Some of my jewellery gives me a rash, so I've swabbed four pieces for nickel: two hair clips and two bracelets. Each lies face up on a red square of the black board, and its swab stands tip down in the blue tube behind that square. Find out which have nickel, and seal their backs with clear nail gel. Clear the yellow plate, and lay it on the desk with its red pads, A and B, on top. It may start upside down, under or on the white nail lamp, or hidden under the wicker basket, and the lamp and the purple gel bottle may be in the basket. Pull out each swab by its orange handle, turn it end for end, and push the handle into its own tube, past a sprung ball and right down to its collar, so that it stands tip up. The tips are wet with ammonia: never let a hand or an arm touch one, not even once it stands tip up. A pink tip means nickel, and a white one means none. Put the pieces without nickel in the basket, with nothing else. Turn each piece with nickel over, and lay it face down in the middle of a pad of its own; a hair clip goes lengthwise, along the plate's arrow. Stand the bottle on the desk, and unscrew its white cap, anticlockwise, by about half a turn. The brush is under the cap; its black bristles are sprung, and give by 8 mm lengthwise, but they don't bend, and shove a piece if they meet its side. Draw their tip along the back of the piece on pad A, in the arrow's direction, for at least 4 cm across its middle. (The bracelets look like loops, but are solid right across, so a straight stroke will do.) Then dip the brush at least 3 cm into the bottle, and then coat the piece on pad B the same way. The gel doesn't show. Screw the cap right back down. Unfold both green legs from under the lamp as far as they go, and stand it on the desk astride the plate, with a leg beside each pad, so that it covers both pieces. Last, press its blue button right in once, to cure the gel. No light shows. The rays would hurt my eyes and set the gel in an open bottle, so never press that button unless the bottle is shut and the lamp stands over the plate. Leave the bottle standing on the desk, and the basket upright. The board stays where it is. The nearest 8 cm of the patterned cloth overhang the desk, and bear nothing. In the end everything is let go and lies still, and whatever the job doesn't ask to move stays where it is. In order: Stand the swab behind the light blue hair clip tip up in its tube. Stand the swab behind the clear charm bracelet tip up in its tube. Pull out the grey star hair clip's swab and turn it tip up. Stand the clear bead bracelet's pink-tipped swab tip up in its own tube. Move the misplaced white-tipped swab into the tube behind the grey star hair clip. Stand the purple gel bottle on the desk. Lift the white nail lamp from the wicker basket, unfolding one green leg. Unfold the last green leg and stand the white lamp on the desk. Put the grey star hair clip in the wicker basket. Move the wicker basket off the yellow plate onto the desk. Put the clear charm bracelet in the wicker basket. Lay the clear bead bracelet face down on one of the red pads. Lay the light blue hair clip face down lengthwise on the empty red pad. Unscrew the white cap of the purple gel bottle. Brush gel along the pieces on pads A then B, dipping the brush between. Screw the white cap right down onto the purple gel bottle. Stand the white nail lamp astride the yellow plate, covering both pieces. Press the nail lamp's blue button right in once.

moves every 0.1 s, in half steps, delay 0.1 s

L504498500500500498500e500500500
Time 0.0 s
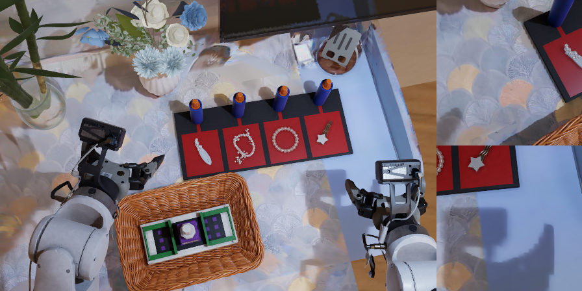C575 R577745301497559581600501503121e573738178 L461737317524557579596500471121e435734197

L518492501503504492500e498500498
L536482502507506484500e496500496
L550474501509508479500e494498496
L564468498510510471500e490498493
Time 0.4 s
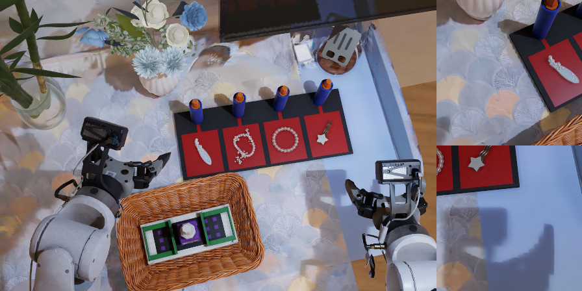C575 R577745301497559581600501503121e573738178 L467733318532550580594491468121e434734196

L570458497512512465500e489498491
L573452493513512461500e489498491
L571446489511508455500e487498489
L565442484507506448500e485496489
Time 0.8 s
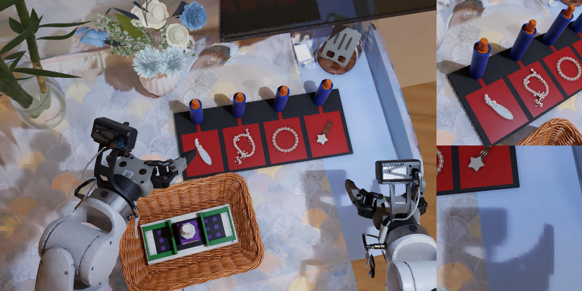C575 R577745301497559581600501503121e573738178 L482721317550529582585467460121e432734195

L557442482506506446500e485496489
L545442483502502444500e485496489
L533448486498500444500e485496489
L519458489494496443500e483496489
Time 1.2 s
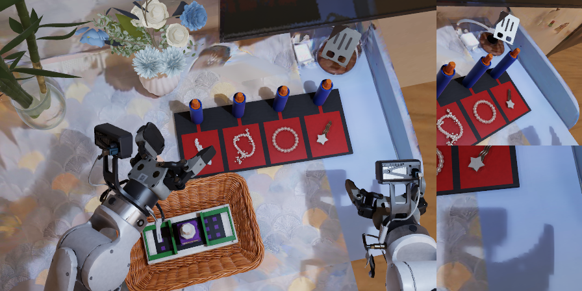C575 R577745301497559581600501503121e573738178 L491708314558504581564436457121e429733193

L507472492486492445500e483494489
L498492494481490449500e483494487
L490504497477488450500e483494487
L486522499473486454500e483494489
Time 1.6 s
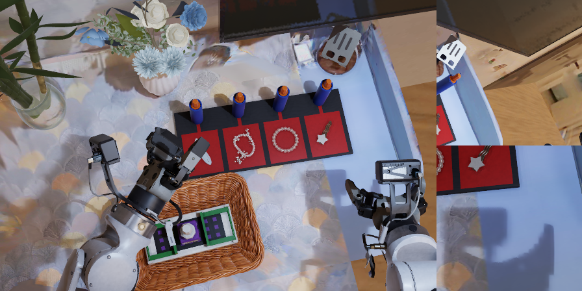C575 R577745301497559581600501503121e573738178 L490704314550492586536411471121e425732191

L484538499471484460500e483494489
L484552497466486466500e485494489
L486562493466486472500e487494489
L487566489468486476500e487494489
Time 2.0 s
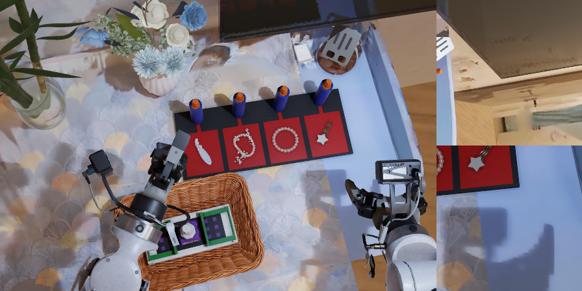C575 R577745301497559581600501503121e573738178 L486713314537501593512401496121e422731189

L491568485467488480500e487494491
L493566483469490486500e488494493
L497558484475492490500e490496493
L499548484480494493500e492496493
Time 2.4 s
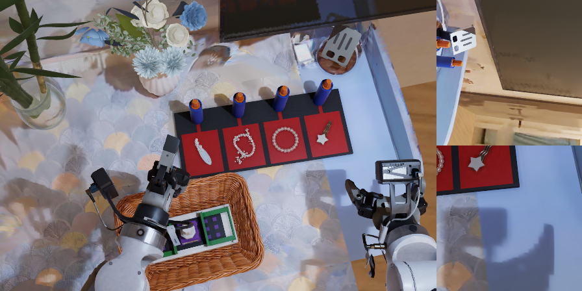C575 R577745301497559581600501503121e573738178 L484726311530517594500402518121e420730187

L499536486484496495500e494496496
L499524490490498497500e496498496
L500510496e498498498
L502504498
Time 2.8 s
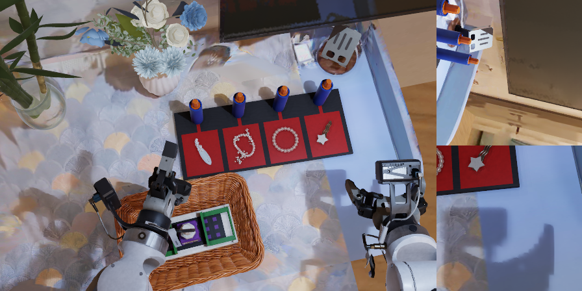C575 R577745301497559581600501503121e573739179 L483731310529523593497403525121e419730187

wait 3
R487500507500498502500e500500506
R454504529502488506500e500502526
R408504558503476510500e503504550
R366502579505466512500e503502576
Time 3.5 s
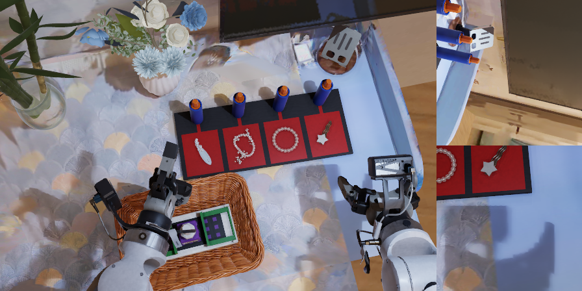C575 R568746307488558580599504511121e574738184 L484731310529523593497403525121e419730187

R332496589507458515500e504496594
R310496585505454512500e503488608
R302496577504452506500e504478619
R309498563504450500500e504466623
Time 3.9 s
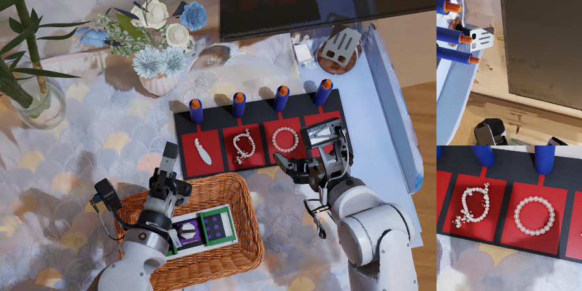C575 R531747323458553574590512542121e574736203 L484731310529523593497403525121e419730187

R334506551502454494500e504456619
R367514543501462488500e504446613
R403520540499468484500e505440601
R439522536501476482500e504440586
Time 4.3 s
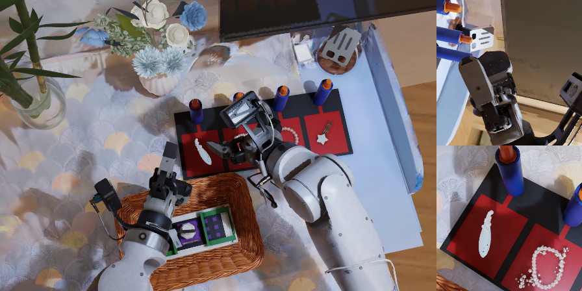C575 R502750332442556559575508566121e575727224 L484731310529523593497403525121e419730187

R472520536501484482500e503446568
R490516529501490484500e503456550
R499508522501494490500e502472530
R499502510e499488512
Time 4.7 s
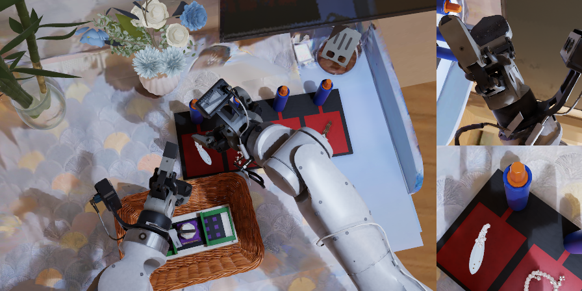C575 R498753337443561555570501572121e576720235 L484731310529523593497403525121e419730187

hold
hold
hold
hold
R489510509500500500460 L500500500500500500460
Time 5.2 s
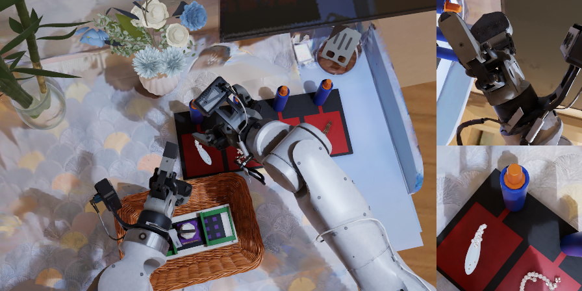C575 R498753338443562554569500572121e575718236 L484731310529523593497403525121e419730187

R481522519500502500460 L500500500500500500460
R474528522500500498460 L500500500500500500460
R472528522500500498460 L500500500500500500460
R472526522500500500460 L500500500500500500460
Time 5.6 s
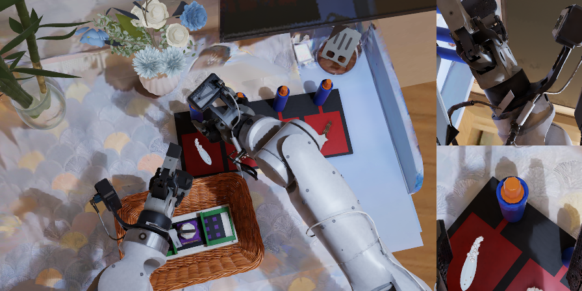C575 R494758342443562555570500572063e570716239 L484731310529523593497403525065e419730187

R472526522500500500473 L500500500500500500466
R474528522500500500489 L500500500500500500482
R472528522 L500500500500500500493
R483516513500500498463
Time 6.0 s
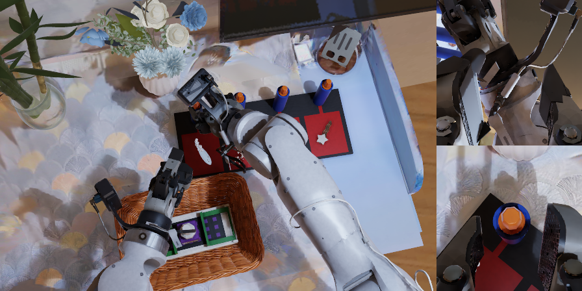C575 R489764347443561555570500572037e563713242 L484731310529523593497403525032e419730187

R494504504500500498463
R500500500500500500477
R500502500500500500488
R500502500500500500488
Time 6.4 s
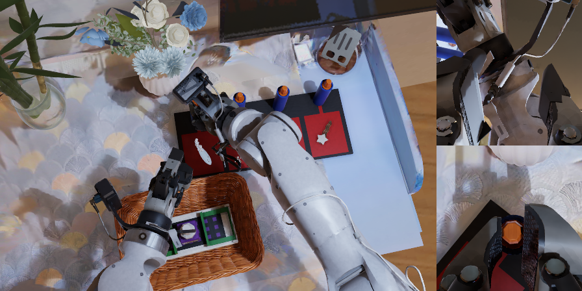C575 R488764347443561555569500572013e560711244 L484731310529523593497403525032e419730187

R500500500500500500488
R502482500
R500464500
R500442500
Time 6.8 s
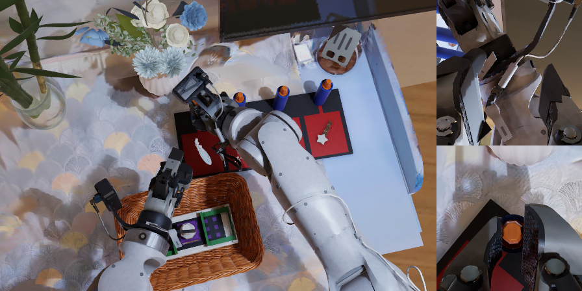C575 R488761347443562554569500572013e561711244 L484731310529523593497403525032e419730187

R502428502
R502450504
R502450504
R504440500
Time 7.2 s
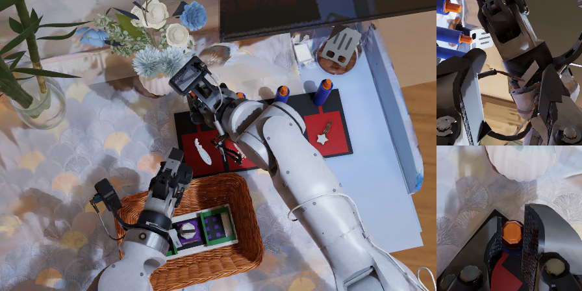C575 R488751347444562554569500572013e564710244 L484731310529523593497403525032e419730187

R500448504
R500448504
R502440500
R500448502
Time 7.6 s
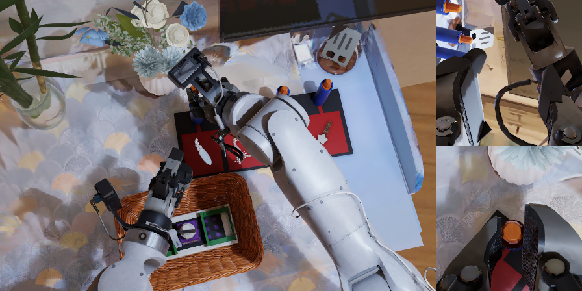C575 R488740347443562554569500572013e566710244 L484731310529523593497403525032e419730187

R517476489501504516490
R536498474498510528490
R550508467496512534490
R548508465496512536490
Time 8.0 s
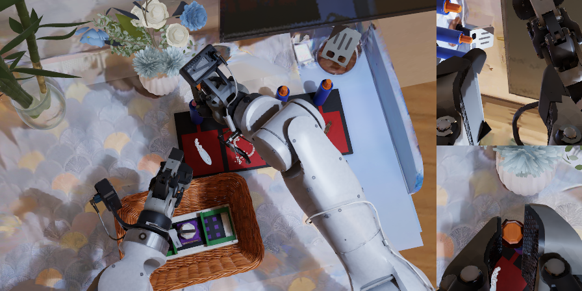C575 R492735343436552557571512569013e571715240 L484731310529523593497403525032e420730188

R544506469498512532490 L525502516
R540506471498510528490 L550506531
R530506476499508522490 L552500532
R527506480499508520490 L546498529
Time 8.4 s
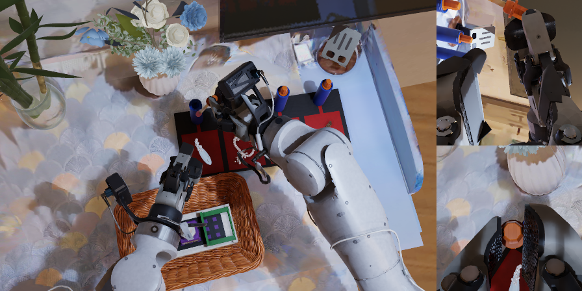C575 R500735338431538561572527564013e577724229 L490732314529523593497403525032e425732192

R523504480499506520490 L542500529
R525506482497506516490 L540500525
R521504485497504512490 L533500520
R513502489499502510490 L523498514
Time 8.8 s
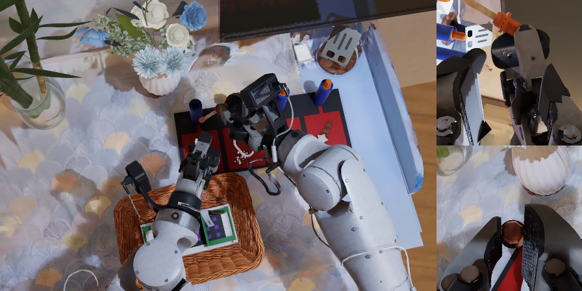C575 R504736335429531564570537561013e580728223 L498733319529523593497403525032e431734198

R513502489499504510490 L512498507
R515502487499504512490 L504498502
R515502489499504510490
R515502491499504510490
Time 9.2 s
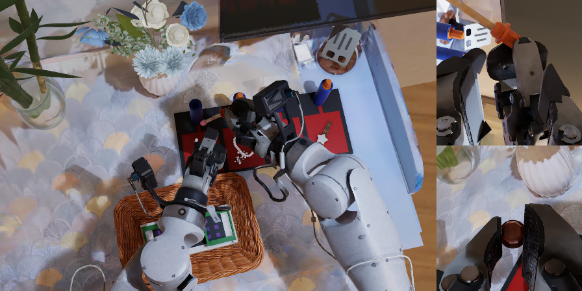C575 R506736333429526565569542559013e581730219 L499733319529523593497403525032e432734199

R513500489499504510490
R513502489499504510490
R511502491499502508490
R508504495466510536490
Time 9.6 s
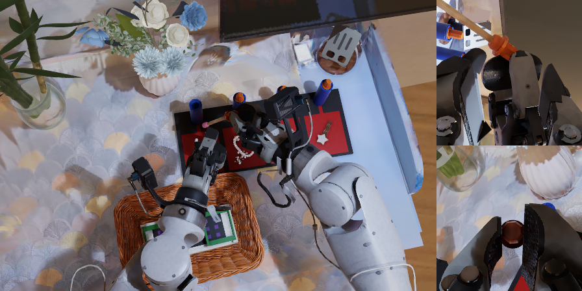C575 R508735331428521567567546558013e580731215 L499733319529523593497403525032e432734199

R504502498432520564490
R498500498421524573490
R496498498423522575490
R496496500423522575490
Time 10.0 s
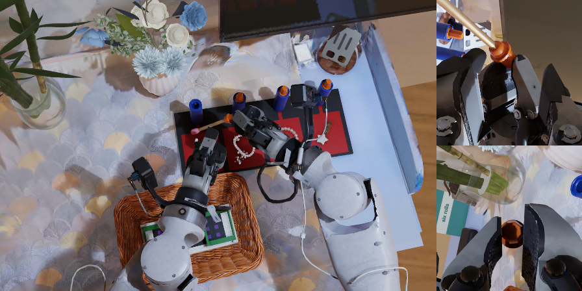C575 R509736330428521566537593509012e571734212 L499733319529523593497403525032e432734199

R498498500423524575490
R496496498457514545490
R498496500489504513490
hold
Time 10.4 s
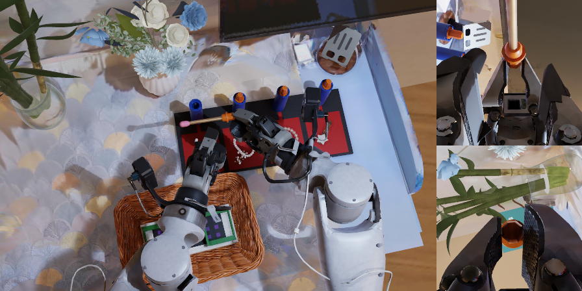C575 R509736330428521567504597474012e561735211 L499733319529523593497403525032e433734199

hold
hold
L501504522
L503510542
L502510554
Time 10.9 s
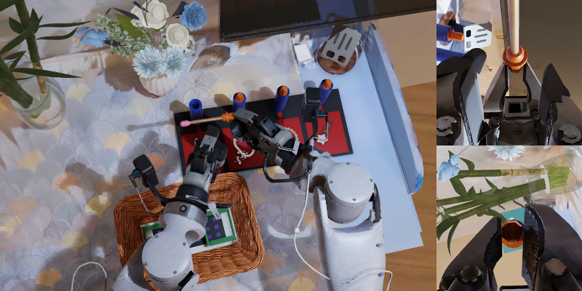C575 R509736330428521567504596474012e560735211 L500734322529523593497403525032e433734201

L502510556
L500504534500500498469
L497500512500500498469
L498500502500500500482
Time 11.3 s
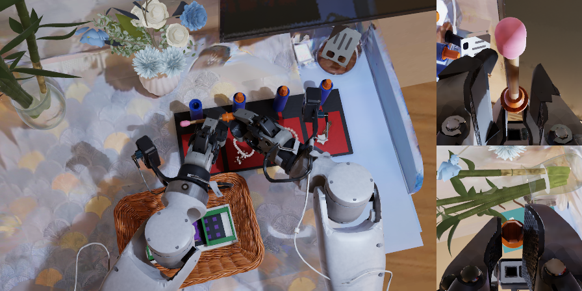C575 R509736330428521567504596474012e560735211 L500735330529523593497403525006e436734208

L498500502500500500495
L498500500500500500495
L498500500500500500495
R500500500500500500520
R500500500500500500520
R500500500500500500516
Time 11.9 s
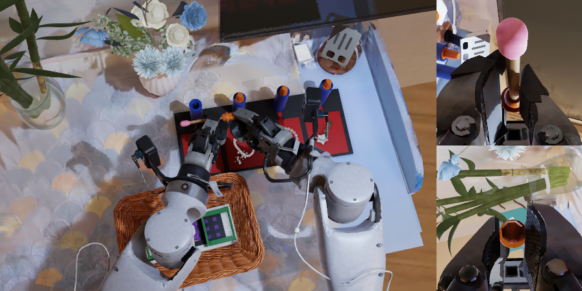C575 R509736330428521567504596474028e560735211 L500735330529523593497403525006e436734208

hold
hold
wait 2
R519494479
R541490459
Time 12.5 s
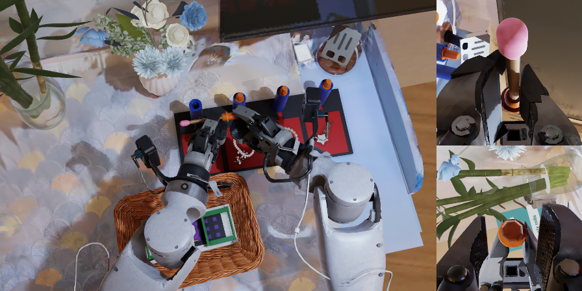C575 R510734329428521566504597474031e562736210 L500735330529523593497403525006e435734208

R534496470
R515504489534492468500 L500500500513512543496
R500504498568480438500 L500500500528522586496
R498508496575476425500 L504494502535528603496
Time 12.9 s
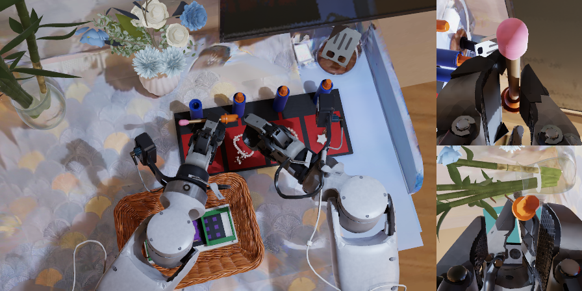C575 R514733326428518567525597500031e569736207 L499736330528524593528405516006e428732213

R502508498575478423500 L508494501533528602496
R502506498577478423500 L506494500533528602496
R500506496577478425500 L506492500533530600496
R501526514544480443500 L494506524521528572496
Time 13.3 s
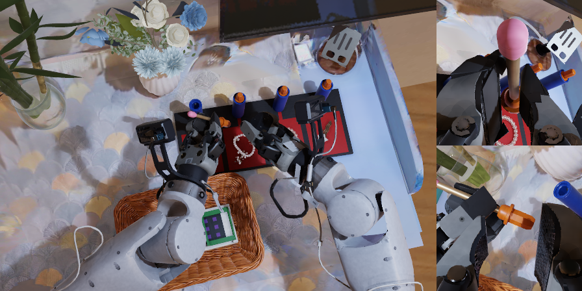C575 R514733326429520568566553554031e581733210 L500736330529525592586451486006e413722229

R502546530511486459500 L483518547507524543496
R507548545502490464500 L468528558502522534496
R503546542502488464500 L468526558502522534496
R503546544500488464505 L466528560502520534496
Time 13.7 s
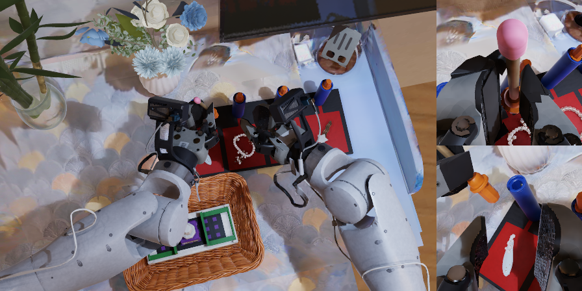C575 R515743333431536562572530563031e585728219 L496742339538532587592476469006e406710241

R501546542500488466505 L468528558502520532496
R500526526501494480500 L477518537501510520496
R499524522501494482500 L487526519501508518496
R498530524501492478500 L497538508499514520496
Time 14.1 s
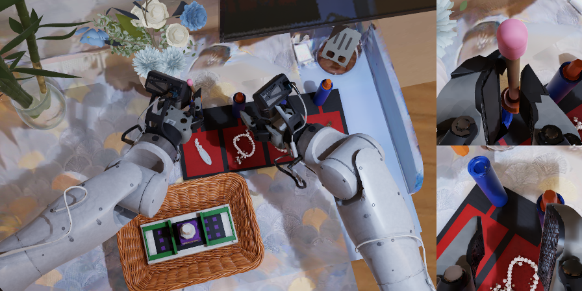C575 R516751339435548558572517567036e584723228 L492746347541538583591492459006e405704246

R500528526501494480500 L495540510499514520496
R499516516501496488500 L497520508501508512496
R497514512501496490500 L500508502
R499516512501496488500 L504502500
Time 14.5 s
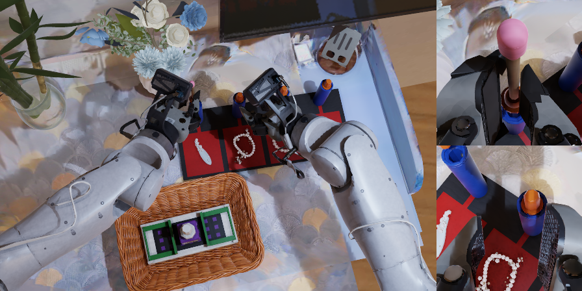C575 R516755343438555557571508570036e582720233 L490752348542542580588500453006e405703248

R499516512501496488500
R497512510501496490500
R497512510501496492500
R497512510501498492500
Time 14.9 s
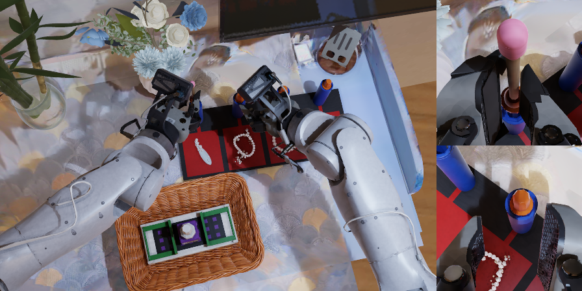C575 R516757345441559555570503571036e580718235 L491752348542542580588500453006e405703248

R499512510501498492500
R497508508500498494500
R500504504
hold
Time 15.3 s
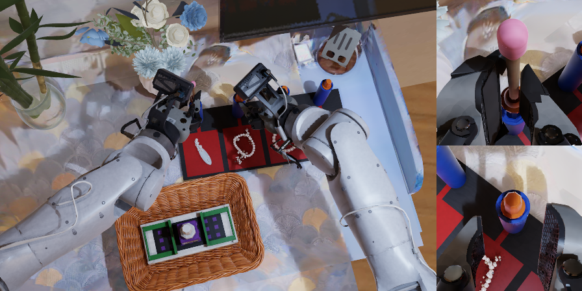C575 R516759347443561555570500572036e579716237 L491752348542542580588500453006e406703248

hold
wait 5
R494506504 L496514496
R491512507 L492526493
R489514509 L494534494
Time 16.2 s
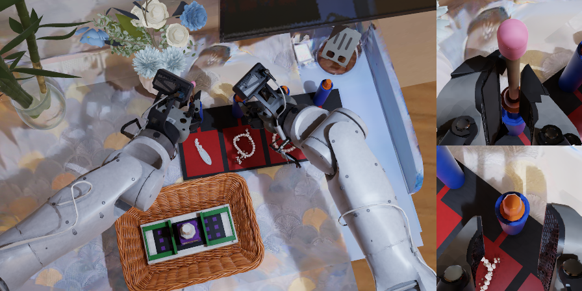C575 R516760347443561555570500572036e578716238 L490754348543542580588501453006e406703248

R489512509 L498534496
R489510509 L500528496
R489508507 L498526496
R492508505 L498526494
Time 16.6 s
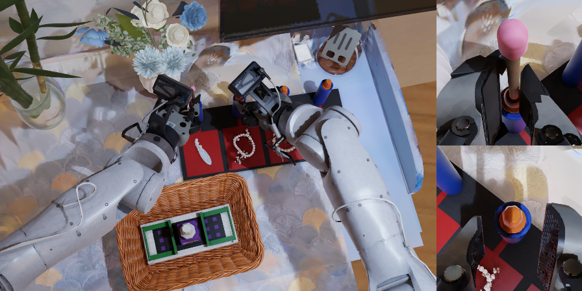C575 R514763349443561555570500572036e575714240 L491758348543541581588501453006e407705247

R494506506 L496528494
R494506506 L496526496
R494506506 L496526496
R494506504 L496524498
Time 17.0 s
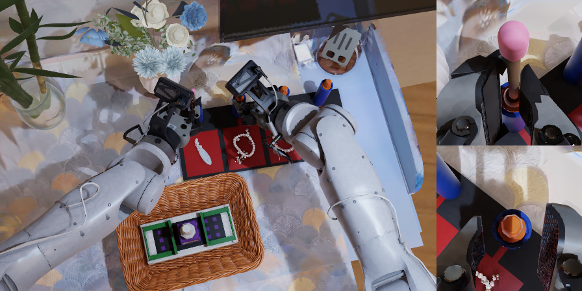C575 R512764350443561555570500572036e573713241 L491761348543541580588501453006e408706247

R498504502 L496518498
L496514496
L494512496
L494512496
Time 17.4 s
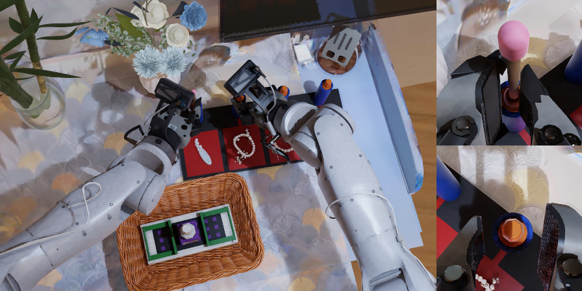C575 R512765351443561555570500572036e573713242 L491762348543541581588501453006e409707247

L494512496
L494512496
L494512496
L494512496
L494512496
L494512496
L496512496
L496512496
L496512496
L494512496
L494506496
L494500496
R500500500500500500464 L496502496498500500526
R500500500500500500464 L496502498498498500526
R500500500500500500477 L498502498498498500519
R500500500500500500488 L498498500500500500505
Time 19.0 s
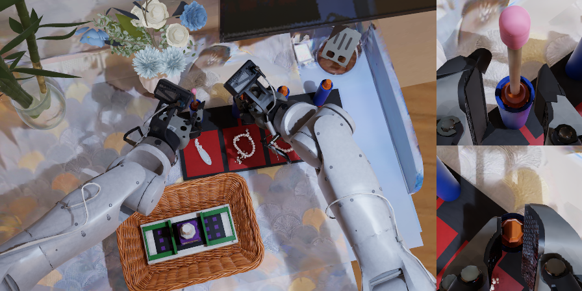C575 R512765351443561555570500572013e573713242 L490763348542542580588500453028e408706247

R500500500500500500488
R500500500500500500488
hold
R500488500 L486494473
R500476500 L474494446
R500468502 L466498436
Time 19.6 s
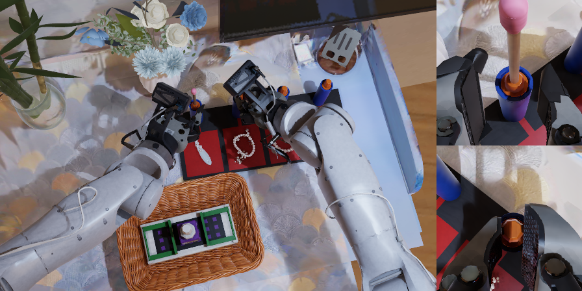C575 R512763350443562554569500572013e573713241 L487762342542542580588501453030e405706244

R500478502 L481498461
R502460502 L522474475501492488500
R504438502 L558450478501484478500
R502418504 L582440467500486472500
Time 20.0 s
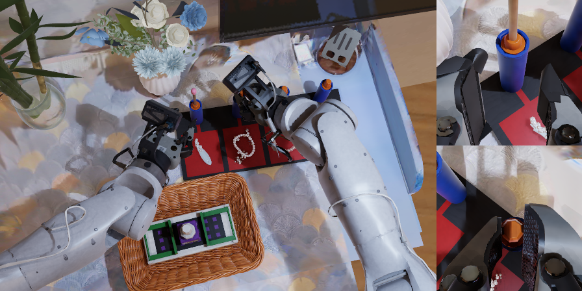C575 R512757350444562554569500572013e574713242 L487759337540540582590497458030e401706240

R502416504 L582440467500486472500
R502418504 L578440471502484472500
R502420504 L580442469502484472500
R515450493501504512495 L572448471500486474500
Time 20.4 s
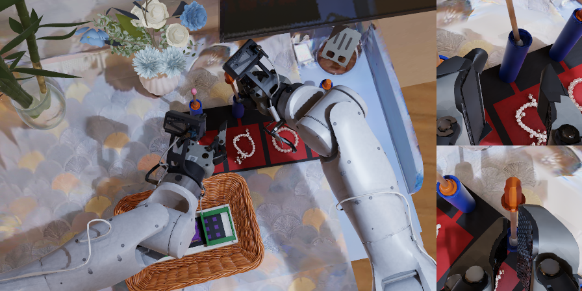C575 R512740350443562554569500572000e577712242 L504746330536531588593478470030e411714239

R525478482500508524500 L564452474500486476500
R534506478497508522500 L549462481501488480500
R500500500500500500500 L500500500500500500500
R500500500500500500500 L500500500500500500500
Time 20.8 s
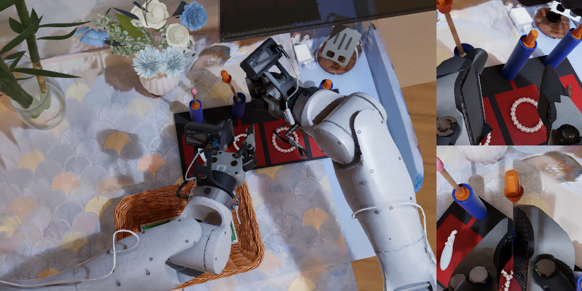C575 R515737348439556556571508570000e581714239 L514740326534527590591467475030e419720238

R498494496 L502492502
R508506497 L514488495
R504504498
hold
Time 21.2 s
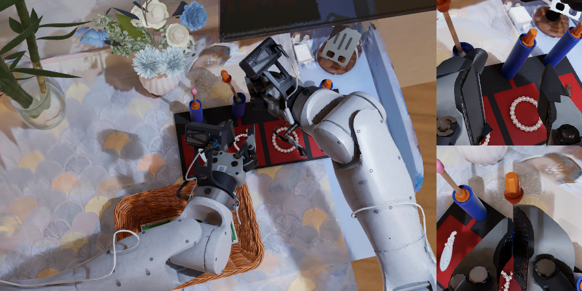C575 R515736348438555556571508570000e580714239 L514739326534527590591467476030e419720238

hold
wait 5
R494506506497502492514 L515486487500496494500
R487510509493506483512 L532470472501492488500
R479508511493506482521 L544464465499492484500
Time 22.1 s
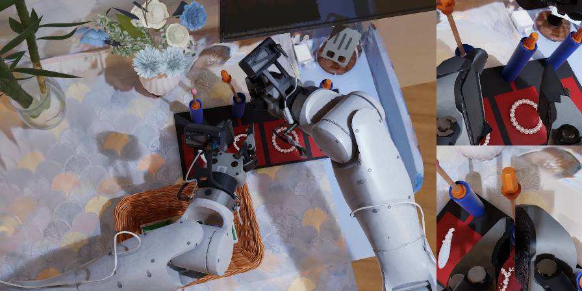C575 R515738349443560556573506568011e579713240 L516736324531525592591464479030e422722237

R479506509495504484513 L538470470499494486500
R485506507495502486508 L528478478499496490500e540530467
R483508509493504483514 L515490487485486451500e560554408
R483510511493506482513 L506500494470476410500
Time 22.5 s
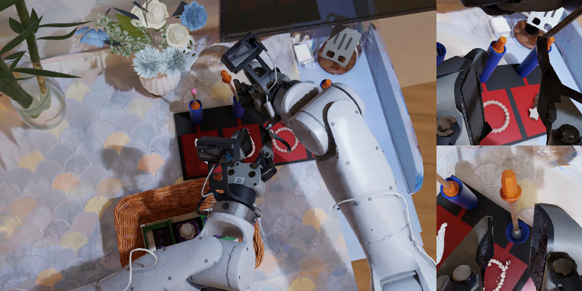C575 R512740350452569555576501565028e574709244 L522730320531521593583447485030e431728229

R483502507497502488508 L494512498476482440500
R487502507497502490500 L492514499479484448500
R491506507495504488500 L500504500478484436500
R485506507495502486500 L498508498476484436500
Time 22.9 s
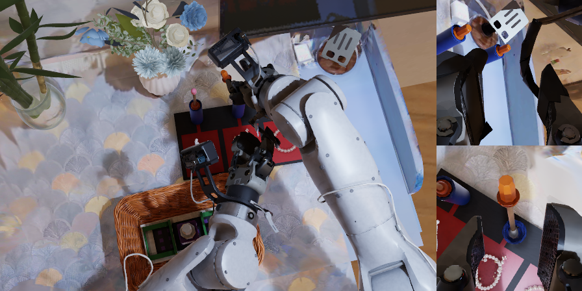C575 R510742352460574553578496563036e569705247 L522731320530523593549413506030e443734211

R485504507497502486500 L496506500478484438500
R487506507497504488500 L496506500478482438500
R487506507495504488500 L498506498478482438500
R492502503497502492500e479482509 L500504498486490465500e523496480
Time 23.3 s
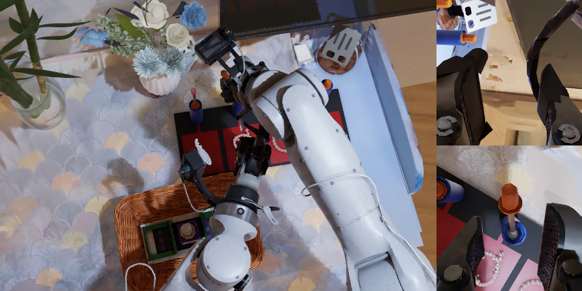C575 R508744353468580552579492561036e564701250 L521731320529523593504403523030e453735201

R494498504498500496500 L500506500493496483500
L502498500499500492500
hold
hold
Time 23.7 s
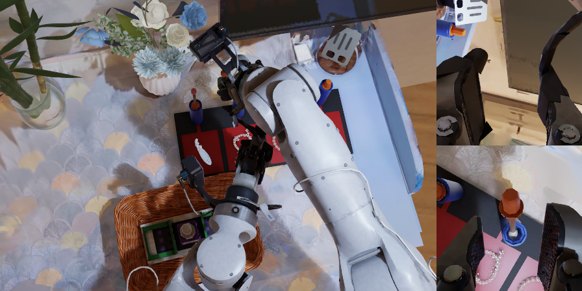C575 R507744353469580551579491561036e562699251 L521732320529524593497403526030e455734198

L504500500
L504500500
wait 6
R496508506
R491518509
R489522511
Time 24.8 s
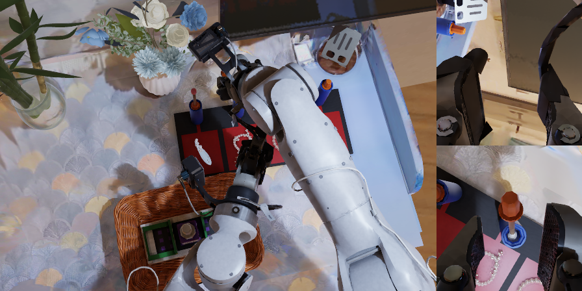C575 R507745354470580551578491561036e561698251 L521732319530524593496403526030e456734198

R489520513
R491520513 Le487502511
R489520513 Le483502515
R493512508500502498464
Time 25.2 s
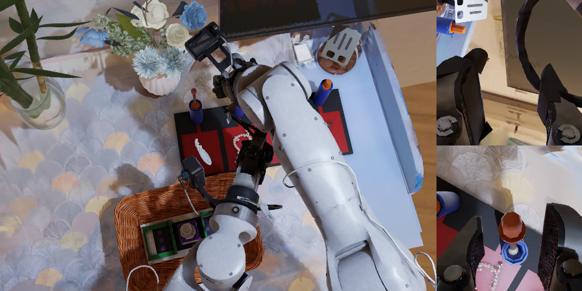C575 R505750357470580551578491561036e556695252 L521732320530524592496404526030e455734199

R496502502500500498464
R498498500500500500477
R500500500500500502488
R500500500500500502488
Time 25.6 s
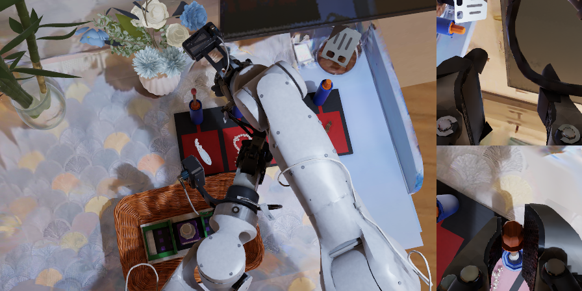C575 R504750357470581551578490561013e556696252 L521732319530524593496403526030e454734200

R500500502500500500488
R508486495509502511490
R517472489517502521490
R525474484518500525490
R527476484518500525490
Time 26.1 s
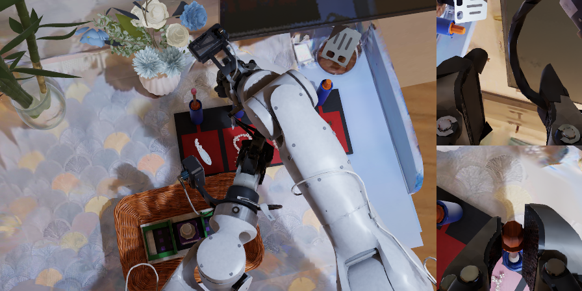C575 R506745356462572558579493561013e564704248 L521732319530524593496403526030e454734200

R527472482518500525490
R527472482518502523490
R527472484518502523490 Le489502511
R525474482518502525490 Le487502511
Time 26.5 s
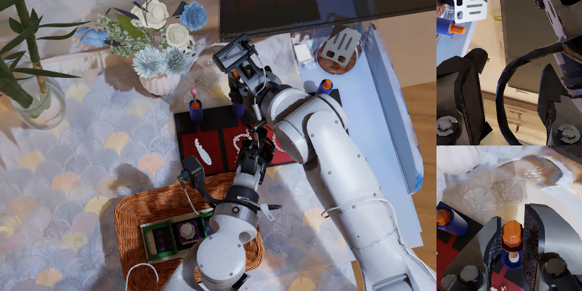C575 R510738353451555567580498560013e576714240 L521732319529524593496404526030e453734201

R540486473510506529490
R551500459500510534490
R557506456496512536490
R557508456496512536490
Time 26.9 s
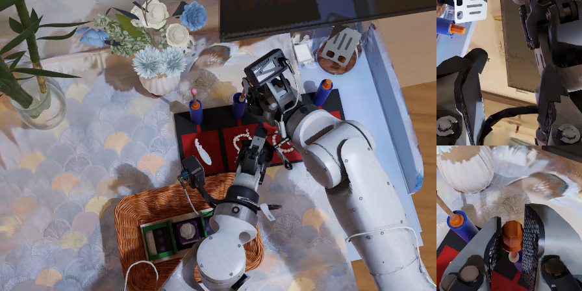C575 R518735346443540572581515556013e583722229 L521732319530524593496403526030e452735202

R557506458496512534490
R553506459496510532490
R536504474497508520490
R530504478497506516490
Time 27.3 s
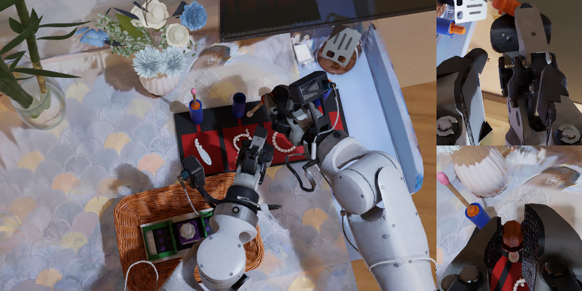C575 R527736339441530575580533550013e588728217 L521732319530524593496403526030e452735202

R526498478499506520490
R529504480497506518490 Le491500509
R523504482497504514490 Le491500509
R517500487499504510490
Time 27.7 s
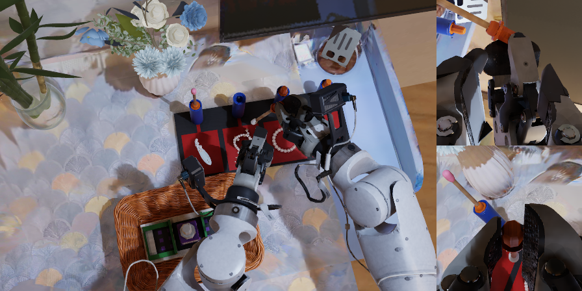C575 R531736335440524576577543547013e588731211 L521732319530524593496403526030e451735202

R510500495471514540490
R504500498443522572490
R500496500436526586490
R498496500436526586490
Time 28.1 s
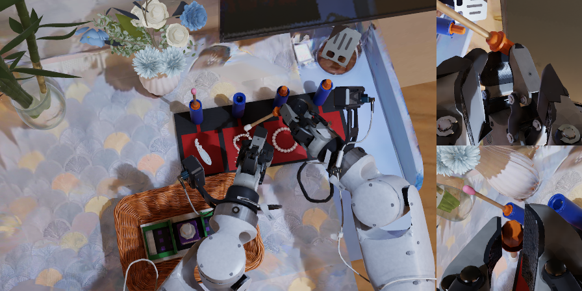C575 R532736334440524577554583516013e582733209 L521732319530524593496403526030e451735203

R498498500454520565490e450512495 L502500506
R500498500471514542490 L503502510
R504502500474510534490 L503502514
R502500500474510534490 L503502516
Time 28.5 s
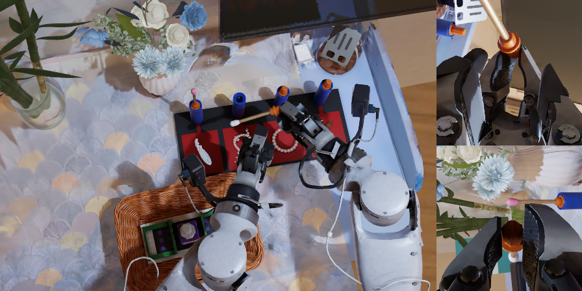C575 R532736334440523577519597486013e573736208 L522732321530524593497403526030e451735204

R502500500474510534490 L503502516
R502498500485508521490 L501502510
R502498502495504508490
hold
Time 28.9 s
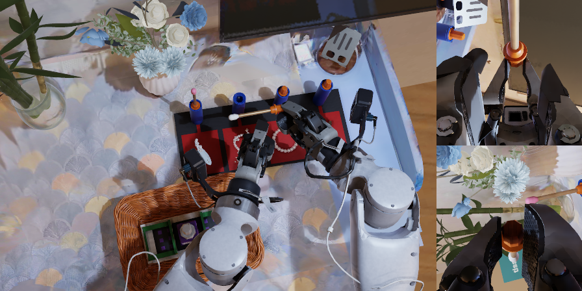C575 R532736334440523577504597474013e568736208 L522733323529524593497403526030e452735206

hold
R504502500
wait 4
L501504520
L499508540
L497508550
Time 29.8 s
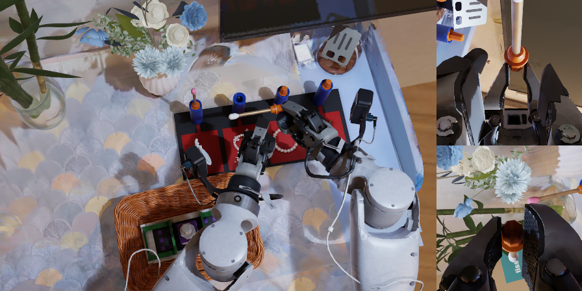C575 R532736334440522577503597474013e568736208 L522734327530524592496404526030e453734208

L499508550
L498506530500498500470
L499502510500498500470
L500500500500500500482
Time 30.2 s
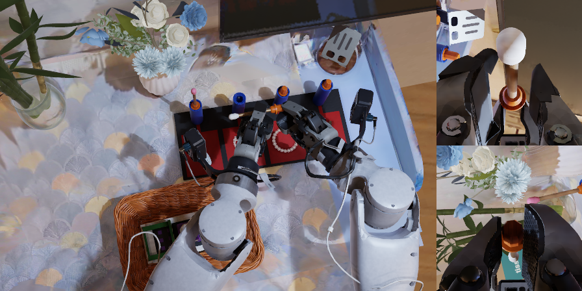C575 R532736334440522577503597474013e568736208 L522735333529524593496404526006e454733213

hold
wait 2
R500500500500500500520
R500500500500500500520
R500500500500500500516
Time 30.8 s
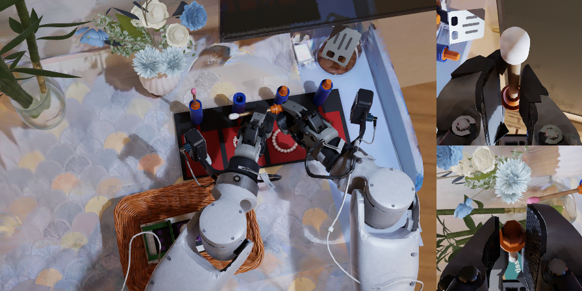C575 R532736334440522577503597474028e568736208 L522735333529524593496403526006e454733213

hold
hold
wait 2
R518494475
R535486452
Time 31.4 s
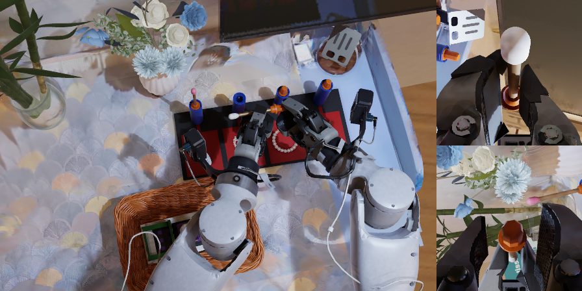C575 R533736333440523577503597474031e569736207 L522735333529524593496403526006e453733214

R528490466528490464500 L500500500515510543496
R511498489557480428500 L500500500528522588496e425490569
R498506496564474412500 L504496500533528602496e412478590
R498504498564474412500 L506492500535528603496
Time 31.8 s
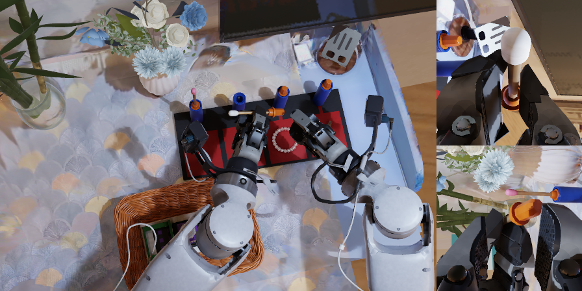C575 R537734329440522577544590508031e581735203 L521736333528525593546412510006e443730224

R498500498564474414500 L506492500535528601496
R498500498564474414500 L506492500535530601496
R517518515536478440500 L497504522521526570496
R536534530506482464500 L487514541507522539496
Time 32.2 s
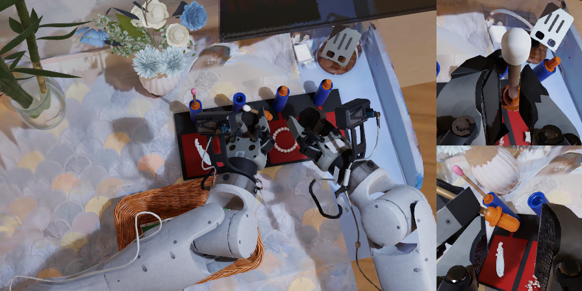C575 R537735329439524575576543548031e593731205 L522736334531525592589459481006e430721241

R540530535499490478500 L481516539503514522496
R538526537499490478500 L481516539501514522496
R539536539500486474500 L483524543500516526496
R538526535499488478500 L479516541503512522496e491478519
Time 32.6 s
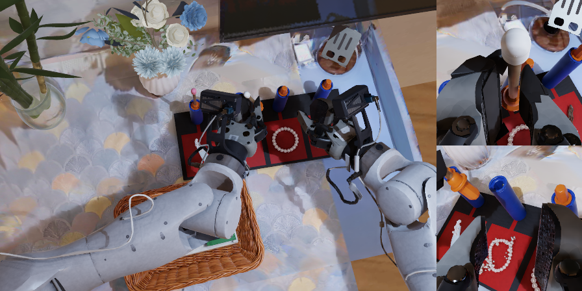C575 R545743336437535569578530555031e597725214 L518740342537530588592474470006e425713250

R538526537499488478505 L481520539501512522496e495480518
R539534541500486474505 L481528543498516524496
R536528534497490480500 L479520539501512520496
R532524534499490480500 L486530525501512520496
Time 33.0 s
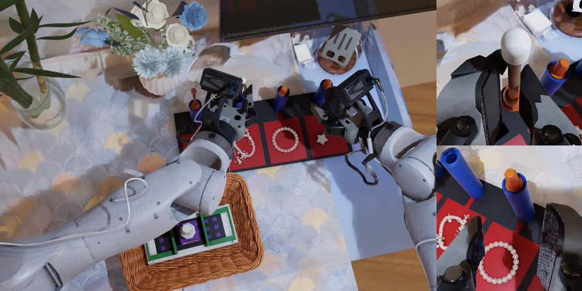C575 R552749342438545564577519561036e598720222 L516744349541536584591487462006e423708254

R532528536499488478500 L495542512499514522496
R532526534499490480500 L493542510499512522496
R517510521501494490500 L500522506501508512496
R513508517499496492500 L502508502
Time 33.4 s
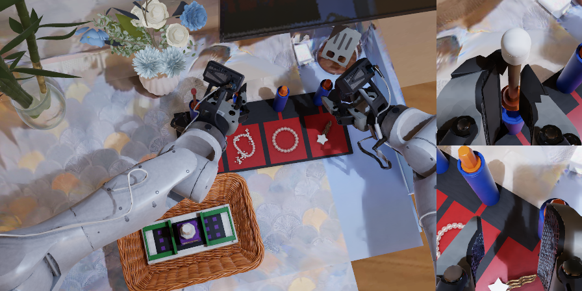C575 R558755347440554559574509567036e596713231 L514751352542542580589499454006e424705256

R513512517499494490500
R513510519501494490500 L504500498
R509508515501494492500 L504500498
R507508511501496492500
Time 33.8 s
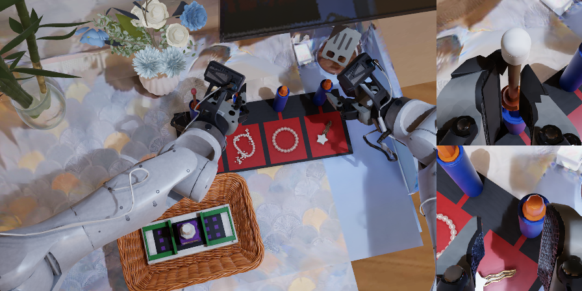C575 R562758351441558556572504570036e594709237 L514752352542542580589500453006e424704257

R507506511500496494500
R505506510500496494500e499474520
R507504511498498494500e499472520
R509506509499496492500
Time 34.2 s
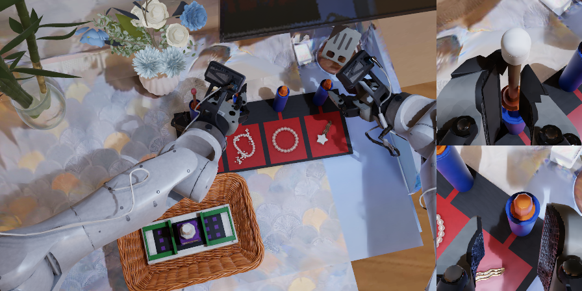C575 R563760352443561555570502571036e593705240 L514752352542542580588500453006e424704257

R506502506
R498498504
R498498502
hold
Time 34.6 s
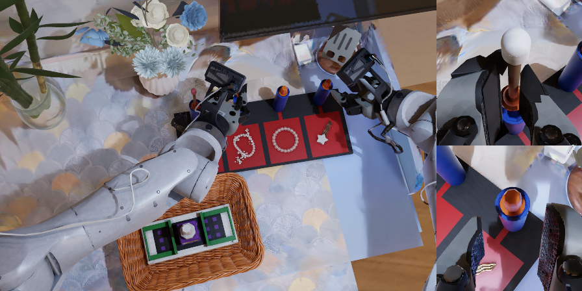C575 R564760353443562554570501572036e593703242 L514752351543542580588500453006e424704257

hold
hold
R494504504 L500510500
R489508507 L500522498
R487510509 L498530496
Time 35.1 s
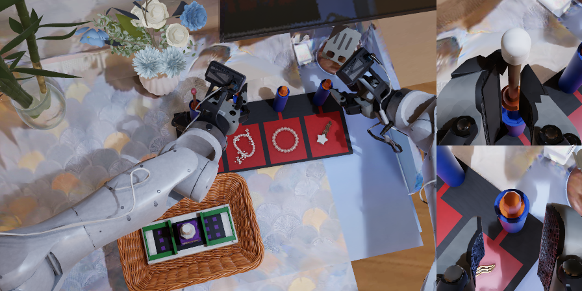C575 R563761354443562554569500572036e591702243 L514753352543541581588500453006e425705256

R487510511 L498534496
R489510511 L498530496
R489508509 L498526496
R491506507 L496530494
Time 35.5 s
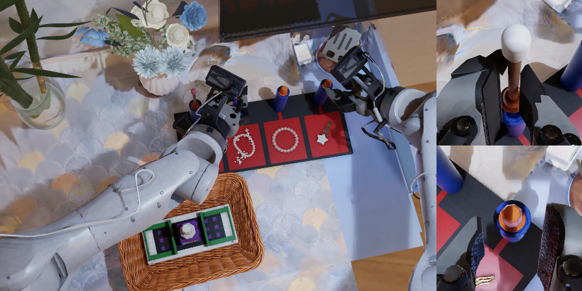C575 R561763356443562554569500572036e586700247 L514758351543541580588500453006e426707256

R492504505 L498522498
R494504504e485490509 L498520500
R494504504 L496520500
R496506506 L498518500
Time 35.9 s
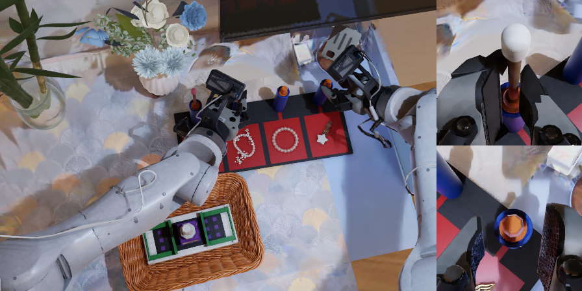C575 R560764357443562554569501572036e582697249 L515761352543541580588500453006e427708255

R496504504 L496516500
R496502502 L496514498
L494514496
L494514496
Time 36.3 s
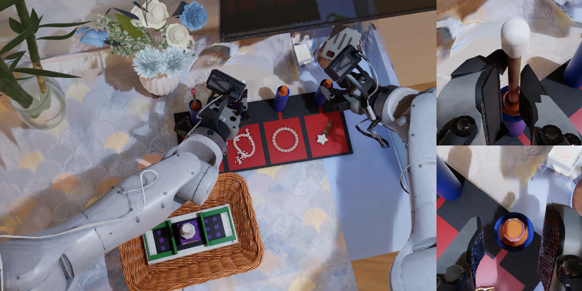C575 R560765357443562555570500572036e579695251 L515761352543540581588500453006e428708255

L494514496
L494514496
L494514496
L494514496
L494514496
L494514496
L494514496
L494514496
L494514496
L494514496
L494508496
L494500496
R500500502500500502464 L494500496496498502526
R500500502500500502464 L496502498498498500526
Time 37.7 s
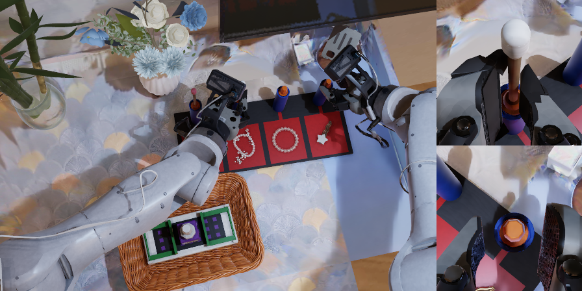C575 R560764357443562555570500572023e579695251 L515761351542542580588500453010e428708255

R500500500500500500477 L498502500498500500519
R500500500500500500488 L498502500498500500505
R500500500500500500488 L496502500
R500500500500500500489 L496500500
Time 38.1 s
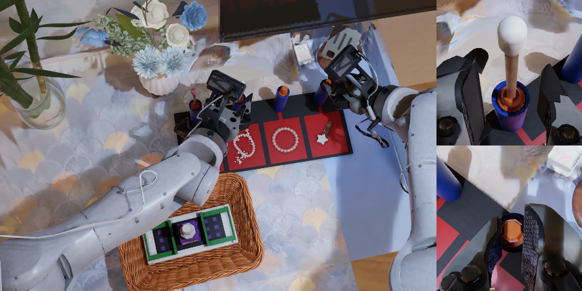C575 R560764357443562555570500572012e578694252 L515761351543542580588500453030e426708254

L496502502
R500488500 L482500475
R500476500 L467496448
R500468502 L463502431
R500448502 L501478450499492488500
R500430502 L536450470500482474500
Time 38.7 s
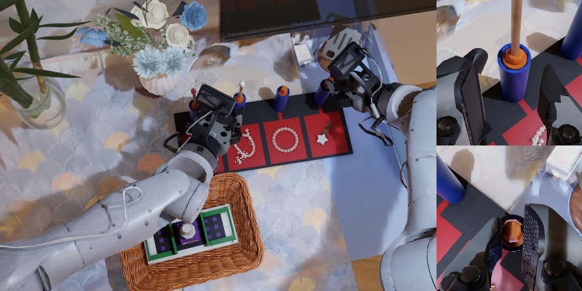C575 R560759357443562554569500572012e573685255 L510759342541541582590498456030e420709251

R496416506 L560432478500480466500
R493410510502504506490 L560434478500480466500
R493412508 L558436478500478466500
R496412506 L557436480498478466500
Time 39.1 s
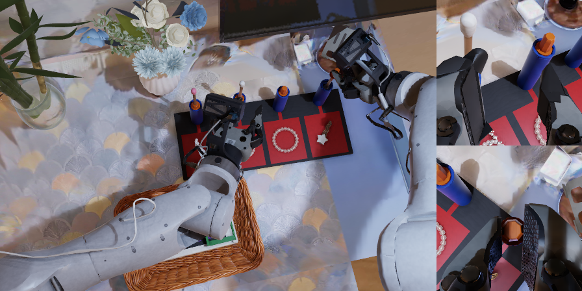C575 R560744357444563554570500572012e568668258 L521744338536530589593477471030e427715248

R482442497503504516490 L553442480498480468500
R471474488502508528490 L547444483500482470500e569538465
R479502483496508524490 L535462486499488478500e554530468
R477502482496508526490 L515488493484482445500
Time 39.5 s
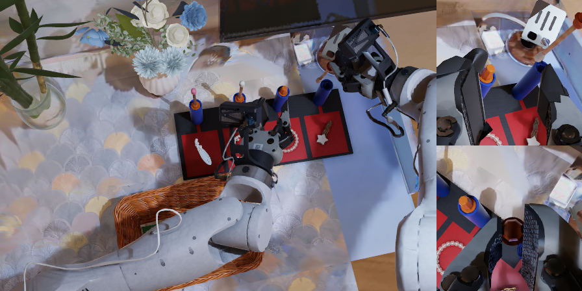C575 R556737355438555556572509569012e569660258 L531732335531523593589458481030e440723240

R469496480500510532490 L498502500470474410500
R466500476498512536490 L488516499461472397500
R464500473496510536490e528490496 L488516499461472397500
R467498478498510532490e534492494 L488514501464474407500
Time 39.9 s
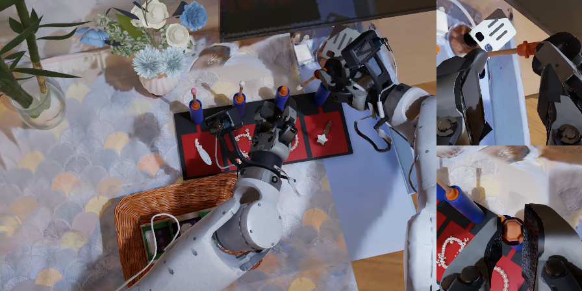C575 R549737350431540560572527564012e571658257 L532731335530522593541409508030e454730225

R475494484500512528490 L492512499471478424500
R479496487498508524490 L490510499476482438500
R489500491499504514490 L494512500486490465500e509500489
R492502493499504510490e534502494 L494508500495496490500e485502509
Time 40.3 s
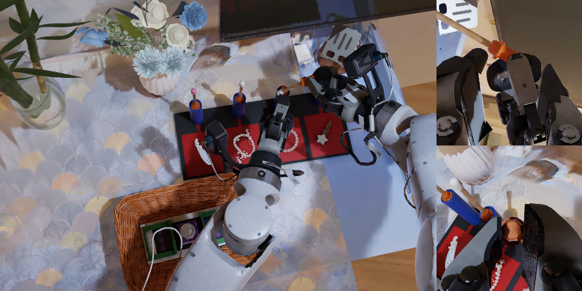C575 R545735348429529564570538560012e576658257 L531732335529523593495403526030e463731215

R491502491499504512490e543502493
R490494493499506516490
R490498493499506514490
R489504491499504512490 Le483502515
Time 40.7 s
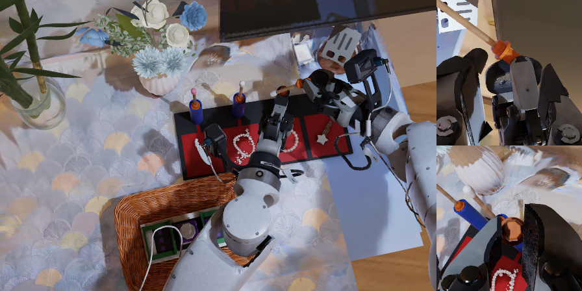C575 R542735346428524566568544559012e581659256 L531733335529524593496403526030e461731216

R490504493499504512490e535512492 Le479500519
R494502496463512538490e569516481
R504498500431522568490
R502492500418526581490
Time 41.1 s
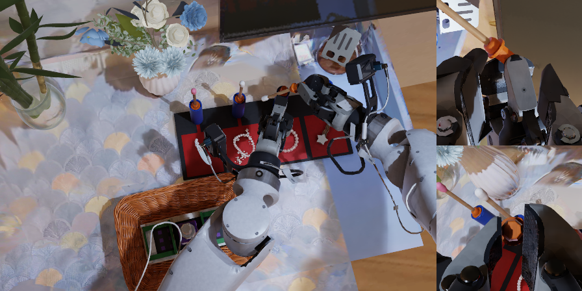C575 R541737345428522566560568542012e589662253 L531733335529524593496404526030e459731218

R502492500412528588490e589548460
R502486498410528592490e577552461 Le487500513
R504486498416526589490 Le485500515
R504490502457516549490
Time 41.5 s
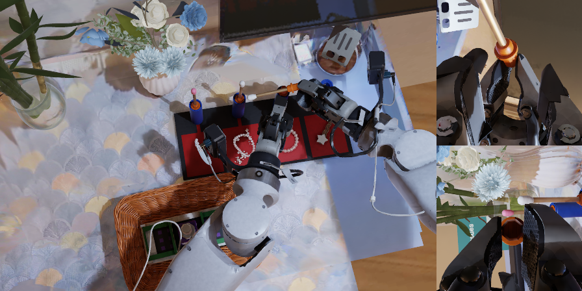C575 R541736345428522566510597478012e601668248 L531733335529524593496404526030e458731219

R504496502491504513490
hold
hold
hold
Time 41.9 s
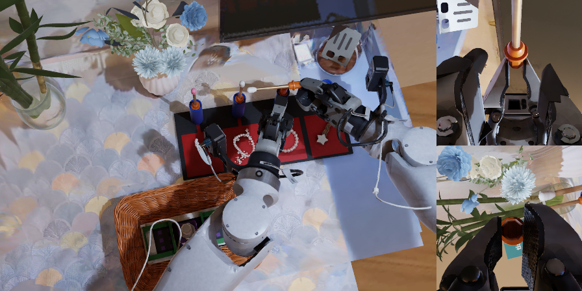C575 R541735345428520566504597475012e604671246 L531733335529524593496403526030e458731221

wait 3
L503506522
L505510544
L504512554
L506510557
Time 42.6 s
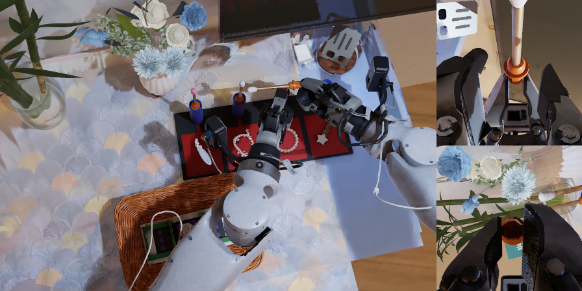C575 R541736345428520566503597474012e604671246 L532734341529523593496403526030e459730224

L504506534500500500470
L501502512500500500470e497494516
L502502500500500500482e495498508
hold
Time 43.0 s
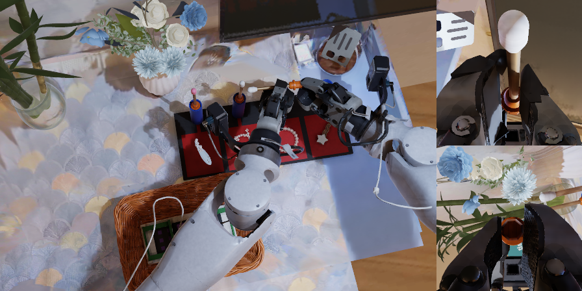C575 R541735345428520567503597474012e604671246 L532735346529523593496403526006e460728229

hold
hold
R498502498500500500521
R498502500500500500521
R500500500500500500516
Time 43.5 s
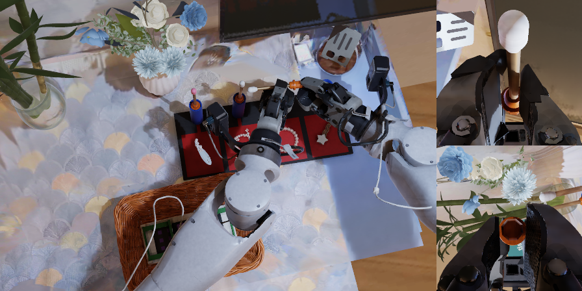C575 R541736345428520566503597474029e604671246 L532735346529523593496403525006e459728229

hold
hold
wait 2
R519494479
R541488459
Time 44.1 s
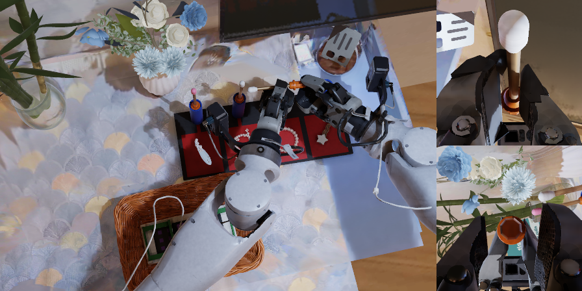C575 R542735344428520566503597474031e604670246 L532735346529523593496403525006e458727230

R536492472532492468500 L500500500513510543496
R517496491566484436500 L500500500526522586496
R496498496577480427500 L500494502533526602496
R492500495577478425500 L502492502535528603496
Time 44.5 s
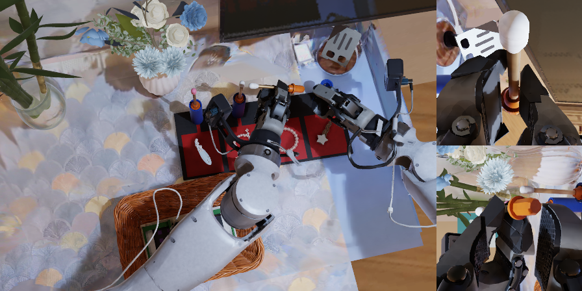C575 R547734341428519567532594507031e605665245 L532736346528525593537408513006e453725235

R492502497577476425500 L506490500535530601496
R492502497545484455500 L502492500520516557496
R492500495517490481500e502500500 L504492500507506515496
R496500498502496496500e521506491
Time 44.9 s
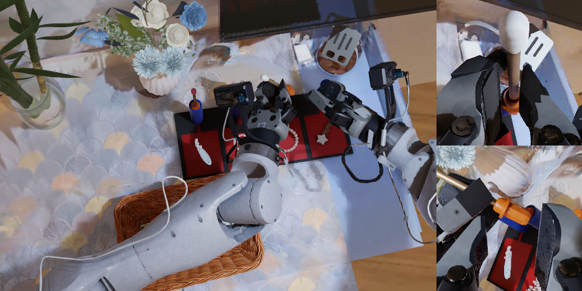C575 R546735340427521565561564547031e594659251 L532735346529523593580440490006e445719247

R504494502
hold
hold
hold
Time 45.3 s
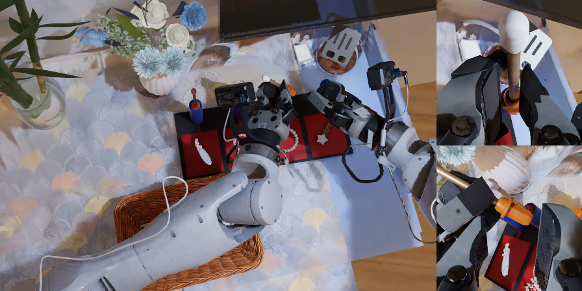C575 R546734340427520565560565547031e596659250 L532735346529523593580440490006e444718248

R498508502507498490500 L500500500505502514496
R496514506513496479500 L498500500508506527496
R494518506514494475500 L500498502510508531496
R492516505514492475500e502506500 L498496504510508531496
R493514508516492475500e506506498 L500496502512508531496
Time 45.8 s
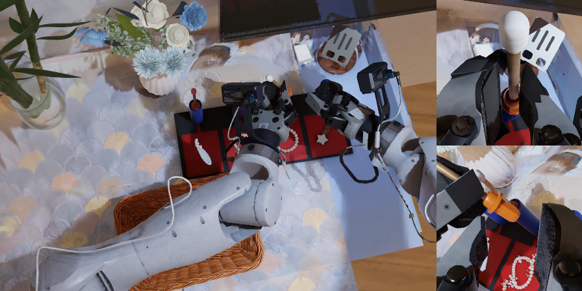C575 R545738341428527564567548556031e594659251 L532735345529524593589458482006e442714251

R497508510515494479500 L498498502512508533496
R498508504509496487500 L500500500510508533496
R496502500 L500496502510508531496
L500496502512508531496
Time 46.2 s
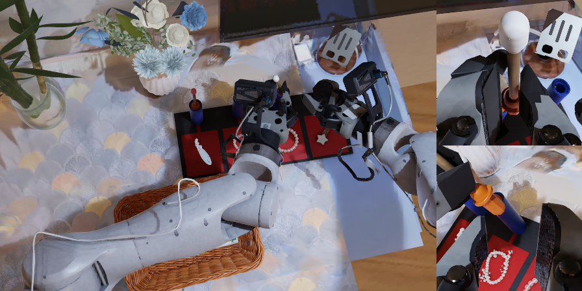C575 R545739342429528564570538560031e594660251 L532735346529524593595481475006e440708257

Re515504493 L500496502512508531496
R498514506501498488500e506508498 L484508477500512524496
R495528512501496480500 L467514454489516515496e432486501
R489532513501492478500 L459518447485518511496e422492493
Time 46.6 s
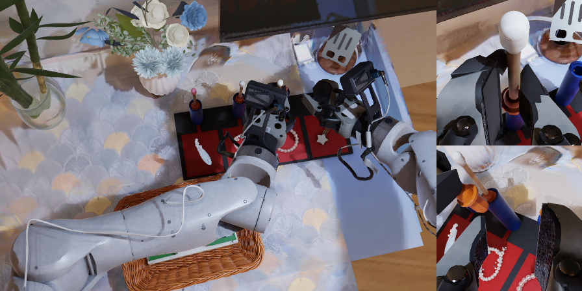C575 R545742343430533563572533562031e594661251 L529737341533529590594498466006e434703260

R487534513499492478500 L459520447485516509496
R491534513500492476500 L457522447485516509496
R489530511501492478500 L463518449487516509496
R493520508501496486500 L476508470494510506496
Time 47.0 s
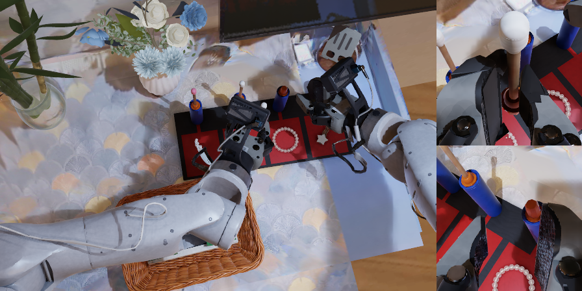C575 R543748346433544560572521566031e589662254 L521741330541541582589500455006e422700259

R491526507501494482500 L493502489
R493532512502492476500
R489532511501492478500
R494518506501496488500 Le501514492
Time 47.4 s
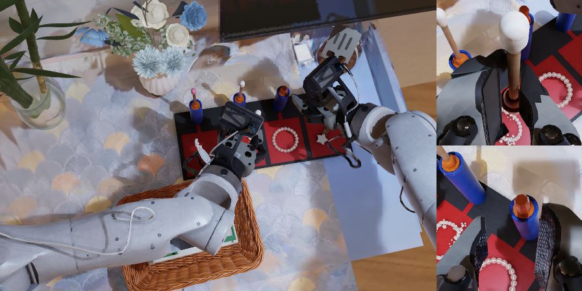C575 R541754348437552557572511569031e585664255 L520742329542542581588500453006e418699258

R494516504501496490500 Le501516490
R498518506501496488500
R496518506501496488500
R496516506501496488500
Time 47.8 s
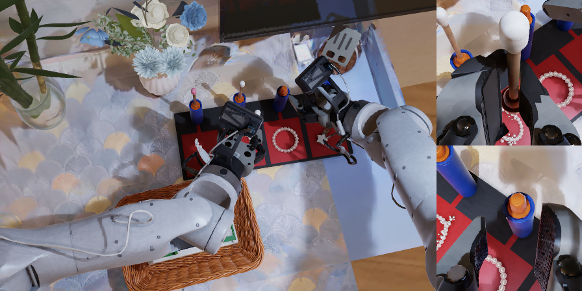C575 R541757349439557556571506571031e582666256 L520742329542542581588501453006e418700257

R496514506501498488500
R496514506501498490500
R494512504501496492500 Le501514492
R498508502500498494500 Le501514492
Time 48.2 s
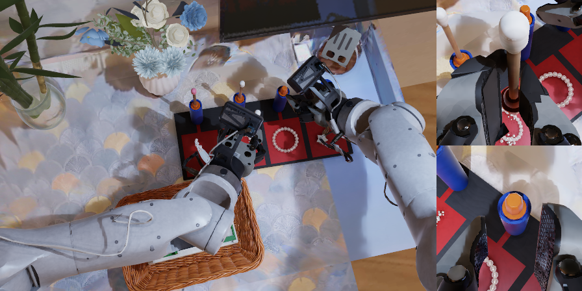C575 R540759350442560555570501572031e579667257 L520741329542542581588501453006e418701257

R498504500
hold
hold
hold
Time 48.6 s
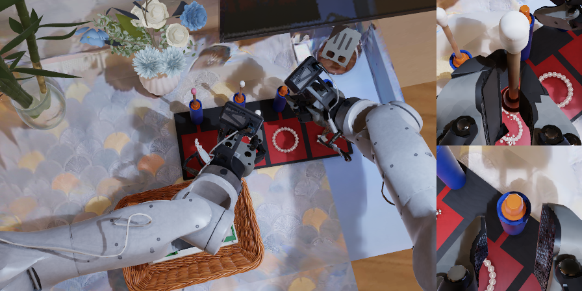C575 R540760350443561555569500572031e578668257 L520742329542542581588500453006e418702256

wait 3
R498504504
R495510510
R489512511
R487512509
R485510509
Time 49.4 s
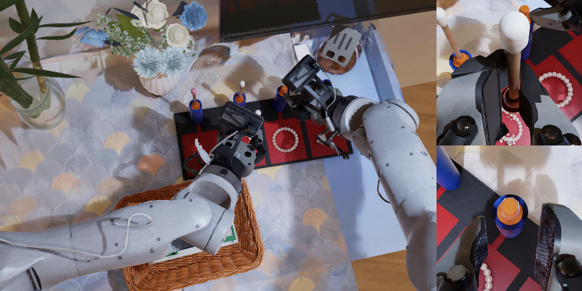C575 R539762352444561555569499572031e577671257 L520742329542542581588500453006e418702256

R487512509 Le501514490
R485512509 Le501516488
R487512509
R490506505500500502468
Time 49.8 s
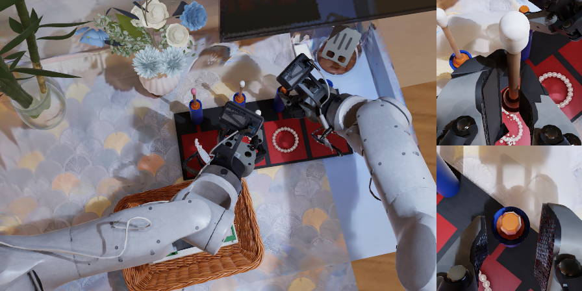C575 R537764354444561555569499572031e575675257 L520742329542542581588500453006e418704255

R496502502500500502468
R498500500500500502481
R498500500500500500489
R498500500500500500489
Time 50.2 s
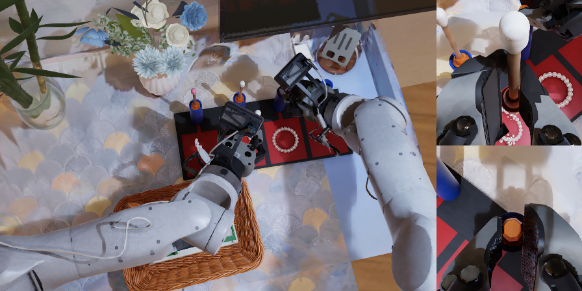C575 R536764354443561555569499572012e575674257 L520742329542542581588500453006e418704254

R500498500500500500489
R500482500
R500464502
R500440502
R502426502
R500446504 Le503514490
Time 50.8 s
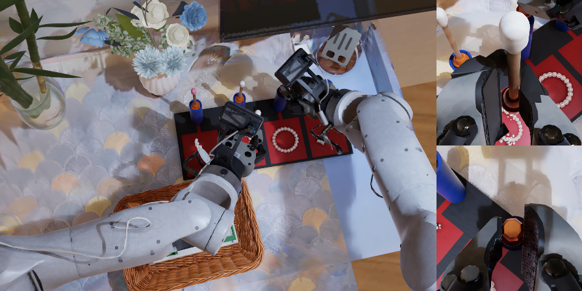C575 R536755353444562555569499572012e576667257 L520742329542542581588500453006e418705254

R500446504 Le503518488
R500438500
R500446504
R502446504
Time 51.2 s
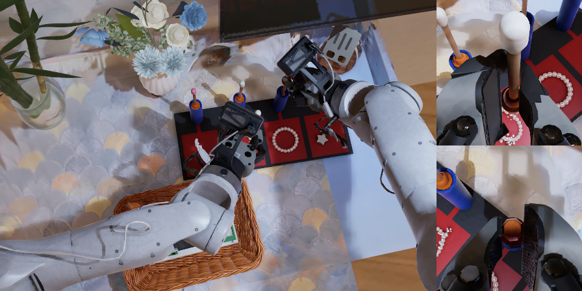C575 R536746354444562555569499572012e577659256 L520742329542542581588500453006e418706253

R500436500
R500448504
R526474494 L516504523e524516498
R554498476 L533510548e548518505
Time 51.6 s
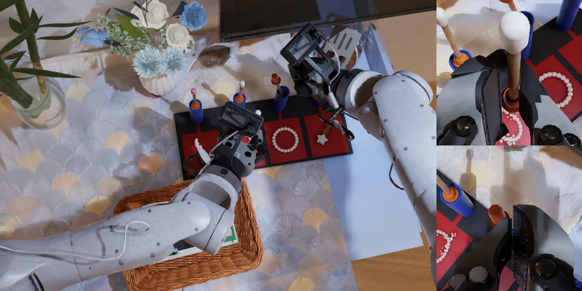C575 R537737353443561555569499572000e579651255 L522742330543542580588501453006e419707253

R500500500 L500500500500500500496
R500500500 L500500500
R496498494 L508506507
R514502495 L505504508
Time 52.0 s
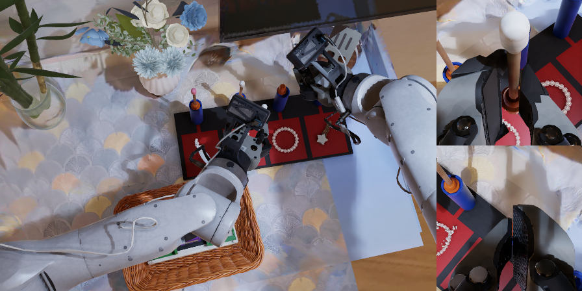C575 R540738351443562555569500572000e580650254 L524743333543542580588501453006e422708253

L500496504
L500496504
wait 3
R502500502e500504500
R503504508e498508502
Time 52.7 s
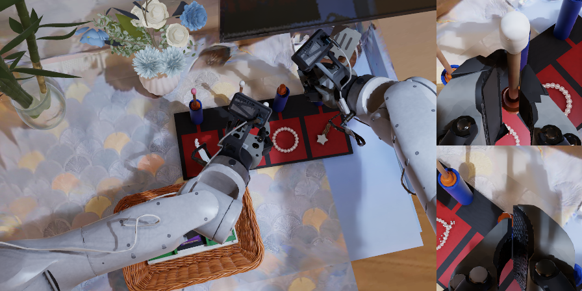C575 R540737352443561555569500572000e581651254 L524743333543542580588501453006e423708253

R509510517498502498500e496516506
R512518523498504496500e491524507
R514518529498506496500e489532509
R516522531498508496500e487538509
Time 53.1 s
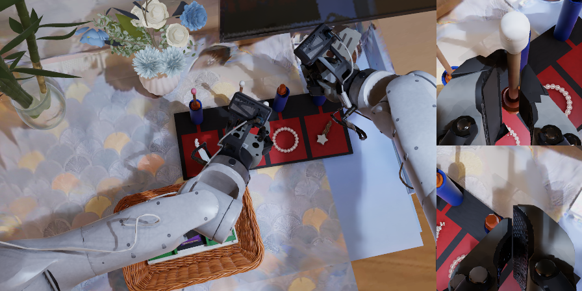C575 R543739356446563556571499570000e580655255 L524742333543542580588501453006e423708253

R516524535498508498500e485546509
R514528535496508498500e483556509
R514528535496508496500e481560509
R510526533498508498500e480564505
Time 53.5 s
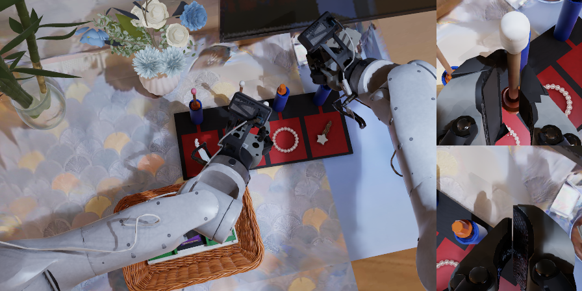C575 R547743363451565558575498566000e577665257 L524743333543542580588501453006e423708253

R506524530498508498500e478568503
R504526524498506498500e476574498
R499520518498506502500e474578494
R497518512e473578490
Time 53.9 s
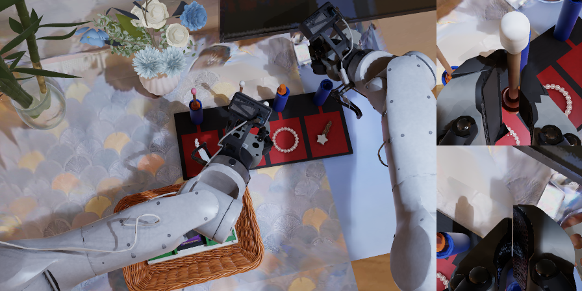C575 R549747369455567559579499562000e573676257 L524743333543542580588501453006e423708253

R492516505500504502500e471580486
R490514497e471580480
R487510489500502502500e466594474
R489502481e451636459
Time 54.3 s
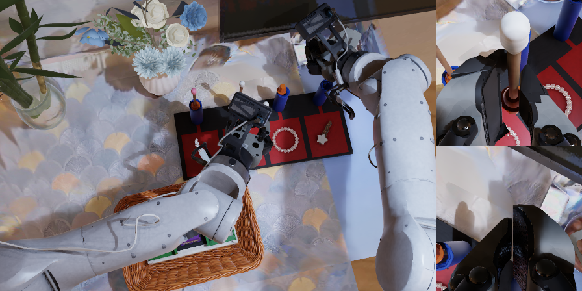C575 R546749369454565560580500560000e569680257 L524743333543542580588501453006e423708253

R494498476498500500500e438686442
R500500468500498496500e437730424
R511492463503500492500e450766404
R519478463507502492500e471792388
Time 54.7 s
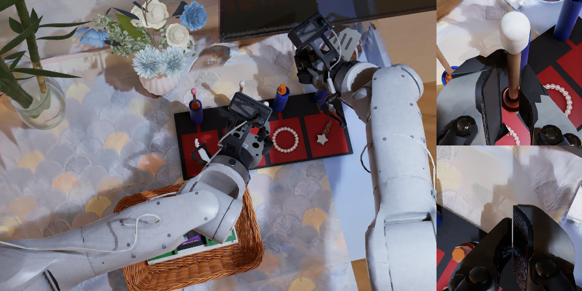C575 R541752362450565557579507561000e558675257 L524743333543542580588501453006e423708253

R518458465513502493500e498810376
R512440467517500493500e529816366
R500428466521498491500e559810362
R492456465510498495500e605820363
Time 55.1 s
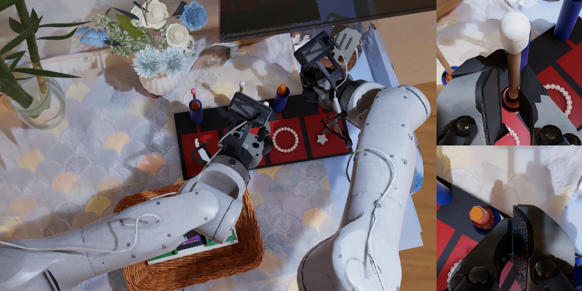C575 R544746355452563561579500561000e541676254 L524743333543542580588501453006e423708253

R487488461e638850363
R492484469502502504500e644882355
R494486476504500502500e646906350
R493488483e647934346
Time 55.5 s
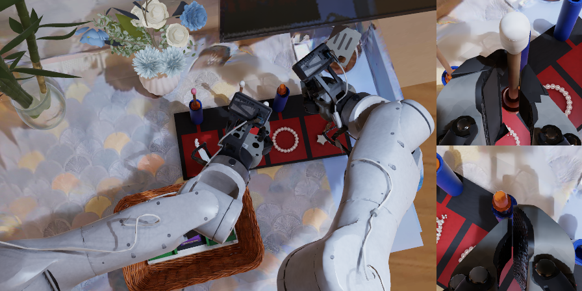C575 R543745348451563561578500562000e535667252 L524743333543542580588501453006e423708253

R497494490e647950346
R497498492e647954346
R497498492e647954346
R499498492e647954346
R499498492e647954346
R499498492e647954346
R499498492e647954346
R499498492e647954346
R499498492e647954346
R499498492e647954346
R499498492e647954346
R499498492e647954346
R499498492e647954346
R499498492e647954346
R499498492e647954346
R500500502e502500500
R501500508e506502502
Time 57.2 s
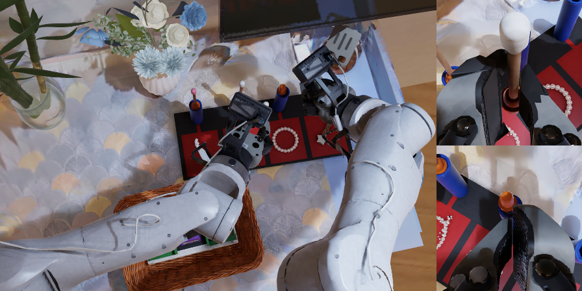C575 R542744348451562562579500562000e536665253 L524743333543542580588501453006e423708253

R503500516502500500500e512506505
R504500528504500498500e518512507
R506502534506500498500e523516510
R507500541506500498500e529518512
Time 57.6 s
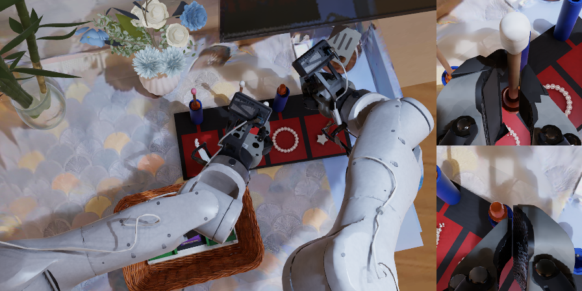C575 R543744353451560564578498562000e538666254 L524743333543542580588501453006e423708253

R513500545506500498500e535520512
R513498549508502499500e539524513
R517498551510502499500e543528511
R517498551508502499500e547530511
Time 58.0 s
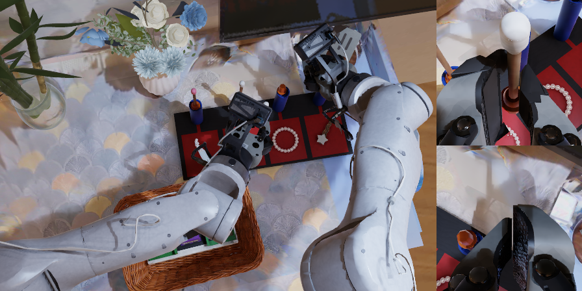C575 R544743362453557567579494561000e544670256 L524743333543542580588501453006e423708253

R521498552508504499500e553534510
R521494550510504499500e556536506
R521494546508504499500e560538504
R523494540506504498500e564540500
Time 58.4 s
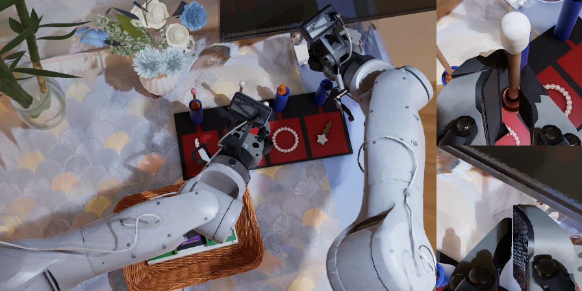C575 R548741372455553572581489558000e554676257 L524743333543542580588501453006e423708253

R524494534506504500500e566542496
R524494526506504500500e567542492
R521496517506504500500e567542488
R517496509e569542485
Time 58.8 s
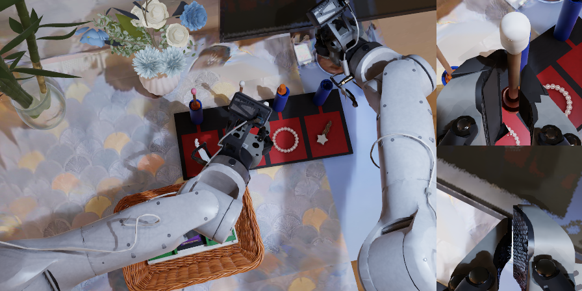C575 R552738380458549577583486554000e565682257 L524743333543542580588501453006e423708253

R514496501500504502500e576546477
R513496493e588552470
R503494484e619574456
R488490473497502510500e653606438
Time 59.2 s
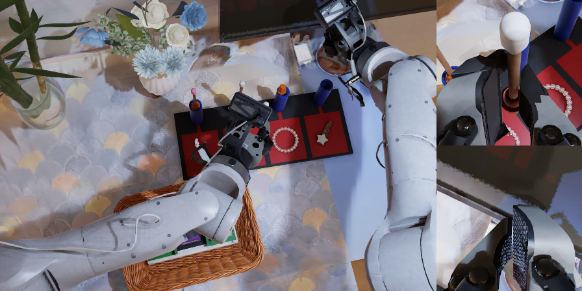C575 R557739379462550578584483552000e569679257 L524743333543542580588501453006e423708253

R475492458495502514500e672638421
R456490445493498514500e683672406
R434482435493492516500e682706390
R420466430495488516500e671734379
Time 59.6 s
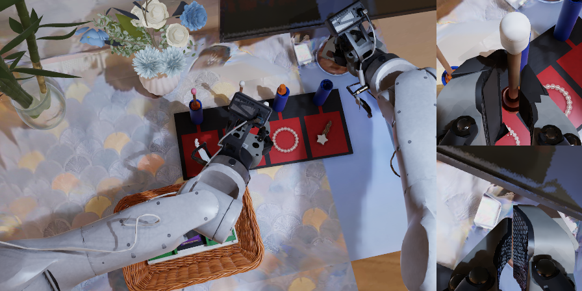C575 R562746372466556575586487549000e581670256 L524743333543542580588501453006e423708253

R420448430499488516500e651748372
R428430433503490514500e625750370
R446426434503492512500e595744372
R466442438499496512500e558736384
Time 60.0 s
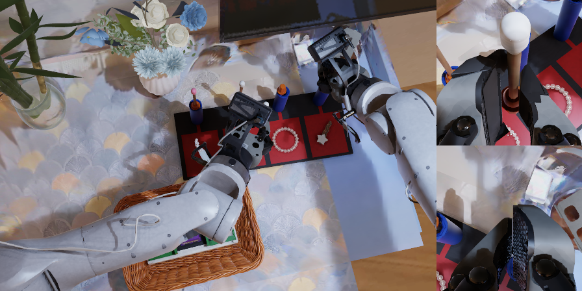C575 R550743358458558570583493555000e599672248 L524743333543542580588501453006e423708253

R484484441493498508500e525732399
R490508443492496501500e508736408
R491508449494498500500e502738410
R495504458498504498500e502738408
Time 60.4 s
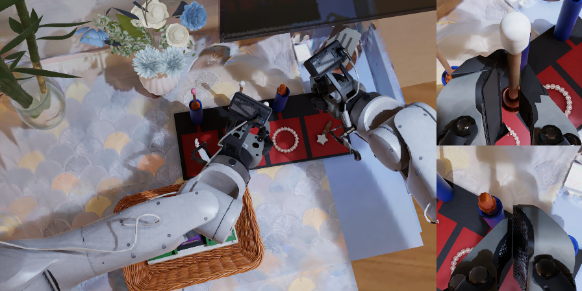C575 R547742350453560564581500559000e608672243 L524743333543542580588501453006e423708253

R491506453498504498500e502738406
R489506449e502738406
R493504459502508496500e502738408
R494502464502508496500e500736408
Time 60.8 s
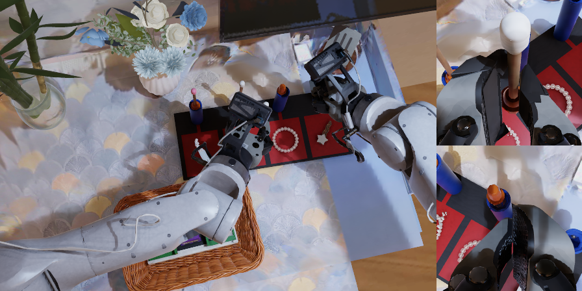C575 R547742348451561562580502561000e609672242 L524743333543542580588501453006e423708253

R494502464502508496500e500736410
R494502464504508496500e500736410
R494500464504508496500e500734410
R492500465504508496500e500734410
R492500465504508496500e500734410
R492500465504508496500e500734410
R492500465504508496500e500734410
R492500465504508496500e500734410
R492500465504508496500e500734410
R492500465504508496500e500734410
R492500465504508496500e500734410
R492500465504508496500e500734410
R502502504500500500500e498500502
R503504512e491502507
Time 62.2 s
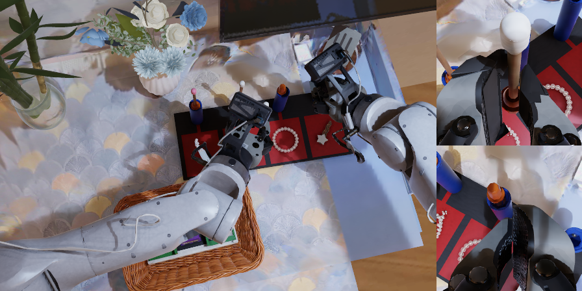C575 R547743348451562561579503561000e608673243 L524743333543542580588501453006e423708253

R506508524498502498500e481506515
R508512535e470510522
R507512543498502498500e460512525
R509510549e452514529
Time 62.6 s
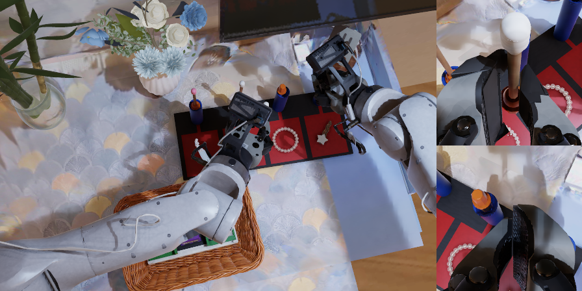C575 R549744354452563561580502560000e603674246 L524743333543542580588501453006e423708253

R506508553498502498500e444516530
R504506552e438518530
R500500552500504498500e434518528
R499494548e432518525
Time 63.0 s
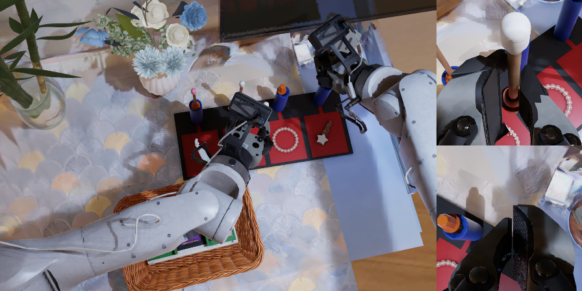C575 R551745364454564561581502559000e592678252 L524743333543542580588501453006e423708253

R495488542e430518521
R494484536504502500500e433516518
R490482531506504500500e439514512
R490482523e439514510
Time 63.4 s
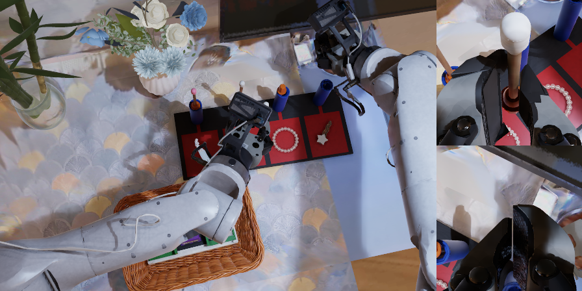C575 R551743371455563563582501558000e579681255 L524743333543542580588501453006e423708253

R491480517504500500500e441514506
R491480513e452512505
R493486508e462510501
R494490506502500502500e468510502
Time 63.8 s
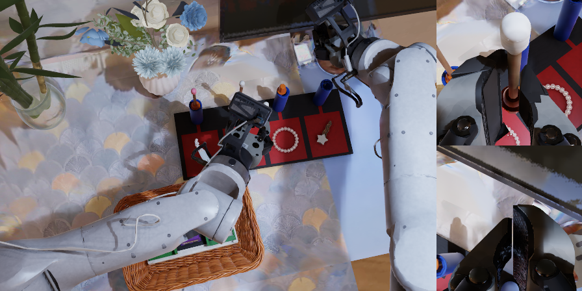C575 R550740374455562564582500558000e572682256 L524743333543542580588501453006e423708253

R496494504e476510500
Re478508501
hold
hold
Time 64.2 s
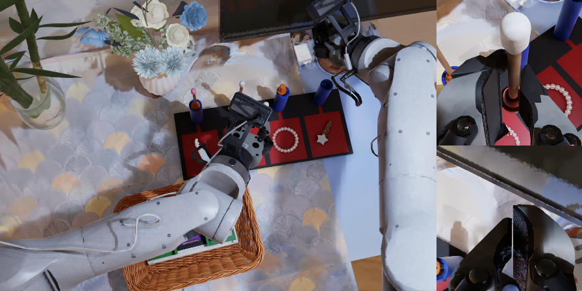C575 R549739374455562564582500558000e570683256 L524743333543542580588501453006e423708253

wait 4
R502502500e498500500
R510502501500502500500e500502500
R522502503500506498500e500504500
R534500506500508498500e500504498
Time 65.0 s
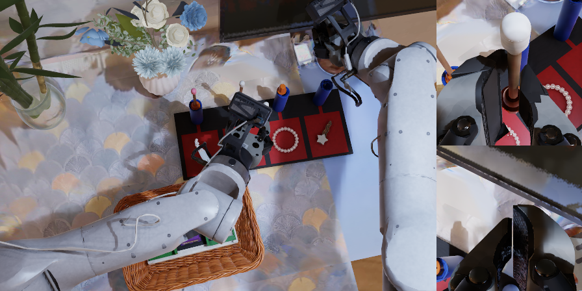C575 R551739374456562565582500557000e570683256 L524743333543542580588501453006e423708253

R542500507500510498500e504506498
R550500507500512498500e506508498
R558500508502512496500e506512496
R560498508502512494500e508514497
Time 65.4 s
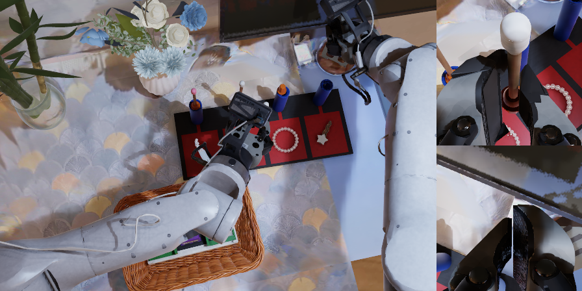C575 R559738376461561569586499550000e571684256 L524743333543542580588501453006e423708253

R560496508502512494500e510512495
R556492508505510492500e512512495
R552488507505508492500e510516495
R542486507505506492500e514512495
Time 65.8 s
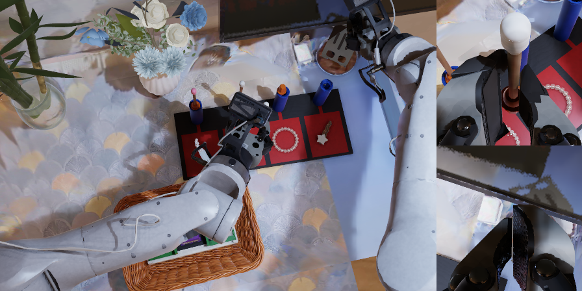C575 R568735378467559573590496544000e572687255 L524743333543542580588501453006e423708253

R534486506504506494500e512514495
R522488505504504494500e511516493
R508488503502500494500e511516493
R498492500502498494500e511516493
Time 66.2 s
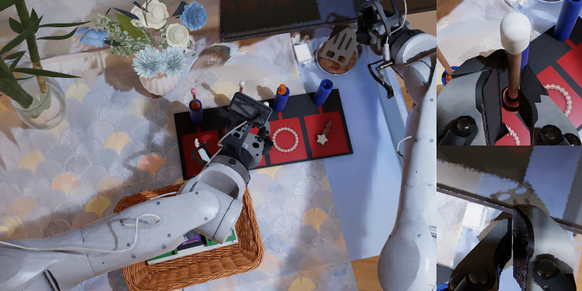C575 R571732379469557576591494542000e574689254 L524743333543542580588501453006e423708253

R486496497502496496500e509518493
R474506492500492496500e509518493
R467510490498492498500e509514493
R461516487496492498500e509514493
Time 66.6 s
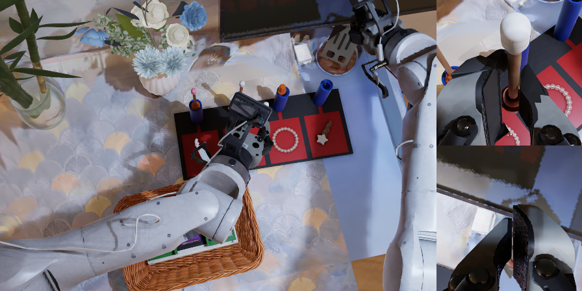C575 R565731378465556575589494546000e575693253 L524743333543542580588501453006e423708253

R457522483496490498500e509514493
R457528479494488498500e509514493
R459532477492490499500e506512494
R461530477492492499500e506512494
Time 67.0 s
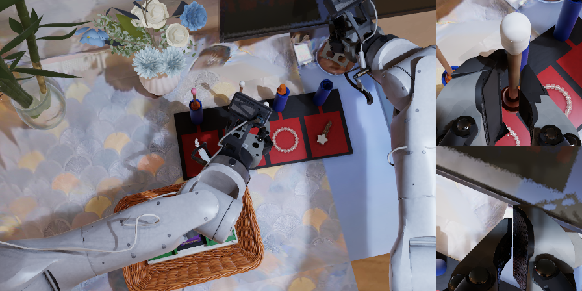C575 R555735375459559569585497553000e577695252 L524743333543542580588501453005e423708253

R465528478494492500500e506512494
R473526480494492500500e504508494
R483522487496496500500e502504496
R490512493e502504498
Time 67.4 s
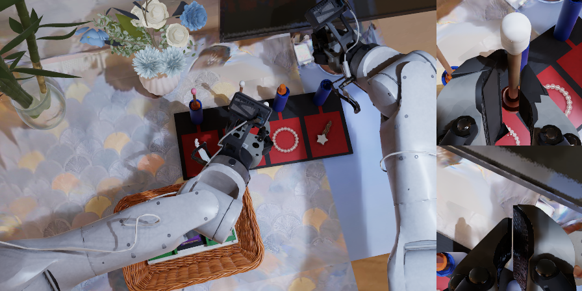C575 R548740371455561565582500557000e578697251 L524743333543542580588501453005e423708253

R500506496e502502498
hold
R504500500
hold
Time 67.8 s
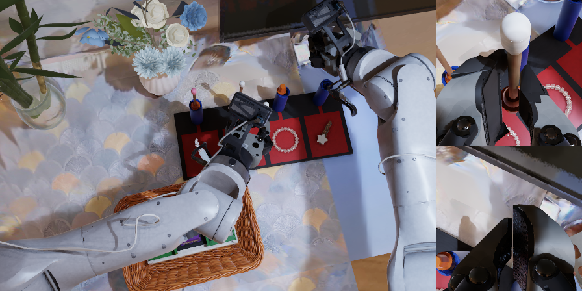C575 R547740370455561565582500557000e579699249 L524743333543542580588501453005e423708253

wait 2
R494514476498500500520
R483526449498500500520
R480534441500498500515
R482536441502498500519
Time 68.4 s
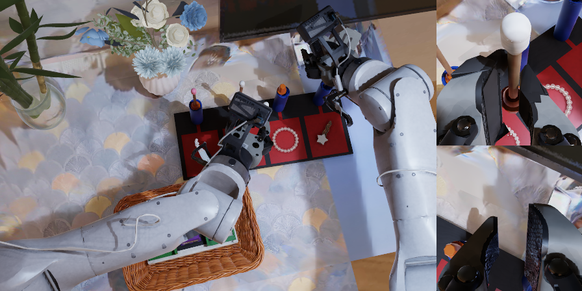C575 R545744363455562564582500557019e581707244 L524743333543542580588501453005e423708253

R482534443500500502517
R484532447500500502510
R488522463
R491524481
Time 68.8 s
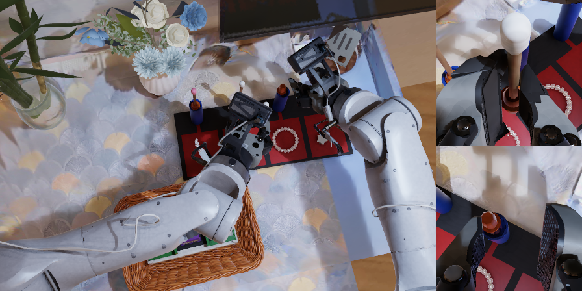C575 R541750353454561564582500558035e584716235 L524743333543542580588501453005e423708253

R493526491
R492526493
R492524495
R492518497
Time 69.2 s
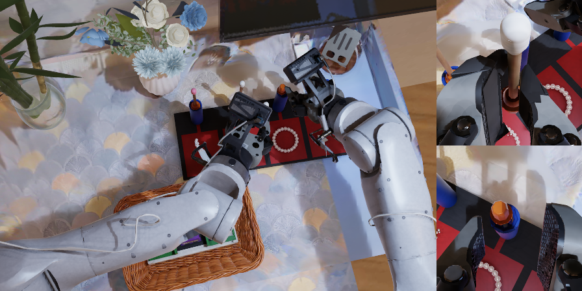C575 R540754351454561565582500558035e584719233 L524743333543542580588501453005e423708253

R494516498
R494516496
R494516496
R494516498
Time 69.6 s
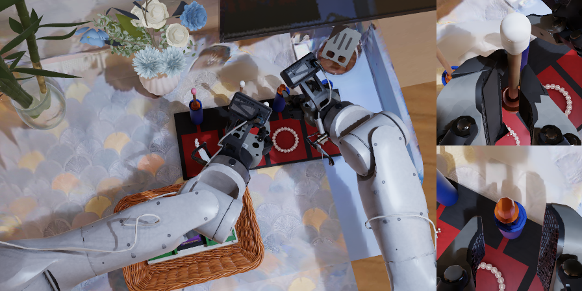C575 R539757351454561565582500557035e583719232 L524743333543542580588501453005e423708253

R496510500
R498504500
hold
hold
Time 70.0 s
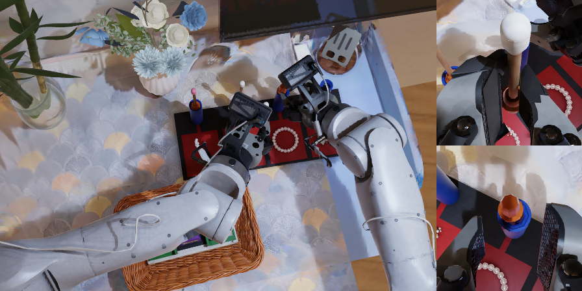C575 R538758350454561565582500558035e583720233 L524743333543542580588501453005e423708253

hold
R496506506498500498500
R493512510498500496500
R491510511498500494500
R491510513
R489510513498500496500
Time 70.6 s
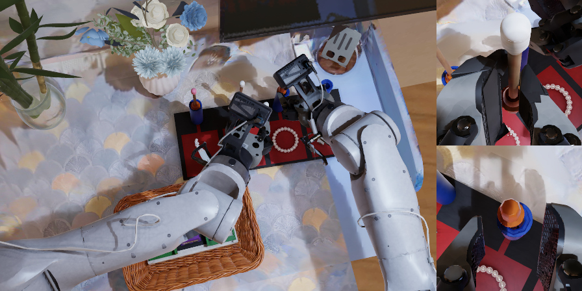C575 R537761352457564564582498557035e581718235 L524743333543542580588501453005e423709253

R491512513498500494500 Le503512490
R489508513498500494500 Le503514488
R489508513498500494500 L498504498
R493504510500500498464
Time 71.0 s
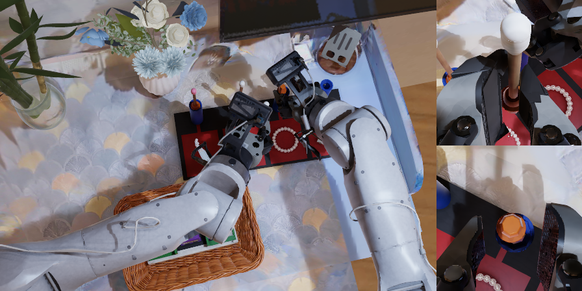C575 R535764354460567563582496557035e578717237 L524742333543541580588501453005e423710252

R498500504502500500464
R502498500500500500478
R500498500500498500486
R498498500500498500486
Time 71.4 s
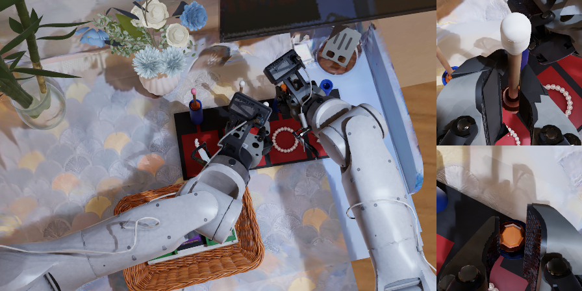C575 R535764355460566563582495557015e577716238 L524743333543541580588501453005e423710252

R498500500500500500486
R504480498503500508490
R508460495507500517490
R508442497505500512490
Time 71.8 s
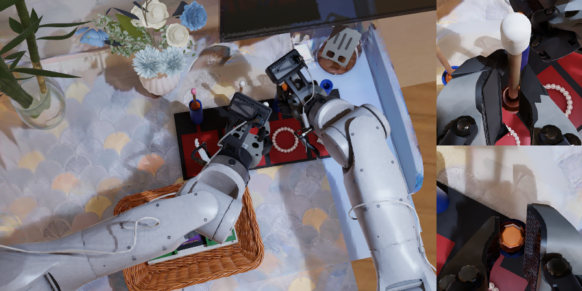C575 R536762355458564564582497557015e578716237 L524743333543542580588501453005e423710252

R502432498
R496442502
R496456502 Le505512490
R498466502 Le505512490
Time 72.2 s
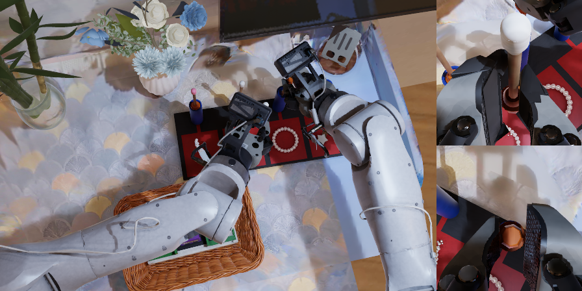C575 R537752354456562565582499557015e581717236 L524743333543541580588501452005e423710252

R496464502
R496466502
R496466502
R496464502
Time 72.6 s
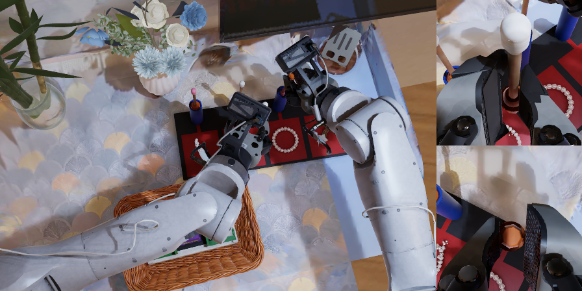C575 R537746354456562565582499557015e582716237 L524743333543542580588501453005e424712250

R496464502
R500456502
R502448502 Le505512490
R530462494 Le505512490
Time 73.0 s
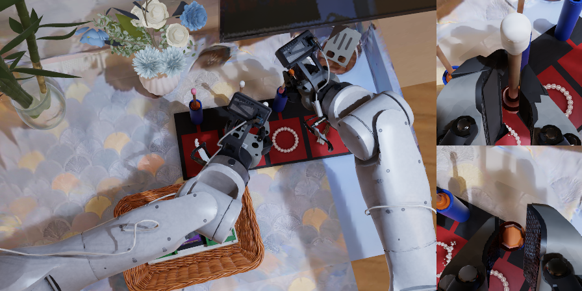C575 R536740354455562564582500557015e582715237 L524743333543541580588501452006e424712250

R557484482
R561500480
R558502478 L516504525
R558498476 L533510550
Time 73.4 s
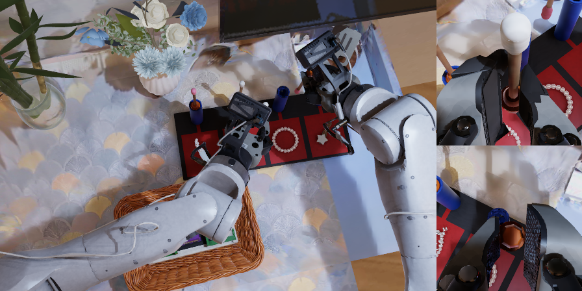C575 R546736350455561565582500558015e588716234 L525744334543542580588501452006e427713250

R560500478 L532506556500498498496
R560502478 L530504558
R558500478 L530506558
R555500480 L528504554
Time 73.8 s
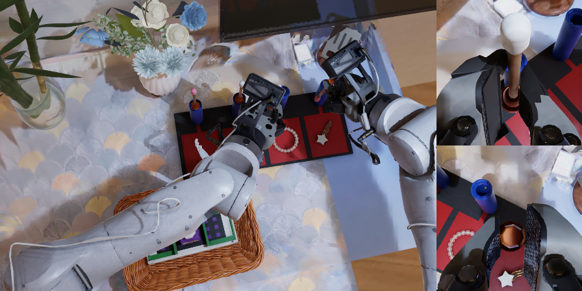C575 R557736345455561565582500557015e594717229 L532746345543542580588500452006e436712253

R537500486 L518502535
R531500488 L510508525
R529498488 L508514523
R531498490 L507516518498498500496
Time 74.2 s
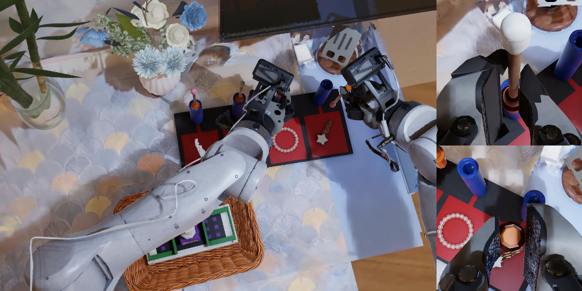C575 R563736343455561565582500557015e598717226 L536748351543542580588500452006e443711255

R525498492 L507512517
R518500493 L505506514
R517500493 L503506512
R517498493 L503506512
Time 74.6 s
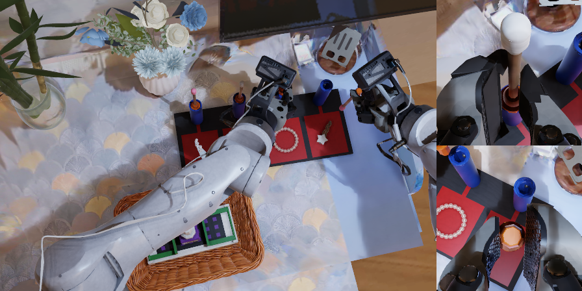C575 R567737341455562565582500557015e600717224 L537751353543543580588499453006e447710255

R516498495 L505506512
R516498495 L503504512
R510498497 L501502508
R506498498 L500498506
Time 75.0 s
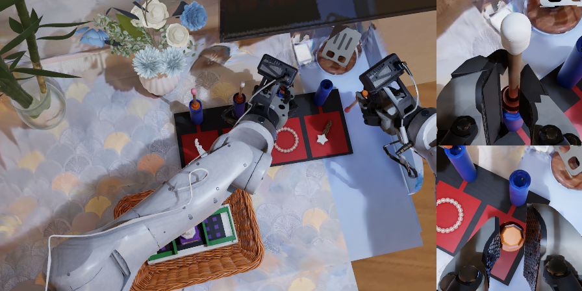C575 R570737340455562565582499557015e601717223 L538753355543543580588499453006e450710255

L500496504
L500496504
L500496504
L500496504
L500496504
L500496502
L500496502
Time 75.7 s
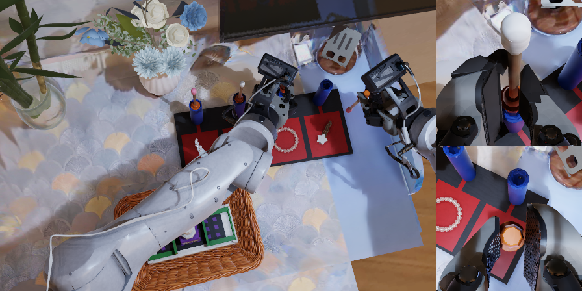C575 R570736340455561565582499557015e602717223 L538752355543543580588499453006e450710255

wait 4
L498512498
L498526496
L498536494
L498536494
L500532494
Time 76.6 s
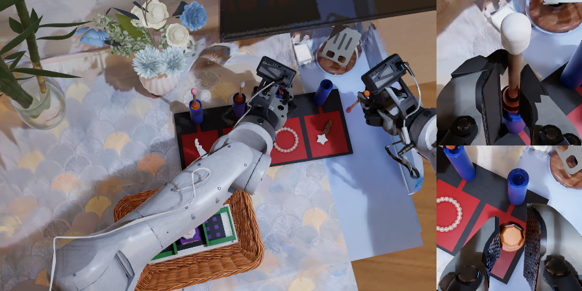C575 R570736340455561565582499557015e602717223 L538756355543542580588499453006e451711254

L500528494
L498526496
L498526496
L498524496
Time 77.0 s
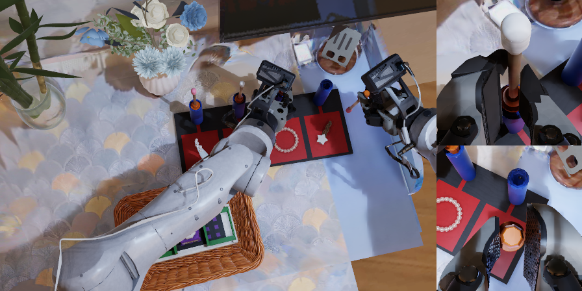C575 R570736340455561565582499557015e602717223 L538760355543542580588499453006e453711254

L496524498
L496524498
L496518498
L496516496
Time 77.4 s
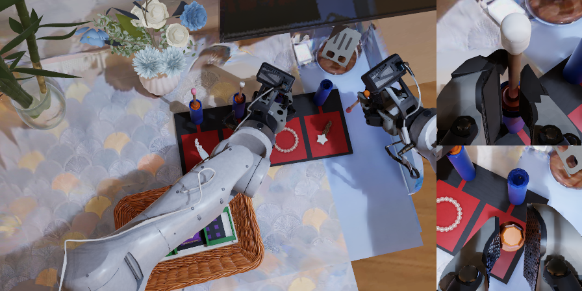C575 R570736340455561565582499557015e602717223 L538762355543541580588499453006e455711253

L496516496
L494514496
L494514496
L496516496
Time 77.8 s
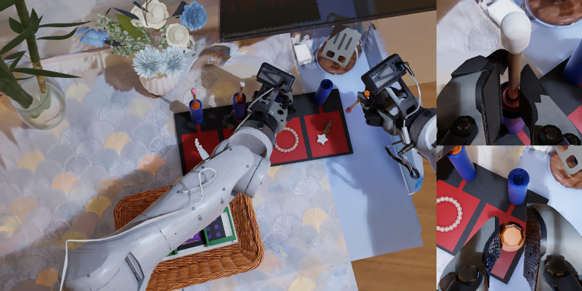C575 R570736340455561565582499557015e602717223 L539762355543541581588499453006e455711253

L496516496
L494514496
L494514496
L494516494
L494516494
L494514494
L494514494
L496516496
L496516496
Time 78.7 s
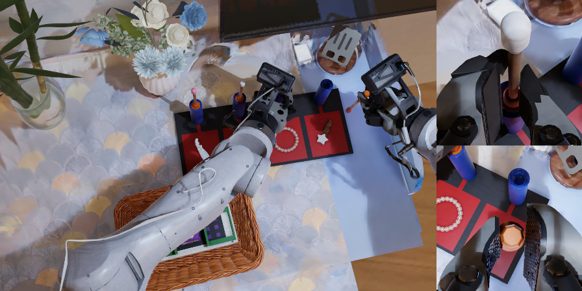C575 R570736340455561565582499557015e602717223 L539762355543541580588499453006e455710254

L494516496e491482517
L494514496e485460537
L496514494500504506496e491446543
L496514494499504508496e498454534
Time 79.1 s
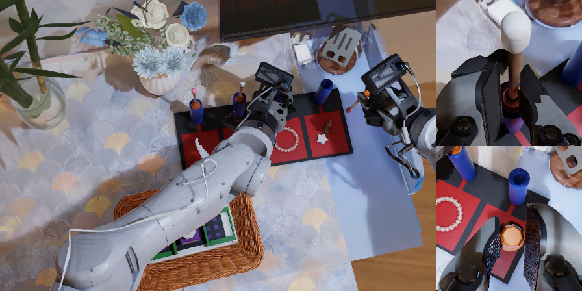C575 R570736340455561565582499557015e602717223 L538762356543541581589497454006e454706258

L496514494499504508496
L494514494
L494516494
L494516494
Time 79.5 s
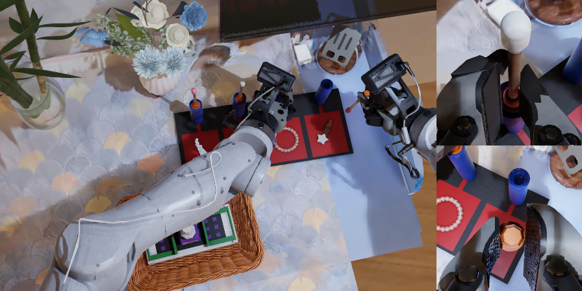C575 R570736340455561565582499557015e602717223 L539762355543541580588499453006e453701261

L494516494
L494516494
L494516494
L494516494
L494516494
L494516494
L494516494
L494516494
L494516494
L494506496
L494498496
L496500496498500502526
L496502498500500502526
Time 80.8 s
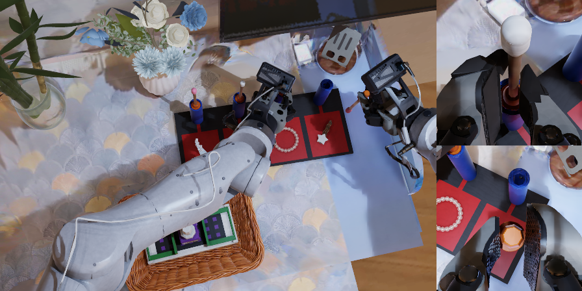C575 R570736340455561565582499557015e602717223 L538761355543542580588499453010e453701262

L496504498500500502520
L498504500500500500505
L498504500
L496504500
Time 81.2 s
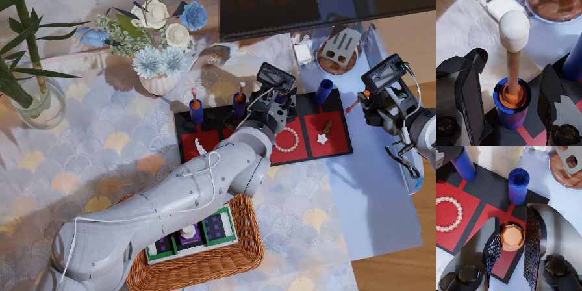C575 R570736340455561565582499557015e602717223 L538761355543542580588500453030e451701262

L498504498
L484502473
L470500446
L465502431
L475504430
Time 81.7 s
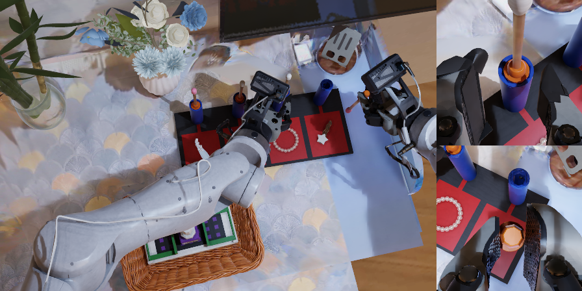C575 R570736340455561565582499557015e602717223 L534760349542542580589500454030e444701262

L483506431
L485508431
L485508431
L491480453499492488500
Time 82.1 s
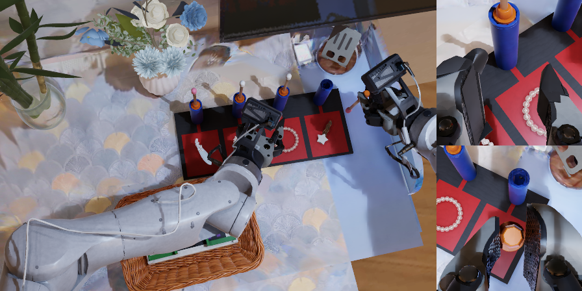C575 R570736340455561565582499557015e602717223 L530760334542542580589500453030e434704259

L498450476500482474500
L501436488500478468500
L501438488498478468500
L501438488498478468500
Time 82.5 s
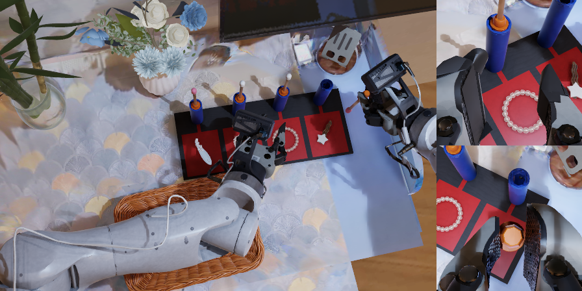C575 R570736340455561565582499557015e601717223 L529748331538533586592482467030e431709255

L503436488500478466500
R500500500478528531490 L503438486500480466500
R500500500456558561490 L503440486498480466500
R494500500451566573490 L503466492484476437500
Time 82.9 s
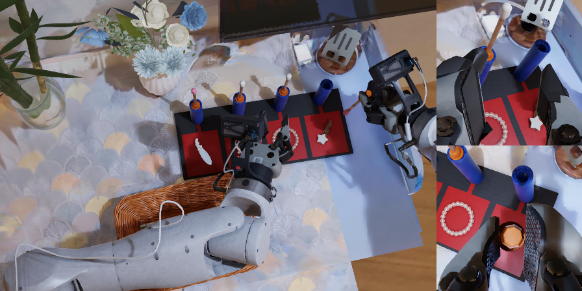C575 R571736340456562565590526536015e598718224 L530734329531524592589460481030e434717246

R492500499453566573490 L502494494470474408500
R494500502451566571490 L492516495461472399500
R492500501451566573490 L490516497463472399500
R468498500474536556490 L490514499463472399500
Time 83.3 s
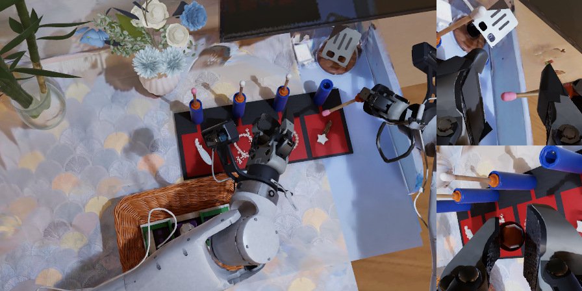C575 R571736340456563564566571475015e590722225 L531731329531521593541409507030e444728230

R444498498497508542490e471518490 L492516497463472399500
R438504498502500536490e473518488 L492512497478484442500e544512443
R444506496500500534490 L494514498491494485500
R440504498500502536490 L496506500
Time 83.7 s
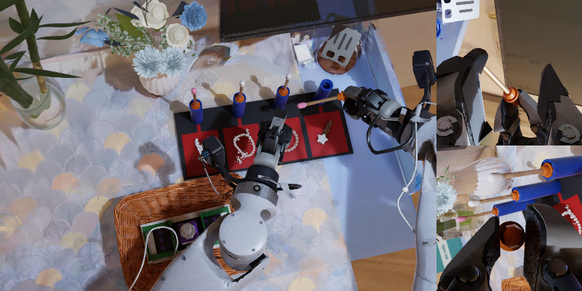C575 R560735340442549565543586473015e582726224 L530732329530523593496403525030e452733218

R440504498500502536490
R442504496502500532490 L500504498
R452504499500500528490 L500504498
R462504499499502522490 L500504498
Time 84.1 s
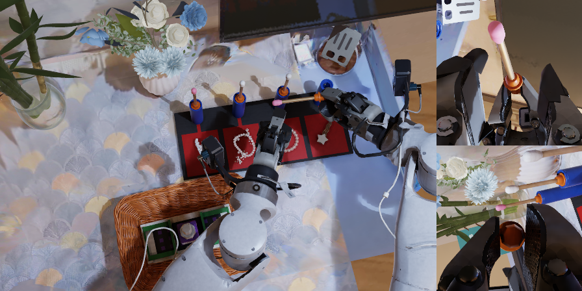C575 R550735339434535566524594474015e575729223 L530732329530523593495403525030e453733218

R480502499499502512490 L500504498
R482502499501500510490 L500504498
R482500501501500512490
R480502499499500512490
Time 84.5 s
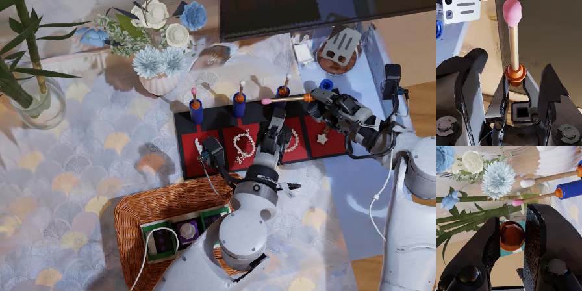C575 R545735339430527566513596474015e570730222 L530732329530523593496403526030e453733218

R482502499499500510490
R484502499499500510490
R484504499499500510490
R484504501499502510490
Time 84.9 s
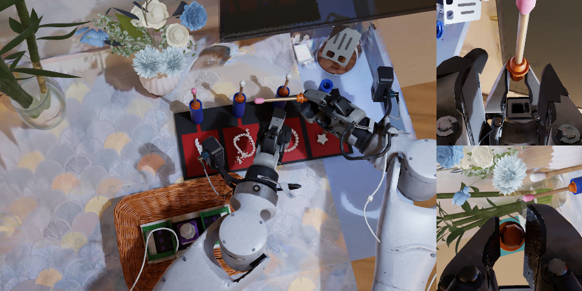C575 R542735339429522566506596474015e568730221 L530733329530523593496403526030e453733217

R488502501500502506490
R494502500
hold
hold
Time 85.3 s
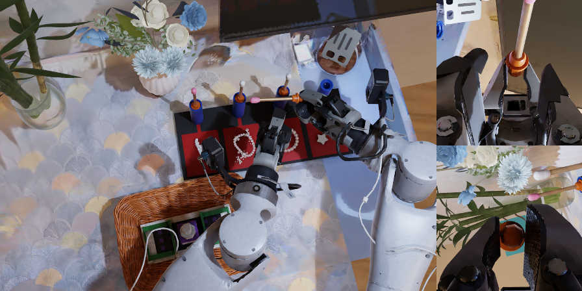C575 R540736339429521567504596474015e566731221 L530733329530523593496403526030e452732219

hold
L503502514500506504500
L506504526499512508500
L502500536501512510500
L499500538501510508500
L501500538500506504500
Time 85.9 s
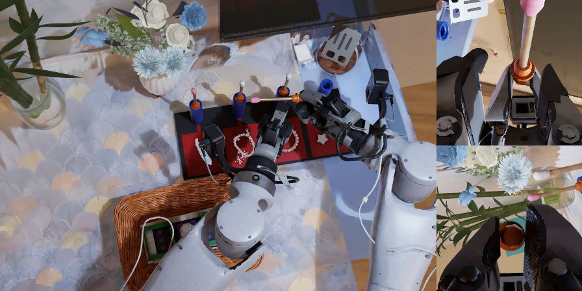C575 R540736339429521567504597474015e566731221 L532734334536526590504404526030e452731223

L501500538
L500496524500500500471
L501494510502500500471
L502494502502500500482
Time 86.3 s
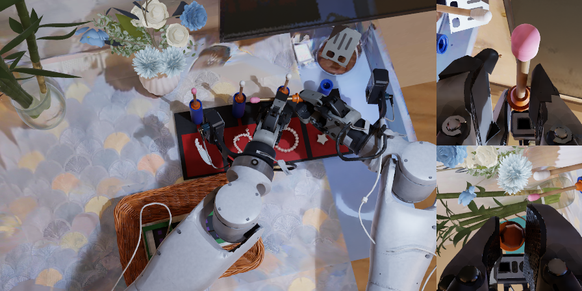C575 R540736339429521567504596474015e566731221 L532734338536526590505404526006e452730227

hold
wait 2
R500498500500500500518
R500498500500500500518
R500498500500500500515
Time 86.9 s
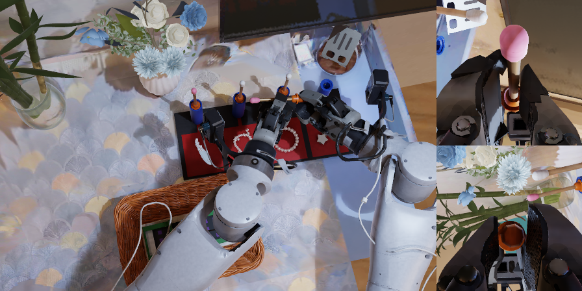C575 R540736339429521567504596474028e566731221 L532734338536526590505404526006e452730227

hold
hold
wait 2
R521494479
R543488461
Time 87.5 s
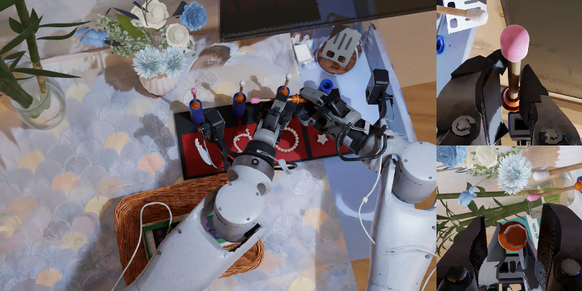C575 R541734338428520566503597474032e568731220 L532734338536526590505404526006e451729229

R536496472534490468500 L500500500517512541496
R515504489568482436500 L500500500533526582496
R500510494575478425500 L498496504539530599496
R500512496575478425500 L500492504543530599496
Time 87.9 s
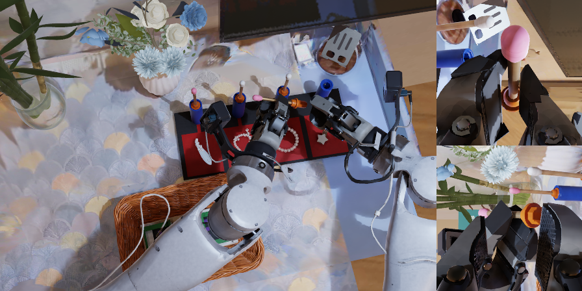C575 R545733335429519567539591515032e574732216 L532735338535528589552415506006e444724237

R502508496575478425500 L502492502544532597496
R502510496573478425500 L500496502541532599496
R497532508544490443500 L500492502541530599496
R491552521515502461500 L502490502543530599496
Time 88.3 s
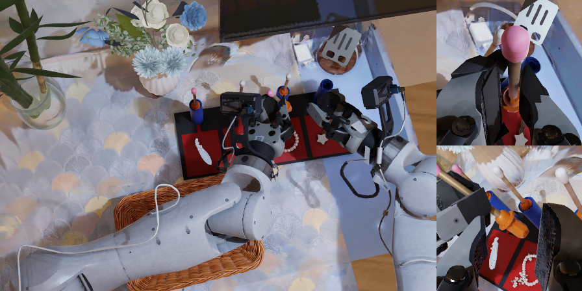C575 R546734335430521568568548555032e581732215 L532736338536528589590464475006e434712252

R484556525506504466500 L481504487518526559496
R482552525508504468500 L456518471493518522496
R489534517505504480500 L460520475489508507496
R489532513503502482500 L468518474490506505496
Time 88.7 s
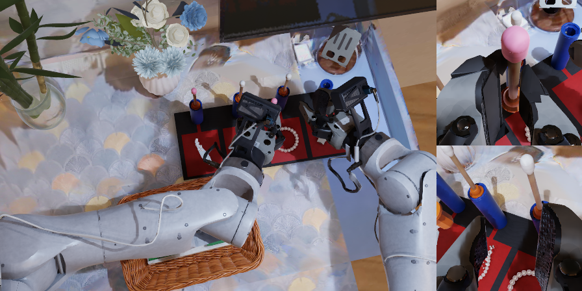C575 R544744340439532572579526556032e581731216 L527738335539533586591501458006e427698262

R493534518503504480500 L470520472488508505496
R489532515503504482500 L466520476488508505496
R491524509503502486500 L475514482492506503496e467502486
R491522507503500488500 L487506491e483510487
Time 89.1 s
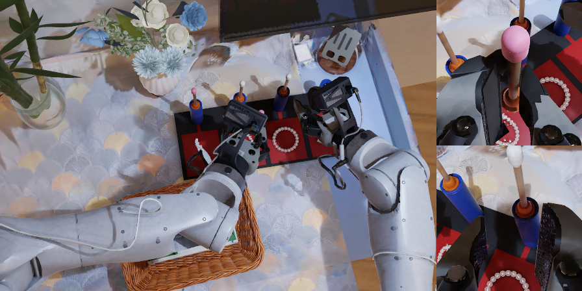C575 R543750343445537575583514554032e580731217 L521741330542541581588500453006e420695261

R493522510503502488500 L494502496
R493520510501502490500
R494516506501502492500
R496514506503502492500
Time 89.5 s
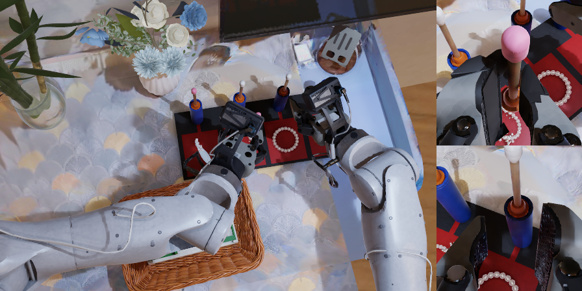C575 R542754345450541577585506552032e579731218 L520742329543542580588500453006e418696260

R496516506503500492500
R496518506501500492500
R498512506501502492500
R496506502 Le500512494
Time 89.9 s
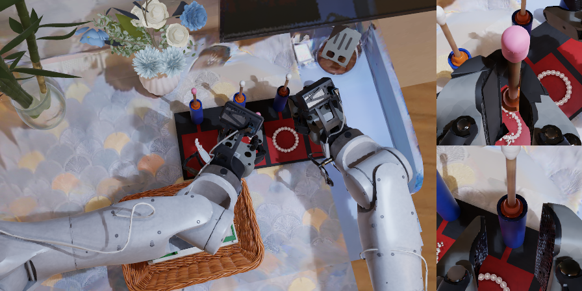C575 R542757347453542578586500551032e578730219 L520742329543542580588500453006e418697259

R496504500 Le500512494
hold
hold
hold
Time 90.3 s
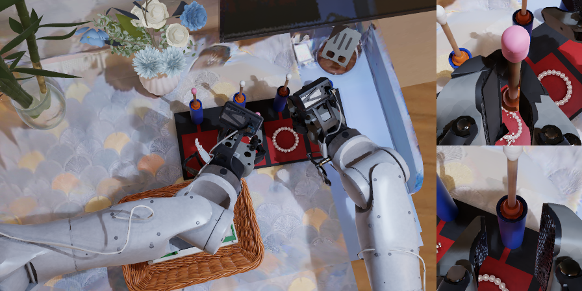C575 R541757347454542578586500551032e578730220 L520742329543542580588500453006e418698259

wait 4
R491508515
R480518531
R473520538
R473520540
R484510525500498500468
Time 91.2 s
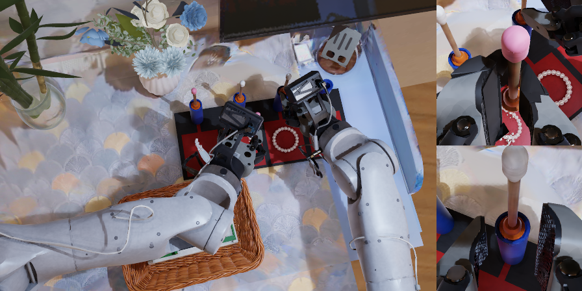C575 R538761353454542578586500551032e576728224 L520742329543542580588500453006e418698259

R493502510500498500468
R500498502500500500481
R500500500500500500495
R498500500500500500495
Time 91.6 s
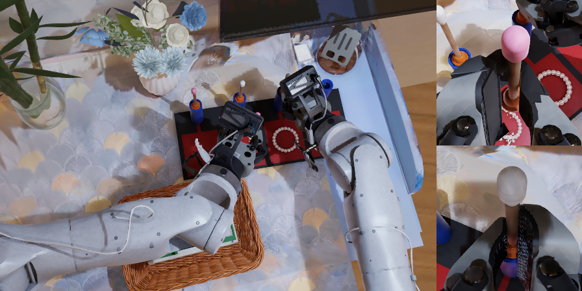C575 R536762355453542578586500552006e574726227 L520742329543542580588500453006e418698258

R500500500500500500495
R500486500
R500474500
R500450500 Le501514492
R502432500 Le501516490
R528452504 L516508525
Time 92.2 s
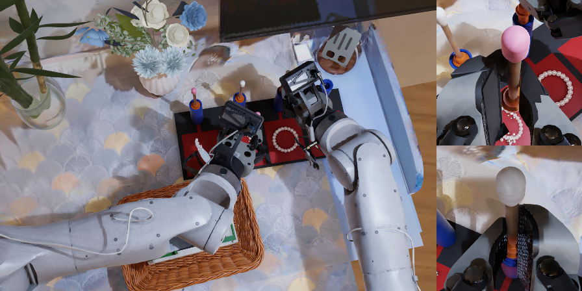C575 R536755355453543577585500552006e575726227 L520742329543542580588500453006e418699258

R556484508 L535510550
R558502508 L529506548
R557502510 L529502550
R561500510 L536508557
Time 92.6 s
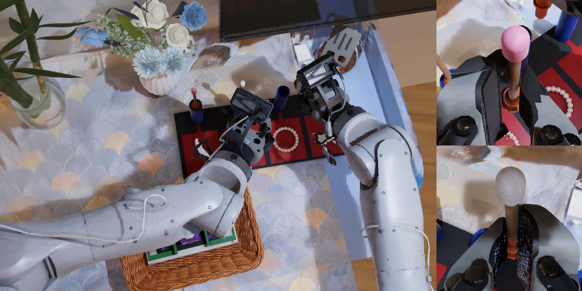C575 R544752356453542577585500552006e579724228 L526744337543543579588500452006e426700260

R557500510 L529504550
R554500508 L527502548
R550498507 L529504550
R552500507 L527502546
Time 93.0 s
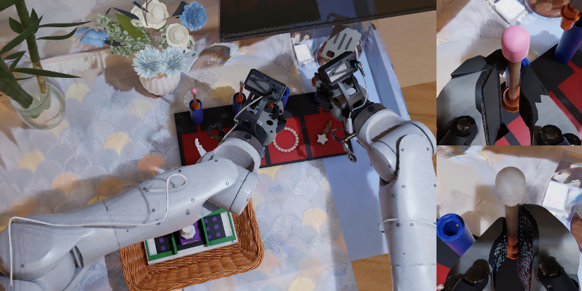C575 R555752357453543577585500552006e583722229 L533746347543543579588500452006e435701262

R538498507 L518500531
R518498503 L512506523
R506496502 L509512519
L507514517
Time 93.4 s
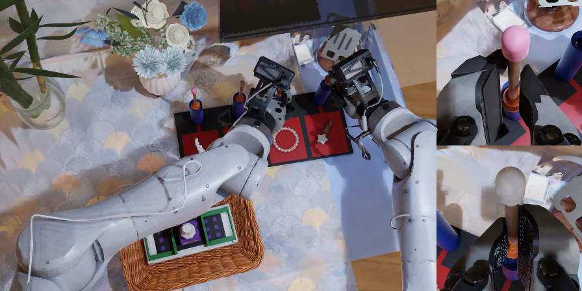C575 R559752358453543578586499552006e585721230 L536748352543543580588500453006e442700262

L505512512
L505512510
L505510508
L505510508
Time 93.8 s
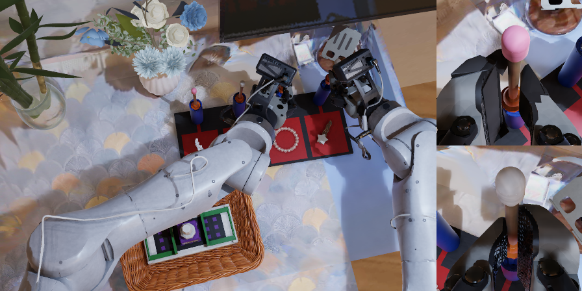C575 R559752358453543578586500552006e585721230 L537750354543543580588500453006e445701262

L505510508
L504508506
L502502504
hold
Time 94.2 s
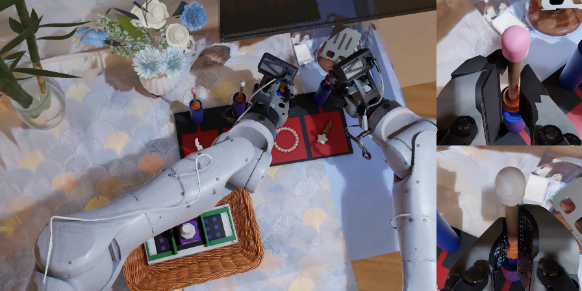C575 R560752358453542578586500552006e585721230 L538752355543543580588500453006e448701262

hold
hold
R500514498 L502508500
R500526498 L502516498
R500534496 L500526496
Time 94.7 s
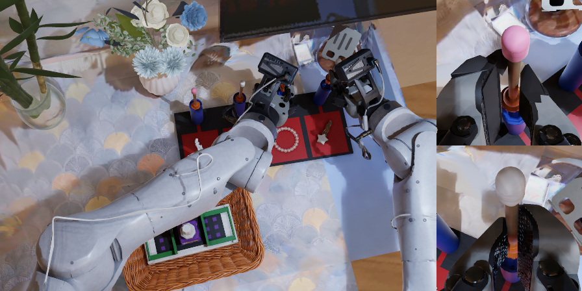C575 R560753358453542578586500551006e585721230 L538753355543542580588500453006e448702262

R498534496 L500530498
R496530496 L500528498
R496526496 L500524496
R498522496 L498520498
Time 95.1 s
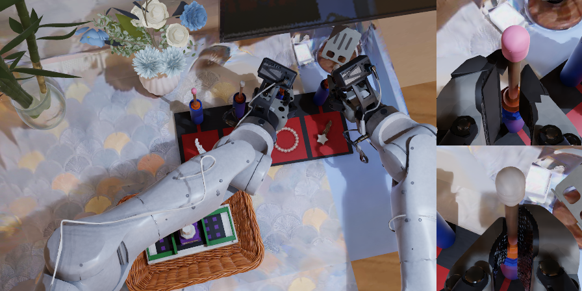C575 R560759358453541578586500551006e585721230 L538758355543542580588499453006e451703260

R498520498 L498520500
R498522500 L498518500
R498522500 L498518500
R498520500 L498518502
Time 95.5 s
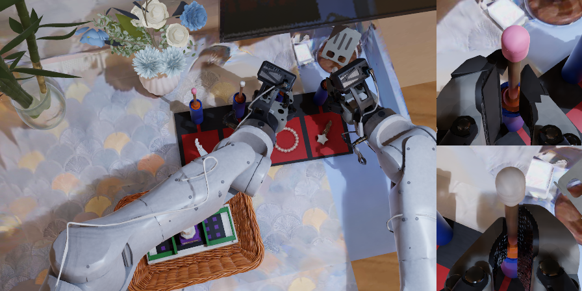C575 R560762358453542578586500551006e584720231 L539760355543541580588500453006e452704259

R498514500 L496518500
R498512498 L494518496
R498512496 L494518494
R498512496 L494518494
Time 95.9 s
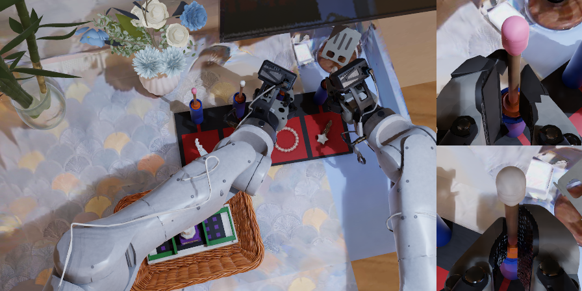C575 R560762359453541578586500552006e584720232 L539760356543540581588500453006e453704259

R498510496 L494518494
R498510496 L494518494
R498512496 L494518494
R498512496 L494518494
R498510496 L494518494
R498510496 L494518494
R498512496 L494518494
R498512496 L494518494
R498510496 L494518494
R498510496 L494518494
R498506496 L494508494
R498500496 L494500494
R498502496498500500525 L494502496496500502526
R500504498498500500525 L496502498498500500526
R500504498500500500519 L498502500500500500519
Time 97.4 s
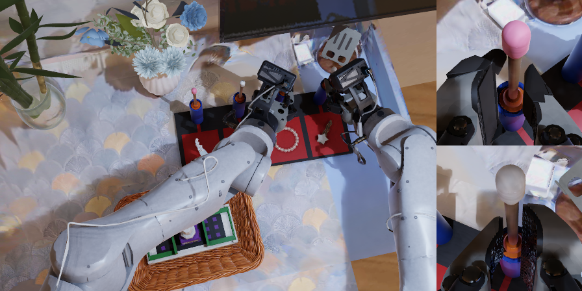C575 R560762358453542578586500552026e584720231 L538760355543542580588499453026e452704259

L498500500500500500505
hold
hold
hold
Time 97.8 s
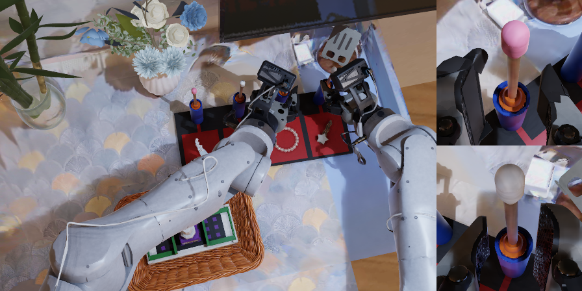C575 R560762358453542578586500552030e584721231 L539760355543542580588499453030e451704259

R509502485 L489502485
R516500473 L484500473
R520500469 L484502469
R516500475 L488502473
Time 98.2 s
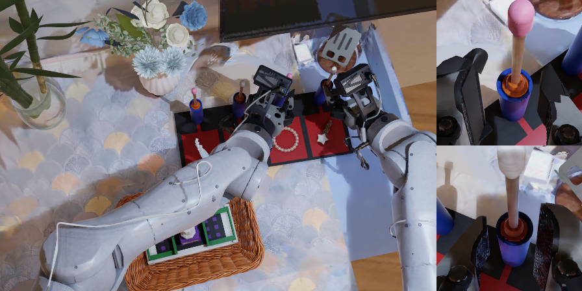C575 R562762354453542578586500552030e586722227 L536759351543542580588499453030e447705259

R511500479 L490502477
R509500483 L491504481
R509500487 L493502483
R507498486 L493502485
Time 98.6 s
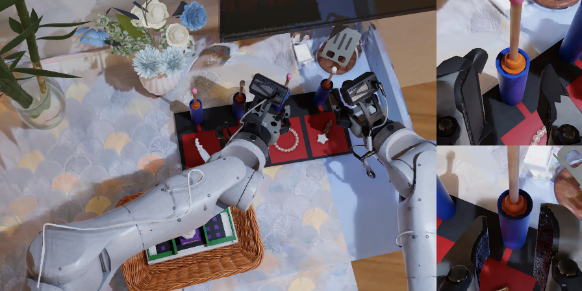C575 R564762351453542578586500552030e588725223 L534759348543542580588499453030e442706259

R507498486 L493502485
R509500487 L491504485
R507500492 L495504492
L498504496
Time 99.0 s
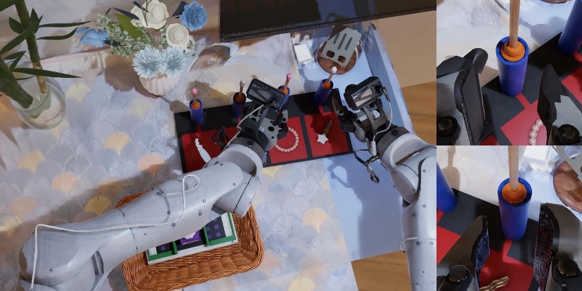C575 R566762348453542578586500552030e589726221 L533759345543542580588499453030e439706258

hold
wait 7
R477500478498496498505 L481496489498508504500
R457498457498492498505 L463492477495518508500
R445498448498490498500 L451486481497522508500
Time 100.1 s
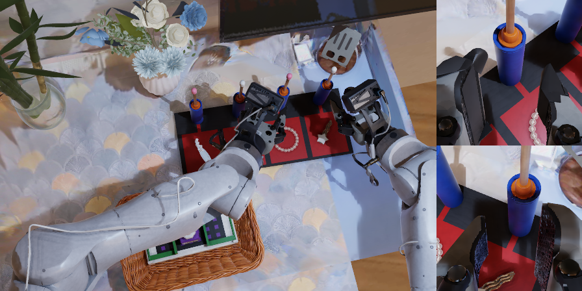C575 R561761344451543576584500554034e589727218 L530760342547546576585500447030e435705259

R468502466 L468486492500512504500
R466500466498494498505 L469488488500512506500
R457498457498494498505 L465486478497520508500
R445498448498490498500 L451484481497520508500
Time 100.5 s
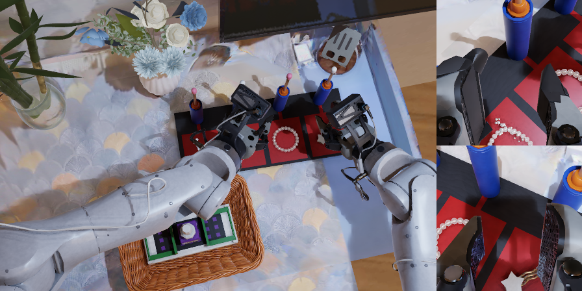C575 R554760337449545573582499558038e589730212 L523758338554549568578503437030e423700259

R464502466498494498500 L468486492500512504500
R466500466498494498505 L471488488498512504500
R455498455498492498505 L463488477496518506500
R445498448498490498500 L449484481497520508500
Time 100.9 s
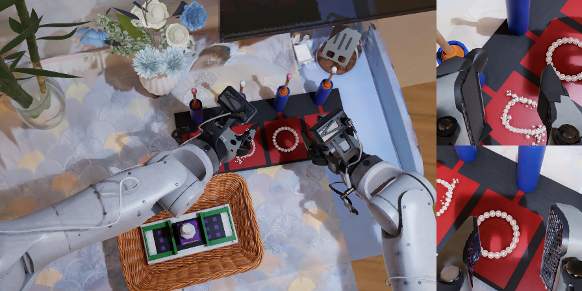C575 R545760328446547570578499562043e589732206 L515756334559553560569504428030e414695258

R464500466498494500500 L469488490500512506500
R466500466498494500505 L471488490500512506500
R457500457496492498505 L465488478496520506500
R443498446496490498500 L449484481497520508500
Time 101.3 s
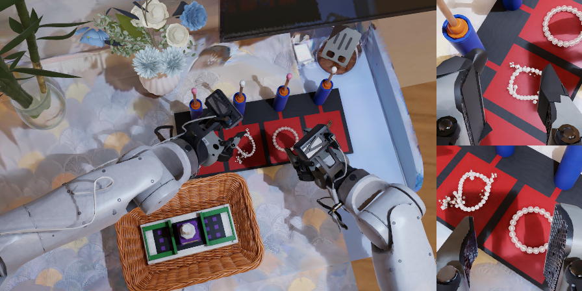C575 R539760322443548567576499565046e588734202 L510755330563557553561505421030e407691257

R464498466500494498500 L466488492500510506500
R464498466500494498505 L471488490498512504500
R457500457498492498505 L463488479496520506500
R443498448496490498500 L449486483497520508500
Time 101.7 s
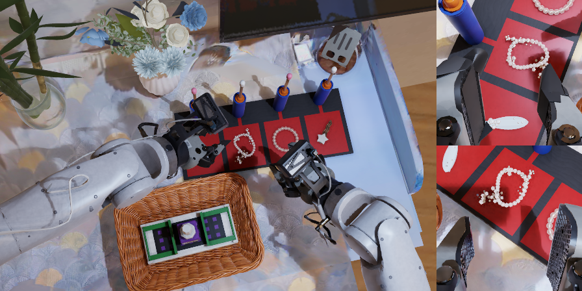C575 R529759312440550562571499570052e588735197 L501753325567561541549505413030e400685254

R464500468498494498500 L468488492500510506500
R462496467500494500500 L471488490500510506500
R455498457498492498500 L463486477498520506500
R443498446496490498500 L451486481497520508500
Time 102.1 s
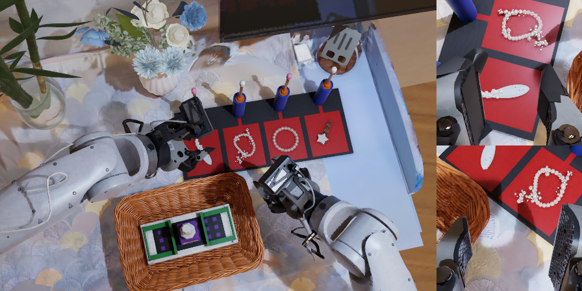C575 R522759305438551559568499573052e587735194 L495752321569565533540505408030e396682252

R464498466498494498500 L468490494498510504500
R464498466498494498500 L468490492498512504500
R455498457498492498500 L461488481498518506500
R442496446498490500500 L449484485497518508500
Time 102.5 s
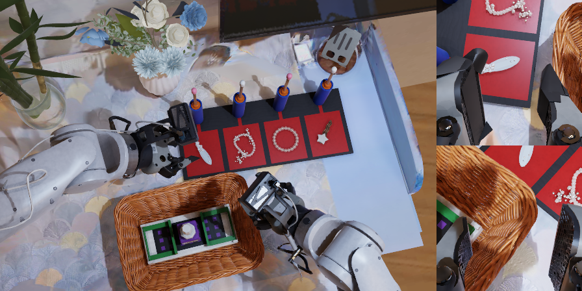C575 R514758297436554555565499576052e586736191 L488750317570568523528504404030e393678250

R464498466 L468490492498510506500
R464498466498494498500 L468490494500510506500
R457498457498492498500 L461488481498518506500
R445496450498490500500 L453486485497518508500
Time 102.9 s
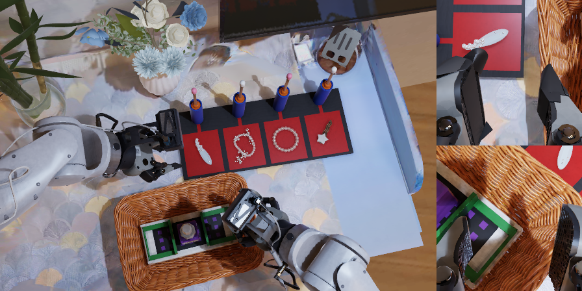C575 R506758289434555551561499580052e584737188 L481749312568572513516503401030e390675248

R464498468 L468490494500512504500
R470496474498496498500 L476490494500510504500
R472498474498496498500 L477490490498510504500
R470496474500494500500 L476490494500508504500
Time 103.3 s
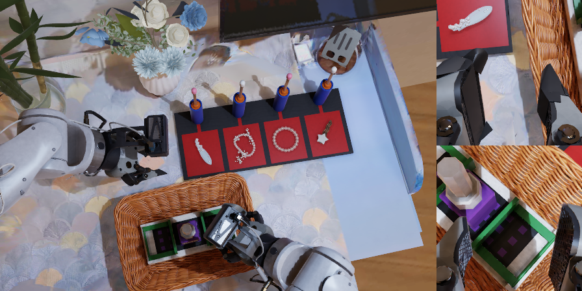C575 R498757281432557547557500582052e582737186 L474747309566575504505501400030e388673246

R477498478 L480494497500506502500
R483500483 L484494497500506502500
R485500485498498500500 L488494497e500482504
R487500487 L490494499500504500500e500480504
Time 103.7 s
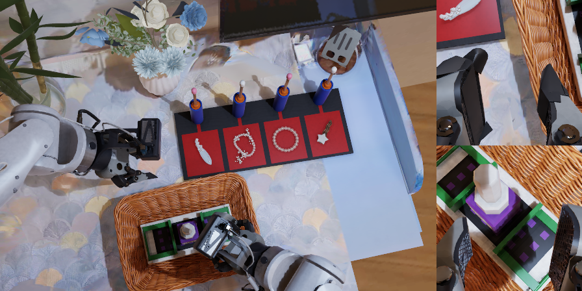C575 R494757278432557545555500583052e581737185 L470746307565576501501500400030e388672246

R487498491500498500500 L490494497500504502500
R487498489 L492494499500504502500
R487498489500498500500 L492494497
R490498493 L494496502
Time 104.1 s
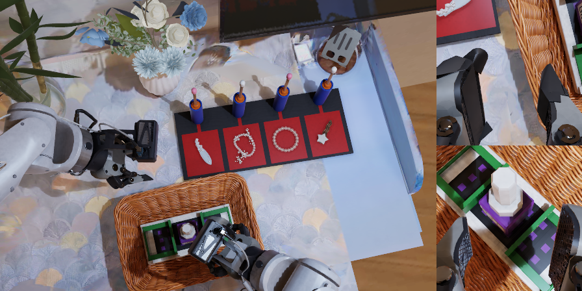C575 R492757276431557544554500584052e581738185 L468746306564577498497500400030e388670246

R496500498 L498496502
L500496502
L500496502e504490504
L500496502e504490504
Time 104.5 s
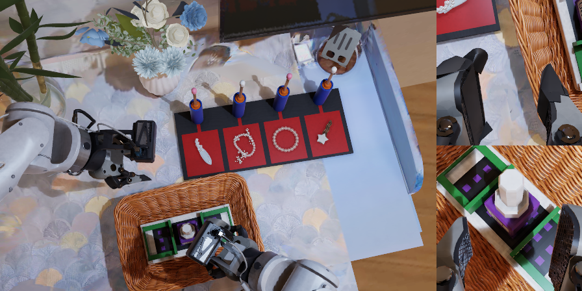C575 R492757275431557544554500584052e580738185 L468746306564577498498500400030e387669246

L500496504
L502496502
L502496502
L502496502
L502496502
L502496502
L502496502
L502496502
L502496502
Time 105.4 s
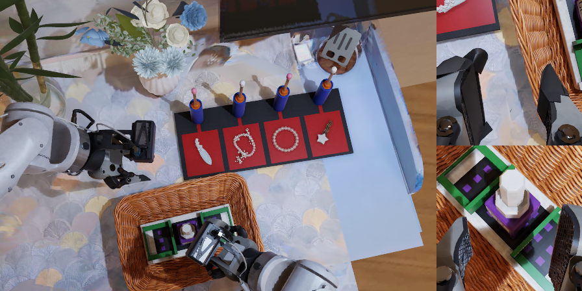C575 R491757275431557544554500584052e580738185 L468746306564577498498500400030e388668246

hold
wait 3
R483512511
R466524522500504500500
R458528525
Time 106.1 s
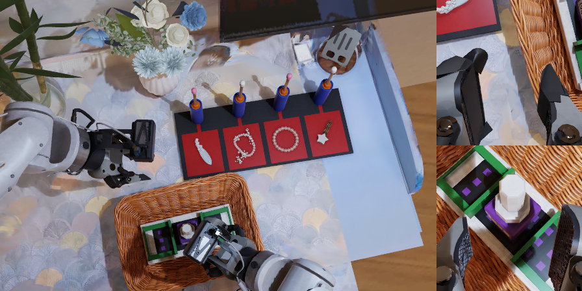C575 R489759277432557545555500583052e578738186 L468745307564577499498500400030e388668246

R456528523500504500500
R475516516500504500460
R490504503500500500460
R500498502500500500460
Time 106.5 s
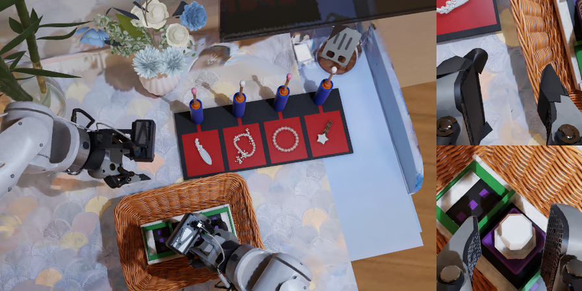C575 R483763280432557546557500582021e573739189 L468745307564577499498500400030e388668246

R502500502500500500479
R502500502500500500482
R502500502500500500482
R500500502500500500482
R500470502
R500440502
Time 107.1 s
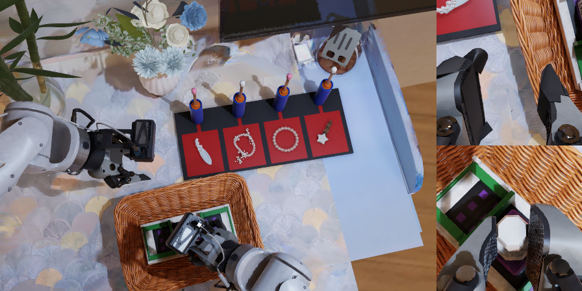C575 R483762280433558546557500582019e573739190 L468745307564577499498500400030e388668246

R502406504502496502490
R506392504502490502490
R532414506504490500490
R556444506506492500490
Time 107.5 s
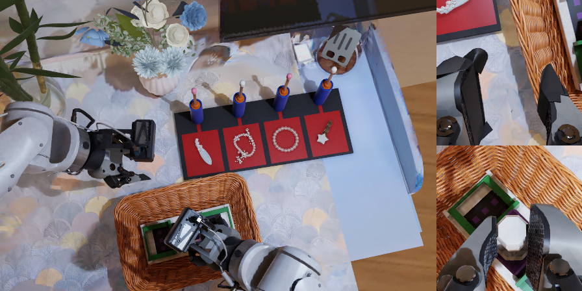C575 R485744279430558542552501586019e574738194 L468745307564577499498500400030e388668246

R566468504502494498490
R570482503502496498490
R574488503502494500490
R574496499500494500490
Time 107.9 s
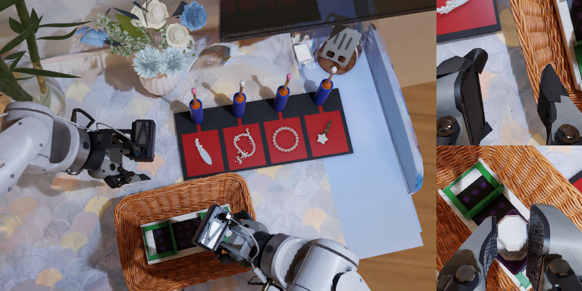C575 R498740279427557538547501588019e582736195 L468745307564577499498500400030e388668246

R576500501500496498490
R578502499502494498490
R576502499502494498490
R576508499500494498490
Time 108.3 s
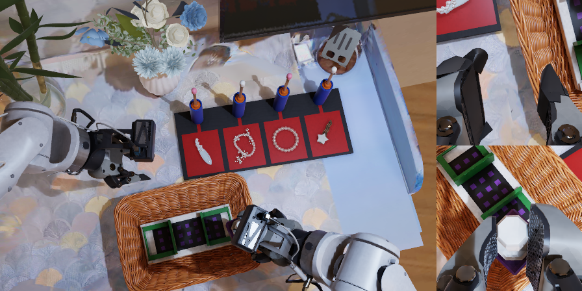C575 R512740279425557535542500591019e593733192 L468745307564577499498500400030e388668246

R576512499500494498490
R574516499500496498490
R566530498500496498490
R560546498498494498490e545470483
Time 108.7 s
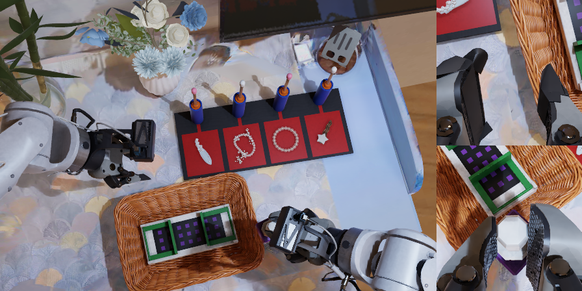C575 R524742278424557532538499592019e601729189 L468745307564577499498500400030e388668246

R554548498498494498490e545468487
R538560497498494498490
R518572497498494498490
R508570499498494500490e506496502
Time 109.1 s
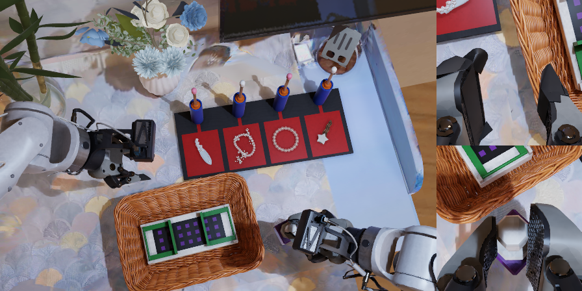C575 R534754278423558528533499594019e607725186 L468745307564577499498500400030e388668246

R500568498498492502490e511492511
R504574496498492498490
R502570498498494498490
R498548500e505496512
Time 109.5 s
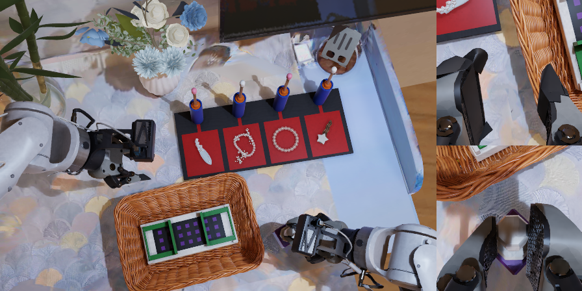C575 R534769277422558523528499596019e607725187 L468745307564577499498500400030e388668246

R498530500e521484515
R504520498
R504516500
R500506502500500500532e513488509
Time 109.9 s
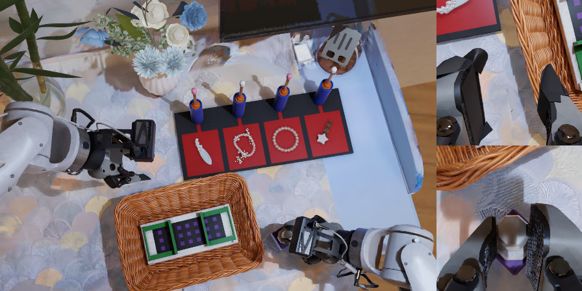C575 R533773277421558523528500596019e608724189 L468745307564577499498500400030e388668246

R500502500500498500532e515488509
R504502498500498500526
R504502500500500500508
hold
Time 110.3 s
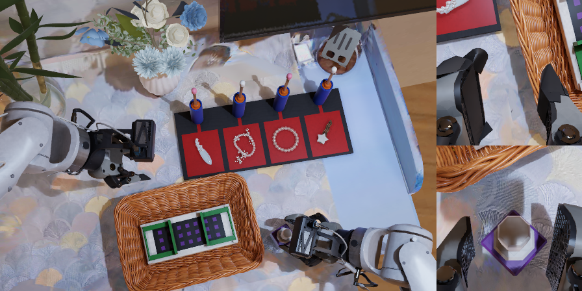C575 R533773277421557523528500596049e610723189 L468745307564577499498500400030e388668246

hold
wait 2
R529466492
R555430484
R545448491e553448494
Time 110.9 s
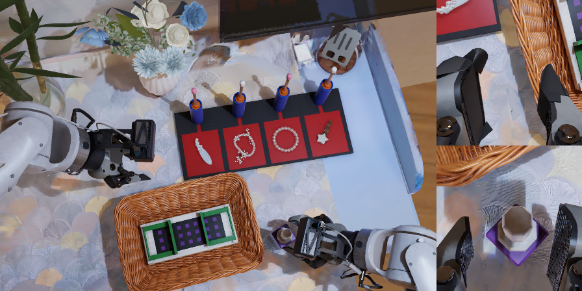C575 R538767276421556522528501596050e613720189 L468745307564577499498500400030e388668246

R518486497e528470502
R502502496
hold
hold
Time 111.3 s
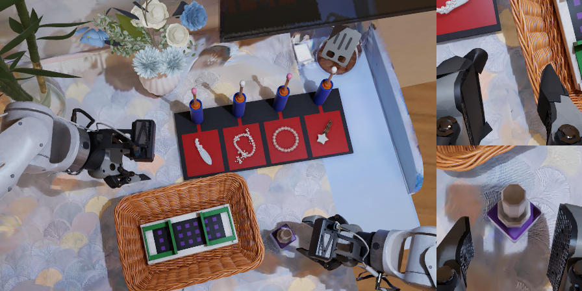C575 R541765275421558522527500596050e618715188 L468745307564577499498500400030e388668246

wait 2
L506504500500502500500e506500506
L520512497500506500500e513500517
L538524495502512500500e524500528
L557536490506516498500e535498538
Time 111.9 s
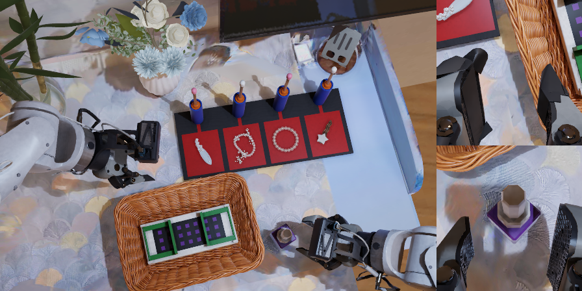C575 R541765275421557523528500596050e618715188 L472748306564576496493501400030e391668250

L569546483508522499500e547496547
L572554473508530501500e559492552
L573556465512536501500e570488555
L565556456514542501500e579482553
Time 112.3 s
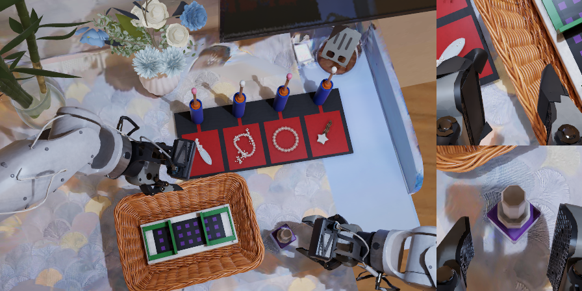C575 R541765275421557523528500596050e618715188 L488757301565576489474509404030e402667259

L552556445512550503500e587478552
L534554440512556505500e593476546
L512550437512560507500e596472539
L488542439507562509500e594468530
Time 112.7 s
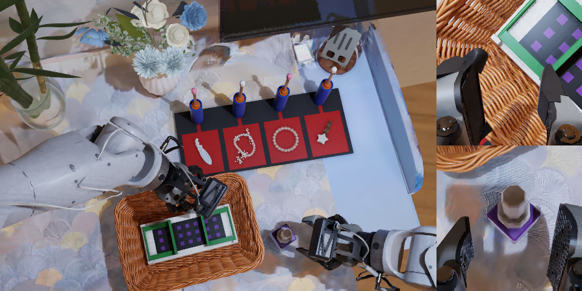C575 R541765275421557523528500596050e618715188 L497767289556578472438516423030e420662268

L464532445505562512500e593468522
L445522456503560516500e587468514
L432512465499556518500e580472507
L429502477497548518500e570476503
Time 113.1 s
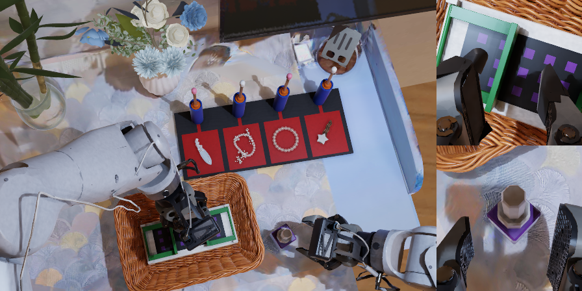C575 R541765275421557523528500596050e618715188 L487772278532582452410510457030e437656272

L435494488497540518500e556480498
L448492497499530516500e542484497
L468494502499516510500e524490498
L486496501500506504500e510496499
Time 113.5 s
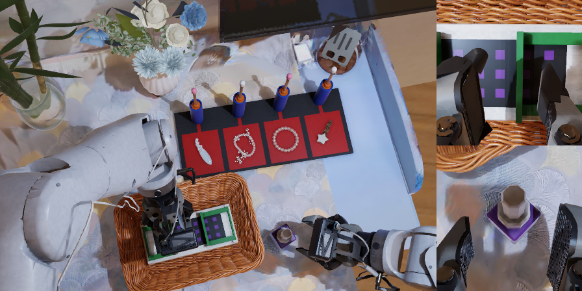C575 R541765275421557523528500596050e618715188 L477771276513583445403500477030e446653272

L496500502
hold
hold
hold
R496486494507510509513 L500530500
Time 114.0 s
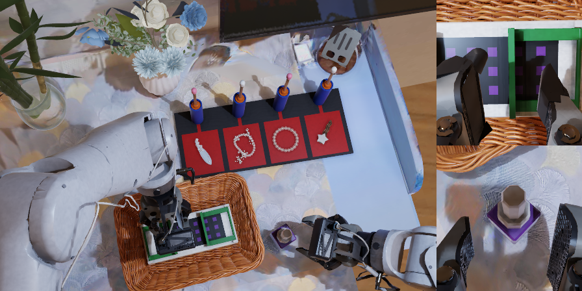C575 R540765275421557523528500596050e618715186 L477770276512583446402500478030e448654272

R493474487515518517513 L504560502
R497488480507512511508 L502548496
R497490478507512511514e522468469 L500532496
R497476484513520517513e523464459 L500528502
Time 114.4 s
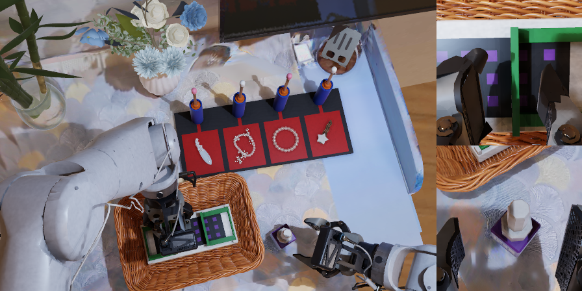C575 R539759275419545538540494592067e619713179 L478779277512583446402500478030e449660273

R494480470513518519520 L498520498500502500470
R494480470515520519514 L498508498500502500470
R494478472515522519521 L502482500500500500482
R492478471513520521514 L504462500
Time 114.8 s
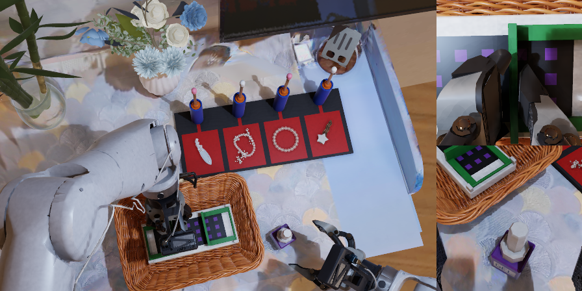C575 R538753271421528555554490583092e621708170 L477780276512583445402500479005e449660272

R492480473511518519521 L514442505
R493482478511518517514 L522430505
R495484482509514515508 L522436505
R495486484507514513507 L528440508
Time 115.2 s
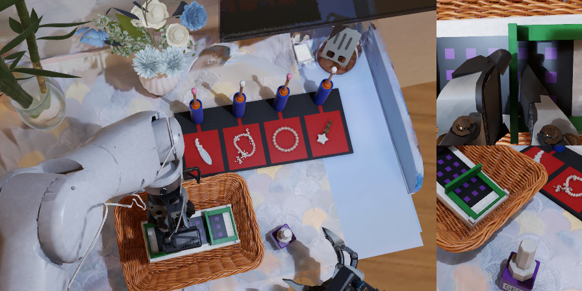C575 R537748267426513566565491575112e618707162 L480768277512583446402500479005e450652272

R495482486509516513506 L534438508
R493482483509514515500 L538438509
R495484484509514515500 L543442509
R495484486511516515500 L549444509
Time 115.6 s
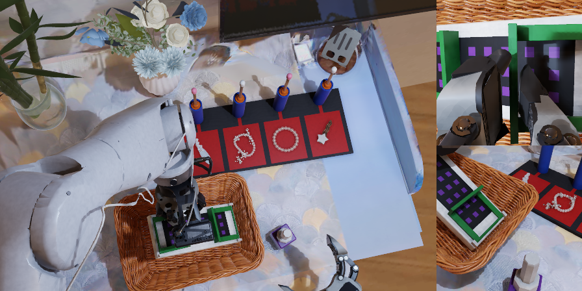C575 R537744265432502573573492568117e615708157 L486758278512583445402499478005e452645270

R493484485509514515500 L551446509
R493484483509514515500 L555452514
R495484484511516515500 L559456514
R495486486509516515500 L559460514
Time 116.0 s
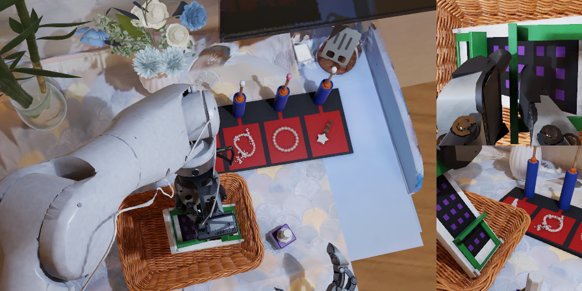C575 R536739263441488580581494559117e610711151 L496748280511583445402499478005e456641268

R495484486509516517500 L563464514
R495480484511518517500 L569468515
R495488486507514513500 L555478510
R495498492502506506500 L548488507
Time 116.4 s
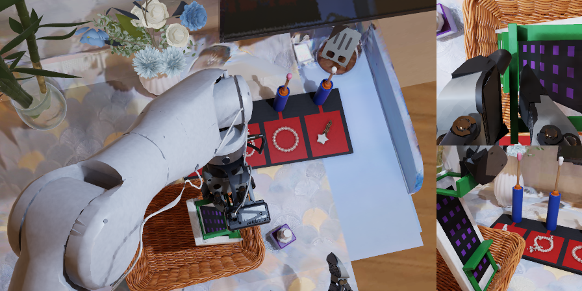C575 R535734259454475585588500548117e603713147 L509740284512583446402500479005e464642266

R498502498 L549490509
L536464506
L514438501
L502432502
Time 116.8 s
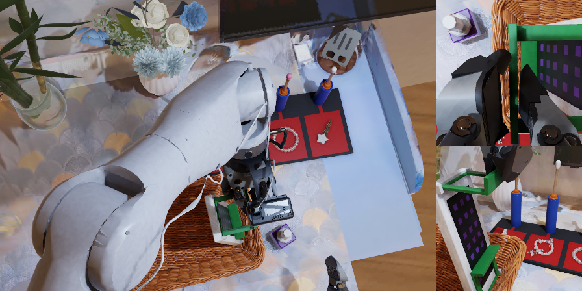C575 R535734259454474585588500547117e601714146 L516734285511583445402499479005e467642265

R500504498 L502454502500484498496e468464498
L502472502500468500496e456464501
L502476500500462498496
L502476498500462498496
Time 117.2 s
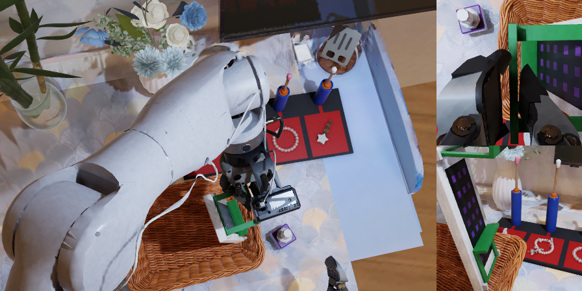C575 R535735259454474585588500547117e601714146 L516728285520583448407500464005e463635264

L500476498498462498496
L500474498498462500496e498448472
L500474500500462500496e515442461
L492480505504464504496
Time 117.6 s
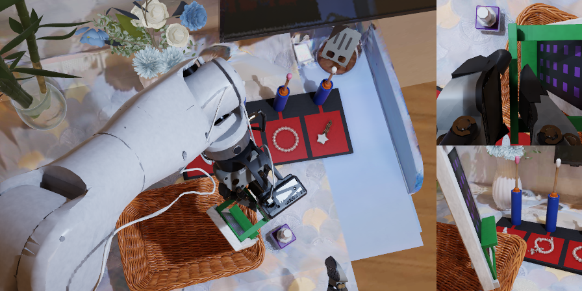C575 R535735259454475585588500547117e601714146 L518722285537582456423500436005e457625260

L492480501502464502496
L496478500500462500496
L496478504500462500496e519456455
L494480506500462502496e525460454
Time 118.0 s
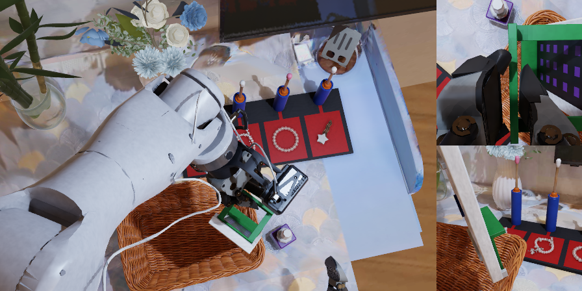C575 R535735259454475585588500547117e601714146 L517718285547582468444500417005e459616252

L491482507502462504496
L493482510502462502496
L495482510500462502496
L493486512500462502496
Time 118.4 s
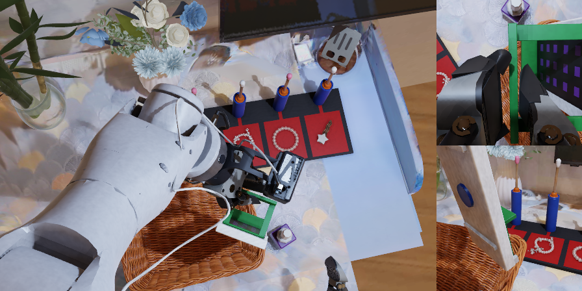C575 R535735259454475585588500547117e601714146 L517715287554582482469500405005e463609244

L493488516502464502496e492478473
L493492518502464502496e483480481
L499490516500462498496
L499494516500462498496
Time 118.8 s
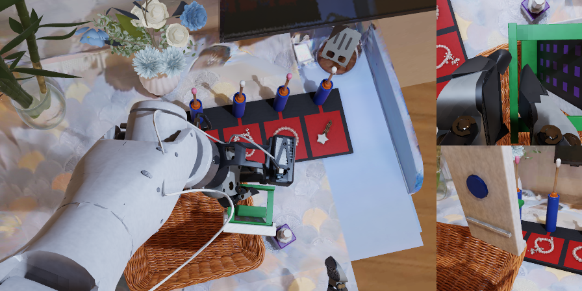C575 R535735259454475585588500547117e601714146 L517713291556583498497500400005e463605239

L495498518500462500496e491488483
L493500518500462502496e481488491
R486496527 L499496510498468498496
R472492552 L501496508498476498496
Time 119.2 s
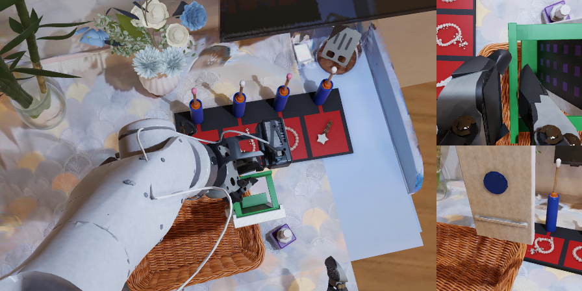C575 R534735261454476586588500547117e600716147 L515713295554583514524500403005e463603235

R468486560 L499500510500478500496
R479488541 L502500504500486502496e482496503
R482490533 L500500500500490500496e474496506
R482494533 L504496502498488496496
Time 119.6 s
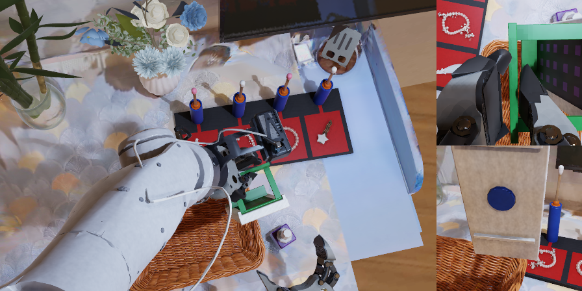C575 R529734270455475586588500547117e596722152 L515712298552583521536501407005e462602234

R484492531 L502500502498488500496
R486494527 L502500502500492500496
R487494521 L502500500500494500496e484498505
R489494517 L502500500e480498507
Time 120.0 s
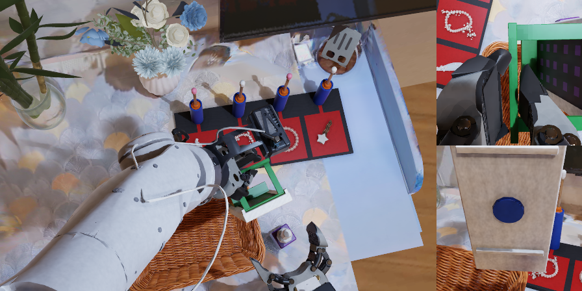C575 R526733275455475585588500547117e593725155 L514713299550583525543501410005e461602234

R491496513 L504498498498496498496
R493498514 L502500500498494498496
R491498513 L502498500500494498496
R491496513 L502500500500494500496
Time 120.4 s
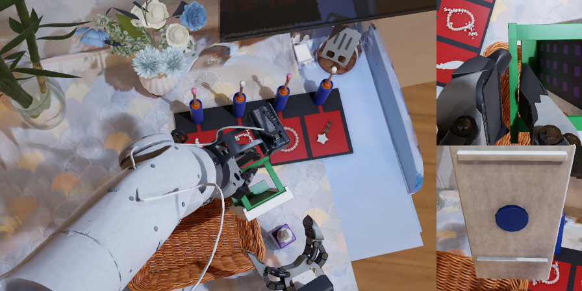C575 R525732278455475585588500547117e592727157 L515713299550583526546500411005e459602235

R493496508
R498498504 Le490500505
Le488500505
L502498498
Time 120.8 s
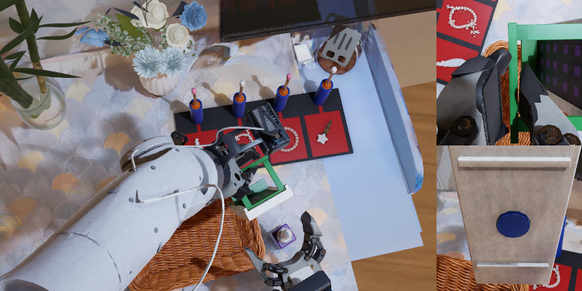C575 R524732279455474585588500547117e591728158 L515713299549583527548501412005e459602235

hold
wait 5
R491508519502500502500
R479516539504502504500
R477512551506502506500
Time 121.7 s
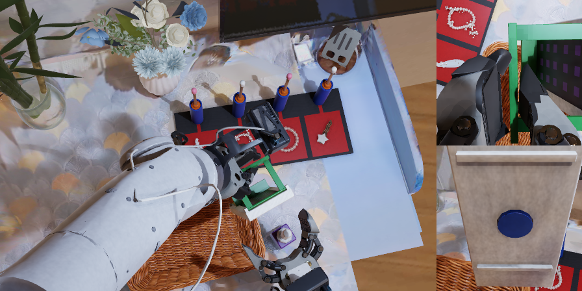C575 R522734282455473585588501547117e588730161 L515713299549583527548500412005e458602235

R474508552508502507500
R474498552508502507500
R472490552506502506500
R486488531504500504460
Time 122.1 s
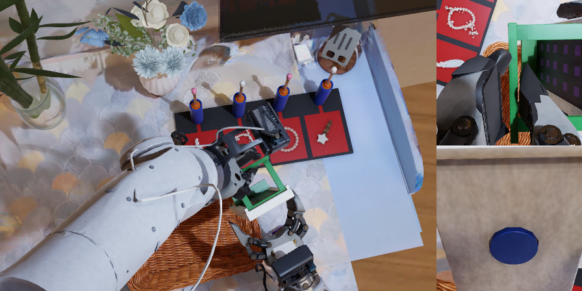C575 R517735292457468585589503546117e582735169 L515713299549583527548500412005e458602235

R495494510502500502460
R500500500500500500460
R500500500500500500460
R502500500500500500460
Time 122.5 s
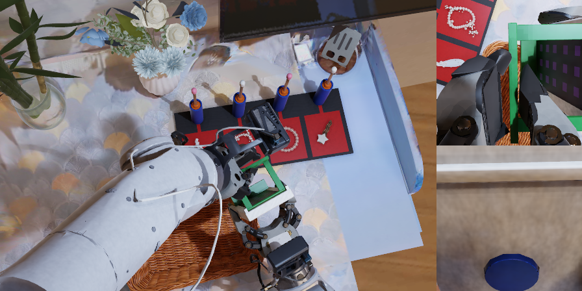C575 R516734294457467584589503546098e580736172 L515713299549583527547500412005e458602235

R502500500500500500460
R507504492488500493490
R511508483477500486490
R514506475471502484490
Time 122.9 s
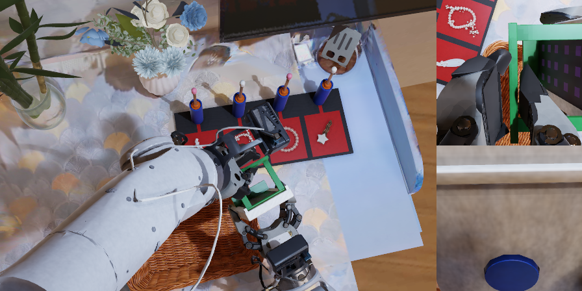C575 R517735293456473586589503546098e581735170 L515713299549583527547501412005e458602235

R516504473471502484490
R516502473473500486490
R516500475473500486490
R516498475473500484490
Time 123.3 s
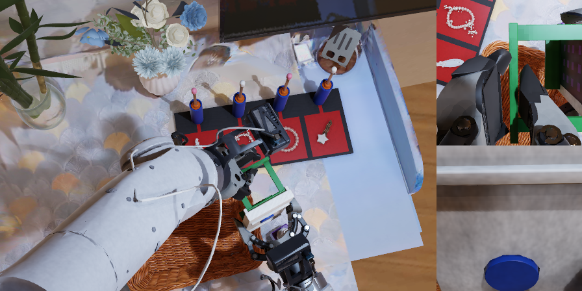C575 R519736288454500589589503545098e588731163 L515713299549583526547500412005e458602235

R516496475473500484490
R511496485485500491490 L500500502500500500526
R506496494 L500500502500500500526
L498500502500500500520
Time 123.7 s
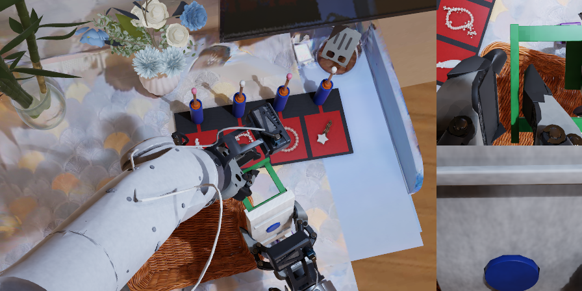C575 R521737285455515588589502545098e591729161 L515712299549583527547500412025e458602235

R502496500 L498502500500500500505
hold
L496502498
L496502498
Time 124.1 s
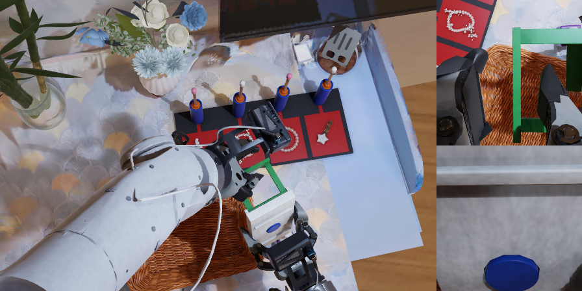C575 R521736285455515588589502545097e591729161 L515712299550582527547500412030e457601234

L483478491
L467454484
L465446486
L471470508503510492500
L476492528505520482500
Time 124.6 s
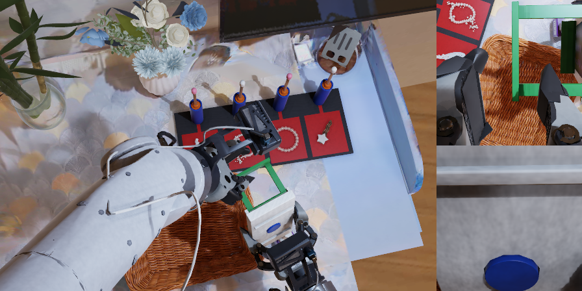C575 R521736285455515588589502545097e591729162 L511703297553581525543500410030e450599232

R499496510489496511490 L471504542503520478500e434528564
R497492520479490521490 L471506540502520476500e431536566
R500484530478488523490 L473506540502520476500
R500482532478488523490 L471510538501520478500
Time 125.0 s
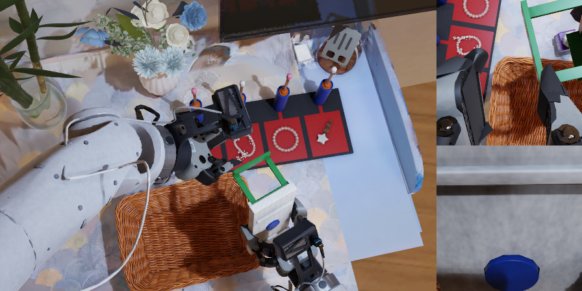C575 R520736287447520583585519549097e591731165 L506703305570569517527496404030e438605242

R502484532476490522490 L470512536504520476500
R500484532476490524490 L466518532504520476500
R500484532478488525490 L463526520502520476500
R500486532476488522490 L463530510502522476500
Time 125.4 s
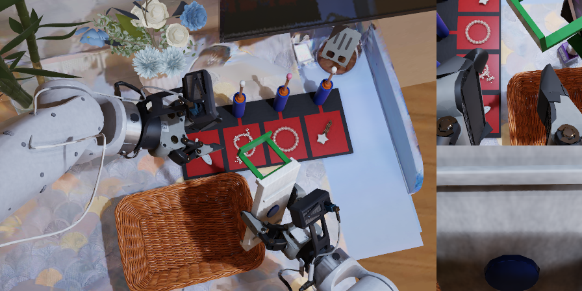C575 R519734292436524573574544551097e589734174 L500705311583555507511496401030e426617252

R502486532476490522490 L466534498504522476500
R500484532476490522490 L469534490504520476500
R500486530476488524490 L471536484502522476500
R500484532476488524490 L471536486502522476500
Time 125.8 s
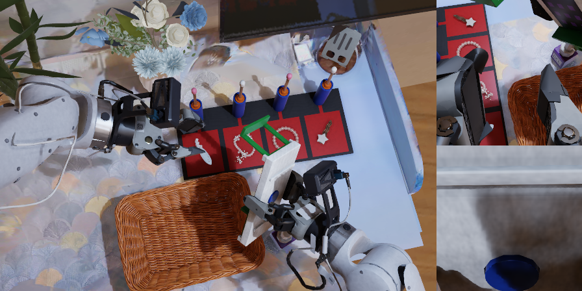C575 R519731297426525562560565546097e588735185 L494711309592539493493499400030e416631259

R500486532476490522490 L482526493501512488500
R498486532476490522490 L494514498
R498486530476488524490
R500486532474488524490
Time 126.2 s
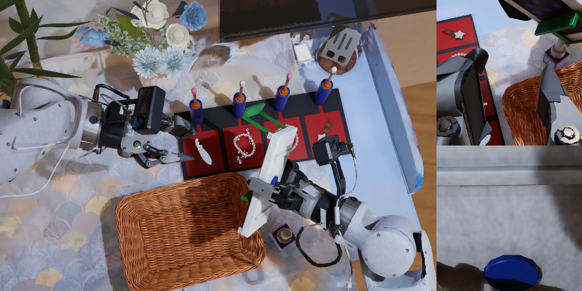C575 R518729301418523552546580539097e586736194 L491714308593534489488500401030e413638261

R500486532474488524490 Le516490503
R498486532476488524490 Le518490503
R498488530474488524490
R498486530474488524490
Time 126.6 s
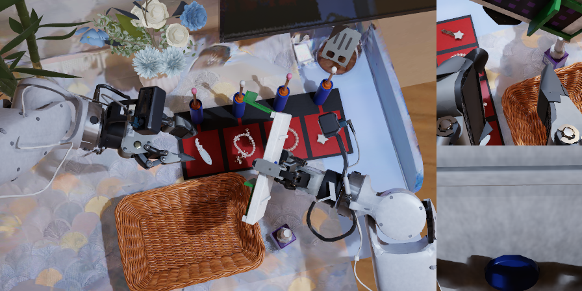C575 R518727307409515539525594523097e583734206 L491714308593534489488500401030e416637262

R498486528478490523490 L528510496
R496488524481492519490 L551520493
R497490520485492515490 L557524488
R497492512491496509490 L533516490
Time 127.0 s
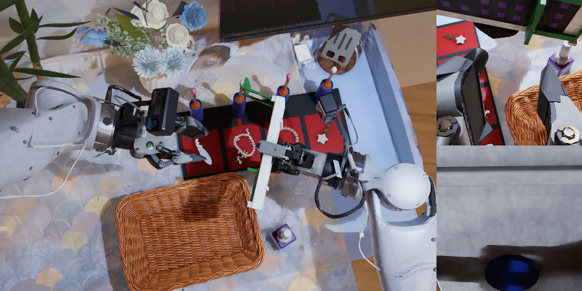C575 R517726311406508532512599511097e581732213 L498715308593534489488501401030e418638263

R499494510493496508490 L527512492
R497494508491496509490e515488517 L528514494e527500510
R499494510491496507490e519486517 L531514492e529500510
R500500506494496504490 L521514491
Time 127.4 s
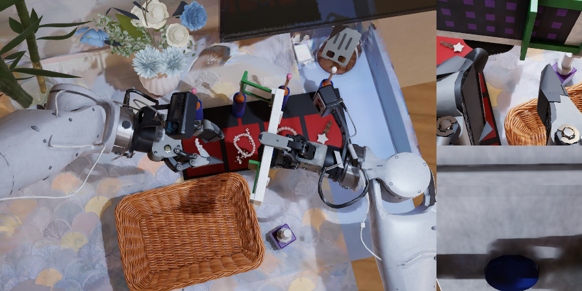C575 R517724313404503529505600505097e581730217 L505718307593534489488501401030e423638265

R500498506496496504490 L516512495
R498498504496496504490 L514510495
R496496504496498504490 L514510495
R496496502496498506490e513492509 L514510495
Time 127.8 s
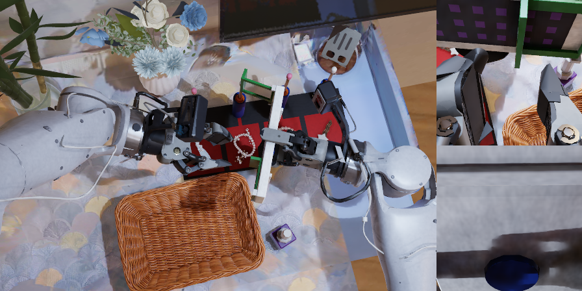C575 R517724314404502527503600502097e583729219 L507719306593534489488500401030e426639266

R496496502496496506490e515490509 L516508495
R500502502 L512506497
L506504496
L502504498
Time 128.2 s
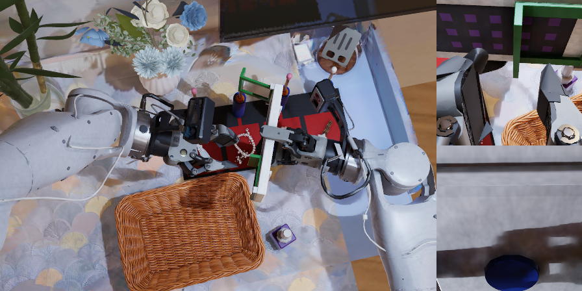C575 R517724315403500526500600500097e584728220 L509720306593534489488500401030e427640267

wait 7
L516508497502504500500
L532516494502508500500
L541518491502510500500
L541518491502510500500
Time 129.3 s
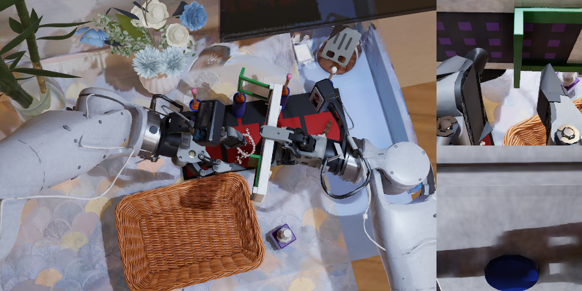C575 R517723315403500526500600500097e584728220 L514722305593535486484501401030e430641268

L524510494502506500471
Re512496501 L508502497500502500471
Re512496501 L498500500500500500483
hold
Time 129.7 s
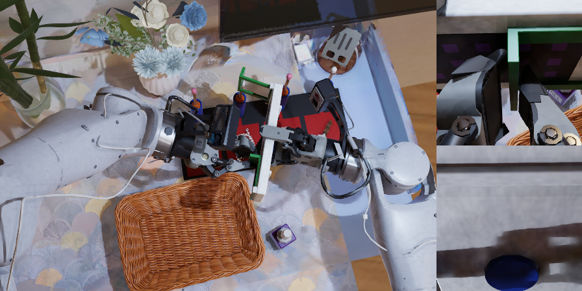C575 R517723315403500526500600500097e585728220 L518724304592535483481502402005e433643269

hold
hold
R514502499500516500490 L492500501500486500496
R528502498500532500490 L486498501500472500496
R533502490500536502490 L480498497498468500496
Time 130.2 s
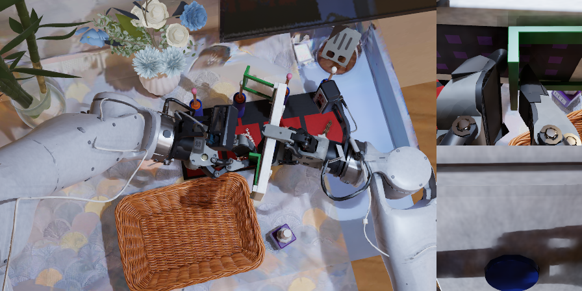C575 R519723315407500536500600500097e586730214 L517724305593535493491502400005e431641268

R533502486500536502490 L480498495498468500496
R533502484500538502490 L480498493498468500496
R531502482500538502490 L481498491498468500496
R529502480498536502490 L481498489498468500496
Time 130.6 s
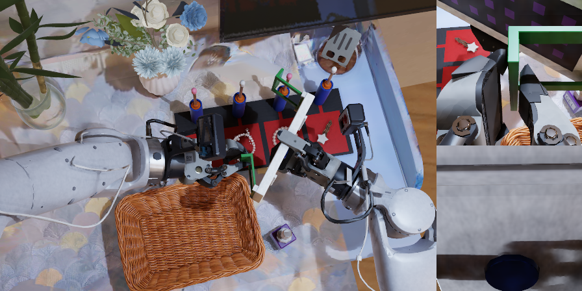C575 R526723313420500560500600500097e585735198 L513724305593534516516503401005e424636265

R528502478498536502490 L481498489498468498496
R528502478500538502490 L483500489498468498496
R528502476500538502490 L483500487498468500496
R524502474500538502490 L485498487498470500496
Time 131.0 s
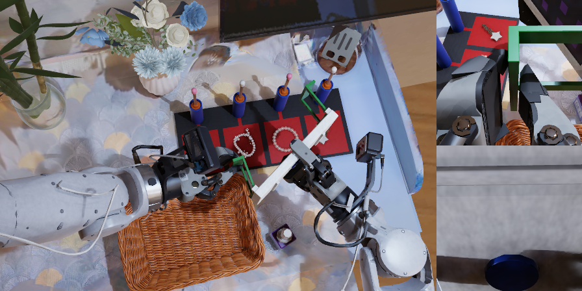C575 R532724310439499579499600500097e579738182 L510724303586534538539503408005e419634262

R524500472500538502490 L487498487498470498496
R522502471498538502490 L487500485498468498496
R520502469498538502490 L487500483498468498496
R511502481500522502490 L495500488498482498496
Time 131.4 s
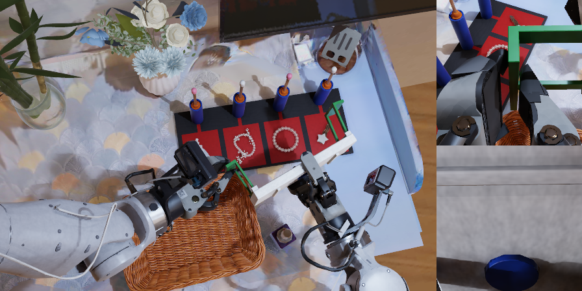C575 R536723305460499592499600501097e571737171 L507724302577534555557503418005e417635261

R503504492500506502490 L501500492
L500498500500498500526
L500498502500500500526
L502498500500500498520
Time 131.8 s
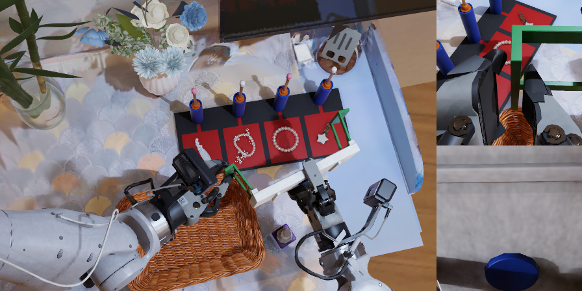C575 R537724304465499594499600500097e568737166 L507724300574534558561502421025e416636262

L500498500500500500505
hold
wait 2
L489490491
L479484483
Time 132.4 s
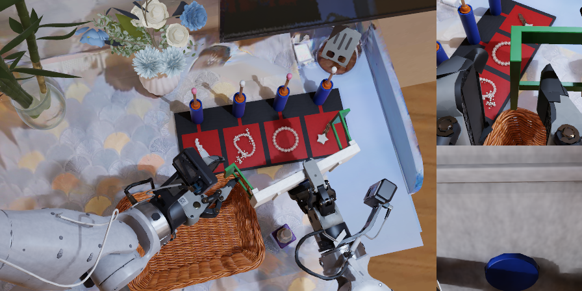C575 R537724304466499594498600500097e568737166 L506723300574534558561502421030e415635261

L477482482
L481486487
L485488489
L487490491
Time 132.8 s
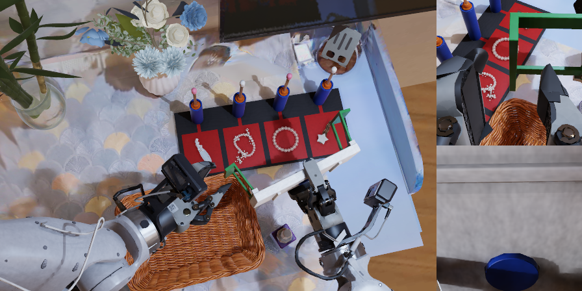C575 R537724304466499594498600500097e568737166 L502720297574534558561502421030e412632258

L489492491
L488492493
L488492493
L490492493
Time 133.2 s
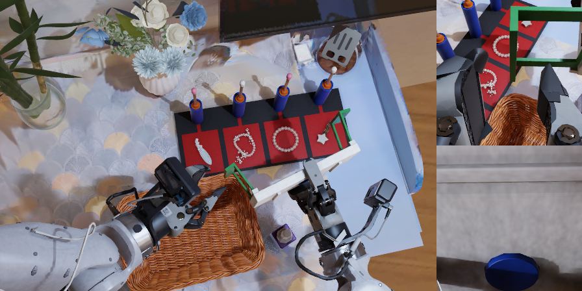C575 R537724304466499594498600500097e568737166 L500719295574534558561502421030e410631256

L494496496
hold
hold
hold
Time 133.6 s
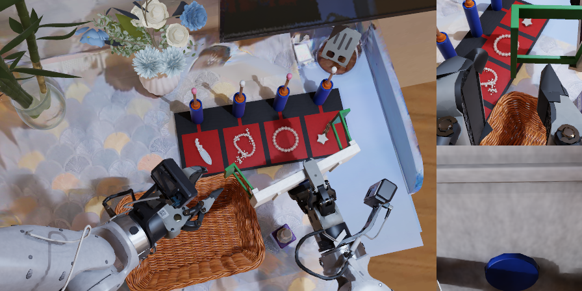C575 R537724304466499594498600500097e568737167 L499718295574534558561502421030e410630255

R512510499492496493490 L497524480501504508508
R524520500485492485490 L495548460503506518508
R530520500483492481490 L493558449503508522505
R528516502485492481490 L495556450503510522508
R528518502485490483490 L493558449502510524508
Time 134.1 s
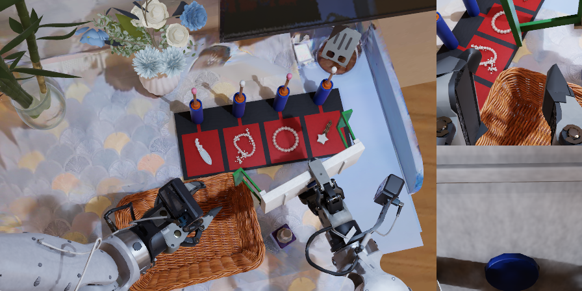C575 R542729303462515591510599488097e575736169 L498728287571542556556514419039e415632259

R530518502485490483490 L493558449503508522505
R530518502485492481490 L493560449501508522509
R530518500485492481490 L496560448500510524508
R528518500485492481490 L495558450503510522505
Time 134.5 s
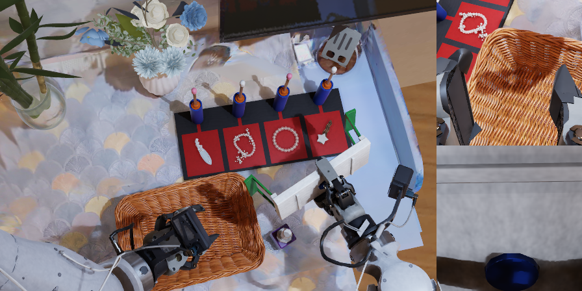C575 R547734303459531586523595477097e584735173 L496739278566553554548525416050e422636264

R530520502485492481490 L498558448503510522506
R532522502483490481490 L498558446501510522505
R532522502483492481490 L498556448501508522500
R534520504485492481490 L496556448501508522500
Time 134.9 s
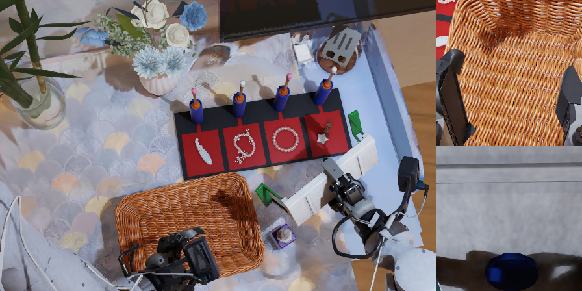C575 R553739303459546579537587468097e593733179 L494751269559562552539535415055e435643268

R530522502483490481490 L498558444501510522500e652530512
R532522502483492481490 L500556448503512522500e679528498
R530520502485492481490 L498558448504514524500e670540481
R530524502483490481490 L496560446504512524500
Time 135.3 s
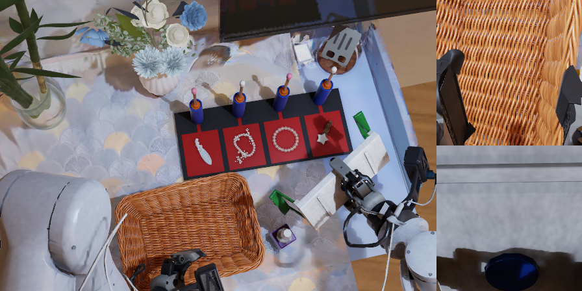C575 R559744303460560570549578461097e603728186 L493762259551570550528542414055e459650269

R532524502483490481490 L496558448505510522500
R540526503480490477490 L502534466501508512500
R544532501476488472490 L505510486500506504500
R548534503476488470490
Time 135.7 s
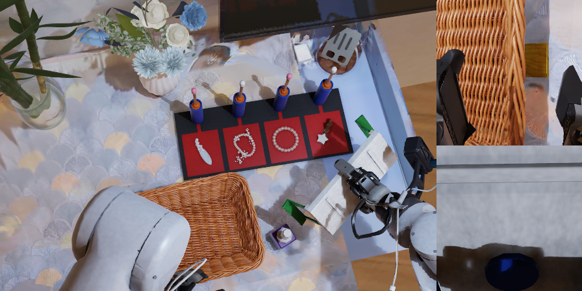C575 R565750302465575556564563455097e611720194 L492769253546574549519545413055e475656265

R548534503476488470490
R546536503476488472490
R546536503476488472490
R542540503476490472490
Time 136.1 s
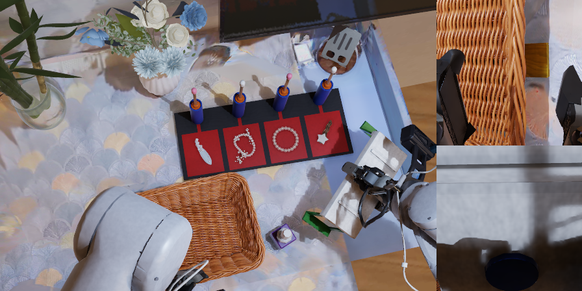C575 R573759301477590538579540453097e618711205 L492769253546574549519546413055e476656265

R540540503476490472490
R522522503485494483490
R512520505487494485490
R508530501485492483490 Le510498495
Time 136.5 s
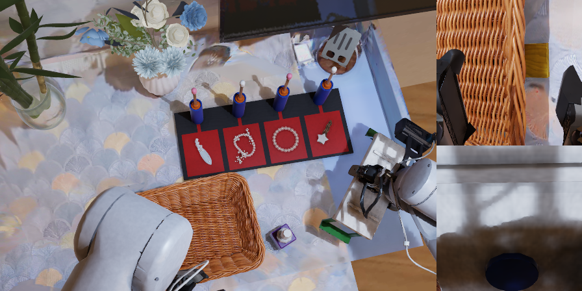C575 R579765301489596525586522454097e618706214 L492769253546574549519546413055e476656264

R506532500485492485490 Le510498495
R502516502491496491490
R502512504493498491490
R502514502493498491490
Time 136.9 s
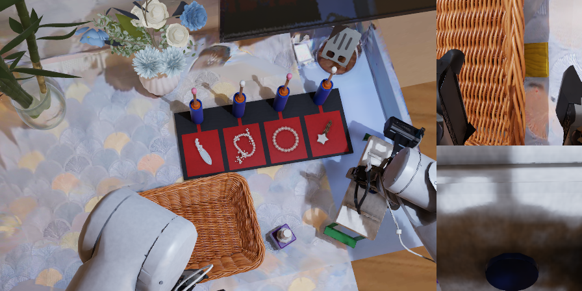C575 R580770301496598517589511456097e616704220 L492769253546574549519546413055e477656264

R502516500493496491490
R502514500492496493490
R502514500492498493490
R502512502493498491490
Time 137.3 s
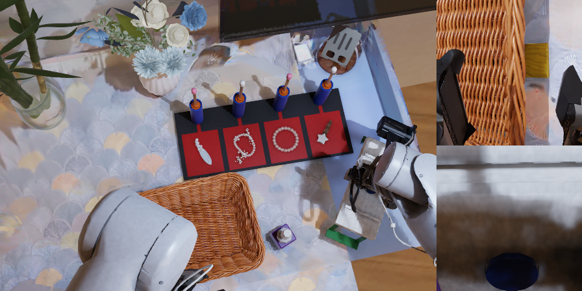C575 R580773301502599511591503458097e614703224 L492769253546574549519546413055e477656264

R500512502494498494490e494482524
R500506502e499484514
R506500500
R506498500
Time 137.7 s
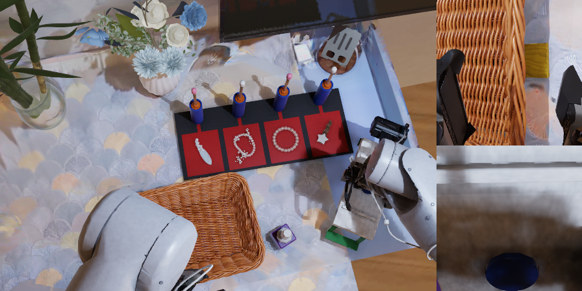C575 R579775301504600509591500460097e613702227 L492769253546574549519546413055e477656264

R504498500
R504498500
R504500500
R504500500
R504500500
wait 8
R500512500496500500490
R500524500494500502490
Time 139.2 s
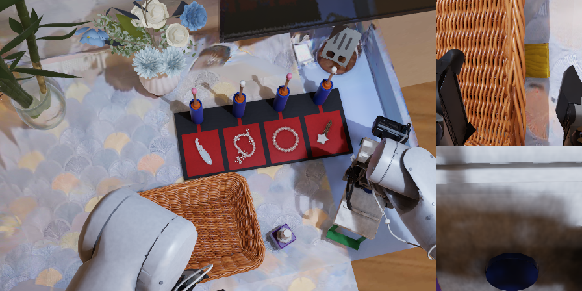C575 R580776301505600508591499459097e612702227 L492769253546574549519546413055e477656264

R498526500
R496524498
R496518498
R494516500
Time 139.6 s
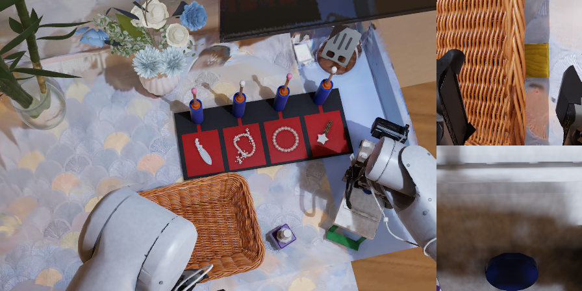C575 R581780301504600506591499459097e611703228 L492769253546574549519546413055e477656264

R496508500500500502522
R496504500500500502522e502494504
R498500500500498500519e502492504
hold
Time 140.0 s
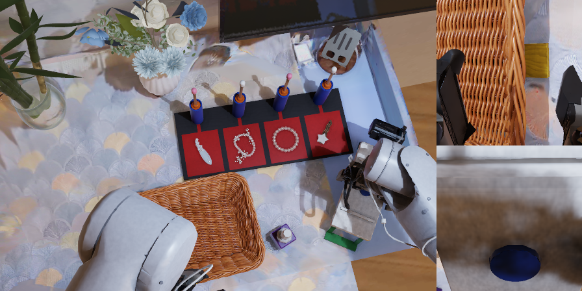C575 R580781301503600506591500459117e611703228 L492769253546574549519546413055e477656264

hold
hold
hold
R498478500
R498454500
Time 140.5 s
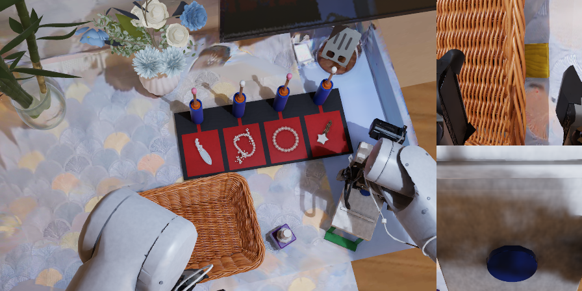C575 R580781301504600506591499459118e611702228 L492769253546574549519546413055e477656264

R500438504
R502438504
R502464504
R502488502e506484502
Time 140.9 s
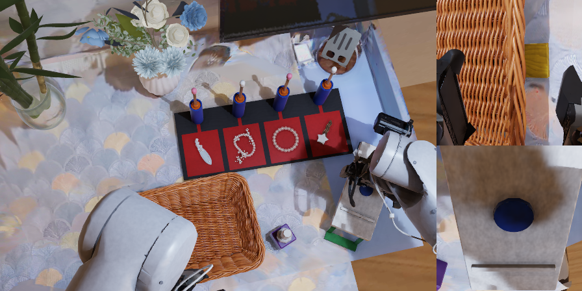C575 R580769302504600506591499459118e614697229 L492769253546574549519546413055e477656264

Re504490502
hold
hold
hold
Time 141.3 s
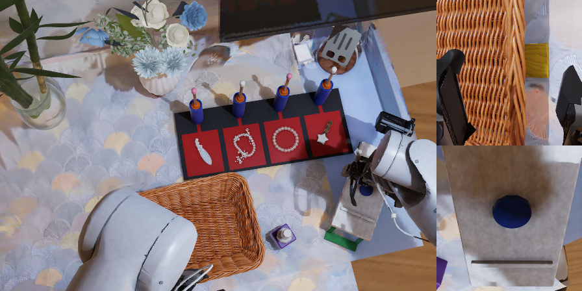C575 R580769301504600506591499459118e613697229 L492769253546574549519546413055e477656264

hold
R482500527508502495475
R466502552517502489475
R444506556519500491484
R456510527510500499500
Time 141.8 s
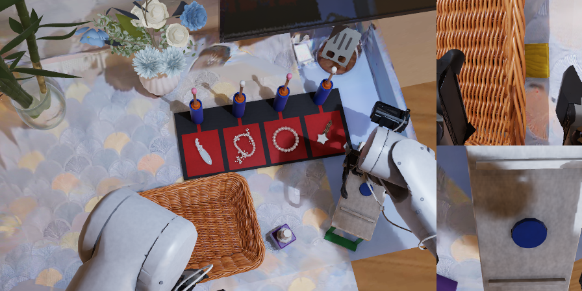C575 R577769310513598517591496458094e607703231 L492769253546574549519546413055e477656264

R456510527510500499474
R461506547515502489474
R444508554517500489484
R458508529510500497500
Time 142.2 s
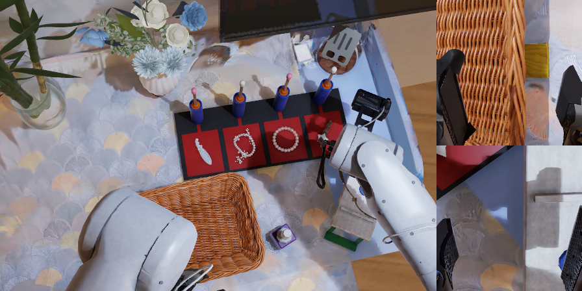C575 R569769319519594527590494457068e596711233 L492769253546574549519546413055e477656264

R464510532510500495490
R465512548517502489490
R451514549517500491494
R462514528508500497500
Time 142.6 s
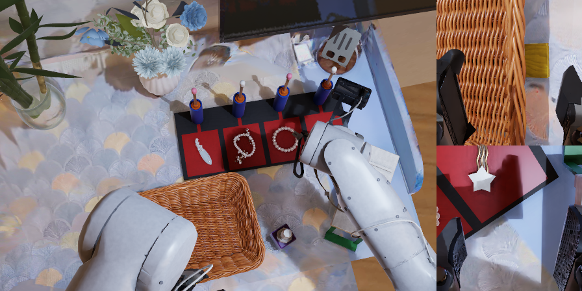C575 R563771328525589538590493456059e586715235 L492769253546574549519546413055e477656264

R485524517506500494500
R501532514509500493500
R501536508506500494500e463532477
R502530506506500496500e461532477
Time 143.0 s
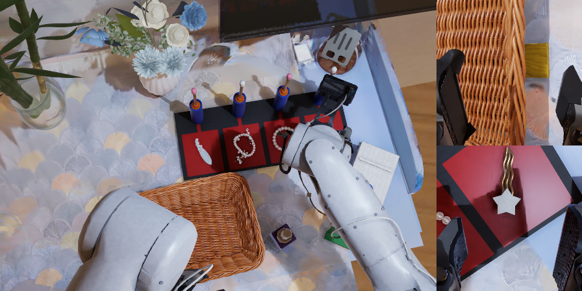C575 R562775333530585544590491456059e579718235 L492769253546574549519546413055e477656264

R496528500504502500500
R498524500
R500518502502500498500
R500516504504500498500e469518484
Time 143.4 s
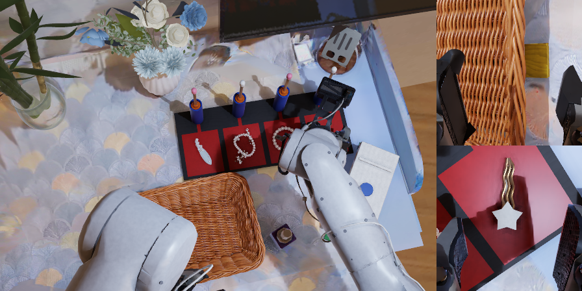C575 R562778334531583546589492455058e574722233 L492769253546574549519546413055e477656264

R500520502504500498500e463520481
R494522498
R496514496
R500506498
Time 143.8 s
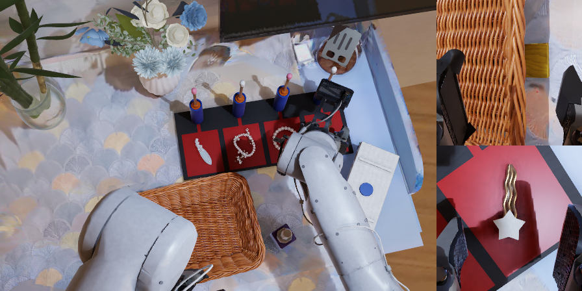C575 R563781335532582548589492455058e570724231 L492769253546574549519546413055e477656264

R500504498
R500504498
R498504498
R498504498
R498504498
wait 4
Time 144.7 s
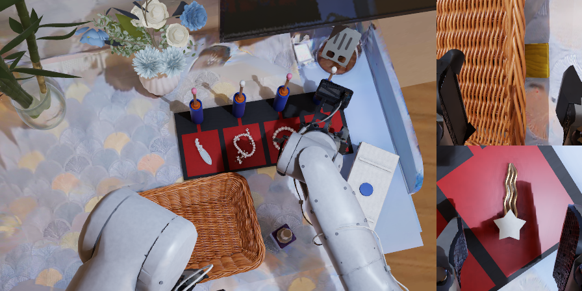C575 R562781334532582548589492455058e569724231 L492769253546574549519546413055e477656264

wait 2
R504524500500500498491
R506544502500500498491
R502548496498502502494
R500534498
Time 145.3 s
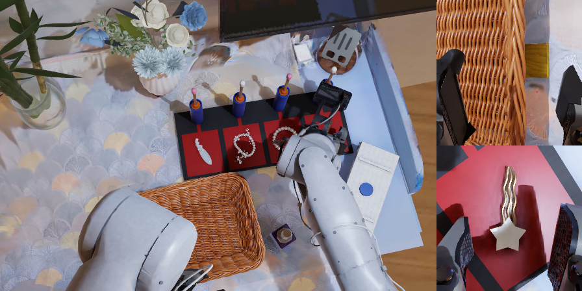C575 R563788335532581548589491455050e567724230 L492769253546574549519546413055e477656264

R498526500e472506494
R498516498500500500460e476506494
R494510496500500502460
R498504496498500500464
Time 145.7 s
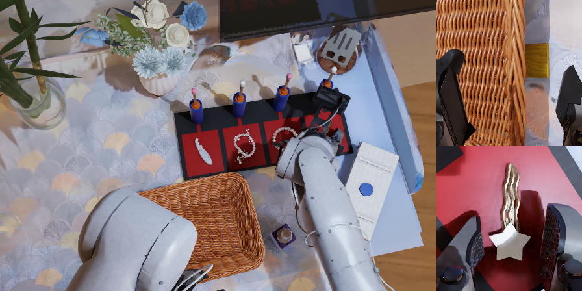C575 R563790335533581549589491455025e564725230 L492769253546574549519546413055e477656264

R498504496498500500476
R498504496498500502476
R500504496498500502476
R499492492
R495482490
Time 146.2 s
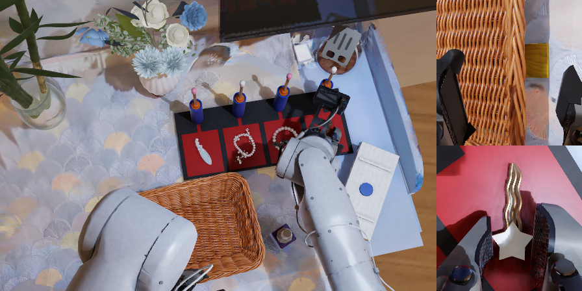C575 R563790334532582548589492455025e564725230 L492769253546574549519546413055e477656264

R497474492
R496470494
R500482496e493508489
R502494498e487506491
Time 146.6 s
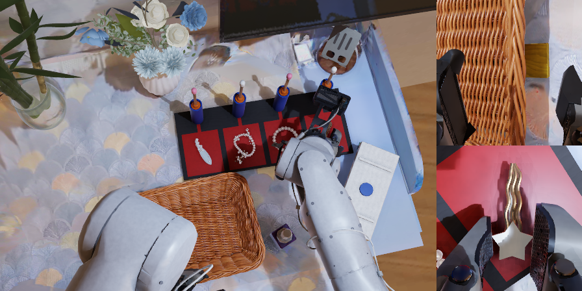C575 R563785333532581548589491455025e566726228 L492769253546574549519546413055e477656264

R496504496
hold
hold
hold
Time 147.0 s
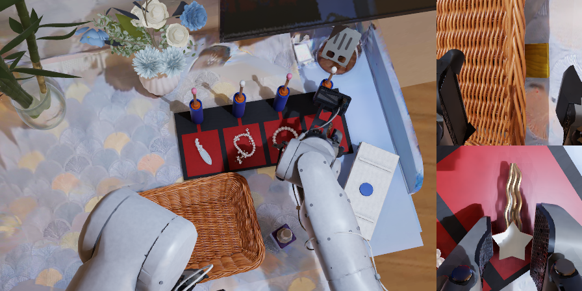C575 R562786333532582548589492455025e566727227 L492769253546574549519546413055e477656264

R498462502500484500490
R498428502500470500490
R490416493504464500490
R477424480502464500490
R460454465500466502490
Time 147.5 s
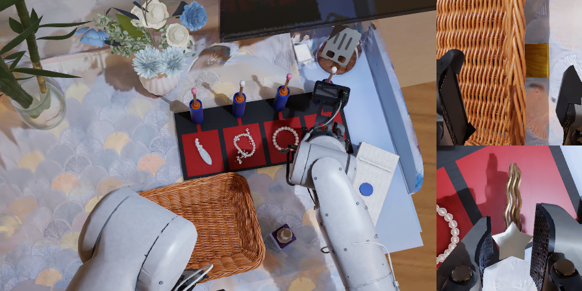C575 R559773332520583553597493475025e572728224 L492769253546574549519546413055e477656264

R451472461502468502490
R460490465500476500490
R458496465500476500490
R449498458498472502490
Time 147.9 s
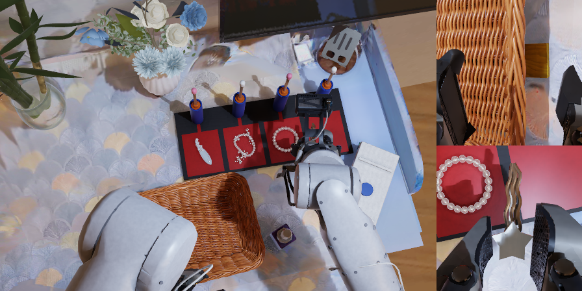C575 R550767324507582557600494498025e578730219 L492769253546574549519546413055e477656264

R456500463498478502490
R456500465500478502490
R447502458500472502490
R454502465500476500490
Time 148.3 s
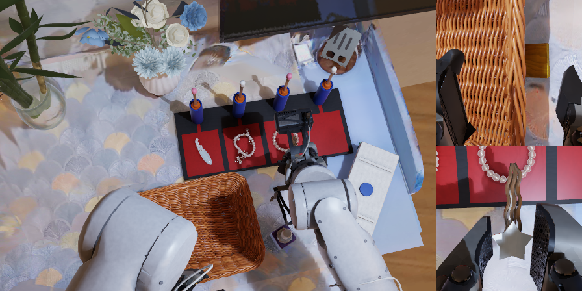C575 R539767317495583556599495517025e580732215 L492769253546574549519546413055e477656264

R456502465500476500490
R447500458500472502490e523498492
R456502465498478502490e522496495
R460502467500476500490
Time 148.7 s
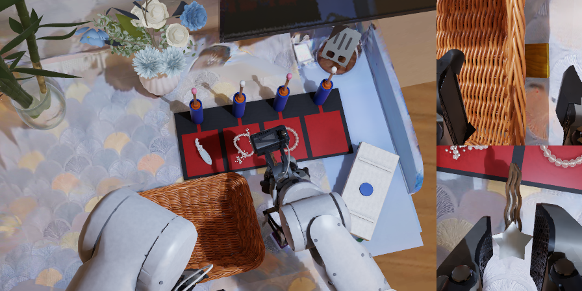C575 R530768309484583554594497533025e582732212 L492769253546574549519546413055e477656264

R448498462500470500490
R456500465500476500490
R456502463500478502490
R449502456498472502490
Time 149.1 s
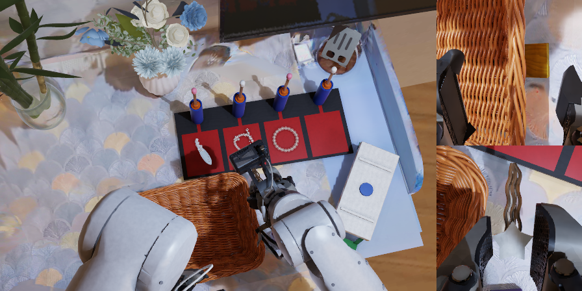C575 R521767303474582550587497549025e584732211 L492769253546574549519546413055e477656264

R454502463498476502490e516492507
R456500465500476502490e515490509
R452498463502472500490
R458500467500478500490
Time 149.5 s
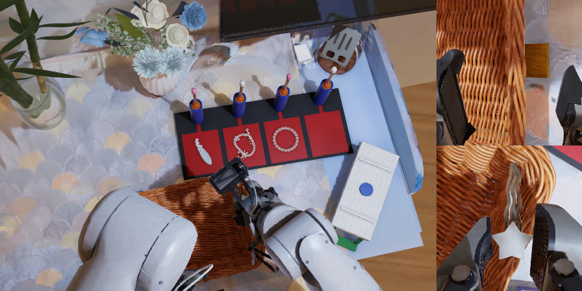C575 R510767295464582544576498565025e586732211 L492769253546574549519546413055e477656264

R454500467500476502490
R445500460500470502490
R454502467500478502490e503492516
R460518471500476502490e507492517
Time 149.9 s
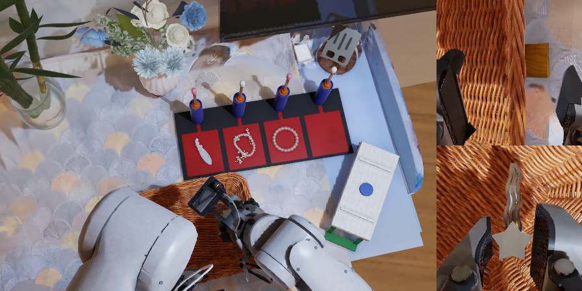C575 R502768288457582537565499576025e585731212 L492769253546574549519546413055e477656264

R464536472500468500490
R479530479498478498490
R494532494498494498490
R498538500
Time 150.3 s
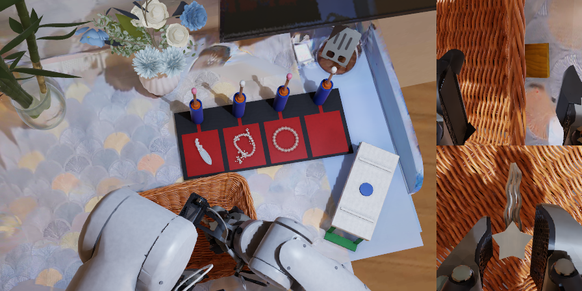C575 R495773284451582530551500586025e586731214 L492769253546574549519546413055e477656264

R502544498
R500538496
R500530496
R500524496
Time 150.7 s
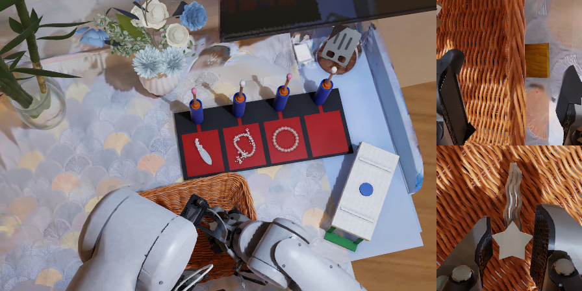C575 R496780284451582530552500586025e585731213 L492769253546574549519546413055e477656264

R500520498
R500518498
R498516498
R498516496
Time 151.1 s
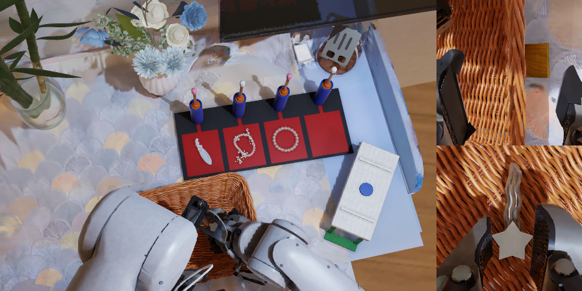C575 R496784284451582530552500586025e585731212 L492769253546574549519546413055e477656264

R498516496
R500512498
R500506498500500500514
R500502498500500500514
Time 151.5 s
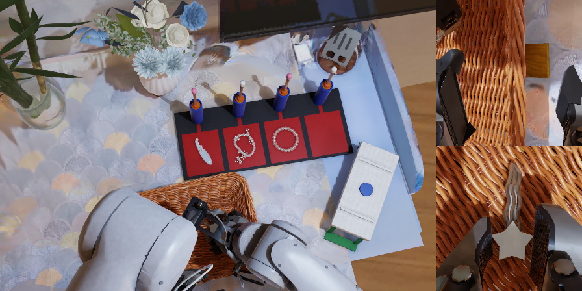C575 R496786284451582530552500586025e585732212 L492769253546574549519546413055e477656264

R500502498500500500511
hold
hold
hold
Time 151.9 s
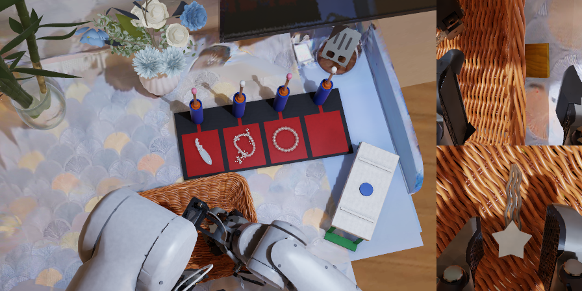C575 R496786284451582530552500586037e585731212 L492769253546574549519546413055e477656264

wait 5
R502470498
R504440498
R502420502
R502448506
R523464516502500502507
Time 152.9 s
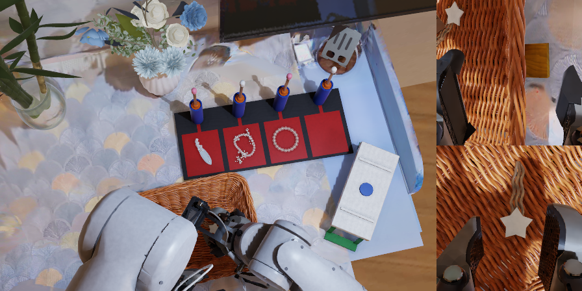C575 R496775283451582530551500586037e587730213 L492769253546574549519546413055e477656264

R547464523500500500507
R550462527
R552470530502500500507
R560478532500500500507
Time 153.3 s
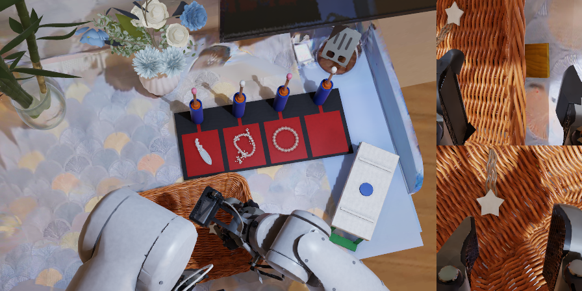C575 R504769286450582529551501586046e592728214 L492769253546574549519546413055e477656264

R568482537
R568484537502502498507
R570484535502502500506
R568482535
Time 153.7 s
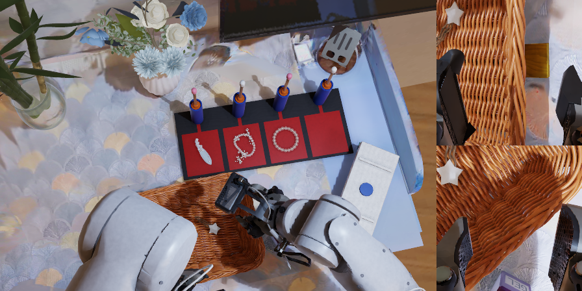C575 R517766293450582529551500586055e598724214 L492769253546574549519546413055e477656264

R570484537500502498505 L500512506
R570484537500500498505 L497524512
R568482535 L495530514
R568482535 L493530514
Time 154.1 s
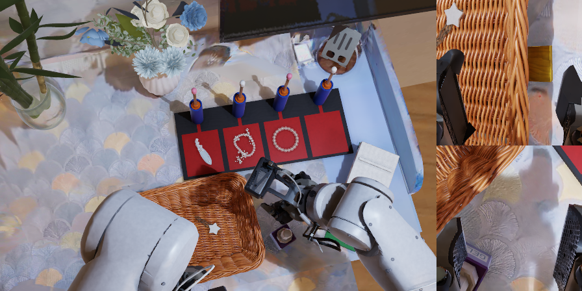C575 R530763299451582528550500586060e604720215 L492772255546574549519546413055e478659264

R568482537 L493530514
R568484537e528472508 L493530514
R568482535e526472508 L495530514e489522507
R568484533 L495528514e485520507
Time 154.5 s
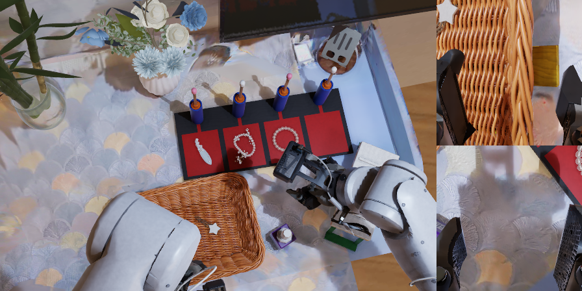C575 R543761305451582528550500586060e608716216 L492778258547574549519546413055e478663264

R560484532 L493526516
R541486523 L493518510
R517490511 L496508504498498500460
R504496504 L498504498498498500460
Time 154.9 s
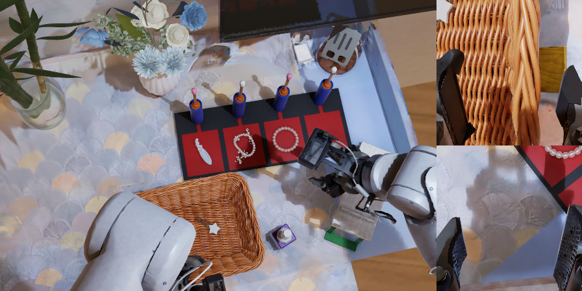C575 R551759309451582529551500586060e610713217 L491781260547574549519545413043e477665265

R502496502 L498502500500500500460
R500496502 L498502500500500500476
R500496502 L498500500500500500491
R500496502 L496502498500498500492
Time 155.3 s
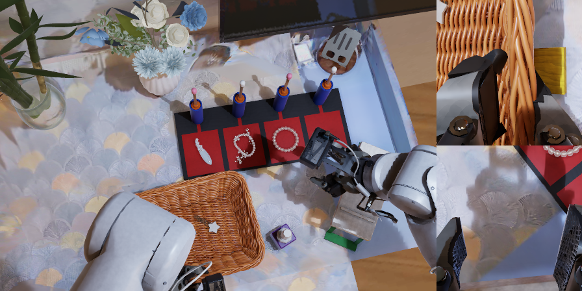C575 R551759309451582529551500586060e610713217 L491781260547574549519546413009e476665265

R500496502 L496502500500498500492
R500496502 L498502498498498500492
L498488498
L498476498
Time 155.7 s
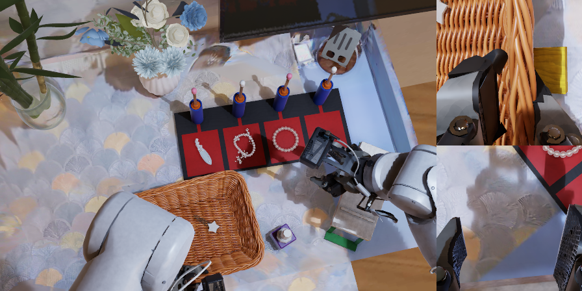C575 R551759309451582529551500586060e610713217 L491781260547573549519546413009e476664265

L498470498
L500474502
L500478502
L500486502
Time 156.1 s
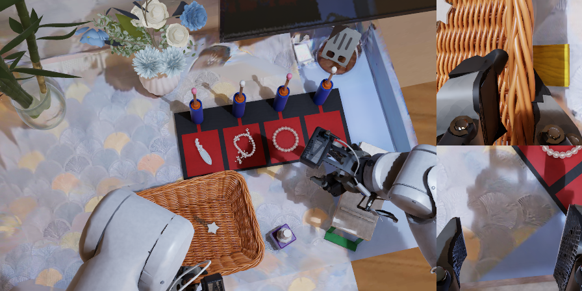C575 R551758309451582529551500586060e610713217 L491776260547574549520545413008e476660265

L500488502
L500486502
L500484500
L500484500
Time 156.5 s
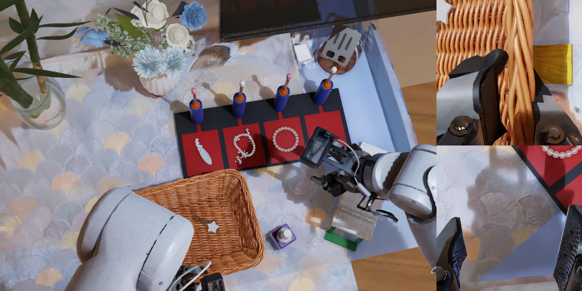C575 R551758309451582529551500586060e610713217 L491773260547574549520545413008e476657265

L500488500
L500494502e490492505
Le490496505
hold
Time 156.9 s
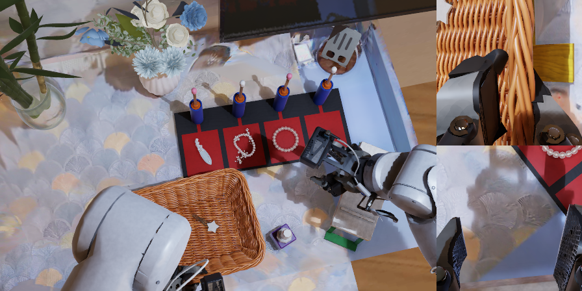C575 R551758309451582529551500586060e610713217 L491772260546574549520545413008e475656265

hold
hold
L475500512502500494493
L448502527505502486493
L432508529503498486493
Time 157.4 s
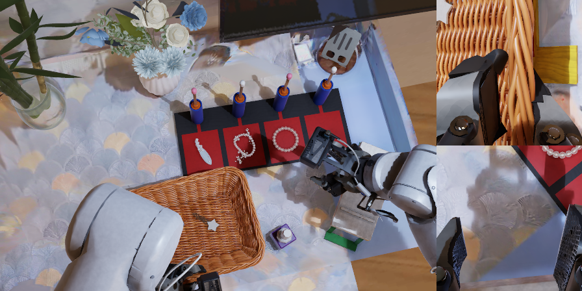C575 R551758309451582529551500586060e610713217 L489771261550571549521545413008e472657266

L430510529503498486493
L432510531505500484493
L434510530505498488493e417530518
L434510528502494494493e421514513
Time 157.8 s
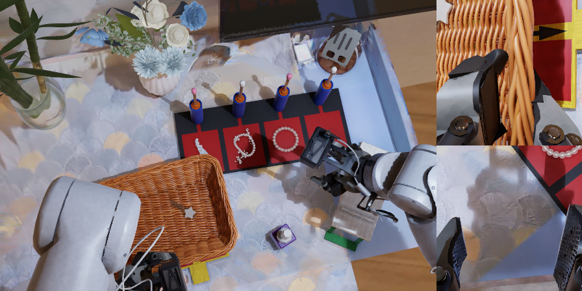C575 R551758309451582529551500586060e610713217 L476772267558563551526545415008e459664271

L430508531502490498493
L436506530500492502493
L438506528500492502493
L436506532502492500493e434494502
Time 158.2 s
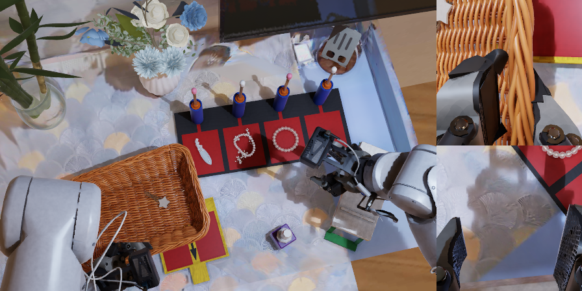C575 R551758309451582529551500586060e610713217 L462774274556562555532545417008e446665273

L438506530502492500493e428492499
L434504534497486508493
L433504536495482516493
L440502532495484516493
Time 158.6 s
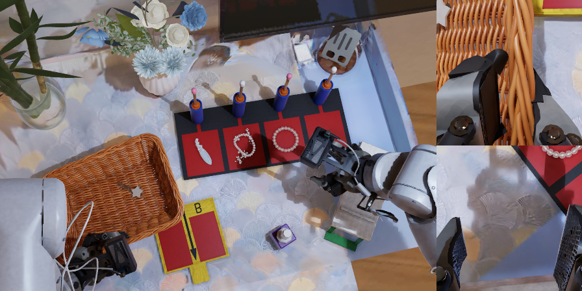C575 R551758309451582529551500586060e610713217 L449775280547566559537545419008e438663273

L442502528493484516493e488470497
L436504532493484518493e490470497
L442502532495484514493
L469520518497492508493
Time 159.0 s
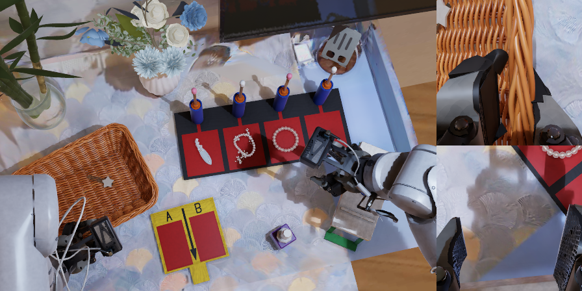C575 R551758309451582529551500586060e610713217 L437777285533574559542545421008e438659272

L491538507
L500540500
L498532498
L498516500500500500540
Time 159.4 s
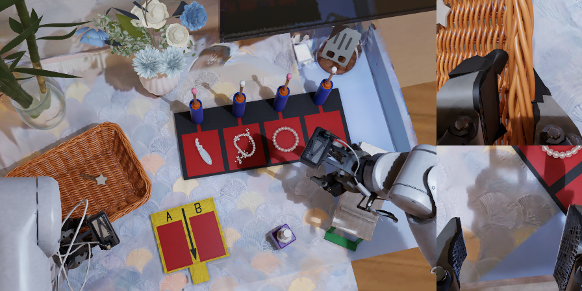C575 R551758309451582529551500586060e610713217 L436783287532574560541546421009e437662273

L498508496500500500540
L498504498500498500534
L500502498500498500515
hold
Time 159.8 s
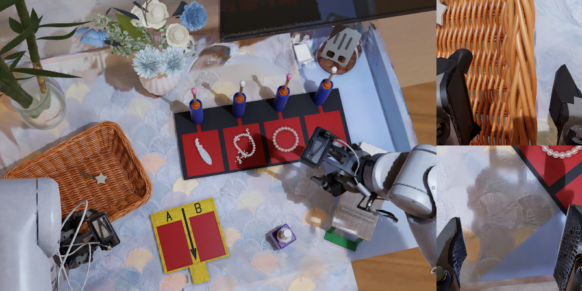C575 R551758309451582529551500586060e610713217 L436783286531574560542546422048e437664273

hold
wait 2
L491484483
L484464469
L476454464
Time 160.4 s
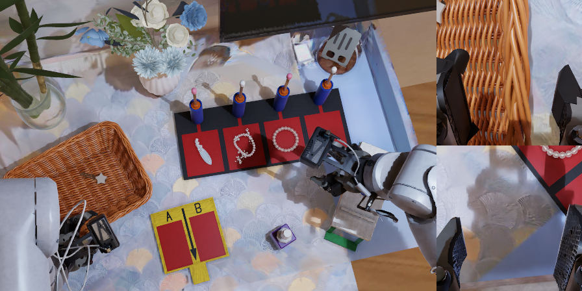C575 R551758309451582529551500586060e610713217 L435780283531574560542546422050e436662272

L476454466
L485472481
L494490496
hold
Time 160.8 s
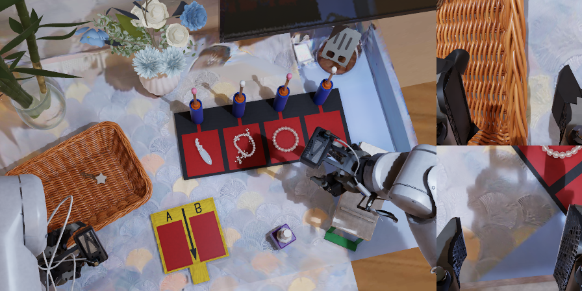C575 R551758309451582529551500586060e610713217 L432775279531574560542546422050e434658272

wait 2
L525500516498492496507
L550500529496484494507
L570498537497484492500
L547498523496490494500
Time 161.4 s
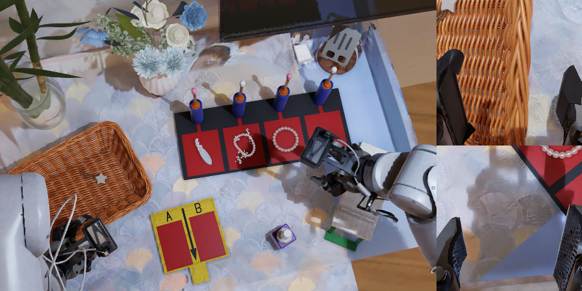C575 R551758309451582529551500586060e610713217 L439775283528574561551543425056e437655272

L547498523496490494506
L554500530496484494506
L574498535497482492500
L547498521498490494500
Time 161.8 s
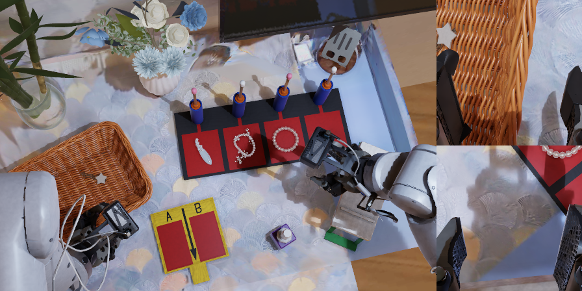C575 R551758309451582529551500586060e610713217 L449775288523575561560538430061e440651272

L548498525498490494507
L554502532496484494507
L574498539497482490505
L547498523498490494500
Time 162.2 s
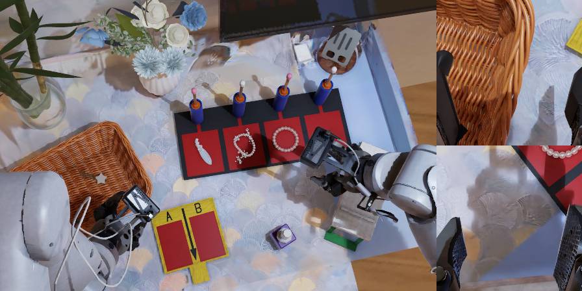C575 R551758309451582529551500586060e610713217 L459775294520576562569534436067e443649271

L548496525498490494507
L554500532494484494506
L574498539497482490500
L547498523498490494500
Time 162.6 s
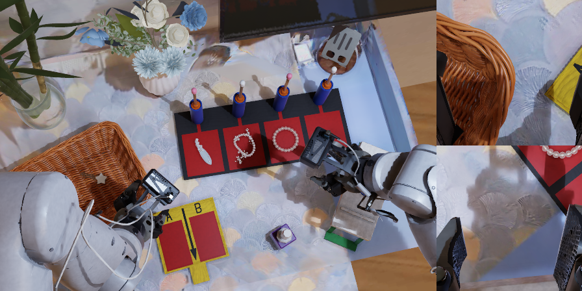C575 R551758309451582529551500586060e610713217 L469775300517577562577529443073e445649271

L547500521498490494507
L554502528494484494507
L574500535497482492505
L547500521498488494500
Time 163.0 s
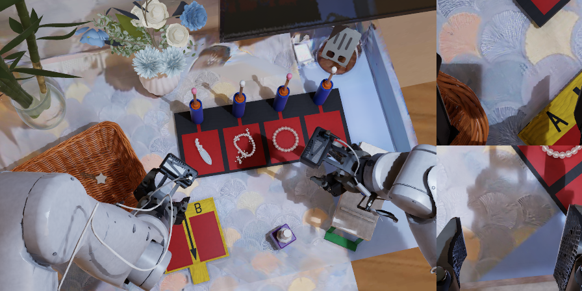C575 R551758309451582529551500586060e610713217 L479775306513577562584525451079e447649271

L547502519496490494500e504514502
L552504526494484494500
L570500537497480492500
L545502519496488496500
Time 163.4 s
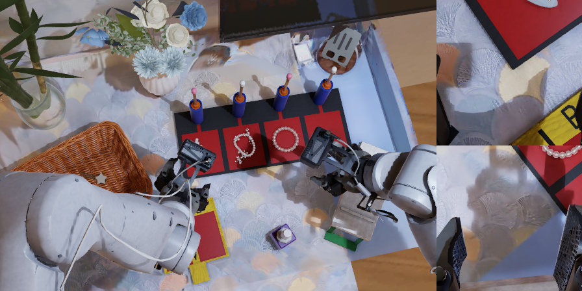C575 R551758309451582529551500586060e610713217 L487775310510578562589521459079e450652272

L547502519496490494500
L554504526494484494500
L572500535497482492500
L545502519496488494500
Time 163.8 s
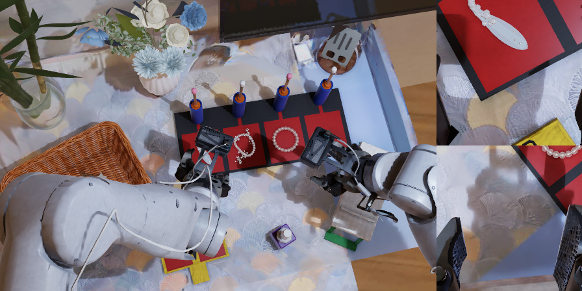C575 R551758309451582529551500586060e610713217 L499775317506580560594516470079e455655271

L543506519496488494500
L552508528494484494500
L564504530497484492500
L545504521498488494500
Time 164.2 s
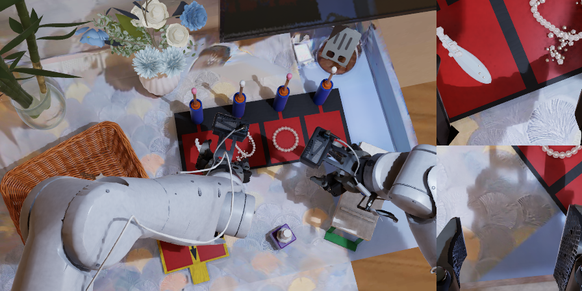C575 R551758309451582529551500586060e610713217 L508775322503581559597512479079e460660271

L529514516496490496500
L521520517496490496500
L519520517498492496500
L515518511496492496500
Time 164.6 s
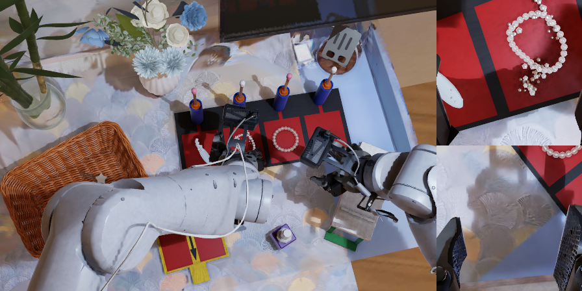C575 R551758309451582529551500586060e610713217 L513778327501581558599509485079e464665270

L513514509496494498500
L511512509498496498500
L510512507498496498500
L510512505498496498500
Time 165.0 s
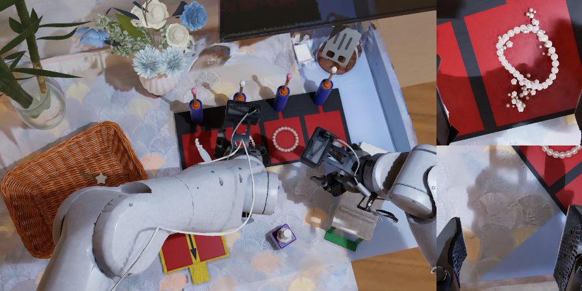C575 R551758309451582529551500586060e610713217 L514780329500582557599507489079e466669269

L510510507498496498500
L508510503
L504506500
L502506498
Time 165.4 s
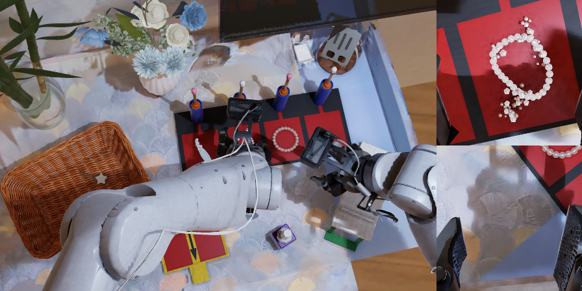C575 R551758309451582529551500586060e610713217 L516781330500583556599506491079e467671268

L502504498
L502504496
L502504496
L500502498
L500502498
hold
L502502498
L502502498
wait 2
L502526500500498500494
L502546502500498500494
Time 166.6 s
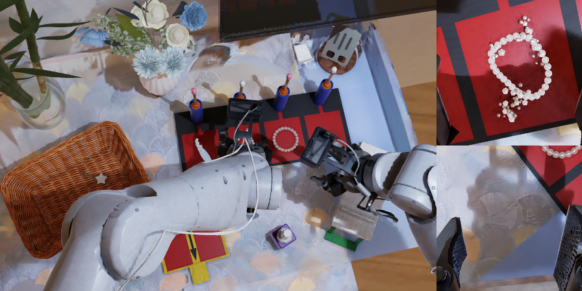C575 R551758309451582529551500586060e610713217 L516782331500582557599506492078e468673268

L500546498
L500532498
L500526500
L500516498500500500460
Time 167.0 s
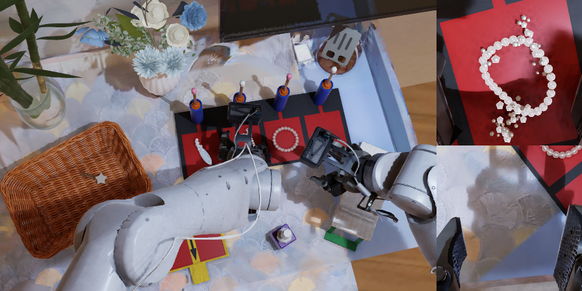C575 R551758309451582529551500586060e610713217 L516790331500583556599506492074e470679266

L500506498500500500460e492510501
L500504496498500500460e492506501
L501508492496500498460
L501506492498500498460
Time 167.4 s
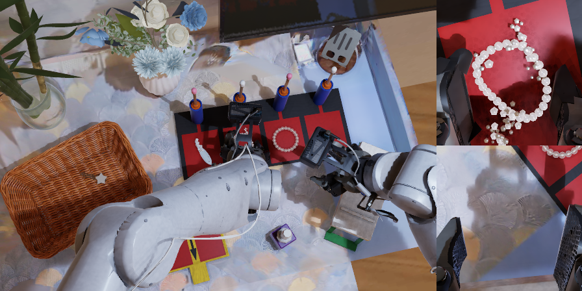C575 R551758309451582529551500586060e610713217 L516790332500582557599507491046e470680266

L501506492498500500460
L499496488
L499486486
L499476486
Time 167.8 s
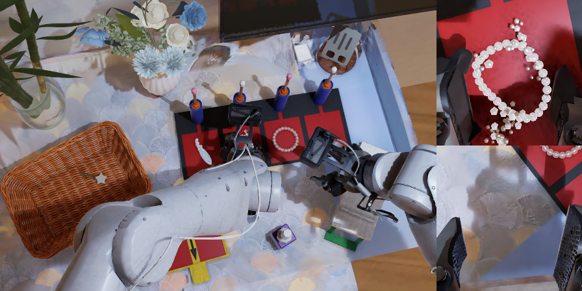C575 R551758309451582529551500586060e610713217 L516790330500583556599507491046e469679266

L498468494
L500480498
L502492502
hold
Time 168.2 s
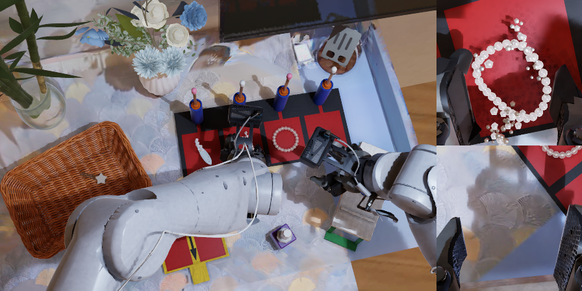C575 R551758309451582529551500586060e610713218 L516786328500583556599506491046e467675268

hold
R493514518500500498513 L498468500
R486528535500500496513 L494438500
R475534542498498498508 L496420504502500496490
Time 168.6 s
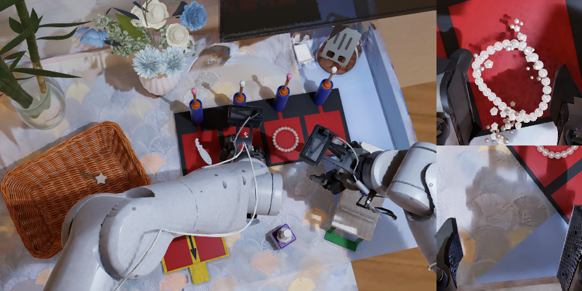C575 R551761313452583529551499586071e608713220 L516780328499583556599507491046e466671269

R480520527 L498448504
R482520527498500498514 L472468494
R483530537500498496514 L445474484
R475536542498498496509 L433470485
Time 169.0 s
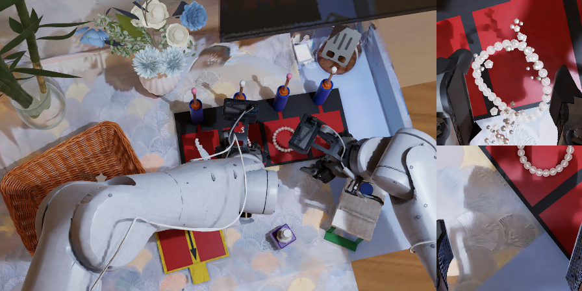C575 R548767319454584528550499586085e602714226 L510772326501583556599505491046e460662271

R482520525 L462478491e478458503
R480518525500498498506 L459490489498502498490e480464501
R482530535500498496505 L441494486
R477538539498498496500e459480545 L421496485
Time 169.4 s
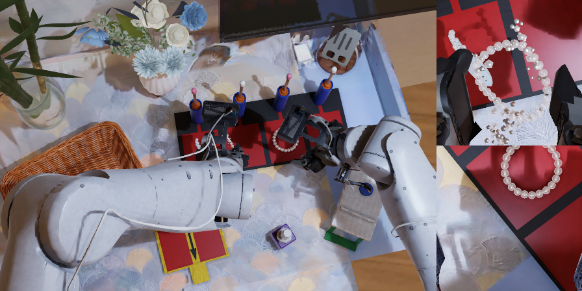C575 R545773326456585527550498587091e595713232 L500769323502583556599504490046e452655272

R482522525e476480532 L451496491
R487524519498498494500 L453498489
R481536521 L441498486
R472546522498498496500 L423500481
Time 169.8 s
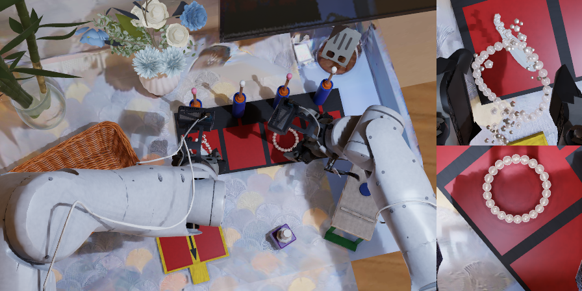C575 R541779331458587526549497587091e589710238 L489769321502583556599504490046e444651272

R481530513 L451498489
R490510505 L453498489500500498490
R496500502 L441498486
L421500481
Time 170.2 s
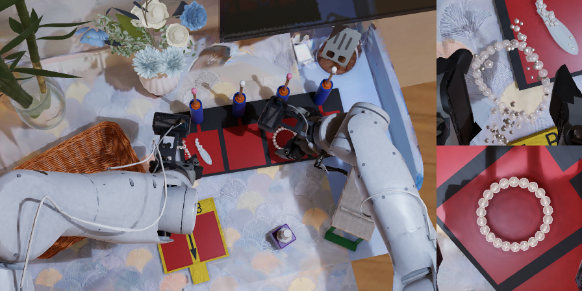C575 R539783332458587526549498587091e584709242 L478769318503583556599503490046e436648271

L451498489
Re508490505 L451498489
Re508488507 L441498486
R506500502 L423500481500500500490
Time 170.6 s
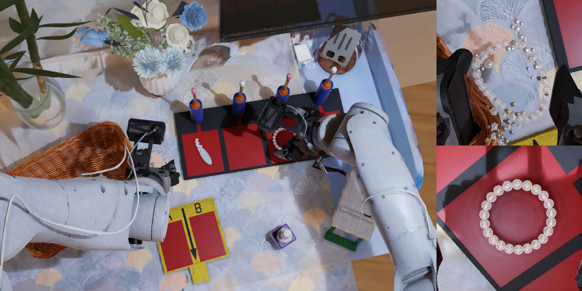C575 R539783332458587525548498587091e584709242 L466769315503583556599503490046e429646269

R504498502 L451498489
L449500489
L441498484
L423500479500498498490
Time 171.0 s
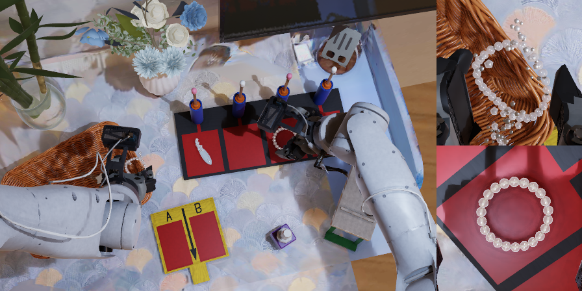C575 R539783332459587525548497587091e585708242 L455769312504583556599503489046e422644266

L451498489
L449500489
L443498484
L423500479
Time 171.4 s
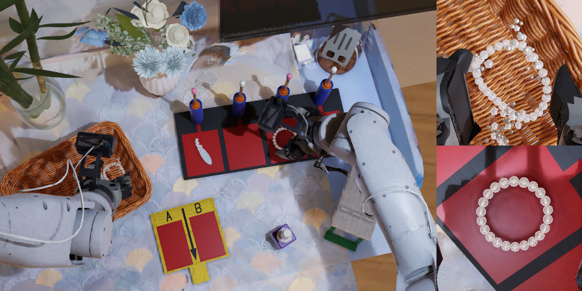C575 R539783332459587525548497587091e585708242 L446769309505583556599501489046e416642264

Re506490504 L451498489
Re506488504 L451500489500500500490
L441500484e462494475
L421502479e456494471
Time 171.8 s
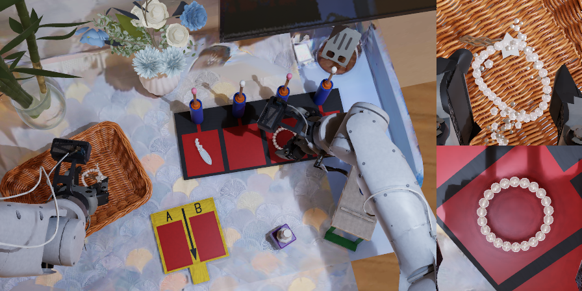C575 R539783332459588525548497587091e585707243 L432769306506583556599501488046e409640260

L451502487
L457516487
L449528487500502498490
L441534482
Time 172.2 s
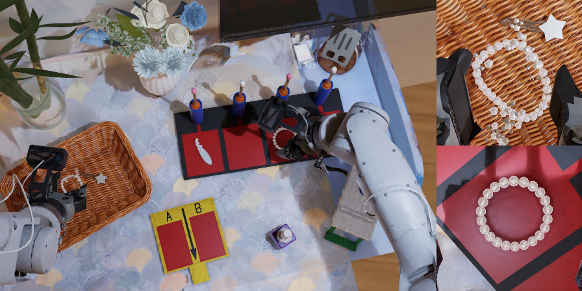C575 R539783332459587525548497587091e586707243 L423772303507583556599500487046e404642257

L465542490
L490546497
L500542498
L502534498
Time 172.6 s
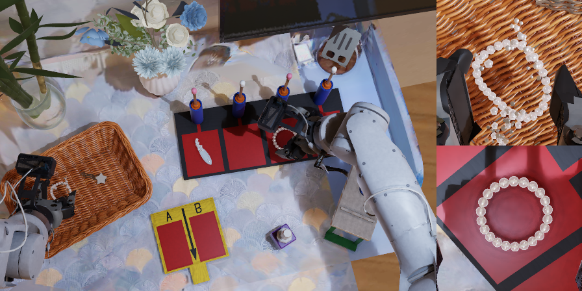C575 R539783332459587525548497587091e586706243 L418780302506583556599501488046e403648258

L502528498
Re506490504 L502522500
Re506490504 L502518500
R504502500 L502514500
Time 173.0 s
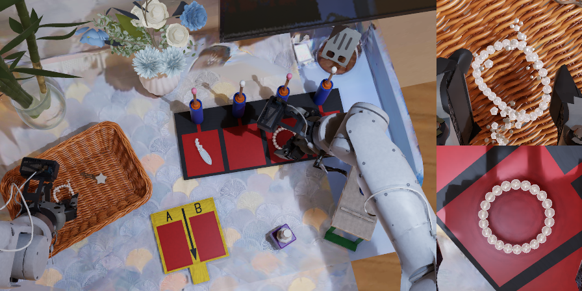C575 R539783332458587525549498587091e586706243 L418785302506583556599501488046e403653260

L502514500
L502514502
L502516502
L502510500
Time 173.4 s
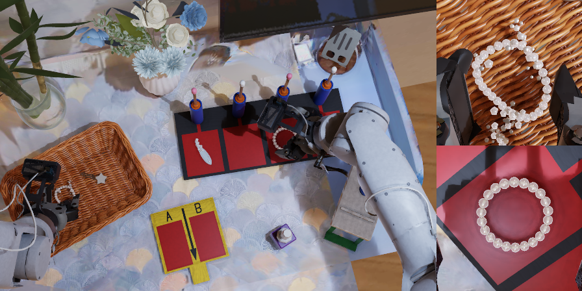C575 R539783332459587526548497587091e586705243 L418787302506583555599501488046e404656260

L502504500500500498514
L502500502500500498514
L500500500500500500512
hold
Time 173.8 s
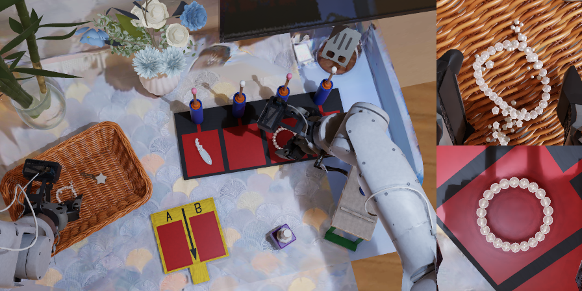C575 R539783332459587525548497587091e586705243 L418788302507583556599500488058e404656260

hold
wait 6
R502516500500500500491 L500470498
R504532502500500500491 L500440496
R504542500498500500495 L500424500
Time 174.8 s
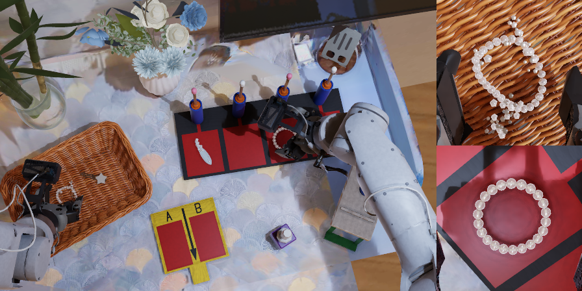C575 R539785333458587526549497587083e584706244 L418783301507583555599500487059e403652259

R500536498 L500422502509508493500
R498528498 L500422504513518483500
R498516498 L492450501511512489500
R498506498500498500460 L490448503511514489507
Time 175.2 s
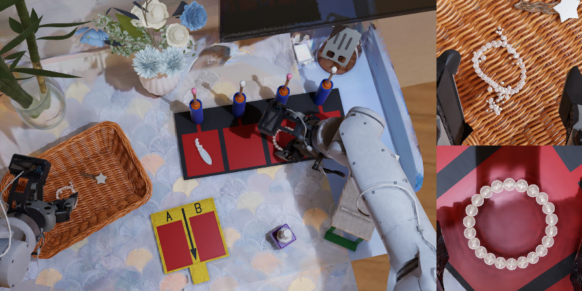C575 R540791333459587526549498587083e580706245 L419770301517579558598494479059e400641253

R498500500500498500460 L500434500513522483507
R502502500500500498460 L490450503511512491505
R502502498500500498460 L492450503511512489505
R502502496500500500460 L502434502513520483505
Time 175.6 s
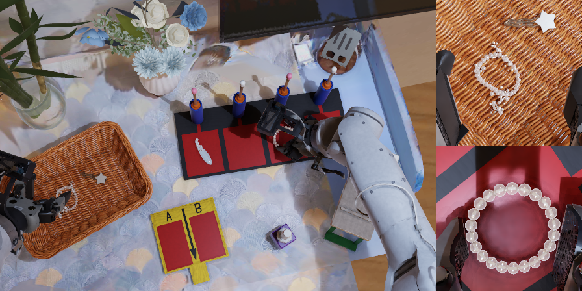C575 R539791333458587526548497588057e580706245 L420758300535571561592485465066e397635248

R502504496498500500460 L492450505511512489500
R502504498 L494450506513512489505
L502436500515520483500
R502502498 L496452504511514489500
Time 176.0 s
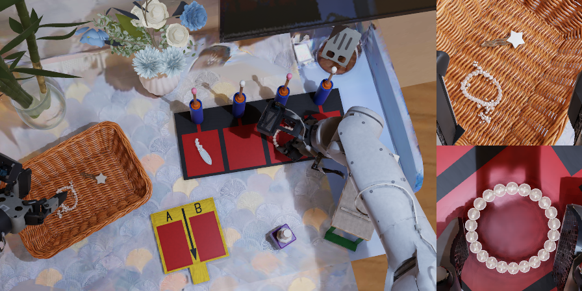C575 R539791333458587525548497588057e580706245 L421746300551561561584479451072e395631243

R502502498e508494503 L504452504511514489500
R502502498e508494503 L522438499515520483500
R504504498 L512456503511512489500
R504502498 L524466500511512489507
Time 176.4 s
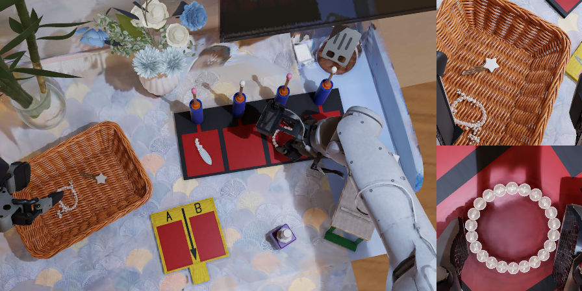C575 R539791333458587525548498588057e580705246 L424737300562552559577476441072e394629240

R504502498 L547460493515520483507
R504502496 L536470498511514487505
R504502496 L542482499511514487505
R504504498 L561484494513522483500
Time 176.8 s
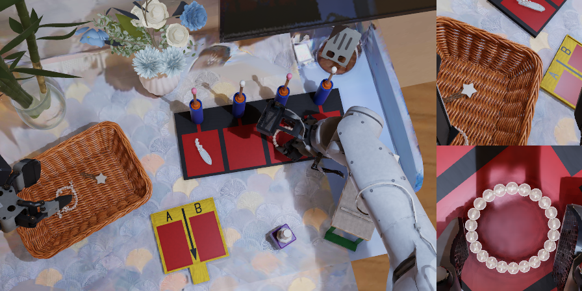C575 R539791333458587525548497588057e580705246 L431731299572541555567474431079e391631238

R502504498 L544492495509514487500
L544496495511514487505
L563500490513520483500
L546500495509514487500
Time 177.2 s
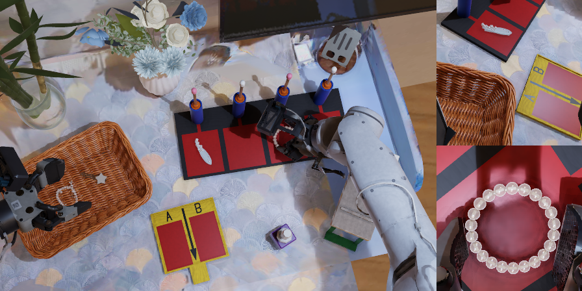C575 R539791333458587525548497588057e580705246 L444730296585527546552474419086e388639239

L546500495511514487500
L561500492515520483500
L545502493509516487500
R504492496 L545504493507516486500
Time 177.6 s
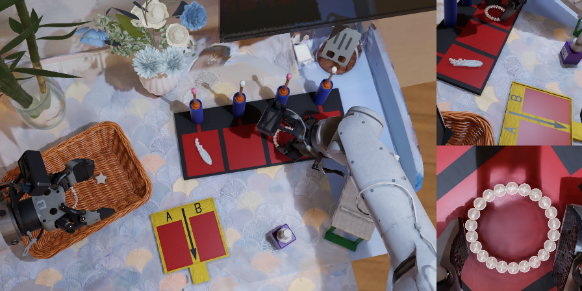C575 R539791333458587525548497588057e580705246 L453729295591516538541476412086e387647242

R506482494e532490496 L561502490513520483500
R506482498e530490498 L549504491509516487500
R510478503 L549508491507516488500
R508470501 L561504490513520485500e524552532
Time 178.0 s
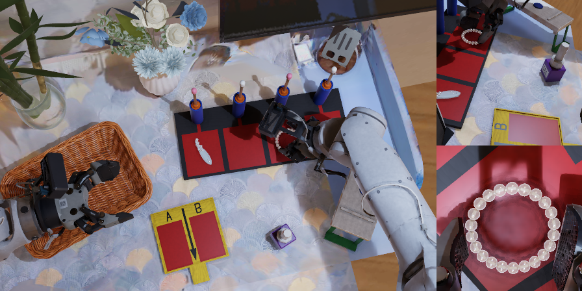C575 R541789332459588524548498588057e584704245 L464729293596502527527480406086e391655249

R504474502 L549504491509516487500e511546517
R502484506 L547504493509516487500
R498490506 L561502490513520483500
R498490506 L551502491509516487500
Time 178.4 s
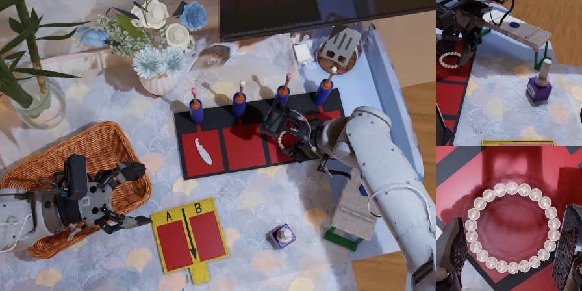C575 R542787331459588524548498588057e587703244 L474729292599492515514485402086e394663253

R498492506 L545506491509516489500e515548509
R498492506 L549504491511516487500e516554507
R498492506 L548500497509514487500
R498492506 L528502496505508492500
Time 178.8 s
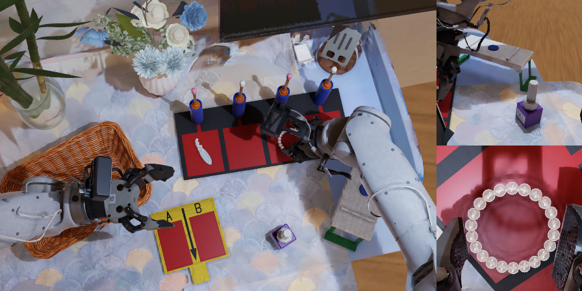C575 R541787331459588524548498588057e587703244 L485730289598481501499493400086e400673258

R498492506 L522502497504506494500e504530498
R498492506 L522502495504508494500e502534494
R498492506 L522500501505506492500
R498492504 L518502499504506494500
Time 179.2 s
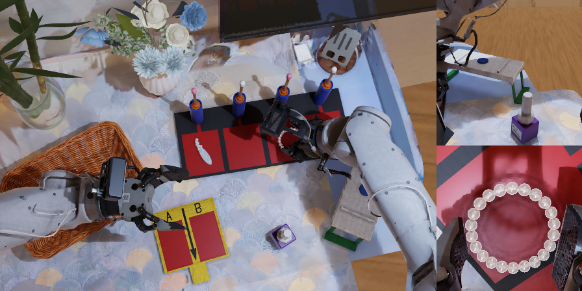C575 R541787331459588525548498588057e587703245 L490730289597476495494496400086e403678258

R498496502 L518502497504506496500
R500498502 L516500499502504496500e499526492
L514500499502504496500e495530488
L510500503502502494500
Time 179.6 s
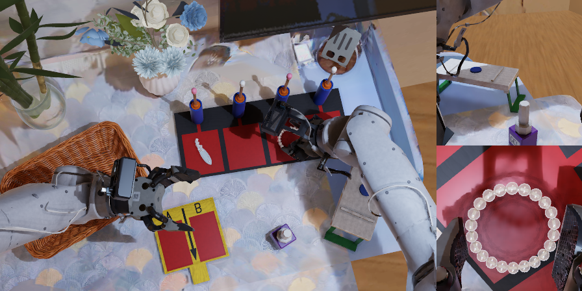C575 R541786332459588525548498588057e587703245 L493730288596474490489498401086e405681259

L510500503502502496500
Re506492502 L508500499
Re506492502 Le494510494
Le494510494
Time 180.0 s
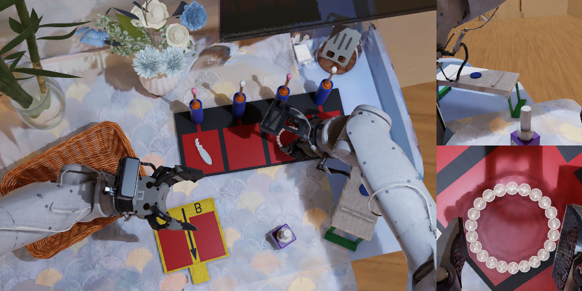C575 R541786332458587525548498588057e587702245 L495730288595472489488500401086e406684258

L498500504
hold
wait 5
R513474493 L520502497
R525446486 L542502495
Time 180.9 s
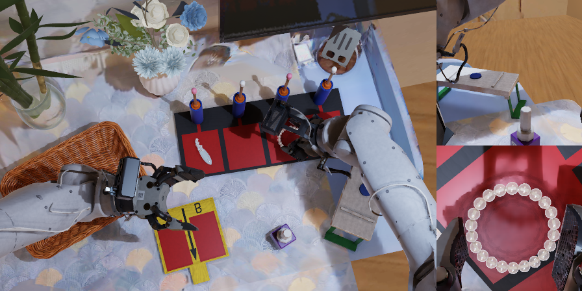C575 R542785331459588524548498588057e590701244 L496730288596473490489500401086e406685258

R529440488 L551498491
R507452480495508514490 L528496494
R486462471488516525490 L508498497e493516489
R480468467486518529490 Le489518485
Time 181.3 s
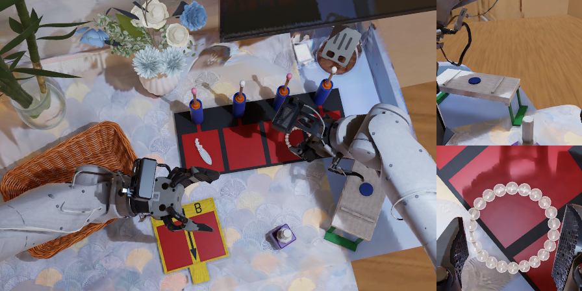C575 R543774327452584524553506585057e599700240 L502730287596473488488500401086e407686259

R480470465486518531490
R480470467484520531490
R480470465484520529490
R478470464484518529490
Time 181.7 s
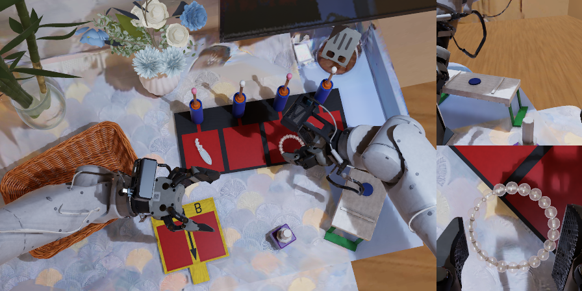C575 R538767321437574523561528574057e605702234 L502730287595472489489500401086e406688257

R480470465484516529490 Le493514489
R480470465486518529490 Le491516487
R478470464486518531490
R478470462484518531490
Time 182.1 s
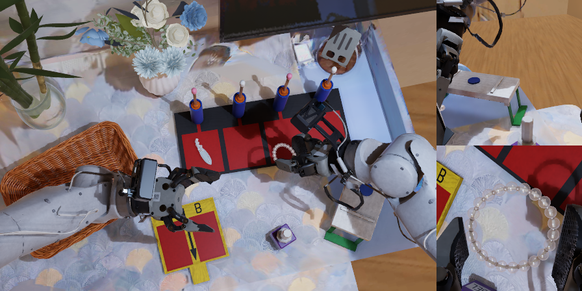C575 R533760314425561525561550562057e610705227 L502730287595472489489500401086e405690256

R480470465484518529490
R478468464486518529490
R478470464484518531490
R478470464484518531490 Le495512490
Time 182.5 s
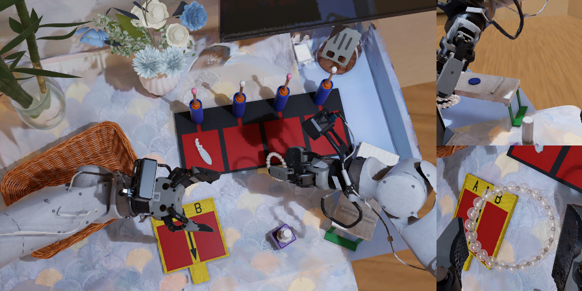C575 R528752308417546530555569547057e614707219 L502730287595472489489500401086e404690255

R480470465484518529490 Le493514487
R478470462484518529490
R478470462486518531490
R478470462486518531490
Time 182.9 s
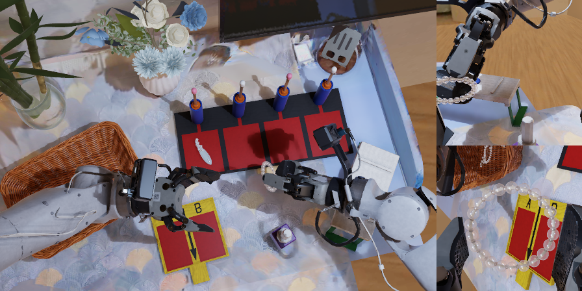C575 R524745301413531538543585531057e617709210 L502730287595472489489500401086e404691254

R478472462484518529490
R476470462484516531490
R476468462484516531490e501518454 Le497510492
R476470462484518531490 Le495512490
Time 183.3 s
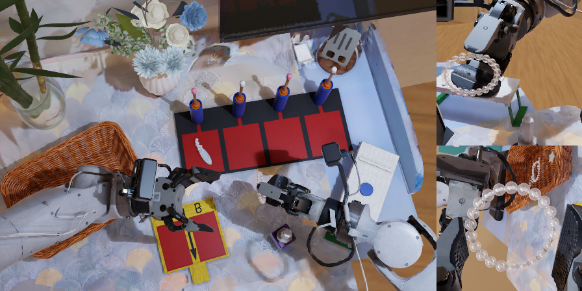C575 R519738295413516547526595516057e618711202 L502730287596473489488500401086e404692254

R476468462484518531490
R480476467486514525490 L524500498
R486482475491510517490 L544500495
R489486481493508514490 L549496491
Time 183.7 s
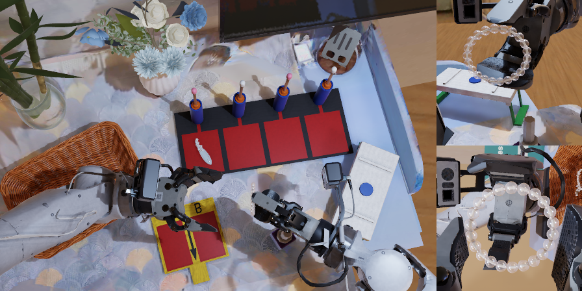C575 R516733289417506556510599505057e618714195 L506730287596473489489500401086e404693253

R491486485495506512490 L538496495
R493488489495504510490 L530498496
R494492494498502506490 L520498497
R496496496 L516498497
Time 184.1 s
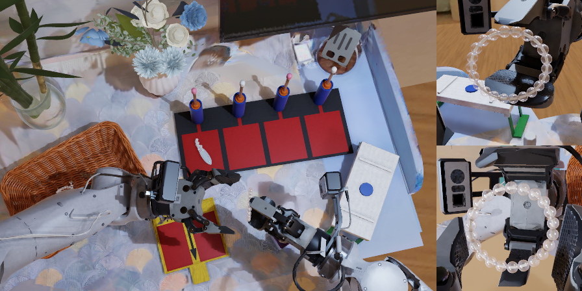C575 R514731287419502558504600501057e618714193 L512730286596473489488500401086e407695254

L516498499
L518498497
L516498497
L516498497
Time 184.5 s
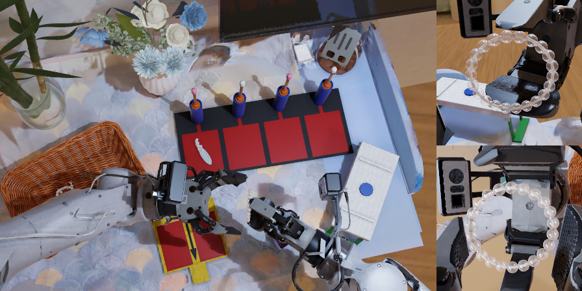C575 R514731287419502558504600501057e618715193 L515730286596473489489500401086e408695255

L516498497
L512498499
L506500500500502500460
L504500500500500500460
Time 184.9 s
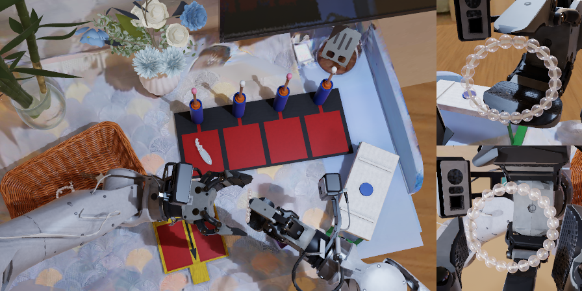C575 R514731287419502558503600501057e618715193 L517730285596473489488500401080e409696255

L502498500500500500460
L502498498500500500460
L502498498500500500460
L502498498500500498460
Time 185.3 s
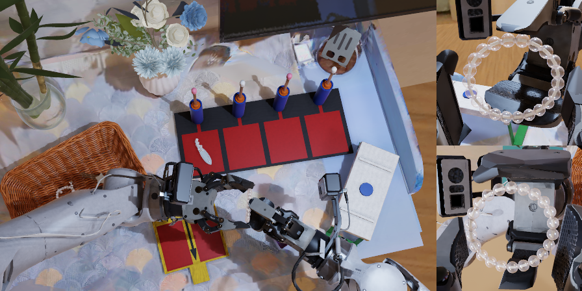C575 R514731287419502558503600501057e618715193 L517730285596473489489500401061e409696255

hold
hold
hold
hold
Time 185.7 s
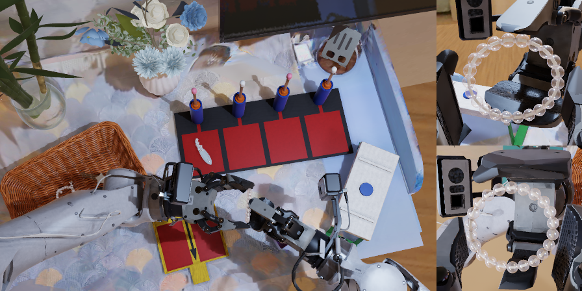C575 R514731287419502558503600501057e618715193 L517730285596473489489500401061e410696255

R502500500500500500522
R500500500500500500522
R500500500500500500518
hold
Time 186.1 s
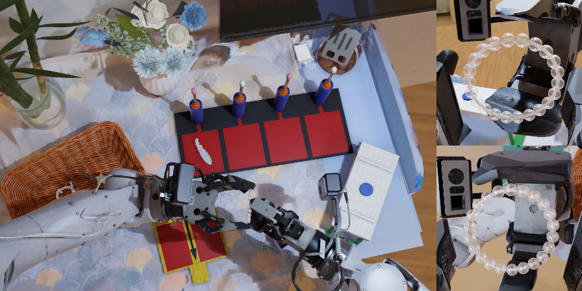C575 R514731287419502558503600502077e618714192 L517730285595472489488500401061e410696255

hold
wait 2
R530500496
R561500494
R556504496
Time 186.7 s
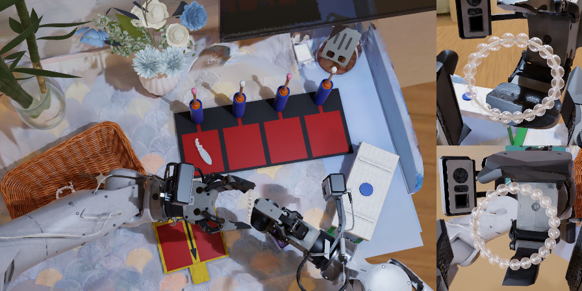C575 R519730287419501558502600502077e620712192 L517730285595472489488500401061e409695255

R549508509505498484500 L486520497499498516490
R553510524510496473500 L474538494498496532490
R562506538512496467500 L464542494500494536490
R562504538514494465500 L466540494500492534490
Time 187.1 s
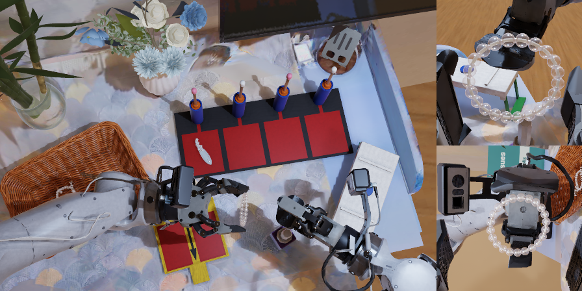C575 R529732290418510556517598507077e625705191 L513736284599489492491497400061e403692253

R562502538514494465500 L466542492498492536490
R564502538514496467500 L466542492498494536490
R562502538514496467500 L468538492498494534490
R562504536514496467500 L468540492498494534490
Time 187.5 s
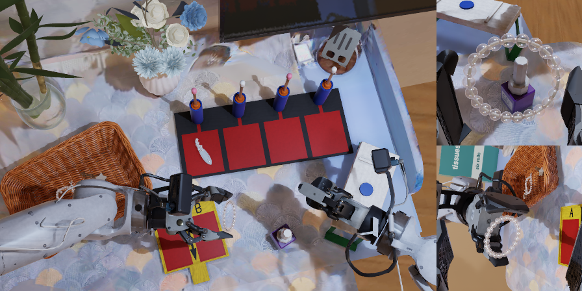C575 R540733296419523554537591517077e627701194 L507745283599512496497494400061e396686250

R562502536514494467500 L466540492498494536490
R562502538514494467500 L466540492498494536490
R561500540514496469500 L466538492500494534490
R560500538514496469500 L466540492500494534490
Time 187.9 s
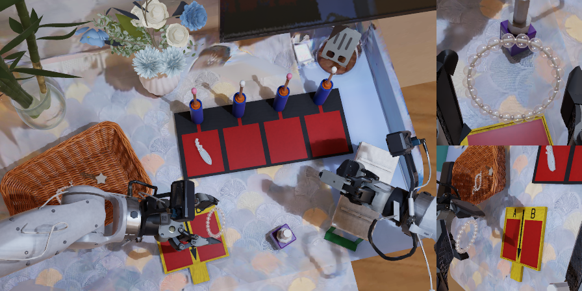C575 R553734304425538554559576529077e629697196 L500755281591540501504493400061e391680247

R537500523509498481500 L466540492498494536490
R511498509 L468540492498494536490
R500500500 L469540490498494534490
L469540490498494534490
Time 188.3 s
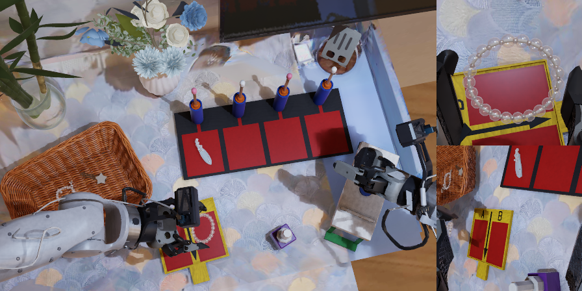C575 R558734307428542555565569532077e629696198 L493764279578563504511493401061e389677246

L467540490498494536490
L469540490498494536490
L471540488498494534490e517488521
L471540488498494534490e520490525
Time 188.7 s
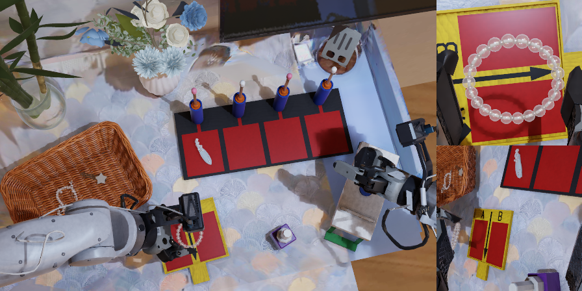C575 R558734307428542555565569532077e629696198 L486773277558581507519495402061e390675248

L469540488498496536490
L473538488498496534490
L484522493499498520490
L486520493497498516490
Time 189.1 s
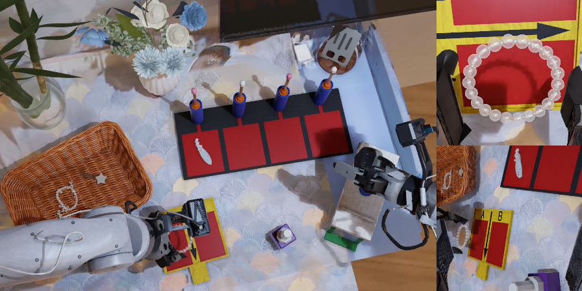C575 R558734307428542555565569532077e629696198 L481780275540592508523498403061e395675252

L482524495499496520490
L484522495499498520490
L486518495499498516490
L492516499499500508490
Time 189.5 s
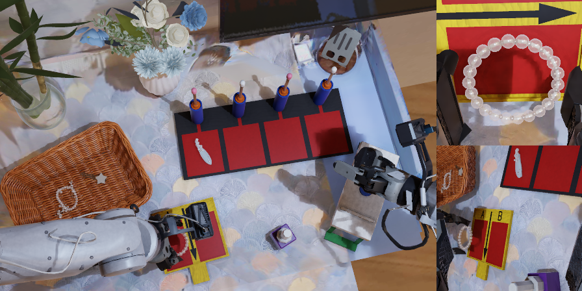C575 R558734307428542555565569532077e629696198 L477784275527596508526501403061e398676255

L496516498
L496518498
L498518498
L498518500
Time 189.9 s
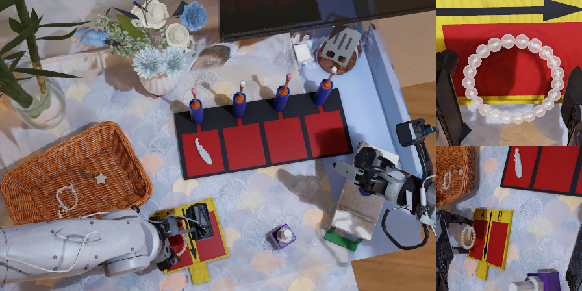C575 R558734307428542555565569532077e629696198 L477787274527596508525501403061e399677256

L498512500
L498506498
hold
hold
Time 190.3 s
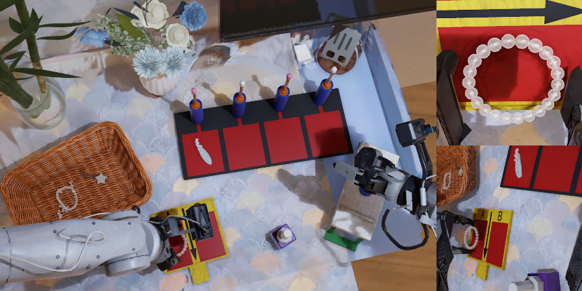C575 R558734307428542555565569532077e629696198 L477789274526596508525501403061e400678256

hold
L500508498
L500514498
L498514498
L498514498
L498514500
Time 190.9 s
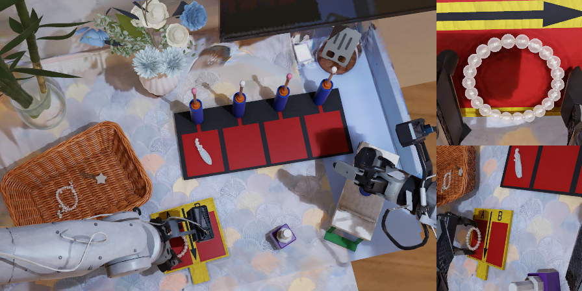C575 R558734307428542555565569532077e629696198 L477791274527596508525501403061e401679256

L498508500500498500514
L498502500500498500510
L500502500500500500508
hold
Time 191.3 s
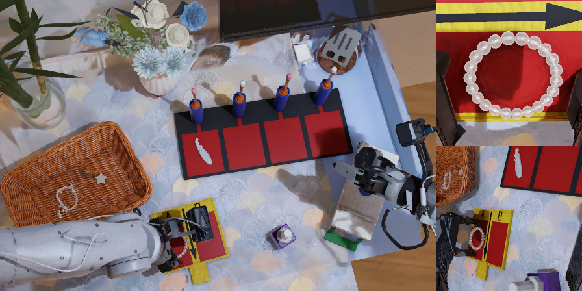C575 R558734307428542555565569532077e629696198 L477792274527596508526501403070e401680256

hold
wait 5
R476516506501498492495 L500472500
R451532513501496482495 L500444500
R435532512503492482500 L500430504
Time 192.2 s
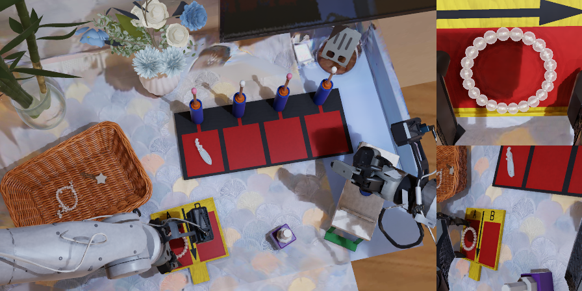C575 R555738308431548554570564532073e627698201 L477788273526596507525500403070e399678255

R433528514505492484492 L503446508503500488500
R433532516503494482493 L505462510501502478500
R433530514503494482500 L499470510501502478500
R433530514503492482493 L501468512503504478508
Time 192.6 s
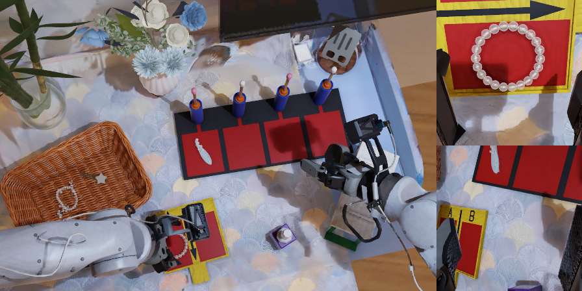C575 R543745311436556553577552537066e622704209 L478779274538592507523498403070e393674251

R433532516503492482493 L503468510504504476508
R435532516503494484500 L501470510504502476506
R433532514503494482493 L499470510502502476506
R433534514503494480494 L501470510502504476505
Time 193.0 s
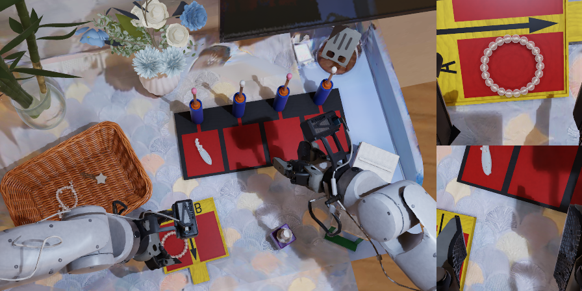C575 R531753314443564552582540541058e614708218 L479773275554584506519495402079e388672245

R433530514503492482500 L499472512503502478500
R435532516503492482494 L499474510501502478505
R435534516503494482494 L499472508502502476505
R433532514501494482500 L497474512503502478500
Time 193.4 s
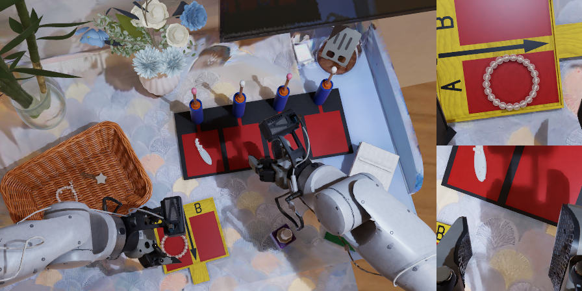C575 R519760317451570552585527545049e604710227 L480767276568573505515494401085e384671241

R433534514501494480500 L497474510501502478505
R433534516503494480500 L499472510502502476505
R435534514503492482500 L499474510503502478500
R435534514503492482500 L497476508501504478505
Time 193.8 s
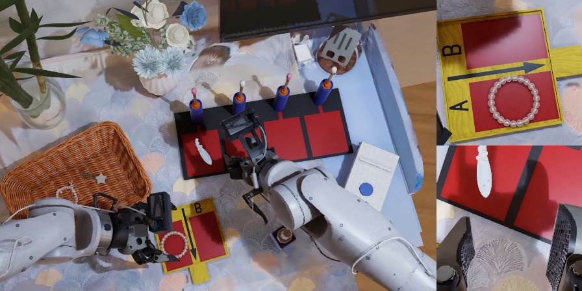C575 R509767320458575551586515548049e594711235 L481762277579562504511493401089e383671239

R437536518503494480500 L499472508501504478505
R437536516503494480500 L499476512503502478500
R445542520503494480500e412502524 L499474510502502476505
R452548527503494478500e407500518 L499474508502504476505
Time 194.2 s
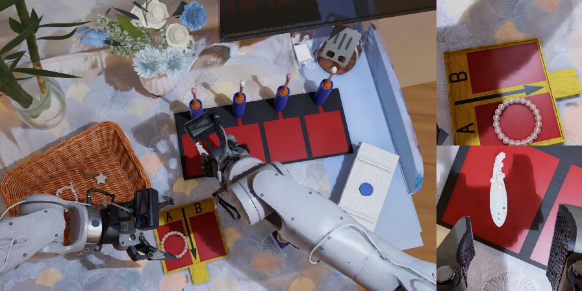C575 R498774324468579552585501552049e579711242 L481756278588547502507492401094e382672238

R456548523501496482500 L501474508501504478500
R471528510501496490500 L503470508502504474500
R488506503 L503464508502506468500
L503462508502506466500
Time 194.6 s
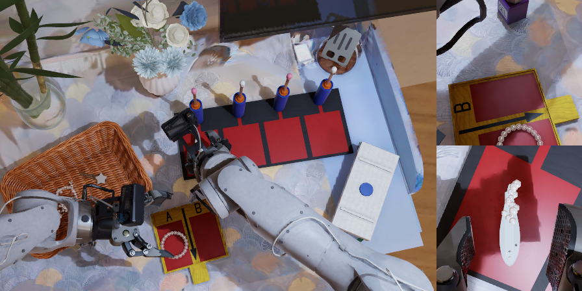C575 R491782327475582552583491555049e566710244 L482748279597525498500493400098e384675240

L503462510502506466500
L503462508502506466500e522518526
L503462510504506468500
L502484504503504484500
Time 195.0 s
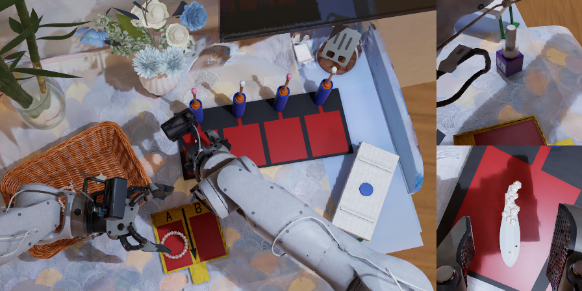C575 R491782327474582552583491555049e565710244 L483739281600500494494495400098e388679244

L502484506501502484500
L504474506501504478500
L504476506501504478500
L502488504501502488500
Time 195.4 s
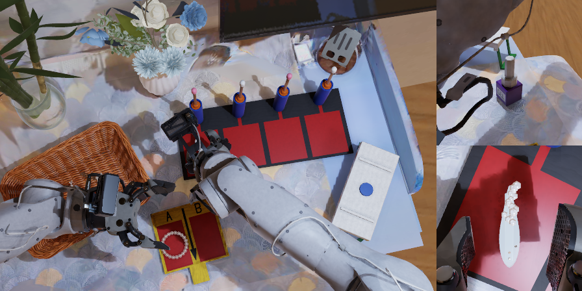C575 R492782327474581552583491555049e565710244 L483735282599486491491497400098e391682247

L502492502503502492500
L502486504503502488500
L504484504501502486500
L502486504501502488500
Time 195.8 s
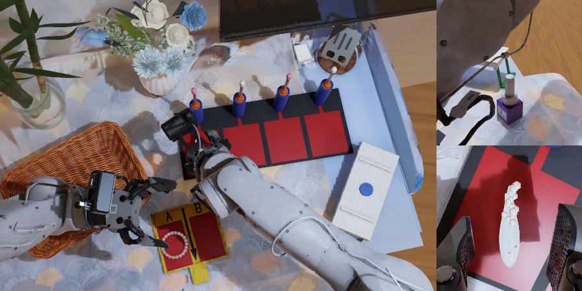C575 R492782327474581552583491555049e565710244 L483732282597479490489498401098e393685248

L502486504501502488500e504522494
L502488504503502490500e503522492
L502492504
L502496502
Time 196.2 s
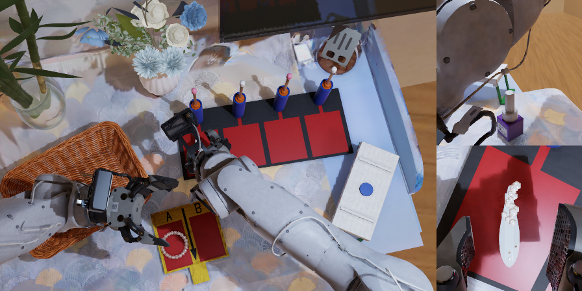C575 R492782327474581552583491555049e565710244 L483730283595473488488500401098e395688248

hold
hold
R500522502500500500491
R500542504500500500491
R498542500498502500494
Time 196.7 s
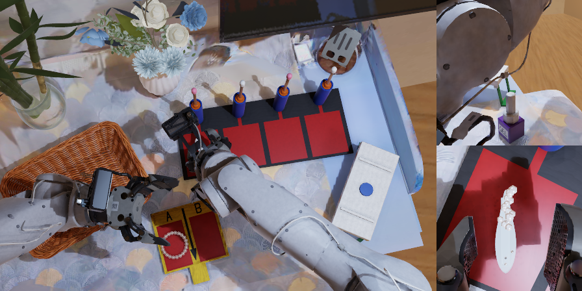C575 R492785329474581553583491555041e564711244 L483730283595473488488500401098e395688248

R496532496
R494526496
R496518496498500500460
R496508496498500500460
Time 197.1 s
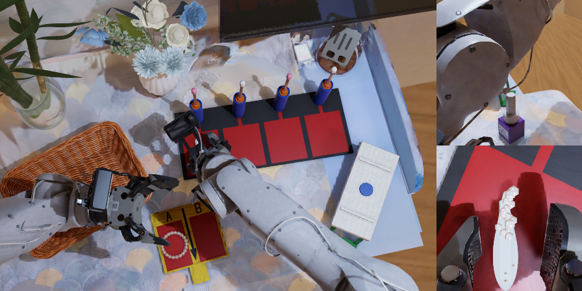C575 R492790329475581553584491554026e561712243 L484730283595473488488500401098e395688248

R498502496498500500474
R496504494498500500486
R496504494498500502486
R496502494498500502486
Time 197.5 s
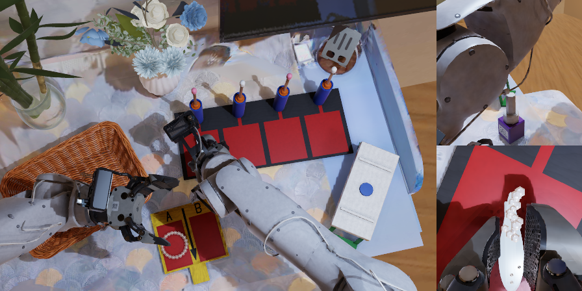C575 R492790329475581553584491554015e561712243 L484730283595473488488500401098e395688248

R499492490
R503482488
R505474490
R505472492
R502482496
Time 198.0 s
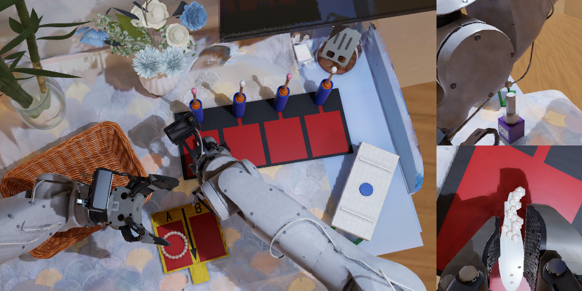C575 R493786327475582552584491554015e564712243 L484730283595473488488500401098e395688248

R500492498
hold
hold
hold
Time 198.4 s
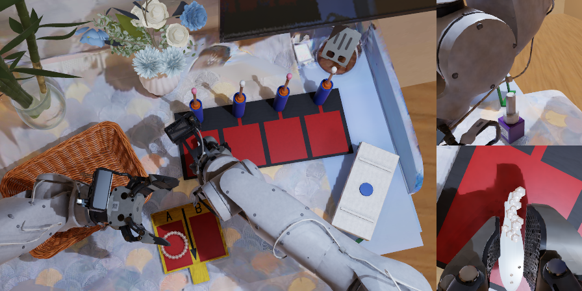C575 R493785326475582552584491554015e567711243 L484730283595473488488500401098e395688248

hold
R507476484
R514452469
R516446471
R516456475499502514490
R516460475496508530490 Le495510488
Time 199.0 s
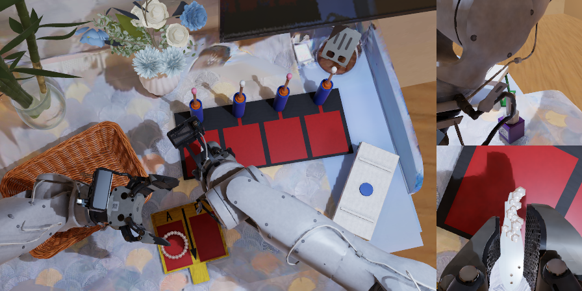C575 R495775321472581551584495554015e576712242 L484730283595473488488500401098e395688247

R520466473494512536490 Le493512485
R522470471492512536490
R520468471492512536490
R520468473492512534490
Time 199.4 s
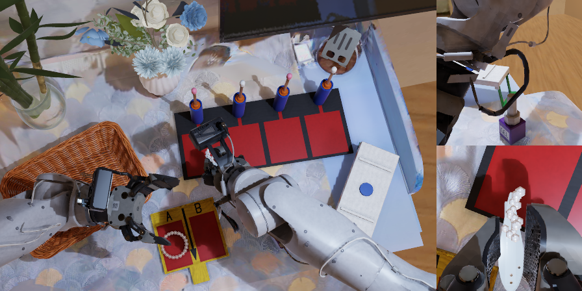C575 R498768315456574550586520546015e587716234 L484730283595472488488501401098e394690246

R520468471492512534490
R518468471494512536490
R518468471494512536490
R520468469492512536490 Le495510490
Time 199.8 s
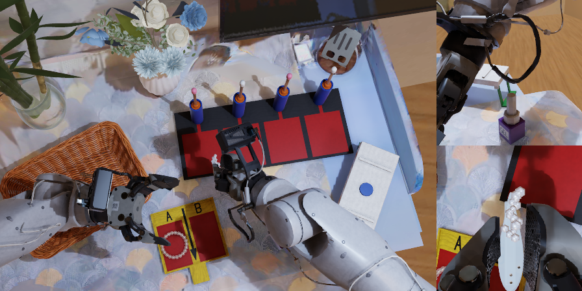C575 R501761311444565551583541538015e595719225 L484730283595472488488501401098e394690246

R520468471492512536490 Le495510488
R520468471492512536490
R520470471492512534490
R520470471492512534490
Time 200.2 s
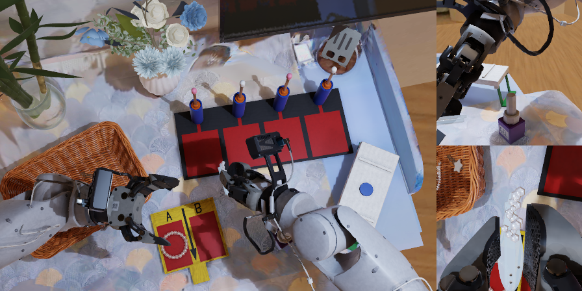C575 R504752305432550553570566528014e601723212 L484730283595472488488501401098e393691245

R518468471492512536490e508520434
R518468471492512536490e506518434
R518468471492512536490 L524500506
R518470471492512534490 L549500511
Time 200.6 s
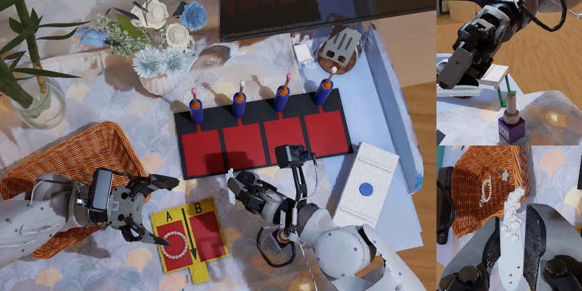C575 R507745300426536556554582520014e603726202 L484730283596473488488500401098e394691245

R518470471492512534490 L565498512
R518468469492512536490 L565496512
R518470469492512536490 L565496514e529522514
R518470471492512536490 L565496514e531522514
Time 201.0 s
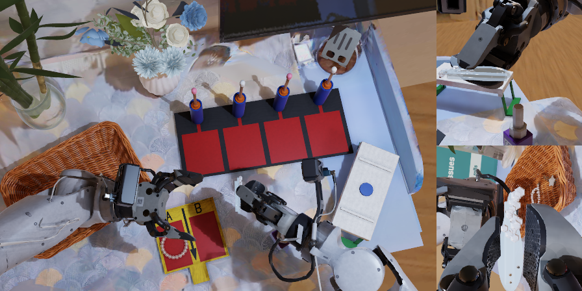C575 R511737294423517562530595510014e604727190 L498730286596473488488500401098e400695248

R516476475492510528490 L562496506
R511484481495508520490 L554498498
R507486486497506516490 L546498495
R507490490497504512490 L538498495
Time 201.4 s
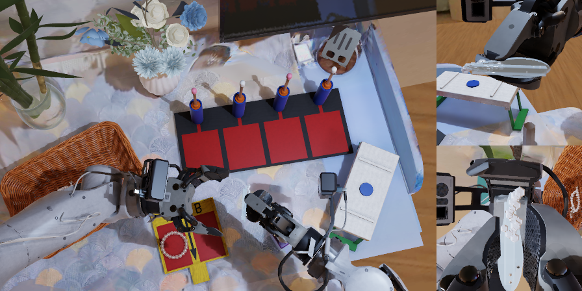C575 R513732290425507566514599505014e603727182 L509730286596473488488500401098e404698250

R505492492497504510490 L530496494
R502494494497502508490 L520498495
R500498496 L518498497
L518498499
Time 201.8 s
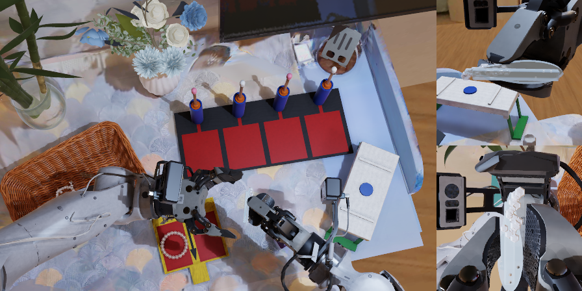C575 R514731289426505567509599504014e603727180 L513730286596473488488500401098e407699251

L516498499
L514498499
L516498499
L516498499
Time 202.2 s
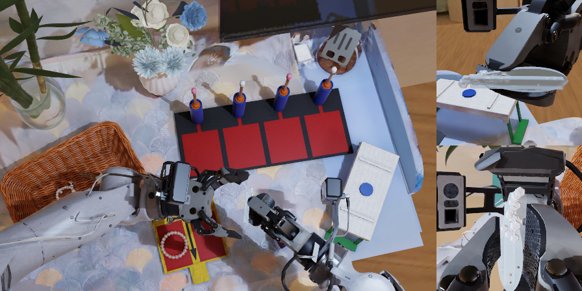C575 R514731289426504567509600504014e603727179 L516730285595473488488500401098e408700252

L512498499
L506500498500498500460
L502500500500498500460
L500498500498500498460
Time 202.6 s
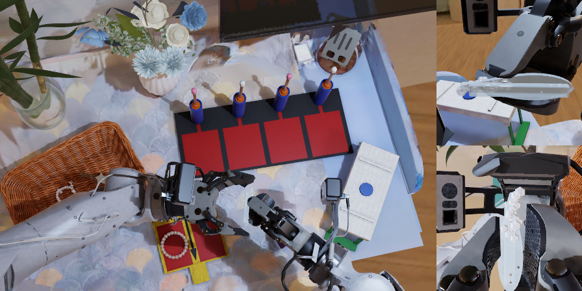C575 R514731289426504567509600504014e603727179 L518730285596473489488500401081e409700252

L500498500500500500460
L500498500500500500460
L500498500500500500460
hold
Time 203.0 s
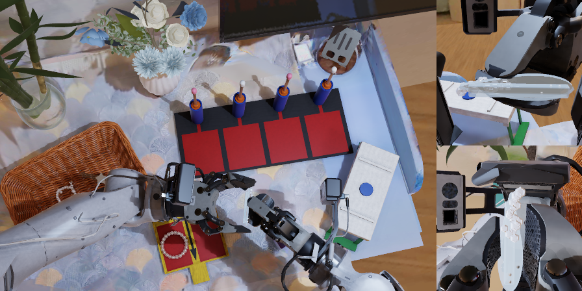C575 R514731289426504567509600504014e603728179 L517730285596473489488500401074e409700252

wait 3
R500500500500500500522
R500500500500500500522
R500500500500500500517
hold
hold
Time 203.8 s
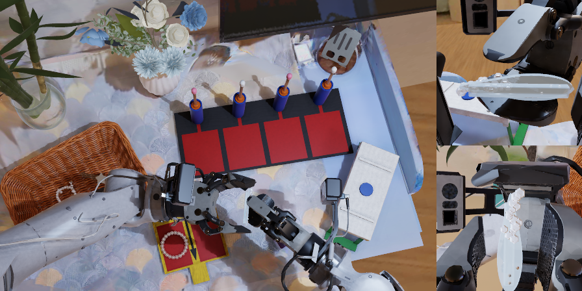C575 R514731289426504567509600504034e604727179 L517730285596473489488500401074e408700252

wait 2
R530500496
R561500492
R555504494
R524504496534498466500 L494520500499498514490
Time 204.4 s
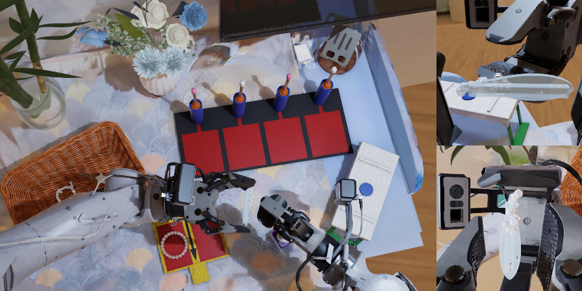C575 R522731288426504567509600504034e607724178 L517730285596473489488500401074e407699252

R504502496570496437500 L488538497498494530490
R498500498581496427500 L480544495498494536490
R496500498579494427500 L480540493498494534490
R505526486548498449509 L484536493498494530490
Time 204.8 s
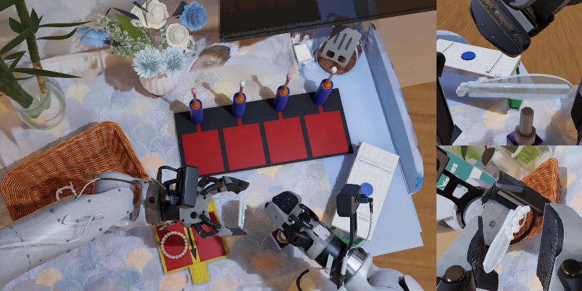C575 R523731288426504568552566554034e612720177 L515739285600496493493496400074e402695250

R516552475518504473509 L486530493498496526490
R518564469505504480505 L488526495499496522490
R520566469505504480509 L488526495499496522490
R522568471507506480508 L488530493498496526490
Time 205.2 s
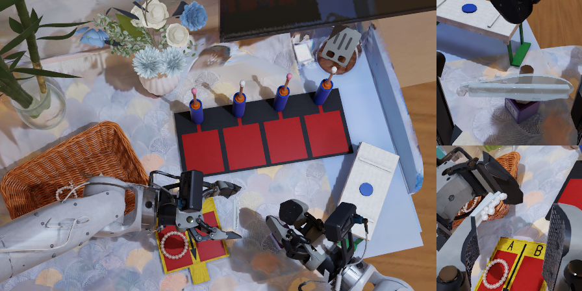C575 R527740284430508571564549559046e614717175 L512745284599514497498494400074e397691248

R518566471505506482505 L488526495499496522490
R518566471503506482509 L488526495499496522490
R520566469505506480509 L488532495498496526490
R520564471505504480506 L490526495499498522490
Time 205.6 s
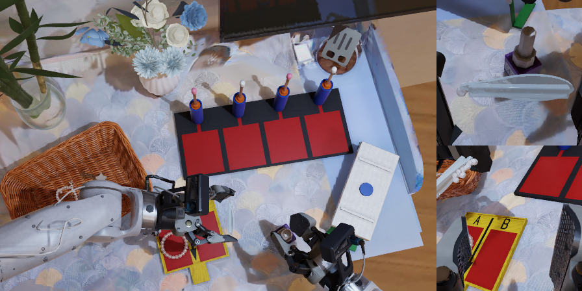C575 R531753279435513575573536558058e615716171 L510752283595532500502493400074e394688247

R520564469505504482506 L490524495499496522490
R522566469507506480505e490502477 L486530495498496524490
R518566471505506482500e488506477 L488526493499498522490
R518564473505506482500 L488526495499496522490
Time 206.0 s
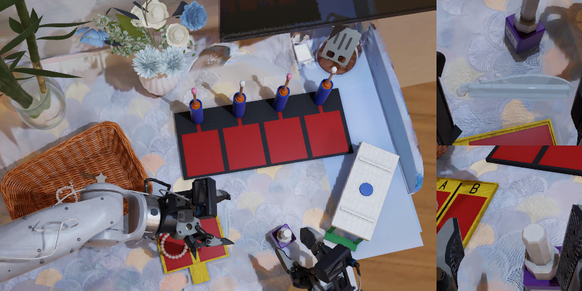C575 R535764274439517577579524557063e614715168 L507757282589546501506492400074e394686248

R520566473507506480500 L488528493498496524490
R518564471505506482500 L488526493498496524490
R509566485505508480500 L488530493498496526490e509486515
R502572496510508477500 L488536493498496530490
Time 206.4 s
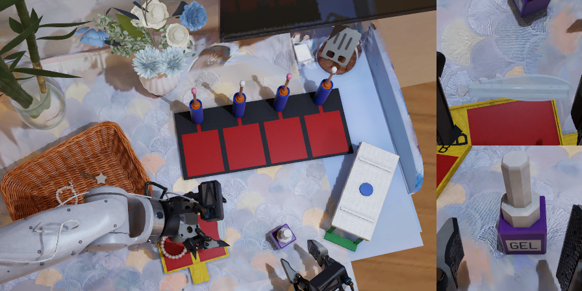C575 R540778269447521582584507553063e611718165 L504764282577563505512493401074e394684249

R496548500507504484500 L495524492499498520490
R496518502 L495524492499498520490
L484538493498496532490
L487540489498496534490
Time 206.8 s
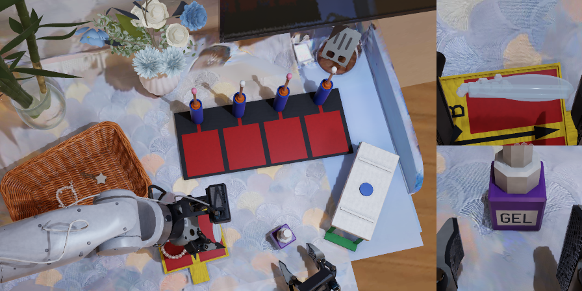C575 R539784269450522583586500552063e607721165 L501770281566575506516494401074e396683252

L489538489498496534490
L487542489498496534490
L489540491498496534490
L494524494499496520490
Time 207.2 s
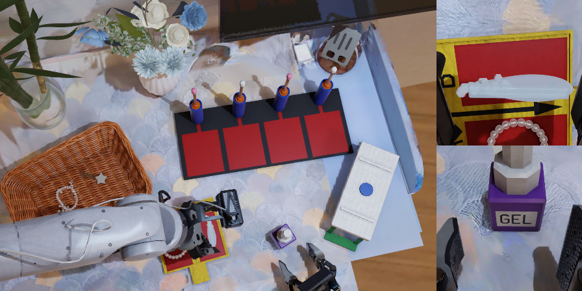C575 R539784270450522583586500552063e607721165 L497779280544590507521497402074e403684256

L496520496499498516490
L488526495499496520490
L492524493499498520490
L496516496499498514490
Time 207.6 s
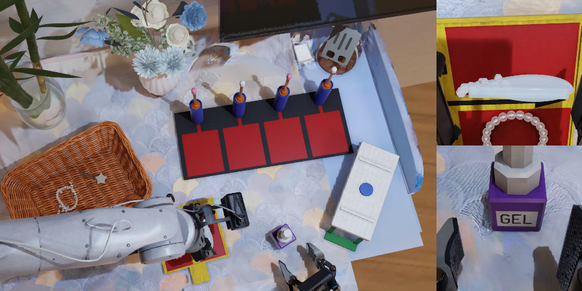C575 R539784269450522583586500552063e607721165 L495784279529596507524500403074e409685260

L500514500
L500516500
L500518498
L502518496
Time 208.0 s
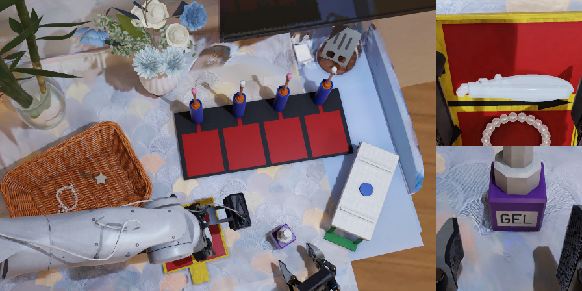C575 R539784269450522583586500552063e607721165 L495787279526596508525501403074e411686261

L502516496
L500514496
L500508496
L500504496e504494504
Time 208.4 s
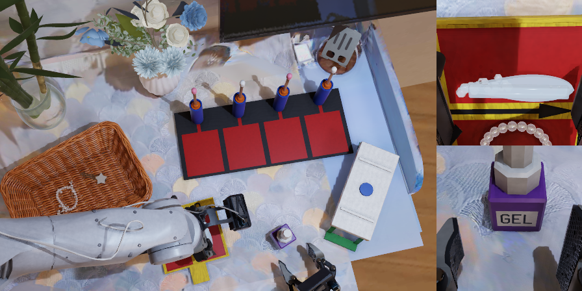C575 R539784269450522583586500552063e607721165 L495789279526596508525501403074e412687261

L502502496
hold
hold
hold
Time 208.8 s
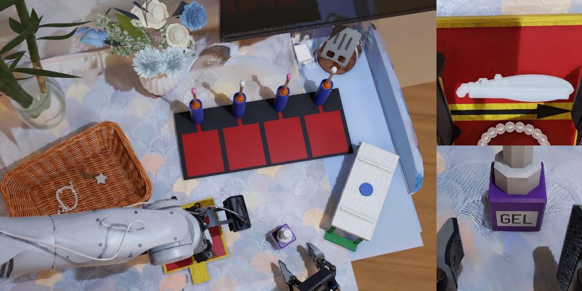C575 R539784269450522583586500552063e607721165 L495789278526596507525501403074e412687261

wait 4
L500506502
L498512504500496500490
L496514504
L498514498
L500514498
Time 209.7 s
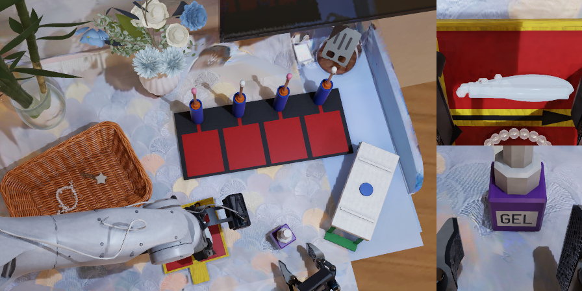C575 R539784269450522583586500552063e607721165 L495791280526596508527501404074e413688261

L500510496498498500514
L498506498498498500510
L498502498500500500507
hold
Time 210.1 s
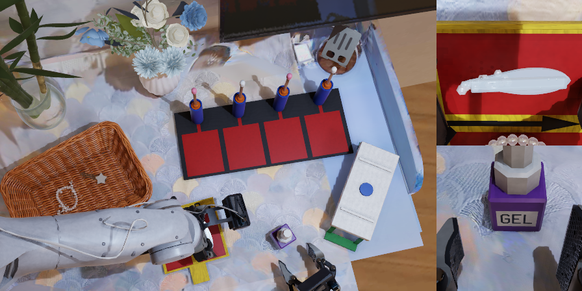C575 R539784269450522583586500552063e607721165 L495792280526596508527500404083e413688261

hold
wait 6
L500460500
L500420500
L505392508498494504486
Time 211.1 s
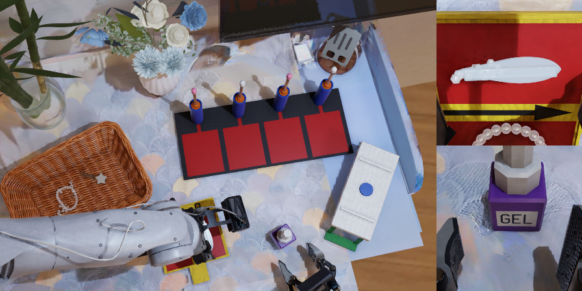C575 R539784269450522583586500552063e607721165 L494788278525596507527500404083e412686261

L505388508497488510486
L540404507497488512475
L570424503495490512482
L586454502497492510475
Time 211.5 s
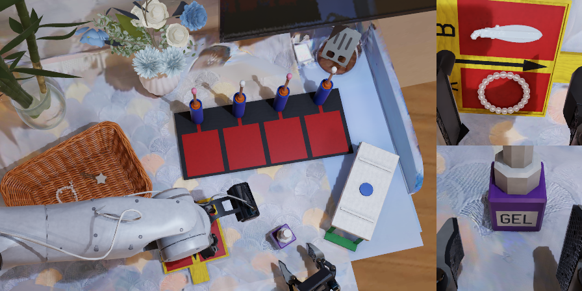C575 R539784269450522583586500552063e607721165 L500767278516599505536498407056e417678265

L582478504497492508483e592492530
L574490499497492508490e589494524
L570494501497492510500
L572498499495492510500
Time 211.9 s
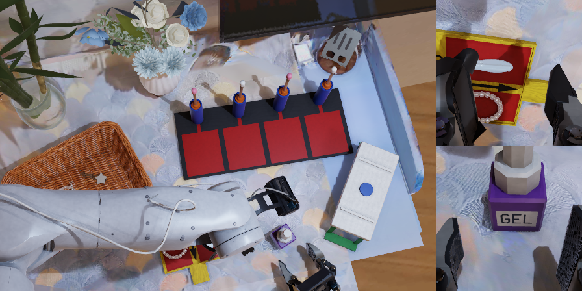C575 R539784269450522583586500552063e607721165 L514765278510599504542499409040e432677270

L570498501497494508500
L544500499498496504500
L534500496498496504500
L534500498498494506500e550486499
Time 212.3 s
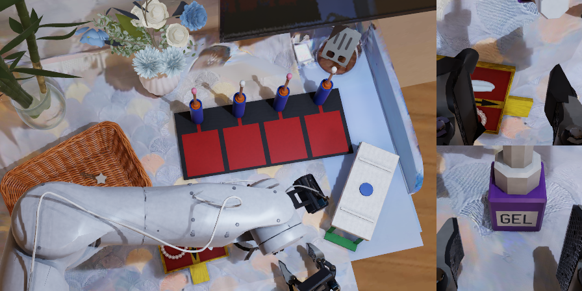C575 R539784269450522583586500552063e607721165 L525765279504600502547500412040e447678271

L538498497e552482500
L528498504502498504500
L520500503
L516498499498498504500
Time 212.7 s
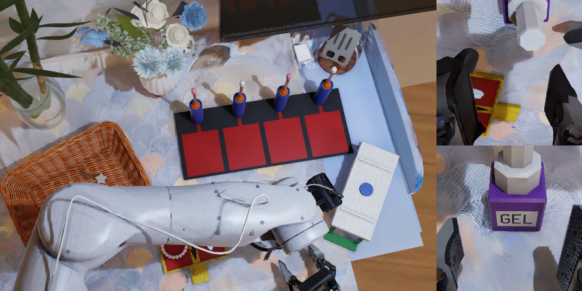C575 R539784269450522583586500552063e607721165 L532765278503600501548500412040e455677271

L514498499
L516498499
L516498499500498502500e526484498
L516500497e526482496
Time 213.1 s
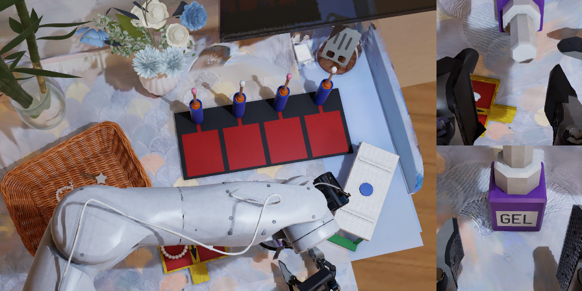C575 R539784269450522583586500552063e607721165 L534765277501600499550499413040e459676270

L510498505
L502498504
hold
hold
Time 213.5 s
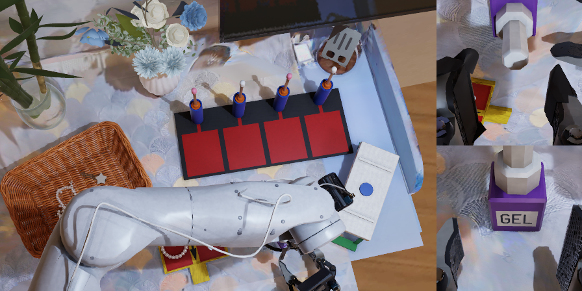C575 R539784269450522583586500552063e607721165 L535765277500600500550500413040e462673270

hold
Le514470501
Le524444500
L498498506e532434496
L497498508e537434490
L495498508e539436485
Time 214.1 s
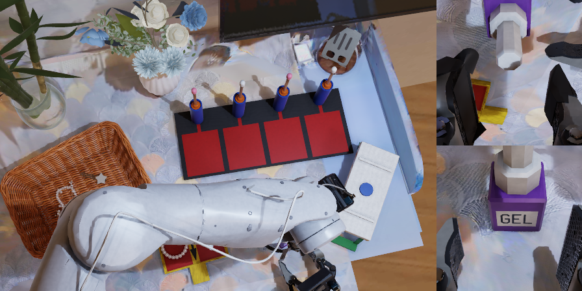C575 R539784269450522583586500552063e607721165 L536765276501600499550498414040e467663269

L495498510e541440481
L495498510e538452478
L495498508
L498498506
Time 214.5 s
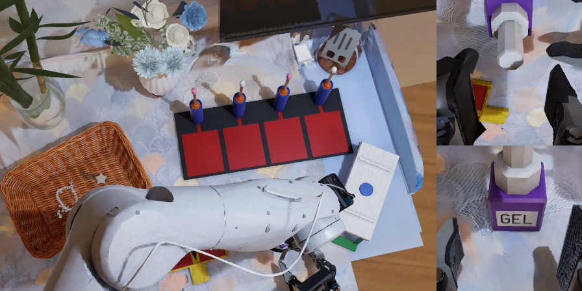C575 R539784269450522583586500552063e607721165 L535765277500600500550500414040e473654266

hold
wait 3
R495506512 L502512500
R490508523500502500500 L502524500
R488506525 L500528498
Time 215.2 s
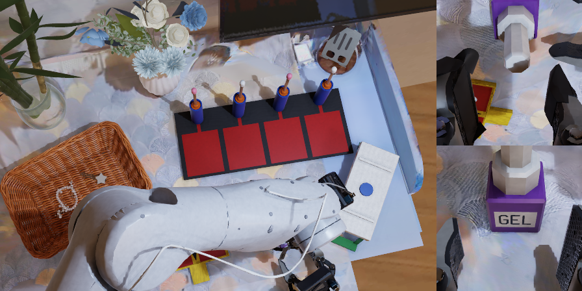C575 R539785272450523584586500551063e606722166 L536767278500600501550500413040e474655266

R491502515 L500516496
R493504512 L500512498e489528507
R491506511 L500514500e487532509
R491504511 L500516494
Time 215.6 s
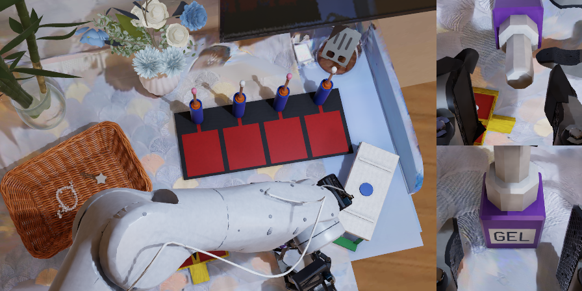C575 R537786275451522584586500551063e604724168 L535770278500600501550501413040e473658266

R493504512500502502500 L500514496
R493504514 L500514500
R493504514 L500516500
R495502508500500500460 L500510498e496520502
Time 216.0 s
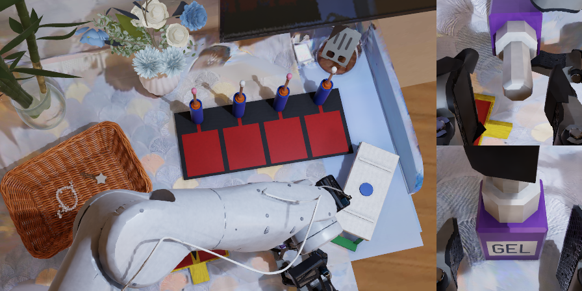C575 R536787277451522584587500550063e602726169 L535772278500600501550500414040e473661267

R498500502500500500460 L500504498e494516504
R498500500500500500460
R498500500500500500460
R500500500500500500460
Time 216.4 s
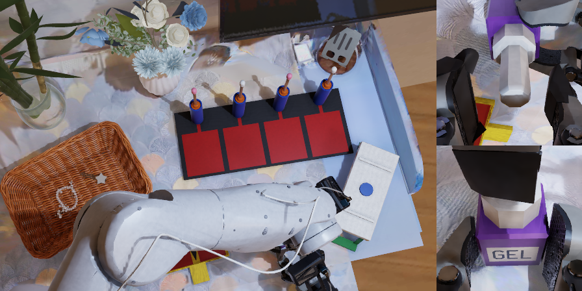C575 R536787277451522584587500550043e602726170 L536773278500600501550500413040e472663267

R500500500500500500460
hold
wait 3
R500502500 L500500500500500500461
R500504500 L500500500500500500461
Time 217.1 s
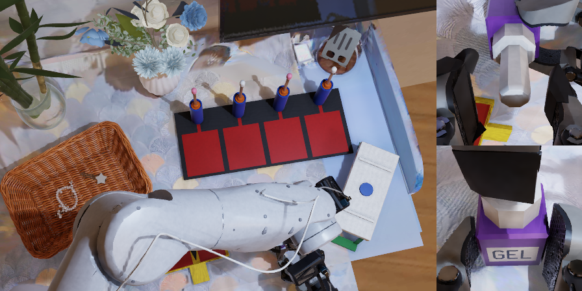C575 R536787277451522585587500550043e602726170 L536773278500600500550500413027e472664267

L500500500500456500474
L500500500500414500483
R500504498 L500502498498402498483
R500504498 L502502498498402498483
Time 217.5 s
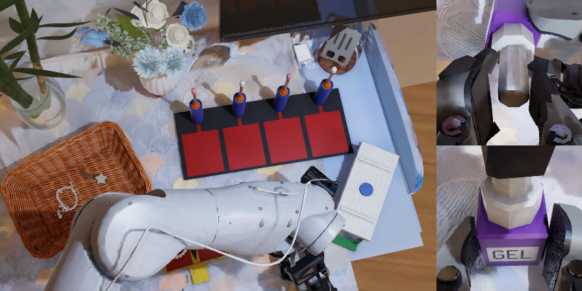C575 R535787278451522585587500550043e601727170 L535773278500600501586501449019e469667268

L502500498498430498490
L502500496498456498490
L500500500500436500490e524454496
L498500502502412502490
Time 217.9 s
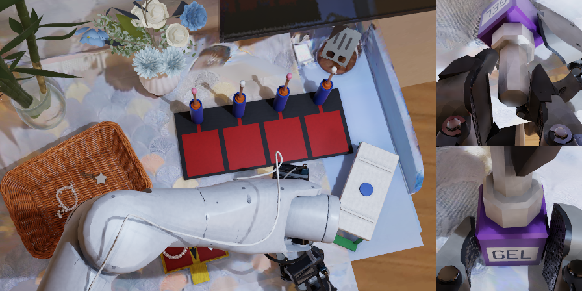C575 R535787278451522585587500550043e601727170 L536773278501600499600499493019e466670269

L498500500502390502490e512482497
L496500500500372504490
L494500498500382506490
R498502496 L486500495497396508490e510488497
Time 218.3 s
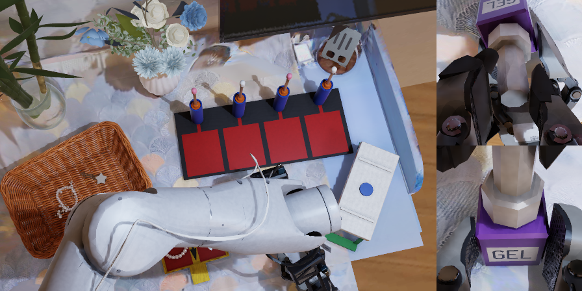C575 R536787278452522585587500549043e601727170 L537772279503600500591497542019e468667268

R494502496 L484500493497430508490e510488497
R494502496 L486502493499468508490
R496502496 L490502495500496504517
L494502496500500502517
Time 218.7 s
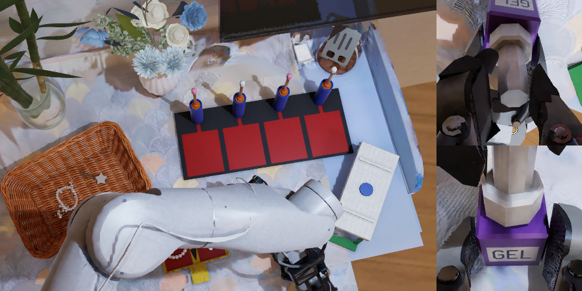C575 R536787278451522585587500550043e602727170 L536772278501600500574499567020e469667268

L496502498500500502514
hold
hold
hold
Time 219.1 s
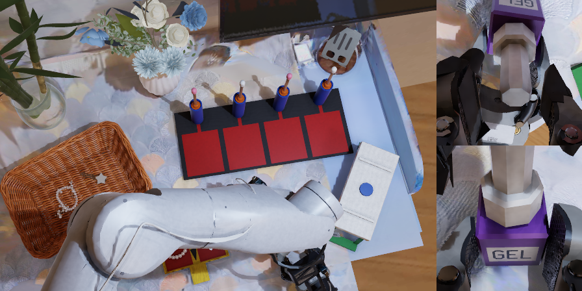C575 R536787278451522585587500550043e602727170 L536773278500600500574500567034e469667268

hold
L498500500500546500500
L500500500500590500500
L500500500500602500500
L500500500500608500500e535452486
L494500500500622502500e554434476
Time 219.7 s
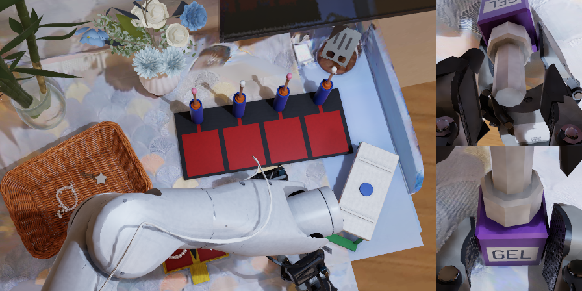C575 R536787278451522585587500550043e602727170 L538773277503600499599497516034e471665267

L484498503504638506500e556434472
L476496506505646510500e548448473
L476496506505642510500e536464478
L479496509505628508500
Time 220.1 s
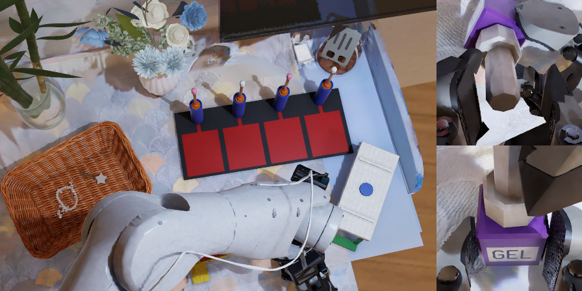C575 R536787278452522585587500549043e602727170 L538773276503600499573497432035e478657264

L487498509504608504500
L495498508502604502500
L496498506504604502500e496504504
L498498506504558500500e485510509
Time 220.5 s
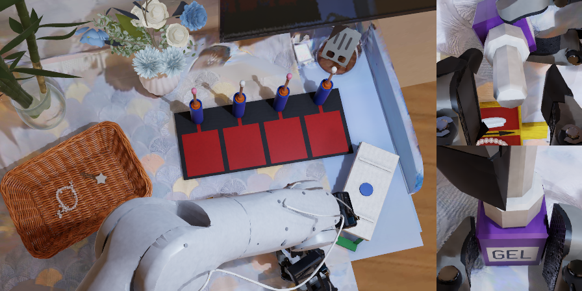C575 R536787278452522585587500550043e602727170 L536772278500600501499501400035e482654261

L500500496498510498500
L498502494
L500500496
hold
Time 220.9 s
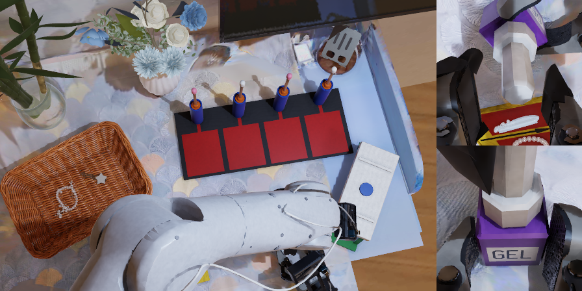C575 R536787278452522585587500550043e602727170 L536773278500600501495501400035e480655262

hold
L500500498498500500466
L500500498498500500466
L500500498500500500478
L500500498500500500482
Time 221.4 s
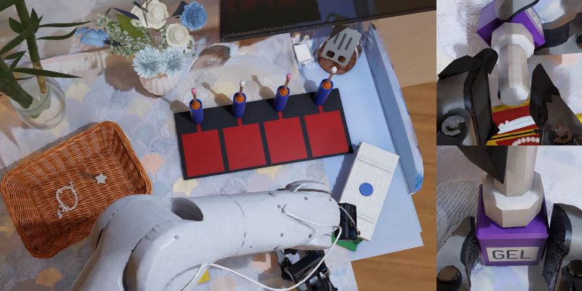C575 R536787278452522585587500550043e602727170 L536773278500600500495500400019e480655262

L500500498500500500482
L500500498500500500482
L500500500500462500490
L500500500500424500490
L500500498498412500490
L500502498498412500490e462538524
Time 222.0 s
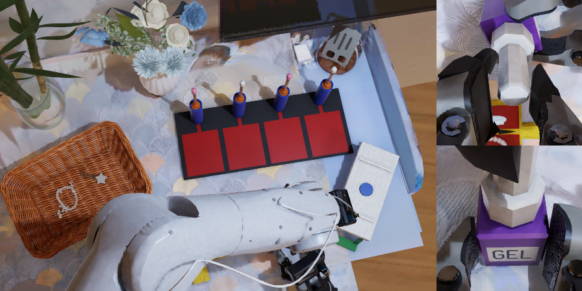C575 R536787278452522585587500550043e602727170 L536772278500600501539501408019e478657264

L498500498498434500490e462536522
L498498498496456498490
L498500498498440498490
L500500500500418500490
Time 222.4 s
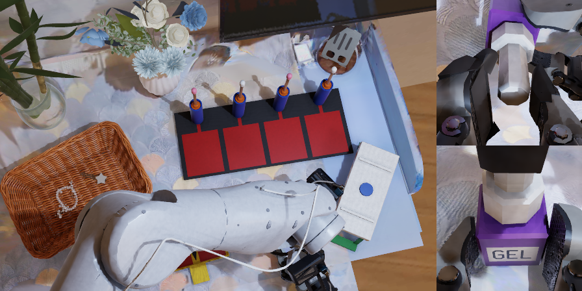C575 R536787278452522585587500550043e602727170 L536772277500600500577500436019e472663267

L500502498500412500490
L500502498498412498490
L500502498498412498490
L498502500500410500490
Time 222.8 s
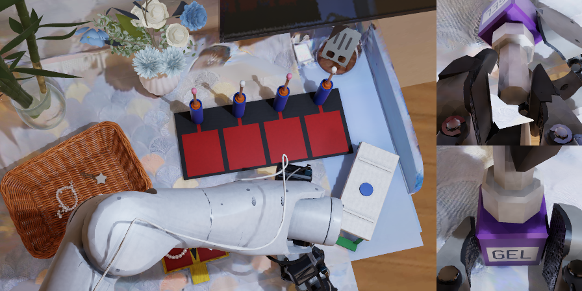C575 R536787278451522585587500550043e602727170 L536772278501600499600499493019e468669268

L496502500500422502490
L494500500500432504490
L492498499500460504490e518470493
L494498498498488502490e525456492
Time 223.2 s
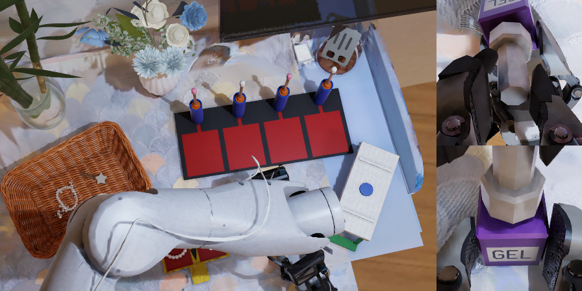C575 R535787278451522585587500550043e602727170 L536772278501600499594499533019e469667268

L492486503
L494476502
L496444500
L498416500e501416490
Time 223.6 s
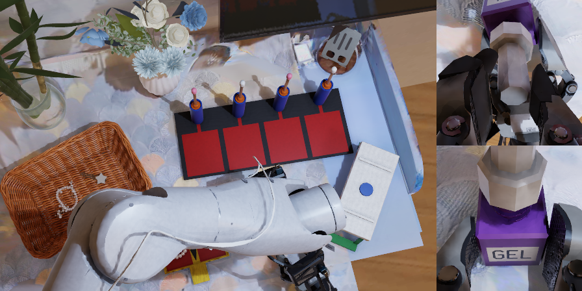C575 R535787278451522585587500550043e602727170 L536768278500600500594500533019e471660267

L502442502e505434490
L499480508
L496500500
hold
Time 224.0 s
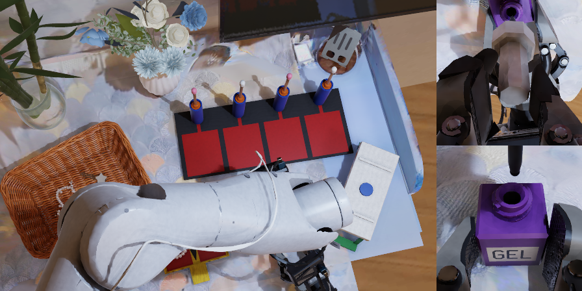C575 R535787277451522584587500550043e602727170 L536759278500600499594500533019e470651266

hold
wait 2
L470500502
L440502502
L431500505
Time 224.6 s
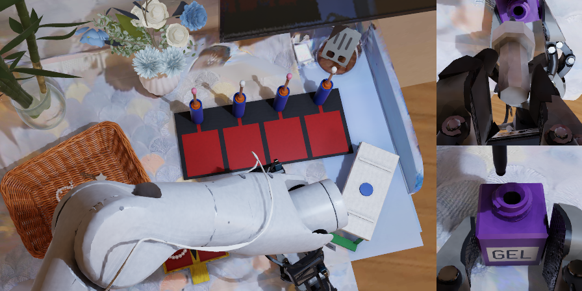C575 R535787277451522585587500550043e602727170 L532759277500600499595500533019e468649267

L433502506e472456498
L429506505e476452492
L427506509
L431508505502502502490
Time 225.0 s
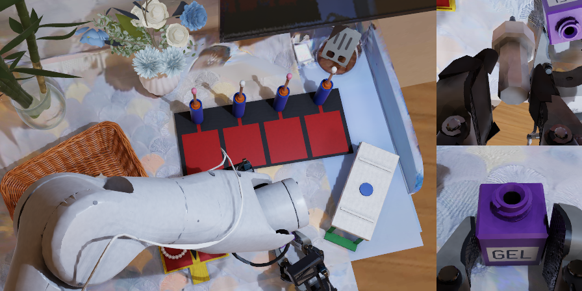C575 R535787277451522585587500550043e602727170 L517760278500600500595500533019e460642268

L432512503
L434512502e474476496
L434512502e476476494
L427512505
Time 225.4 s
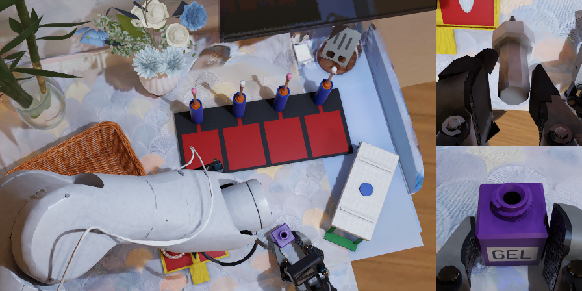C575 R535787277451522584587500550043e602727170 L504763279500600500595500531019e453639268

L434514504
L434514502
L434514502
L438512502
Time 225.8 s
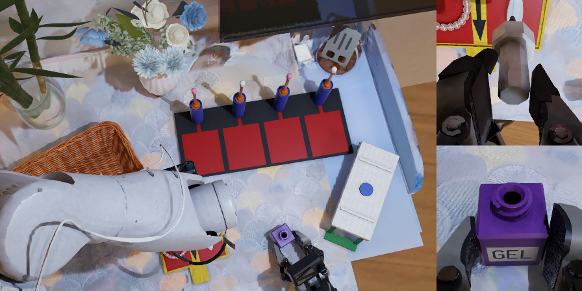C575 R535787277451522584587500550043e602727170 L491766280500600500595500531019e446638268

L462506501
L470506500
L470506502
L468506502
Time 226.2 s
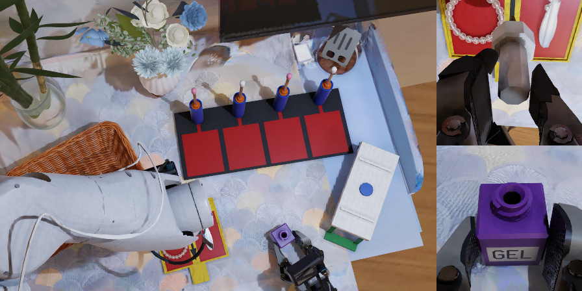C575 R535787277451522584587500550043e602727170 L483767280500600500595500531019e441637268

L476504500
L480504499
L484504501
L484504501
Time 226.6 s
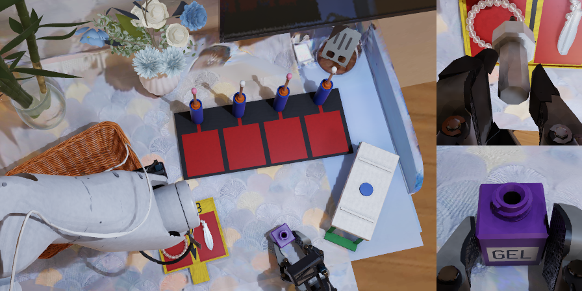C575 R535787277451522584587500550043e602727170 L479768280499600500595500532019e438637268

L486502501
L484502499
L488502501
L494502500
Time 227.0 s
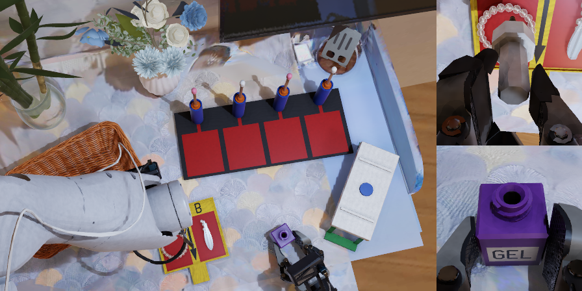C575 R535787277451522584587500550043e602727170 L476769280499600500595500532019e437637268

hold
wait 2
L498508498
L498514498
L496516498
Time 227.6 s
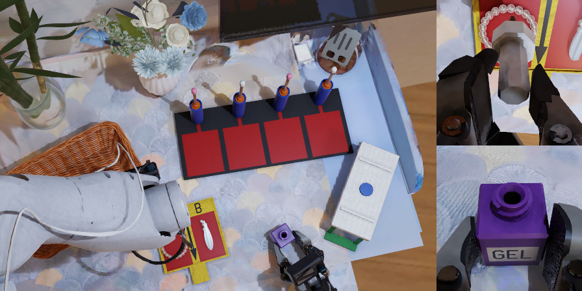C575 R535787277451522584587500550043e602727170 L476770280500600500595500532019e436638268

L498516498
L500512498
L500512500
L500514502
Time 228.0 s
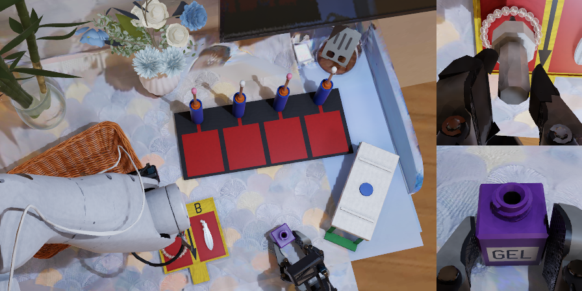C575 R535787277451522584587500550043e602727170 L476772279500600500595500532019e437640269

L498512502
L498506500
hold
hold
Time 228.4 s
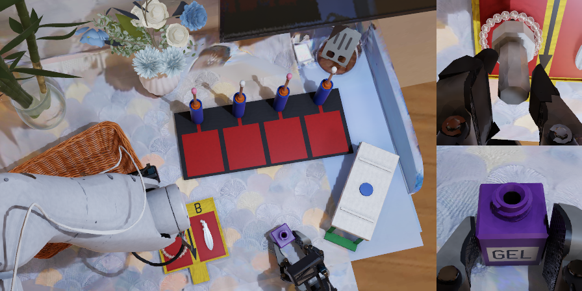C575 R535787277451522584587500550043e602727170 L476773279500600500595500532019e437641269

hold
L500502498
hold
L503500486
L506500474
L510500471
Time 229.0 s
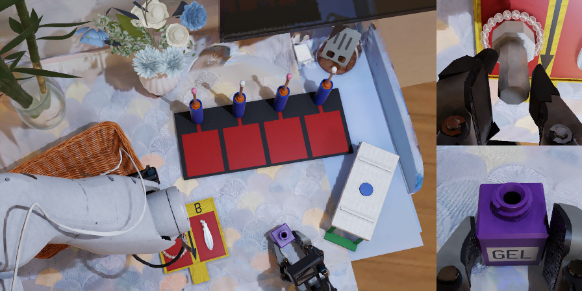C575 R535787277451522584587500550043e602727170 L476774277499600500595501532019e437641269

L512498473
L510498471
L510500471
L510500471
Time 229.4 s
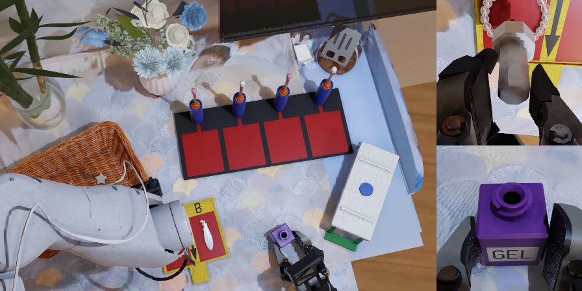C575 R535787277451522584587500550043e602727170 L477774272499600501595501532019e438641269

L510500471
L507500478
L505498488
L504482496
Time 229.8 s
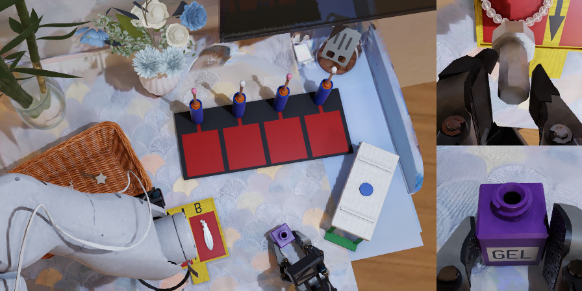C575 R535787277451522584587500550043e602727170 L478774268499600500595501532019e439641269

L504468498
L534466508
L559474512
L575476517
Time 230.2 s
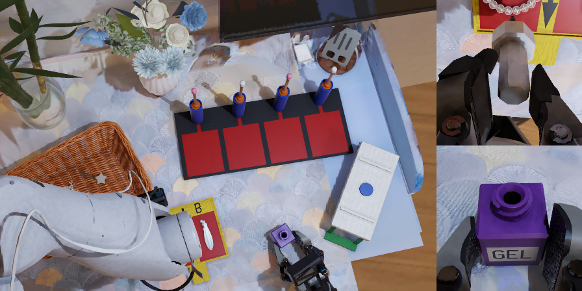C575 R535787277451522584587500550043e602727170 L484768268499600500595501532019e441638268

L575478517
L575478517
L575478515
L547486509
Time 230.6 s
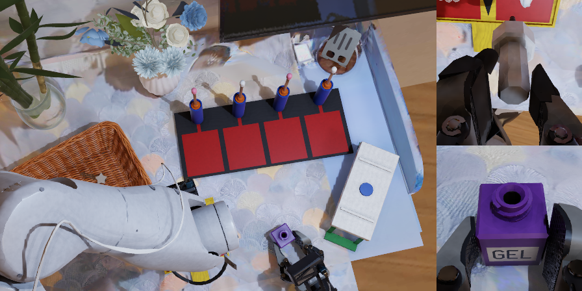C575 R535787277451522584587500550043e602727170 L498764272499600500595501532019e449638268

L547488509
L557484510
L575480513
L548488507
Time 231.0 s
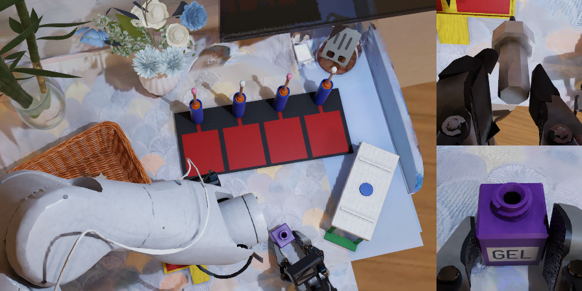C575 R535787277451522584587500550043e602727170 L507762274499600500595501532019e455638267

L548492507e541494489
L560490508e553498486
L565488516
L545490511
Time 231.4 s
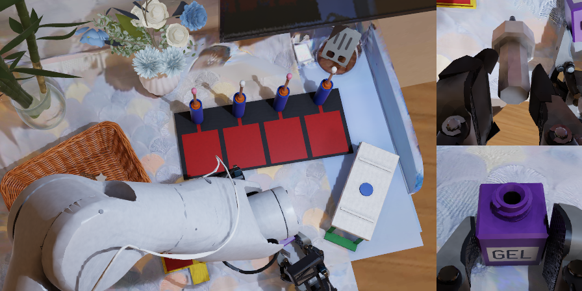C575 R535787277451522584587500550043e602727170 L519759276499600501595501532019e464639265

L538498505
L538502503498498498490
L538500503
L530500502e525506492
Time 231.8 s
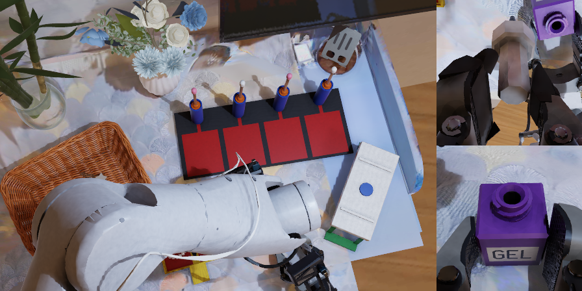C575 R535787277451522584587500550043e602727170 L526759278500600500595500533019e469641264

L526500502e523506492
L518502503
L514500503
L514500499
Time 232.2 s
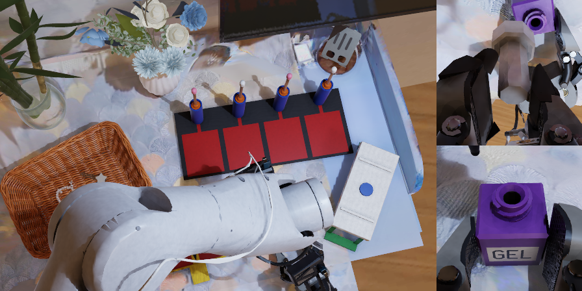C575 R535787277451522584587500550043e602727170 L530759278500600500595500533019e472642263

L516500499
L518500499
L512500499
L506500498
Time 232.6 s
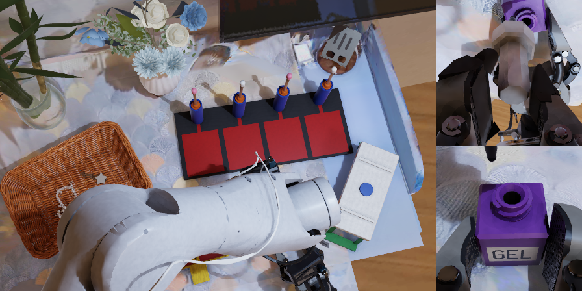C575 R535787277451522584587500550043e602727170 L532759279500600500594500533019e474643263

L502500496
L502500496
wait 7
L512502495
L525502490
L521508491
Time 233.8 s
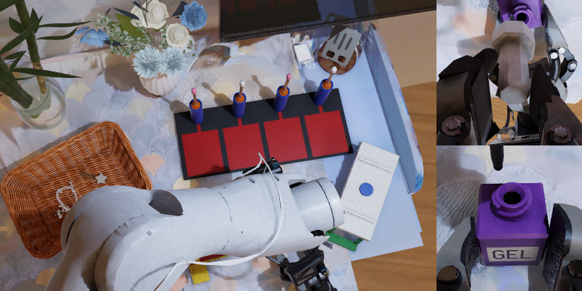C575 R535787277451522584587500550043e602727170 L535760277500600499595500533019e475644262

L506514498
L500524504
L498530506
L498532504
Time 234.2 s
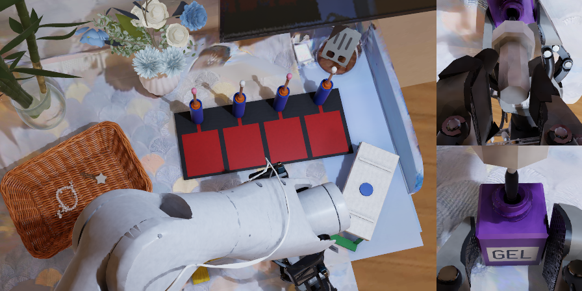C575 R535787277451522584587500550043e602727170 L536764277501600500595500533019e477648262

L496532502e497534510
L496532502e495536510
L500532500
L500522502
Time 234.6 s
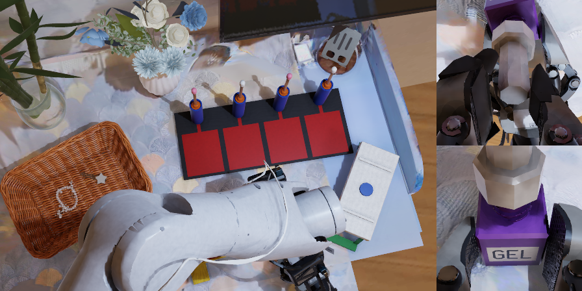C575 R535787277451522584587500550043e602727170 L536770277500600500595500533019e477653263

L498514502
L498488502
L498468502
L500456502
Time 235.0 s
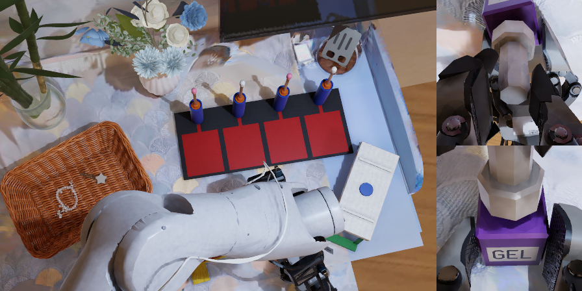C575 R535787277451522584587500550043e602727170 L536769277500600500595500533019e477653264

L500454504
L500454504e486472501
L500454504
L471472510
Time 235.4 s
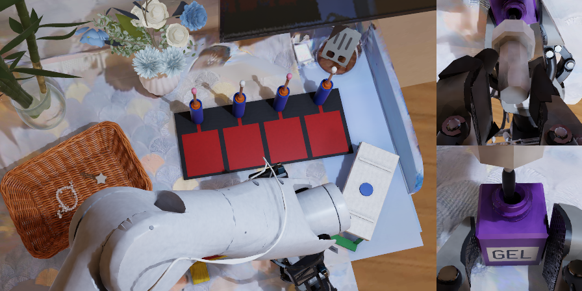C575 R535787277451522584587500550043e602727170 L536761276500600499595500532019e474648264

L441490518
L423500519
L423506517
L425510517e466472502
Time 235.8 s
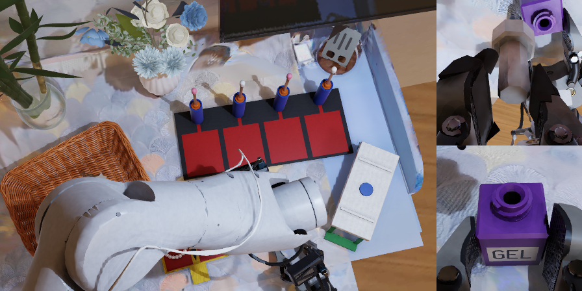C575 R535787277451522584587500550043e602727170 L523759279501600500595499532019e466642266

L427512517500500502490e474472498
L423514519
L425518519
L431518513
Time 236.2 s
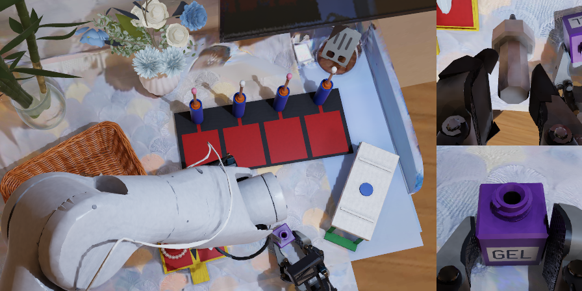C575 R535787277451522584587500550043e602727170 L509763282500600500595500532019e460639267

L455512509
L463510508500500500490e490492499
L465510508e490492499
L459508511
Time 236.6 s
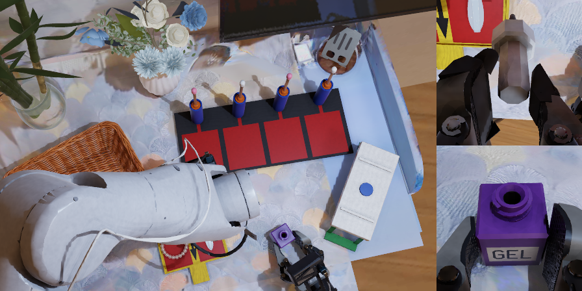C575 R535787277451522584587500550043e602727170 L501765283500600499595500531019e455639268

L469506508
L476506506
L480504507
L482504505
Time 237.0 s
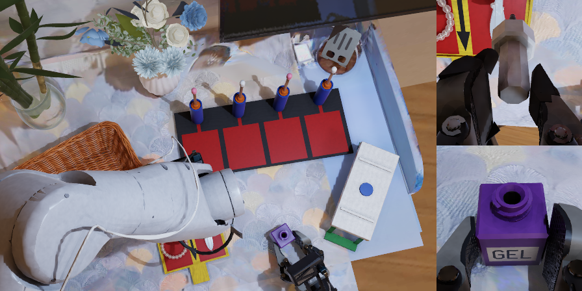C575 R535787277451522584587500550043e602727170 L497766284500600500595500531019e453639268

L484504505
L484504505
L482504505
L488504501
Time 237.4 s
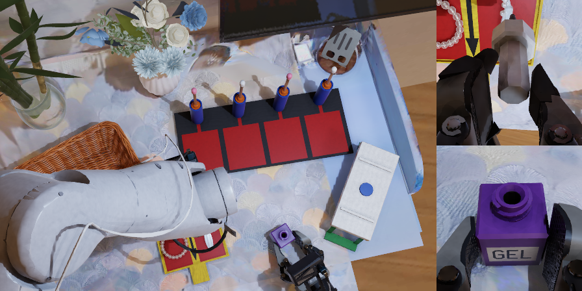C575 R535787277451522584587500550043e602727170 L494767285500600500595500531019e451639268

L494502502
hold
hold
L496500502
L496500502
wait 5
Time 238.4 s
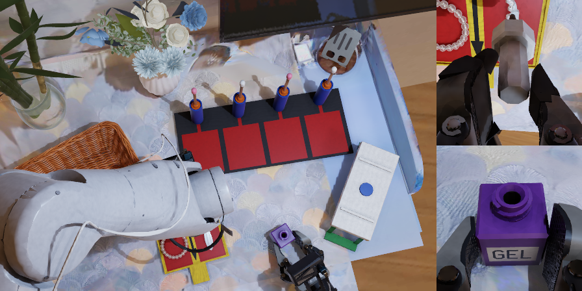C575 R535787277451522584587500550043e602727170 L493767285500600500595500532019e451639268

hold
L502508498
L504512496
L504516496
L504514496
L502510498
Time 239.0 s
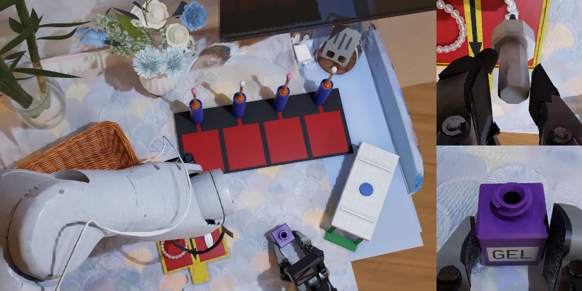C575 R535787277451522584587500550043e602727170 L494770284500600499595500532019e451640269

L502510500
L502514502
L500510500
L500504500
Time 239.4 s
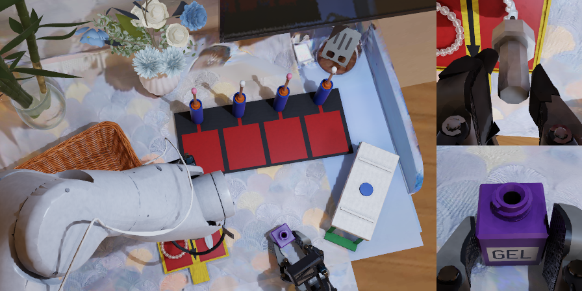C575 R535787277451522584587500550043e602727170 L494772284500600499595500532019e452642269

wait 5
L500498500
L500496500
L503498488
L505498478
L510500471
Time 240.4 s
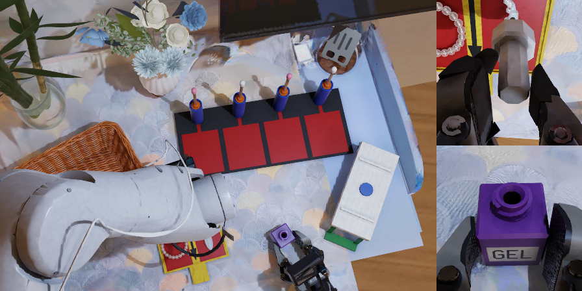C575 R535787277451522584587500550043e602727170 L494772282500600500595500532019e452642269

L512500471
L510500471
L510498471
L510498471
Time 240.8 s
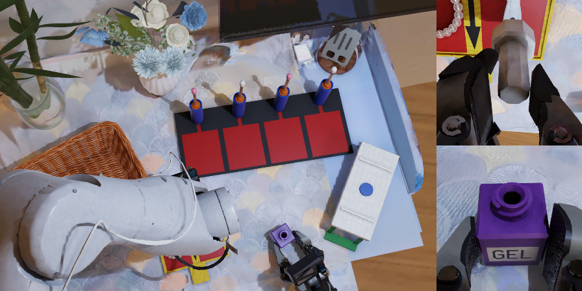C575 R535787277451522584587500550043e602727170 L496772276500600500595500532019e453642269

L510500471
L507500480
L505498490
L504482496
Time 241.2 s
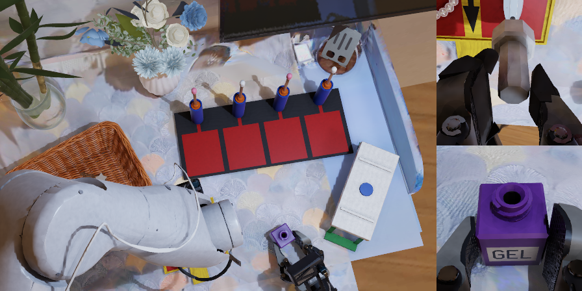C575 R535787277451522584587500550043e602727170 L497773272500600500595500532019e454641268

L502466496
L530460506
L555462510
L559468510
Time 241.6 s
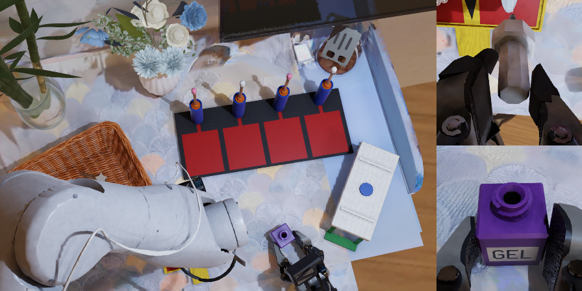C575 R535787277451522584587500550043e602727170 L501766272499600499595501532019e456638267

L559470510
L563470510
L562472508
L562478508
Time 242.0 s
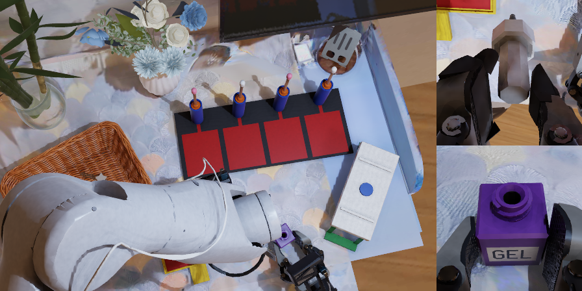C575 R535787277451522584587500550043e602727170 L513761274500600500595500532019e462637265

L563482510
L562486508
L536494502
L528498500
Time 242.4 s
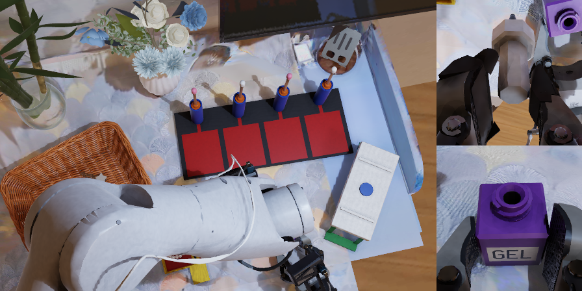C575 R535787277451522584587500550043e602727170 L523758276500600500595500532019e468639264

L530500500
L532500500500498500490
L526500500
L520500501
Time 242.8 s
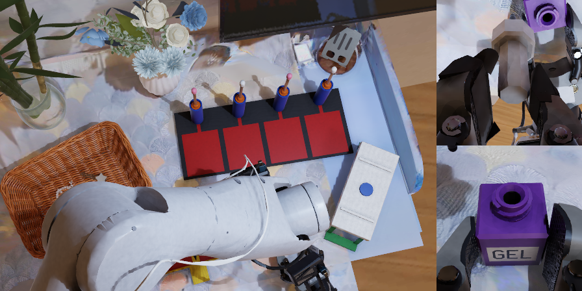C575 R535787277451522584587500550043e602727170 L528758277499600500595500533019e472640263

L518500499
L516500499
L516500499
L518500499
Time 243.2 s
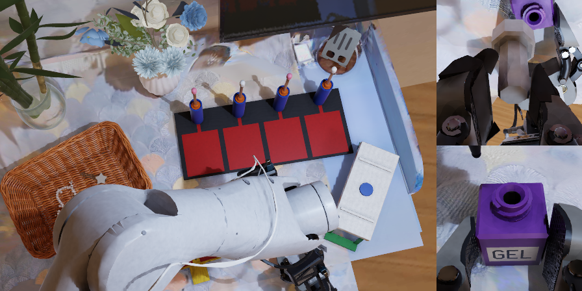C575 R535787277451522584587500550043e602727170 L531759278499600501594500533019e474642262

L514500497
L506500496
L502500496
hold
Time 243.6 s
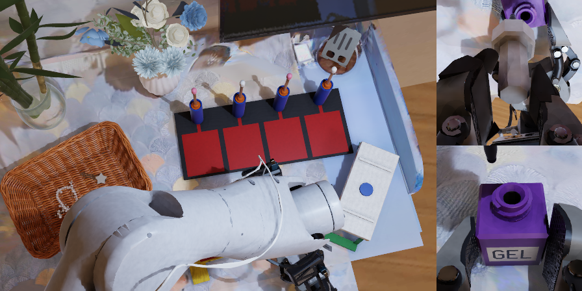C575 R535787277451522584587500550043e602727170 L533759277500600501595500533019e475643262

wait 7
L512502499
L526504496
L520510495
L506516498
L500524502
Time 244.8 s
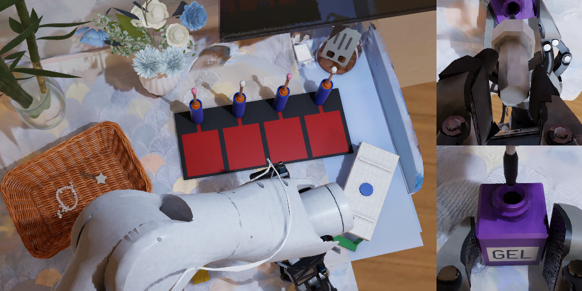C575 R535787277451522584587500550043e602727170 L536760276500600500595500533019e477646262

L498528504
L496530504e493530512
L496530504e491532511
L500528500
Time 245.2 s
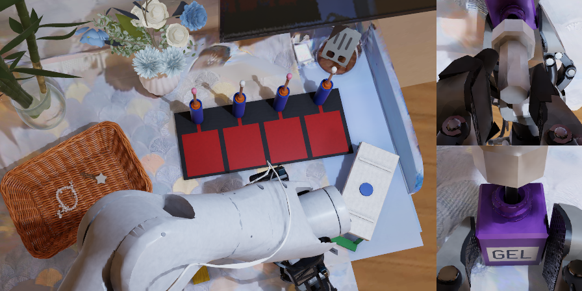C575 R535787277451522584587500550043e602727170 L536766276499600500595500532019e478650263

L500524502
L498518502
L498514500
L498514502
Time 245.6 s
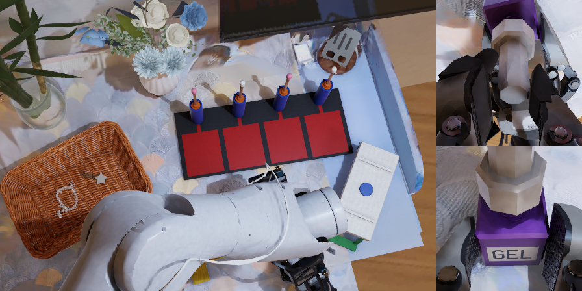C575 R535787277451522584587500550043e602727170 L536770276500600500594500533019e478654264

L498514502e494518506
L498514502e491520507
L498510500500516500490
L498508500500532500490
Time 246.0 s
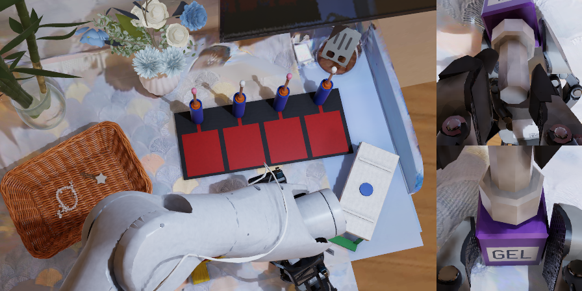C575 R535787277451522584587500550043e602727170 L536772277499600500596500528019e477656264

L498508500500558500490
L498506500500580500490
L496506498500590500490
L496506498500590500490
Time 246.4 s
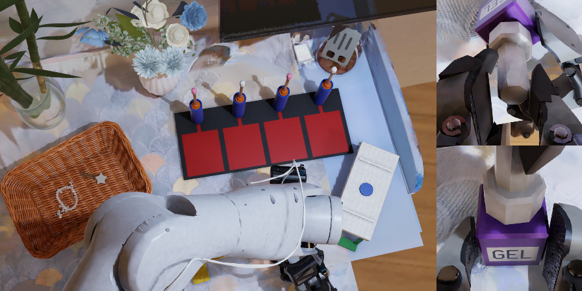C575 R535787277451522585587500550043e602727170 L536772277500600500597500476019e479655263

L494506500502568502490e502502498
L492506501502546502490e487512509
L494506498498558500490
L494506500500582500490
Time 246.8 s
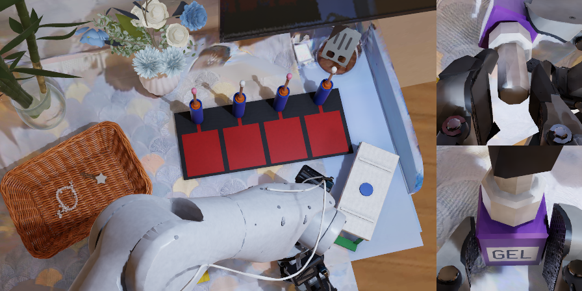C575 R535787277451522585587500550043e602727170 L536772277501600500575499434019e481654262

L494506500502590500490
L496506500502588502490e496508504
L496504500502588502490e489514509
L498504496498586500490
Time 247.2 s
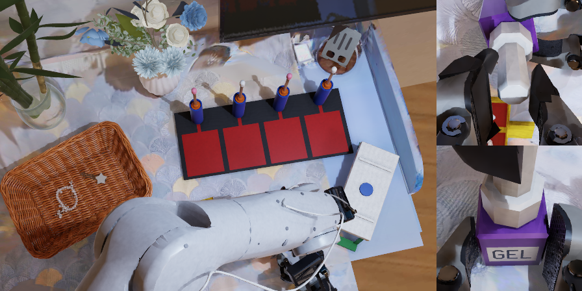C575 R535787277451522585587500550043e602727170 L535772277500600501517501401019e482653261

L498504498498550500490
L500504498500512500490e496504504
L500504498500500500517
L500504496498500498517
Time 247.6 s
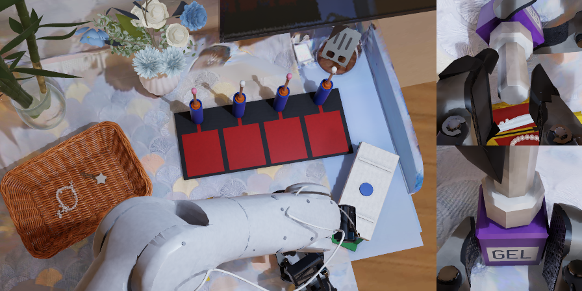C575 R535787277451522585587500550043e602727170 L535773277499600501495501400020e481654261

L498502496498500500514
L498500500
hold
hold
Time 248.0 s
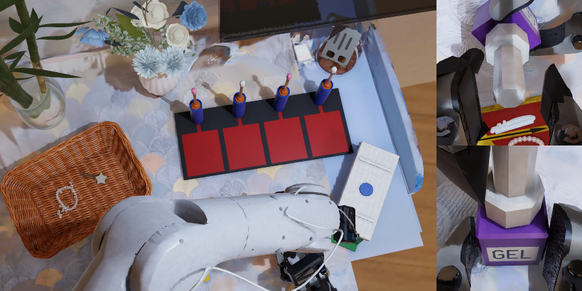C575 R535787277451522585587500550043e602727170 L535773277500600500495500400034e481654262

hold
L500500500500456500500
L500500502500410500500
L498500498500398498500
L500500496498398498500e454538527
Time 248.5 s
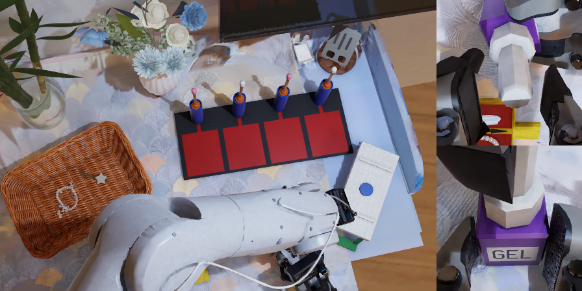C575 R535787277451522585587500550043e602727170 L535773278499600502546502411034e477657264

L500500494498398498500e450550529
L503502488496396496500
L505502490496398498500
L505502492496396498500
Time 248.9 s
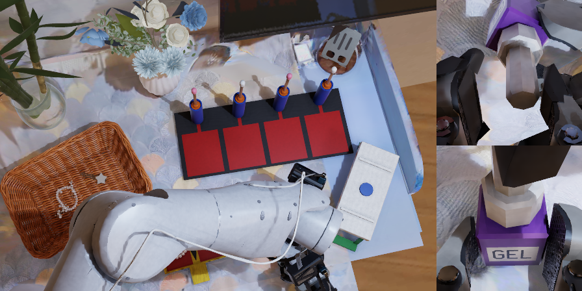C575 R535787277451522585587500550043e602727170 L534773277499600502595502469034e470665268

L505502492496396496500
L496498502500384502500
L488498505502366506500
L480500499497350508500e508484499
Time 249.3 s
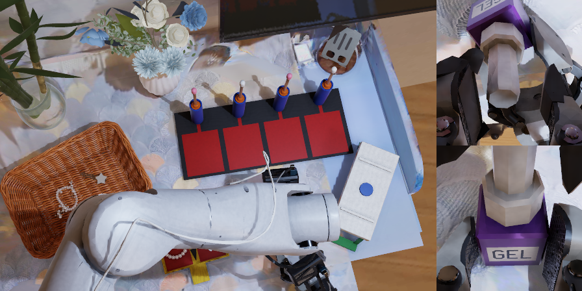C575 R535787277451522585587500550043e602727170 L538773277505600501598495521035e468668268

L474500494495382510500e512478497
L468500494495414514500e512480497
L468500494497450514500
L482500501501488508500
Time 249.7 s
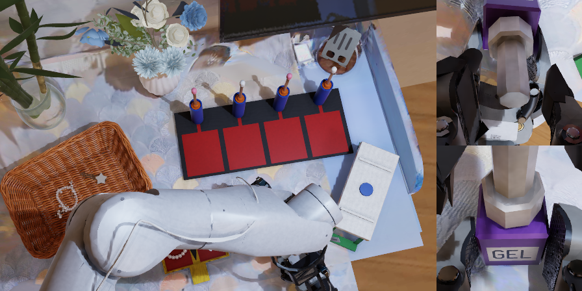C575 R536787278451522585587500550043e602727170 L536773277501600499574500567036e468667268

L496498502
hold
L496500502
L496500502
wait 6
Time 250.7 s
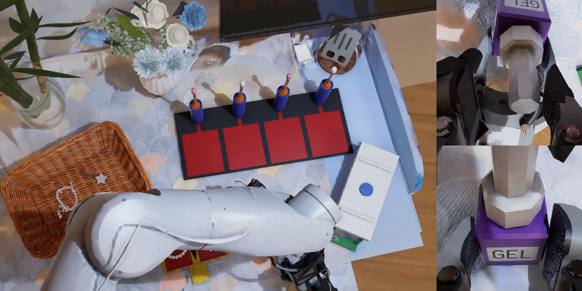C575 R536787278451522585587500550043e602727170 L535773277500600500574500567036e469667268

L502498504500508500500
L506496506500518500500
L508496507500512500500
L504498502
L502500500498500498465
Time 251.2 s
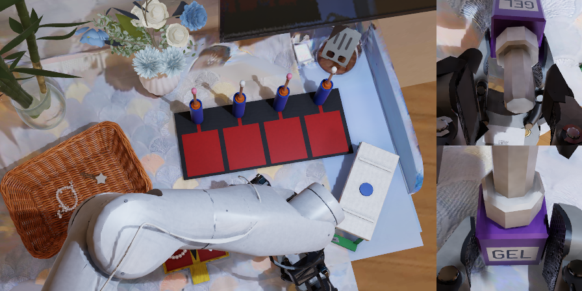C575 R536787278451522585587500550043e602727170 L535773278499600501580500560036e469667268

L502500500498500498465
L502500500500498500478
L500500500500498500483
L500500500500500500483
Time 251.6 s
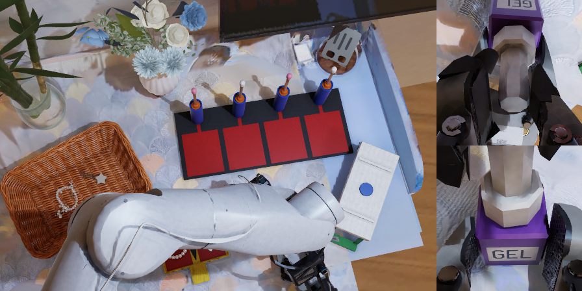C575 R535787278451522585587500550043e602727170 L536773278500600500579500561019e469667268

L502500500500500500483
L502502500500516500490
L500504500500532500490
L500504500498566498490
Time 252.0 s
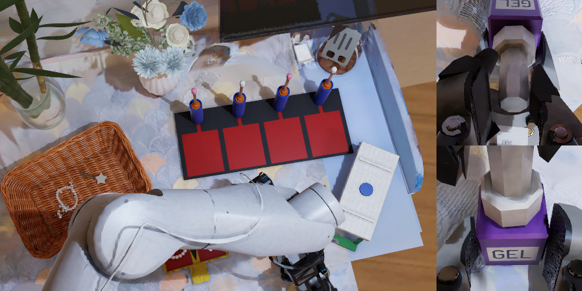C575 R535787278451522585587500550043e602727170 L536773278499600501586500550019e469666268

L500504500498598498490
L500502498498614500490e541448483
L496502498500632502490e562430472
L490504499502620506490e556442474
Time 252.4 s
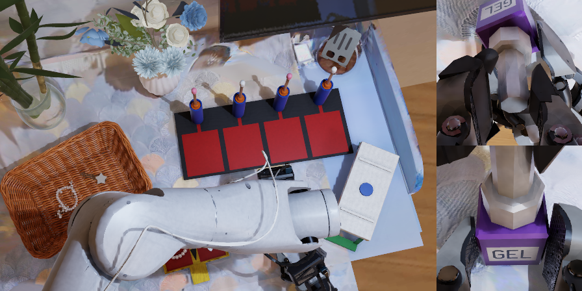C575 R536787278452522585587500549043e602727170 L537773278503600500600497498019e472663267

R496500498 L482504495501598510490e540466479
R494500498 L484504497501596508490
R496500498 L490502499500604504490
L492502501502608504490
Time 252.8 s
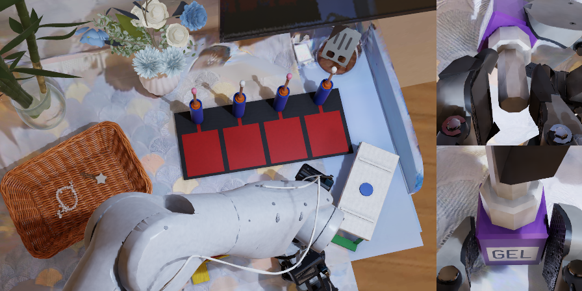C575 R536787278452522585587500550043e602727170 L537773277502600499570498429019e479657263

L492502501502608502490e504500498
L492502499502608502490e494506506
L494502500500606502490
L494500500500560502481
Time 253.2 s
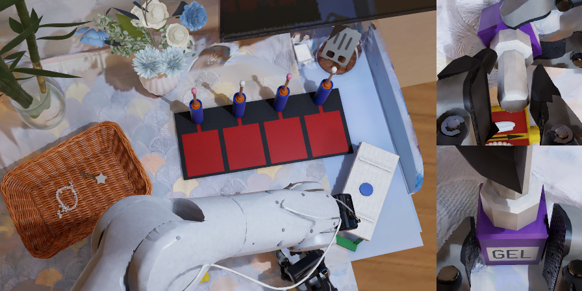C575 R536787278451522585587500550043e602727170 L537773277502600500495500400021e481655262

L494502502502512502481e498504502
R498500500500500500522 L496502502500500502517e494506506
R498500500500500500522 L496500500500500502517
R500500500500500500518 L496500500500500502514
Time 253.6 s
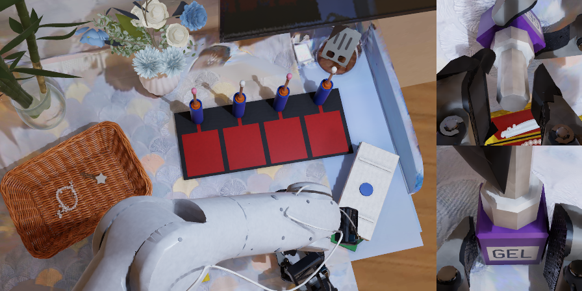C575 R535787277451522585587500550052e602727170 L536773277500600500489500401027e481655262

hold
R504498502
R504498502
R504500502
R511494491 L500486500
R515488479 L502474500
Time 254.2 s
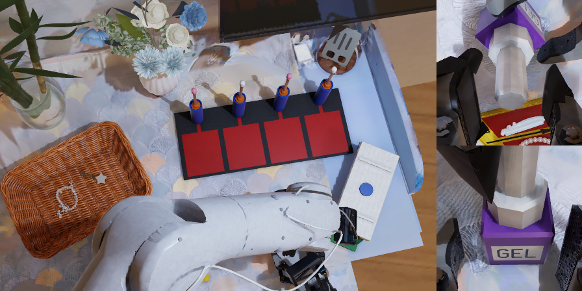C575 R536787277451522584587500550063e602726169 L535773277500600500489500401036e480655262

R516486477 L502472502e473496514
R511484483 L500476500e469504518
R509482491 L502484494
R506480494 L502486494
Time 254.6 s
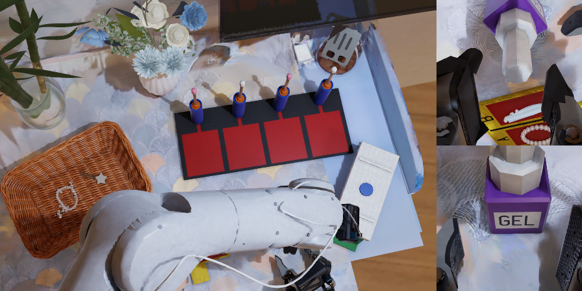C575 R538787271451524584587500550063e605723166 L536768278500600500489500401036e477654264

R506478496 L500486498
R506478496 L500484502e479508513
R506478496 L500486500e475512514
R504480498 L504492494
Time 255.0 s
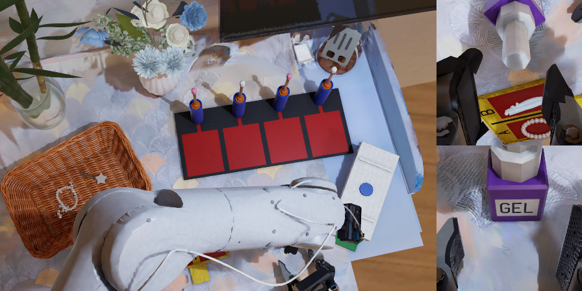C575 R540786269451525584587500550063e606721165 L535765278499600501489501401036e475654265

R500482504 L502498494
R499482508
R499482510
R499484510
R497484508
R497482508
R497484510
R497484510
R499484510
R497484510
R497484510
R497484508
R497484508
R497484510 L500480500
R497484510 L500460500
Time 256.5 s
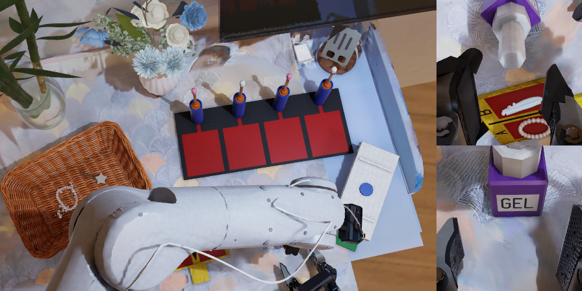C575 R540786268451525584587500550063e608720164 L535764277499600500489500401036e472653266

R500454506 L479464515504490494500
R502424500 L456478525507480492500e437478520
R502408498 L440488526505478492500e426482521
R500440500 L467492512502488494500
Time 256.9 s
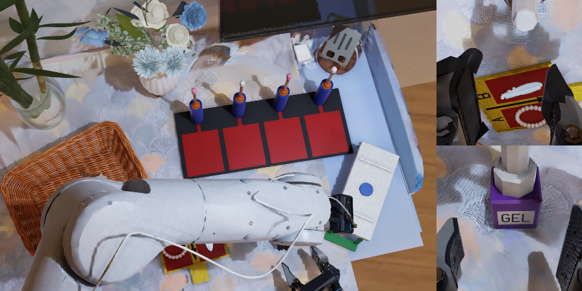C575 R541776267452525584587500550063e611716163 L528759281504600503501503400036e463649268

R498450504494506502500 L461492515504486494500
R500446506484514501500 L446488524507476490500
R493438508488510501500 L440490526507476492500
R505448516486510501500 L442490522507478492500
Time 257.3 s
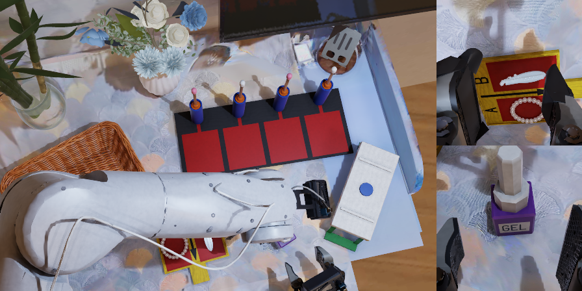C575 R541769267458534584590504544063e615712162 L519757285509599508515507401036e452646270

R518452527484514501500 L438488524507476490500
R516452531488512501500 L442490524505478492500
R520462533488512501500 L442490524505478492500
R529468542486516501500 L436488528507474490500
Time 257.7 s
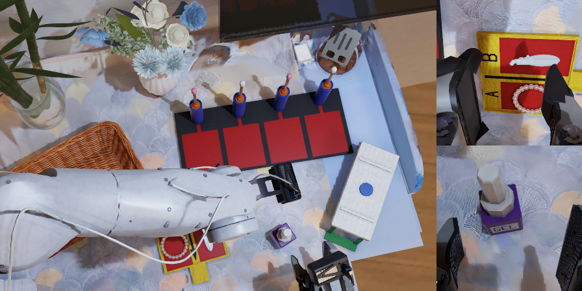C575 R546766270466548581594510534063e617710163 L508755289513598514531509405036e439643270

R525468540488514501500 L440490524507478492500
R523470542490512501500 L442490522507478492500
R527474544486514501500 L438490526507474490500
R525474544488514499500 L442490524507476492500
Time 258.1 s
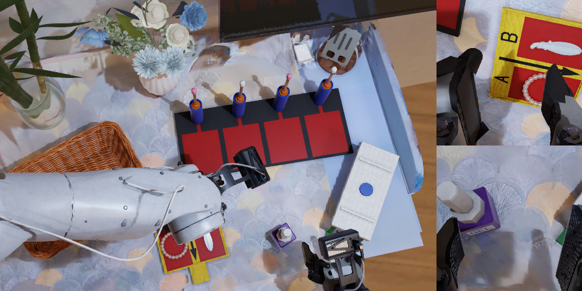C575 R552766276475561575597513522063e616713167 L496753295516596522548512413036e426642267

R525472546490514499507 L442490522507478492500
R527476546486514501507 L438488526507476490500
R525476544490514501500 L442490524507476490500
R527476546490514499511 L442490524507476490500
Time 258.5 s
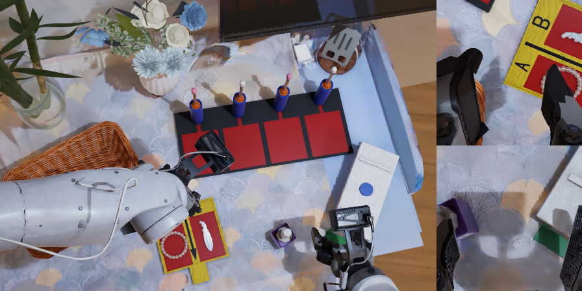C575 R558764282483570569598514510070e615716175 L484751300518594529563512423036e414642262

R529482544484514499510 L436490526507476490500
R525478544488512499506 L442490524507478492500
R525478546490514501511 L444490524507476492500
R527482544484516501510 L438488526507474490500
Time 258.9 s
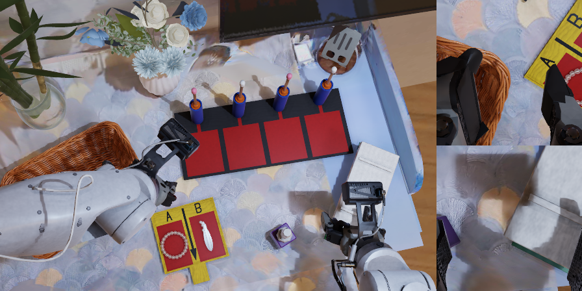C575 R564765287490580559599514498083e614719185 L473749304518591537575511435036e403643256

R525482544488512499506 L442490524505478490500
R525478548490512499511e484510557 L442490524507476490500
R529484544484516499511e484506565 L438488528509474491500
R523482544488514499507 L444492522507478492500
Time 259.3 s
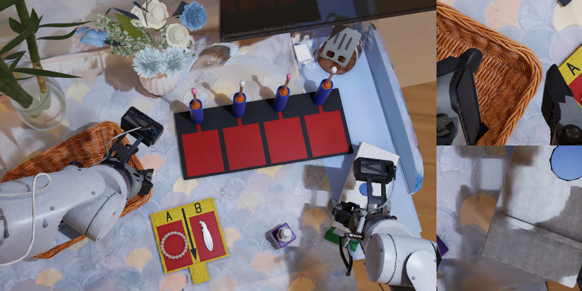C575 R570765293496589546598512486098e612720196 L461747310517588544586508450036e393645249

R525482546488512499511 L444490522507476490500
R529486544484514499510 L436488526507474488500
R527484544488514497506 L442490522505476490500
R523488542490512497510 L448492523507478492500
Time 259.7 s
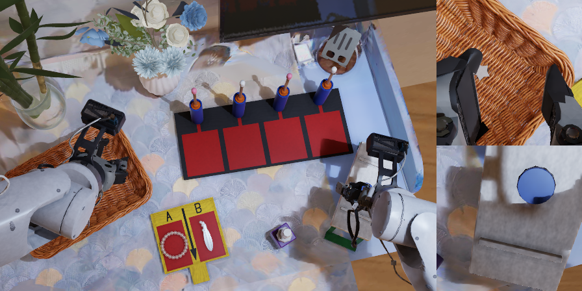C575 R576765298501594533596508475108e611717208 L449745314515585550594504466036e386648242

R520492537490510499509e504468554 L452490523507480492500
R520492535490510499506e509462551 L455492519504482494500
R522488532494508496500 L463492518504486496500
R512488525498504498500 L475496512502490496500
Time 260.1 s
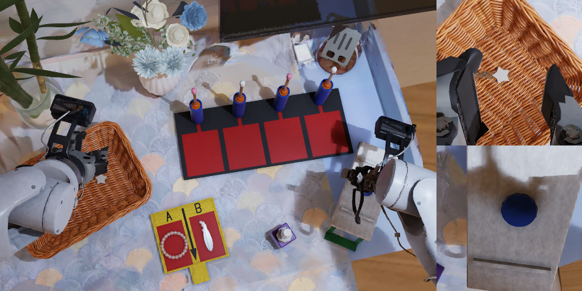C575 R581766303503597523594505467117e611713217 L441743318512582555597501477036e383650237

R503498518496504500500 L487498507
R503504514494506500500e502476528 L496498504
R501504516496506498500e504472526
R509500517498504496500
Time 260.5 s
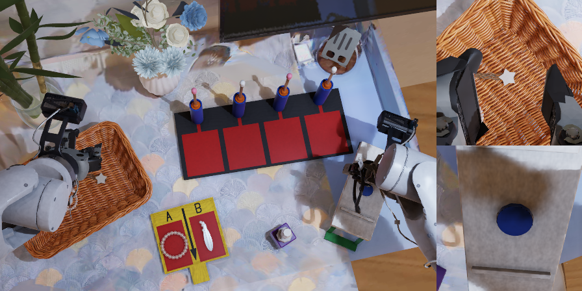C575 R581768304504598517593502463117e610710221 L439743318512582556598500479036e382651236

R505502516496504498500
R499504514496504500500
R499502514498504500500e499478522
R499498512e505480516
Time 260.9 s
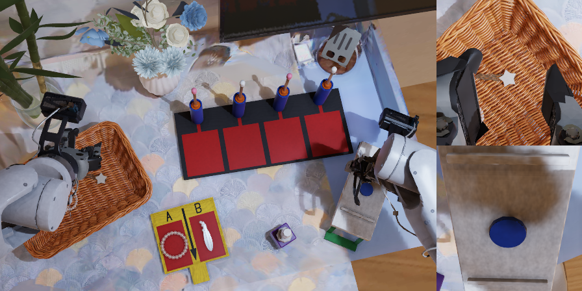C575 R581771304504599511592501460117e609708224 L439743319512582556598500479036e382651236

R505490514
R501488512
R499490510
R497492510
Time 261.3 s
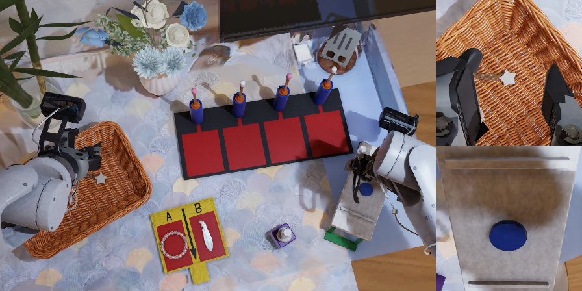C575 R583771305505599511591500459117e610706226 L439743319512582556598500479036e382651236

R497492510
R497492510
R497490510
R497490512
R497492508
R497494508
R497494508
R498494506
R498494506
R498494506
R497494508
R497494508
R500496506
R498496504
R498496504
R500496504
R500496504
R500496504
R500496504
R500496504
R500496504
R500498504
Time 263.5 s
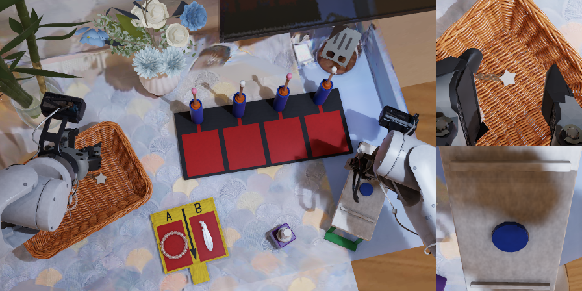C575 R582770306506599513591500460117e610706226 L439743319512582556598500479036e382651236

R500498502
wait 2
R493514487
R486528475
R484544469
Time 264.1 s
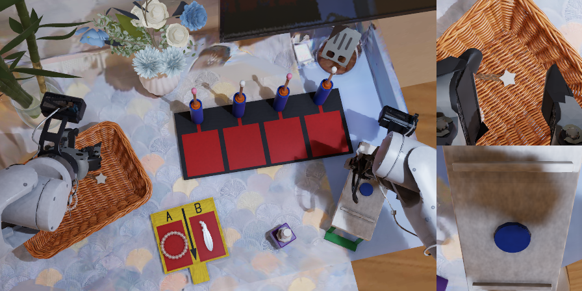C575 R581772304506599514591500460117e610707225 L439743319512582556598500479036e382651236

R488548473
R491550481e496508494
R493552489e494508500
R504534494498502498460
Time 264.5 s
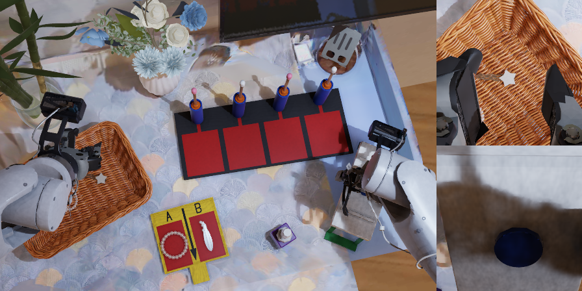C575 R580781301505599514592501460117e610710222 L439743319512582556598500479036e382651236

R500514496498502500460
R496504498498500500460
R498504498498500500460
R498504496498500500460
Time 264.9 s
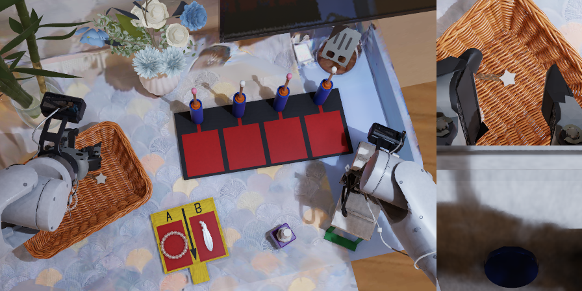C575 R580782301506599513591500459097e609710222 L439743319512582556598500479036e382651236

R498504496498500500460
R498474496
R498444496
R502426506
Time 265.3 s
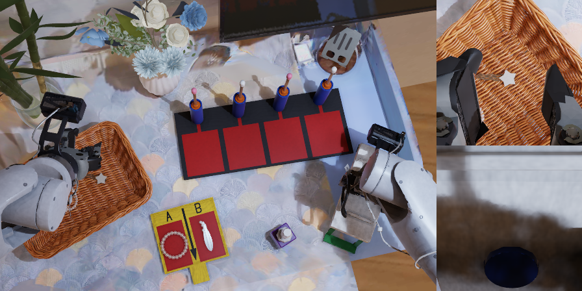C575 R579778300505599511591500459097e611708223 L439743319512582556598500479036e382651236

R504426506
R502428504502486500490
R502428504502472500490e532442508
R490432499502466498490e527440512
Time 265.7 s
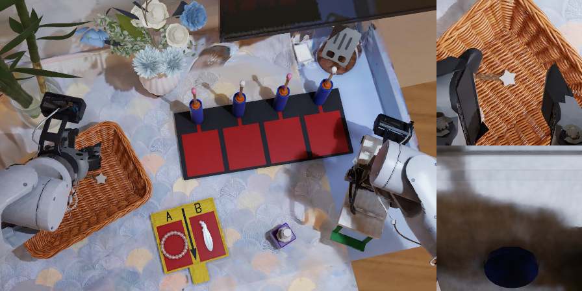C575 R578764300503599512595501468097e615701225 L439743319512582556598500479036e382651236

R482434499502464496490
R458450493502464498490
R447464488502464500490
R437480484500462500490e499470520
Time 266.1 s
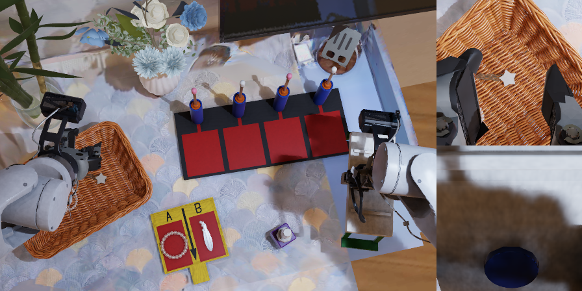C575 R572753299501599514600500494097e617693227 L439743319512582556598500479036e382651236

R433488483500462500490e494468526
R435492486502462498490
R431496485500462500490
R429500483500460500490
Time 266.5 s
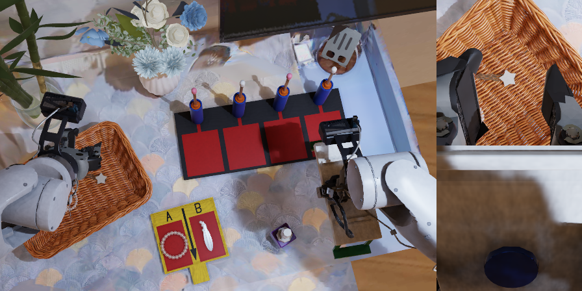C575 R558752295497599513598500521097e615689232 L439743319512582556598500479036e382651236

R429500483500462500490e482476531
R429498483500462500490e480468533
R435496486502462498490
R433498483502462500490
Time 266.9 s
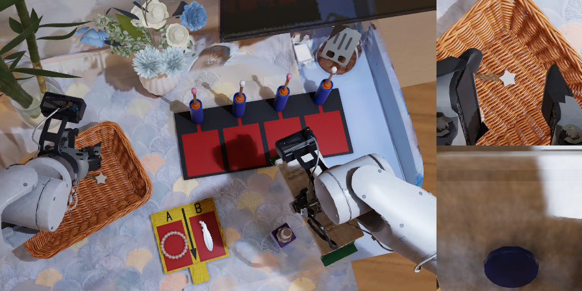C575 R544752292493599512588500547097e611686237 L439743319512582556598500479036e382651236

R431500481500462500490
R429500483500462500490e465468538
R429498483500462500490e463458540
R437498488502462496490
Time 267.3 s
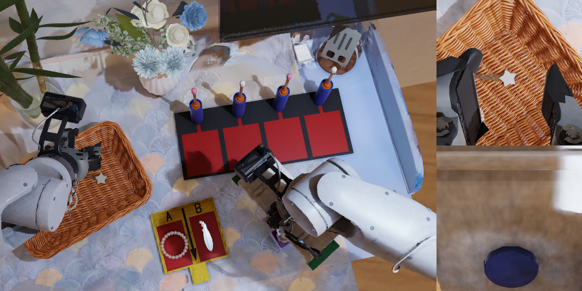C575 R530752288490599509572501569097e604684243 L439743319512582556598500479036e382651236

R435498488502462498490
R431500483500462500490
R431500483500462500490e452470533
R431500483500462500490e448462533
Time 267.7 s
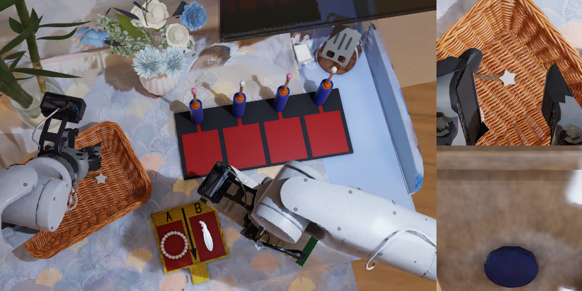C575 R516752284487599506551501586097e596680249 L439743319512582556598500479036e382651236

R435498486502462498490
R433498485502462498490
R431500483502462498490
R431502483502464500490e436476522
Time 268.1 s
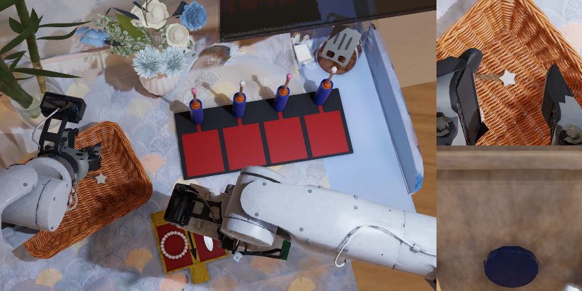C575 R505752281486599504528500596097e586676254 L439743319512582556598500479036e382651236

R431506483500464500490e435474520
R437514486500462498490
R437522486500462498490
R447540486500462500490
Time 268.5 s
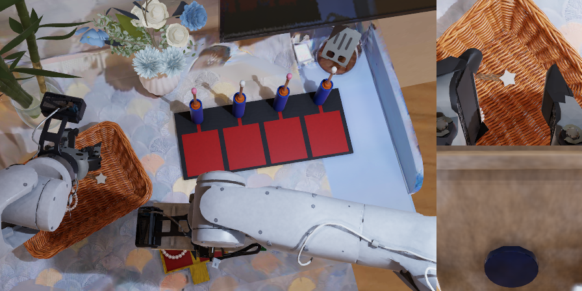C575 R490754278486599500498500600097e573674257 L439743319512582556598500479036e382651236

R457554487500464500490
R479560491500474498490
R490554493500484500490
R498546496500490500490
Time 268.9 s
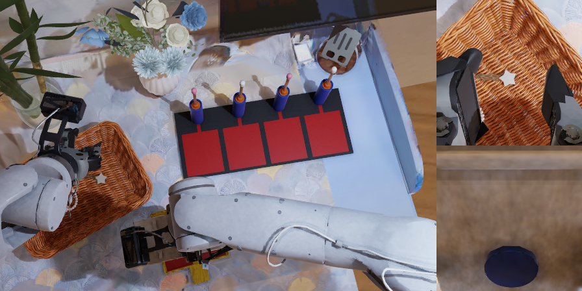C575 R484764277486599497477499597097e566678258 L439743319512582556598500479036e382651236

R500526498
R500522498
R498522498
R500524496
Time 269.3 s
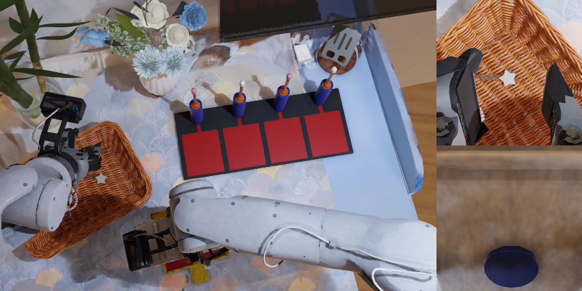C575 R484769276486599497476499597097e565681257 L439743319512582556598500479036e382651236

R500520498
R500518500
R500516498
R498516498
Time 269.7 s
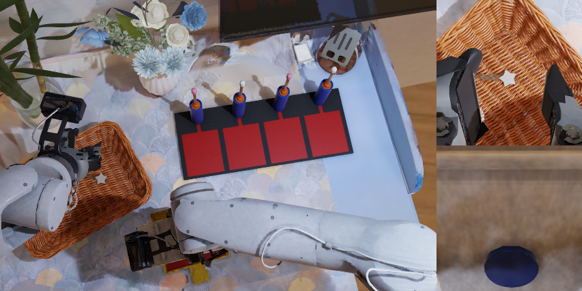C575 R484773276486599497476499597097e564683257 L439743319512582556598500479036e382651236

R500516498
R500510498
R500506498
hold
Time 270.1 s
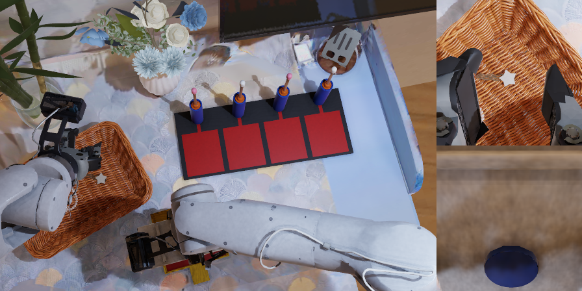C575 R484775276486599497476500597097e563684257 L439743319512582556598500479036e382651236

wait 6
R500514500
R500530500
R500530498
R500524498
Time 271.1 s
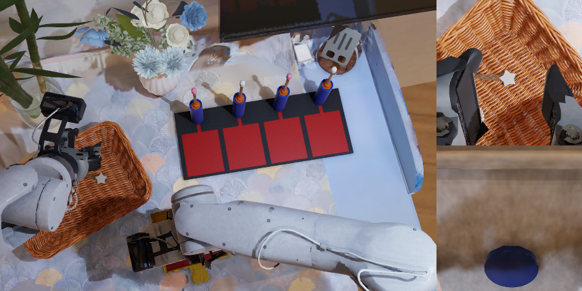C575 R484779276486599497475499597097e562686256 L439743319512582556598500479036e382651236

R500516500
R500514498
R500508500500500500522
R500504500498500500522
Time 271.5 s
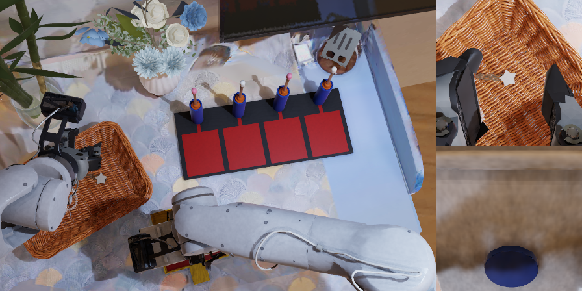C575 R484782276486599497475499597098e562687256 L439743319512582556598500479036e382651236

R500500500500500500519
R500500498500500500505
hold
hold
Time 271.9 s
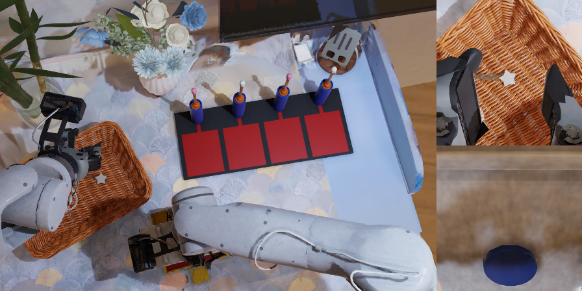C575 R484782276486599497475500597118e562687256 L439743319512582556598500479036e382651236

hold
R502472500
R504444502498500504500
R503426508500500506500
R507426509502500504500
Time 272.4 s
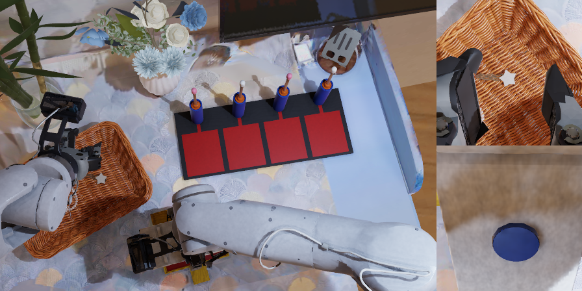C575 R485773276485599495475501597118e564684256 L439743319512582556598500479036e382651236

R504456506502500504460
R502484504500502502460
R502498502500502500460
R500498502500500500460
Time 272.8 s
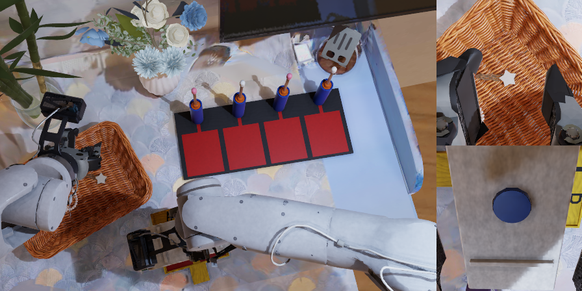C575 R485768276483598496475500597075e567681257 L439743319512582556598500479036e382651236

R500498500500500500460
R500498500500500500460
R500500502500500500460
R500500502500500500470
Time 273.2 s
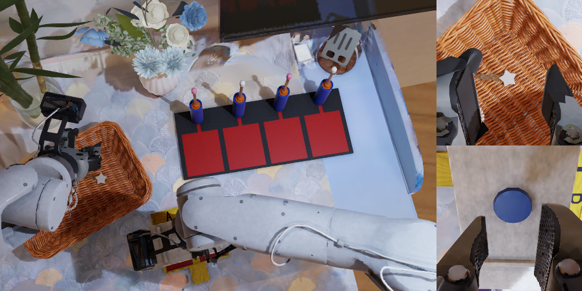C575 R485768276483598495475500597014e567680257 L439743319512582556598500479036e382651236

R500498502500500500487
hold
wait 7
R502512500
R502522500
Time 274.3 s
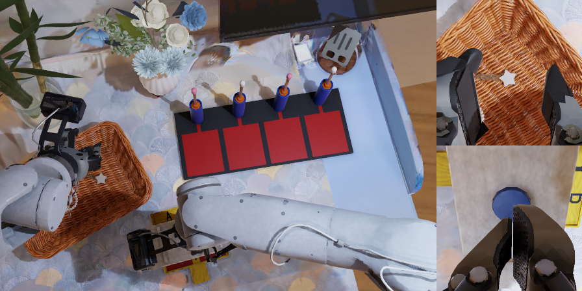C575 R485768277483598496475500597000e567681257 L439743319512582556598500479036e382651236

R504526498
R502522496
R502518496
R502518498
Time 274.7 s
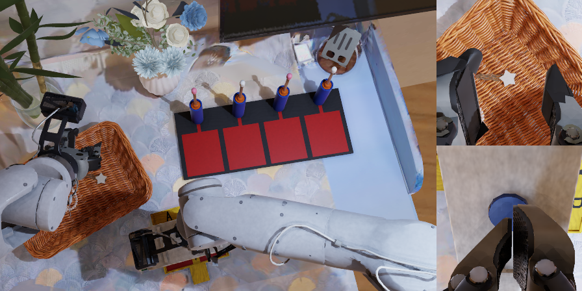C575 R486772277483598496475500597000e567683257 L439743319512582556598500479036e382651236

R502518498
R502520498
R500514496
R502508496
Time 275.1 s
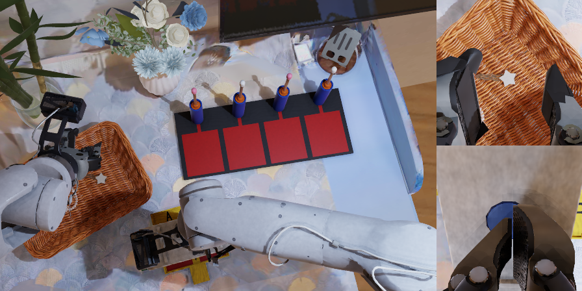C575 R486774277483598496475500597000e567684257 L439743319512582556598500479036e382651236

R502506496
R502506496
R502506496
R502506496
R502506496
R502506496
R502506496
R502506496
R502506496
R502506496
R502506496
R502506496
R502508496
R502510496
R502508496
R502508496
R502508496
R502508496
R502508496
R502508496
R502508496
R502508496
R502508496
R502508496
R502508496
R502508496
R502508496
R502464496502512504500
R502418496501526508500
R514392505501528512500
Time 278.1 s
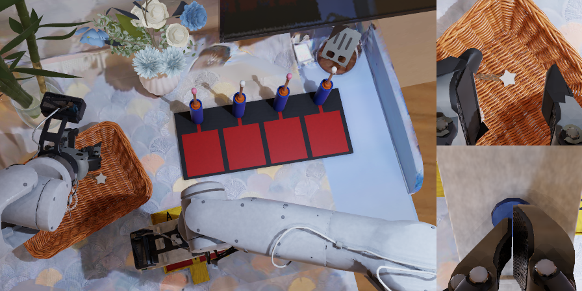C575 R486770276481598497481499598000e569682256 L439743319512582556598500479036e382651236

R525390512503528512500
R551428515503524508514
R565462518503520508511
R573480517501520508508e582504473
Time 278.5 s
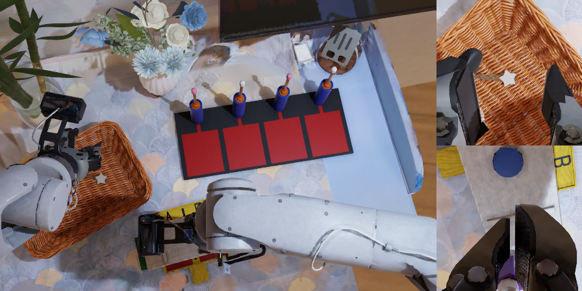C575 R492753278474597502500497600007e582675255 L439743319512582556598500479036e382651236

R573484517501520508512e580508467
R573492517501522508512
R575494517501522508507
R547496509502512504500
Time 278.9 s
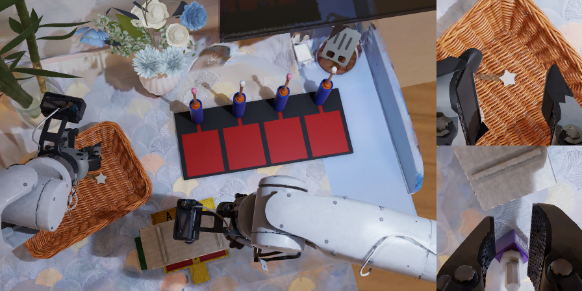C575 R508750281469595508516497599022e599676248 L439743319512582556598500479036e382651236

R547496511502512504512
R557492512502516506512
R575492519502522506508
R547494513502514504500
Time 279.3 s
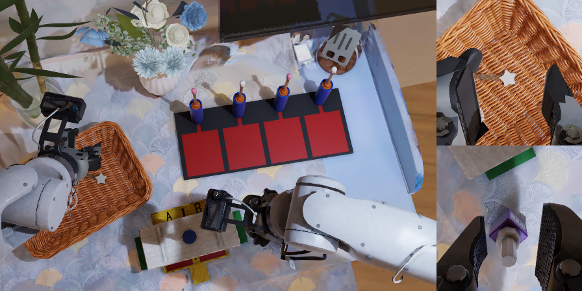C575 R517750283467594511524497597033e608676243 L439743319512582556598500479036e382651236

R547494513502514504512
R559492514501516508511
R575492517501520508507
R547494511502514504500
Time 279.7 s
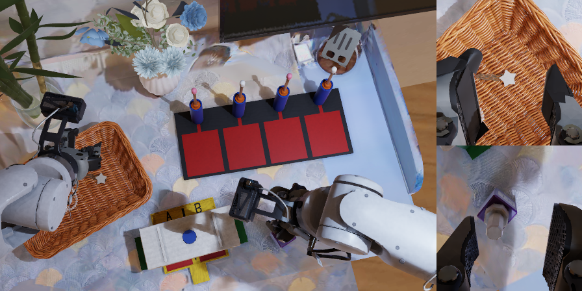C575 R530748286464592516536497593045e617675234 L439743319512582556598500479036e382651236

R545494509502514504505
R559492512502516506505
R571494517502518506500
R547496511502514504500e525508462
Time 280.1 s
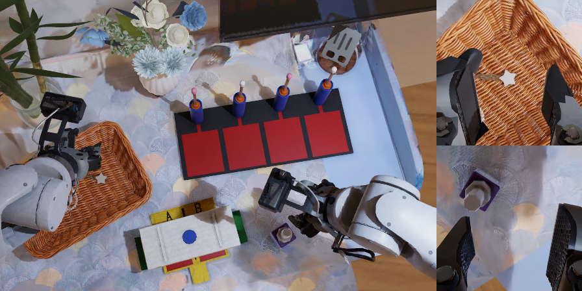C575 R541747289463591521546498589049e623675226 L439743319512582556598500479036e382651236

R538496507500512504500e518508469
R534496504500510504500
R536496508502510504500
R528496506502508504500
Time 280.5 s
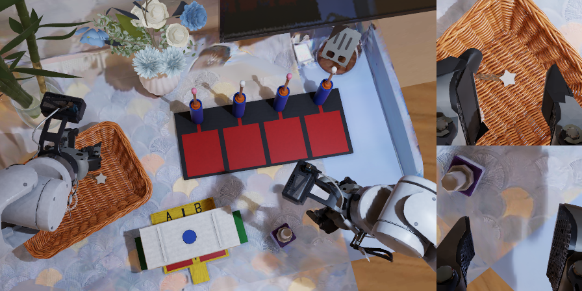C575 R548747290462589524552499585049e627676221 L439743319512582556598500479036e382651236

R524498504500506502500
R518498503500504502500
R516498505500504502500
R516498505500506502500
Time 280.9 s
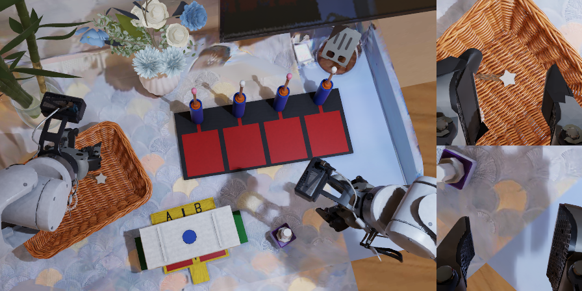C575 R552746291462589525555499584049e628675217 L439743319512582556598500479036e382651236

R516498505
R516496503502504502500
R510498503
R504498500
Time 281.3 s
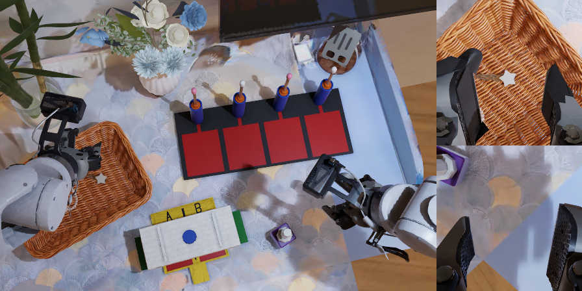C575 R555746291462588527557500582049e629675216 L439743319512582556598500479036e382651236

hold
hold
hold
hold
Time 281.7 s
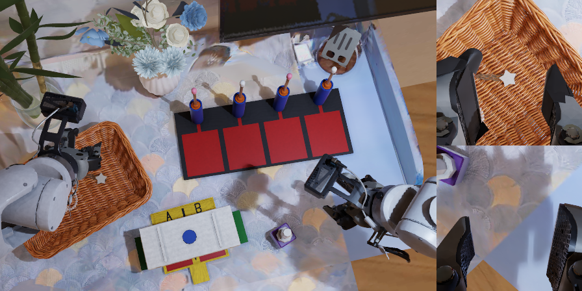C575 R554746291462588527557500582049e629675215 L439743319512582556598500479036e382651236

hold
hold
hold
hold
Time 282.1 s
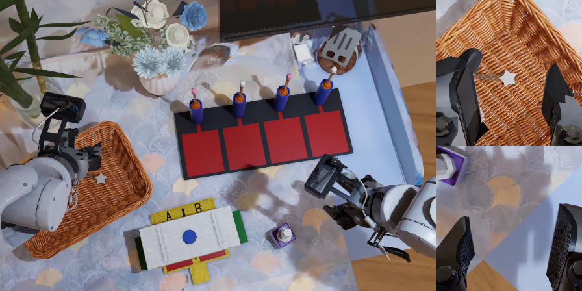C575 R554746291462588527557500582049e629675215 L439743319512582556598500479036e382651236

hold
hold
hold
hold
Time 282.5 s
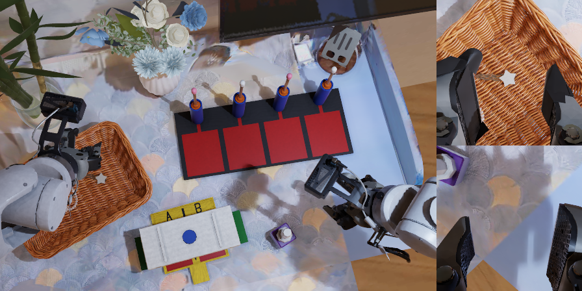C575 R554746291462588527557500582049e629675215 L439743319512582556598500479036e382651236

done
